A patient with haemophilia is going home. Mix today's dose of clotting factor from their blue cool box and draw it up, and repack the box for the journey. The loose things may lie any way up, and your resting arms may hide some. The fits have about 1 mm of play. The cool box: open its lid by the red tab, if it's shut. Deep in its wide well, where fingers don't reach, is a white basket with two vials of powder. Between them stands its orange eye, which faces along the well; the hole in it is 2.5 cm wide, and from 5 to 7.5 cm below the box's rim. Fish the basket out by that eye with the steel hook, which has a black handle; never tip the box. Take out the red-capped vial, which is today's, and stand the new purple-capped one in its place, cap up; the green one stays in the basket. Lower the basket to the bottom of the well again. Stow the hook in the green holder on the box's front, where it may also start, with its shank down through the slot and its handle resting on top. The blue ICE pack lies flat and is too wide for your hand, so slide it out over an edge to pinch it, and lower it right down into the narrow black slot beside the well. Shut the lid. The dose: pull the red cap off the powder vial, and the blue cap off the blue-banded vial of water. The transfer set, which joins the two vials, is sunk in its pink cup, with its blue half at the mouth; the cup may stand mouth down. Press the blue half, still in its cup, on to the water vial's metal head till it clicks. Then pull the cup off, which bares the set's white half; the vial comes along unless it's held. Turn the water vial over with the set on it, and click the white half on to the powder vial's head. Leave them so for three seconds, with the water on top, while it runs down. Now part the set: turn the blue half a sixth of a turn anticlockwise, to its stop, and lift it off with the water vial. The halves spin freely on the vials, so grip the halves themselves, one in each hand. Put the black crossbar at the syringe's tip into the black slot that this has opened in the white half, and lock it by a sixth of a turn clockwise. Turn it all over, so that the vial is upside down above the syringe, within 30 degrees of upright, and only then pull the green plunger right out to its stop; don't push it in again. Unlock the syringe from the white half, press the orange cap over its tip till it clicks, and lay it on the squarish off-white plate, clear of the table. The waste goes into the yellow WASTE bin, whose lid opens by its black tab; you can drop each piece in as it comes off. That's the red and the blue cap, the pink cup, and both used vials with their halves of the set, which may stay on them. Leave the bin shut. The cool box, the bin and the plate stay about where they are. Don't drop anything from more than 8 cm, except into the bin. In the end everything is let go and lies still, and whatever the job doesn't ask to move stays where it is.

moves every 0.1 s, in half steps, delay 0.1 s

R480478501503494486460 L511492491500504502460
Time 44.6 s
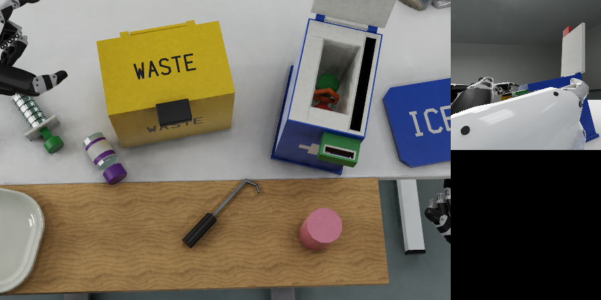C573 R573685295431451553551518584092e584670184 L447686343589529536471475592094e415669230

R458456499506488472460 L521484483500508506460
R452448499508484468471 L527482478500510508482
R452452497508484466487e538480498 L527484478500510508500
R452454499508484466500e540482502 L527484478502510508500
R454454499508484466500 L525484478502510508500
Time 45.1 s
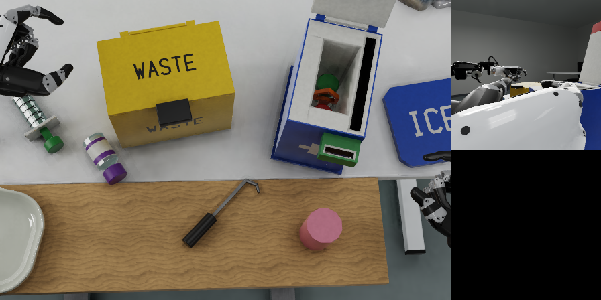C573 R562675295415469542544501590038e589667183 L453681339589534530479474594052e413668229

R452458499508484466500 L528486476500512506500
R450462499508484466500 L528486476500512508500
R452466499510484467500 L528488476500510508500
R452470499510484469500 L528488476500510508500
R450478501508484468500 L530490476500510508500
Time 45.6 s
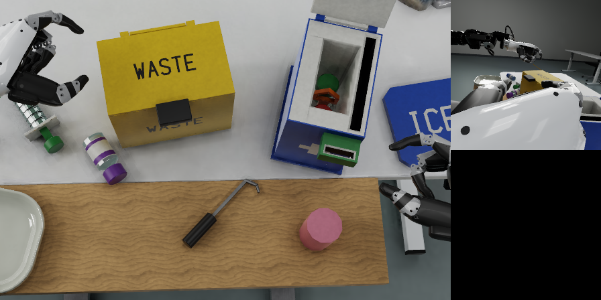C573 R549667295404497527527482595038e597665187 L460677332589540520491472596052e410666227

R450482501508484466500 L529490478502510508500
R450488501510484467500 L530492476502510508500
R450492499510482467500 L528494474499510510500
R452500501508482468500 L530496474499510510500
R450506501510484469500 L530498476502510508500
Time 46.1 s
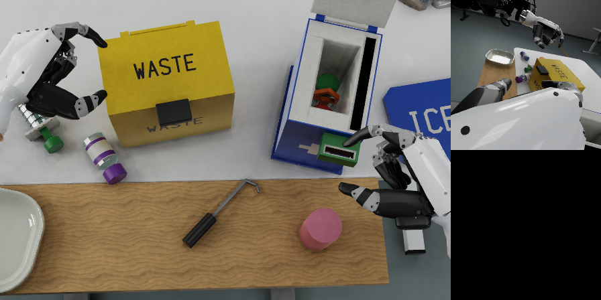C573 R538666295404523514507472596038e602664195 L467675327588546513500471596052e409665226

R450512503510484467500 L530498476502512508500
R452516503510484467500 L530500476502510508500
R452520503510484469500 L532500476502510508500
R452526503510484469500 L532502474502510508500
R452532505510486469500 L532504476501510510500
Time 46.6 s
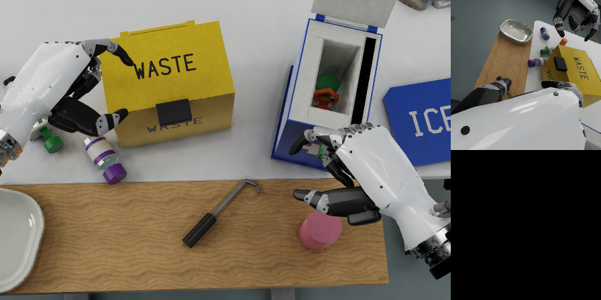C573 R525672294414551503483467593038e604666208 L475675321585553506511471595052e408665226

R452536505510486469500 L532504476501510510500
R456534505508486472500 L529504478502510508500
R463530508507488476500 L523504481502508506500
R470524506507490480500 L519502485502506504500
R482510505505496490500 L513500491
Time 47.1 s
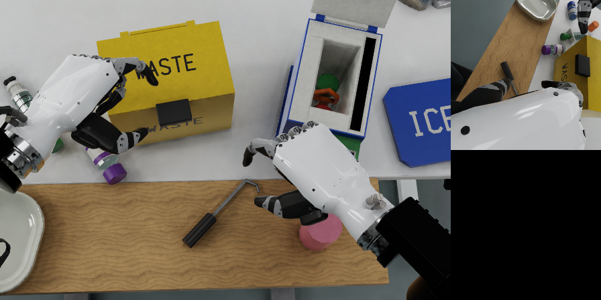C573 R514683294431572497463468587038e601669220 L481676316581558501520471593052e408664227

R486510505502498492500 L510502493502502502500
R484518501503496490500 L510502493502504504500
R484514501503494490500 L511502491
R488512503500496492500e502492526 L508500493
R492508504502498494500e507490524 L508502494500502502500
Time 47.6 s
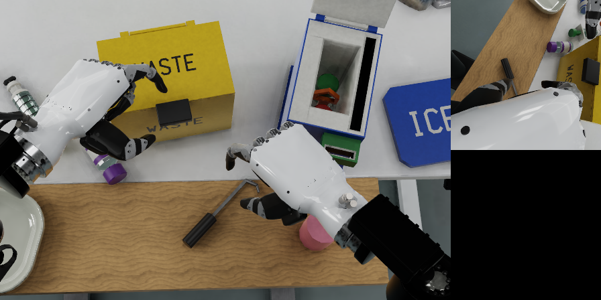C573 R510687294437578496457469585038e599670225 L484676314580560499523470593052e408664227

R496506506504498494500 L506502494
R494508504502498494500 L506500496
R492508504500498494500 L506500496502502502500
R492508502500498494500 L508502494
R496504502e507490518 L506500496
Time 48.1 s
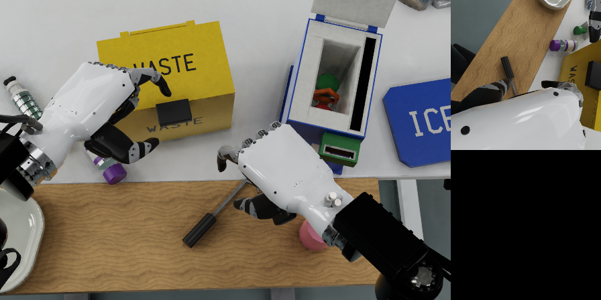C573 R508689295442581496453471583038e599669229 L485677313579562499525470592052e408665227

Re509488515
R504498506
hold
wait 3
R494524496509494489500
R489546489515486477500
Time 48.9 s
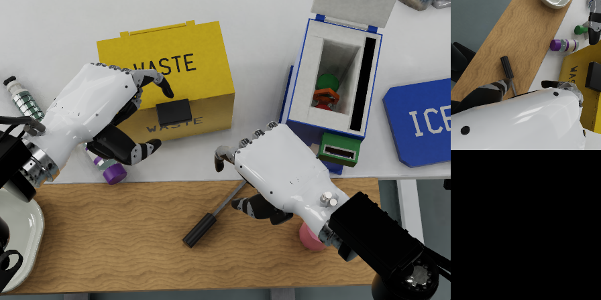C573 R508690295444583497451471582038e599667232 L485677313579562499525470592052e409665227

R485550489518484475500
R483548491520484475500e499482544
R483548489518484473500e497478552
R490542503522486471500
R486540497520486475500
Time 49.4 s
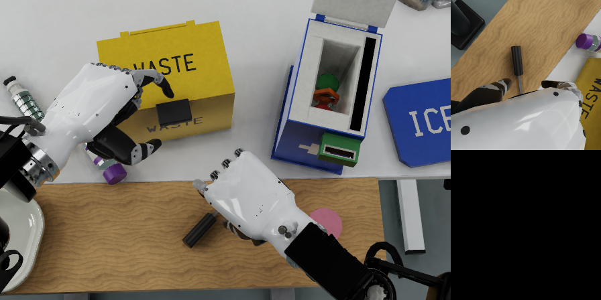C573 R504704291466594504433473569038e598665239 L485677313579562499525470592052e409665227

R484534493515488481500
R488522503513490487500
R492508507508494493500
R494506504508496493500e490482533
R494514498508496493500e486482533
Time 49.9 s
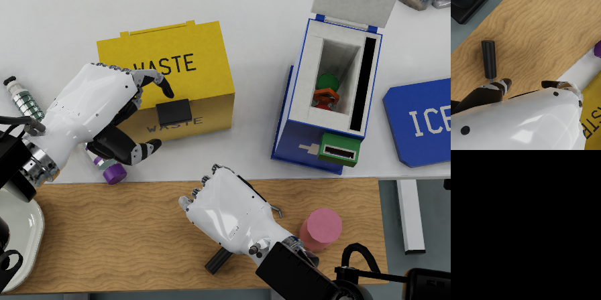C573 R502713289481598511423478560038e594662248 L485677313579562499525470592052e409665227

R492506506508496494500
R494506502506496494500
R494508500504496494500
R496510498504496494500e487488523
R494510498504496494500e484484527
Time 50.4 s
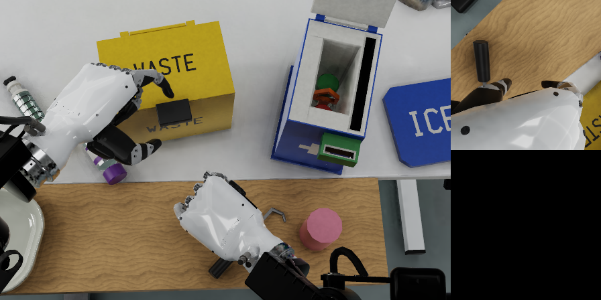C573 R501716289485598515420479557038e592660252 L485677313579562499525470592052e409665227

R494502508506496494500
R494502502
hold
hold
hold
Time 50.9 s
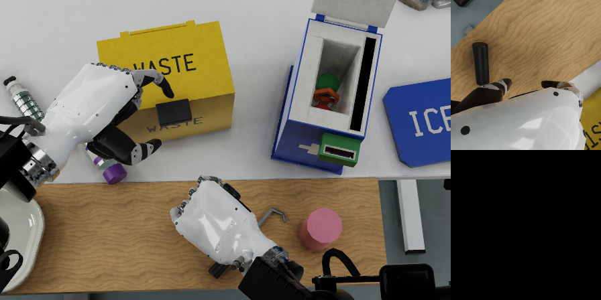C573 R500717289488598517418480555038e590658255 L485677313579562499525470592052e409665227

hold
R504500496
R506500492
R509500491
R509500489498498500500
R509500489e508488506
R509502489e506488508
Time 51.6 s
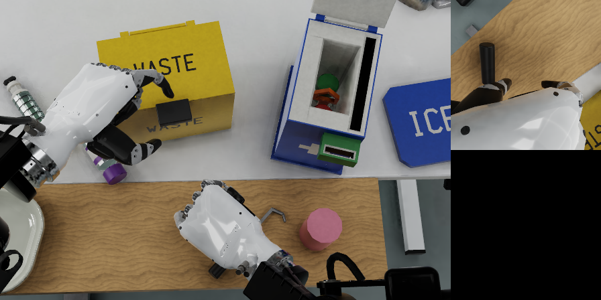C573 R502717287488598517418481554038e591658255 L485677313579562499525470592052e409665227

R506496494
R507498490500498502500
R507498490
R509500489
R509500487498498500500
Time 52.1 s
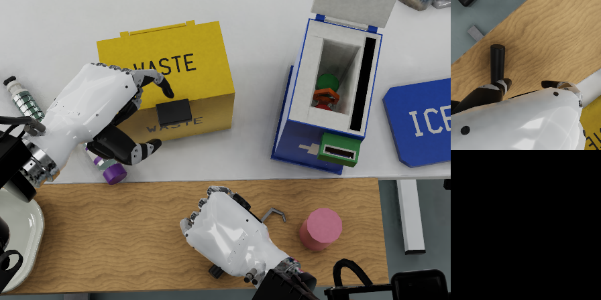C573 R504717285488598517417481553038e593656255 L485677313579562499525470592052e409665227

R507500488
R507502490
R507502488
R509502489498498500500
R509502489
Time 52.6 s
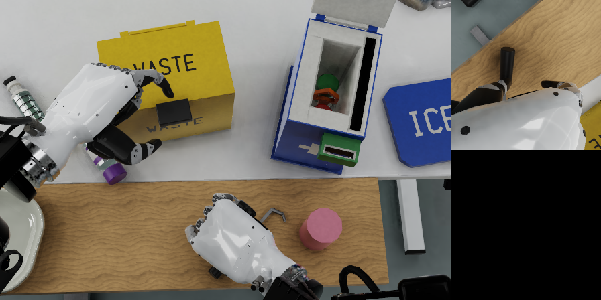C573 R506717282488598516417481552038e595656254 L485677313579562499525470592052e409665227

R509502489
R507504488
R507504488498498502500
R507502488
R509502489
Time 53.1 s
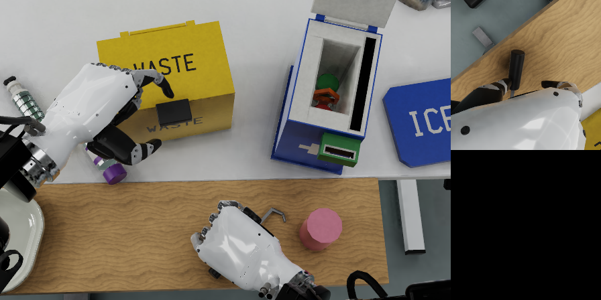C573 R508718280488598515416482551038e597655253 L485677313579562499525470592052e409665227

R507502488
R504504494
R500508498
R500512500
R500510500
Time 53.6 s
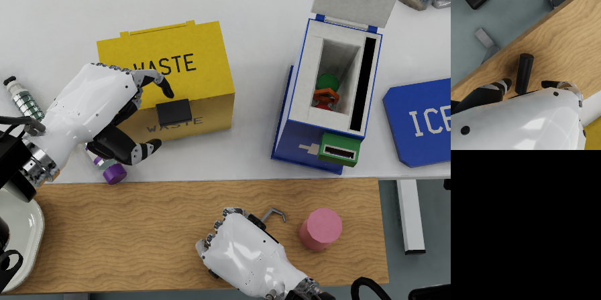C573 R509720278488598515416482551038e597655253 L485677313579562499525470592052e409665227

R500510500
R500510500
R498508500
R498506500
R498506500
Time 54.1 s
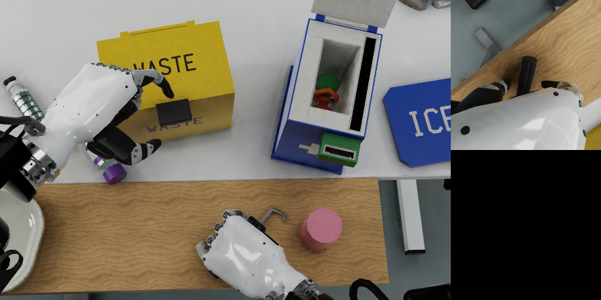C573 R509723278488598515416482551038e596655254 L485677313579562499525470592052e409665227

R500510500
R500500500
R500500500500500500500
hold
hold
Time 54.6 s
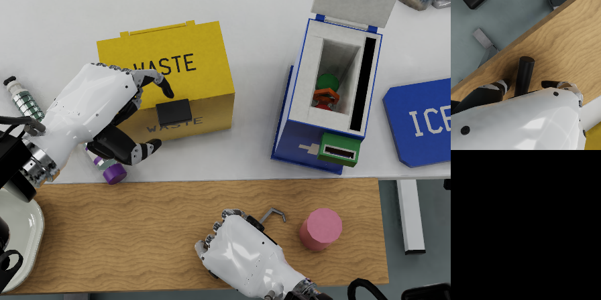C573 R509723279487598516416480551038e595655254 L485677313579562499525470592052e409665227

hold
hold
R500502498500500500463
R502506496500500500463
R500502498500500500487
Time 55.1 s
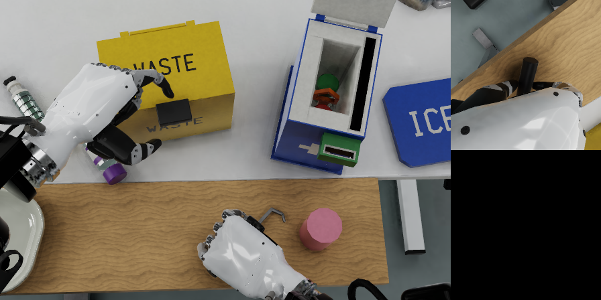C573 R509723278487598515416481551017e595655254 L485677313579562499525470592052e409665227

R500502498500500500487
R500502498500500500487
hold
R500472504
R501442510
R499448512
R493454518497502514490 L498498500
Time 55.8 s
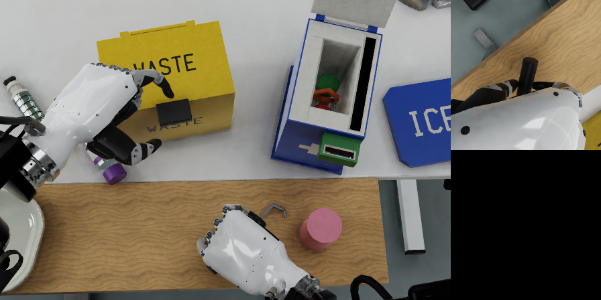C573 R509717279487598515416481551017e597652255 L485677313579562499525470592052e408665227

R484442525492506526490e527492484 L498496498500502502500
R491452523495506520490e523498481 L496496500
R503460510491506521490 L496494502
R503440516488508531490 L496494500502502500500
R505460512493508520490 L498494500
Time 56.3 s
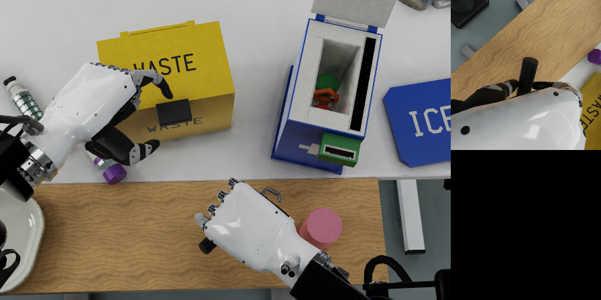C573 R506704284467594510424468557017e602650253 L485677312578562498526470592052e408664227

R509462511495508518490e526498474 L496496502
R509442515490510529490e532496466 L494494502502502502500
R512466505491506519490 L496496502
R516464507493506518490 L496494502
R515442515490510529490 L496494500
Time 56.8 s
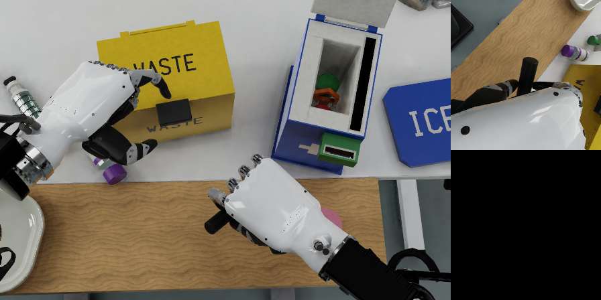C573 R507692288449586506436458565017e609647247 L484676312578563497528470591052e407663227

R511462511495506520490e518498473 L496494500
R515464509493506518490e518502471 L496496500502502502500
R519450511486510527490 L496496500
R514466507493508518490 L496496502
R517466509495506518490 L496494502
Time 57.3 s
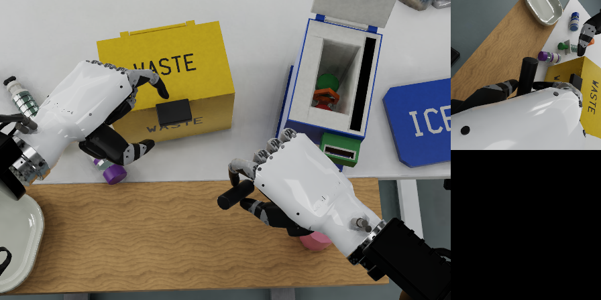C573 R511680291432573505452451573017e614645242 L484675312577564497529469591052e406663227

R521446517490510529490 L496494500502502500500
R517464513495508518490 L498494500
R519468513493506518490e511500477 L496494502
R525448522490510529490e514500471 L494494502502502502500
R519474509493508518490 L496496502
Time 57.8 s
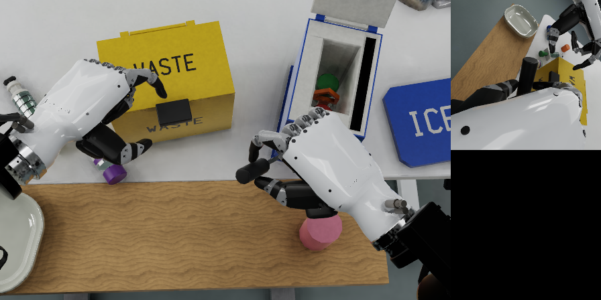C573 R516668297417555506471448580017e617644237 L483674312577564496531469590052e406662227

R521472513493506518490 L496494502
R529452524488510529490 L494494502502500502500
R523470519495508518490e505506478 L496494502
R525474520495508516490e504512474 L496496502
R534470528486510527490 L496494500502502500500
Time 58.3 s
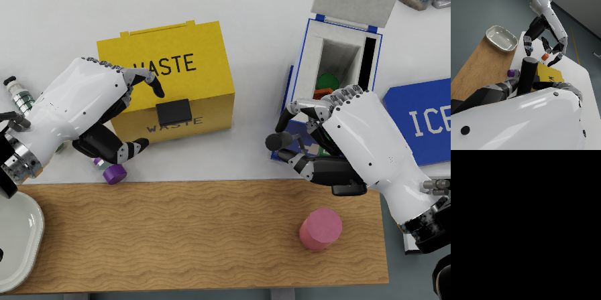C573 R521659302409539509487450585017e619643233 L482674312576565497531468590052e405661227

R527478520491508517490 L498494500
R528480526493508516490 L496496502502502502500
R538468536490512525490e497520480 L494494502
R532478530493510518490e493526478 L496496502
R526496526489508519490 L498496502
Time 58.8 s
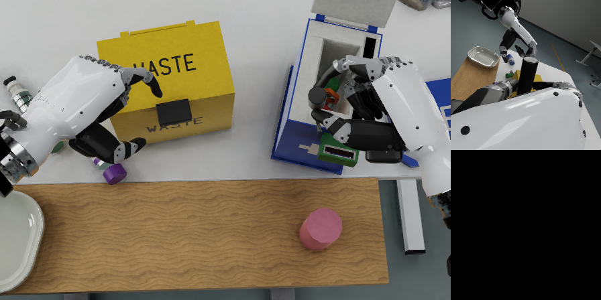C573 R529651309404523515503455589017e619645230 L481673312576565496533468589052e404660227

R538484540488512525490 L496494500502502500500
R534486536493510520490 L496494500
R534492538493510518490 L496496502
R541492549491512521490 L496494502502502502500
R535494544493510518490e482530499 L496494502
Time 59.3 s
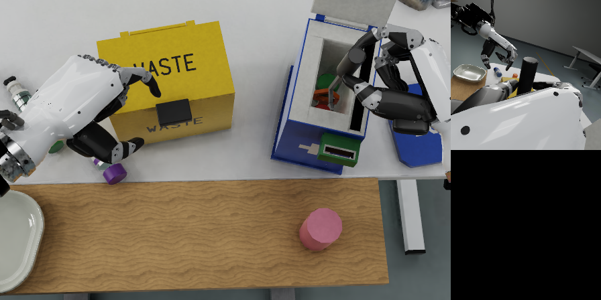C573 R538649319403506523520466592017e617649228 L481672311575566496534467588052e404660227

R531500546493512518490e476536503 L496494502
R533516550489514521490 L496496502
R533514550491512519490 L496496500
R522514541495510514490 L496496500
R510516533495508510490 L496496500502502502500
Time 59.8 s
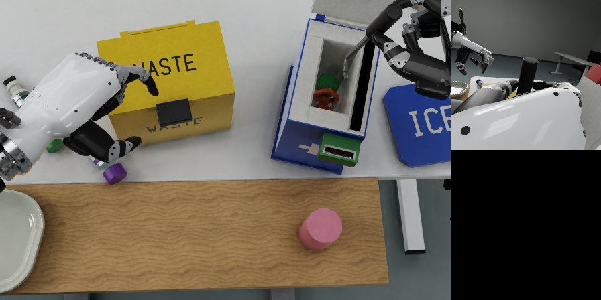C573 R547651332407492535536478591017e612656230 L480671311575566496535466588052e403659227

R506514526495506510490
R507510520498506508490
R505508516500504506490
R503506514500504504490e482518503 L498496502
R501506510e484516501
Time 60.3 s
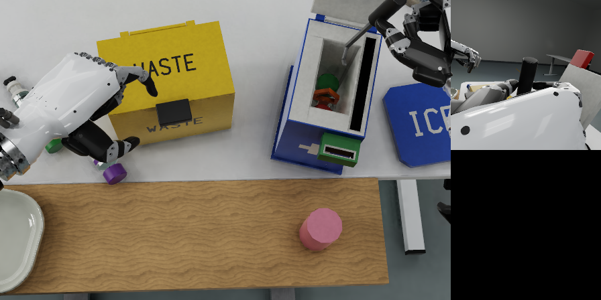C573 R549654337409488539541482589017e608659232 L480671311574567495536466587052e403659227

R500510508498502504490
R504508508498502504490
R504502508498502504490
R504500508
R502500506
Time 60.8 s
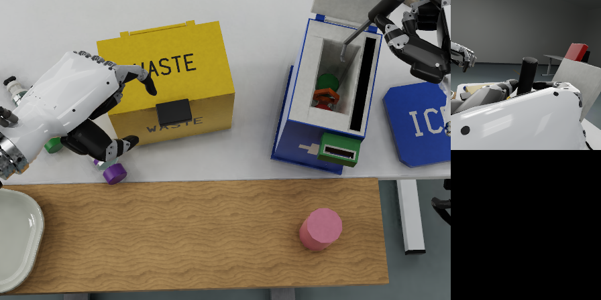C573 R550657340410486541543486589017e606662233 L480671311574567496536466587052e403659228

hold
R498496500
R498496500
R498496500
R500496500
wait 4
R498528500498502502490
R498556500
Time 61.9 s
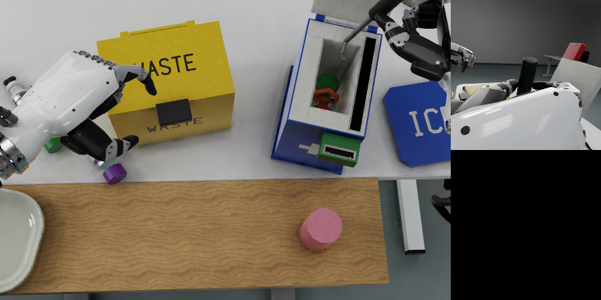C573 R550657340410486541543485589017e604663233 L480671311574567496536466587052e403659228

R500578500
R500580500
R500580500
R498580500
R495548486
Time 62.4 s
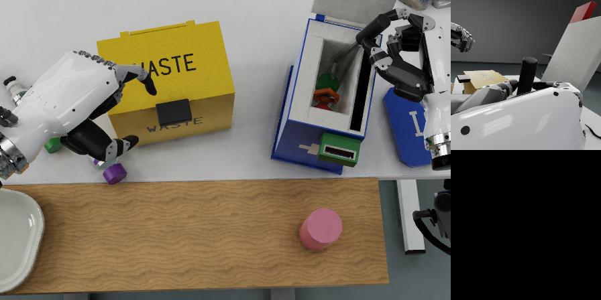C573 R550674340410486542544485589017e600667232 L480671311574567496536466587051e403659228

R492518473
R494496472
R496492474
R499482482
R500476492
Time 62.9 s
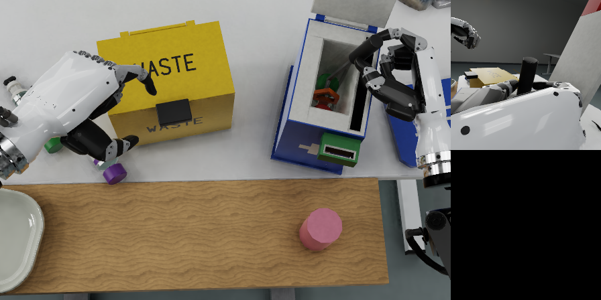C573 R548675335410485542544487589017e600668228 L480671311574567496536466587051e403659228

R502456498
R502436498e514492495
R502422500e514488499
R496422496
R498416498
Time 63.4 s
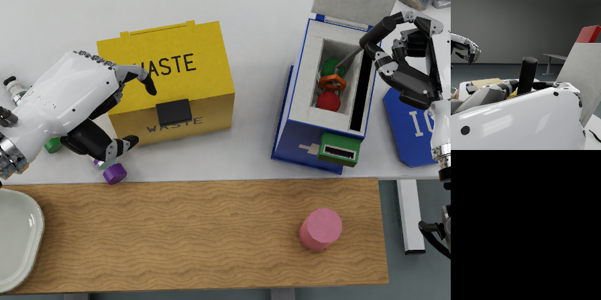C573 R548662334411486543544488589017e604665227 L480671311574567496536466587051e403659228

R500412500
R500412500
R500412500
R500412500e507484522
R500412500e505484524
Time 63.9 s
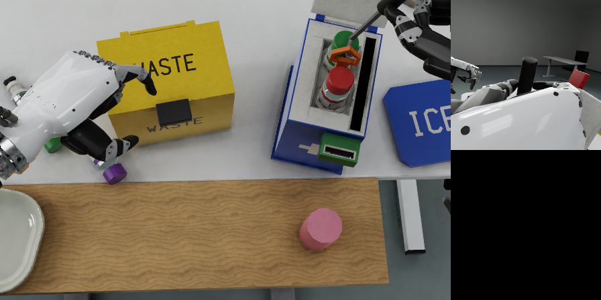C573 R549639335411486543545487589017e609659232 L480671311574567496536466587051e403659228

R494450498
R496480498
hold
hold
hold
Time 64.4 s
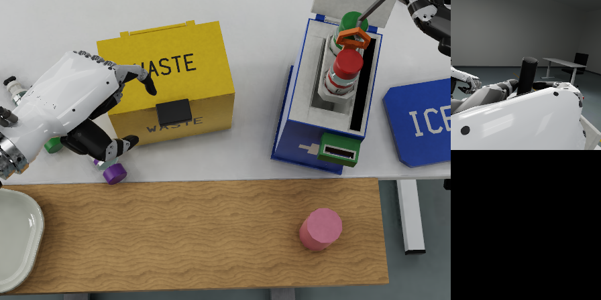C573 R548632334411486542544487589017e609657234 L480671311574567496536466587051e403659228

hold
R475496484500494498490
R448494471500488498490
R461492478500492498490
R461492478500492498490
R446492471500488498490
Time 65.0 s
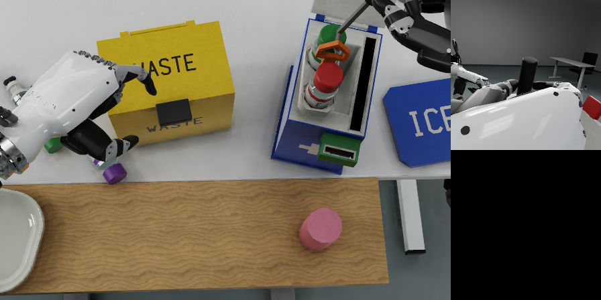C573 R539632329408488536538487592017e608657236 L480671311574567496536466587051e403659228

R459490479502490498490
R461490478502490498490
R446496469500488498490
R459496475500490498490
R464500474502492500490
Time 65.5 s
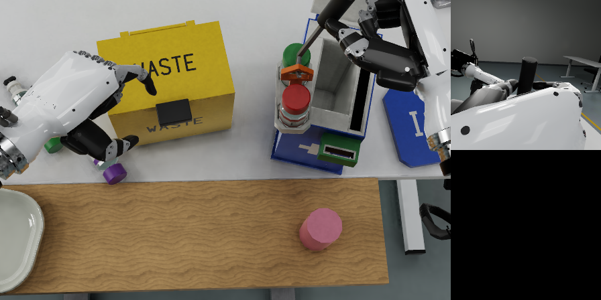C573 R528631323404491528529486595017e607658238 L480671311574567496536466587051e403659228

R452510465500490498490
R464506474500492500490e498498508
R470512472500492500490e498502500
R464522462502492496490
R472520470500494498490
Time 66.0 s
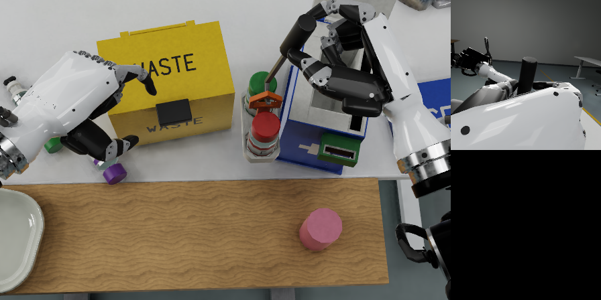C573 R519634315402493520521484596017e606659239 L480671311574567496536466587051e403659228

R480526473498494502490
R474542464500494500490
R484532473
R490534473498498502490
R486548465500496500490e487530451
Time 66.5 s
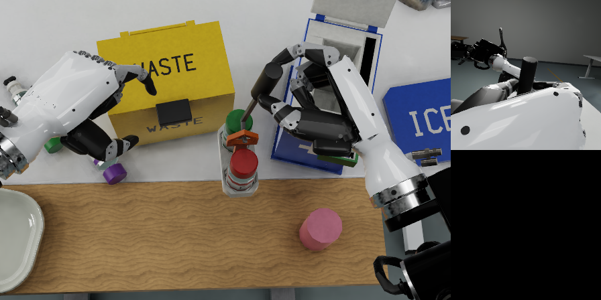C573 R513642307401494515516484597017e604662234 L480671311574567496536466587051e403659228

R491538475e485530457
R493544476
R490554467498498500490
R493544478
R497542478e485518453
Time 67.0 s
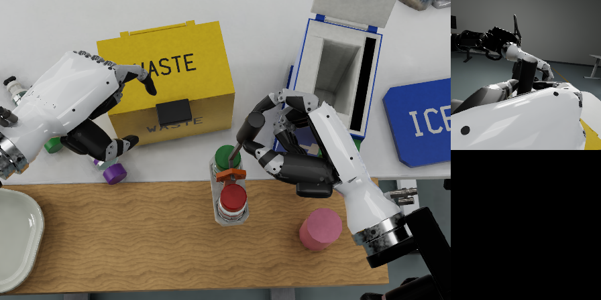C573 R510653299401495513513484598017e602667224 L480671311574567496536466587051e403659228

R494552468e482522439
R493548476
R495548480496498502490
R494556474
R499548482e482510459
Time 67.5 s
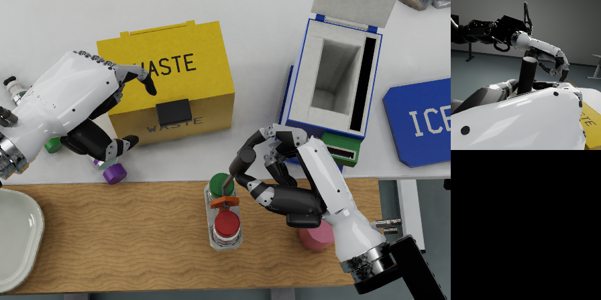C573 R508664293401494511512484598017e600670215 L480671311574567496536466587051e403659228

R500544492e478514463
R498552494
R498546498
R500534500
R498530502
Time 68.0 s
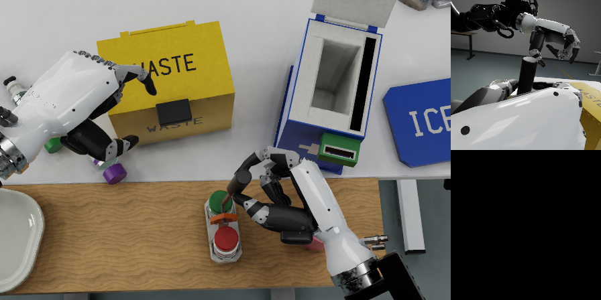C573 R508675291401495511512484598017e596672209 L480671311574567496536466587051e403659228

R500524502e483508485
R497516510e481510491
R495514512
R497512514
R498506508
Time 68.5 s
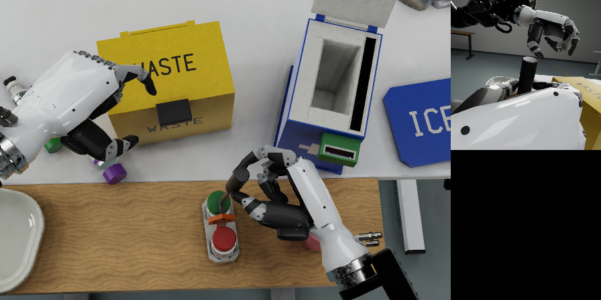C573 R508679293401494512512484598017e593674208 L480671311574567496536466587051e403659228

R498504508
R497504510
R497504512
R497502512
R499504512
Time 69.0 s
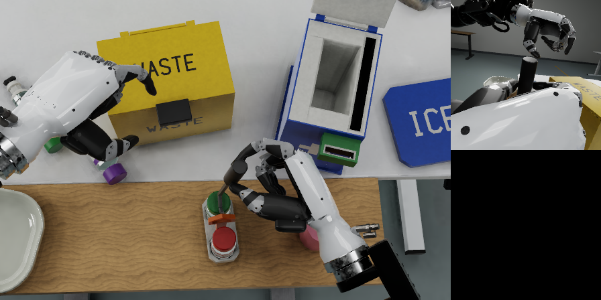C573 R507679296401494511512484598017e592674210 L480671311574567496536466587051e403659228

R500504508
R500504502
hold
hold
hold
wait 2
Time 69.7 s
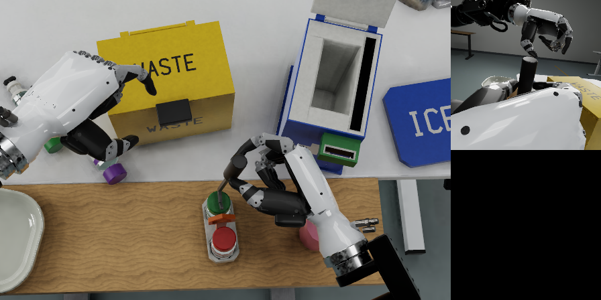C573 R507680297401494511512484598017e592674212 L480671311574567496536466587051e403659228

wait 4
R500470500
R500440502
R498422500
R498448500
R502470526 L509504489507512508500
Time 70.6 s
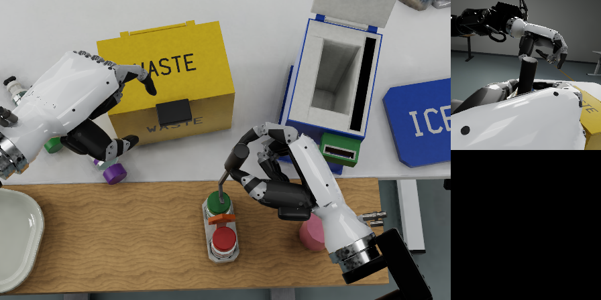C573 R507670297401494512513485598017e593674214 L480671311574567496536466587051e403658228

R505480552502498498490 L517508477515524517500
R504476562502496498490 L522512473517528519500
R504474564 L520512473517526519500
R502484538 L520514471517526519500
R497492512 L520514469519528519500
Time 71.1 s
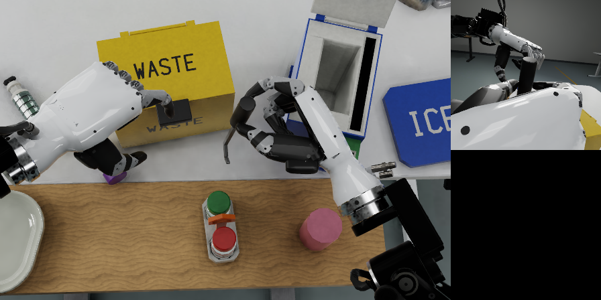C573 R509664310401494510511485598017e593673223 L484673306562578491558463572051e401655230

L522518467519528519500
L522520465519526519500
L524520465517528519500
L526522466517528519500
L528524468519526519500
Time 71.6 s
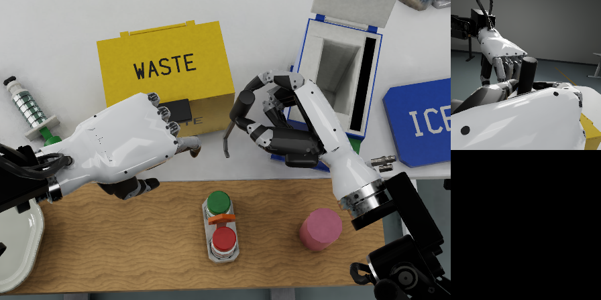C573 R509664310401494510511485598017e593673224 L490679297544590492580465549051e400652234

L532524464519528519500
L534526464517528519500e502474536
L534526466517528519500e503468542
L528528472519528521500
L530528474519526519500
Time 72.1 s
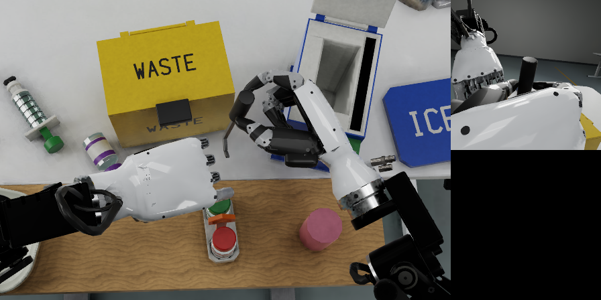C573 R508664310401495510511485598017e593673224 L497686289525597499595476522051e401647241

L521516481509516511500
L519514483507514510500e508470535
L517520483511516513500e509462543
L515516487511518513500
L510510493506510508500
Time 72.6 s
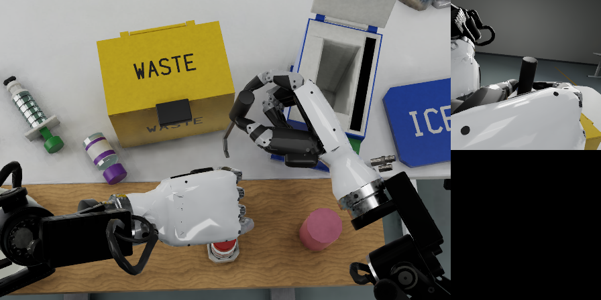C573 R508664310401495510511485598017e593673224 L502692284513599506599487505051e404643249

L510508495506508506500
L508512493506510506500e510470527
L508510493506510506500e512470527
L506508496506508506500
L506508494506508506500
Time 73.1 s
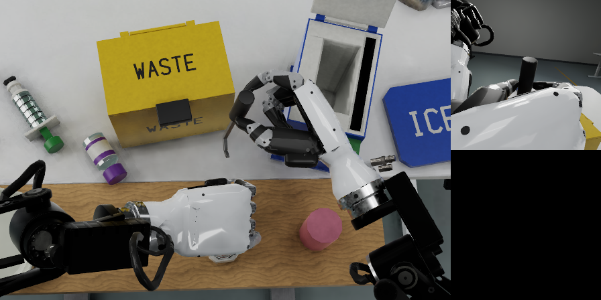C573 R508664310401495510511485598017e593673224 L504695282507599510600494496051e407637255

L506510494506508506500
L506508494504506506500e515472523
L504504498e511478517
L502498500
hold
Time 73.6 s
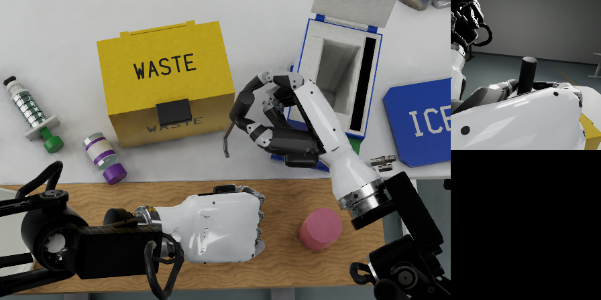C573 R508664310401495510511485598017e593673224 L505696281503599513600498492051e410634259

hold
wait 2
L502518500
L502532502
L500534498
L500520498e511482515
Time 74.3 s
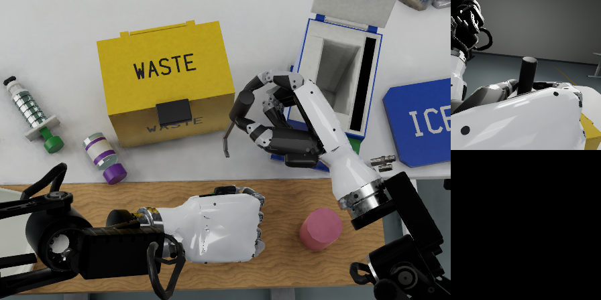C573 R508664310401495510511485598017e593673224 L505700282503599513600498491051e411634259

L502516500e513478517
L502512506
L502514502502502498500
L502514500
L500518498e517480517
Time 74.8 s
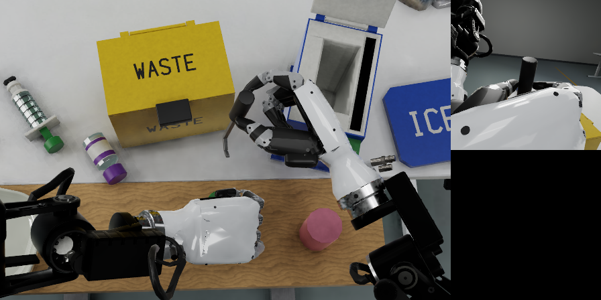C573 R508664310401495510511485598017e593673224 L506704282504599514600498491051e413632262

L500518498e521472521
L500510504
L502504502
hold
hold
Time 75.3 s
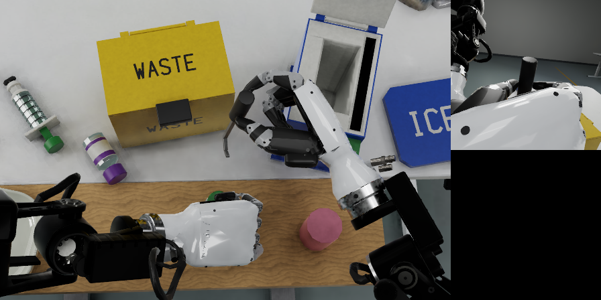C573 R508664310401495510511485598017e593673224 L506707282504599513600497491051e415630264

hold
L500500500500500500460
L500500500500500500460
L500500500500500500473
L500500500500500500473
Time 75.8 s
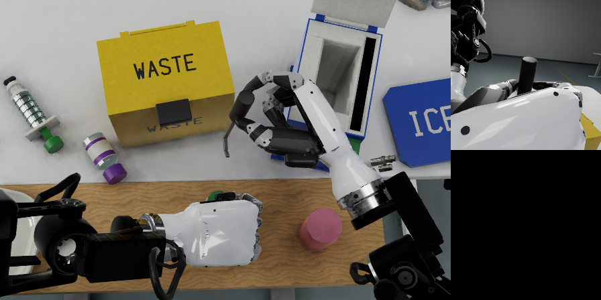C573 R508664310401495510511485598017e593673224 L506707282504599513600497491030e415630264

L500500500500500500473
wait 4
L500488500
L500476500
L500468502
L500468502e507454510
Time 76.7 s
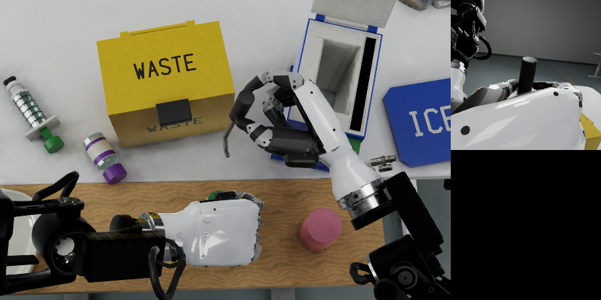C573 R508664310401495510511485598017e593673224 L506704282504599513600498491030e414628264

L479476483e492452502
L458484463502500500490
L444502461
L438516468500496500490
L443520476e475482478
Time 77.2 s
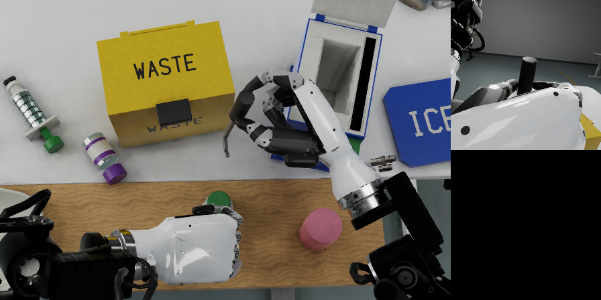C573 R508664310401495510511485598017e593673224 L497701276504599514600497491030e410620261

L463512510e496476498
L481502541
L487502549502498502490
L490502537
L494500530
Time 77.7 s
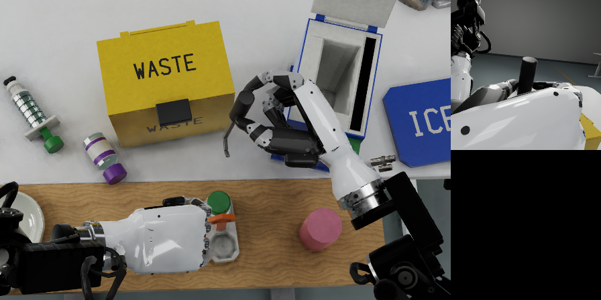C573 R508664310401495510511485598017e593673224 L490704280503599513600498493030e408617260

L497500518e515484511
L499504512e519486515
L499510510
L499512510
L500512506
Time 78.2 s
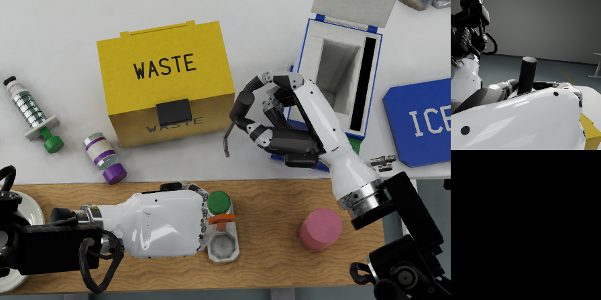C573 R508664310401495510511485598017e593673224 L489705285503599514600498493030e411616262

L498514504e517498511
L498514504e519496513
L500506506
hold
hold
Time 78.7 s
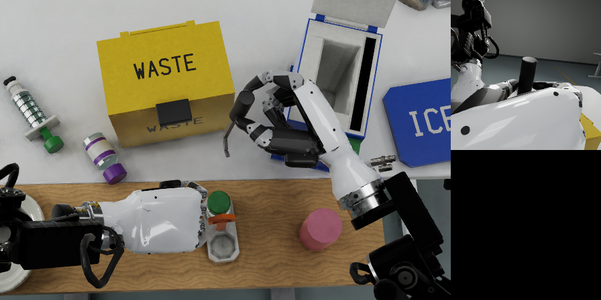C573 R508664310401495510511485598017e593673224 L488708286503599513600498493030e413616264

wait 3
L502500500500498498526
L502500500500498500526
L500502496498500500519
L500500498500500500506
hold
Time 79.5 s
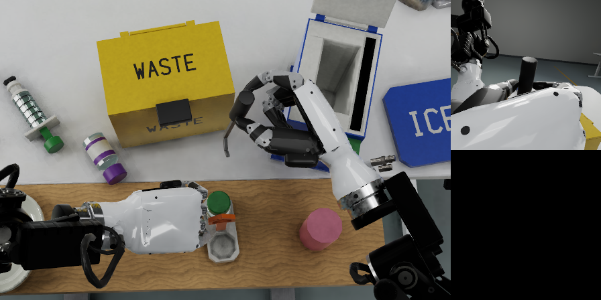C573 R508664310401495510511485598017e593673224 L489708286503599513600498494047e413616264

hold
hold
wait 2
L490462499500498502500
L480422501502496502500
L461444520510490505500
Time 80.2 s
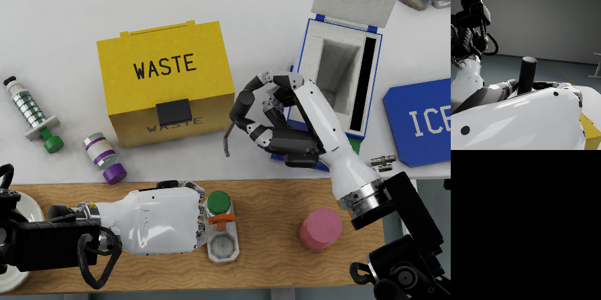C573 R508664310401495510511485598017e593673224 L487703285502599512600499495048e411613262

L442488531511482509500
L432512528509480513500
L457508517506488508500
L461512520507484508500
L448518531513478513500e504494502
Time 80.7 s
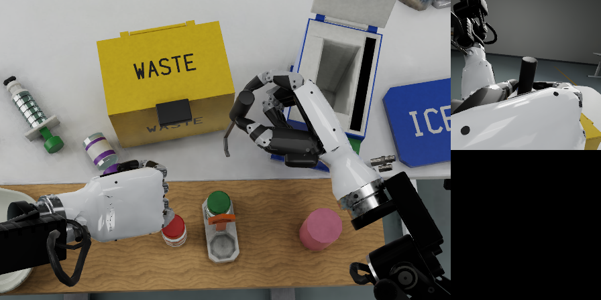C573 R508664310401495510511485598017e593673224 L474700292491597522599506510048e406608257

L455516521509482511500e510490507
L472518526513482511500
L480524535517476513500
L489520513509486509500
L503520510507488508500
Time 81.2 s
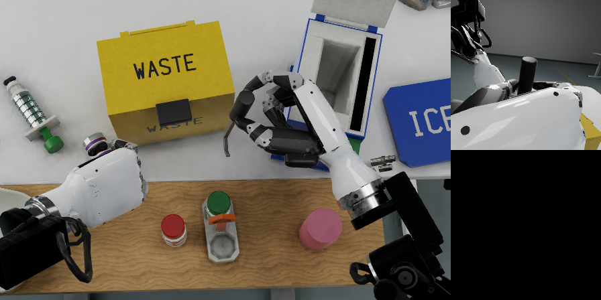C573 R508664310401495510511485598017e593673224 L465705299477592530594514530048e409610259

L507524520511482511500
L511524515511486509500
L508516506506492504500
L508514504504494504500
L507512508506492506500
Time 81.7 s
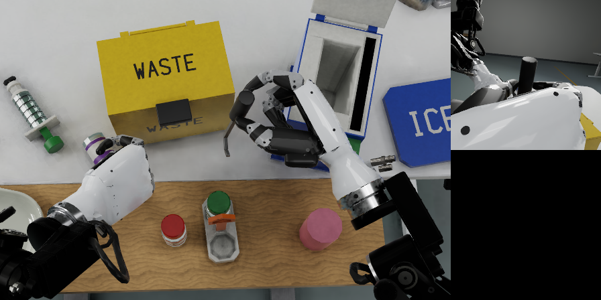C573 R508664310401495510511485598017e593673224 L466709303467588535589517542048e413617263

L510512507506492504500
L510512507506492504500e500542498
L510512507506492504500e496546494
L506516504504490504500
L506512502502494504500
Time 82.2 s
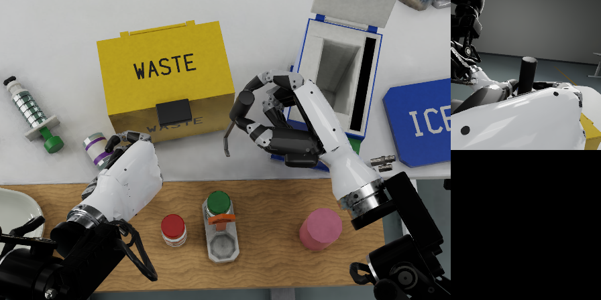C573 R508664310401495510511485598017e593673224 L468711306459583537584519551048e415625264

L504506500
Le494508496
Le494508496
hold
hold
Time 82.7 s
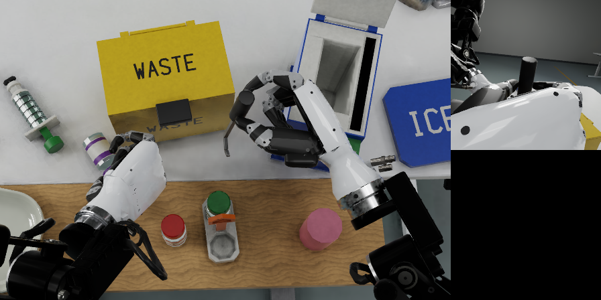C573 R508664310401495510511485598017e593673224 L469712306459583537584519551048e415628264

hold
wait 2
L498512504
L496520506
L492524502500498500500
L496516498e493522490
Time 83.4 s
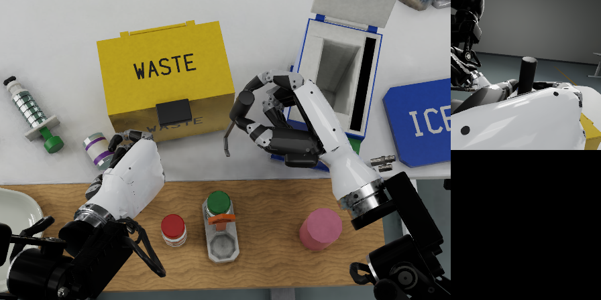C573 R508664310401495510511485598017e593673224 L468714307458583537584519552048e415629264

L496514498e491520489
L494516500
L494516502
L496516502
L494518500500498500500
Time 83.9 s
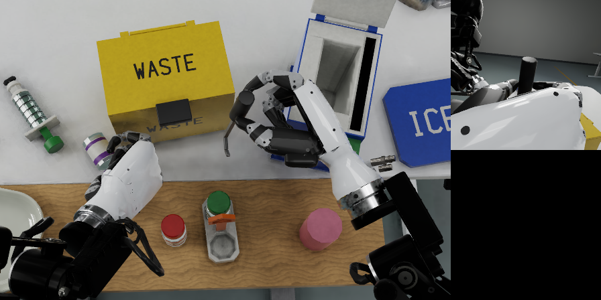C573 R508664310401495510511485598017e593673224 L467718308458583537583519552048e415633263

L496514498
L500508496
hold
hold
hold
L500502498498500500460
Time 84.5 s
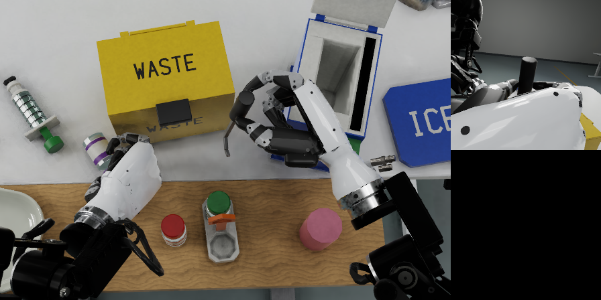C573 R508664310401495510511485598017e593673224 L466720308458583537583519553048e415634263

L500500500498500500460
L498500502500500500474
L500500502500500500473
L498500500500500500473
hold
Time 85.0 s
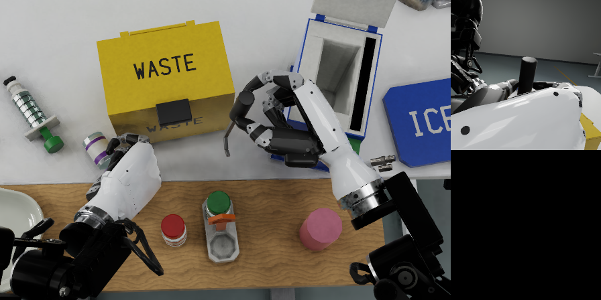C573 R508664310401495510511485598017e593673224 L466720307458583536583519553030e415634262

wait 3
L502488500
L500476500
L503468488493494490490
L504468472483490477490
L504470468480490473490
L500472470480490473490
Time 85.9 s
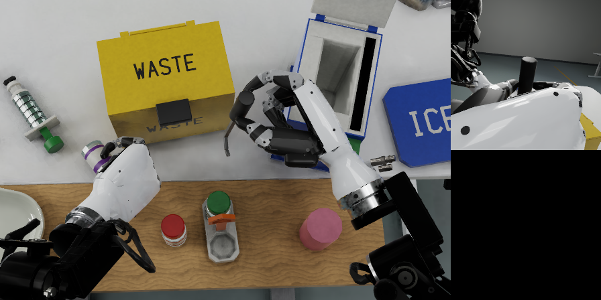C573 R508664310401495510511485598017e593673224 L467715302466590526583515554030e410630260

L502472472480490473490e456486461
L502472474480488475490e458490459
L500478472480486473490
L502480474480488473490
L499482478480490475490
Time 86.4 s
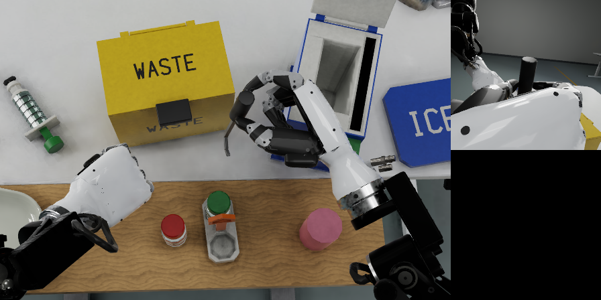C573 R508664310401495510511485598017e593673224 L468708293491600503579505561030e400625251

L501480482480490473490
L499484486480488473490
L496486492480488475490
L498490496480488475490
L500490500480488475490
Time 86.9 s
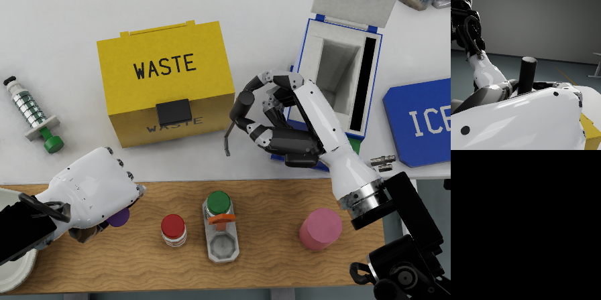C573 R508664310401495510511485598017e593673224 L469705289515598484574499567030e395622245

L500494502480488475490
L500496506480488475490
L497500510480490475490
L499500512480490473490
L501502514480488473490
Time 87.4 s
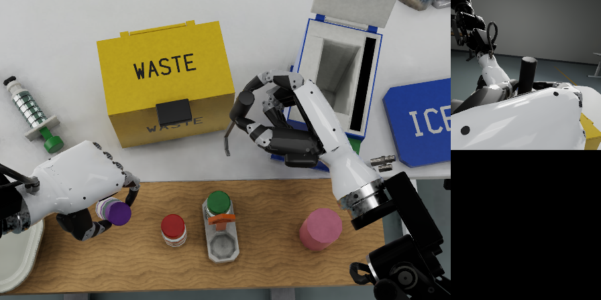C573 R508664310401495510511485598017e593673224 L470703290540586468567496574030e394623243

L501504516480488475490
L501506520480490475490
L503506520480490473490
L503508520478490473490
L503510518479490477490
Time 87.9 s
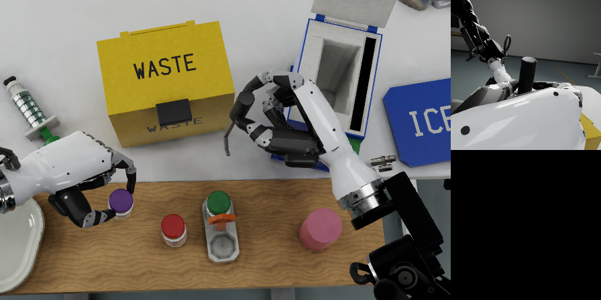C573 R508664310401495510511485598017e593673224 L470704294563565458558496581030e396630244

L501508514487494487490
L502510506494498494490e504524496
L502510504e504524494
L502516500496498496490
L502514502
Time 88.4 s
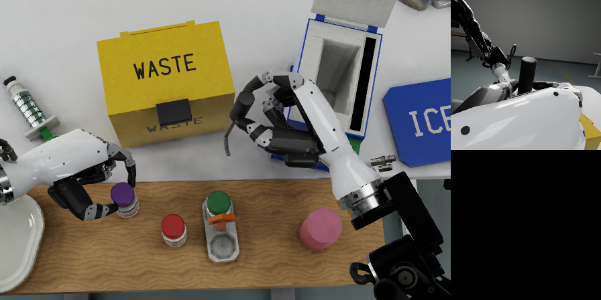C573 R508664310401495510511485598017e593673224 L471707296570555456555497584030e398636245

L502512504
L502506502
hold
hold
hold
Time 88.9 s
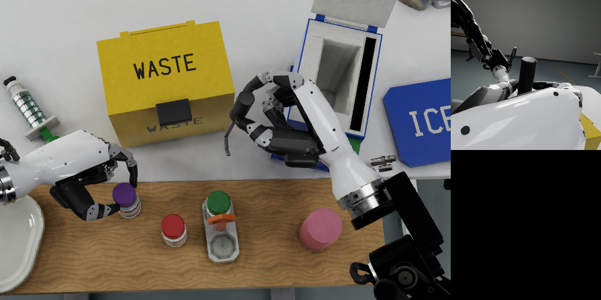C573 R508664310401495510511485598017e593673224 L471708296571554455555497584030e399638245

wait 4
L500504500498498500526
L500504500498498500526
L500504500498498500519
L500500500500500498506
hold
hold
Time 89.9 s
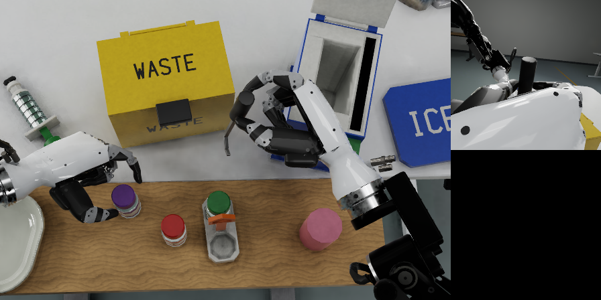C573 R508664310401495510511485598017e593673224 L471709296572554455554497584048e399638245

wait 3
L500498500511506509500
L500498500523514519500
L500494502527516522500
L500492502527516522500
L500492500527516522500
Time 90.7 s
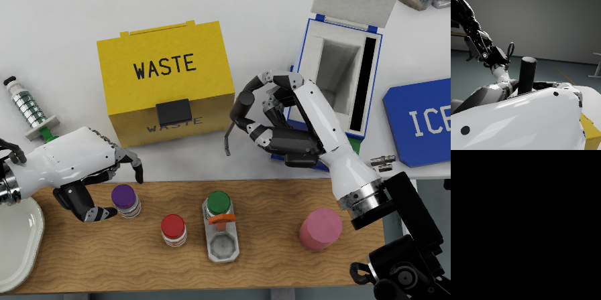C573 R508664310401495510511485598017e593673224 L471709296560569459562492578048e398635246

L500492502527516520500
L500494502527516520500
L500496500527516522500
L500496500525518522500
L500494500525518522500
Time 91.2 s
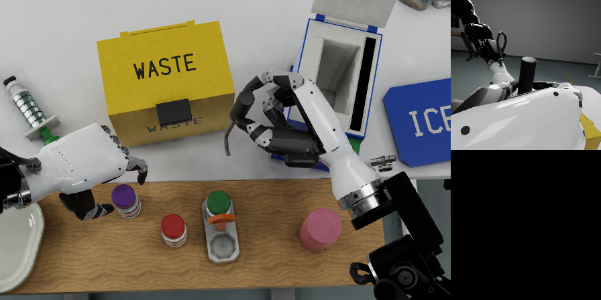C573 R508664310401495510511485598017e593673224 L471708297539588471575488565048e397630246

L502496502527516522500
L502498500527516520500
L500500498527516520500
L500500498527516522500
L500500498525516522500
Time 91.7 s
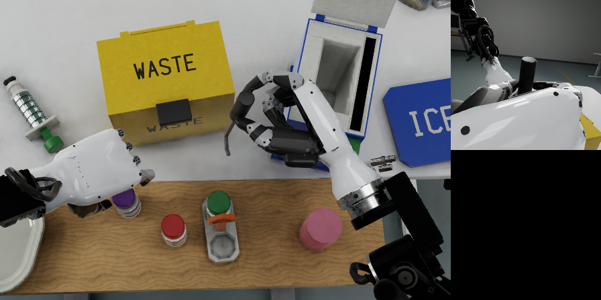C573 R508664310401495510511485598017e593673224 L471708297517598491586490549048e397626247

L500498500525516522500
L500500500527516522500
L502500498527516522500
L502500496513510511500
L504500496
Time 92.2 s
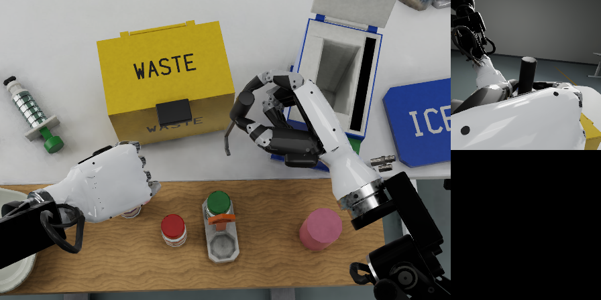C573 R508664310401495510511485598017e593673224 L471708297498599513594497535048e398625248

L500500500
hold
hold
L498500502500500502460
L498500502500500502460
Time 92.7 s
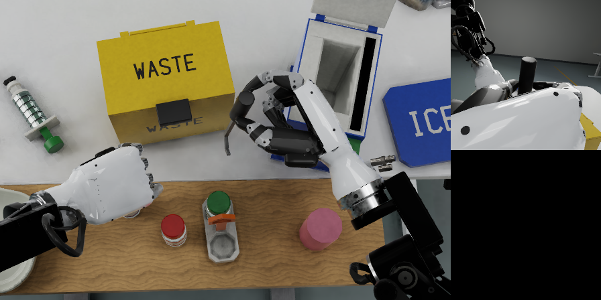C573 R508664310401495510511485598017e593673224 L471707297498599513594497535039e398625249

L500500500500500500474
L500500500500500500473
L500500500500500500473
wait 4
L497474484500504500490
L494448468500510500490
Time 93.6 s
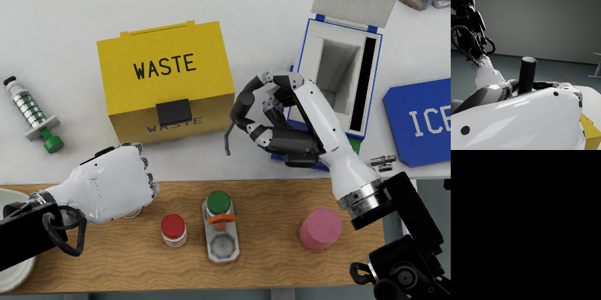C573 R508664310401495510511485598017e593673224 L471707296498599513594498534031e398624248

L491460451502518500490
L488482441502522500490
L486494429498522500490
L489498455498514500490e493478486
L505498456500516500490e515458521
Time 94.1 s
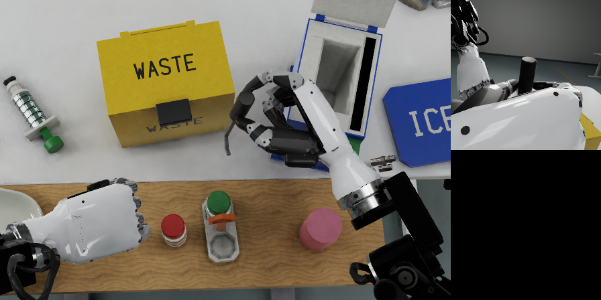C573 R508664310401495510511485598017e593673224 L469701282500599513598498517031e394616242

L519492447502526500490
L523488449502526500490
L543488483504520502490
L566490500504520502490
L576494503502516498490
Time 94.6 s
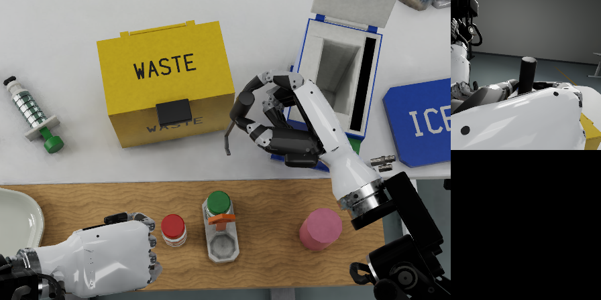C573 R508664310401495510511485598017e593673224 L476700273502599513600498501031e406604255

L546498501502510498490
L546498509500506500490
L559500522e554500537
L569496522502506500490e560500538
L547498515502508500490
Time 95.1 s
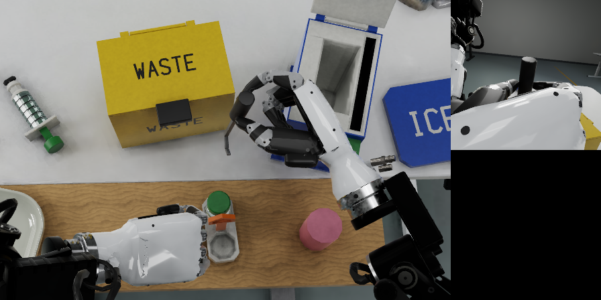C573 R508664310401495510511485598017e593673224 L490699276503599513600498496031e416605264

L537498512
L537498514
L535498512
L527498510500504500490
L524498507
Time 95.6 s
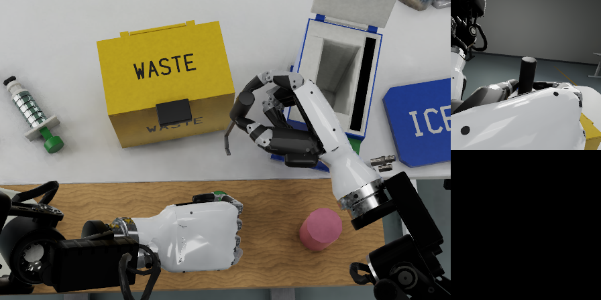C573 R508664310401495510511485598017e593673224 L500699280503599512600498492031e424606269

L522496507
L518498505
L516498505
L516498505e520496505
L516498507e520496505
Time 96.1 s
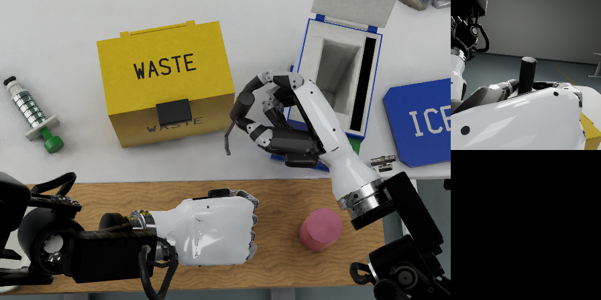C573 R508664310401495510511485598017e593673224 L504699281503599512600498492031e427606270

L510498505
L504498500
hold
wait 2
L504508500
L504518500
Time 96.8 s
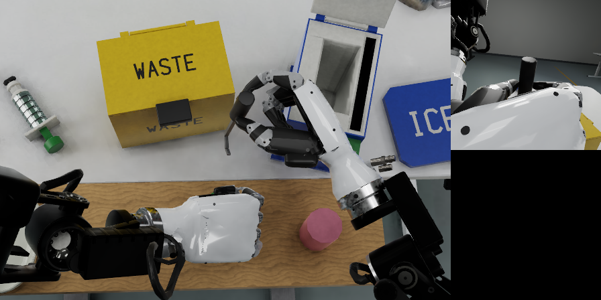C573 R508664310401495510511485598017e593673224 L505699282503599513600498492031e430606271

L502516500
L500516498
L500518500
L498518498
L498516498
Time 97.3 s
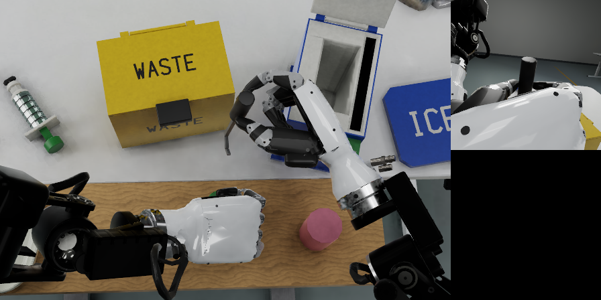C573 R508664310401495510511485598017e593673224 L506703282503599513600498491031e431609272

L498518498
L500518498
L498512498
L498506498
hold
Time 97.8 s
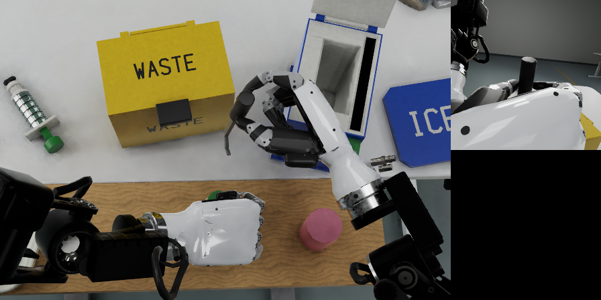C573 R508664310401495510511485598017e593673224 L506706282503599513600498491031e432612272

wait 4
L500500500500500500521
L500500500500500500521
L500500500500500500516
L500500500500500500505
hold
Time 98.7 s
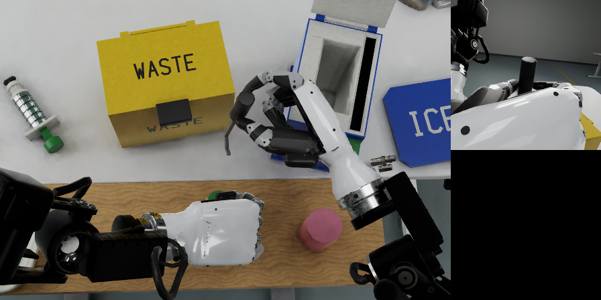C573 R508664310401495510511485598017e593673224 L506706282503599513600498492042e431611272

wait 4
L500470498
L500440496
L502428502
R497506480500498500490 L472456498496494498500
R492512461 L442482492488488493500
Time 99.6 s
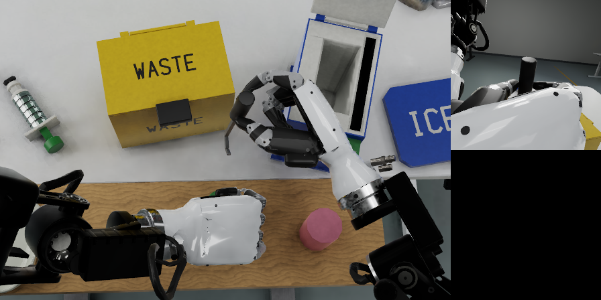C573 R508664310401495509510484598017e593673224 L505697281503599511600497492043e428605269

R494514462 L442496490486488495500
R498522470498498502490 L440496490484486495500
R498530474 L441494488484486493500e432506462
R499534478 L442498492488486493500e436510460
R499520488 L468498496492490496500
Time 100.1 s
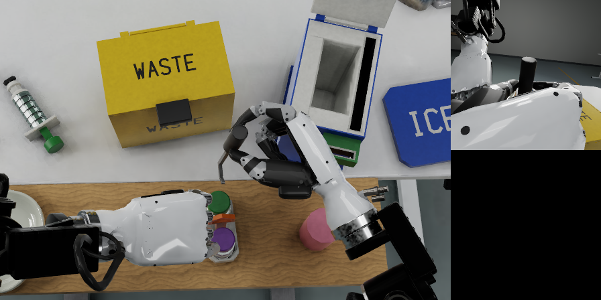C573 R507669302400494508508485598017e594674218 L490695278508600500600492503043e415603262

R500518494 L474498494492492498500
R500520496 L474496492492494498500
R500522496 L472498496494494498500
R500518498 L478498497496494498500e468510474
R500514498 L480500497496494498500e470514474
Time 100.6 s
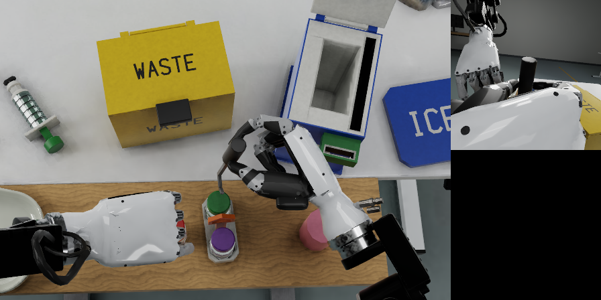C573 R507673300400494508509485598017e593674216 L483695276511599494599490510043e408603257

R500512498 L484498497496496498500
R498510498 L488498497496498498500
R498510498 L488498499
R500510498 L486500499496496500500
R500510498 L486498499e481510481
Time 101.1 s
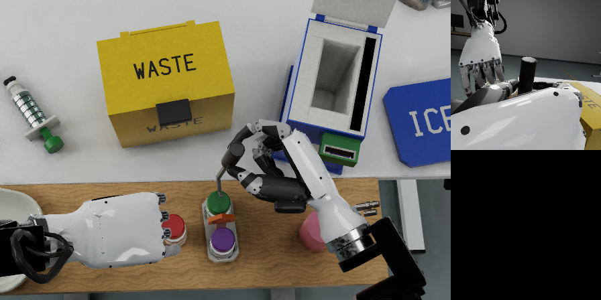C573 R506676300400494508509485598017e593674215 L480694275513599491599489513043e404604253

R500506498 L492498502e483510485
hold
hold
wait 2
R500510494
R501520488
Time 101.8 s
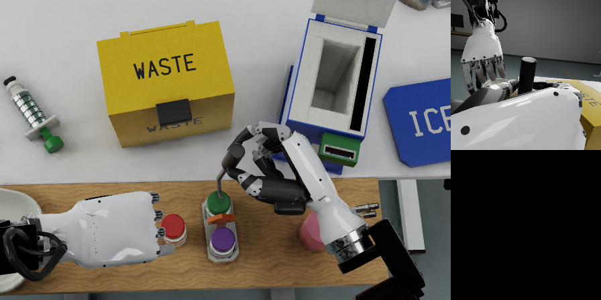C573 R506677299400494508509485598017e593674214 L478694275513599490598489514043e401605251

R503516476
R506506468
R506490470
R506482474
R503474486
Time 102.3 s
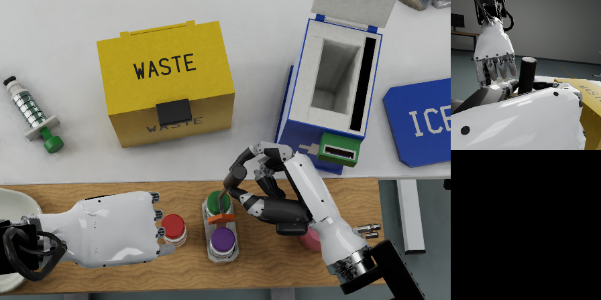C573 R507678293400494508509485598017e594673210 L478694275513599490598489514043e401605251

R502468494
R504448508
R505434518
R506426528502502502490
R508428535
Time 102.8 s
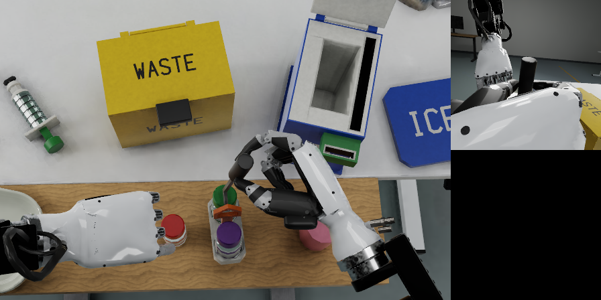C573 R508667295401494509510487599017e596672212 L478694275513599490598489514043e401605251

R506428534
R506428536504502500490
R508428537
R510428537504502502490
R514430539504504500490
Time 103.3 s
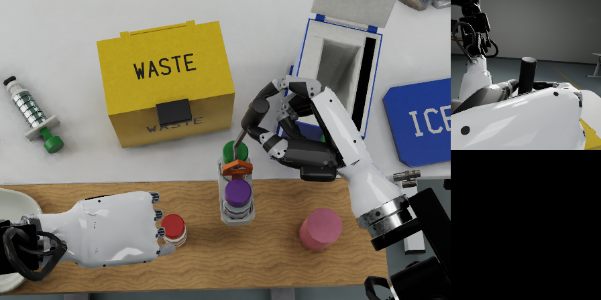C573 R511651305401494512513487598017e597671223 L478694275513599490598489514043e401605251

R518432539504504500490
R526436540504504502490
R532442540504508502490
R539454542502510502490
R544460541502510502490
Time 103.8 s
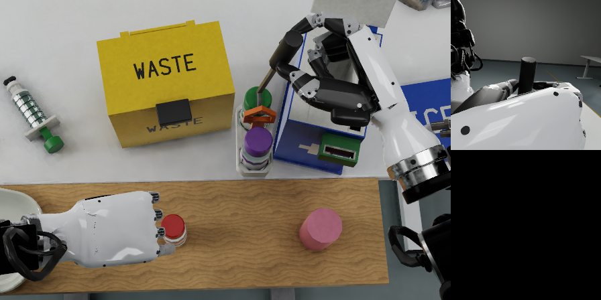C573 R519636316402492518519487597017e597668233 L478694275513599490598489514043e401605251

R529478524502508500490
R533484522502508500490
R550482533502512502490
R535488524502508502490
R537492520500510502490e524480503
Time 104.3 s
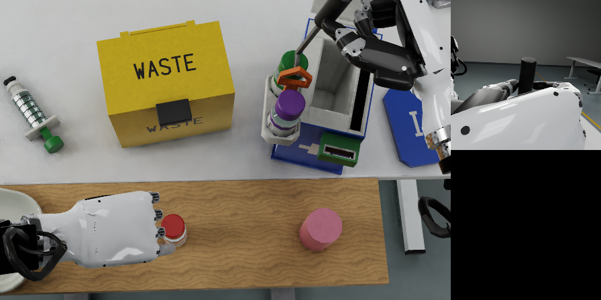C573 R529631324404490527528487595017e599666236 L478694275513599490598489514043e401605251

R552490529500514502490e530476500
R541492523502510500490
R535494518502508500490
R539496518502510502490
R539496518502510502490
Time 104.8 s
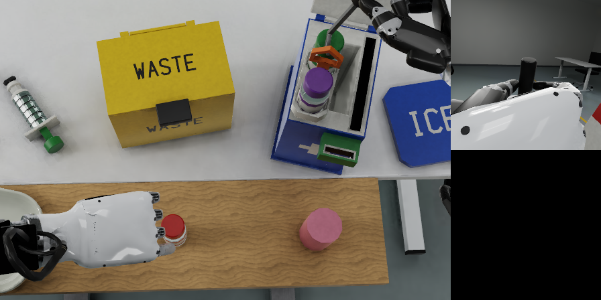C573 R539630329407488535536487592017e603663236 L478694275513599490598489514043e401605251

R527498514500506502490e518484499
R521502511500504502490e518484499
R521502509502506498490
R518504507
R514504507502504500490
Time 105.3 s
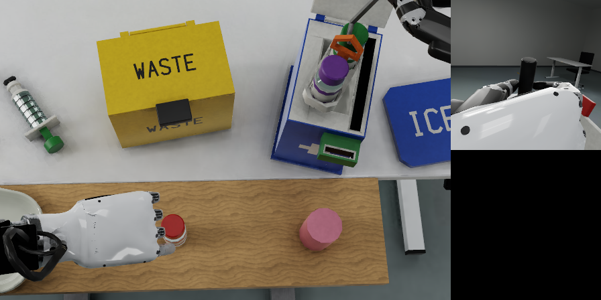C573 R545631332409487540541488590017e606661235 L478694275513599490598489514043e401605251

R512502507
R510502505e510490499
R510502505500502502490e512490499
R514502507
R508498502
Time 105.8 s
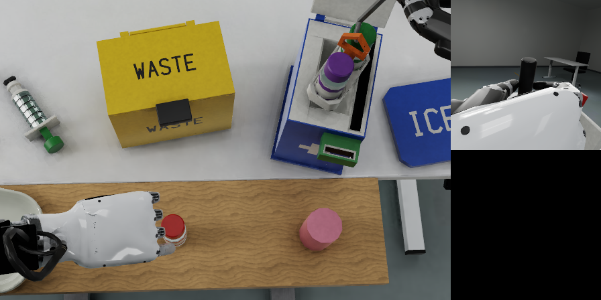C573 R547633334410486542543488589017e607660234 L478694275513599490598489514043e401605251

R504498500
R500496500
R500496500
R500496500
R500496500
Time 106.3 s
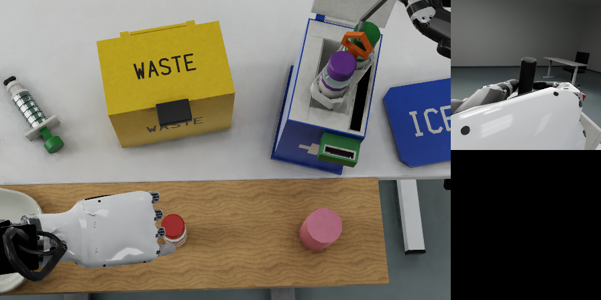C573 R548633334410486542544488589017e607660234 L478694275513599490598489514043e401605251

hold
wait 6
R498500502500492500490
R496500504500484500490
R500502508500484500490
R500504508500482500490
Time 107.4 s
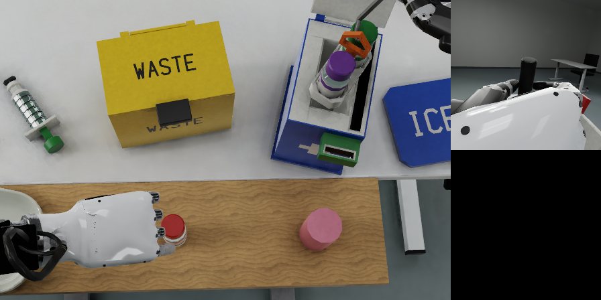C573 R547633334407486535536488592017e608659234 L478694275513599490598489514043e401605251

R498504506500482498490
R500502508500482498490
R498500508500482500490
R500500508500482500490
R498502508500482500490
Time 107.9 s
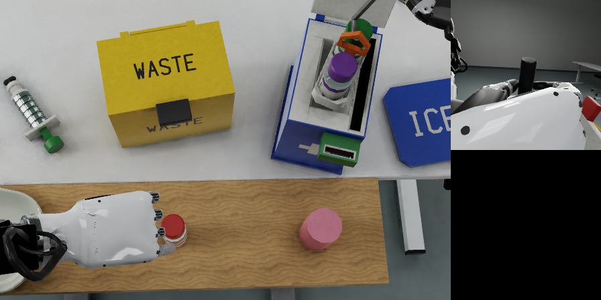C573 R546633335403486517519488597017e609656237 L478694275513599490598489514043e401605251

R498502508500482500490
R496500508500482500490
R496500508500482500490
R498498506500490500490
R502498504
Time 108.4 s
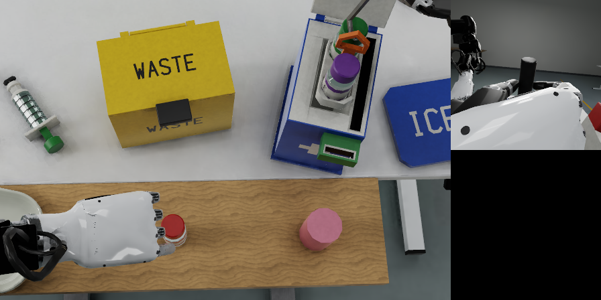C573 R545633337401486501503487599017e608653242 L478694275513599490598489514043e401605251

hold
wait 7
R498504502500498500490
R496506502500494500490
R496504502500494500490
R498502504502494500490
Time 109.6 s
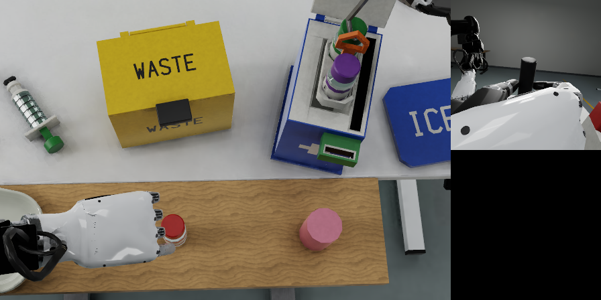C573 R545635337401486498499488599017e608652243 L478694275513599490598489514043e401605251

R498506502
R498508502
R498512500
R500514500
R500510500
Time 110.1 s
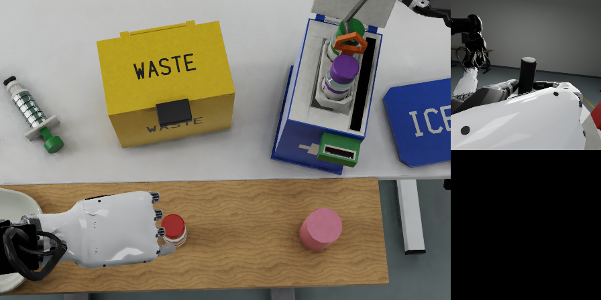C573 R544637337401486496498487599017e607653244 L478694275513599490598489514043e401605251

R498510500
R498512500
R500514502
R500512502
R498508500
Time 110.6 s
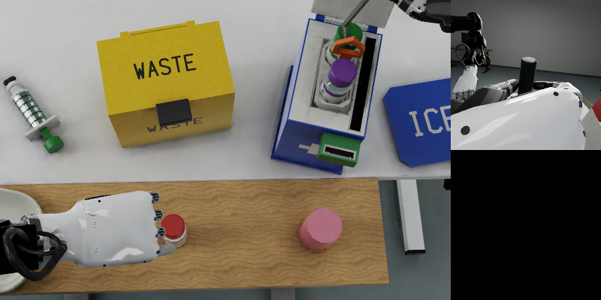C573 R544640337401486496498487599017e607654244 L478694275513599490598489514043e401605251

R498510500
R500512500
R500514500
R498514500
R498510500
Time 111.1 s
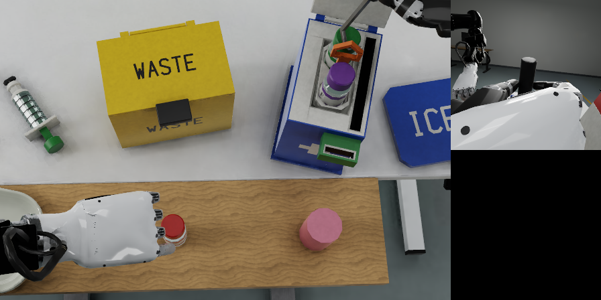C573 R544642337401486496497487599017e606654243 L478694275513599490598489514043e401605251

hold
hold
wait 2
R504528500500502504490
R508554498501502510490
R510572499499500512490
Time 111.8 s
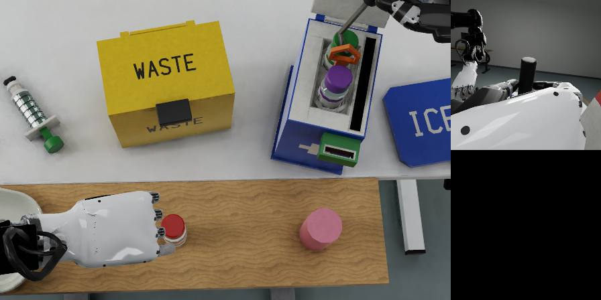C573 R545646337401484496498486599017e605656242 L478694275513599490598489514043e401605251

R510570499499500512490
R508556498500510508490
R506546496498518506490
R502532492496522504490
R502524492496524502490
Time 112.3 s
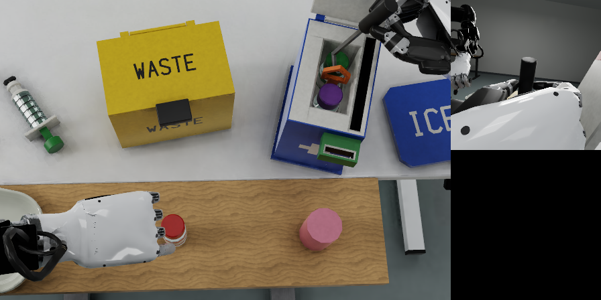C573 R547660337403477505509486599017e601663238 L478694275513599490598489514043e401605251

R503520490496524500490
R502522492494526500490
R502520492496526502490
R501518490496526502490
R502522492494526500490
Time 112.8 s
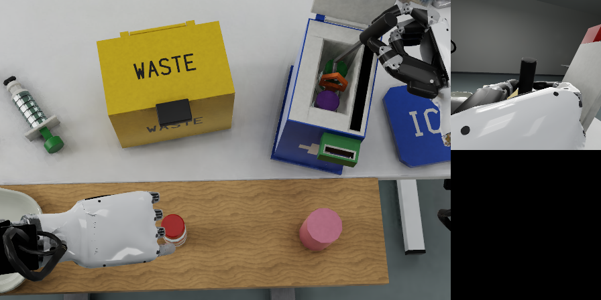C573 R549666336408479532535489593017e598669228 L478694275513599490598489514043e401605251

R500524492496524502490
R498538494498514502490
R494550496
R500544506498500498490
R499534512496500496490
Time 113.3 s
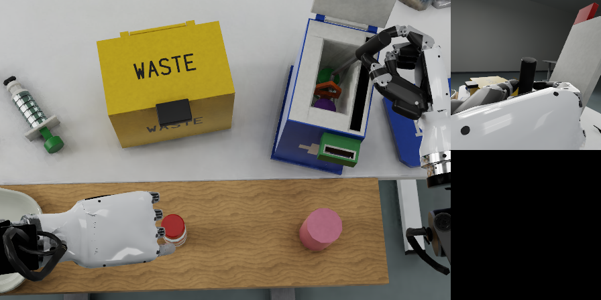C573 R549674335412479543545491589017e594672225 L478694275513599490598489514044e401605251

R503516522
R504506530
R503468520
R500438508
R500424500
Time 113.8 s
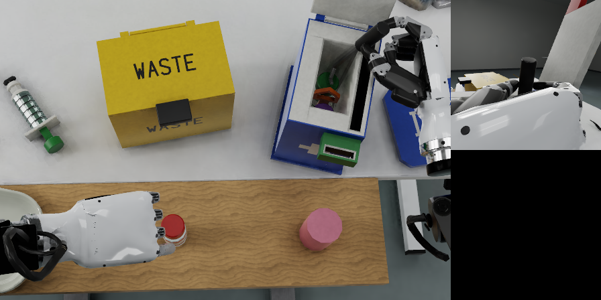C573 R550674340412481543545492589017e594672229 L478694275513599490598489514044e401605251

R500426500
R500426500
R500426500
R500456500
R500486500
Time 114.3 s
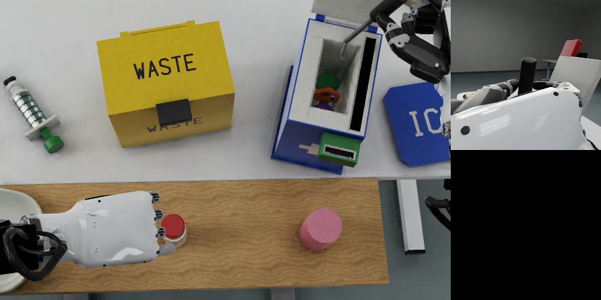C573 R550656340412481543545492589017e598668230 L478694275513599490598489514044e401605251

hold
hold
R491492477500484494490 L509482513486492493491
R483484453503470490490 L520464527473486488491
R485482443505466488490 L526454540473486486500
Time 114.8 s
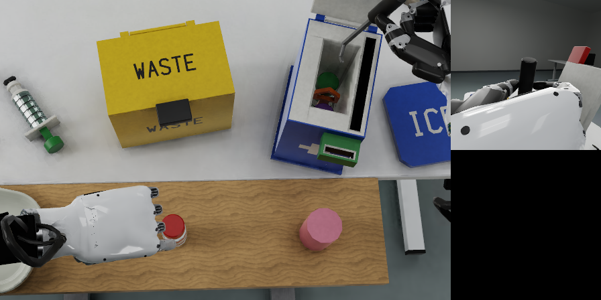C573 R548654337408482535537490592017e601666229 L479692277517597482597487520041e402605252

R488490441501466488490 L524454540473486486500
R486492439501466488490 L522456537471486488500
R484496437501466488490 L522456537471486488500e506506508
R480502437501466488490 L524456536471486486500e506510508
R474504438501468488490 L522458533471486486500
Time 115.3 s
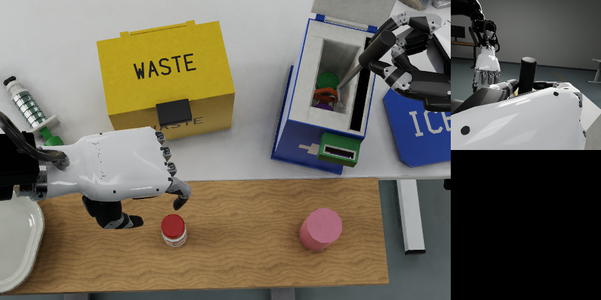C573 R543651320401490504505486599017e611659225 L485680286533585459591483538039e404604254

R465510442499468488490 L522460533471486488500
R459512445499466488490 L524458534471486488500
R476506468500480494490 L515476521484494493500
R473508476498482494490 L513476519484494493500e502516506
R456520465497474490490 L518466525475488490500e502520506
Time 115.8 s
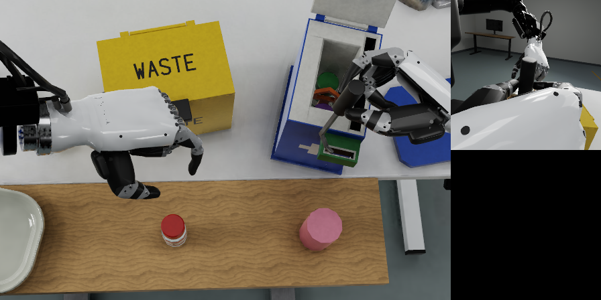C573 R535654307402498478478488597017e614655226 L490671293546570445584485552039e407606257

R465510476498480492490 L515474521483490491500
R461510482498480494490 L513478519482492493500
R447524477496476492490 L517472523477490491500
R451518481498480494490 L517474521483490491500
R449516485498480494490 L515474519482492493500e500520504
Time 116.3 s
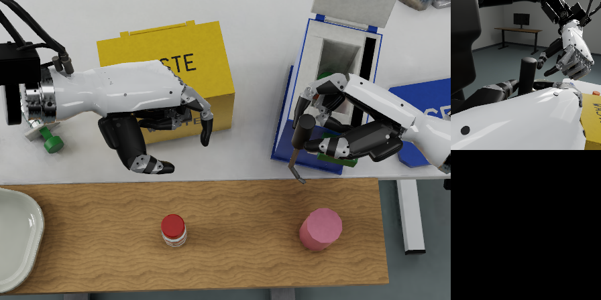C573 R524659300409504458458493591017e611655233 L494664299557553438577490562039e408609259

R441524486496478492490 L515472521478490493500e502524504
R443520488496480492490 L515474523481490491500
R464508494498488496490 L509488511488496495500
R472506498498490498490 L504496504
R470514496496490496490
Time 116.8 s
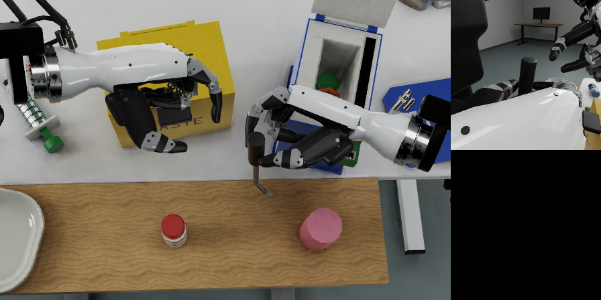C573 R513664297417508445445499583017e605657242 L497658303564541435573495568039e409612260

R468512496498490496490 Le492516496
R474510498498490496490 Le492520496
R480508499498492498490
R484504499
R486506497498496498490
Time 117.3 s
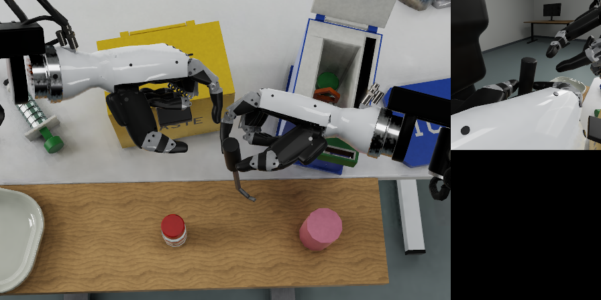C573 R507667296422509439438502579017e601657247 L497659303564540435573495568039e409614260

R488506497
R488506499500496498490
R488508497500494498490 Le492516496
R488504497 Le492518496
R494502500
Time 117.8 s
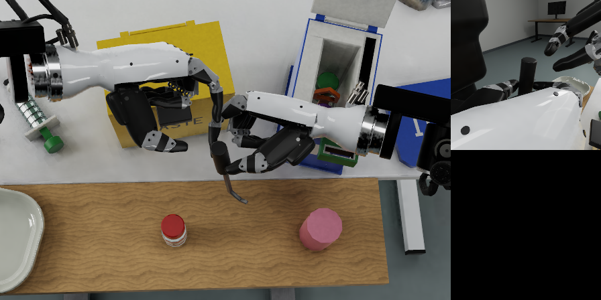C573 R504668296424510436436503577017e599658249 L497658303564541435573495568039e408615260

hold
hold
hold
hold
hold
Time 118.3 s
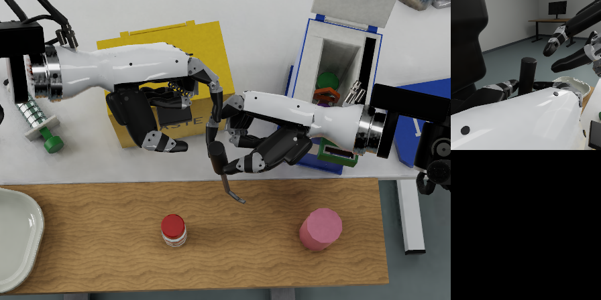C573 R503669296424510436436503576017e598658249 L497658303564540435573495568039e408616260

hold
hold
L508506493
L515508485502498500500
L517506481
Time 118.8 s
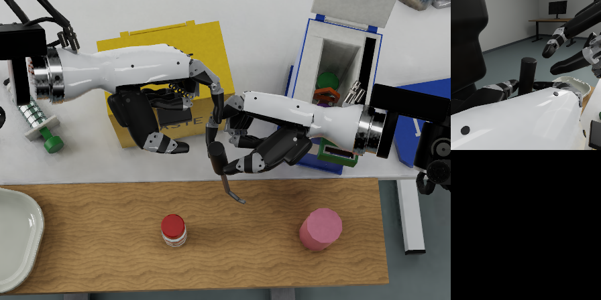C573 R503669296424510435435503576017e598658249 L498659302564541435572495569039e408616259

L511502489
L508502493500500500500
L511504491
L511504489502500500500
L511504489
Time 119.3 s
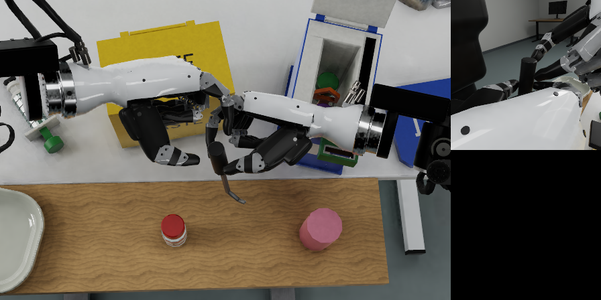C573 R503669296424510435435504576017e598658249 L501660300565542436572495569039e407617259

L511504489
L506502492
L504500494
hold
hold
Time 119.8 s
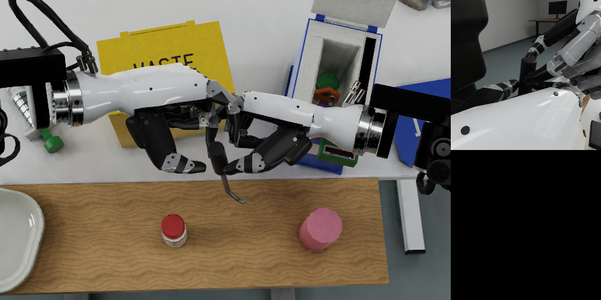C573 R503669296424510435435504576017e598658249 L502661298564542436572495569039e407617259

hold
hold
L500500500500500502463
L500500500500500502463
L500500500500500500487
L500500500500500500487
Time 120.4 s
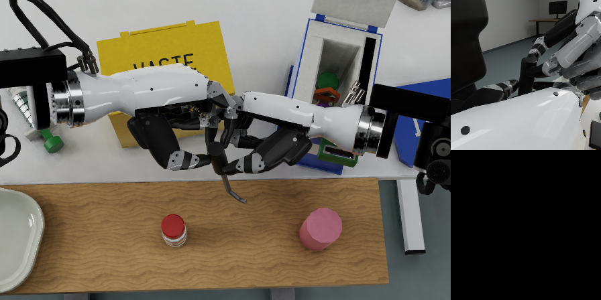C573 R503669296424510435435503576017e598658249 L502661298564543436572495569016e407617259

L500500500500500500487
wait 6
R500500500498500498523
R500500500498500498523
R500498500500500500515
hold
hold
hold
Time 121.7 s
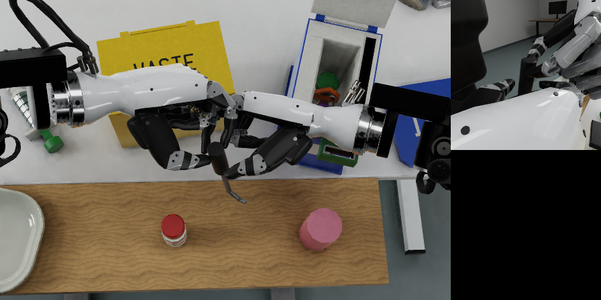C573 R503669296424510435435504576032e598657250 L502661298564542436572495569016e407617259

hold
R523498519
R544496539
R536498536
R540500527503504488500
R559502524505504480500
R570500528507506478500e542448503
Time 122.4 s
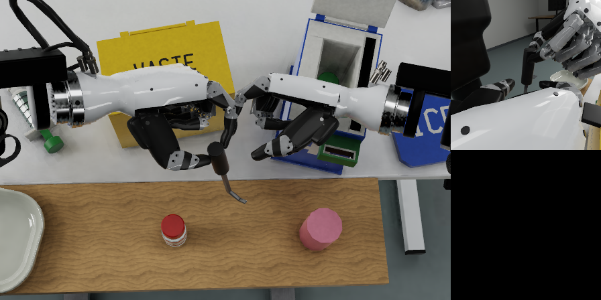C573 R514668302424515436437508577032e601652251 L502661298564542436572495569016e407617259

R545502519505504486500e530458504
R549498523505506484500
R561502524505506480500
R570504528505506476500
R545500521503504484500
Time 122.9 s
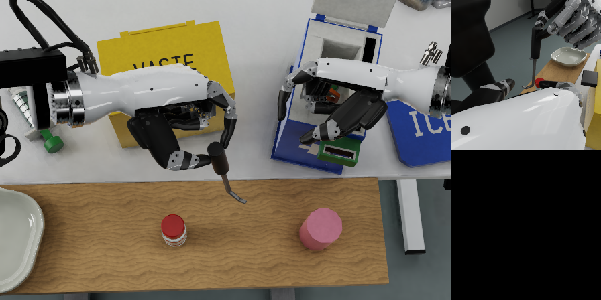C573 R527670307426529440441514580032e608644251 L502661298564543436572495569016e407617259

R543502521505504484500e518460503
R557510524505506478500e520452503
R572498536509508477500
R570506532507506476500
R566510530505508476500
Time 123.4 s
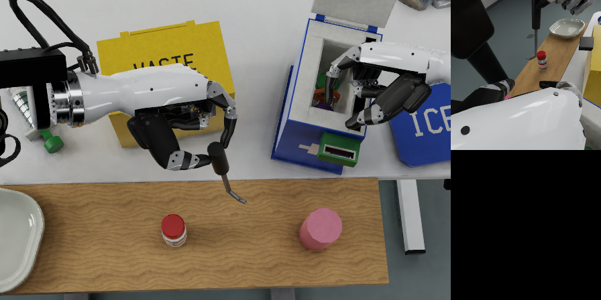C573 R542672313430545444448521583032e612635252 L502661298564543436572495569016e407617259

R558510528505508476500
R558514528505506476500e506462506
R560518530506506474500e504460508
R554504535509506479500
R548514531507506476500
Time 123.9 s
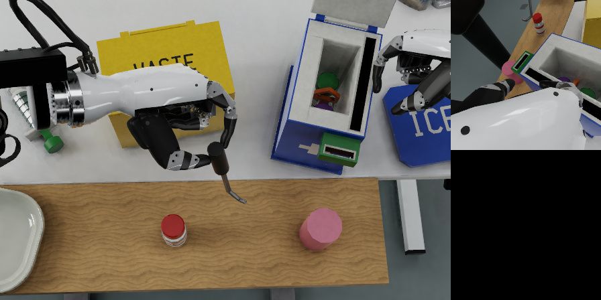C573 R558677319439562450458528586032e613628253 L502661298564543436572495569017e407617259

R552526531508508472500
R540522527507506480500
R536528526505506480500
R540538531506506472500e487488517
R528530526505504478500e489488515
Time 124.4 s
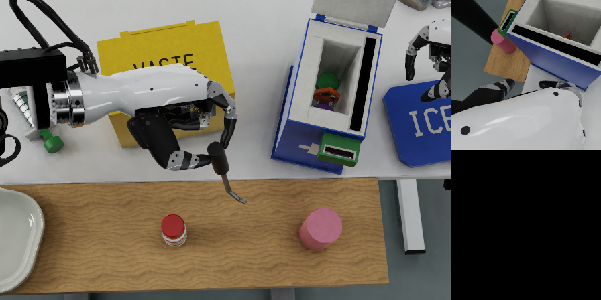C573 R571685326453577457470532590032e612626255 L502661298564543436572495569017e407616259

R522520529507504482500 L524482505502492502490
R530538528505506476500 L547464511504484506490
R526540526505506478500 L554456507506486504490
R520542525505504478500 L556460507506486504490
R522550525506506474500 L561464512504484506490
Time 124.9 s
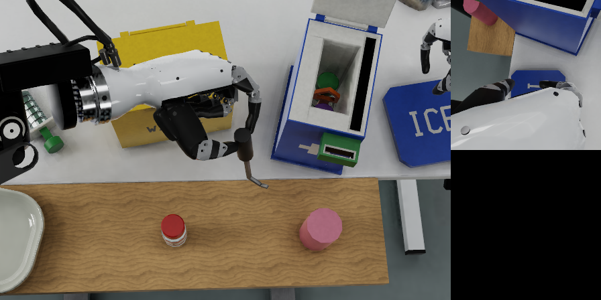C573 R580694334470588464482532593032e608627259 L512655301570547447562496578017e410613261

R517548523503506478500 L560468508504486506490e531494522
R515552521503504478500 L562478508506484506490e538500526
R517554523505504476500 L566486510506482504490
R511550521503504480500 L562490506504484504490
R503530512501502490500 L538494500502492504490
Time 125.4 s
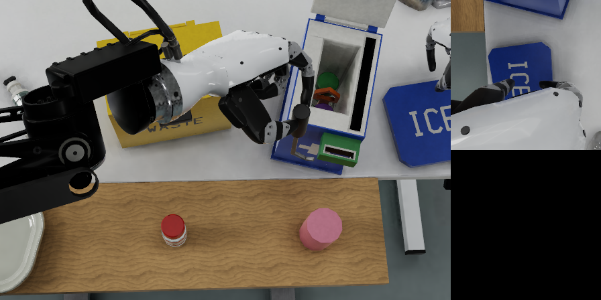C573 R585705339486594469493530595032e602631262 L525650305575553460549496587017e419612267

R499526510503502490500 L532500500502494502490
R507528512503502488500 L532504506502490502490
R504528508501502490500 L532506504502492504490
R502522508500502492500 L526506504502494504490
R502518506500502492500 L520504503
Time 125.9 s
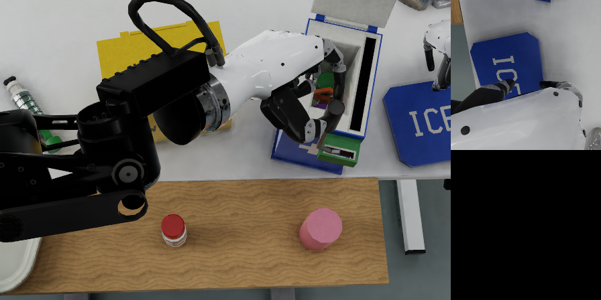C573 R587712342495596471498529596032e597634265 L533650306576556467542496591017e427610270

R502516506 L516504503500496502490
R502514504502500496500 L512504505e522476503
R502512504502500496500 L512504503502496500490e522472501
R502512502500500494500 L512500505504496502490
R502512504 L514502501500496502490
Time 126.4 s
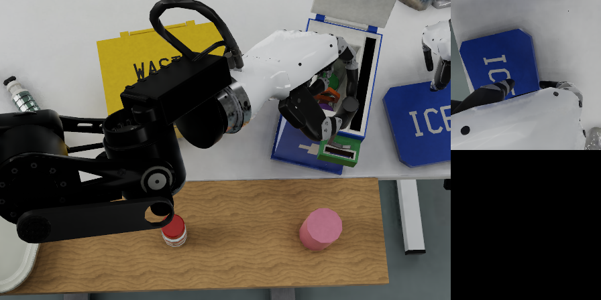C573 R588715344499596472500528596032e594636266 L537651307577557470539496592017e432607271

R502508504500502498500 L508504502
R500504502 L504502500
Le506486498
Le504486498
hold
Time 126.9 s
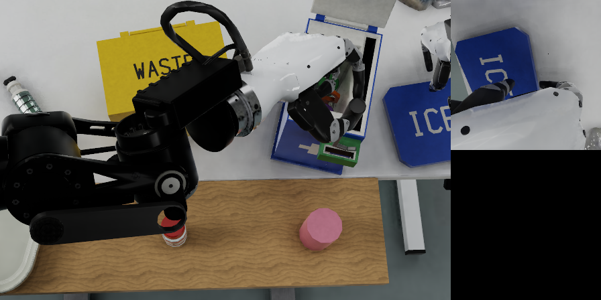C573 R588716344500596472501528596032e592637267 L538651307577557471537496593017e434606272

hold
hold
hold
hold
hold
hold
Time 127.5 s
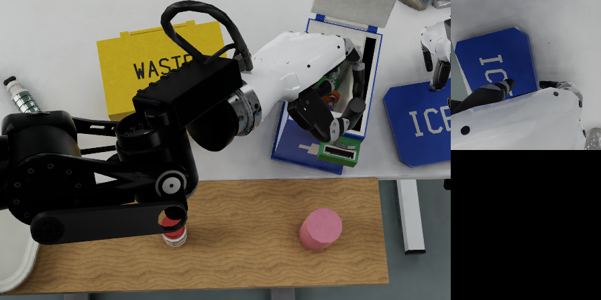C573 R588716344500596472502528596032e592637267 L538651307577557471537496593017e435605272

hold
L498506498
L498512496
L498510496500502502490
L500512498e506490498
L500514500e508490498
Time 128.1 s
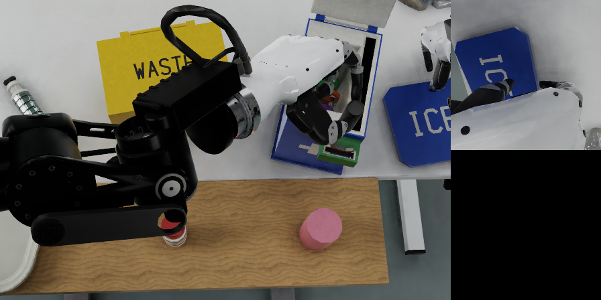C573 R588716344500596472502528596032e592637267 L538653306576558471538496593017e435605272

L500514500
L500512498
L500514500
L500516498
L500518500
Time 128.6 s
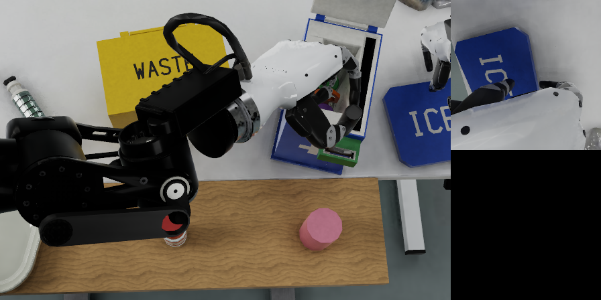C573 R588716344500596472502528596032e592637267 L538656306576558471538496592017e436605272

L500516500
L498510500e504494500
L498504498e504490498
hold
hold
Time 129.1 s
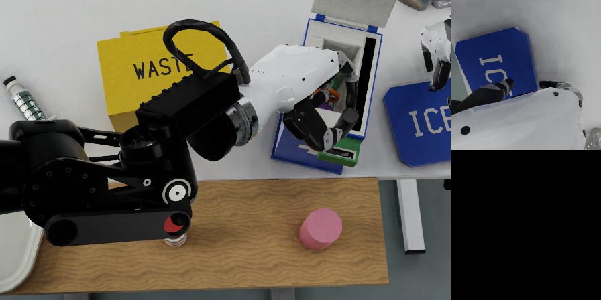C573 R588716344500596472502528596032e592637267 L538658307576558471538496593017e437605272

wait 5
L500522500
L500544500
L500554500
L500546500
L500538500
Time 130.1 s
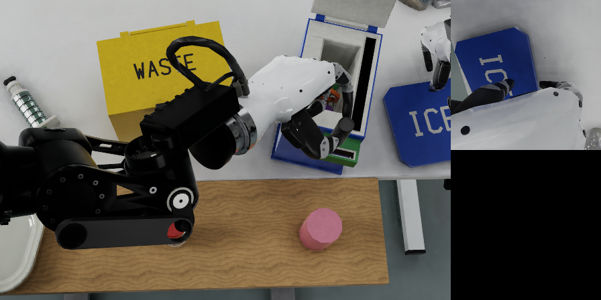C573 R588716344500596472502528596032e592637267 L538665306576558471538496592017e438609273

L500522500
L500518500
L500518500e496526502
L498520500e494528502
L498518500
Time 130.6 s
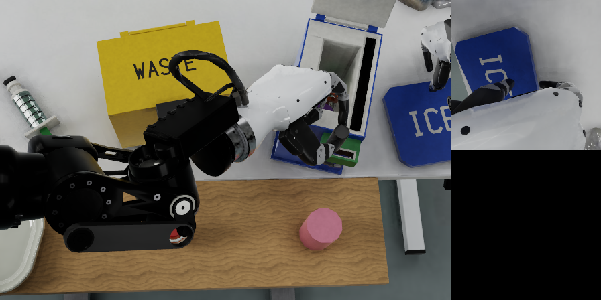C573 R588716344500596472502528596032e592637267 L538671306576558471538496592017e439614274

L500518500
L500518500
L500516500
L500510500
L500504500
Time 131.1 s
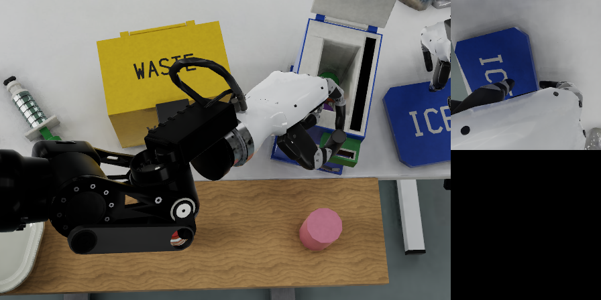C573 R588716344500596472502528596032e592637267 L538674306576558471538496592017e439617274

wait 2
R500518498500498500507
R498534496500498500507
R498532494498498500505
R496520496
R499508482
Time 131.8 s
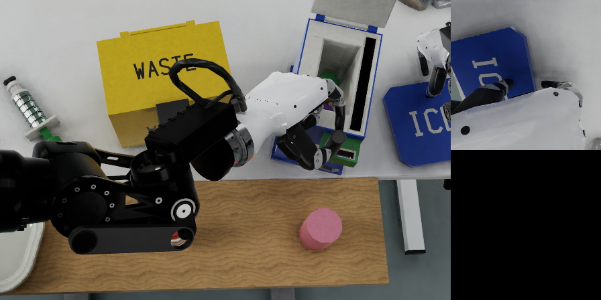C573 R588721344500596472501528596037e592640266 L538675306576558471538496592017e439617274

R500504466
R507502456
R509502454
R508502470
R508502472
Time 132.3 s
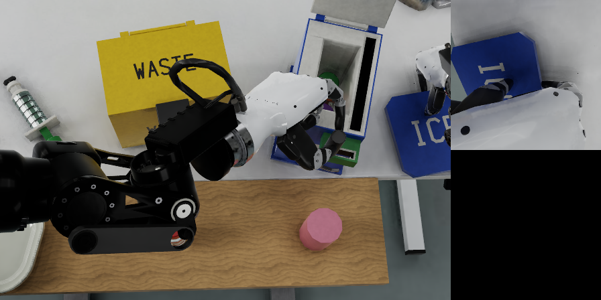C573 R588722336500596473500527596037e599640262 L538675306576558471538496592017e439617274

R504500472
R506502470
R505502482
R505502484
R501500484
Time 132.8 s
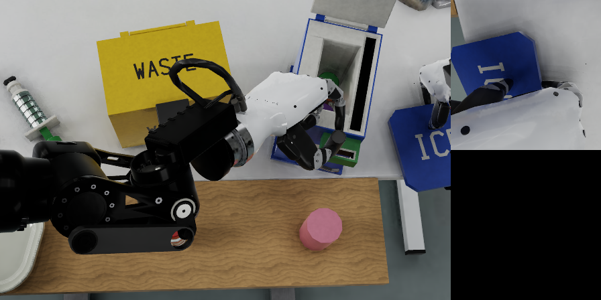C573 R588722331500596472500528596037e603639258 L538675306576558471538496592017e439617274

R501500484
R503500486
R503502486
R503502486
R501500488
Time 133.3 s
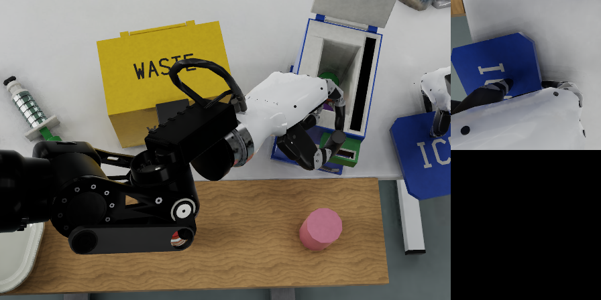C573 R588722328500596472500528596037e605639257 L538675306576558471538496592017e439617274

R500500494
hold
hold
hold
L500500500500500498528
L500500500500500498528
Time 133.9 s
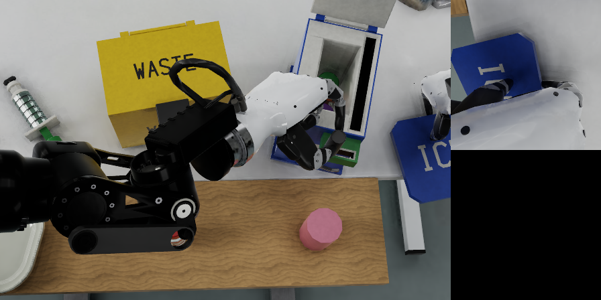C573 R589722327500596472500528596037e606639256 L538675306576558471538496592018e439617274

L500500500500500500519
L500498502500500500506
L500498502
hold
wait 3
R500474504 L475484509
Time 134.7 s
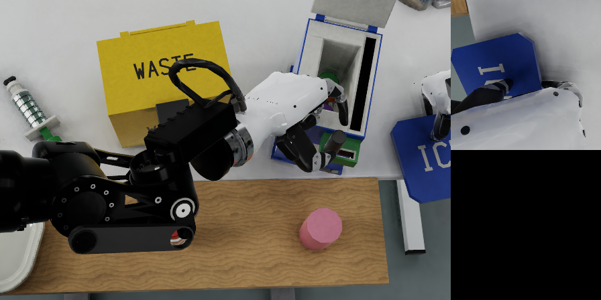C573 R589722327500596472500528596037e607639256 L538675306576558471538496592037e438617274

R500448508 L453468519
R505454490502514508500 L455470515500494494500
R506478462499528518500 L468482502499490488500
R514498443495530520500 L475494490497490486500
R515500445495530520500 L474494492497490486500
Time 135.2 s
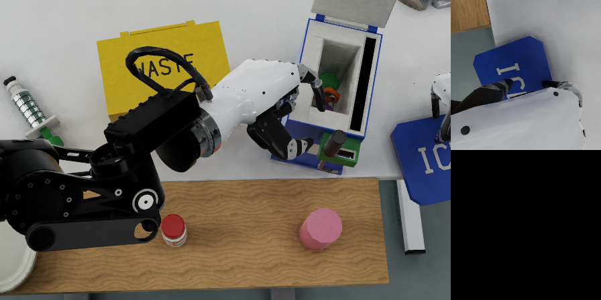C573 R588714322487595471510530595037e611636252 L530669308581553474534494594037e429615272

R515498445493532520500 L474496492497490486500e461536486
R513498447493532520500 L474496492497488486500e461542484
R513498449495530520500 L472500492493488484500
R515500449495530522500 L474498492495490486500
R517500451495532520500 L474500492497488486500
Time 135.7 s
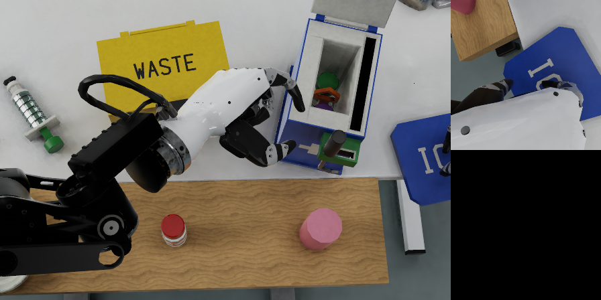C573 R588713308460588473528539588037e618634241 L524667307589541481524492597037e421623268

R517500451495532520500 L474498492497490486500e467546476
R513500453495530520500 L475502490495490486500e466556470
R515502455493532520500e518466469 L472506492495488484500
R512502461493532520500e516464475 L475508490495488486500
R516492473497530520500 L474506492495488486500
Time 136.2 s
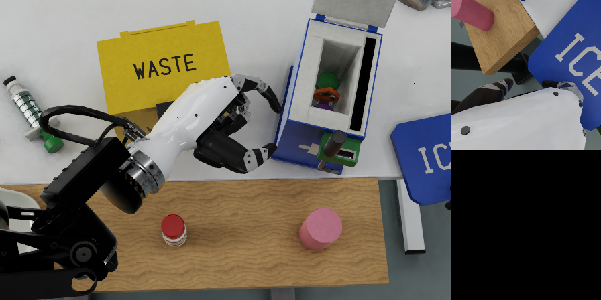C573 R589714296436575484542552574037e624629232 L518666305595528490513491599037e413632262

R514498471497530520500 L474506492497490486500e474554460
R514504469495532520500 L474508492497490486500e475562454
R512506471495532520500 L472518492493488484500
R512506475495530520500 L474516492495488484500
R511506477493530522500 L474516492495488486500
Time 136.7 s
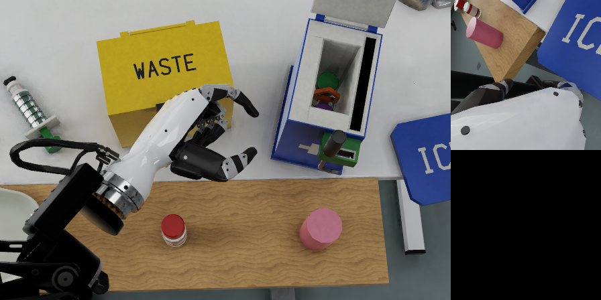C573 R590713289420560502549564559037e626624225 L512667304599514499502492600037e408643253

R513506481493532520500e503482490 L475514490495490486500e487552447
R513508487495532520500e502486494 L473518490495490486500e489554443
R512502499499530520500 L475524490495488486500
R512508495495530520500 L477524491495488486500
R512512493493532520500 L476524493495488486500
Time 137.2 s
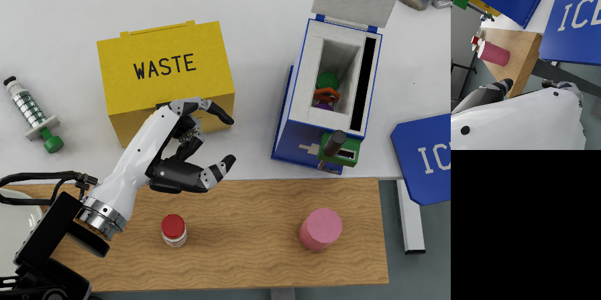C573 R590714285412542523548577541037e627621222 L505670303600502508492495600037e406653242

R508512498495530520500 L474526492495488486500e504548434
R508514500495530520500 L474528492495490484500e508548430
R506512504495530522500 L474534492495490484500
R506514504493530522500 L474534492495488486500
R506516508495530522500 L477532491495488486500
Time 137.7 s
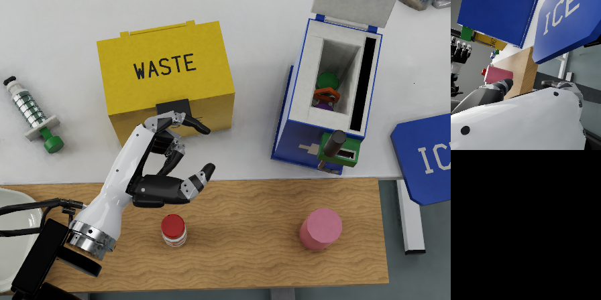C573 R591716286415526546540588524038e627624220 L499675301598488517482498598037e408663228

R503516510495530522500 L476532493495488486500e524538431
R503516510493530522500 L476536493495488486500e531540424
R503516514495530522500 L473538490493488484500
R503518516495530522500 L475538490495488486500
R501518516495530522500 L476536493497488486500e535524446
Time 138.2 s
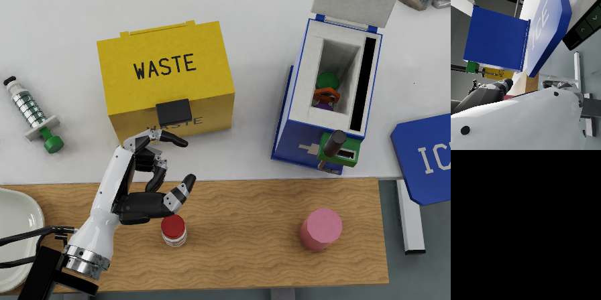C573 R592719290427512568526596510038e626630220 L493683300593476527473504596037e413670215

R501518516495528522500 L480536493495490486500e539524446
R501516512495522518500 L480532493495490488500
R499512512495518514500 L486524495497492490500
R500508506498510508500 L492514498496496496500
R500508504498508506500 L494512496498498496500
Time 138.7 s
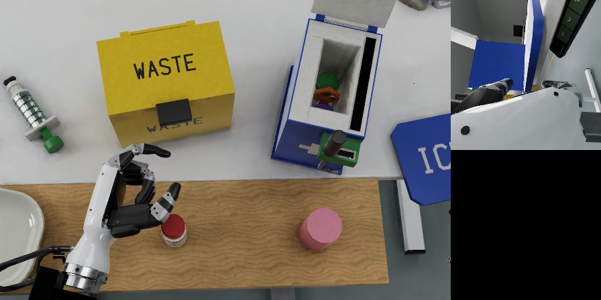C573 R592722294442505581512599503038e624635219 L488689299588467535466509594037e419674206

R502506506498510506500 L492512496498498494500e521508477
R502508508498510506500 L492516498498496496500e524508475
R502508506498510506500 L492514498498494496500
R502506506498510508500 L494512496498496496500
R502506506498510508500 L494512496498498494500
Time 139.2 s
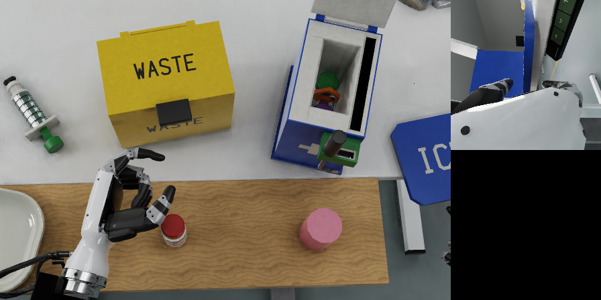C573 R592723296448502586506600501038e624638219 L486692298586464537464510593037e423675203

R502506504498506504500 L496510498
R500504502 L498506498
hold
hold
hold
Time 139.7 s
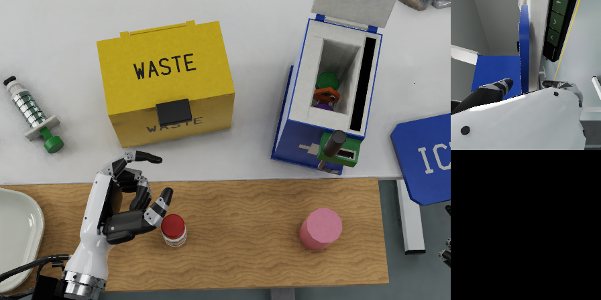C573 R592723296451502587503600499038e623639219 L486693298585463538464511592037e423676202

R499500514
R497502522
R494500526
R495498516
R497498512
R497500512500498500500
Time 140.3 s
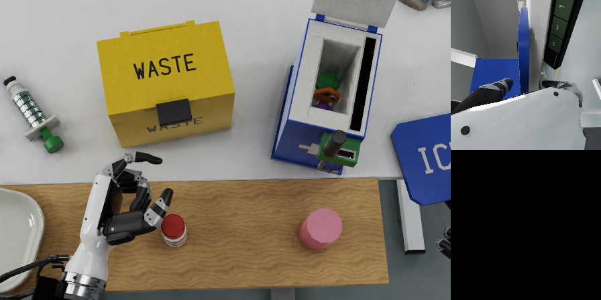C573 R592723300452502587503600499038e622641221 L486693298585463538464512592037e423676202

R497500514
R497500514
R497502512
R497502512
R498500506
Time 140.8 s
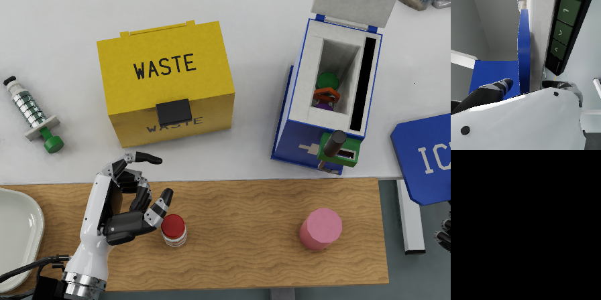C573 R591723304451502587503600499038e622642223 L486693298585463538464512592037e423676202

hold
hold
hold
R500502500500498500460
R500500500500498500460
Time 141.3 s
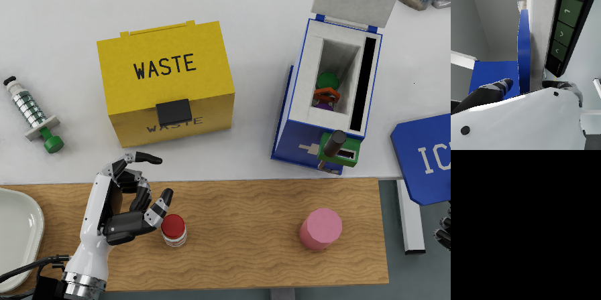C573 R591723304451502587503600499024e622642223 L486693298585463538464512592037e423676202

R500500500500500500491
R500500500500500500493
R500500500500500500493
R500500500500500500493
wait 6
R500482500
R500462498
R502436496502498498493
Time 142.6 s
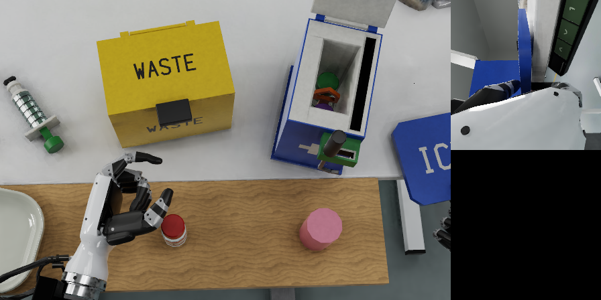C573 R591721304450502587503600499010e622640223 L486693298585463538464512592037e423676202

R504422492
R504438498509490485493
R504460504516480473493
R498468508518478473493
R495468512518480475493
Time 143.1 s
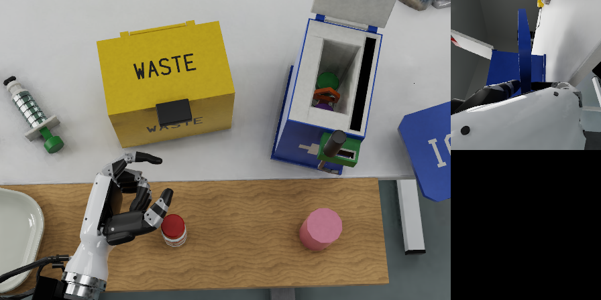C573 R590708303442502582515599507010e626629221 L486693298585463538464512592037e423676202

R493470512518480475493
R493470512520478475493
R493470512520478475493
R493470512522480475493
R493470512522480475493
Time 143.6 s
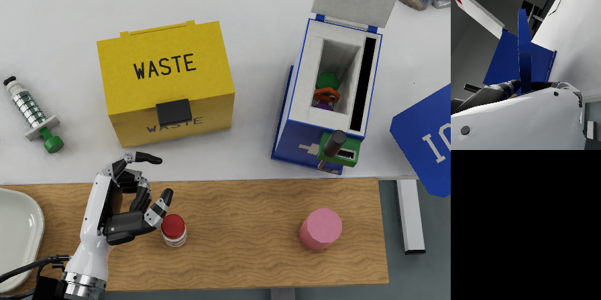C573 R589701305428505569534590529010e626625221 L486693298585463538464512592037e423676202

R493472510519480477493
R495472512521480477493
R493472512522480475493
R493472512521480477493
R493472512523478477493
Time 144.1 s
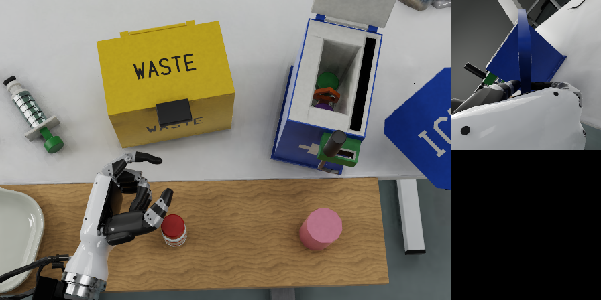C573 R588695308418511556545573552010e627621221 L486693298585463538464512592037e423676202

R493474510523478477493
R491472509521480479493
R493472510521480479493
R493472510523480477493
R493474510523480477493
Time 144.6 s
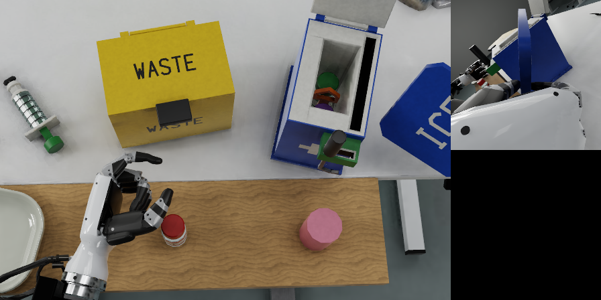C573 R586689310411519542545550574010e627619221 L486693298585463538464512592037e423676202

R493474510523478479493
R495474512523478479493
R497474512523480479493
R498482508513490489493
R502494504
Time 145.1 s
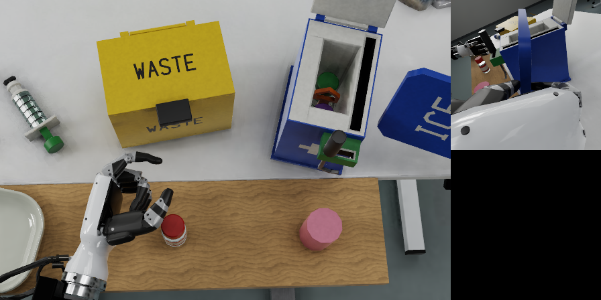C573 R585684312409529529537526589010e627618221 L486693298585463538464512592038e423676202

hold
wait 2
R496488504511490491493
R494480508521480481493
R495474512523480477493
R495476510521480479493
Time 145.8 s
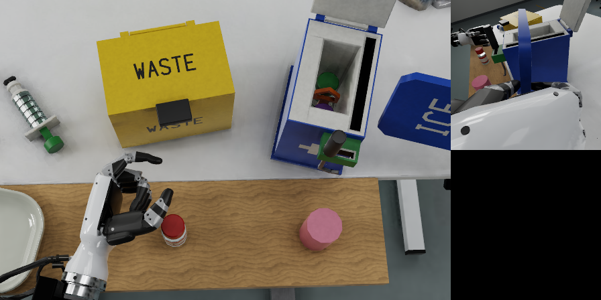C573 R584681313410537523529511595010e627618221 L486693298585463538464512592038e423676202

R495474510523478479493
R497476510523478479493
R495476512521480479493
R493476512521480479493
R491474511523478479493
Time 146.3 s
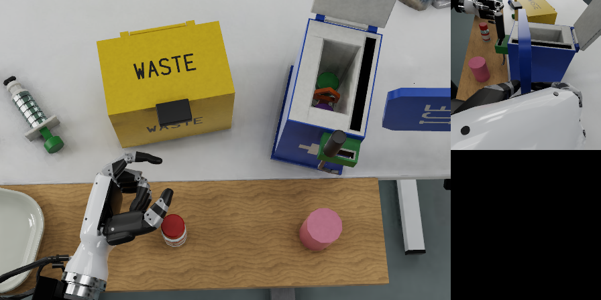C573 R583675315415551513508488599010e627618222 L486693298585463538464512592038e423676202

R493474512523478479493
R491474511521478479493
R491474513521478477493
R489472513523478479493
R489472511521478479493
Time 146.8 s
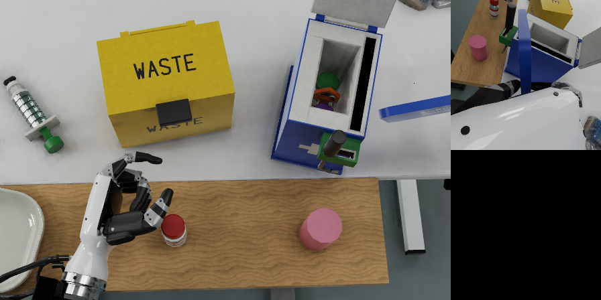C573 R581670318425566508483469594010e626618224 L486693298585463538464512592038e423676202

R489474511521478477493
R489474511521478477493
R489474513521478479493
R487472513521480479493
R485472513521480477493
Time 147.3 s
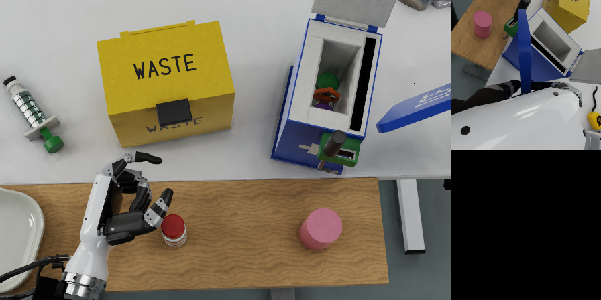C573 R578664320440580507457460581010e626618228 L486693298585463538464512592038e423676202

R485474511520478475493
R485474513520478475493
R483472513519478477493
R479474511519478477493
R479474511520480475493
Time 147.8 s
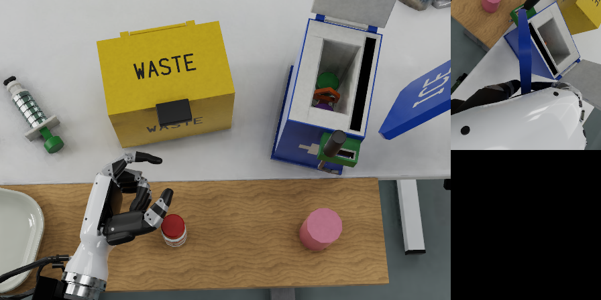C573 R575660322457589511434461564010e625618231 L486693298585463538464512592038e423676202

R477474511520480475493
R473476510518478475493
R469478510518480473493
R467480510518482473493
R457482507518480473493
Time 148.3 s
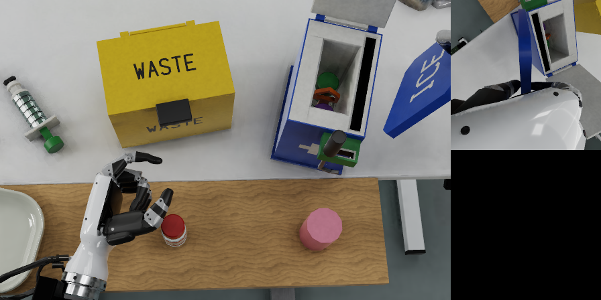C573 R570655325478596520416471545010e623617236 L486693298585463538464512592038e423676202

R451484509516480473493
R447486507514482475493
R450490505513484479493
R458492505511486485493
R476494503506494492493e491474511
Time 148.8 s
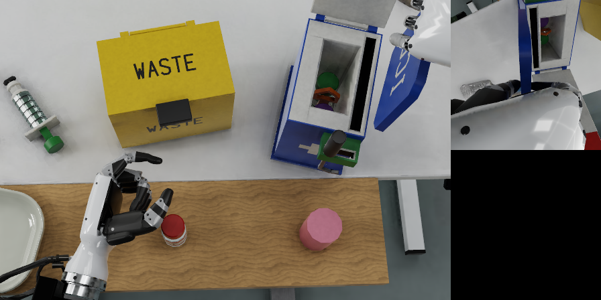C573 R560653327497595530405488529010e620616242 L486693298585463538464512592038e423676202

R480496501504496492493e493468510
R481476509511494491493
R480484507508494493493
R482496503504494492493
R484498501502496494493e491476509
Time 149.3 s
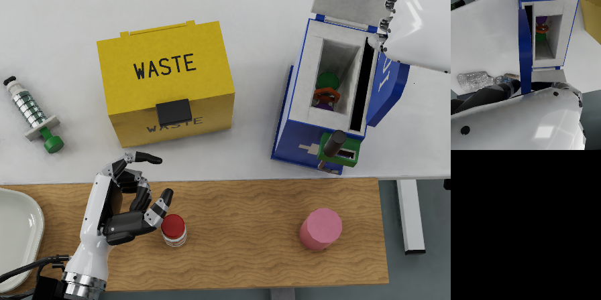C573 R554652328504594535403495523010e618611246 L486693298585463538464512592038e423676202

R486498501502496494493e492472507
R483478509510496495493
R486488505506496494493
R490498499
Re498488502
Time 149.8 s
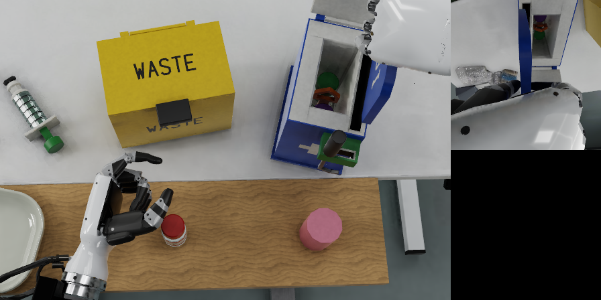C573 R552652328507593537402499521010e617608247 L486693298585463538464512592038e423676202

Re498490500
R498488504
R500496502
hold
hold
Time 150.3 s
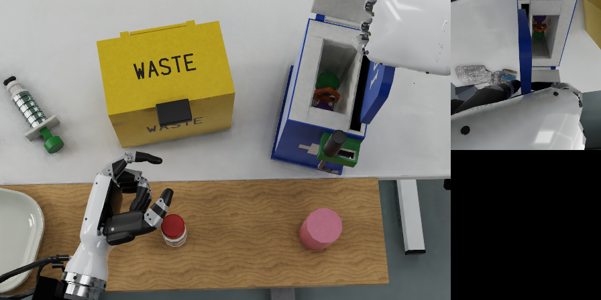C573 R551652328507593537402499520010e616607248 L486693298585463538464512592038e423676202

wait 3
R500504502502500502493
R498508502502500506493
R500514498500500506493
R500514498500502506493
R500514500e498488500
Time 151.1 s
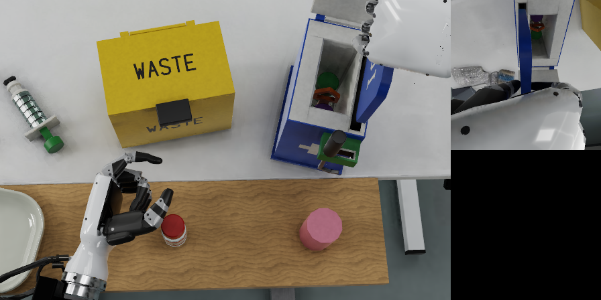C573 R551653328504592538402496520010e617608247 L486693298585463538464512592038e423676202

R500514500e496484502
R496496506
R498504504500500502493
R500512502
R500510502496500500493
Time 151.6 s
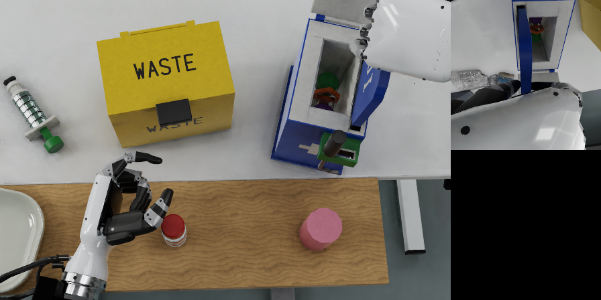C573 R551656329503593538402494521011e616607247 L486693298585463538464512592038e423676202

R500512502e492490507
R500512504496500500493e491488509
R499500510498500502493
R498502504
R498508502496498500493
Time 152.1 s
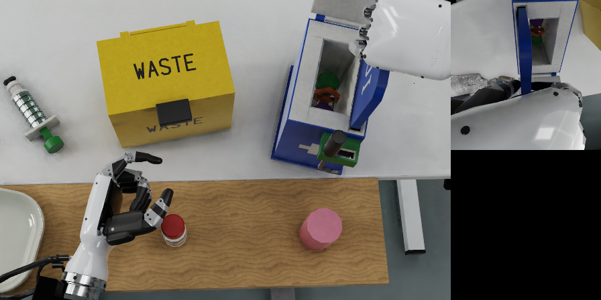C573 R552659329502594535403494521011e615606249 L486693298585463538464512592038e423676202

R500512502
R500512504496500502493
R500510502e492490507
R498506500e494488506
R496492504
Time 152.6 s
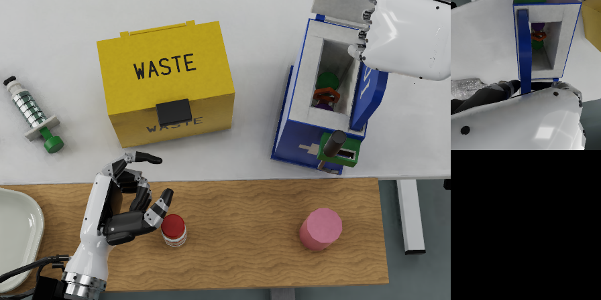C573 R552662330501595531403494522011e614606250 L486693298585463538464512592038e423676202

R498496502
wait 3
R500518502498500500493
R500538504496500502493
R500554502
R500560500
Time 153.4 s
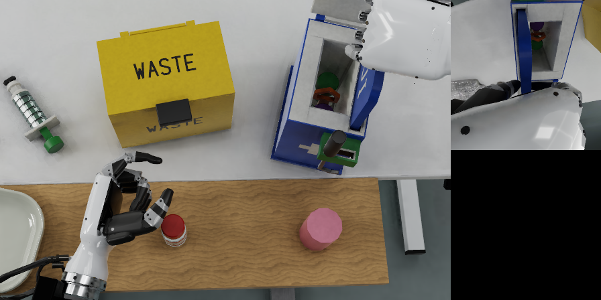C573 R552665331501595531402494521011e613606252 L486693298585463538464512592038e423676202

R500538498
R500534496
R502534498
R500538496
R500524498
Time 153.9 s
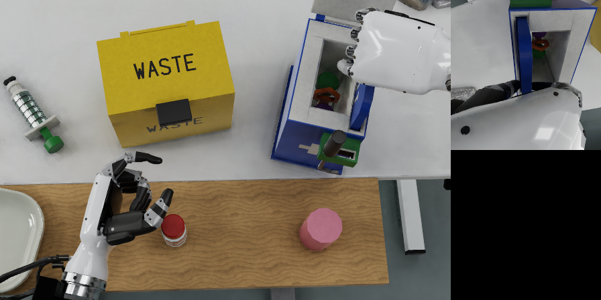C573 R552675331501595531402494521011e612610254 L486693298585463538464512592038e423676202

R500520498e494498508
R502520500e494496508
R498512502
R500512500
R500516498
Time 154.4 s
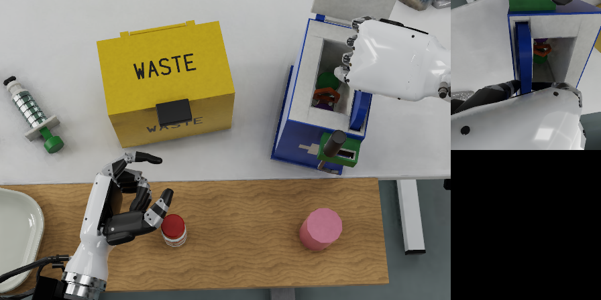C573 R552679331501595530402494521011e611611255 L486693298585463538464512592038e423676202

R500518498
R500516498
R500514498
R500508498
R500506498
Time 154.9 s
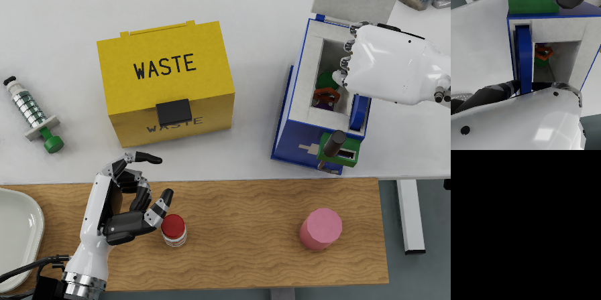C573 R552682331501595530402494521011e611612256 L486693298585463538464512592038e423676202

R500504498
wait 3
R500502498498500498540
R500502500500500500540
R500500500500500500532
R502502498498500500513
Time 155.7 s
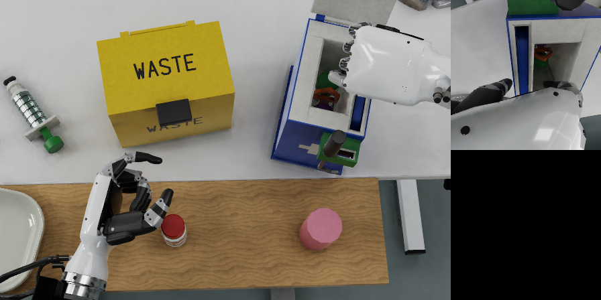C573 R552682331501595530402494521046e611612256 L486693298585463538464512592038e423676202

R502502500498500498506
hold
hold
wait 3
R502470500498504506500
R504438500493508514500
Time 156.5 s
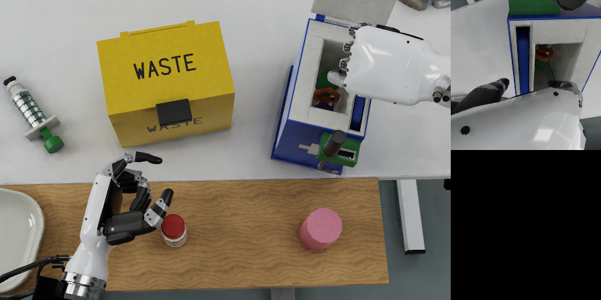C573 R552682330501596529403494522050e611612256 L486693298585463538464512592038e423676202

R508446504491514521500
R514474505486518525500
R516490503484520525500
R514492503484520527500
R514492501484520527500
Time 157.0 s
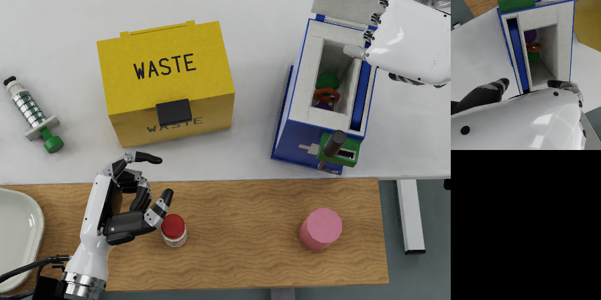C573 R553672331481597518411475539050e614611252 L486693298585463538464512592038e423676202

R516494501484520527500
R516492503482518527500
R516492503482520527500
R516492503484520525500
R514494501484520527500
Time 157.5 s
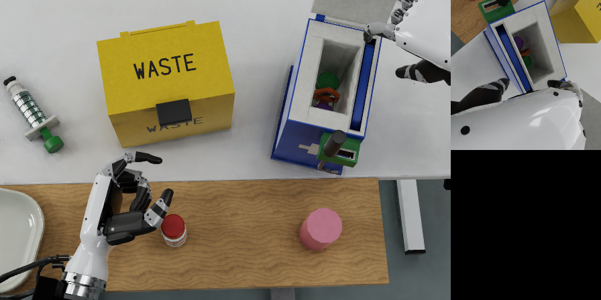C573 R556670332461591510427463557050e616613250 L486693298585463538464512592038e423676202

R514494501484520527500
R514494499482518527500
R512492501482518527500
R514494503482520527500
R512494503482520527500e511518485
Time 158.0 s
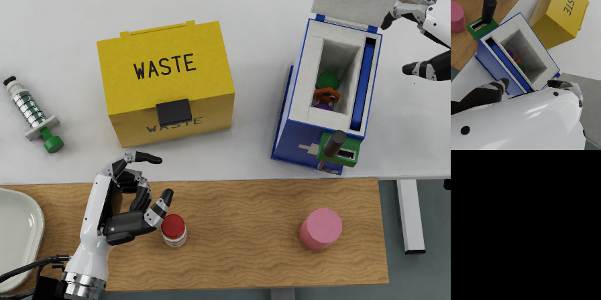C573 R559666333437578505452456576050e618616247 L486693298585463538464512592038e423676202

R512494503482518527500e509518485
R514502501480520527500
R514496507482520527500
R511494509484518527500
R511494509484520525500
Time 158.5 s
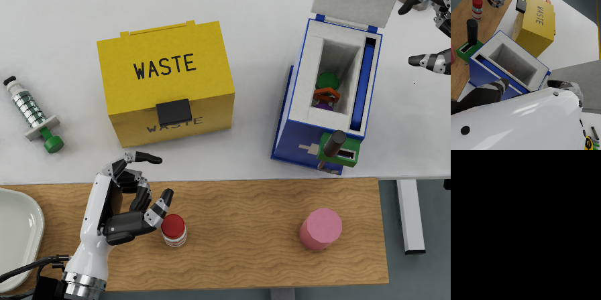C573 R561664335422562507475458587050e619619244 L486693298585463538464512592038e423676202

R509494511482520527500
R509492515482518527500
R509494521482518527500
R509492525484518527500
R508494539484518527500
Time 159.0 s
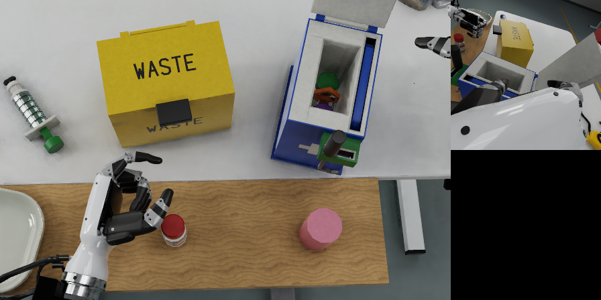C573 R563661339410541514501469595050e619621244 L486693298585463538464512592038e423676202

R507494553482518527500
R496494562484516525500
R486490567487516521500e472534536
R485494547491510513500e478528527
R468508502497502510500
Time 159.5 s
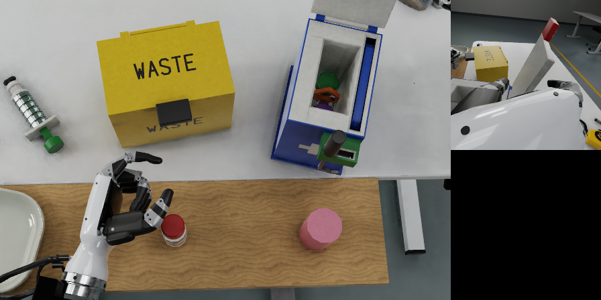C573 R564657353406524525522484596050e615626250 L486693298585463538464512592038e423676202

R451500481501502510500
R457496453503500514500
R474494434505500518500
R491500443501502514500
R491512443503502516500
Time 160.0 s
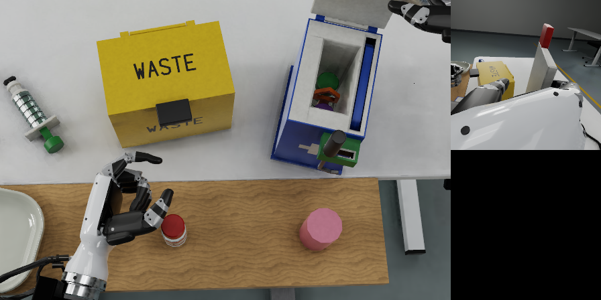C573 R554656344404510527525485596050e617630246 L486693298585463538464512592038e423676202

R488514435507504520500
R488522441501502516500
R489530445503502516500
R490534441507504522500e498560462
R487538451501502518500e494560464
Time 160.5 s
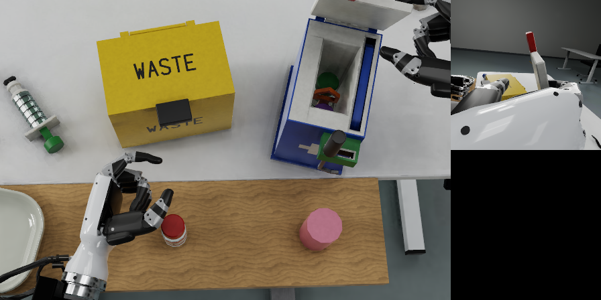C573 R551658330405491529530481593050e618637239 L486693298585463538464512592038e423676202

R496556468501510516500
R503552482509518517500
R508558493507520516500
R512550501505518514500e456582469
R512542505505514510500e456574467
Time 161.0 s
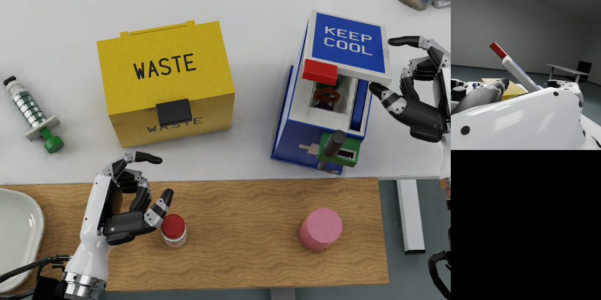C573 R552667327411476539544477587050e613652233 L486693298585463538464512592038e423676202

R504540498498508506500
R498526492500506504500
R501518490504508504500
R501522490504508504500e468540470
R502518492502508504500e466540468
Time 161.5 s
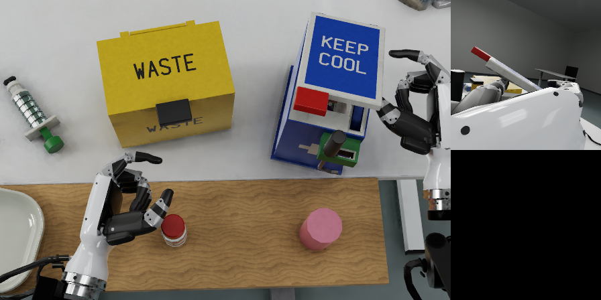C573 R553673326415472544550477583050e607662229 L486693298585463538464512592038e423676202

R499528490498506506500
R498520492500506504500
R500512494502506504500
R502512494502504504500e469526476
R502510496e470526472
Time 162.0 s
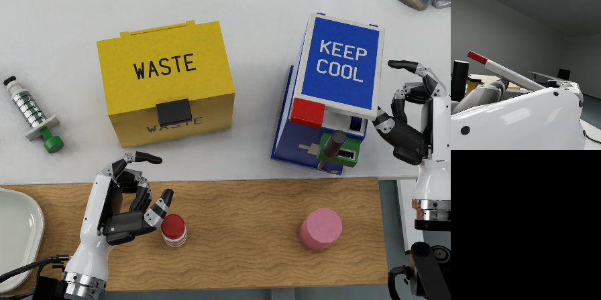C573 R553677324418469547555477580050e601668224 L486693298585463538464512592038e423676202

R498516496
R500506498
hold
hold
hold
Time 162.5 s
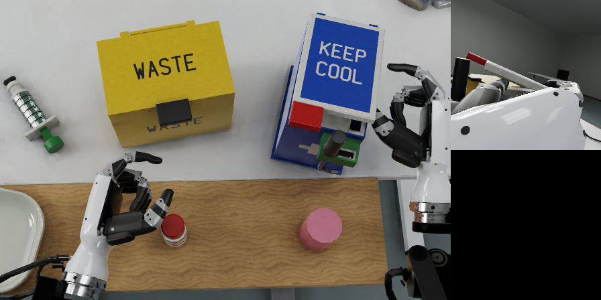C573 R553678324418468548556478580050e598671221 L486693298585463538464512592038e424676202

R528498494502502500500 L500500500498498500530
R557494487 L500500500498498500530
R541500490 L515502509490498493514
R512504495e485510477 L531504520483496487500
Re473518478 L528490542491496489500
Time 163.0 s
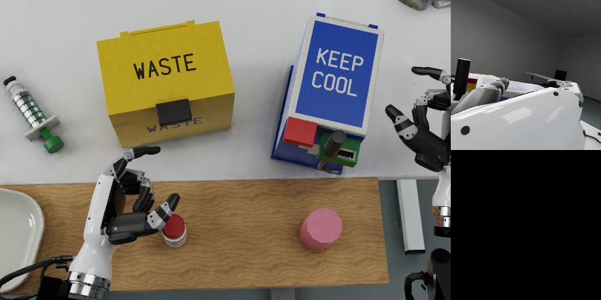C573 R561677323419468548556476579050e600670219 L487694299583463542462518591065e425676202

R494510496 L514484559
R498504500 L503460544500498500500
L501434520498500500500
Re477514485 L500436508
Re471516482 L497438514500500500500
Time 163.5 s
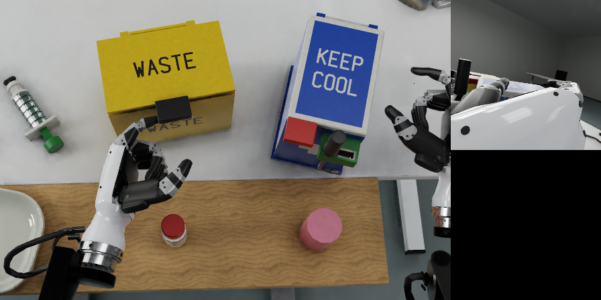C573 R561677323419468548556476579050e597672216 L490686308581462544462523590065e426677208

R494512496 L495432522496498502500
L495434522
L494438528e511504515
L492438538e519508519
Re479512489 L492444534500496498500
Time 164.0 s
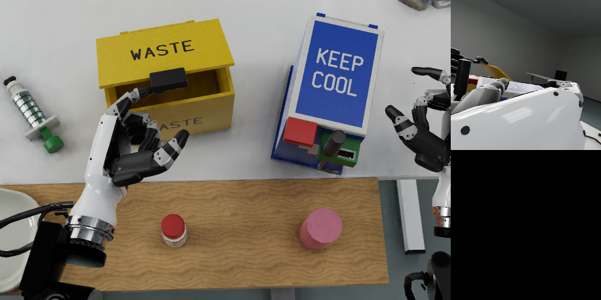C573 R560677322419467548557477579050e594673214 L489672313582464545461525589065e424677213

Re479512489 L493450542508494502500
R496504498 L493452554514492505500
L493460550512492505500
L493468554510494505500e528504536
L492474558510494505500e530502538
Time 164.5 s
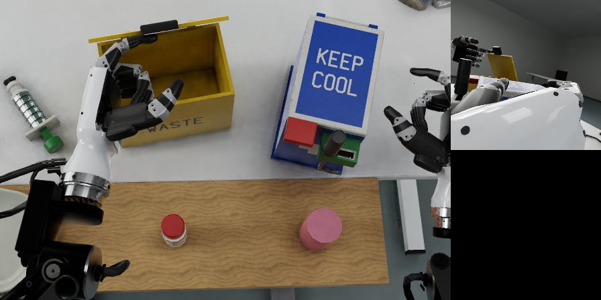C573 R560678322419467549557478579050e592675213 L487661325581464547456517588065e427677223

L493480554510492503500
L496486530506496502500
Re486506495 L496492526504496502500
Re486506495 L494496530506496502500
L494496530506496502500
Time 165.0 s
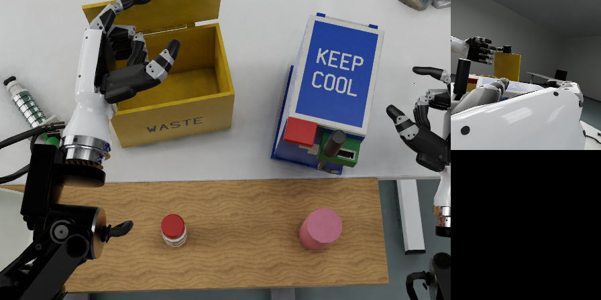C573 R560677322419467549557477579050e591675213 L486659336580463548452509587065e432677230

L497496524
L497496520502498500500
L497496516
L497496514502498500500
L497496514
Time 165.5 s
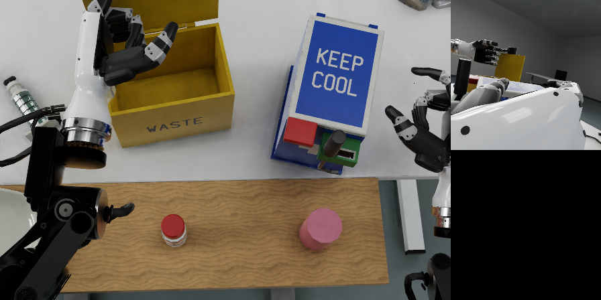C573 R560677322419468549556477579050e590675212 L485658340579463549450507586065e433676233

L497496514502498502500e495492516
L497496512e493492516
L500496508
L500498504
hold
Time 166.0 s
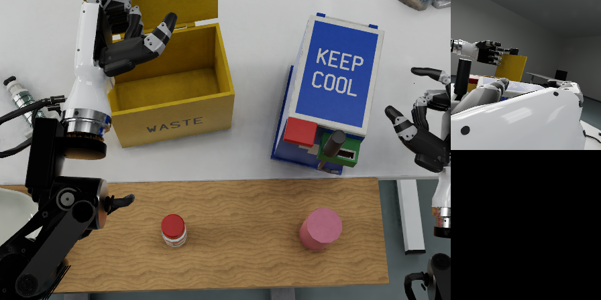C573 R560677322419468548556477579051e590676212 L485658342579464549449506586065e433675235

hold
hold
L503496480502498500488
L506494460502500500488
R498506472495498490500 L487514451498506508494
R493512443491494481500 L461528450497510518500
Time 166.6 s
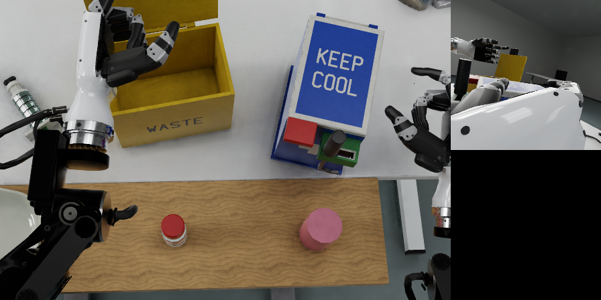C573 R559678320418470548555477580051e592674210 L485657336581465547451504587057e429675231

R496516430489492479500 L451534451497510522500
R486514431487490481500 L455534453495510522500
R474510432489488483500 L461534456495510522500
R470506434491488485500e515474447 L463534456495510522500e453480453
R482506459493494492500e504486464 L474522470495506514500e474488466
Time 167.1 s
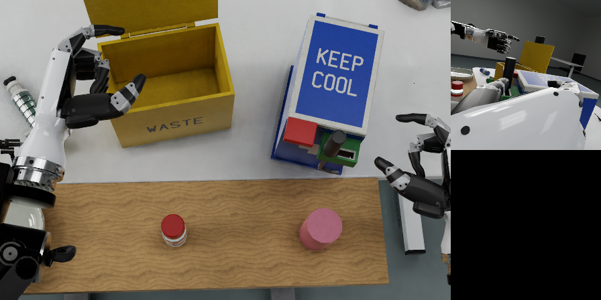C573 R555680305410487542544476586051e598668198 L476665325590481540459499591057e416671222

R474506464492492496500 L480524473495506514500
R457504457492486494500 L480530463495510520500
R449502453493484492500 L475536456495510522500
R470502470494490496500 L484522473497504514500
R465506478494490496500 L490524473495504514500
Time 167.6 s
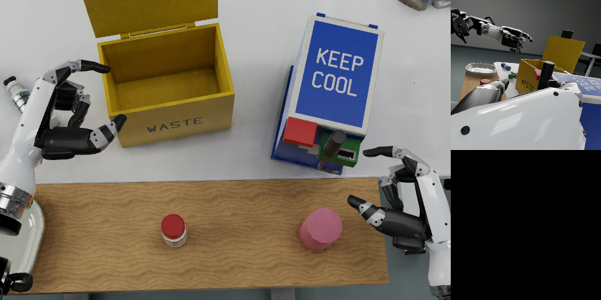C573 R546680294406495534534479592051e600665192 L471672317594496534466497594057e407666214

R446512473493484492500 L492532463495508518500
R438508470494482492500 L493542455493510522500
R463502484496488496500 L496526472495506514500
R461506490496488496500 L502528472495506514500
R443516486494484492500 L506538464493508520500
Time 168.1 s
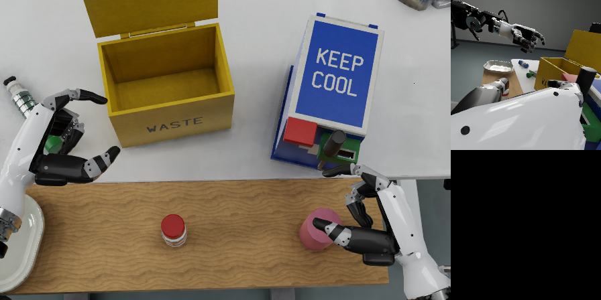C573 R532684288402503521520483597051e601664193 L469679308595512527473496596057e402661210

R435514486494482492500 L507546458491510521500
R458506493496488496500 L504528472495506514500
R460510500496488494500 L508530472493506514500
R442520496495484490500 L516540465493508518500
R436522498495482490500 L519548459493508520500
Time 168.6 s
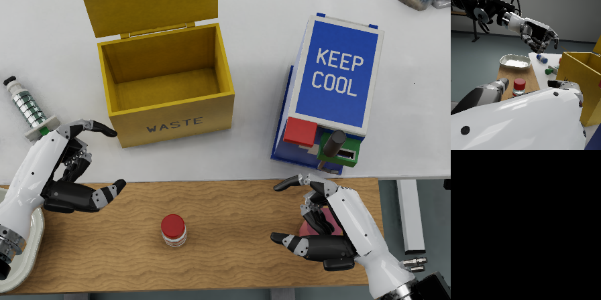C573 R520688285401511508506488599051e600667197 L471688301594527520480497598057e400658208

R460512502498488494500 L512530473495504512500
R460516504498488494500 L516530475493504512500
R446530501495482490500 L522542467493506520500
R442528504495482490500 L528542464493508518500
R459516508498488492500 L522526475495506510500
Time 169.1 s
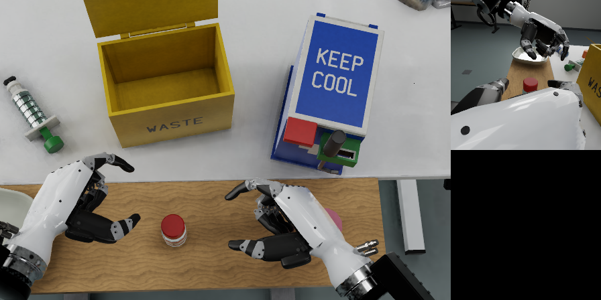C573 R507695284402519493491493599051e597671206 L475698293589543513485501599057e400659208

R469516510500490494500 L517522481495504510500
R473524508500490494500 L517522481497504512500
R475522509500492494500 L519520481498504508500
R480516507500494494500 L515516485498504506500
R484514507498494496500 L511514489498502506500
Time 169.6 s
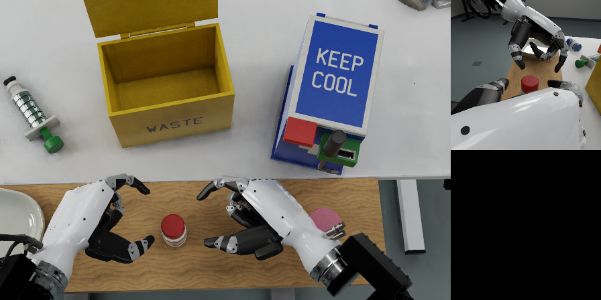C573 R500700285405525484482495598051e593674214 L480705287585552508489503599057e402661208

R486512505498494496500 L508512493498502506500e515514491
R488508503 L508510493e515514489
R490508503500496498500 L504510494498500504500
R492510504 L504510492
R492508504500496498500 L508506493498502504500
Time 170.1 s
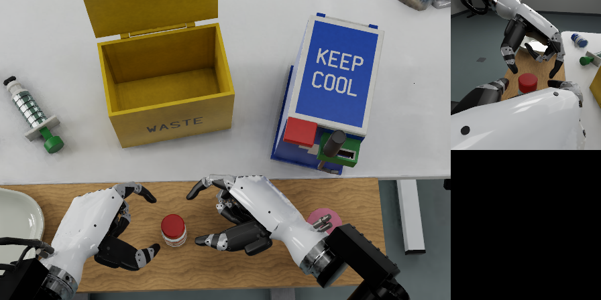C573 R497703286406528480478496598051e591675217 L482708285583556506491504599057e405664207

R490508501 L506506494
R494504502 L504502498e511508489
Le509508489
hold
hold
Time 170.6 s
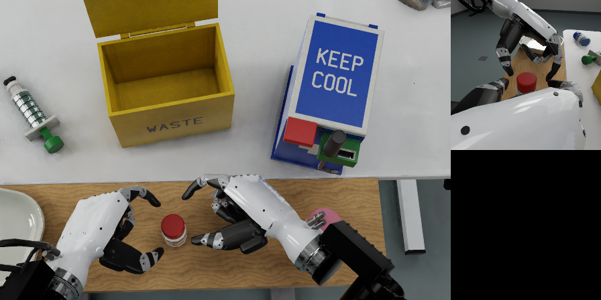C573 R495704286407529479477497597051e589676219 L482709285582557505491504600057e407665206

hold
R490508497 L508512500
R482516495 L516520501
R480516495 L520522497
R488508499 L512510501
R492506500 L508508500e519514487
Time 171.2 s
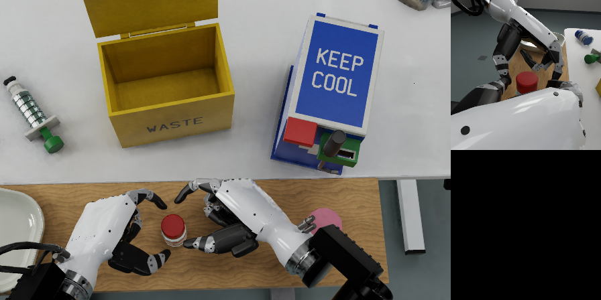C573 R493707286407529479477497597051e588676219 L485712284582557505491505599057e409667206

R492508498e501498514 L510508503e523516485
R490508497e501498514 L510512499
R496508504 L508510498
R494510500500500498500 L508510498
R492508498 L508510498
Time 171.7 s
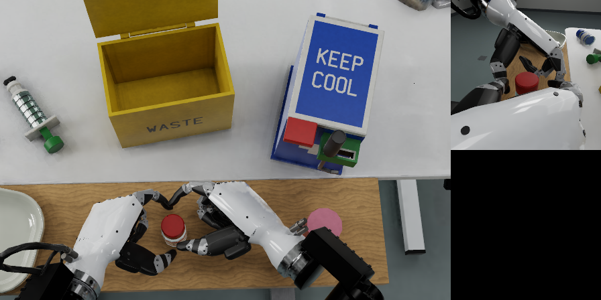C573 R490709285407529479477496597051e587676221 L487715285582557505491504599057e412670205

R494506500 L508510498e519512487
R496504500 L506504500e517510487
Re503498510
Re505496510
R504502504
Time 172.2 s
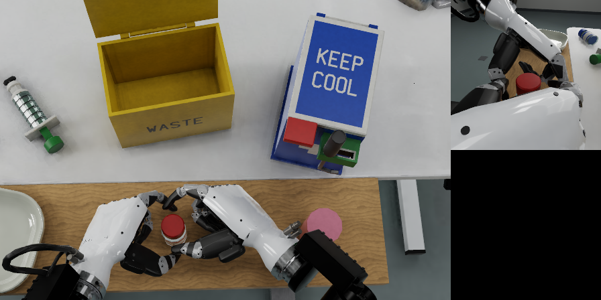C573 R489710284407528478476496597051e586677221 L488716285582557505491504599057e415671203

R504502502
hold
hold
hold
hold
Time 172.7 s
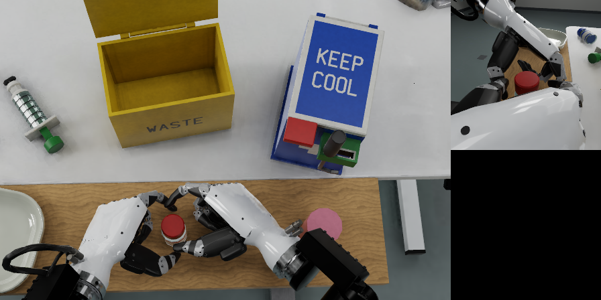C573 R489710285407529479477496597051e587676222 L488716285582557505491504599057e415671203

hold
R500500500500500500460 L500500500500500500460
R498500500500500500460 L500500500500500500460
R498500500500500500473 L500500500500500500471
R500498500500500500474 L500500500500500500471
R500498500500500500474 L500500500500500500471
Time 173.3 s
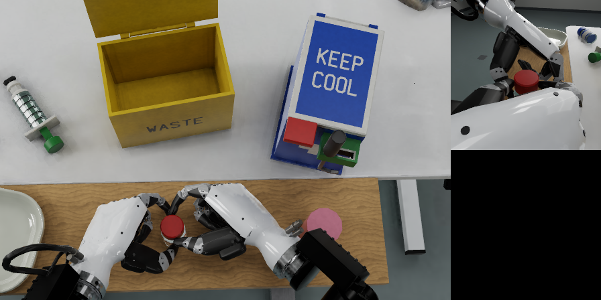C573 R489710285407529479477497597030e587676222 L488716285582557505491505599033e415671203

R500498500500498500474
hold
hold
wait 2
R500484500
R500468500
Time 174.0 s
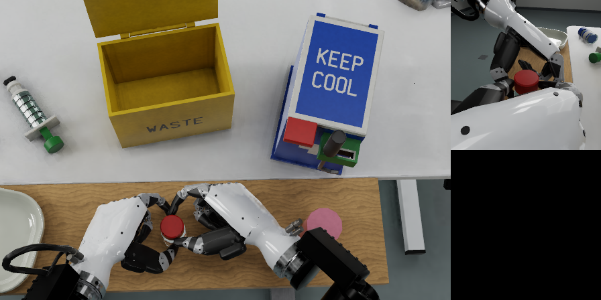C573 R489710285407529478476497597030e587676222 L488716285582557505491504599033e415671203

R498458502
R500462500
R499452514511496489490 Le513506487
R500444526519494477490 Le515506485
R498438538526494476490
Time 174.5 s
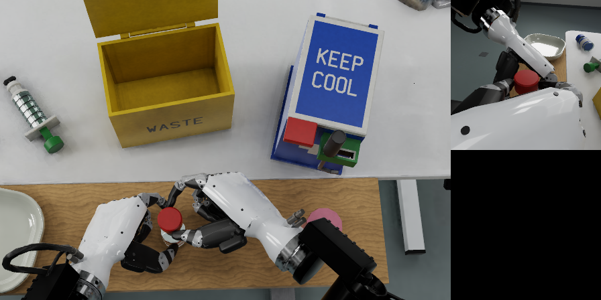C573 R489698287410538478474493596030e589674227 L488716285582557505491505599033e416672202

R497442544526492476490
R497450556526494476490e496476570
R496454564526498476490
R497472542517498485490 Le515506487
R495478546515498489490 Le517506485
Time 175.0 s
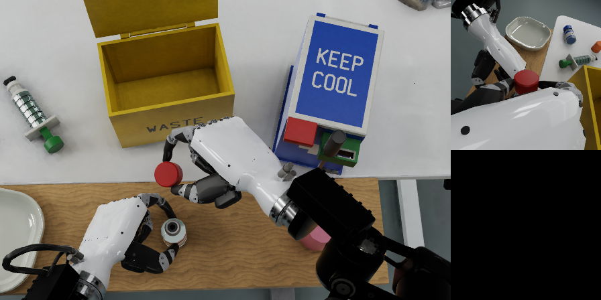C573 R489687299420558484467481593030e588670241 L488716285582557505491504600033e417672201

R496486560517500483490
R496482558517502485490
R496486560517502487490
R496490568519502485490
R494492568517500485490
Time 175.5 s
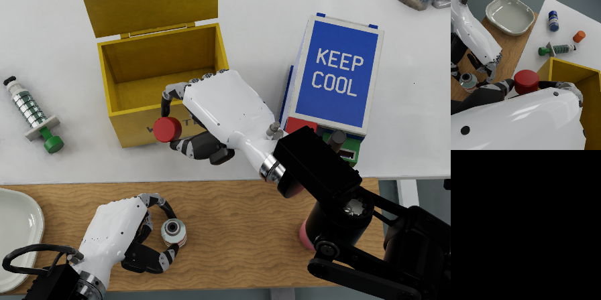C573 R489684315429571495465471589030e584665251 L488716285582557505491505599033e418673200

R494492568517502485490 Le515506489
R496494570517504485490 Le515506487
R494494564515502489490
R495496542510500495490
R496498532508502494490
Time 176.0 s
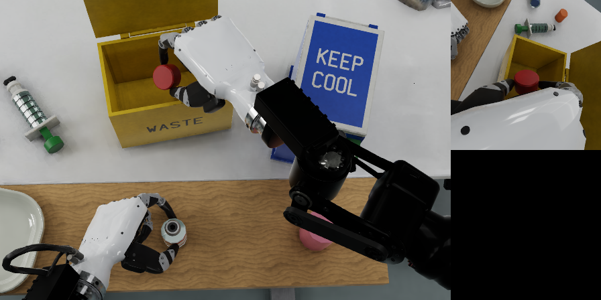C573 R489683330437577505463464585030e578660259 L488716285582557505491505599033e420673198

R496500534508502494490
R496498532508502496490
R498500526506502496490e493478520
R497500520504500496490e497478520
R505492524506502496490 Le510504493
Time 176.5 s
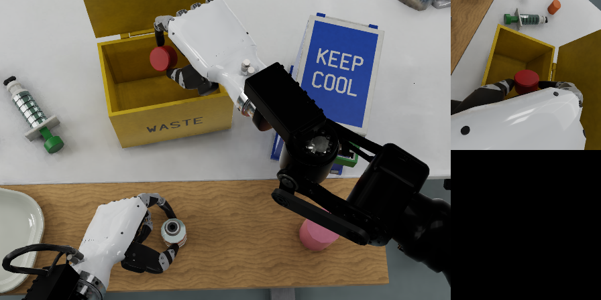C573 R488683337440579511462460584030e575657263 L488716285582557505491505599033e420673198

R501498516 Le510504493
R499500512502500496490
R499500512
R497500512502502498490
R499502510504502498490
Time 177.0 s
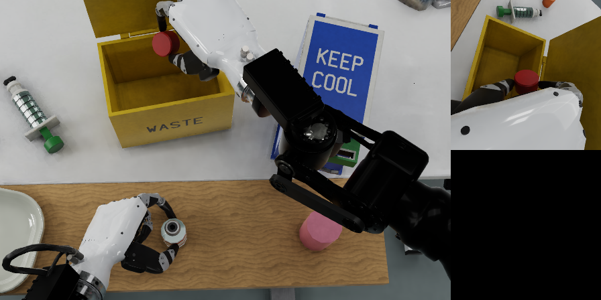C573 R488682341442580514462459583030e574654265 L488716285582557505491505599033e421673197

R500502506e501486510
Re504486508
R506494508
R504498504
hold
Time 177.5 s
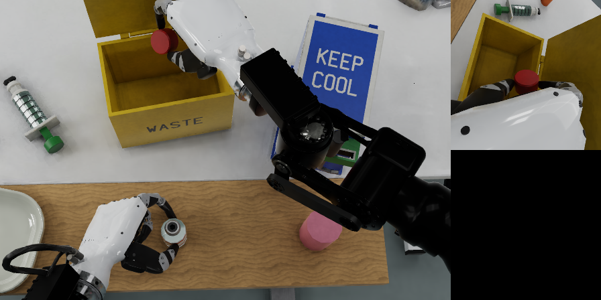C573 R488682342442580515462457582030e574653266 L488716285582557505491505599033e421674197

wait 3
R500500500500500500529 L500500500500500500526
R500500500500500500529 L500500500500500500526
R500500500500500500520 L500500500500500500519
R500500500500500500505 L500500500500500500505
hold
hold
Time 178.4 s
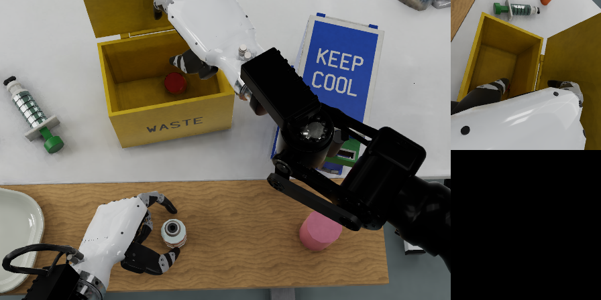C573 R488682342442580515462457582050e574653266 L488716285582557505491504599050e421673197

hold
hold
hold
L482476499
L466452498
L466454500
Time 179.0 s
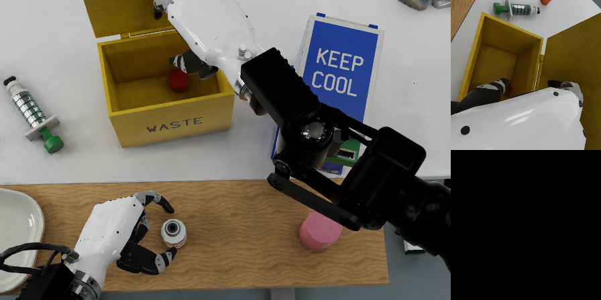C573 R488682342442580515462457582050e574652266 L486713284582557505491505599050e420673197

L455480511501496512500
L439498522499494520500
Re504488508 L434500530501494522500e498500508
Re504486508 L458498524501496516500e510506501
R502494504 L461498520499494514500
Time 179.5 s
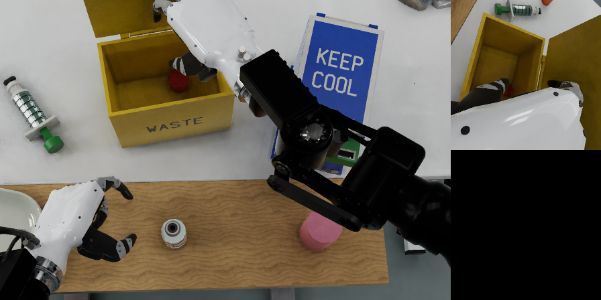C573 R488682342442580515462457582050e574652266 L472709289573568508486503599050e415670197

L446500525501494518500
R500504498 L434498534503494522500
R500504498 L457500521501496516500e512508505
L457500521501496516500e520514503
L448504525499492516500
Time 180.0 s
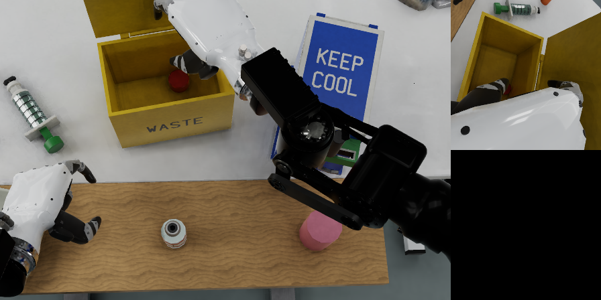C573 R488682342442580515462458582050e575651267 L460709294562578511482501598050e416671199

Re502488508 L436502532501492522500
Re502486508 L459498522501496516500
R502494504 L457498521501496514500e517512509
L442502527499494520500e521514513
L438502530499490520500
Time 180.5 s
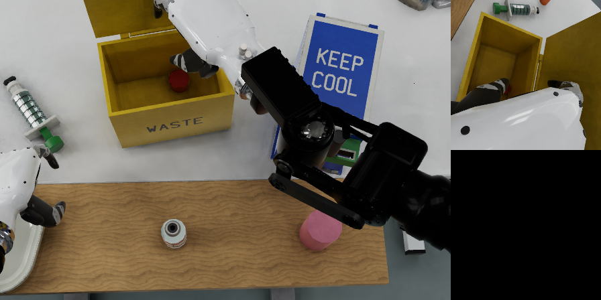C573 R488682342442580515462457582050e575649268 L446710300547587513477498597050e417672202

L462498524501494512500
L458498524501496514500
L442502527501494520500
L434500532501494524500e496500526
L459498522499496516500e501502518
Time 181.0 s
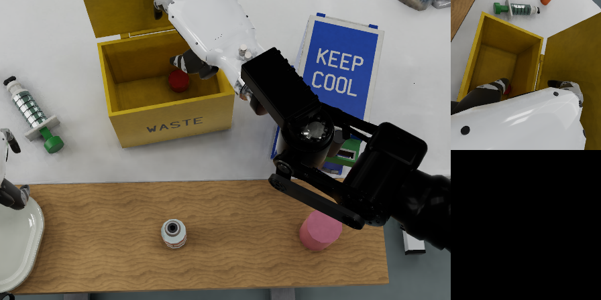C573 R488682342442580515462457582050e575649268 L432711306531594515472494596050e416672207

Re502488506 L461498522501496512500
Re502488506 L444502529501494518500
R500494504 L440502530501494522500
L460498524501496516500
R498504498 L467498518499496512500
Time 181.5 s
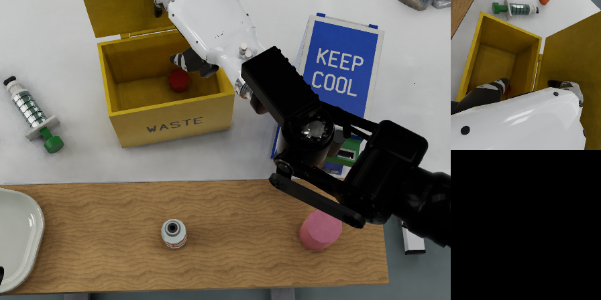C573 R488682343442580516462457582050e575648268 L419711312515597516468489594050e414671212

R500504498 L467500518499496512500
L469500516501496512500
L477498515502498508500e481486517
L481498511500498506500e479484515
L479496511500500508500
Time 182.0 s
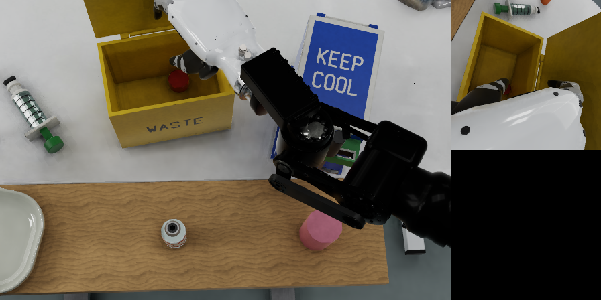C573 R488682342442580515462457582050e575648269 L412712315506598516466487593050e412670216

L487498509502500506500
L490498507
Re502488506 L490500507500498504500
Re502488506 L490498507
R500492504 L492498507500500504500
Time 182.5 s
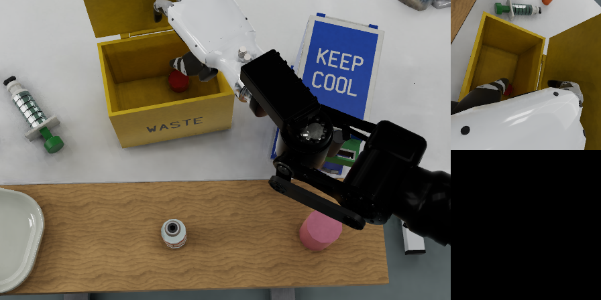C573 R488683342442580515462458582050e575647269 L408712317502599517466485593050e411669218

L496500506
R500504496
R500504498
hold
hold
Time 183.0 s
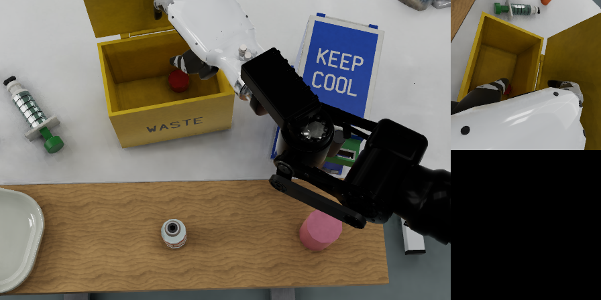C573 R488682342442580515462458582050e575646269 L407712318500599516466485593050e411668219

hold
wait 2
L500512502
L500524502
L500526500
L502514500
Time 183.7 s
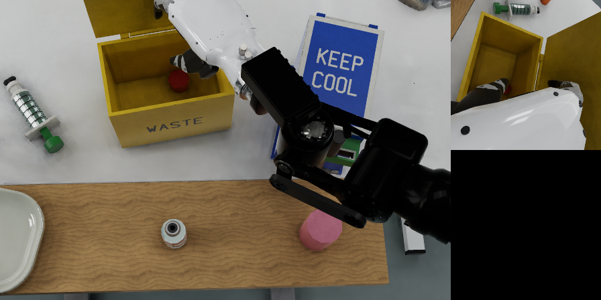C573 R488682342442580515462457582050e575646269 L407714318500599517466484593050e411669219

L502512500
L502514502e490492507
L500516502e489490509
L496510502
L498512502
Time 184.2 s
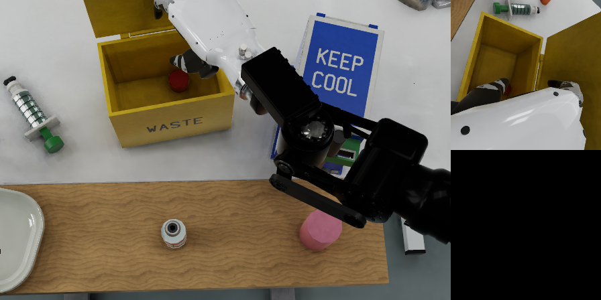C573 R488682342442580515462457582051e575646269 L407718319500599516466484593050e410668220

L500512500
L502506500
hold
hold
hold
L502502500500498500460
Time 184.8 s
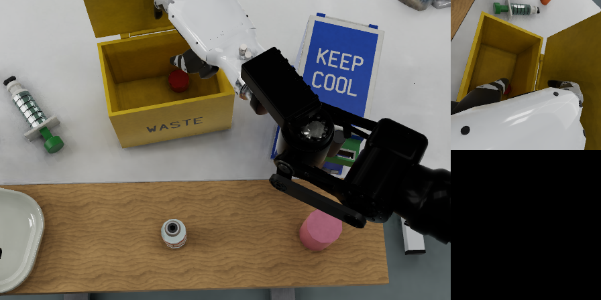C573 R488682342442580515462457582051e575646269 L407720319500599516466485593050e411668221

L500502500500498500460
L500500500500500500471
L500500500500500500471
L500500500500500500471
hold
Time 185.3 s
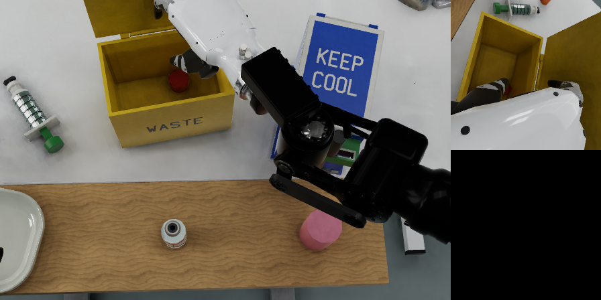C573 R488682342442580515462457582051e576646269 L407720319500599516466484593033e411668221

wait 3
L500476500
L500450500
R502504470490500505500 L514452497501500488490
R506506440479502511500 L531470490499502478490
R510510434479502511500 L533482488499502478490
R512512435479502511500 L533482488497502476490
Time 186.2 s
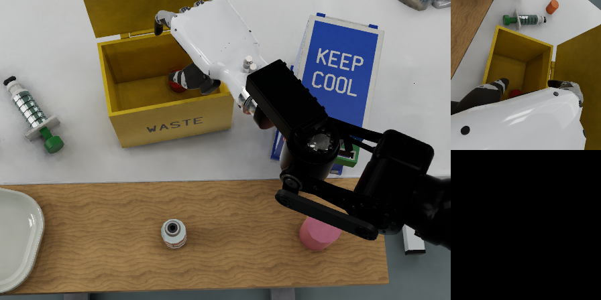C573 R488682335438578508465463586051e579648267 L412712317511598515465489593033e410667219

R512510431477502513500 L537482486498504474490
R510508434479500513500 L533482490499502476490e521518485
R510508434479502513500 L533484488497502476490e531524488
R512508431477502513500 L543482485496502472490
R510506438481502513500e524532463 L537484488497502476490
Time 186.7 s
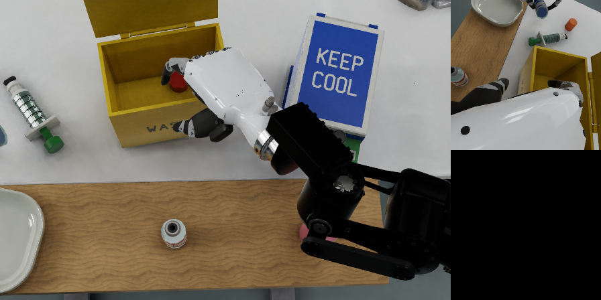C573 R490684317429571495469476592051e587652262 L422708314534593512467500594033e413670217

R510504440479502513500e523534459 L535482488499502476490
R509510424473502514500 L543480485498502470490
R508508442481502513500 L533484490497502476490e522514497
R509504444479502515500 L535482488497502476490e522514497
R510502434473504518500 L549478485496502466490
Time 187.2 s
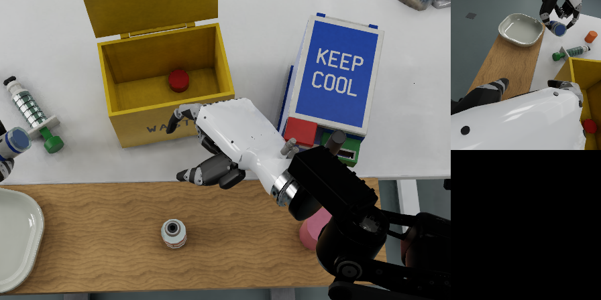C573 R492684302421559484473490596051e593658253 L432703311555583508470510595033e417673215

R509504456483504511500 L531486490499502478490
R508504460483504513500 L529486490499502480490
R509500450475504520500 L545478485496502468490
R511504447471504522500 L553474483496502462490e494498492
R513506455473504522500 L553476483496504464490e483492487
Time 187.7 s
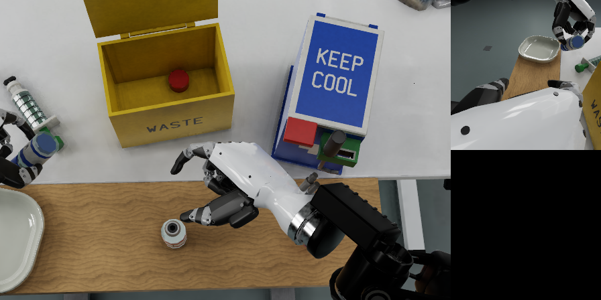C573 R493684289412541476476506597051e598662244 L444698308577564505477520595033e421675215

R512506465473506522500 L547482481494504468490
R514508475473506522500 L551478483494502464490
R515510485473506522500 L551478483496502464490e491496483
R516514495473508522500 L551478481496504464490e479490481
R516516503475508522500 L547484479494504466490
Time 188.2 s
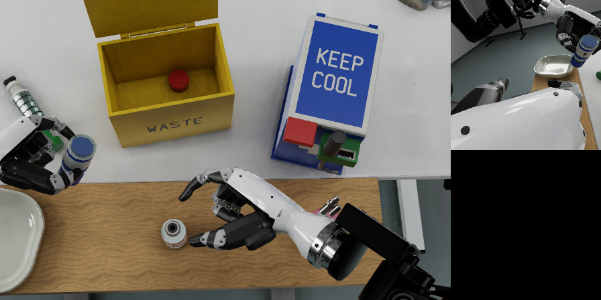C573 R495685282405514473478525594051e602664234 L459691303594534500490529595033e419674212

R517516509475506522500 L551482481494504464490
R519516519475506522500 L555480481494504462490e495498486
R518518527474508524500 L555478481494504462490e489494485
R518518533474510524500 L551484479494504466490
R518516535476510525500 L553480481494502464490
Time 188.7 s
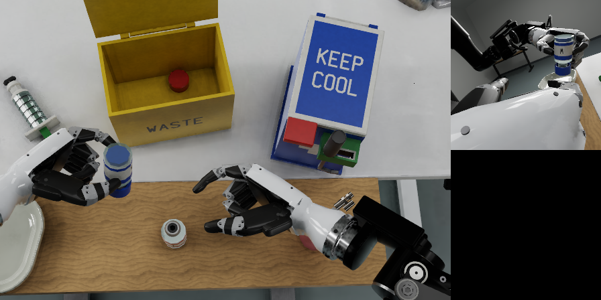C573 R500687287403486480476541588051e602666229 L473685298600500495505535594033e419674209

R509510519487504513500 L533488490497502478490
R502506504 L529490492497502482490e494496496
L535486488497502476490e492496494
L533490486497502478490
L516496493497500488490
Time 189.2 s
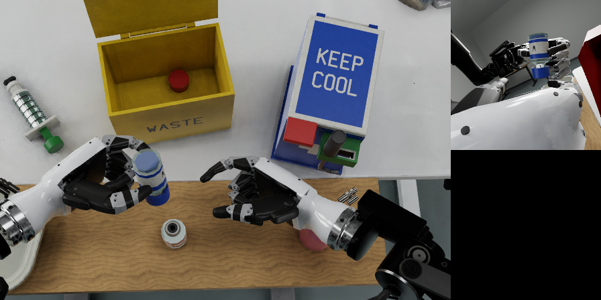C573 R501689290404477484475546585051e601667229 L483681295597477493515535593033e421675207

L514494495499500490490
L516494495499502488490
L518494495497502488490e496498500
L514494495499500490490e492496502
L510494497500500492490
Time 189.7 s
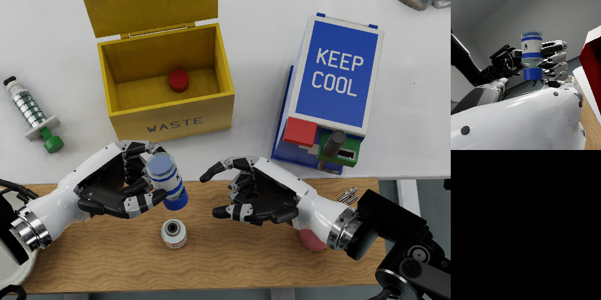C573 R501689290404477484475546585051e601667229 L488679294594466492520534592033e423676206

L508496496498500494490
L510496497498500492490
L512496497498502492490
L508498496498502494490e490496503
L504496498e486494503
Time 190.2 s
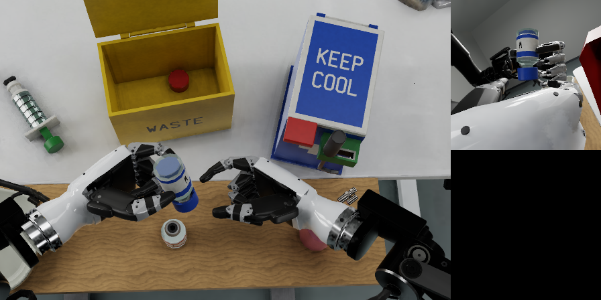C573 R501689290404477484475546585051e601667229 L491678293591460492523534591033e423676206

hold
hold
hold
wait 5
R488498497
R478496495
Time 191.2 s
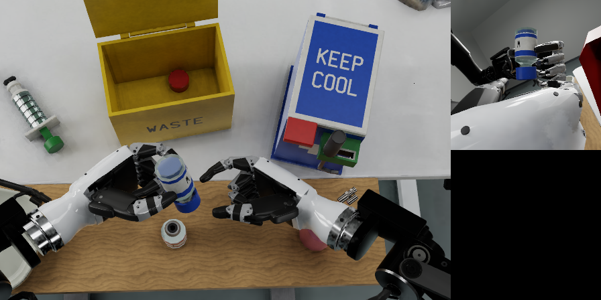C573 R501689290404477484475546585051e601667229 L491678293591460492523534591033e422676206

R476492495
R486494497
R488496497
R486496497
R486494495
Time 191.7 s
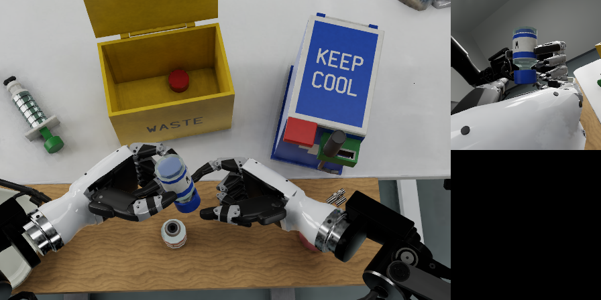C573 R497688289404477484475547585051e599668230 L491678293591460492523534591033e422676207

R486494495
R486496495
R486496497
R492498498
hold
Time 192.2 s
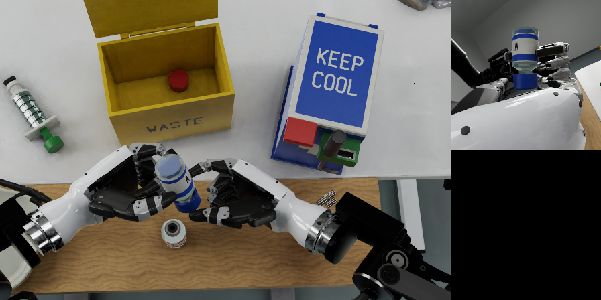C573 R494687289404477484475546585051e597669230 L491678293591460492523534591033e422676207

hold
hold
R500500500500500500460
R500498500500500502460
R500498500500500500473
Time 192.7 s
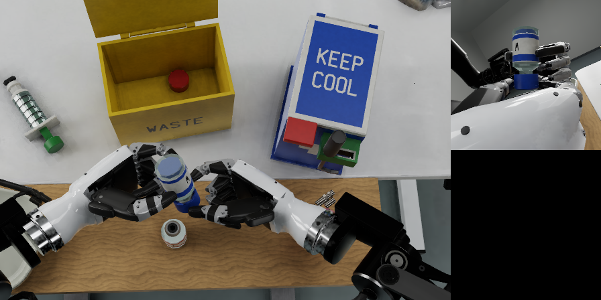C573 R494687289404477484475546585030e597669230 L491678293591460492523534591033e422676207

R500500500500500500474
R500500500500500500474
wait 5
R504514492
R509528487
R511540483
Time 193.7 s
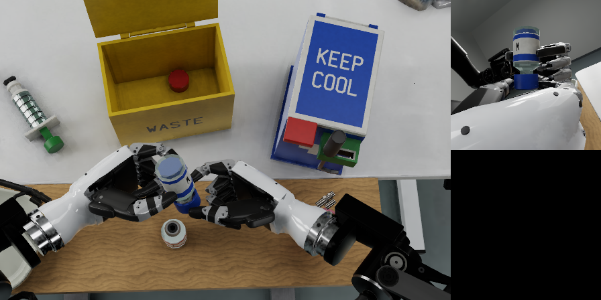C573 R494688288404476484474546585030e597670229 L491678293591460492523534591033e422675206

R513538483
R509522491 L472488498
R504510496 L444476495
L432474492498500500490e449468487
L458488493e464478492
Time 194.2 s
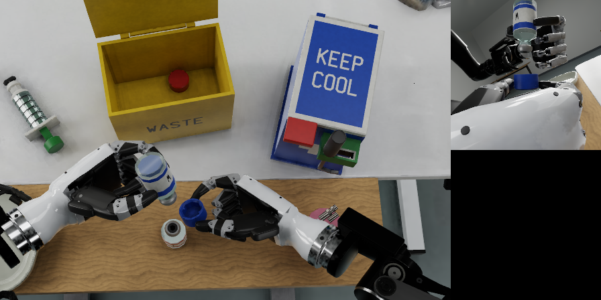C573 R496694285404477484475546585030e597670228 L482673292591458492524534591033e417673205

R493478518506502492490 L479492481494500500490
R486456537511504483490 L486484467488500495490
R479436547515504481490 L484484463486500495490
R484454527511502489490 L489494477492500498490
R484456527511504491490 L521506477492502496490
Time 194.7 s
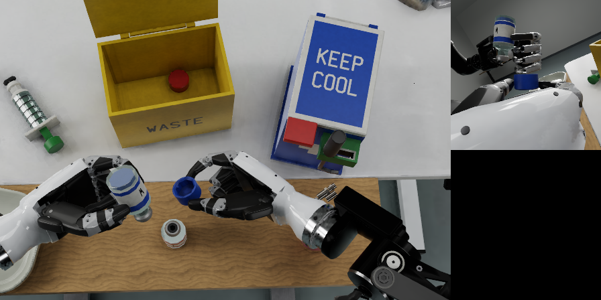C573 R494687292402489486482543588030e596668233 L478670286589455494525540588033e412669200

R484452539513506485490 L552510469488502493490
R477436543517504483490 L564512462487502491490
R484454527513502491490 L540506476492502494490
R484458531513504491490 L513502491
R483458545515508485490e486460569
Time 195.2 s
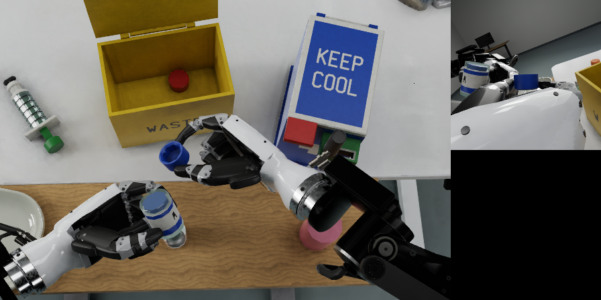C573 R491677302401505491493535593030e592664246 L488672280587451497529545585033e416670196

R477446547519508485490e483448579
R484452563521510483490
R480462565521510485490
R478470563519510487490
R484484567517508489490
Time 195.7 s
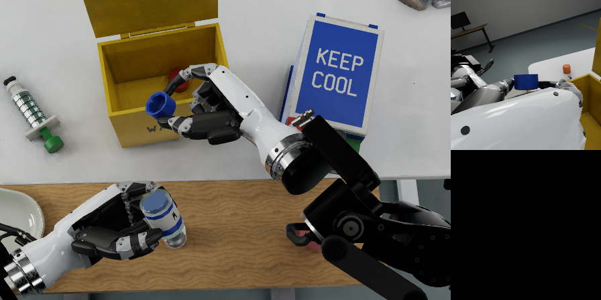C573 R487670314402518500504522597030e587656259 L488672280587451497529545585033e416670196

R486502571514506493490
R486518563510506493490
R490514539506504494490e477484519
R490510529e483484515
R496508536506502498490 Le492494502
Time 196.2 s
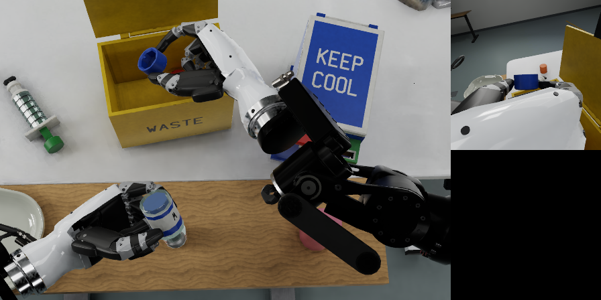C573 R484672329403524507510512599030e580651265 L488672280587451497529545585033e416670196

R496516530 Le492494502
R493514522502502498490
R495510518
R495506514
R495506512502500500490
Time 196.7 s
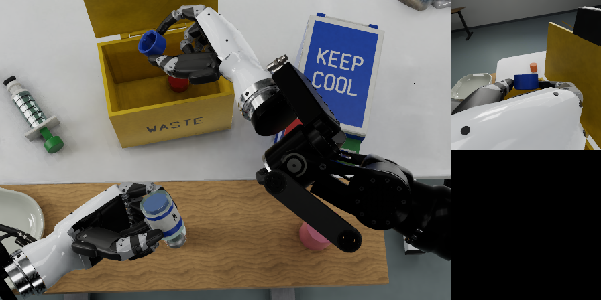C573 R484676336404526509512510599030e576650267 L488672280587451497529545585033e415670196

R497504510
R497504510e494488508
R497506510e493488510
R499498516504502498490
R498500508
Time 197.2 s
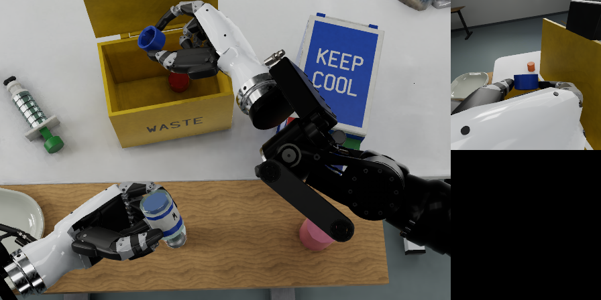C573 R483678338404526510512509599030e575649268 L488672280587451497529545585033e415670196

hold
hold
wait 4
R500500500500500500540
R500500500500500500540
R500500500500500500530
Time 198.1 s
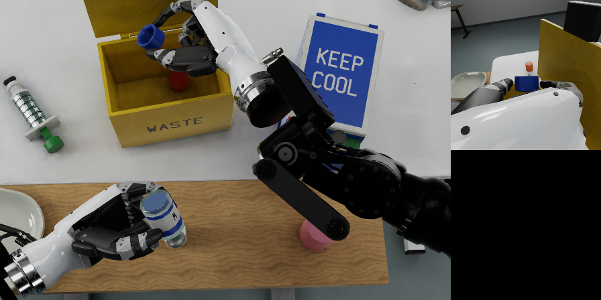C573 R483678339404526510513508599047e574649268 L488672280587451497529545585033e415670196

R500500500500500500508
hold
hold
hold
hold
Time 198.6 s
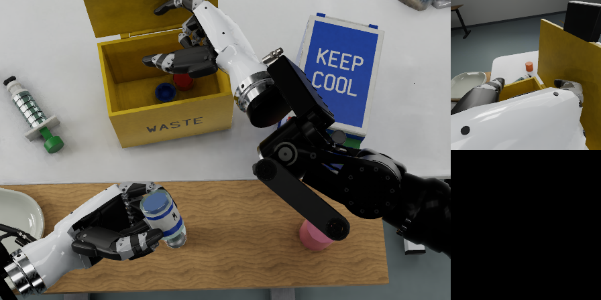C573 R483678339404526510513508599064e575649268 L488672280587451497529545585033e415670196

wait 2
R504492470512496499500
R508484442524490497500
R509490444518492497500
R517492447518494497500
R518488437522490497500e542526467
R520490443520490499500e538534460
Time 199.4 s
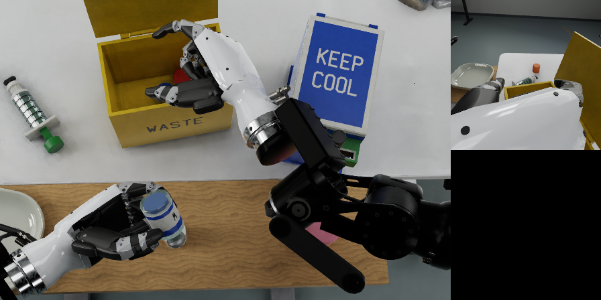C573 R484673326404527508505487599064e582651265 L488672280587451497529545585033e415670196

R526504439514492499500
R530498436516492499500
R534492436518492499500e549524449
R524496461510494499500e531532452
R529512458504496498500
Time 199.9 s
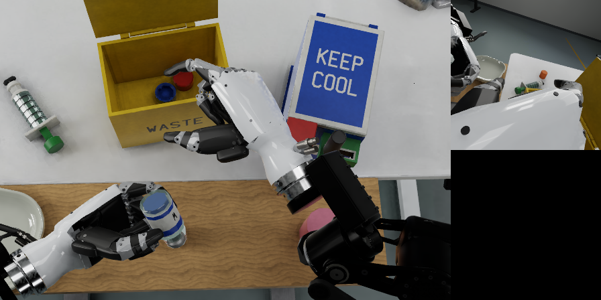C573 R490669312404526505497469595064e593656255 L488672280587451497529545585033e415670196

R537504446512494499500
R544500441516492499500
R532504464510496499500e530522442
R536508466506498496500e528526432
R541522444506496496500
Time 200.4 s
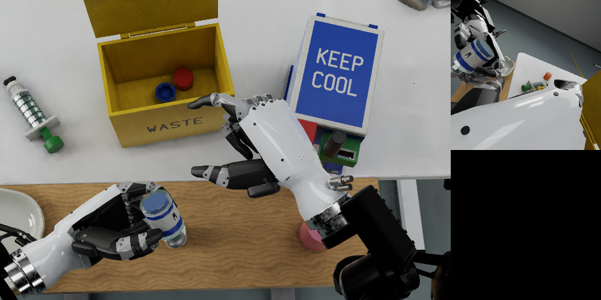C573 R498669300404527503491457590064e603659242 L488672280587451497529545585033e415670196

R552516443510496495500
R538512468506498494500
R540518474504500494500e522504435
R550524465506500492500e525504417
R557546449501502490500
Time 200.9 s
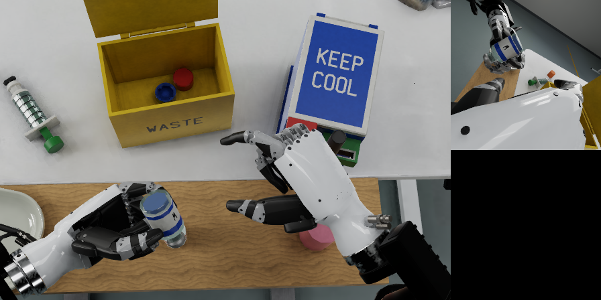C573 R509671290405531503486449585064e610658228 L488672280587451497529545585033e415670196

R540528470500502494500
R539530480498502492500
R549538481499504490500e514490441
R557548479499504488500e512490431
R536544476493502492500
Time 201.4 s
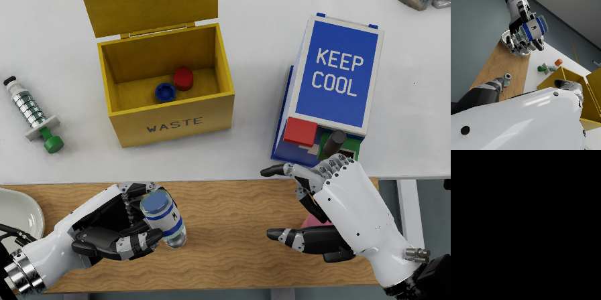C573 R520678285407537506484448584064e615655217 L488672280587451497529545585033e415670196

R537540488491504491500
R546544495489504491500e506488462
R556554495487504489500e503490458
R533544486486502495500
R532540496482502497500
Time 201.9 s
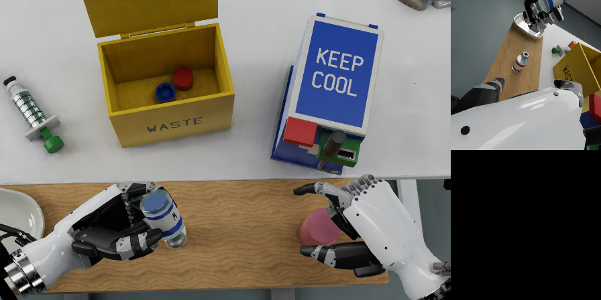C573 R531688282410544505483456588064e617652208 L488672280587451497529545585033e415670196

R544548505476502497500
R548552507478502493500e503492490
R541544511476502495500e500498496
R530542506472502500500
R527532510478500501500
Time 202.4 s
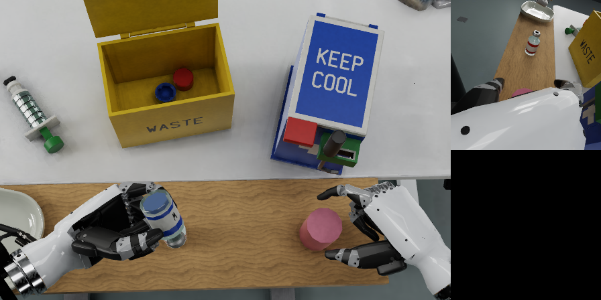C573 R540700283411546497484476596064e618650207 L488672280587451497529545585033e415670196

R517516509488500499500
R513514509490500499500
R514516507488500501500
R516514507490500499500
R512510507492500500500
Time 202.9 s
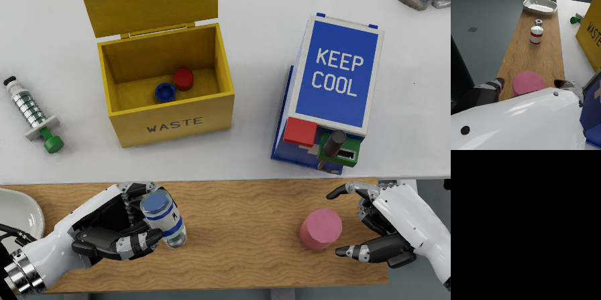C573 R544705285411544491484488598064e618650209 L488672280587451497529545585033e415670196

R510508507492500500500
R510508507492500500500
R510508507494502500500
R510510505494502500500
R508508502494500502500
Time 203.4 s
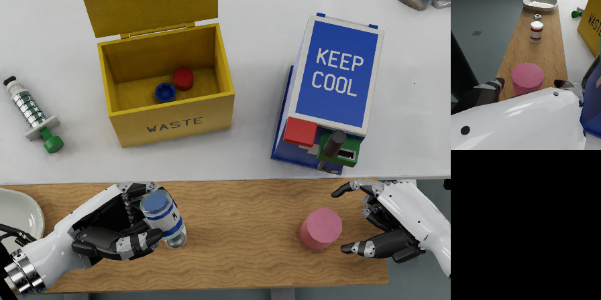C573 R547707286411544488485495599064e618650211 L488672280587451497529545585033e415670196

R504502502
hold
hold
hold
R490510499
R484520499
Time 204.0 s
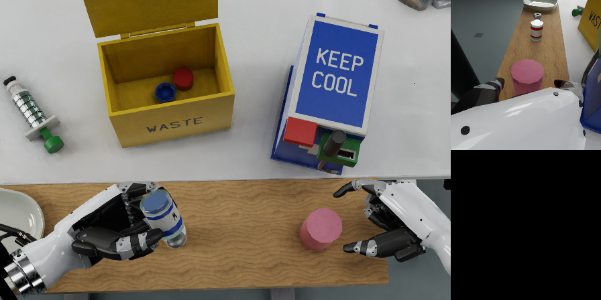C573 R547709286411543487484497599064e618651211 L488672280587451497529545585033e415670196

R482520497
R490510499
R492510500
R492512500
R490512499
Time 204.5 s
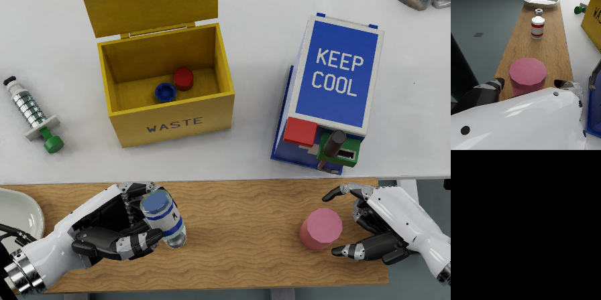C573 R544712285411543487484497599064e616653212 L488672280587451497529545585033e415670196

R492510500
R492510500
R492510500
R494508500
R498504502
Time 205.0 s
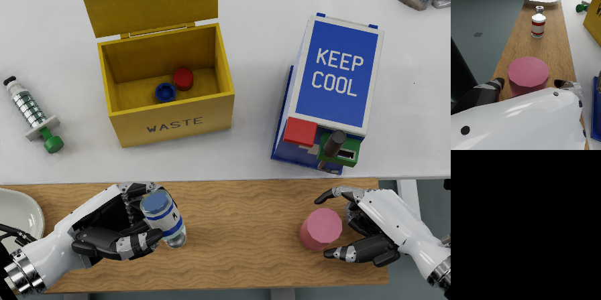C573 R542714285410543487484497599064e615656212 L488672280587451497529545585033e415670196

hold
hold
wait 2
R500502500500500498460
R500502498500500498460
R500498500500500500460
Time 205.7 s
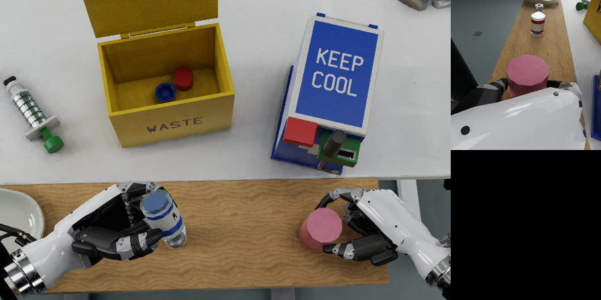C573 R542715285411543487485497599047e614656212 L488672280587451497529545585033e415670196

R500498500500500500460
R500498500500500500460
hold
R500500500
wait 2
R500476500
R500450500
R485440491514490503490 L484496503487500491490
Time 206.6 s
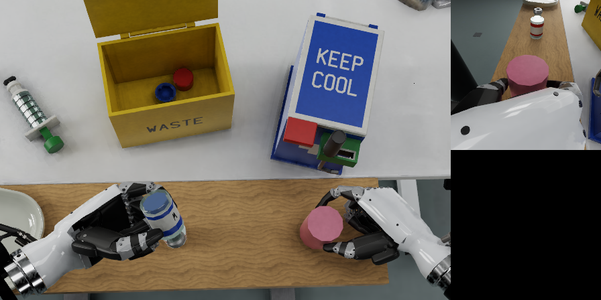C573 R541711285411543488485497599047e615655212 L488672280587451497529545585033e415669196

R469444482526482504490 L468492504475500482490
R477464487518488503490 L472500504483500491490
R475464486518488503490 L474500502483500491490
R467450484526482504490 L468494502475500484490e459470508
R475462488518488503490 L476500503483500491490e459470510
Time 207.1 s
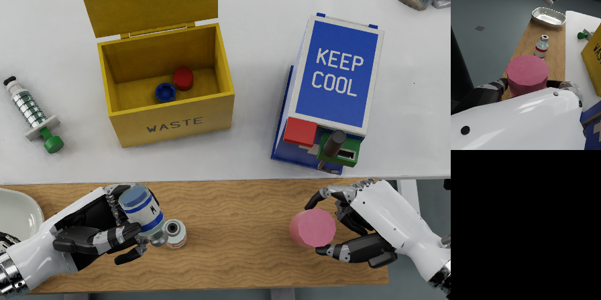C573 R535699282411544485473479594047e617652211 L482669281579439507536555575033e411667196

R477462491520488503490 L480504501483502491490
R467450486528482506490 L474496502475502484490
R473460488520486505490 L482500501483502491490
R473460490520488503490 L486498503483500491490e469470516
R465448486526484504490 L484492505475500482490e463462520
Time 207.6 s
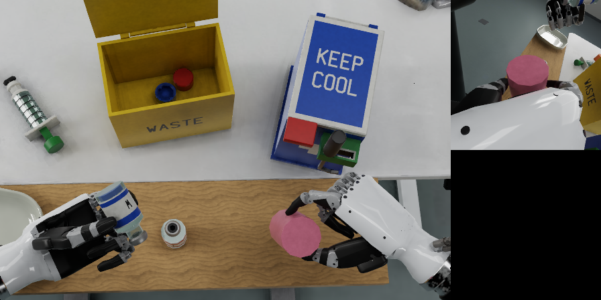C573 R528689279412544482463461584047e617652213 L476668282572433518543563564033e404661198

R473458490520486505490 L488500501483502491490
R475460490520486505490 L494500502483502491490
R467450486528484506490 L496496504475502484490
R473458488520488505490 L498498502483502489490e477474519
R473458490520486505490 L502496502483502489490e477472523
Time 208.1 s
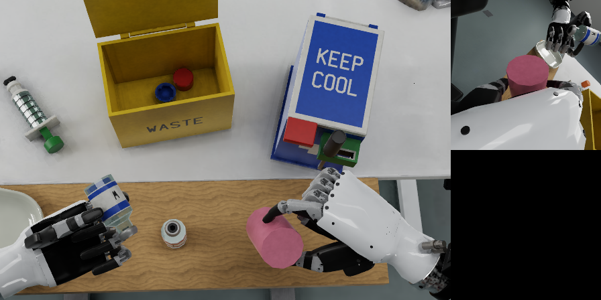C573 R521677276413545479454444569047e617653215 L474666283562428531553568551033e399656201

R465448486528482504490 L504494502475502484490
R473458490520486503490 L506496500483502489490
R473456490520486505490 L512496501483502489490
R465448486528482506490 L518492505475502484490e489488523
R473458488520486505490 L516492501485502487490e486484525
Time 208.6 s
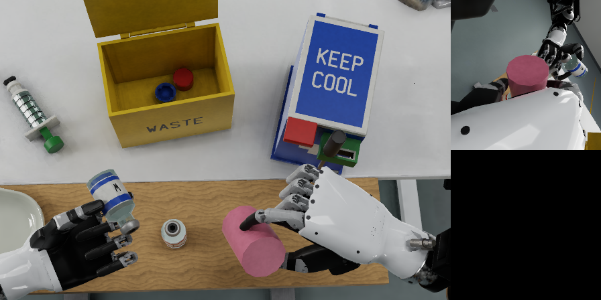C573 R512665273415548476447429547047e615654221 L476665284551428547563569535033e396652204

R473456488520488505490 L520494501485502489490
R467448486526484506490 L526492504477502485490
R473456488522486505490e495492542 L522490499483504487490
R477464491518488503490e497488542 L520492501487502489490
R480464495520488501490 L522494503485500489490e499500518
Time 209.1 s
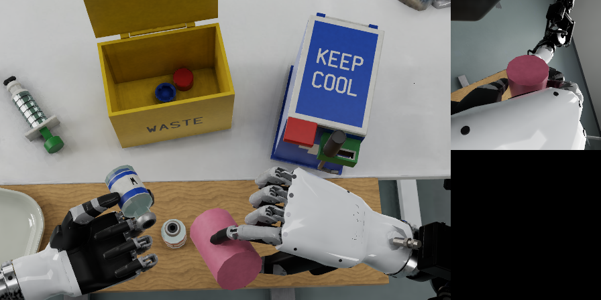C573 R506656270416548475446421530047e613655228 L480663285545431557570567525033e395652208

R479466491518488503490 L524492501487502489490e499498520
R480472493514492503490 L518494499490502493490
R486482495508494502490 L512494501494500494490
R494490498e503484518 L514494499492502494490
Re507482514 L516496501489502491490
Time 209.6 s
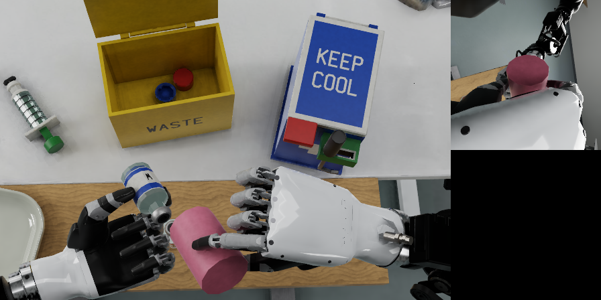C573 R502650268417550474446418517047e611655234 L484662285540434564575564518033e396653211

R502498506 L516494501491502491490
L514496499492502494490e499500512
L514494499492500494490e499498514
L514494501494500496490
L514496501494502496490
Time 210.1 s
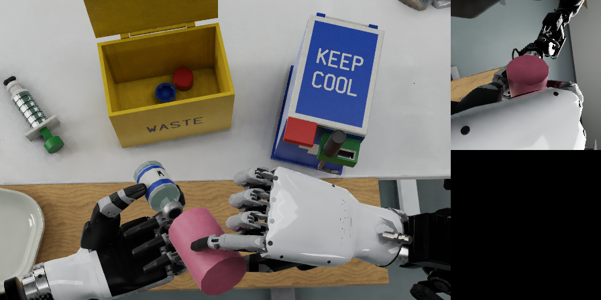C573 R502649269417550474446418516047e612653236 L488661286537438570579560512033e396654213

Re506488506 L508496500
Re506488506 L504498498
R502498502
hold
hold
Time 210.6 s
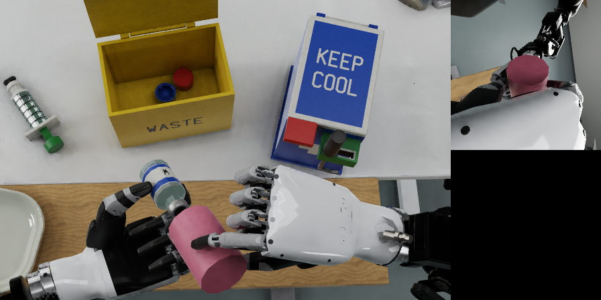C573 R502649269417550475446418516047e612652236 L488661286536439570580559511033e397654213

hold
hold
hold
hold
hold
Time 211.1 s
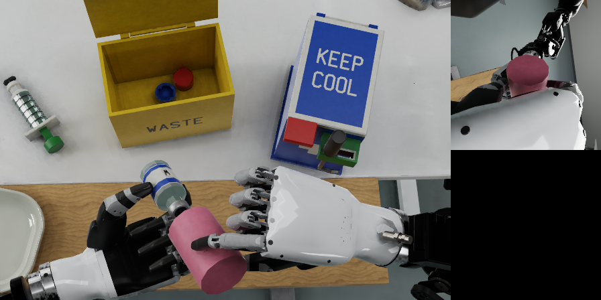C573 R502650269417550474446418517047e612651237 L489661286536439570580559511033e397654213

R498502504
R496504508502502500490
R493506510
R493506510
R493506510500502498490
R496504506
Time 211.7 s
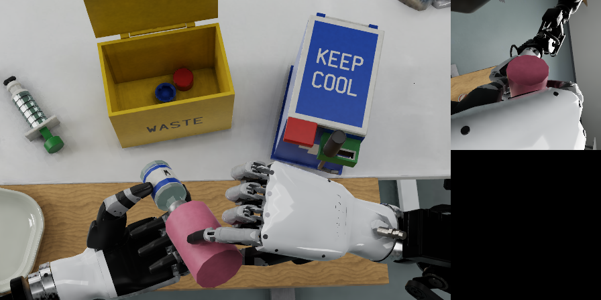C573 R501651271417550476446418517047e611652238 L489661286536439570580559511033e397654213

R496504506
R494506508
R494508508
R494508508
R496506506
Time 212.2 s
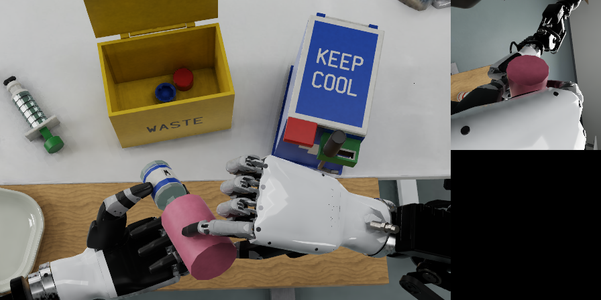C573 R500652272417550476445418517047e610653239 L489661286536439570580559511033e397654213

R496506508
R494508508
R493508510
R493508512
R495506510
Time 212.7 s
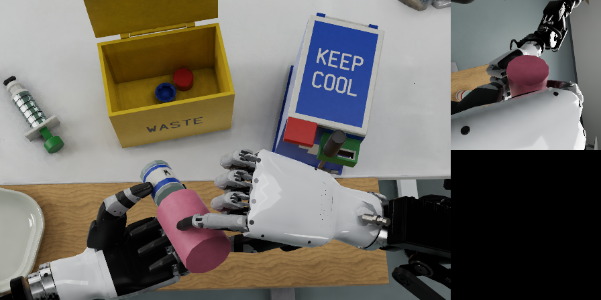C573 R498653274417551476445418517047e608654240 L489661286536439570580559511033e397654213

R495506510
R495506510
R495506510e495496512
R493506512e495496514
R495506512
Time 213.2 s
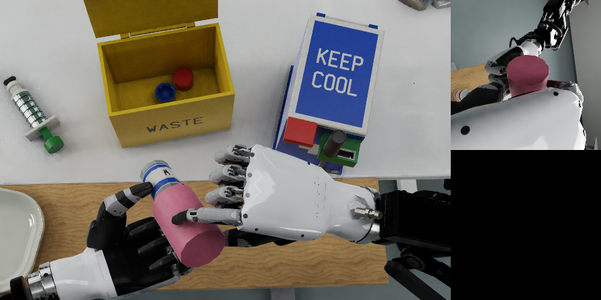C573 R497654276417550476445418516047e607655242 L488661286536439570580559511033e397654213

R500500500 L502496496
R500500500 L504496494
L504496494
L502498496
L502498496
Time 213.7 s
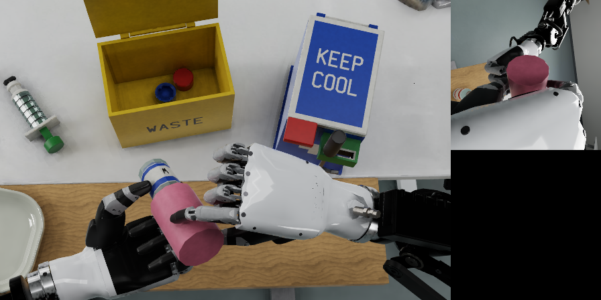C573 R497654276417551476445418516047e608654242 L488661287536439571580559511033e397654214

R507494488 L498502504
R515484477 L493508512
R520480469 L489514521
R522480467 L487514523
R522478467 L487514523
R522480467 L487512523
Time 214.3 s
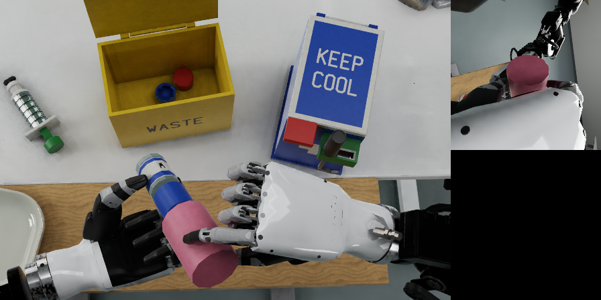C573 R501650270417550476445418517047e612651238 L487664289537439570580559510033e397655215

R513492481 L489516511511496513490e493488512
R504500494 L494522498520494525490e490484505
L494526492524494530490
L494524492524494528490
L492524494524494528490
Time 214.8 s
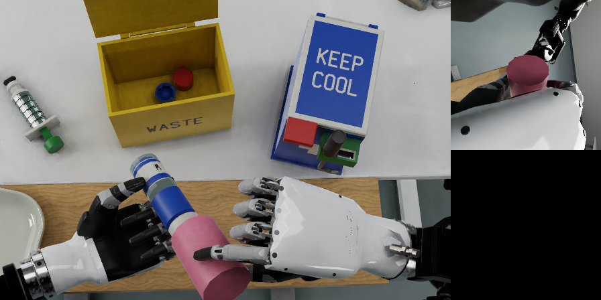C573 R503648266417550476445418517047e615648236 L485669290546436562568570522033e396653216

L492520494524494528490
L492516496526494526490
L492514496527494524490
L492512498527496524490
L492510498529496524490
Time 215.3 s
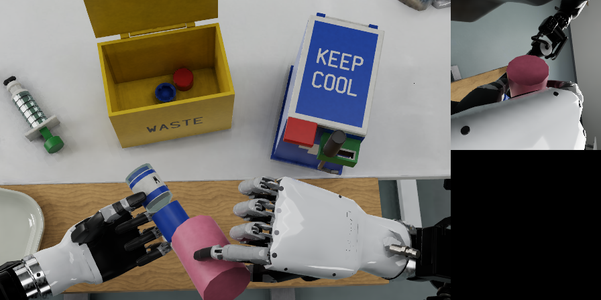C573 R503648266417551476445418517047e615648236 L484675288561435546546576546033e395652214

L492508500529496524490
L492506500529498522490
R498512528488504497490 L494502502529500520490
R497524556478510497490 L494502504527500520490
R497520550482510497490 L496500504519498513490
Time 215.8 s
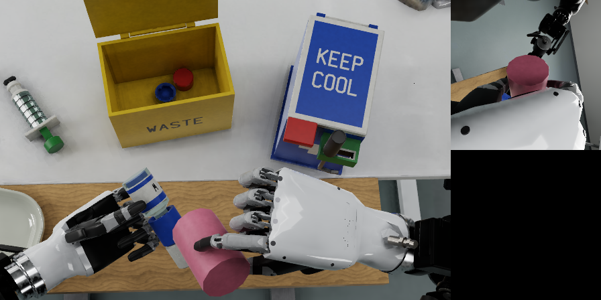C573 R503650270417550475445420523047e614649236 L483676287573438530532569564033e395651214

R495518548482510497490 L496498504519500511490
R494522560476514495490 L498498504525502516490
R495518550480512495490 L498498506519500513490
R495516548482510497490 L498496506519500511490
R494522560476512497490 L500494504527504514490
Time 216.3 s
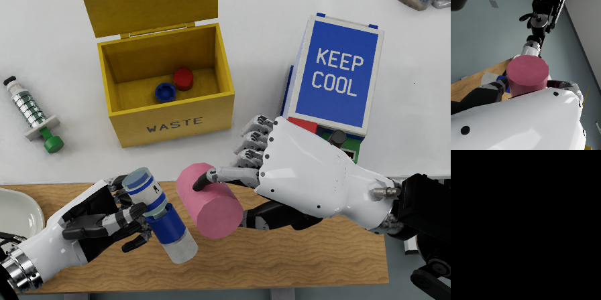C573 R502656285416549475445430545047e611651240 L483676287581444517524558578033e395651214

R495518548482510495490 L500496504521502511490
R495516548482510495490 L502496504519502511490
R494522560476512497490e477514519 L504494504525506514490
R495518550482510497490e479514515 L502494506521504509490
R491516546482510497490 L502494506521504509490
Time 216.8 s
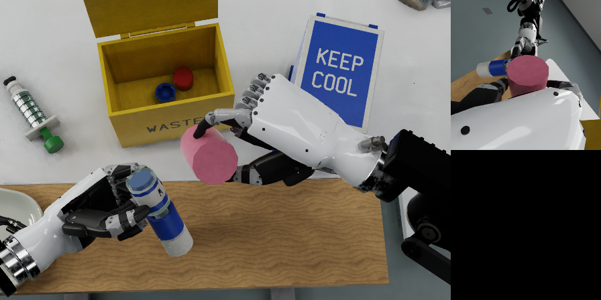C573 R502661297416548474448442562047e607652244 L484676288587452503522545587033e395651216

R492520560476512497490 L506496502525508514490
R495514550482510497490 L504496504521506509490
R493514550482510497490 L504496504521506509490
R492520560476512495490 L506498502525510512490
R493514550482510497490 L504496504519508509490
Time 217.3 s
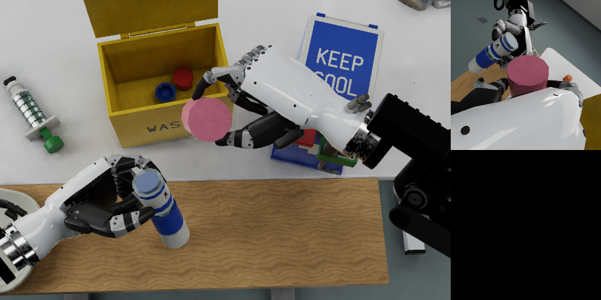C573 R501668312415546474454460580047e601654250 L485676288592464486525527593033e396652219

R493510550484510497490 L504498504519508509490
R492520560478512495490 L506500500525512512490
R493514550482510497490 L506500502519510509490
R491512548482510497490 L504502502519510509490
R493516552480510497490 L504502498521512509490
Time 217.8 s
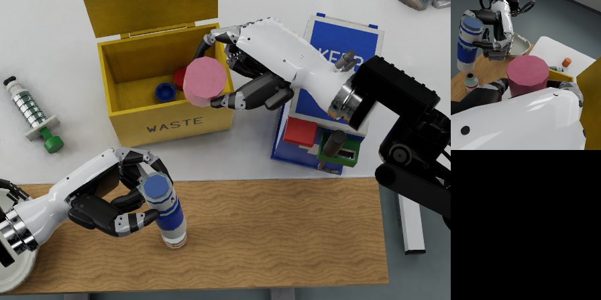C573 R500673323414545474461475588047e595653256 L486676287593475473531514594033e396652222

R491512550482510497490 L504502500518510507490
R492504528490506499490 L502500502510506505490
R493502522494504500490 L502500502510504503490
R495506524492504498490 L502502500512506505490e506508502
R495504524492504498490 L502502502508506504490
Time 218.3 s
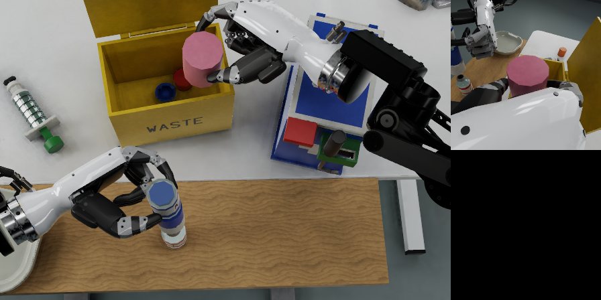C573 R500676333414544475467489594047e589652261 L487678287592487462539504592033e397652225

R495502520492504500490 L500498504506504502490
R495502518494504500490 L500498502508502502490
R495502514496502500490 L500498502506502500490
R495500512496502500490 L500498502506502500490
R497500512496502500490 L500500500506504502490
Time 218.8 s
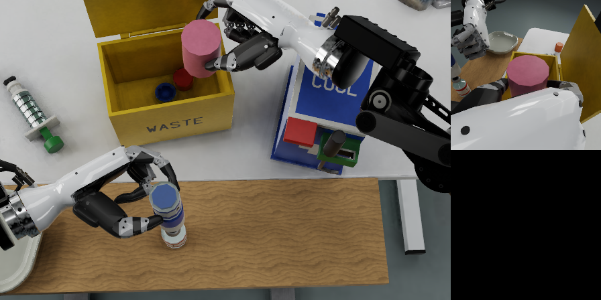C573 R499678337414544475470494595047e585651264 L488678287591490459541501591033e398653226

R497502512496502500490
R497502512 L500498502504502500490
R496498506
R496496500
R496498500
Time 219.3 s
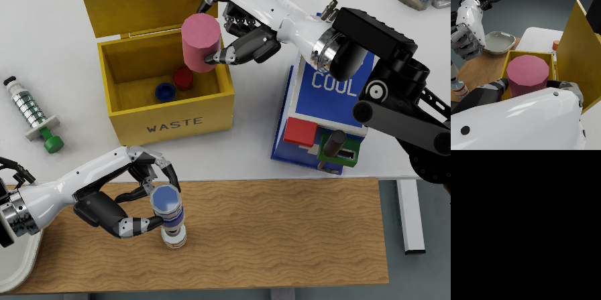C573 R499678339413544476471496596047e583650265 L488679286590493457543499590033e398653227

hold
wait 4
R500500500498500500528 L500504498
R500500500498500500528 L500508496
R500500500500500500520 L500514494
R502500500500500500505 L500514494
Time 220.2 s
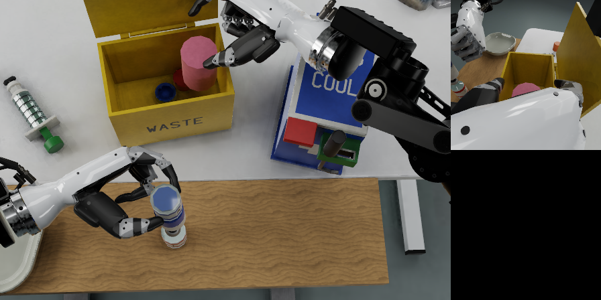C573 R499678339413543475471496595066e583650265 L488679286590493457543498590033e398653227

L500512496
L500512496
L498512494
L498514492
L500514494e507516486
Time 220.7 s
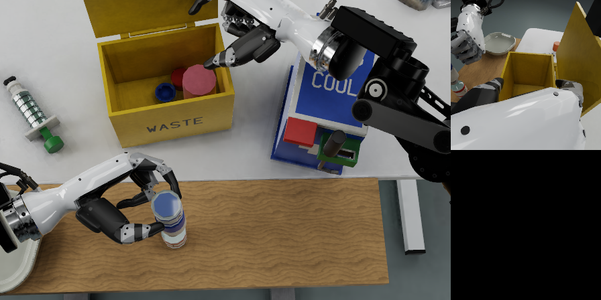C573 R499678339413543475471496596066e583650265 L488682285590493457543498590033e399654226

L500512494e507516486
L500510498
L498512500
L498514500
L500514498
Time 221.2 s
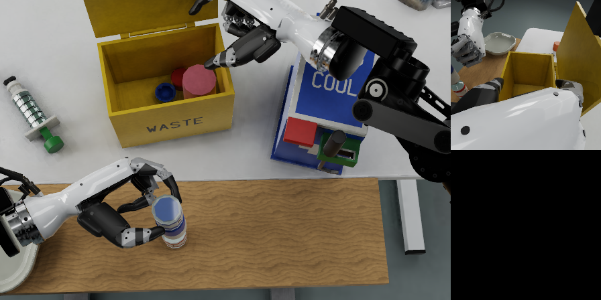C573 R499678339413543475471496596066e583650265 L488684284590493457543498590033e400656225

L500514498
L500514498
L500514500e511516491
L500514500e511516489
L498516500
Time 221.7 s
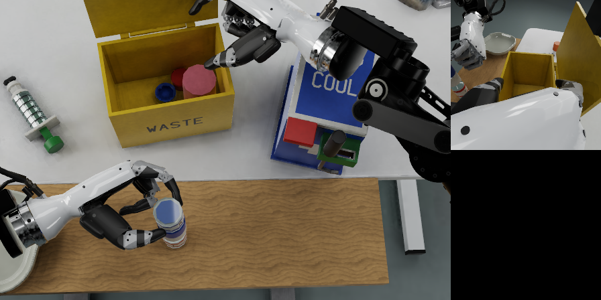C573 R499678339413543475471496596067e583650265 L488687284590493456543498590033e402659224

L498518498
L500516498
L500516498
L500514498
L498514498
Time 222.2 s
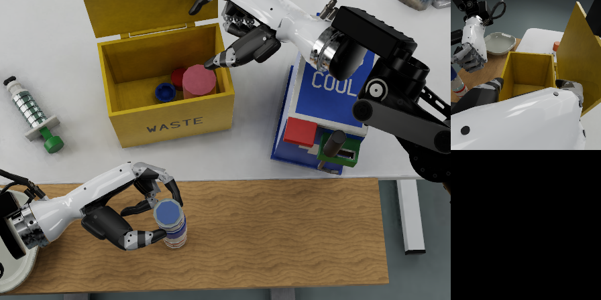C573 R499678339413543475471496595067e584650265 L488689285590491457543497590033e403660224

L498514498
L498514498
L498514498
L498514498
L498514498
L498514498
R494488474504502500488 L498514498
R487476447510504503488 L498514498
R486474433510504503495 L498514498
R495490456506504500500 L498514498
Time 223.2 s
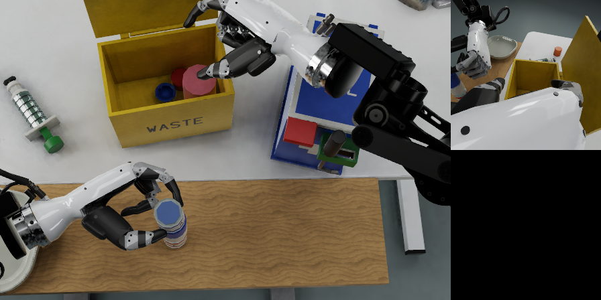C573 R497674332412543478472492596059e587652261 L488689285590491457543497590033e403660224

R497490456506502502500 L498514498
R498486442506504504500 L498514498
R496484432506504504500 L498514498
R499492454 L498514498
R501496452502504504500 L498514498
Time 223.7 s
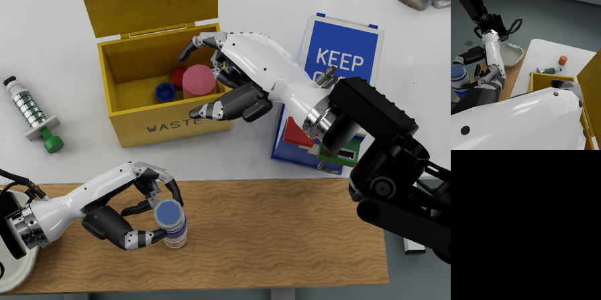C573 R495670318411542483475485596059e594657254 L488689284590491457543497590033e403660224

R506494440502506506500 L498514498
R505498426500504508500 L498514498
R505500452 L498514498
R507506452498502506500 L498514498
R512508441499502510500 L498514498
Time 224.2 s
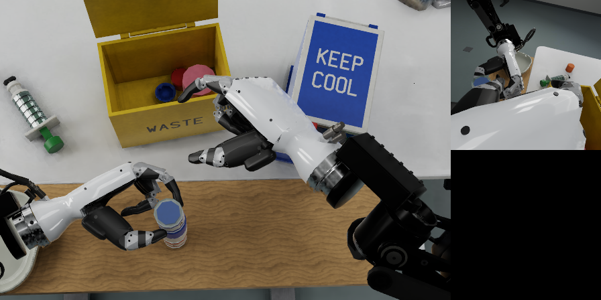C573 R496668304408537487479483596059e598660246 L488689284590491457543497590033e403660224

R513514427497502512500e520526431 L498514498
R511512453498502508500e511520449 L498514498
R511528459493498514500 L498514498
R515540455495496518500 L498514498
R521560449493496518500 L498514498
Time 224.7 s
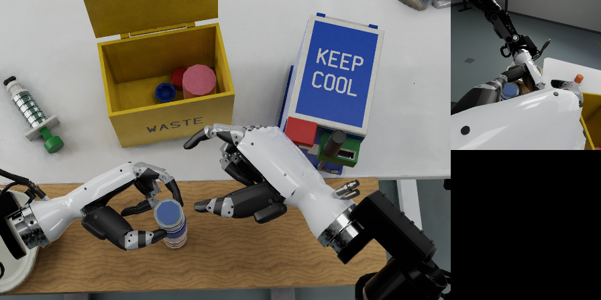C573 R497670290404526485480481596059e602664233 L488689284590491457543497590033e403660224

R516540469493498510500 L498514498
R511552489492494507500 L498514498
R504564496493488514500 L498514498
R506584498491486513500 L498514498
R504552498494492508500 L498514498
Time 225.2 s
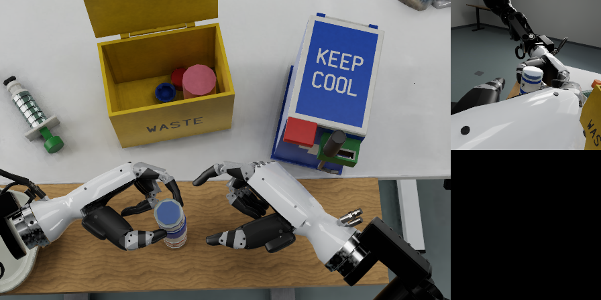C573 R500685284404510474473483595059e602666226 L488689284590491457543497590033e403660224

R496550506492490502500 L498514498
R485560509490480503500 L498514498
R485570519488480501500 L498514498
R489538515494490500500 L498514498
R481530511494490498500 L498514498
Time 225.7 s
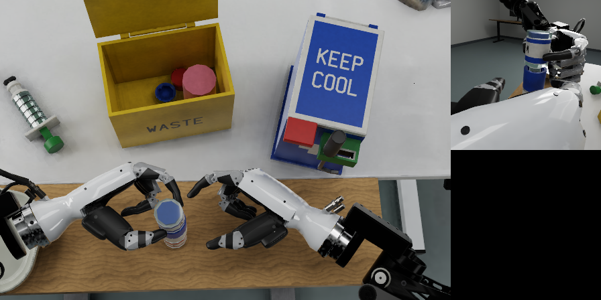C573 R499698285407506463462490592059e597669231 L488689284590491457543497590033e403660224

R476536507492486496500 L498514498
R475536511492488494500 L498514498
R477524509494490496500 L498514498
R480518501 L498514498
R482512495 L498514498
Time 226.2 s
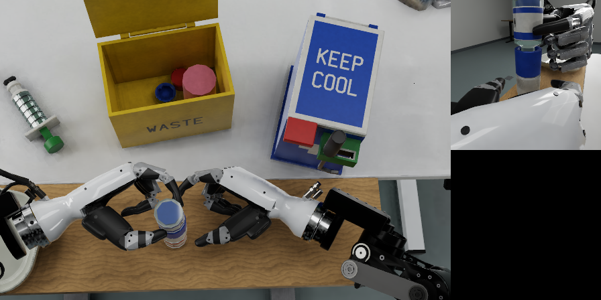C573 R494707286412507453453498588059e591670237 L488689284590491457543497590033e403660224

R484510493 L498514498
R488510495 L498514498
R490510495 L498514498
R490508493 L498514498
R488508493 L498514498
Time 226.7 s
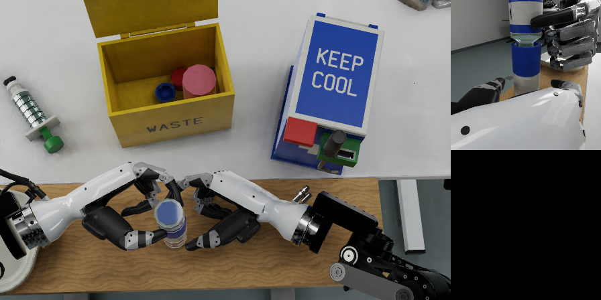C573 R491709285412507453453498588059e588671238 L488689284590491457543497590033e403660224

R490510495 L498514498
R494508498 L498514498
R498504498 L498514498
L498514498
L498514498
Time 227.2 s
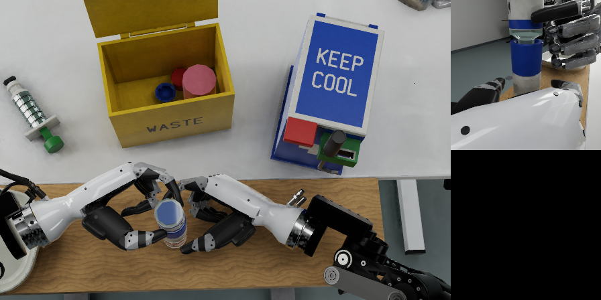C573 R490710284412507453453498588059e587672238 L488689284590491457543497590033e403660224

L498514498
L498514498
L498514498
L498514498
R498500500500500500460 L498514498498500504528
R500500500500500500460 L498514498498500504528
R500500500500500500470 L498514498498500504521
R500500502500500500470 L498504498500500502506
R500500502500500500470
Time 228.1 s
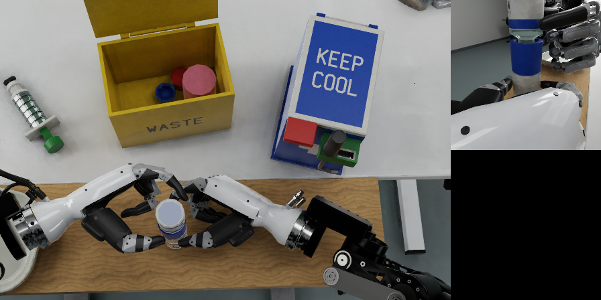C573 R489710284412507453453498588034e587672238 L488690284590492457543498590052e403660224

hold
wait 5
L500508502505506510500
L500516502513514521500
L500514506517518523500
L500514508517518523500
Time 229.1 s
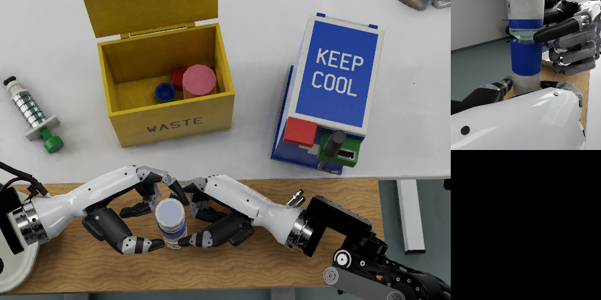C573 R489710284412507453453498588034e586672238 L488694284586507449551498586053e403659227

L500506506509510513500
L500506506507508512500
L500512504509510517500
L500506506511512515500
L500506504509512513500
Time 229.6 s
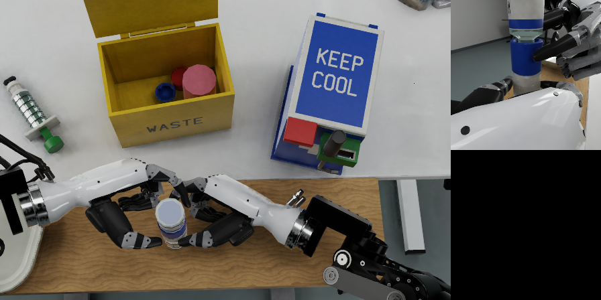C573 R489710284412507453453498588034e586672238 L488697285578523442560498580053e402656233

L500508504509510515500
L500508504511510515500
L502504504507508508500
hold
hold
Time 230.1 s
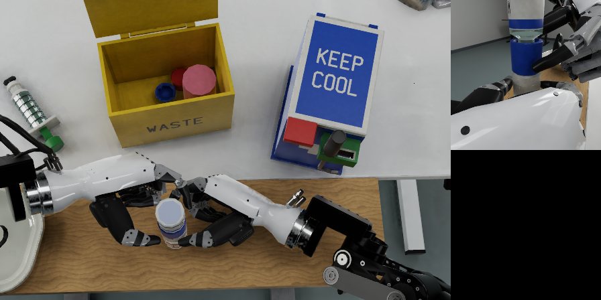C573 R489710284412507453453498588034e586672238 L487699285572534439565499576053e403654236

hold
hold
L500498500500502500460
L500500500500500500460
L500500500500500502469
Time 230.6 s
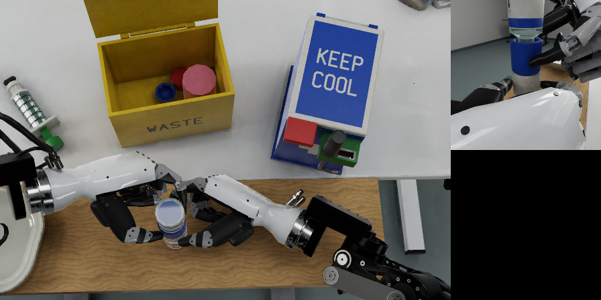C573 R489710284412507453453498588034e586672238 L488699286571534439566499576035e403654236

L500500500500500500469
L500500500500500500469
hold
hold
hold
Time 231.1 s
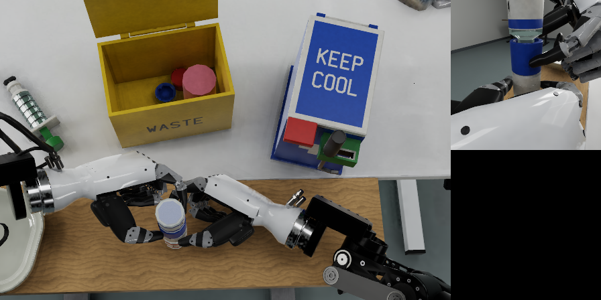C573 R489710284412507453453498588034e587672237 L488699285571534439565499576035e402654236

hold
R500500500500508500490 L500500500500488500490
R500500498500516500490 L500500500500476500490
R500502494500520500490 L498502494498472500490
R500502492500520498490 L498502494498472502490
R498502492498518498490 L498502494500472502490
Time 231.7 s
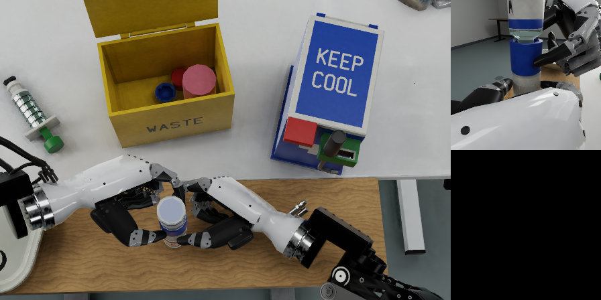C573 R489710285407508464464497593034e587673233 L488698286580535452552499585035e400655229

R498502492498518500490 L498502494500472500490
R498502492498518500490 L498502496498472500490
R498502492498520500490 L498502496498472500490
R498502492498520500490 L498502496498470502490
R498502492498518500490 L498502496498470502490
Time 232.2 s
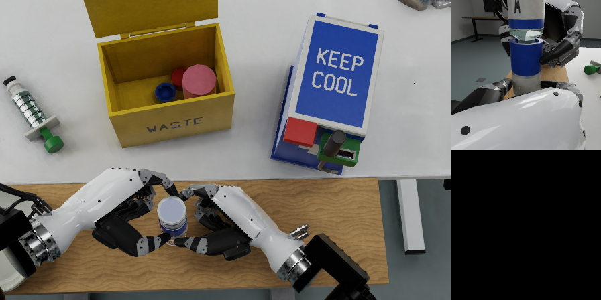C573 R489710285402508483483497598034e587676224 L488698285590536477525500597035e399657218

R498502494498518500490 L498502494498472500490
R496502494498520500490 L500502496500472500490
R498502494498512502490 L500502496500484500490
R498502494 L500502496
R498502496
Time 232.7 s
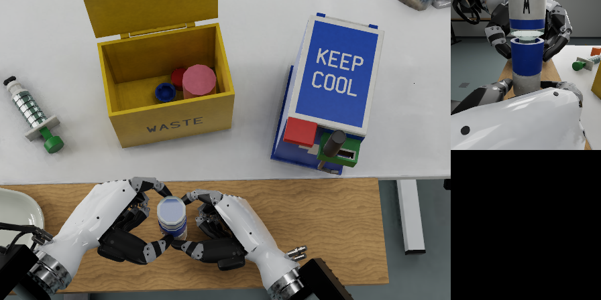C573 R489710284400508495495498600034e585677219 L488698285593536493508499600035e400659212

hold
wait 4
R500500498500504498490 L500500500498496500490
R500500498500508498490 L500500500498492500490
R498500498500508500490 L500498498500490500490
R498498498500510500490 L500498498500490500490
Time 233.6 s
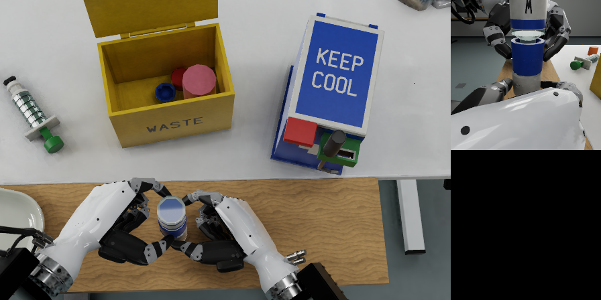C573 R489710284400509498498497600034e584678218 L488698285593536496504500600035e401659211

R500498498500506500490
R500500500500500500490 L500500500500500500490
hold
hold
hold
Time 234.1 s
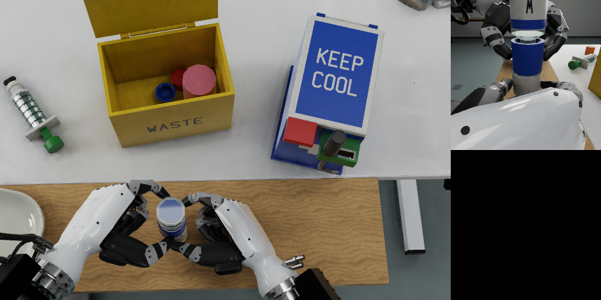C573 R489710284400508501501497600034e583678217 L488698285593536498502500600035e401660210

hold
L500500500500502500490
L500500500500506500490
L500484500
L500470500
L502458502
L502456502
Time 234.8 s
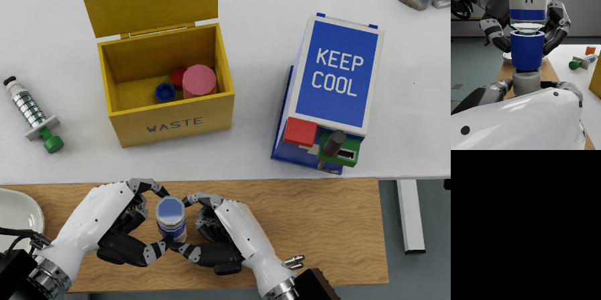C573 R489709284400509501500497600034e583678217 L487694284593537496504501600035e400658212

L494456528509500513490
L489458553517500525490
L495464542515500517490
L495466542515500517490
L489466553518500527490
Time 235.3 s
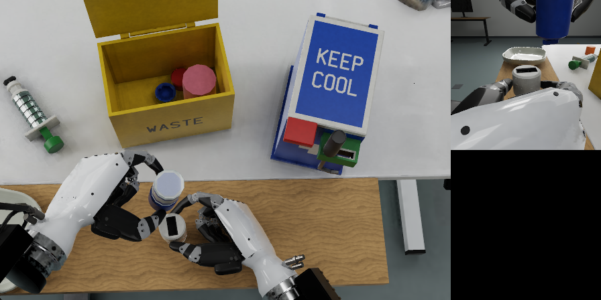C573 R489710284400509501500497600034e583678217 L485688292587550500503495600035e399656218

L496468540515502517490
L498470540515502517490
L491472556516498527490
L490468566520498529490
L492472566520500529490e523508546
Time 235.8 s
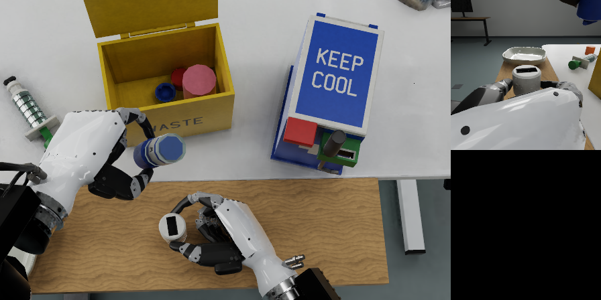C573 R489710284400509501500497600034e583678217 L481682305572568509504483598035e401656228

L490480566520500531490e536526532
L490480566520500529490
L490488564518498529490
L490492566518498531490e536516532
L494498558517500525490
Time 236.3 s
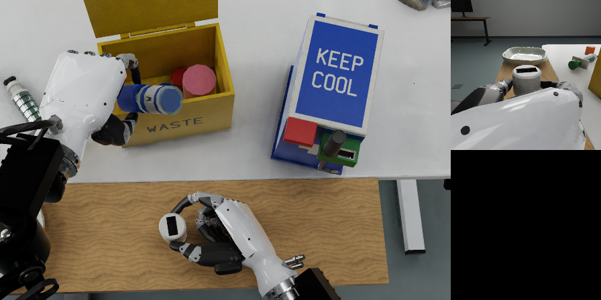C573 R489710284400509501500497600034e583678217 L477679322548585523511468594035e408659238

L495498548515500521490
L496500538511500519490e527514514
L501498522505502510490e526522500
L503502514504500506490
L499504518506500508490
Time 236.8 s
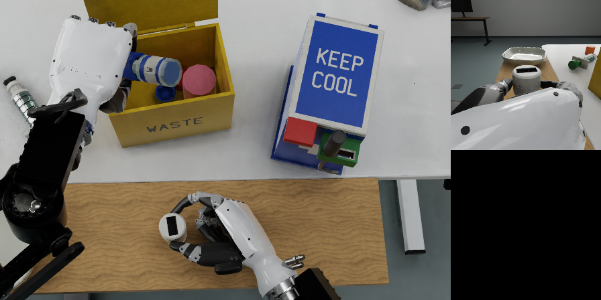C573 R489710284400509501501497600034e583678217 L475680332532589532516461591035e414662242

L499502518506500508490
L499498516506500506490
L501498514506502506490e512506505
L503498514504502506490e512506505
L501502512502500504490
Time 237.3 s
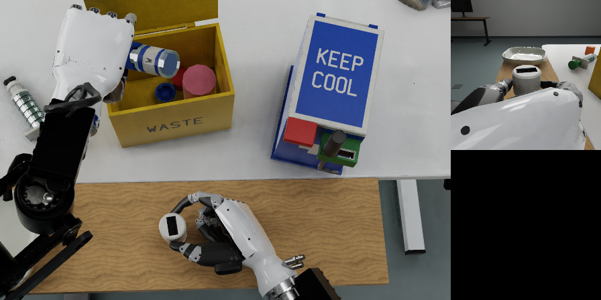C573 R489710284400509501501497600034e583678217 L473681336525590536519459589035e416662244

L501498514504500506490
L504496508
L504496502
L502496500
L502496500
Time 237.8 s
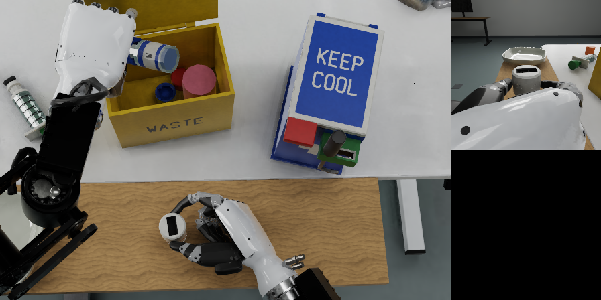C573 R489710284400509501501497600034e583678217 L473681338522590538520458589035e417662245

L502498500
L504496500
L502496500
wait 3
L500500500502500498528
L500500500502500500528
L500504498498500500521
L500504498498500500506
hold
hold
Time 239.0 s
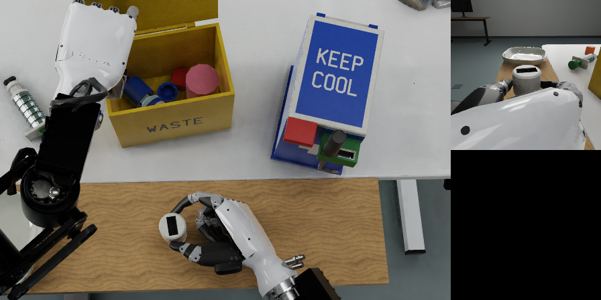C573 R489710284400509501501497600034e583678217 L473681338523590538520458588054e417662245

hold
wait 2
L473504488496494500500
L445508477490488499500
L432512472488484499500
L431514474488484499500
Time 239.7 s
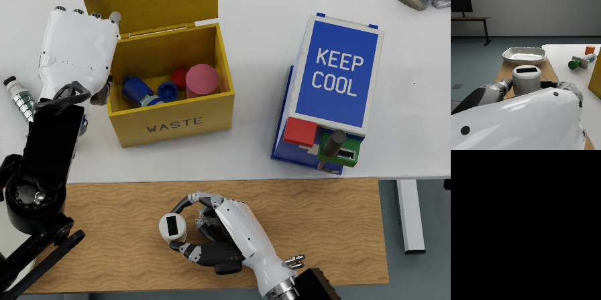C573 R489710284400509501501497600034e583678217 L467681335521591535515461591054e415662242

L429518476488484499500
L429518480488484501500e492516463
L431522486488484501500e500518468
L434526490486484497500
L432528492486484499500
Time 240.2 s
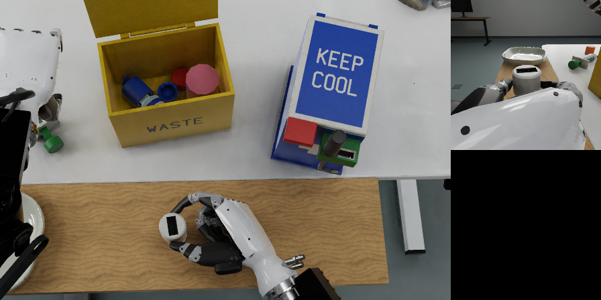C573 R489710284400509501501497600034e583678217 L449685330517594528501471596054e411664234

L430528502488484501500
L431532510488484499500e506508494
L433532514488484499500e510510499
L441538516488486497500
L443536523488486499500
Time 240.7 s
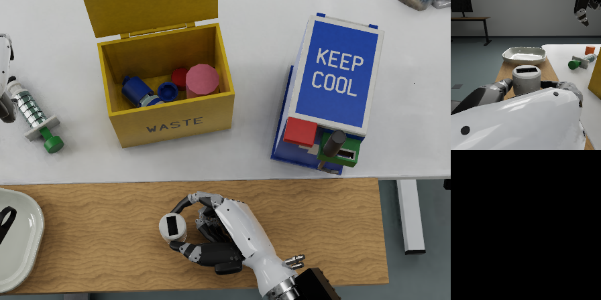C573 R489710284400509501501497600034e583678217 L432693332515597520488482598054e411664233

L440530526490486499500
L444530531492488500500
L444532535492488500500
L450530531492488500500
L471518520494492500500
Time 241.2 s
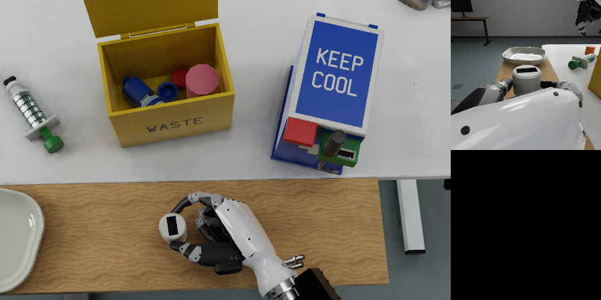C573 R489710284400509501501497600034e583678217 L418702339514598513476490597055e412662239

L479514519496494500500
L479516521496496500500
L479516517496496500500
L483512515496496500500
L487508511
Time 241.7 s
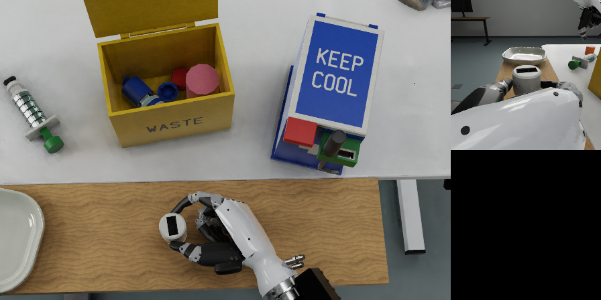C573 R489710284400509501501497600034e583678217 L411707343514599510471495596055e413659244

L489506511498498500500e497484516
L489506509e497484514
L485504509498496502500
L488504507
L492506507
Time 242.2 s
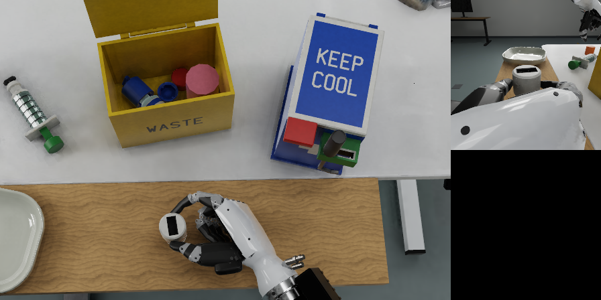C573 R489710284400509501501497600034e583678217 L408709345514599508469497595055e414657248

L496502506
hold
hold
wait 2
L502518500498498502496
L504532500
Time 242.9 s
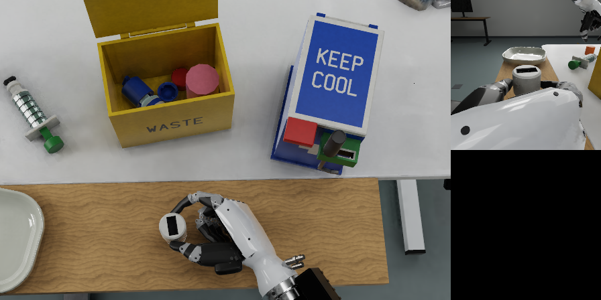C573 R489710284400509501501497600034e583678217 L407710346513599508468497595055e414656249

L506532500
L502516500
L502512500
L502516502
L502518500e498492506
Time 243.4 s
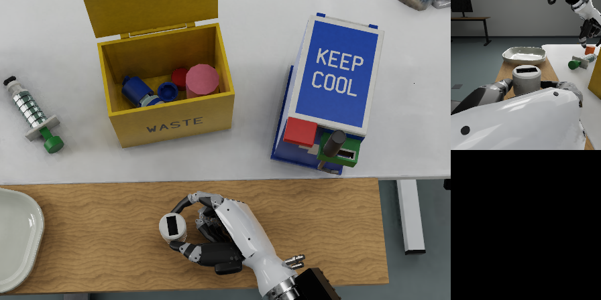C573 R489710284400509501501497600034e583678217 L408716346513599507468497595055e417657250

L502514500e498492506
L494510502
L498512502
L504510500
L502504500
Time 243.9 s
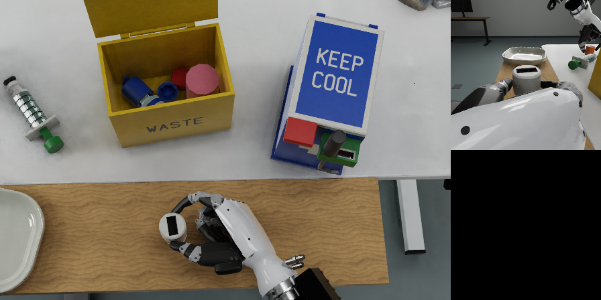C573 R489710284400509501501497600034e583678217 L409719346513599507468497595055e417657251

hold
hold
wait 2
L500500500500500500460
L500500500500500500460
L500500500500500500473
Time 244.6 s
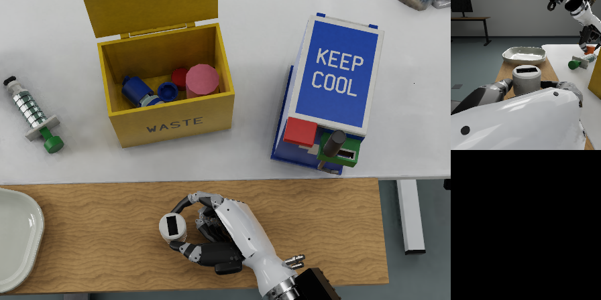C573 R489710284400509501501497600034e583678217 L409720346513599507468497595030e418657251

L500500500500500500473
L500500500500500500473
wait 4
L500476500
L500450500
L517456481502510500490
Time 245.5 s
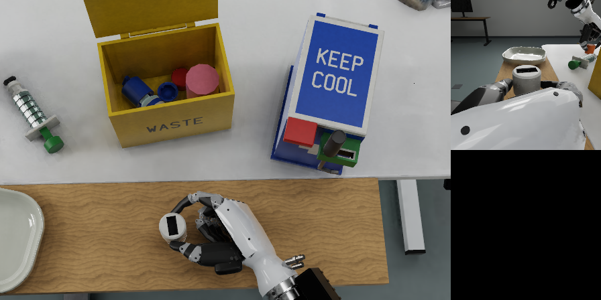C573 R489710284400509501501497600034e583678217 L409716346513599507468498595030e416657250

L538478460500520500490
L543494447498522500490
L543490449500522500490
L545492447500522500490
L545492449498522500490
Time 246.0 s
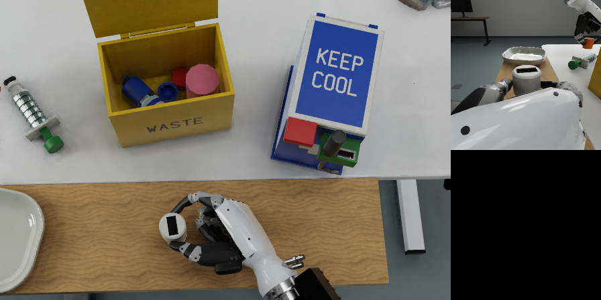C573 R489710284400509501501497600034e583678217 L420710337514599506485496599030e408657240

L545496447498522500490
L545496447500524500490
L545498447498524502490
L545498449500522502490
L549500449500524500490
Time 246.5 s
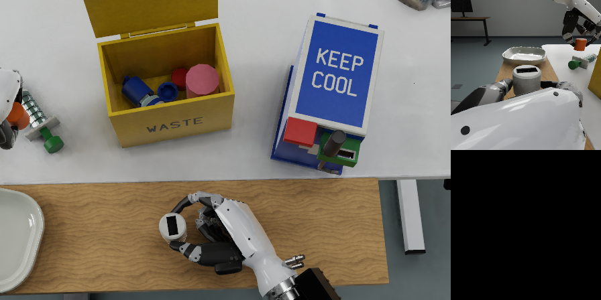C573 R489710284400509501501497600034e583678217 L432708324515599502506497600030e402657231

L547502447498524500490
L547502449498522500490
L549506449500522500490
L547508449500524500490
L547510449498524500490
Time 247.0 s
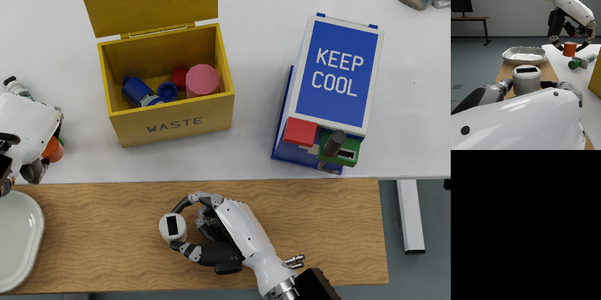C573 R489710284400509501501497600034e583678217 L446708312515599499528497596030e399655226

L547510449500522500490
L549512449500522500490
L549514449498522500490e490484501
L549514451498524500490e490482507
L545512455500524502490
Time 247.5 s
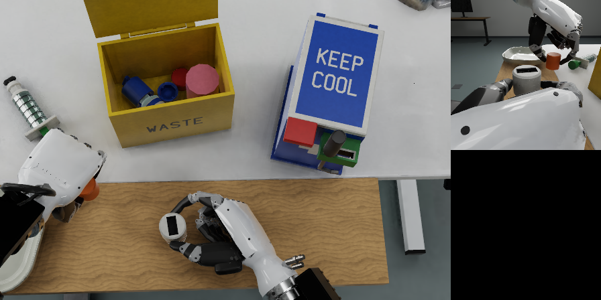C573 R489710284400509501501497600034e583678217 L459712299514599495547497588030e397653224

L542512461502520500490
L536512466500516498490
L530512470498512500490e497488516
L524510475500510500490e495484522
L517502487502510500490
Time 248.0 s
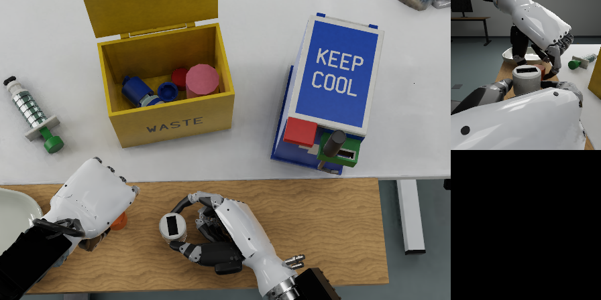C573 R489710284400509501501497600034e583678217 L468715290513599493560497580030e397652225

L513502489500506500490
L508506493
L506512496e499490518
L502516498500502500490e499488522
L498512502
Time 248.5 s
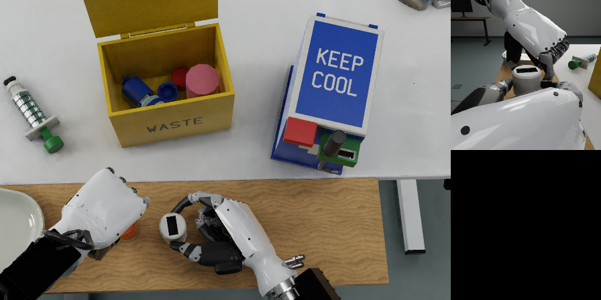C573 R489710284400509501501497600034e583678217 L471718287514599492563497577030e397650228

L500510502
L502506500
Le500494508
Le498492508
hold
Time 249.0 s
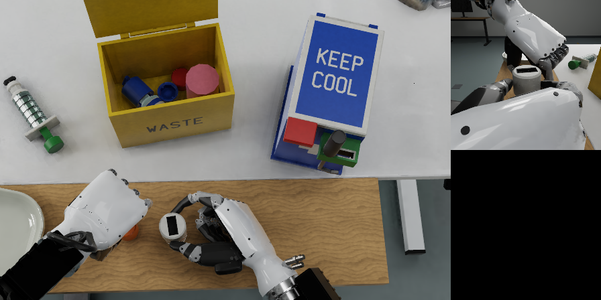C573 R489710284400509501501497600034e583678217 L471719287513599493564497577030e397650230

hold
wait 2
L498500500500500500524
L498500500500500500524
L500500500500500500516
L500500500500500500505
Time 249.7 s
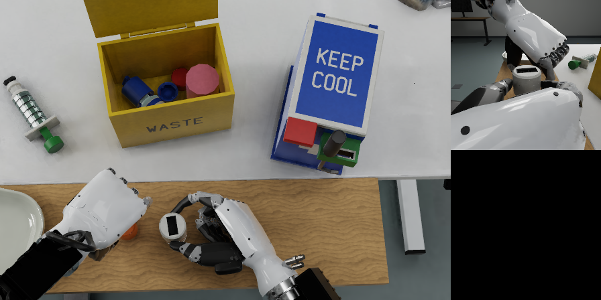C573 R489710284400509501501497600034e583678217 L471719287513599493564497577044e396648230

hold
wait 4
L491458509
L481416519502502500500
L467436542510506503500
L455480553512510507500
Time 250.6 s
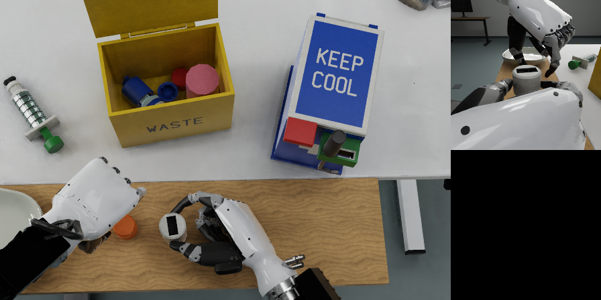C573 R489710284400509501501497600034e583678217 L468710290513599493565496576045e394644231

L446498557510508507500
L463496542508504504500
L465496540508506504500
L461496550510510507500e499476518
L448496561509508509500e501474522
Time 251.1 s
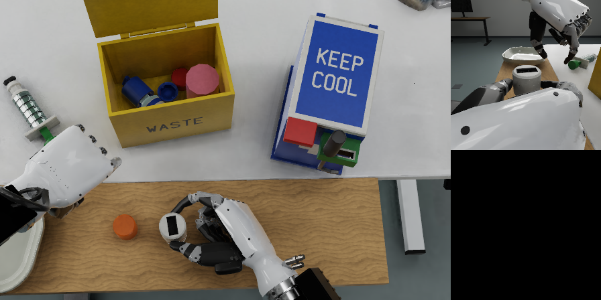C573 R489710284400509501501497600034e583678217 L459709301509600500571494570045e393639232

L465496540506506506500
L465496540508506506500
L459500546507512508500
L450498557507510510500
L470498538506506508500e507484524
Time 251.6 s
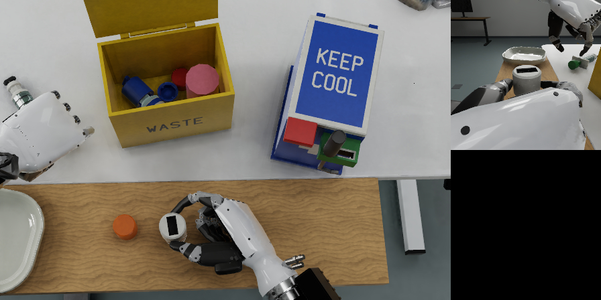C573 R489710284400509501501497600034e583678217 L448708314503600506577494564045e393635237

L472502536506506508500e510486529
L463506546506510508500
L461506550506508508500
L474506532504504506500
L483510523
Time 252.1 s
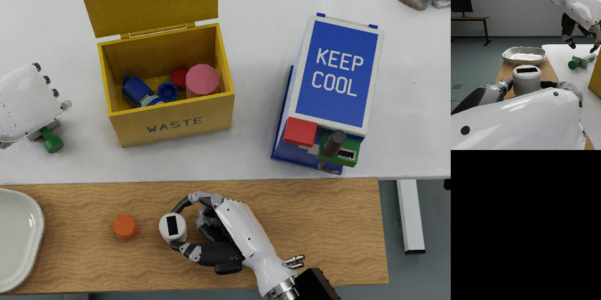C573 R489710284400509501501497600034e583678217 L439709324496599511581497559045e396634243

L485518519e515496525
L485518517e516494527
L487510517
L493510514
L496512508
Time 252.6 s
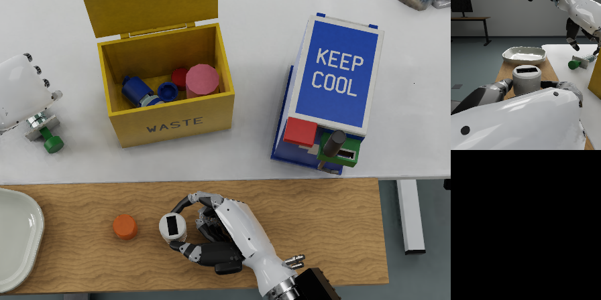C573 R489710284400509501501497600034e583678217 L434712329495599511581497558045e399634248

L496510508
L494510508
L494510508e511498515
L496508504e509494515
hold
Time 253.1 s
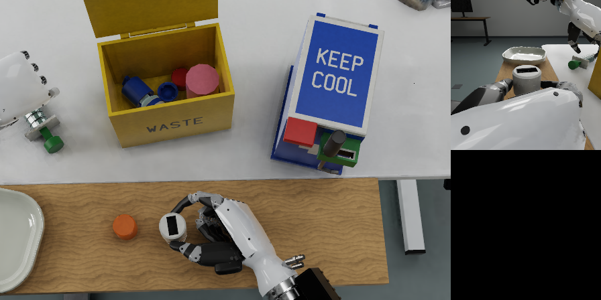C573 R489710284400509501501497600034e583678217 L433715331496599511581497558045e401635250

hold
hold
hold
L502510500498500500496
L502518500
L502520498
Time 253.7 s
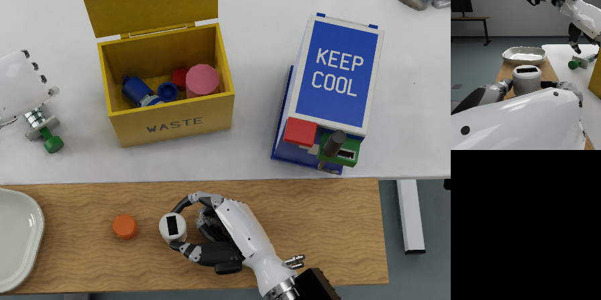C573 R489710284400509501501497600034e583678217 L433715332495599511581497558045e402636251

L500514496
L498514496
L498516496
L500520496
L500520496
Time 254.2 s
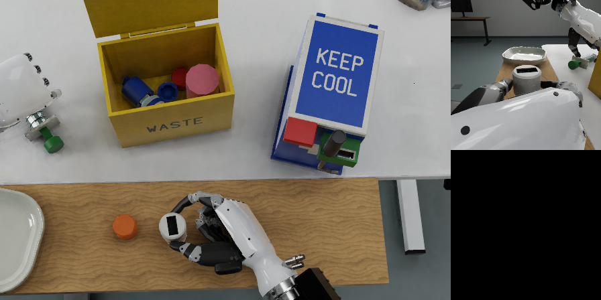C573 R489710284400509501501497600034e583678217 L433719332496599511581497558045e404638252

L500514494
L498506494
L500504496
L500504498
L500504498
L498502496
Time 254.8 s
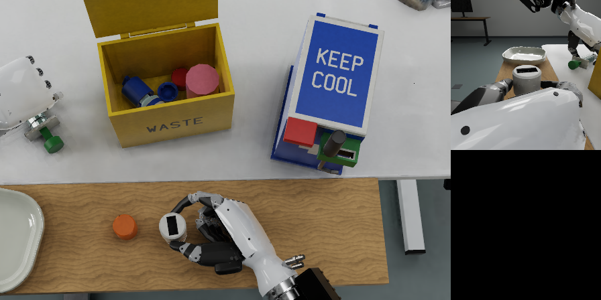C573 R489710284400509501501497600034e583678217 L433720332496599511581497558045e405639252

L498502496
hold
hold
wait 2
L500500500500500502460
L500500500500500502460
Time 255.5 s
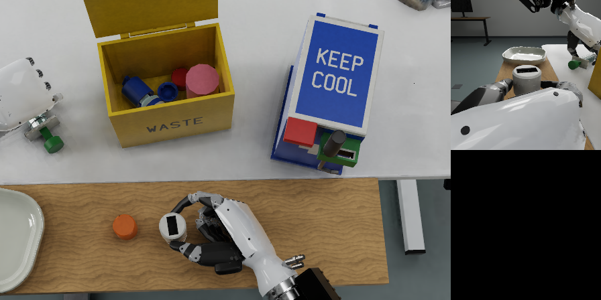C573 R489710284400509501501497600034e583678217 L433721331495599510581498558036e405639252

L500498502500500500477
L500498502500500500477
L500500502500500500477
hold
hold
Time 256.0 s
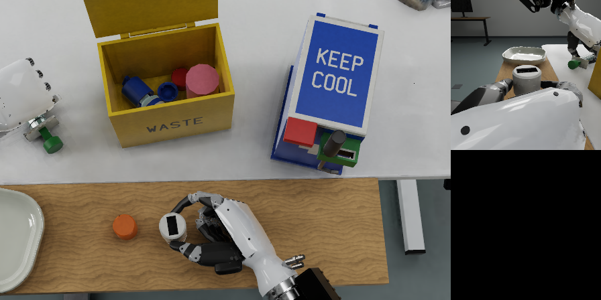C573 R489710284400509501501497600034e583678217 L433721331495599510581498558027e404638251

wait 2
L509476491
L517452481
L528454468
L537470456
Re493502486 L535484456
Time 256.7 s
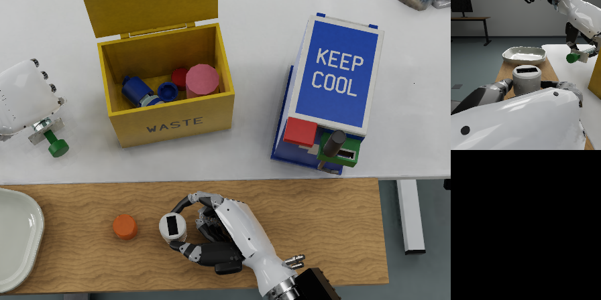C573 R489710284400509501501497600034e583678217 L438714326495599510581498558027e400633248

R500490504e495502486 L523464479496496492490
R498482502496502502490 L518442495493488484490
R501474510 L520424507493486482490
R502484508 L512454505497494490490
R501482510 L512454505497494488490
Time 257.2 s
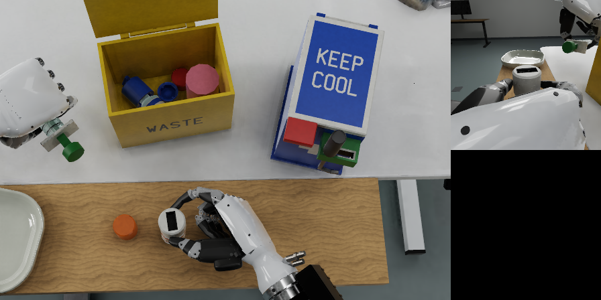C573 R489706285400508502502499600034e583678216 L444702322505600505576493564027e395626244

R501476512500500498490 L518440501491488481490
R503472514 L520432507493488482490
R503470516500498498490 L522436505491486481490
R503466518498500498490 L526434504489484477490
R503472514 L518450505495490484490
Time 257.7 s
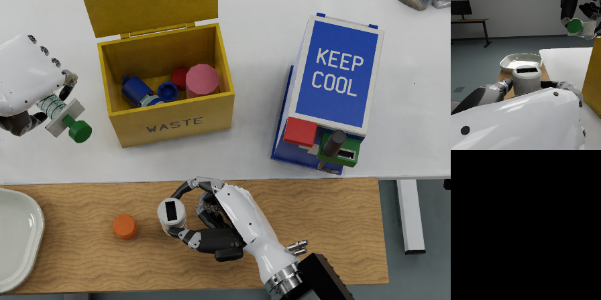C573 R489700288400510501501501600034e585677218 L450687322524597496565487575027e394622242

R501472514 L518458505493488482490
R503468518498500498490 L526454502487482475490
R503460520 L530448504488482473490
R503458520500498500490 L530450504486482471490
R503460522e510492531 L530450504488482471490
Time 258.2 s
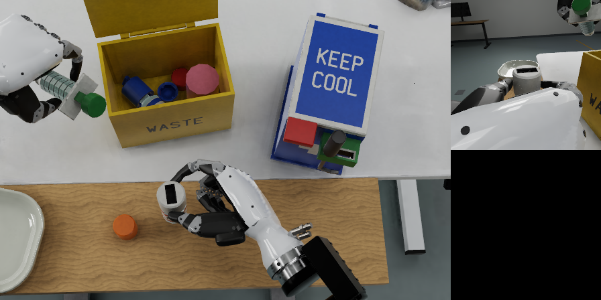C573 R489692292401510501501504600034e586676222 L457676323546588491550483585027e393620241

R503460524500500498490e508490535 L530450504488482473490
R502460526 L530452502486482473490
R501458524500500498490 L532452502488482473490
R503462524 L532450502488482473490
R503460524500500500490 L532450502486482471490
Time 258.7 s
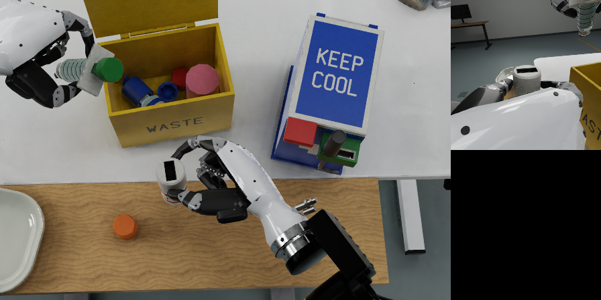C573 R489685296401511500501506600034e587675229 L464665323567573490531484594027e393620241

R502462526498500498490 L530450504488482471490
R502462528498500498490e502486540 L532450504488482473490
R500462530498500498490e501484542 L534452502486482473490
R504464534 L534450502488482471490
R502466534500500498490 L534452500488482471490
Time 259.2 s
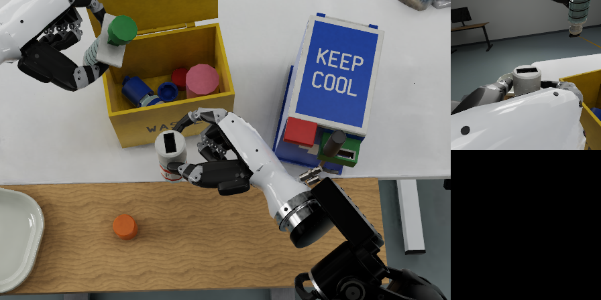C573 R490677303401512500501510599034e587672237 L472653324586552495510492599027e393621242

R504472536496500498490 L534454500488482471490
R502476540496500498490 L534464500488482471490
R502480540498500498490e501472546 L534472500486482471490
R502488526e510474535 L522488499491490483490
R508488531502502496490 L520496499493492488490
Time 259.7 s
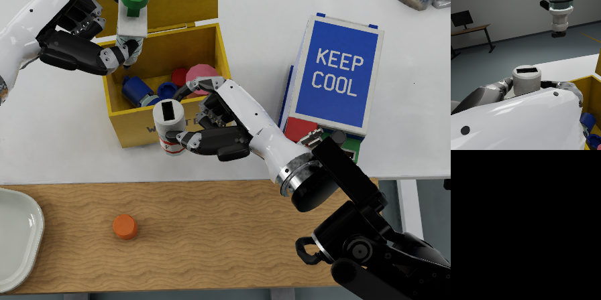C573 R490672311401514499501515599034e586667246 L481643324596528506493505600027e395623245

R504494530 L520498501491488483490
R504494528498500498490 L522500497491490481490
R501494516e507480522 L512500499495494490490
R501494516e509476523 L510502499496494492490e504490506
R507492522 L510502501497494490490e504490508
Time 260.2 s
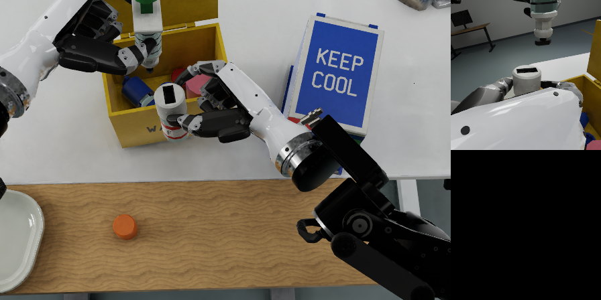C573 R490672315401515498501518598034e587664251 L485643325598517512486512598027e397626247

R507494520500502498490 L510502501496496492490
R503496516 L510500501496494492490
R503496516e505480518 L512502499494494492490
R501496514500500500490e507478520 L512504499495494490490
R507490518 L508502498496496494490
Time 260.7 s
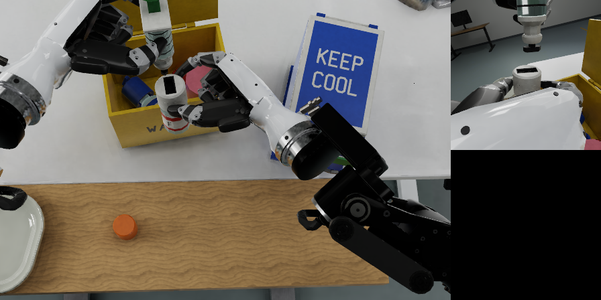C573 R490672318401516498501520598034e588660254 L487644325598509518481517597027e398626249

R503492510 L504502498
R502496504
R502496504
R502496504
R502496502
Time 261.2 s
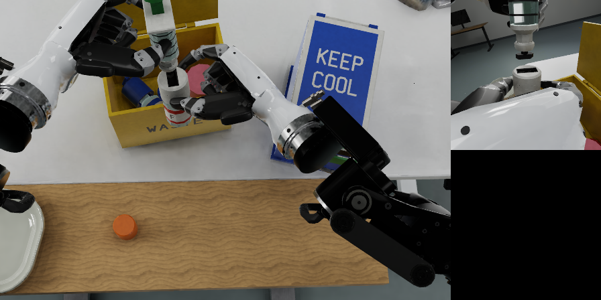C573 R490672320401516499502519598034e588659256 L488644325598509518481519596027e399627249

hold
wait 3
L502506500500502500490
L504510498500504500490
L506516498500506500490
L504516498
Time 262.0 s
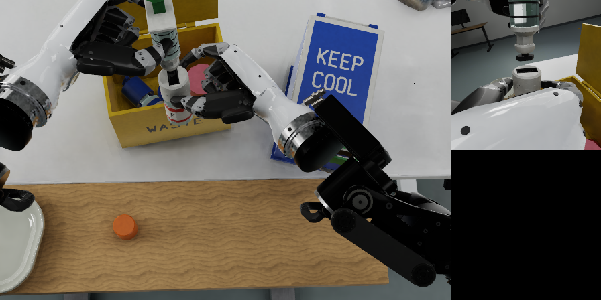C573 R491671320401516499502518598034e588659255 L489645325598508516483518597027e399627249

L500518498
L500518496
L500520496
L500516496
L500516496
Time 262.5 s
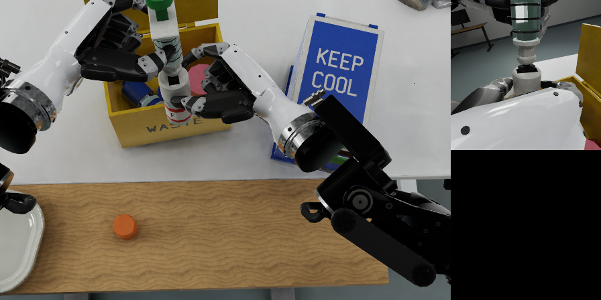C573 R491671320401516499502518598034e588659255 L489648324599508515484518597027e399629249

L500518494
L502520494
L502516494
L500510496
L500506498
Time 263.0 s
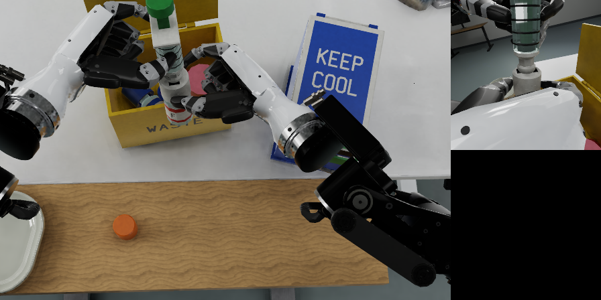C573 R491671320401516499502518598034e588659256 L489650324599508515484518597027e399630249

L500506498
L500506498
L500506498
L500506498
L500506498
L500504498
L500504498
L500504498
hold
hold
L500500500
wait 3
R500498502500486502490 L500500500500512498490
R500498502498474506490 L500500500502524494490
R504498506500472506490 L496500502502528494490
R504500506500470506490 L496502502500528494490
R504496506500472506490 L496498504500528494490
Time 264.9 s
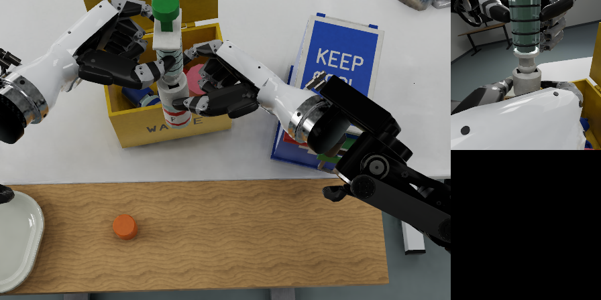C573 R490672319404511476479520596034e589656257 L489651323600504495504517598027e399630248

R504496508500472506490 L498498504502528494490
R504496508500472506490 L498498504502526494490
R502498508498472506490 L498500504502526494490
R500496508498472506490 L500500504502528496490
R500496508498472506490 L500498506502528496490
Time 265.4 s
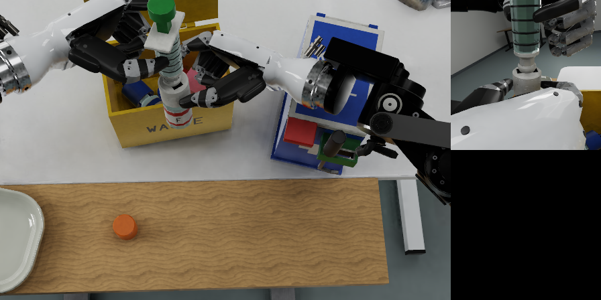C573 R491672319412506453455519587035e587652262 L489651323596499471529515595027e401631251

R500496508500484504490 L500498506502516498490
R498496508 L500498506
R498496502
hold
hold
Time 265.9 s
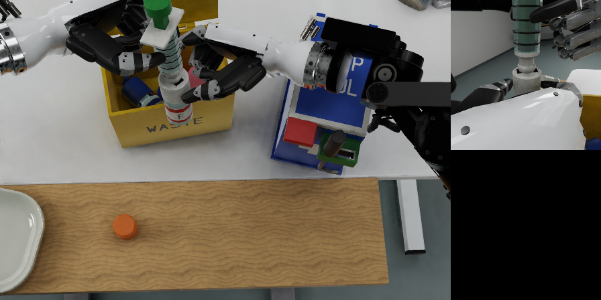C573 R491672320417505445446518582035e582649266 L489651324593498463537514592027e405632255

L502500498502500500527
L502500498502500500527
L502500498500500500519
R502506498 L500494502502500498505
R502506498 L500492502
R502506498 L500494504
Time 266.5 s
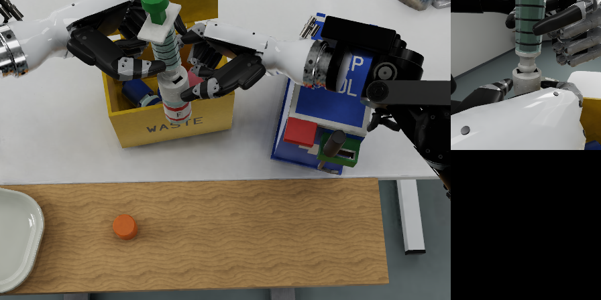C573 R491671320417504445446518582035e582648266 L489652324592498462538514591044e405632255

R502504500 L500496502
hold
hold
L473500512
L444502525
L450504525
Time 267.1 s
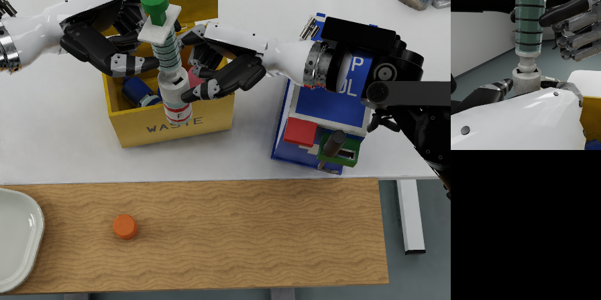C573 R491671320417504445446518582035e582649266 L485651325592498461539513591044e405632255

R501474484494504508490 L479502511
R502448470487508515490
R502440462487508517490
R505468476491506509490
R506466474491506513490
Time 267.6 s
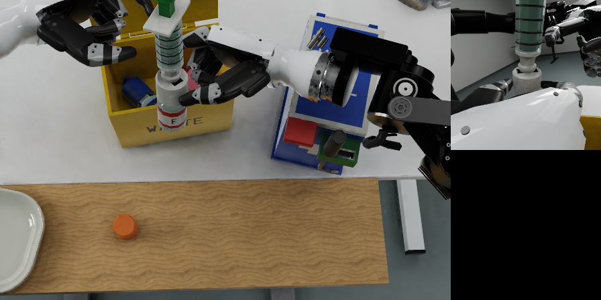C573 R491661314414492449448520583035e588652261 L481651328593498462538513592045e405632255

R504448470485510519490
R502452466487508517490
R504462470483510519490
R504462472479510523490
R501478478487506515490
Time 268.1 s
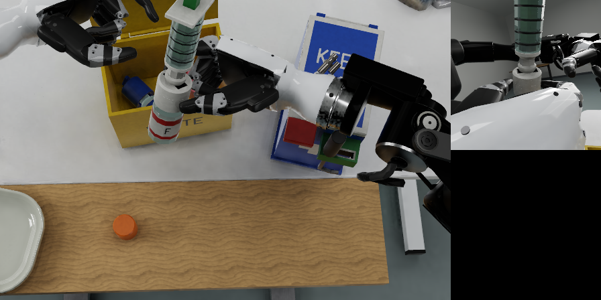C573 R491649307414469460452524585035e593656255 L481652327593498462538513592045e405632255

R501484484485508515490
R503478484477512523490
R499482480472510524490
R499488482470510524490
R501490486470510524490
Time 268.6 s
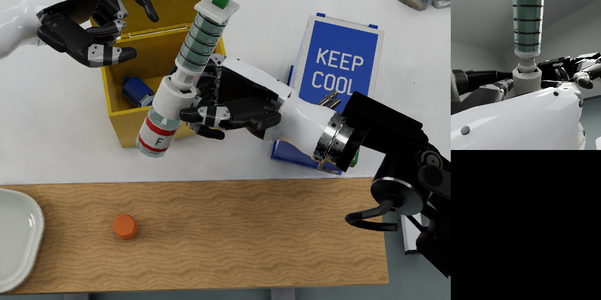C573 R492644304418449474455531584035e594662248 L481652327593498462538513592045e405632255

R499492486470510524490
R499494488471508522490
R501494488471508522490
R501496490469508522490
R499496490469506522490
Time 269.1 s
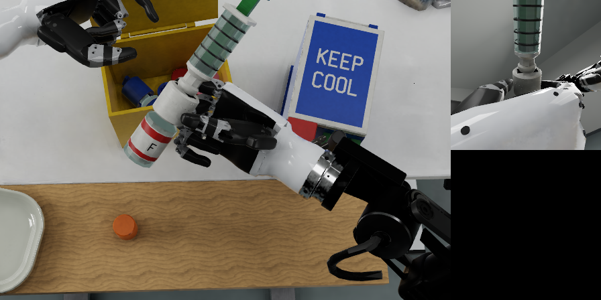C573 R492642301428430498454545577035e591669239 L481652327593498462538513592045e405632255

R500498492469504522490
R500498492469504522490
R498500492467504520490
R498500494467502520490
R500500494469502522490
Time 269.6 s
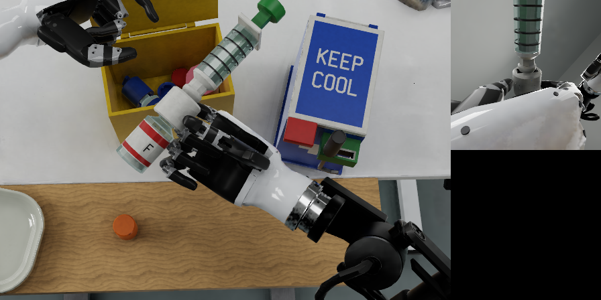C573 R492642300443422524448557564035e586674232 L481652327593498462538513592045e405632255

R500502494469502522490e491508483
R500500496481500513490e502500496
hold
R502496500
R500496500
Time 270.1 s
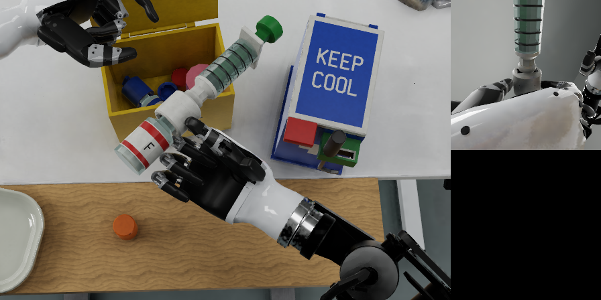C573 R492643300452421538442561554035e584676229 L481652327593498462538513592045e405632255

R500494500
R500496500
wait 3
R500502498486500507490
R500504498473498516490
R498506496471498518490 L497516476498492506500
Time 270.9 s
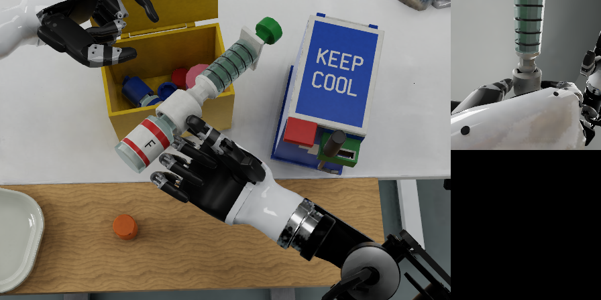C573 R492642300455422543439562549035e583676228 L481652327593498462538513592045e404632254

R500508498473498516490e498502494 L493530449497484510500
R500506498479498513490e510496505 L489534445497484510500
R502506500481498509490 L489538449500486508500
R502506498477496513490 L491546447500484506500
R500506498479498511490 L491546451498486506500
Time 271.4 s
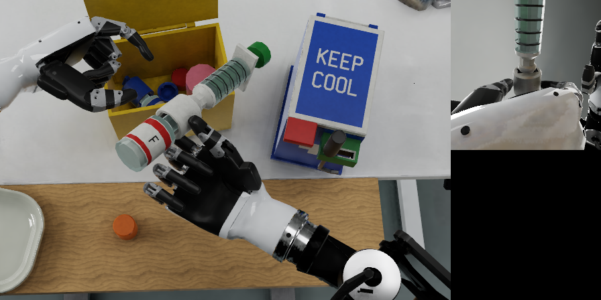C573 R492643299464428559430563533035e582677226 L480658317596505474525515596045e396630244

R500506498479498511490e510496507 L491550453498490506500
R500506500477496515490e515494511 L491556457502488504500
R504506502483496511490 L494554462500490502500
R502506502481496511490 L494556462498492502500
R500510500477494513490e510496505 L494560462502490502500
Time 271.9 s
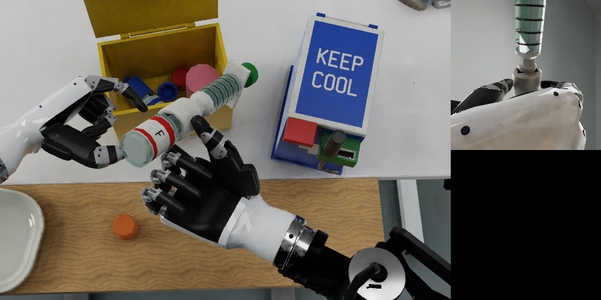C573 R493644300469437571421559519035e582677226 L478671306598509484515514598045e392632235

R500508498479494513490e517492511 L494556464500490500500
R504508502483496509490 L496552466498492498500
R502506500485496509490 L498548470500492500500
R500508500485496509490e515492511 L498546474500494500500
R500508500487496509490e523488517 L499536478500494498500e503526480
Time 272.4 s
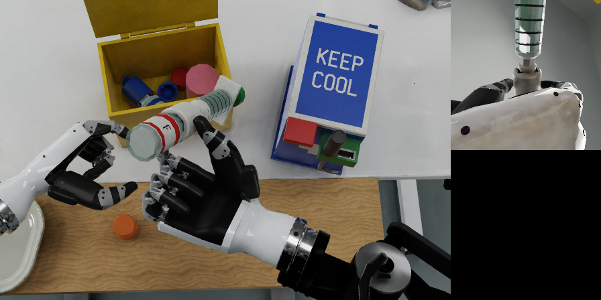C573 R493645299472447580414551504035e584677227 L477683298599510491508512599045e391637230

R504506504 L497524488e503520484
R502508502486496507490 L498510496
R502510502473492516490
R500512500471490522490e514492507
R500516500471488522490e519490511
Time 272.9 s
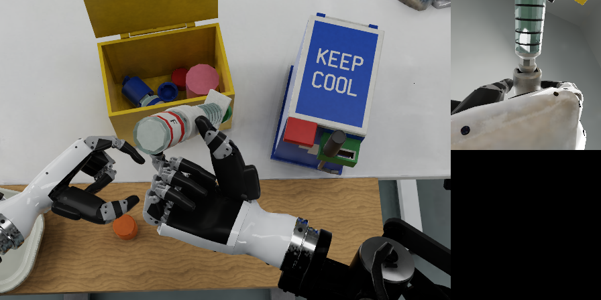C573 R493646299473457586409540492035e586676228 L477687295599509493506512599045e391640228

R506514504475490518490
R502512502475490520490
R500514500473488522490
R502514500473488522490e513492509
R502514500475488522490e517490513
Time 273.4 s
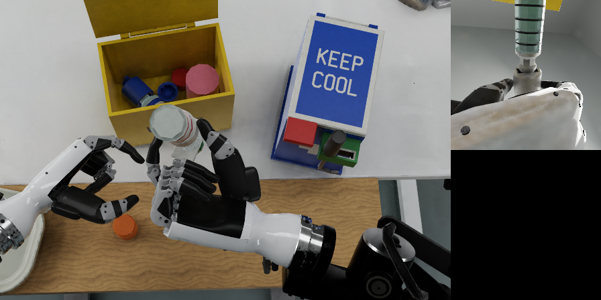C573 R494648300471474592405515474035e587675228 L477687296599509494505512599045e391640228

R504514504477488521490
R502514502477486523490
R502512500476486525490
R502514502474488524490
R500514500474488524490e507492512
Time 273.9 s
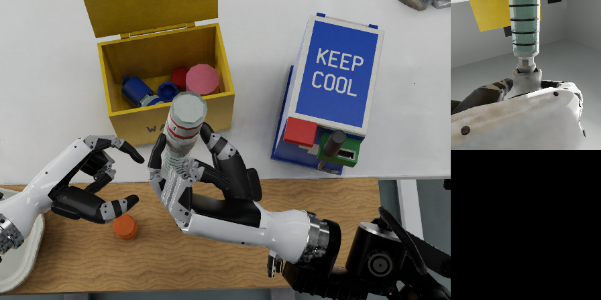C573 R495651300464487592409486462035e588674230 L477687296599509494505512599045e392640227

R500510500485492515490e511490515
R504504506
hold
hold
hold
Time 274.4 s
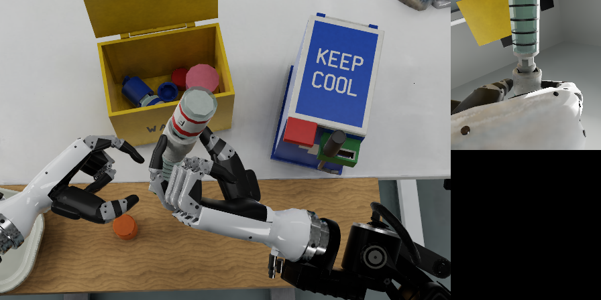C573 R495652300460492592412475460035e589673231 L477687296599509494505512599045e392640228

L512500497
L524502495
L529500492498500498500
L516500495
L514500497
L514502497
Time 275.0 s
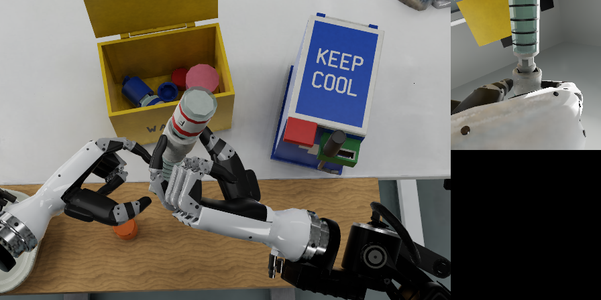C573 R495652300460492591412475460035e589673231 L481687295599509495504512599045e393642229

L516498495498500498500
L516498495
L518500495
L514500497
L508498496
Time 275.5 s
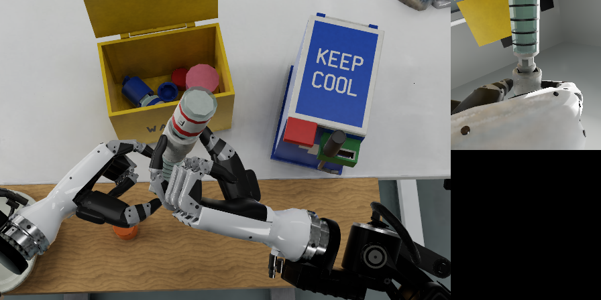C573 R495652300460492591412475460035e589673231 L484687295600508495504513599045e394644229

hold
hold
hold
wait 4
L500500500500498500460
L500500500500498500460
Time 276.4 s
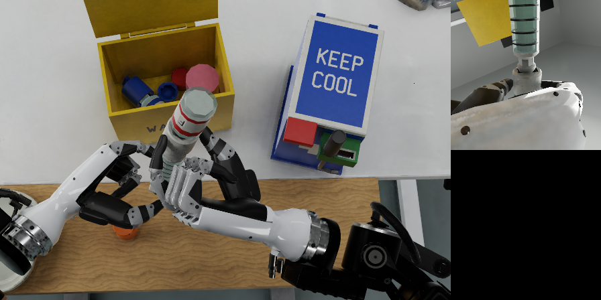C573 R495652300460492591412475460035e589673231 L485687294600508495504513599025e394644230

L500502500500500500478
L500502500500500500477
L500502500500500500477
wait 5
R502494500 L498508498
R504490502 L496516498
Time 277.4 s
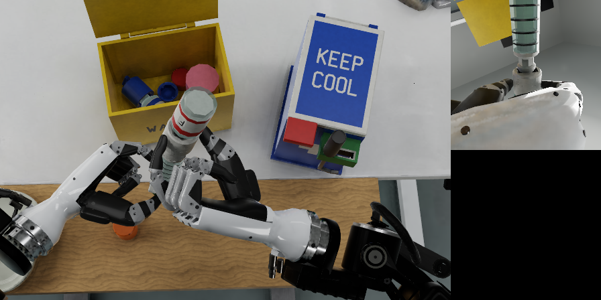C573 R494653300460493591412475460035e589673231 L485688294600508495504512599026e394645229

R504482502 L494522496
R504482502 L494524496
R504486502e515488515 L496516498
R504488502e515486517 L498514498
R504484502 L498514498
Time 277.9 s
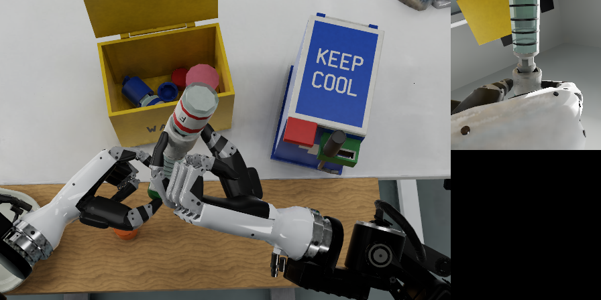C573 R495650301460493591412474460035e591672232 L484691294600508495504512599026e395646229

R504486502 L496516498
R504486502 L496514498
R504486502 L496514498
R502486502 L496514498
R502490502 L496512498
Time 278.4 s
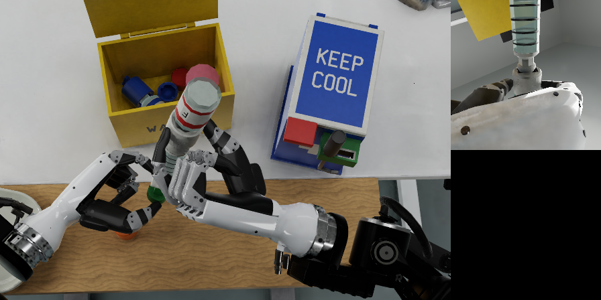C573 R495648301460493591412475460035e592671234 L484694293600508495504512599026e395647229

R504488502 L496510498
R504488502e508494506 L496508498
R504488502e506494506 L496508498
R504488502 L498508498
R504488502 L498508498
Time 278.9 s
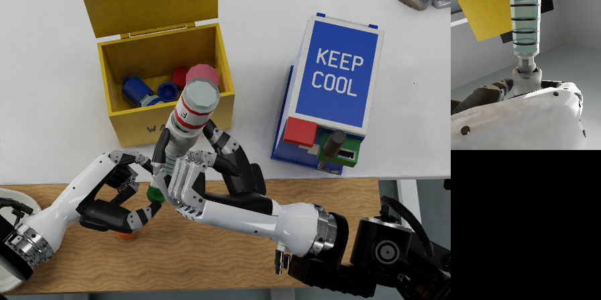C573 R495649301460494591412476460035e593670234 L484694294600507495504512599026e396648229

R502488502 L496508498
R502490500 L496508498
R502490500 L494508498
R502492500 L494510498
R502494502 L494512498
R502496502 L492514500
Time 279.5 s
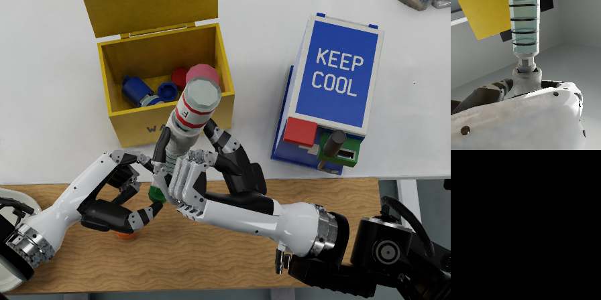C573 R496648301460493591412475460035e593670235 L484694293600506495504511599026e396648229

L492514500
L492514498496500504529
L492514498496498504529
L492514500496498504521
R492522494498498494490 L500500502500500500506
R496518498
R498512498
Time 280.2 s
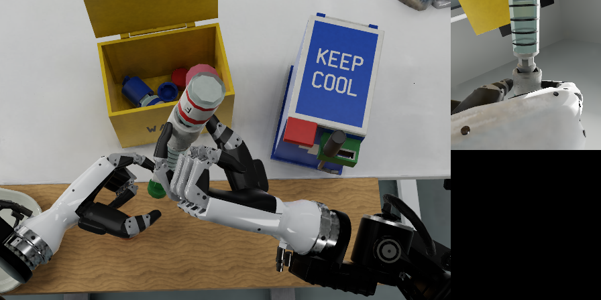C573 R496646301461491592412474460035e593670235 L483696293600508495504513599047e395648228

R498506498
R498504500
hold
L474496502
L446496505
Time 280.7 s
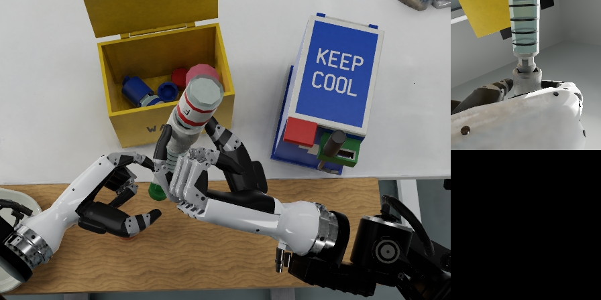C573 R496647301461492592412475460035e593670234 L483695293600508495504513599047e395647228

R504520506504510494490 L459474512502496500500
R509540515507518488490 L493448514504494498500
R511538515505516490490 L511446513506496496500
R511526515505516490490 L517450521508492493500
R511520517507520490490 L526446528511488491500
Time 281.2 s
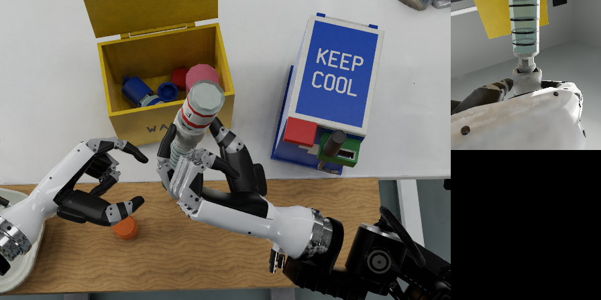C573 R498654304471489595406484470035e592672232 L479685297600505500500509600047e393643227

R509514513506518494490 L527452524511492491500
R509494513506518494490 L530456528513492489500
R511478519506522492490 L534456536515486489500
R509472513506518496490 L532464528513490491500e528546504
R509456513504520498490 L536462530513488487500e538556502
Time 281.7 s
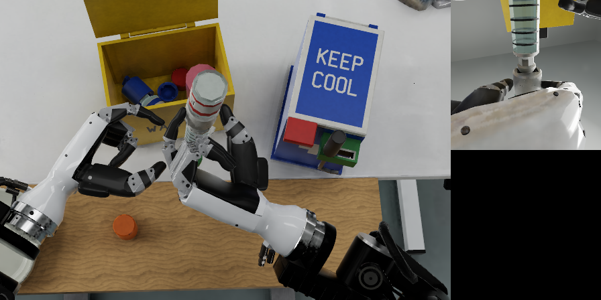C573 R500653308486485598402492485035e590673230 L486674304600496509491499600047e397649230

R513434521506528496490 L540460540513482483500
R507448510506516500490 L540472527509490489500
R500478500 L531486510e530534500
L520498503e523532487
L508502502
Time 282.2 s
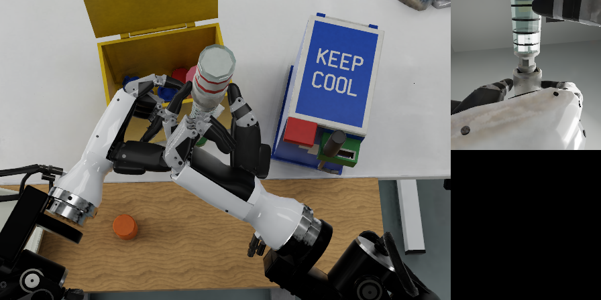C573 R502645310498483598400494497035e587674231 L495667310598488516483492598047e405659232

L508502502
Re509492513 L510500503
Re511490513 L512500503e519524485
L512500503e523530479
L508504502
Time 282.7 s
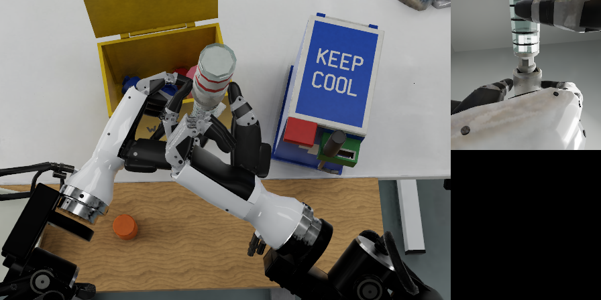C573 R502644310499482598400494498035e588673232 L498667310598488515483492598047e409663231

L506502500
hold
Le507510490
Le507508490
hold
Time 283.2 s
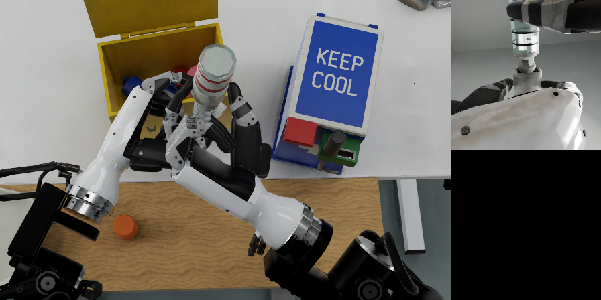C573 R502644310498482598400494497035e588673233 L499667310598487516483493598047e411666229

hold
hold
hold
L500500500500500500460
L500500500500500500460
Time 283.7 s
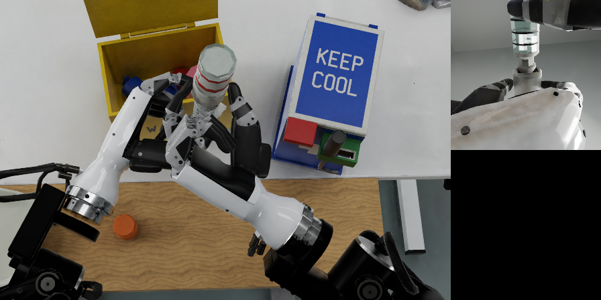C573 R502644310498482598400494497035e589673233 L499667310598487516483493598037e411666229

L500500500500500500476
L500500500500500500477
L500500500500500500477
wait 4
R500500500500492498490 L500500500500514502490
R500500500500484498490 L500500500500526502490
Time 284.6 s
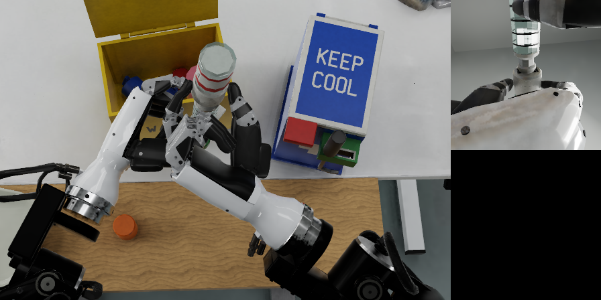C573 R502644310497483598400494496035e589673233 L499667310598487514485493599027e411666229

R502500502502482498490 L498500502500528504490
R502500502502482498490 L498500504500528504490
R502500502502480498490 L498500504500530504490
R502500502502480498490 L498500504500530502490
R502498502502480498490 L498498504500528502490
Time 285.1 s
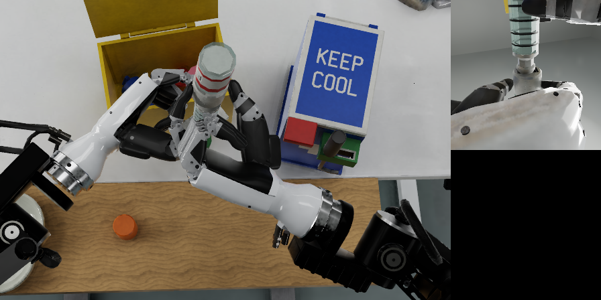C573 R502644310480482596402495479035e594668237 L499667310599488488512494599027e407660235

R502498502502482498490 L498498506500528504490
R502500504502482498490 L498500506500528504490
R502500504502480498490 L498500506500528504490
R502500504502482498490 L500500506500528502490
R502500504502482498490 L502498506500530502490
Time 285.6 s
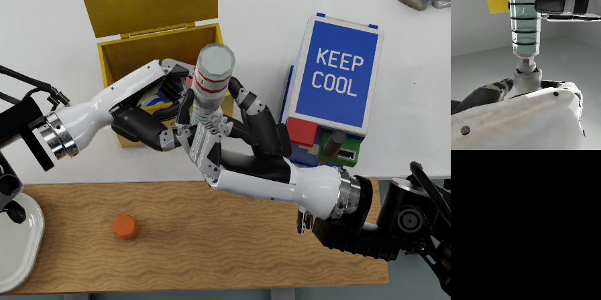C573 R502644310461481590408496460035e598664242 L499667310591490459540496591027e409655244

R502496504502490498490 L502504506500516502490
R502490504 L502506506
R502488500 L500512502
R500492498e509484509 L500510502
Re509486509
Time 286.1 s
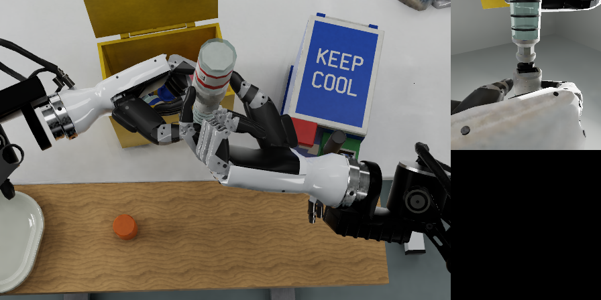C573 R502642310457480588410497456035e598661244 L499669311588491453547497588027e411654249

R504496504
R502498502
hold
hold
hold
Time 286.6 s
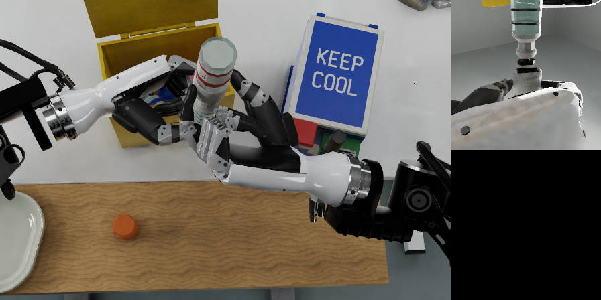C573 R502642310457480588410497456035e600659245 L499669311588491453547497588027e411653248

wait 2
R500488500
R502476498
R502480498 L470498496
R500494500 L440496490500498504490
L436500494500496506490
Re506488506 L436496490500496506490
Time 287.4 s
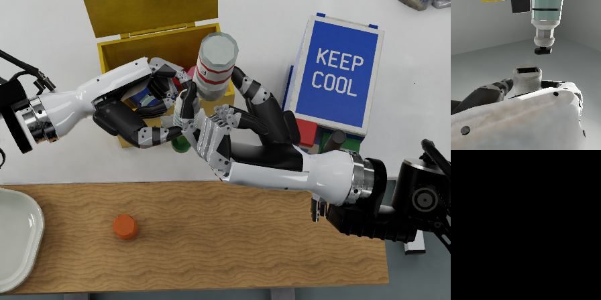C573 R502639310457480588410497456035e600659246 L492669310588492454546497589027e407651246

Re507488508 L433496486500496506490
R504496504 L439496488500496506490
R489524513494506500490 L443494480499492510490
R477550523486510497490 L442488470501490514490e456472441
R473554520486510497490 L446492471499490514490e459472443
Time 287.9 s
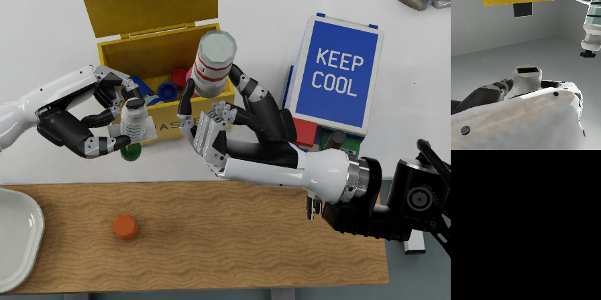C573 R501642312460483590409497459035e599659247 L477667306591498458542500591027e398645238

R473550520488510497490 L458492467499488516490
R470558524486510495490 L466490462501486520490
R473552522488510493490 L472488462499490518490
R471550522491510491490 L476490462499490518490
R468554524491510491490 L478488461501486520490
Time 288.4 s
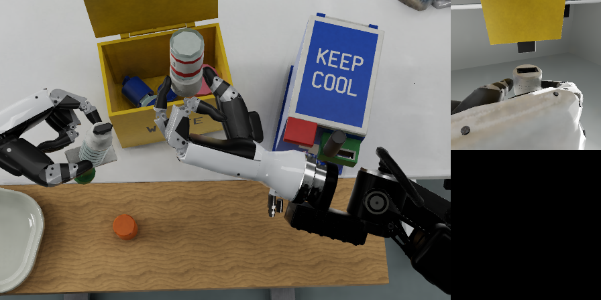C573 R494658320469496595405498469035e590664248 L467664297594513469530506595027e389633224

R473548520493510492490 L480490463499488518490
R471548520495510490490 L489498477497496510490
R471552522495510488490 L494500492
R473546520495508488490 L498500498
R481524511496504494490
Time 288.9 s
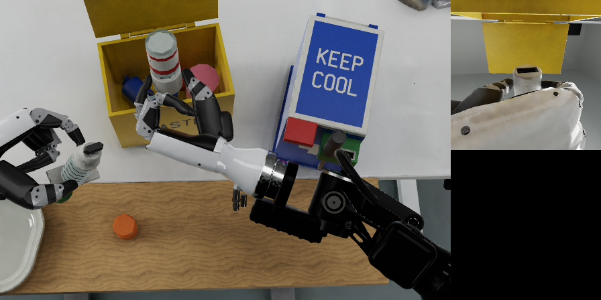C573 R488671326478505598403507478035e582667250 L464663292594520474525509596027e386624218

R485518509498504494490
R485524511500506492490
R485524509500506494490
R488518507500504496490
R490514505500502494490
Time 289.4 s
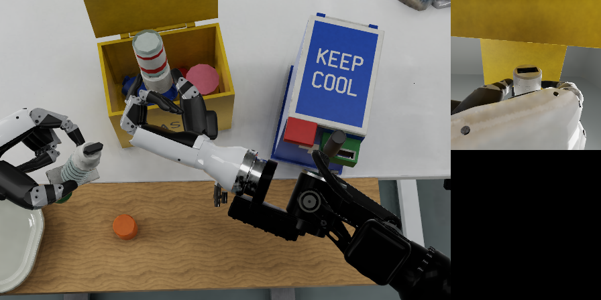C573 R485677328483507598402511482035e577667251 L464663292594520474525509596027e386624218

R492512506e497486518
R494510506500502496490e499486518
R499504510
R496508506502502496490
R494510504500502496490
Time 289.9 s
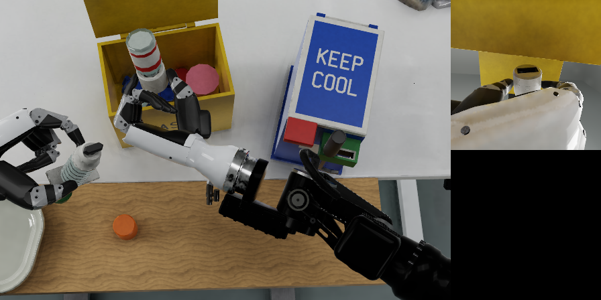C573 R483679330485508599402514484035e576666253 L464663292594520474525509596027e386624218

R496504504
R498502502e503488512
Re505488512
R504496504
R504498502
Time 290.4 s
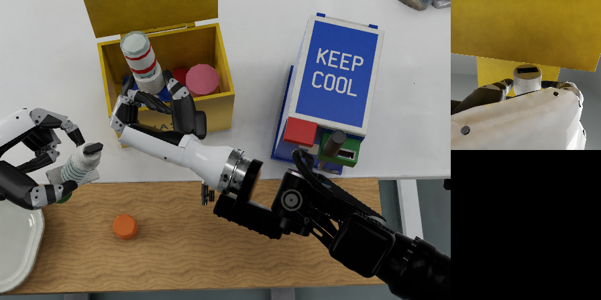C573 R482681330485509599402515484035e575665255 L464663292594520474525509596027e386624218

hold
hold
hold
hold
hold
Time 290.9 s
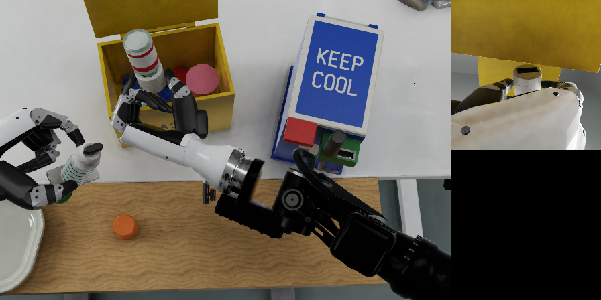C573 R483681330486508599402515484035e575665255 L464663292594520474525509596027e386624218

hold
R500500500500500500529
R500500500500500500529
R500500500500500500520
R500502500500500500505
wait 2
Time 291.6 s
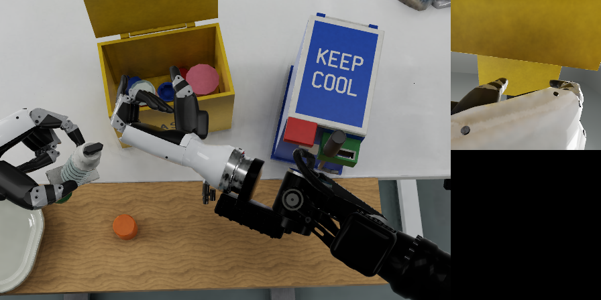C573 R482680330485508599402515484055e575665255 L464663292594520474525509596027e386624218

hold
hold
hold
R515512477490496499500
R533524456478490499500
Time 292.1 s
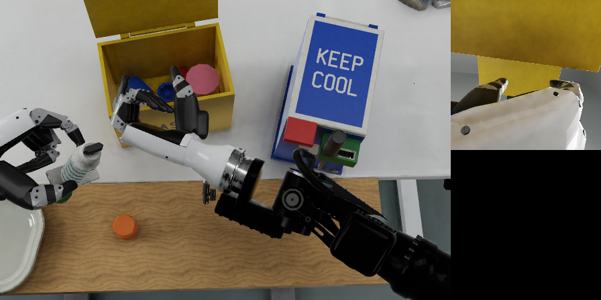C573 R483681329485509598402515484055e576665254 L464663292594520474525509596027e386624218

R537524460480490497500
R535526460482492497500
R531528448476490497500
R527526452480490497500
R513528453482490497500
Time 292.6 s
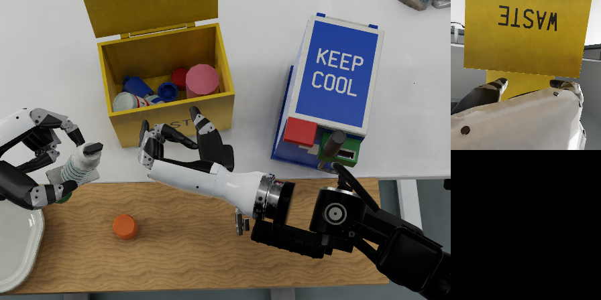C573 R490688316475530592405512471055e587665250 L464663292594520474525509596027e386624218

R501536444478490497500
R495534444480490499500
R485536447482490499500
R477540447480490497500
R471538446480490497500
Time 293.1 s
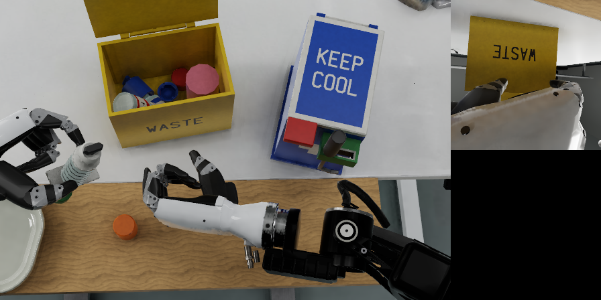C573 R488696304469545584408508462055e590665247 L464663292594520474525509596027e386624218

R467536448484490499500e477522485
R465536450484492499500e473524484
R465536452484494499500
R476520470490494499500
R481516477492496500500
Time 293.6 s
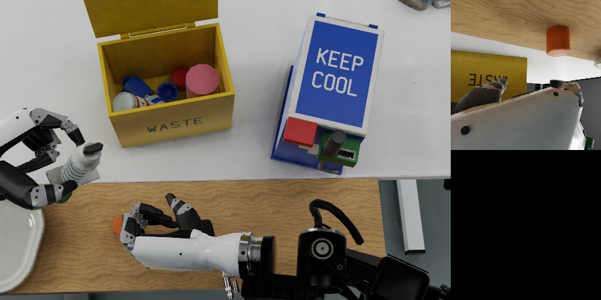C573 R480706292464557574411504454055e584670244 L464663292594520474525509596027e386624218

R481516477492496498500
R481516477492496500500
R483512483494498500500
R487512483
R489508487496498500500
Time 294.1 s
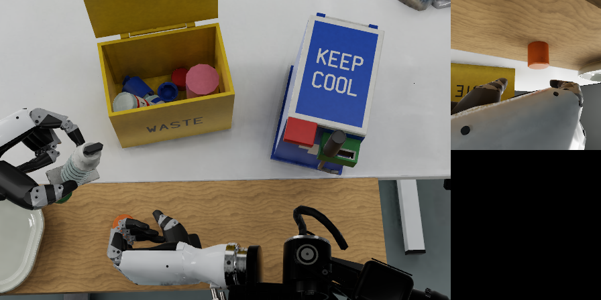C573 R476710287463561570412502452055e581671244 L464663292594520474525509596027e386624218

R493508490
R493506492498498500500
R493506492496498500500
R493506490
R494506492
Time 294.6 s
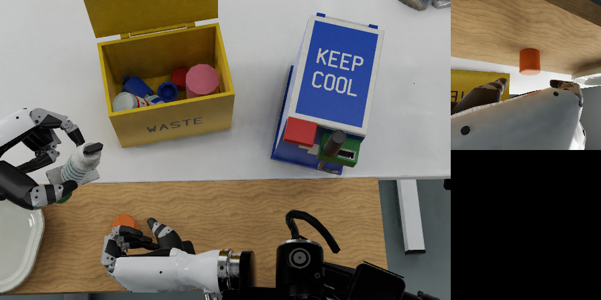C573 R474711285462563568413501451055e580672243 L464663292594520474525509596027e386624218

R496504496
hold
hold
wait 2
R496512506498498500496
R493522512
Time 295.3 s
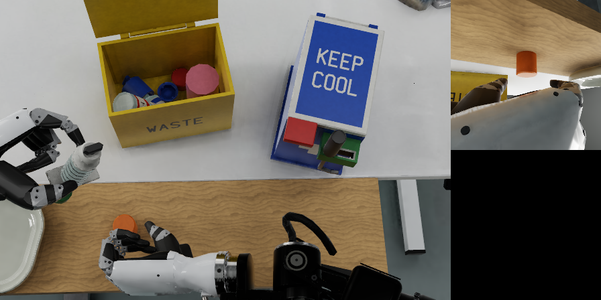C573 R473712284462564567413501450055e579672243 L464663292594520474525509596027e386624218

R491522513
R494512506
R494508504
R494510506
R494510506
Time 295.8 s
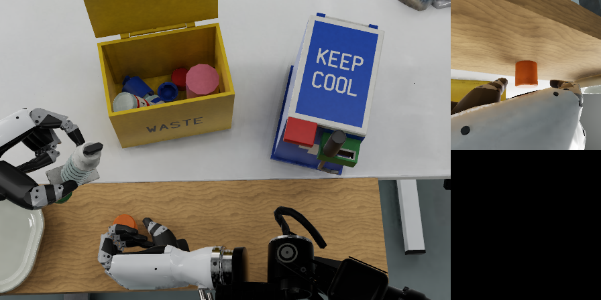C573 R472717287462564567413501450055e576672245 L464663292594520474525509596027e386624218

R494508506e493492516
R496508506e495492518
R497506514
R496506508
R496502502
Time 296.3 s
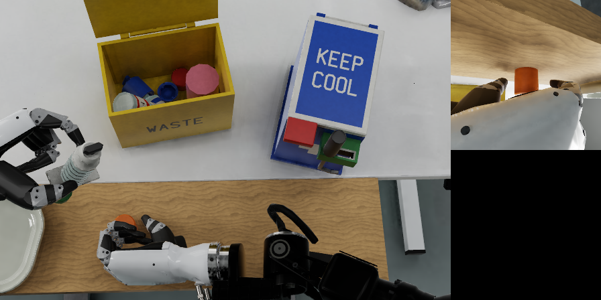C573 R471720288462564567413501450055e574671247 L464663292594520474525509596027e386624218

hold
hold
hold
R500500500500500500460
R500500500500500500460
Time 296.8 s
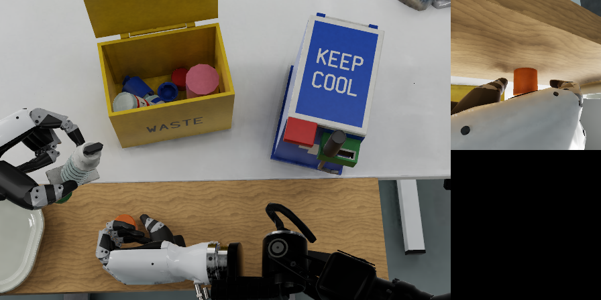C573 R471720288462564567414501450042e573671247 L464663292594520474525509596027e386624218

R500500500500500500474
R500500500500500500474
R500500500500500500474
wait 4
R500474500
R500450500
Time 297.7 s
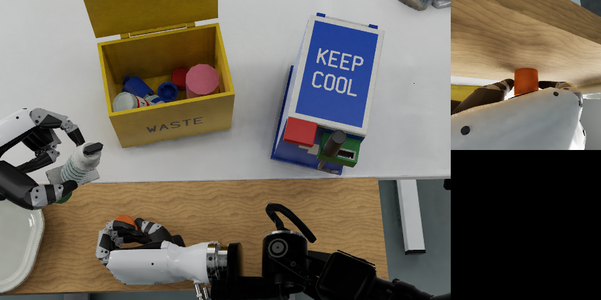C573 R471719288462564567414501450030e574671247 L464663292594520474525509596027e386624218

R516436503503504510490
R532438504503506520490
R538452502501508520490
R538450500501508520490
R538444500501508522490
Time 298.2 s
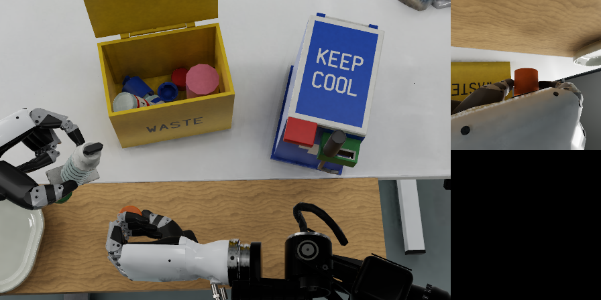C573 R476702288455556569412488453030e584670244 L464663292594520474525509596027e386624218

R538450500499508520490
R538452498499506520490e534502466
R538446498501506522490e532502464
R534454496499508518490
R534450498499508520490 L480518499501506510490
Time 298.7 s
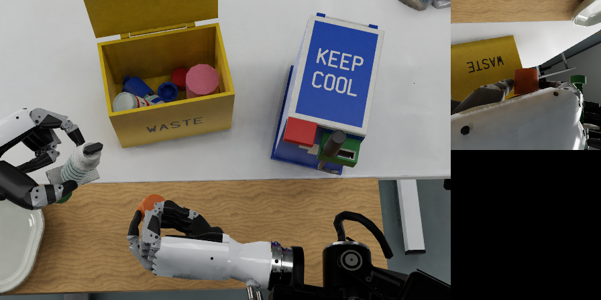C573 R484689289450547572414472458030e592670237 L464663292594520474525509596027e386624218

R536442500501508522490 L460534496503510518490
R534450498501506520490 L456534499503508518490
R534450498501506520490 L490534497503510518490
R536446500501508522490 L520536497503512518490
R534448498501506520490 L534530498503512514490
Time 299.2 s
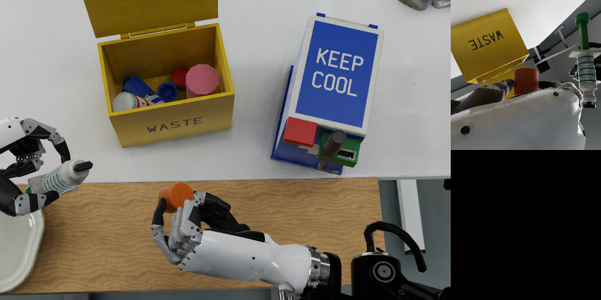C573 R493674289446536576418456463030e598668232 L459671291587535466532512594027e386625219

R532450498499506520490 L550524499501510512490
R534446500499506520490 L562520498501508512490
R530450498501506520490 L564514496504510508490
R518472497501504512490 L540506500502506504490
R506494498 L534504502502504502490
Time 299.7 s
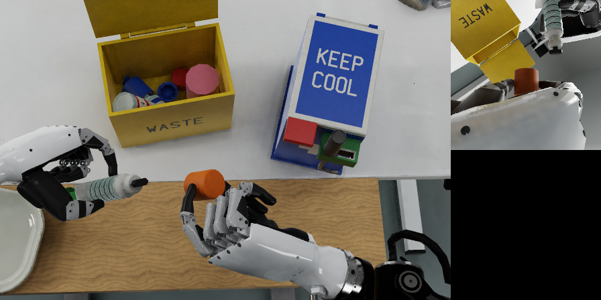C573 R501660289445525579426442467030e602667227 L471678291580545460537514592027e389632226

L534506500502504504490
L534504498
L528502500502502502490
L522504499
L518502501500502502490
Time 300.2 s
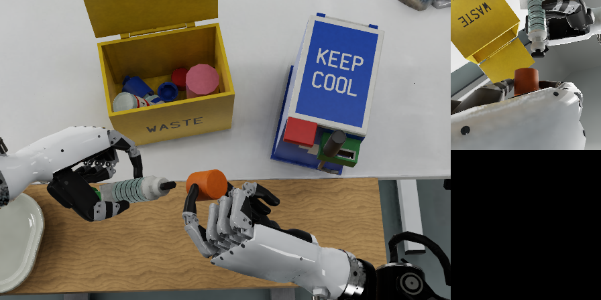C573 R501660289445525579426441467030e602667226 L478679291578548459539515591027e391636230

L516502501
L516500501502502502490
L514502499
L514502501
L510502501500502500490
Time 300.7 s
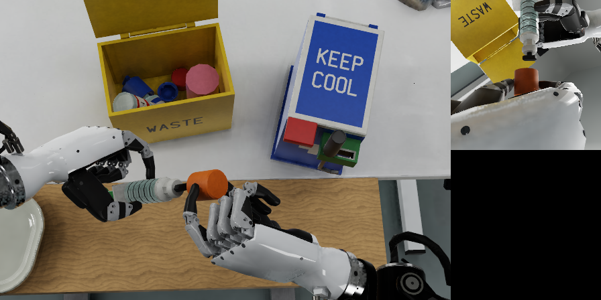C573 R501660289445525580426441467030e602667226 L481680291576549459539515591027e392638232

L506500500
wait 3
R498502500
R494506500
R492512500
R492510500
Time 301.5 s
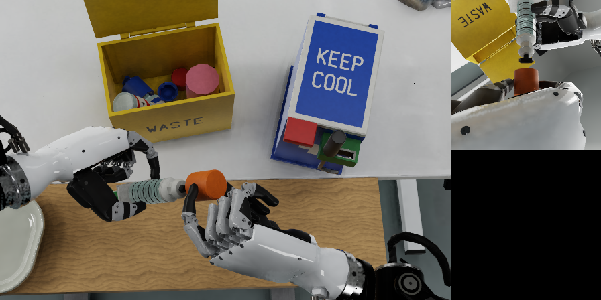C573 R501661289445525580426441467030e601667226 L482680291576549458540515590027e393638233

R492508502
R492510502
R492510502
R490510501
R490508501
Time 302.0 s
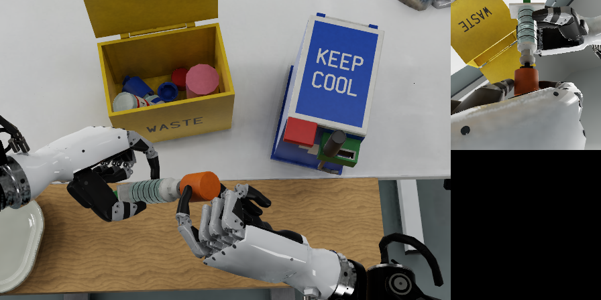C573 R499663289445525580426441467030e599669226 L482680291576549458540515590027e393638233

R494504500
R492506500e488510495
R490510501e486510495
R490512501
R492510502
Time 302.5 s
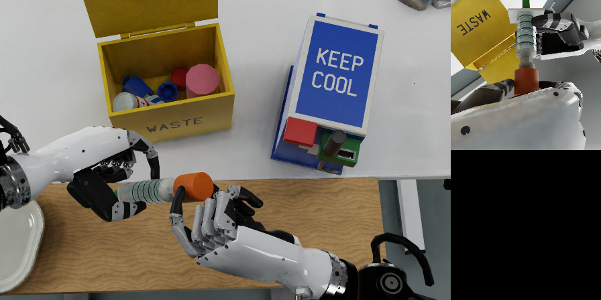C573 R497665289445525580426441467030e597670226 L482680291576549458540515590027e393638233

R490510501
R492506500
R492506500
R492510502
R490512501
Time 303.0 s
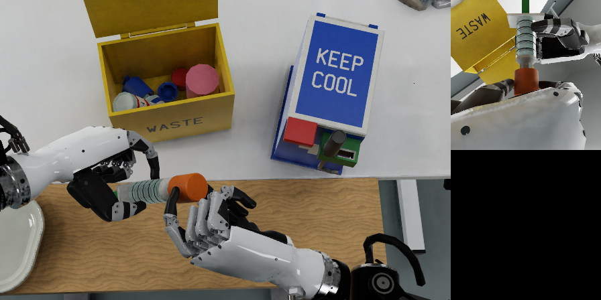C573 R496667290445525580426441467030e595671226 L482681291576550458540515590027e393638233

R490510501
R490510501
R492508500
R494506498
R496506498 L502496498
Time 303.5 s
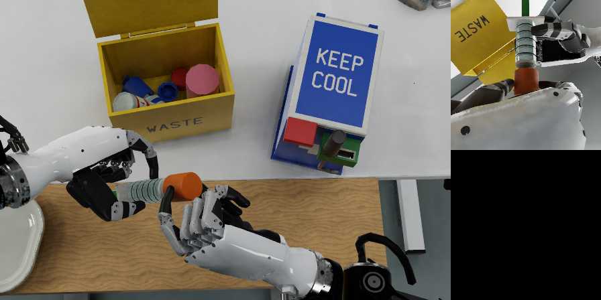C573 R494668290445524580426441467030e594672227 L482681291576550458540516590027e393638233

R496506498 L502496498
R496506498 L504498498
R496506498 L504498498
R496506498 L502498498
R496506498 L502498498
R496506498 L502498498
R496506498500500500528 L502498498
R496506498500500500528 L502498498
R496508498498498498519 L502498498
L496502504
L496502504
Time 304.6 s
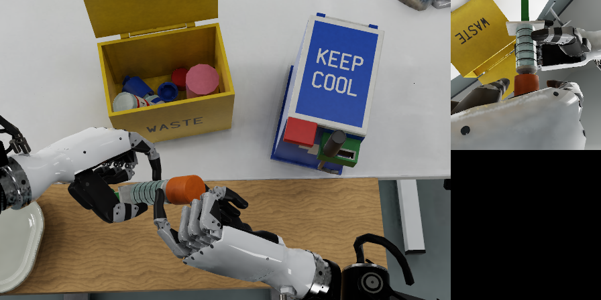C573 R494669290445525579426441467049e593672227 L482680290576549458541515590027e393638233

L498502504
hold
hold
hold
R515492477
R531484456
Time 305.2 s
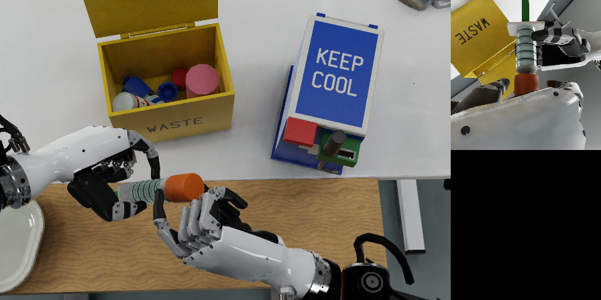C573 R494668289444525579426441467049e594672227 L482680291576549458540515590027e393638233

R522494469 L475512513509504509490
R509504491 L450522525519506515490
R500500500 L444524529517504515490
L445526523517504515490
L440530524519506517490
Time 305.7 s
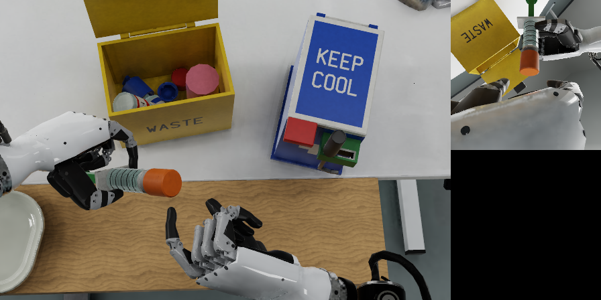C573 R497667284444525579426441467049e598671223 L472684296568564463543506590027e391636231

R498498500 L447526521515504515490
R496498500 L445526517517504515490
R496500500502502498500 L439530514521506517490
L447528511515504515490
R498500500 L445526507517506515490
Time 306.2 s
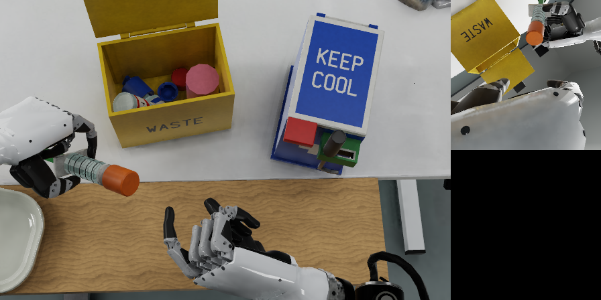C573 R497667284445525580426442467049e597671223 L458691302555578472548497588027e390633228

L438528504521508517490
R498500500 L446528499515504513490
R496500502 L448528493515504513490
L441532488521506517490
L447528487515504515490
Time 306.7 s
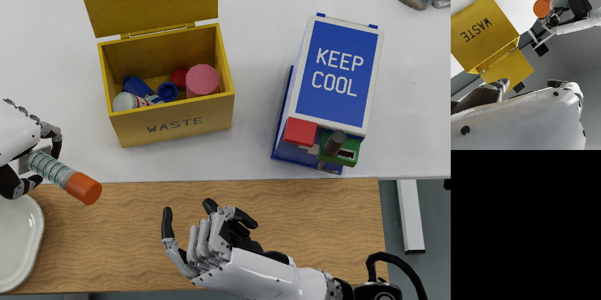C573 R496667284445525580426442467049e597671223 L445696303543589484554488583027e388631224

R498502502 L447528479513504515490
L441530476521506517490
L445530475515504515490
R498500500500500498500 L446530471513504515490
R496500500 L446528469517506515490
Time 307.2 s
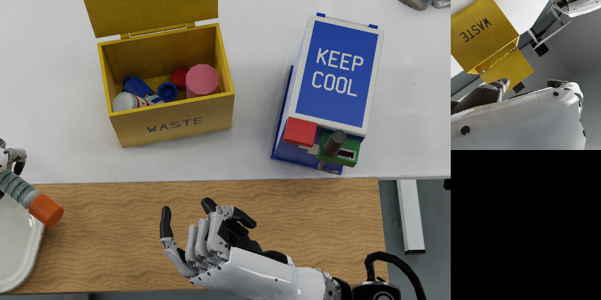C573 R496667285445525580425442467049e597671223 L432702299530595499560482578027e387628218

R496498500 L448530467515504513490
L467520478507500508490
L475516480506500506490
L475512480508504506490
L473516478506502508490
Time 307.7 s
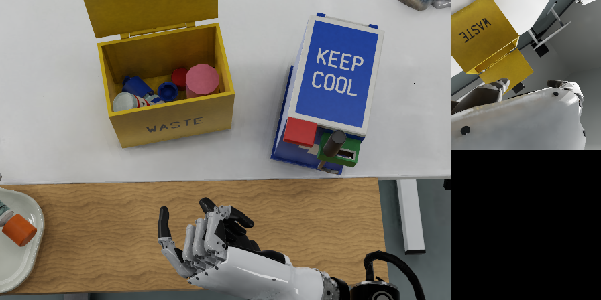C573 R495667285445525580425442467049e597671223 L423706293521597510565479573027e386626214

L477512485506500506490e501508480
R498500500 L483510485504502504490e501512480
L487512485504500502490
L489510487
L491506491502500502490
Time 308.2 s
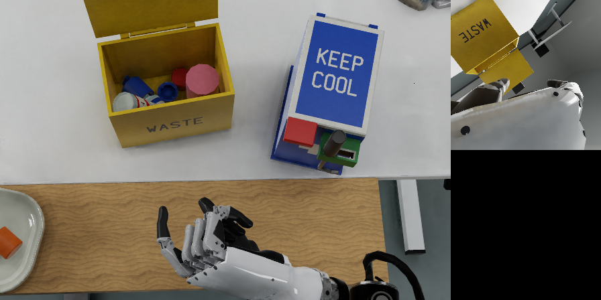C573 R495667285445525580425443467049e596671223 L418709290516598515567478571027e386627211

L490506493504502504490
L489506491
R500500502 L492504494
L496504494
L498502496e501506490
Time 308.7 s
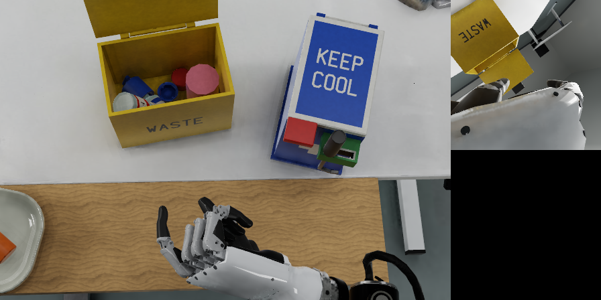C573 R495667285446525580425443467049e596671223 L416709289515598516568478570027e386628210

L500502496e501506490
L500504496
L500502496
hold
hold
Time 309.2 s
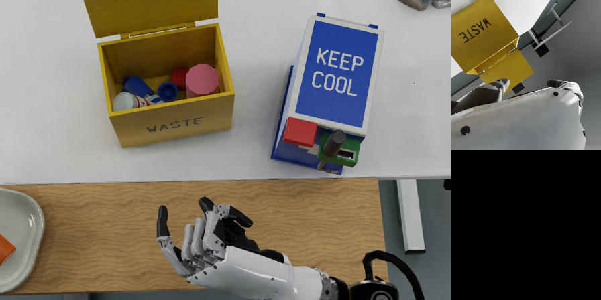C573 R495667285446525580425443467049e596671223 L416710289515598516568478570027e386628210

hold
hold
hold
L504512502
L508520504498498498490
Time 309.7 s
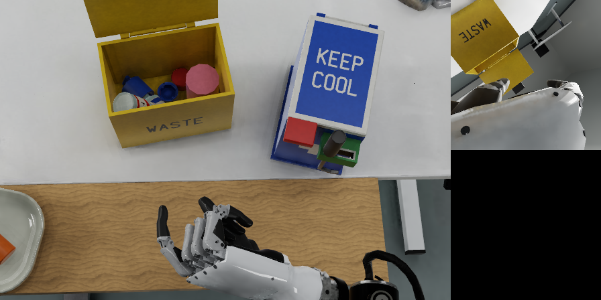C573 R495667285445525580425443467049e596671223 L416710289515598516568478570027e387629209

L508518506496496496490
L508514504496496496490
L504510504
L502510502
L500512502
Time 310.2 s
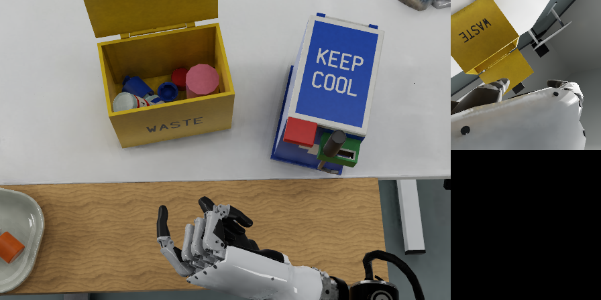C573 R495667285445525580425443467049e596671223 L417714290517598514566478572027e387633210

L500516502
L500512502e504518494
L500504500e504512492
hold
hold
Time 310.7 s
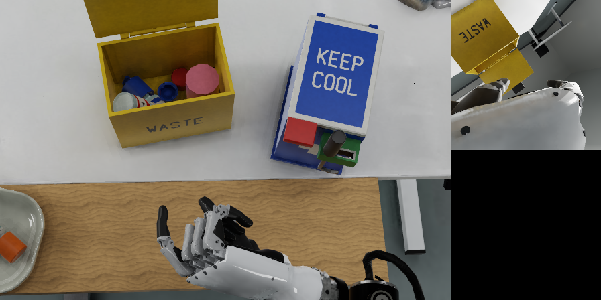C573 R495667285445525580425443467049e596671223 L417716290517598514566478572027e388636209

hold
hold
L500502500500500500531
L500500500500500500531
L500500500500500500523
L500500500500500500506
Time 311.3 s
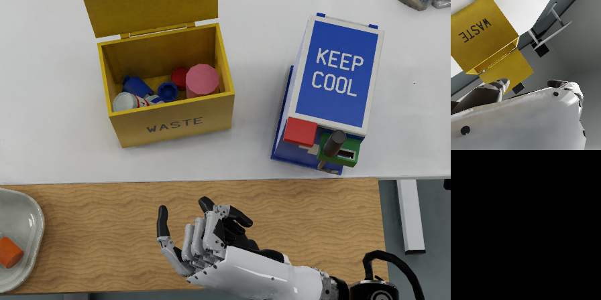C573 R495667285445525580425443467049e596671223 L417716290517598514566478572048e388635209

hold
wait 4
L498456498498498498500
L496412498498498494500
L512426507499494484500
L529460510498490472500
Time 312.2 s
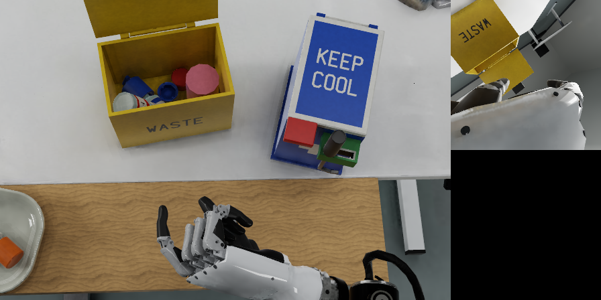C573 R495667285445525580425443467049e596671223 L418705290522597514563475574049e387629208

L539472512496488466500
L541470519498488466500e507530486
L541470523498488466500e509538485
L541472523496486464500
L540472527496488464500
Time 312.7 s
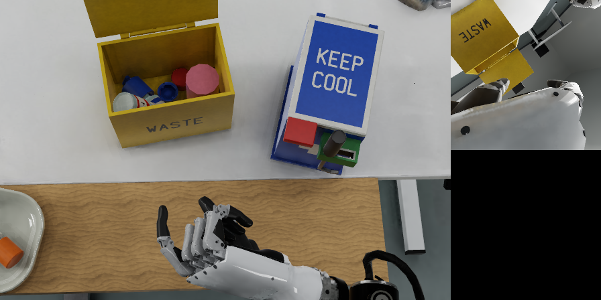C573 R495667285445525580425443467049e596671223 L427697295548586516544461581049e387632207

L542470533498488466500
L541468543498488466500
L543466545498488464500
L541466551498488466500e519552513
L539468554498488466500e523554517
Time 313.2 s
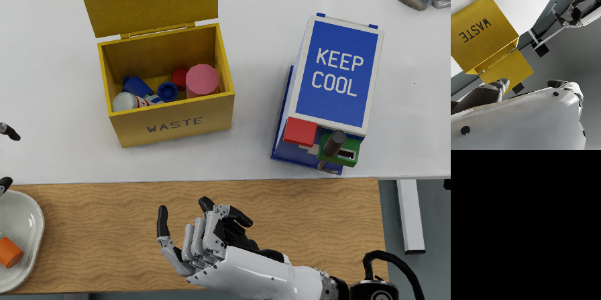C573 R495667285445525580425443467050e596671223 L437690304571567520520454586049e390641209

L524476538501492478500
L524480538499492480500
L529476552498488472500
L528476542499492478500
L525478544499494480500
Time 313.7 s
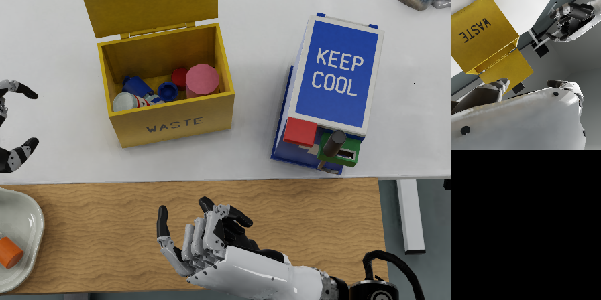C573 R495667285445525580425443467050e596671223 L445684315583550526501453588049e395652213

L529476556500490474500
L527478550499492478500
L529478548499494478500
L531476558498490474500
L529478554497492476500
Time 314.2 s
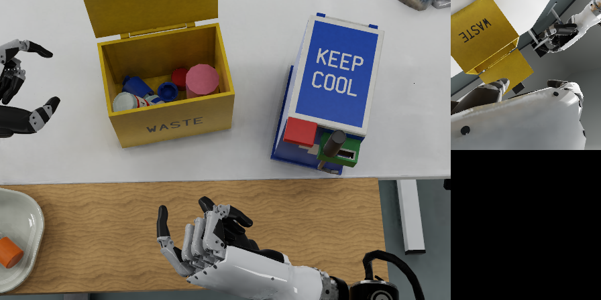C573 R495667285445525580425443467050e596671223 L451679328589532532484456588049e402659221

L529478554499494478500
L528476560499490476500
L531474558499492476500
L543480547499494482500
L556484541499496488500
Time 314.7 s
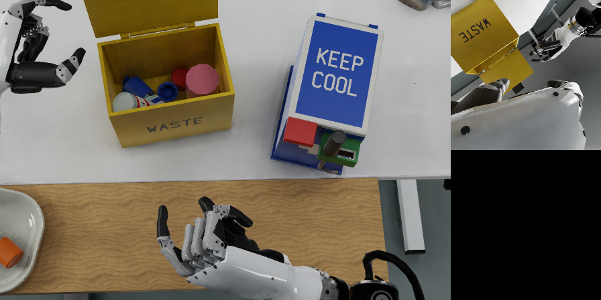C573 R495667285445525580425443467050e596671223 L458674342591515539469462587049e411665231

L548488527500498492500
L533492484505498490500
L527498446507498486500
L521506451505500488500
L517518451505500488500
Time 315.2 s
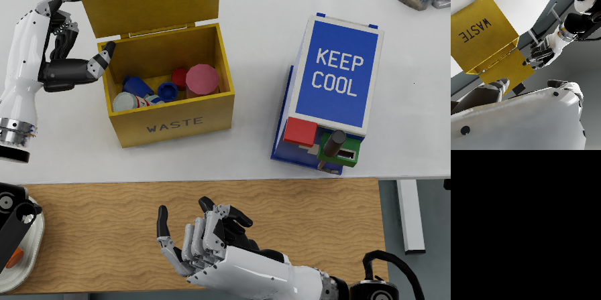C573 R495667285445525580425443467050e596671223 L467672340591504541463463585049e417670231

L515522445509500485500
L515526447507500484500
L496530472497488490500
L483530491490480495500e526518466
L488518495492488498500e524514475
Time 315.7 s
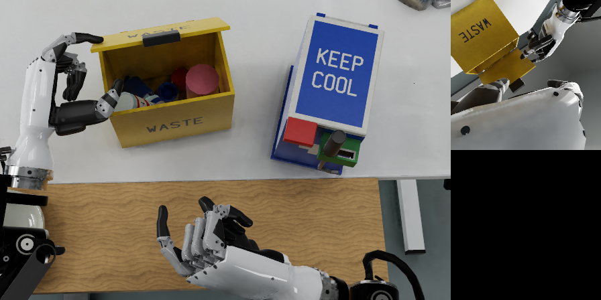C573 R495667285445525580425443467050e596671223 L468677330588494546455464581050e421674222

L492516494494490496500
L496518494494490498500
L498518494494492498500
L500514494496494500500
L500514494496494500500
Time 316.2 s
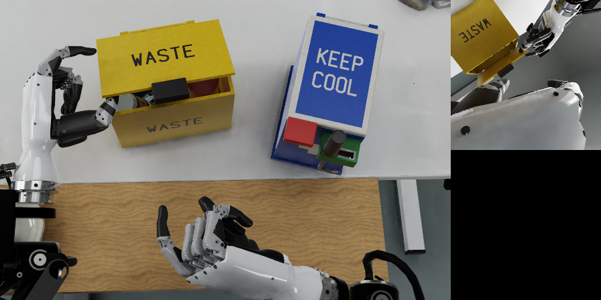C573 R495667285445525580425443467050e596671223 L466681329584495554447469579050e425677217

L500514494496494500500
L500514494496494500500e521508485
L500510496e521508487
L500504498
hold
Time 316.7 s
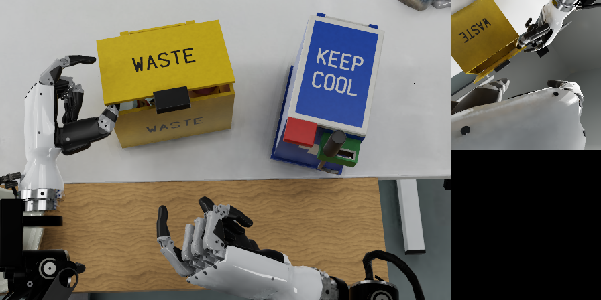C573 R495667285445525580425443467050e596671223 L466684327581497558444471577050e428678215

hold
hold
L472500494
L444498491
L456498493
L467496490498506504500
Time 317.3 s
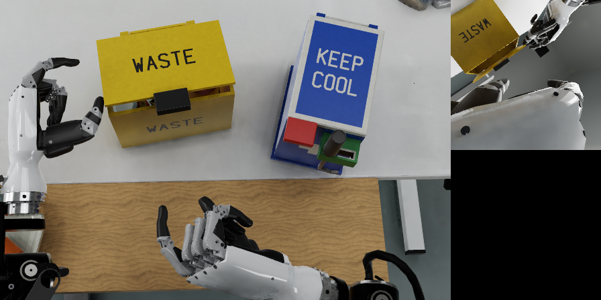C573 R495667285445525580425443467050e596671223 L460684326581496558443471577050e425677213

L465494484498512504500
L457494485500510506500
L477498491500506504500
L482496493498506504500
L483496491498508502500
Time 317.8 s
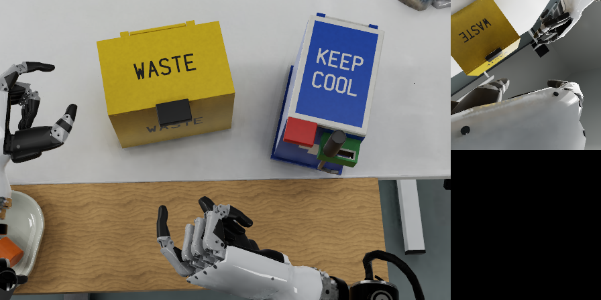C573 R495667285445525580425443467050e596671223 L453683323585499552450471582050e418674210

L478496493
L482500495500504504500
L484500495
L484498495498504502500
L486498493498506502500
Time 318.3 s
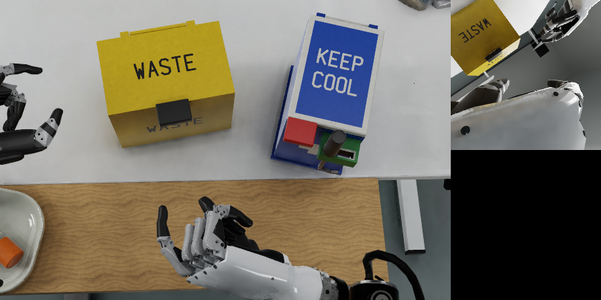C573 R495667285445525580425443467050e596671223 L449682322588501548455471584050e414671209

L486496495
L492500498
L496502500
hold
hold
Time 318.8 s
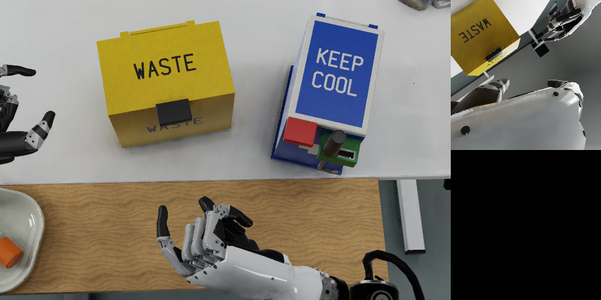C573 R495667285445525580425443467050e596671223 L447682321589502546457470585050e412670209

hold
hold
hold
hold
hold
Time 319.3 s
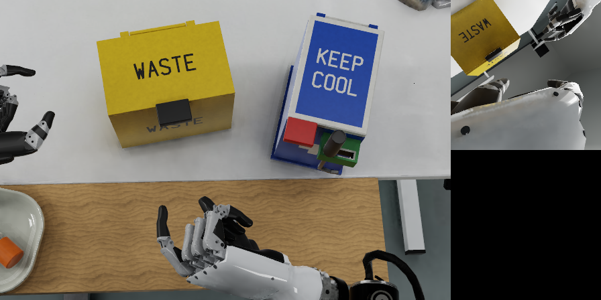C573 R495667285445525580425443467050e596671223 L447682321589502546457471585050e412670209

hold
hold
hold
hold
hold
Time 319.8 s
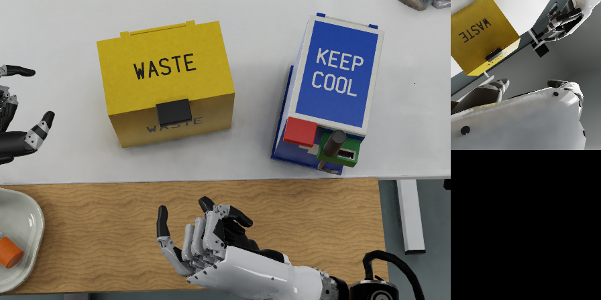C573 R495667285445525580425443467050e596671223 L447682321589502546457471585050e412670209

done
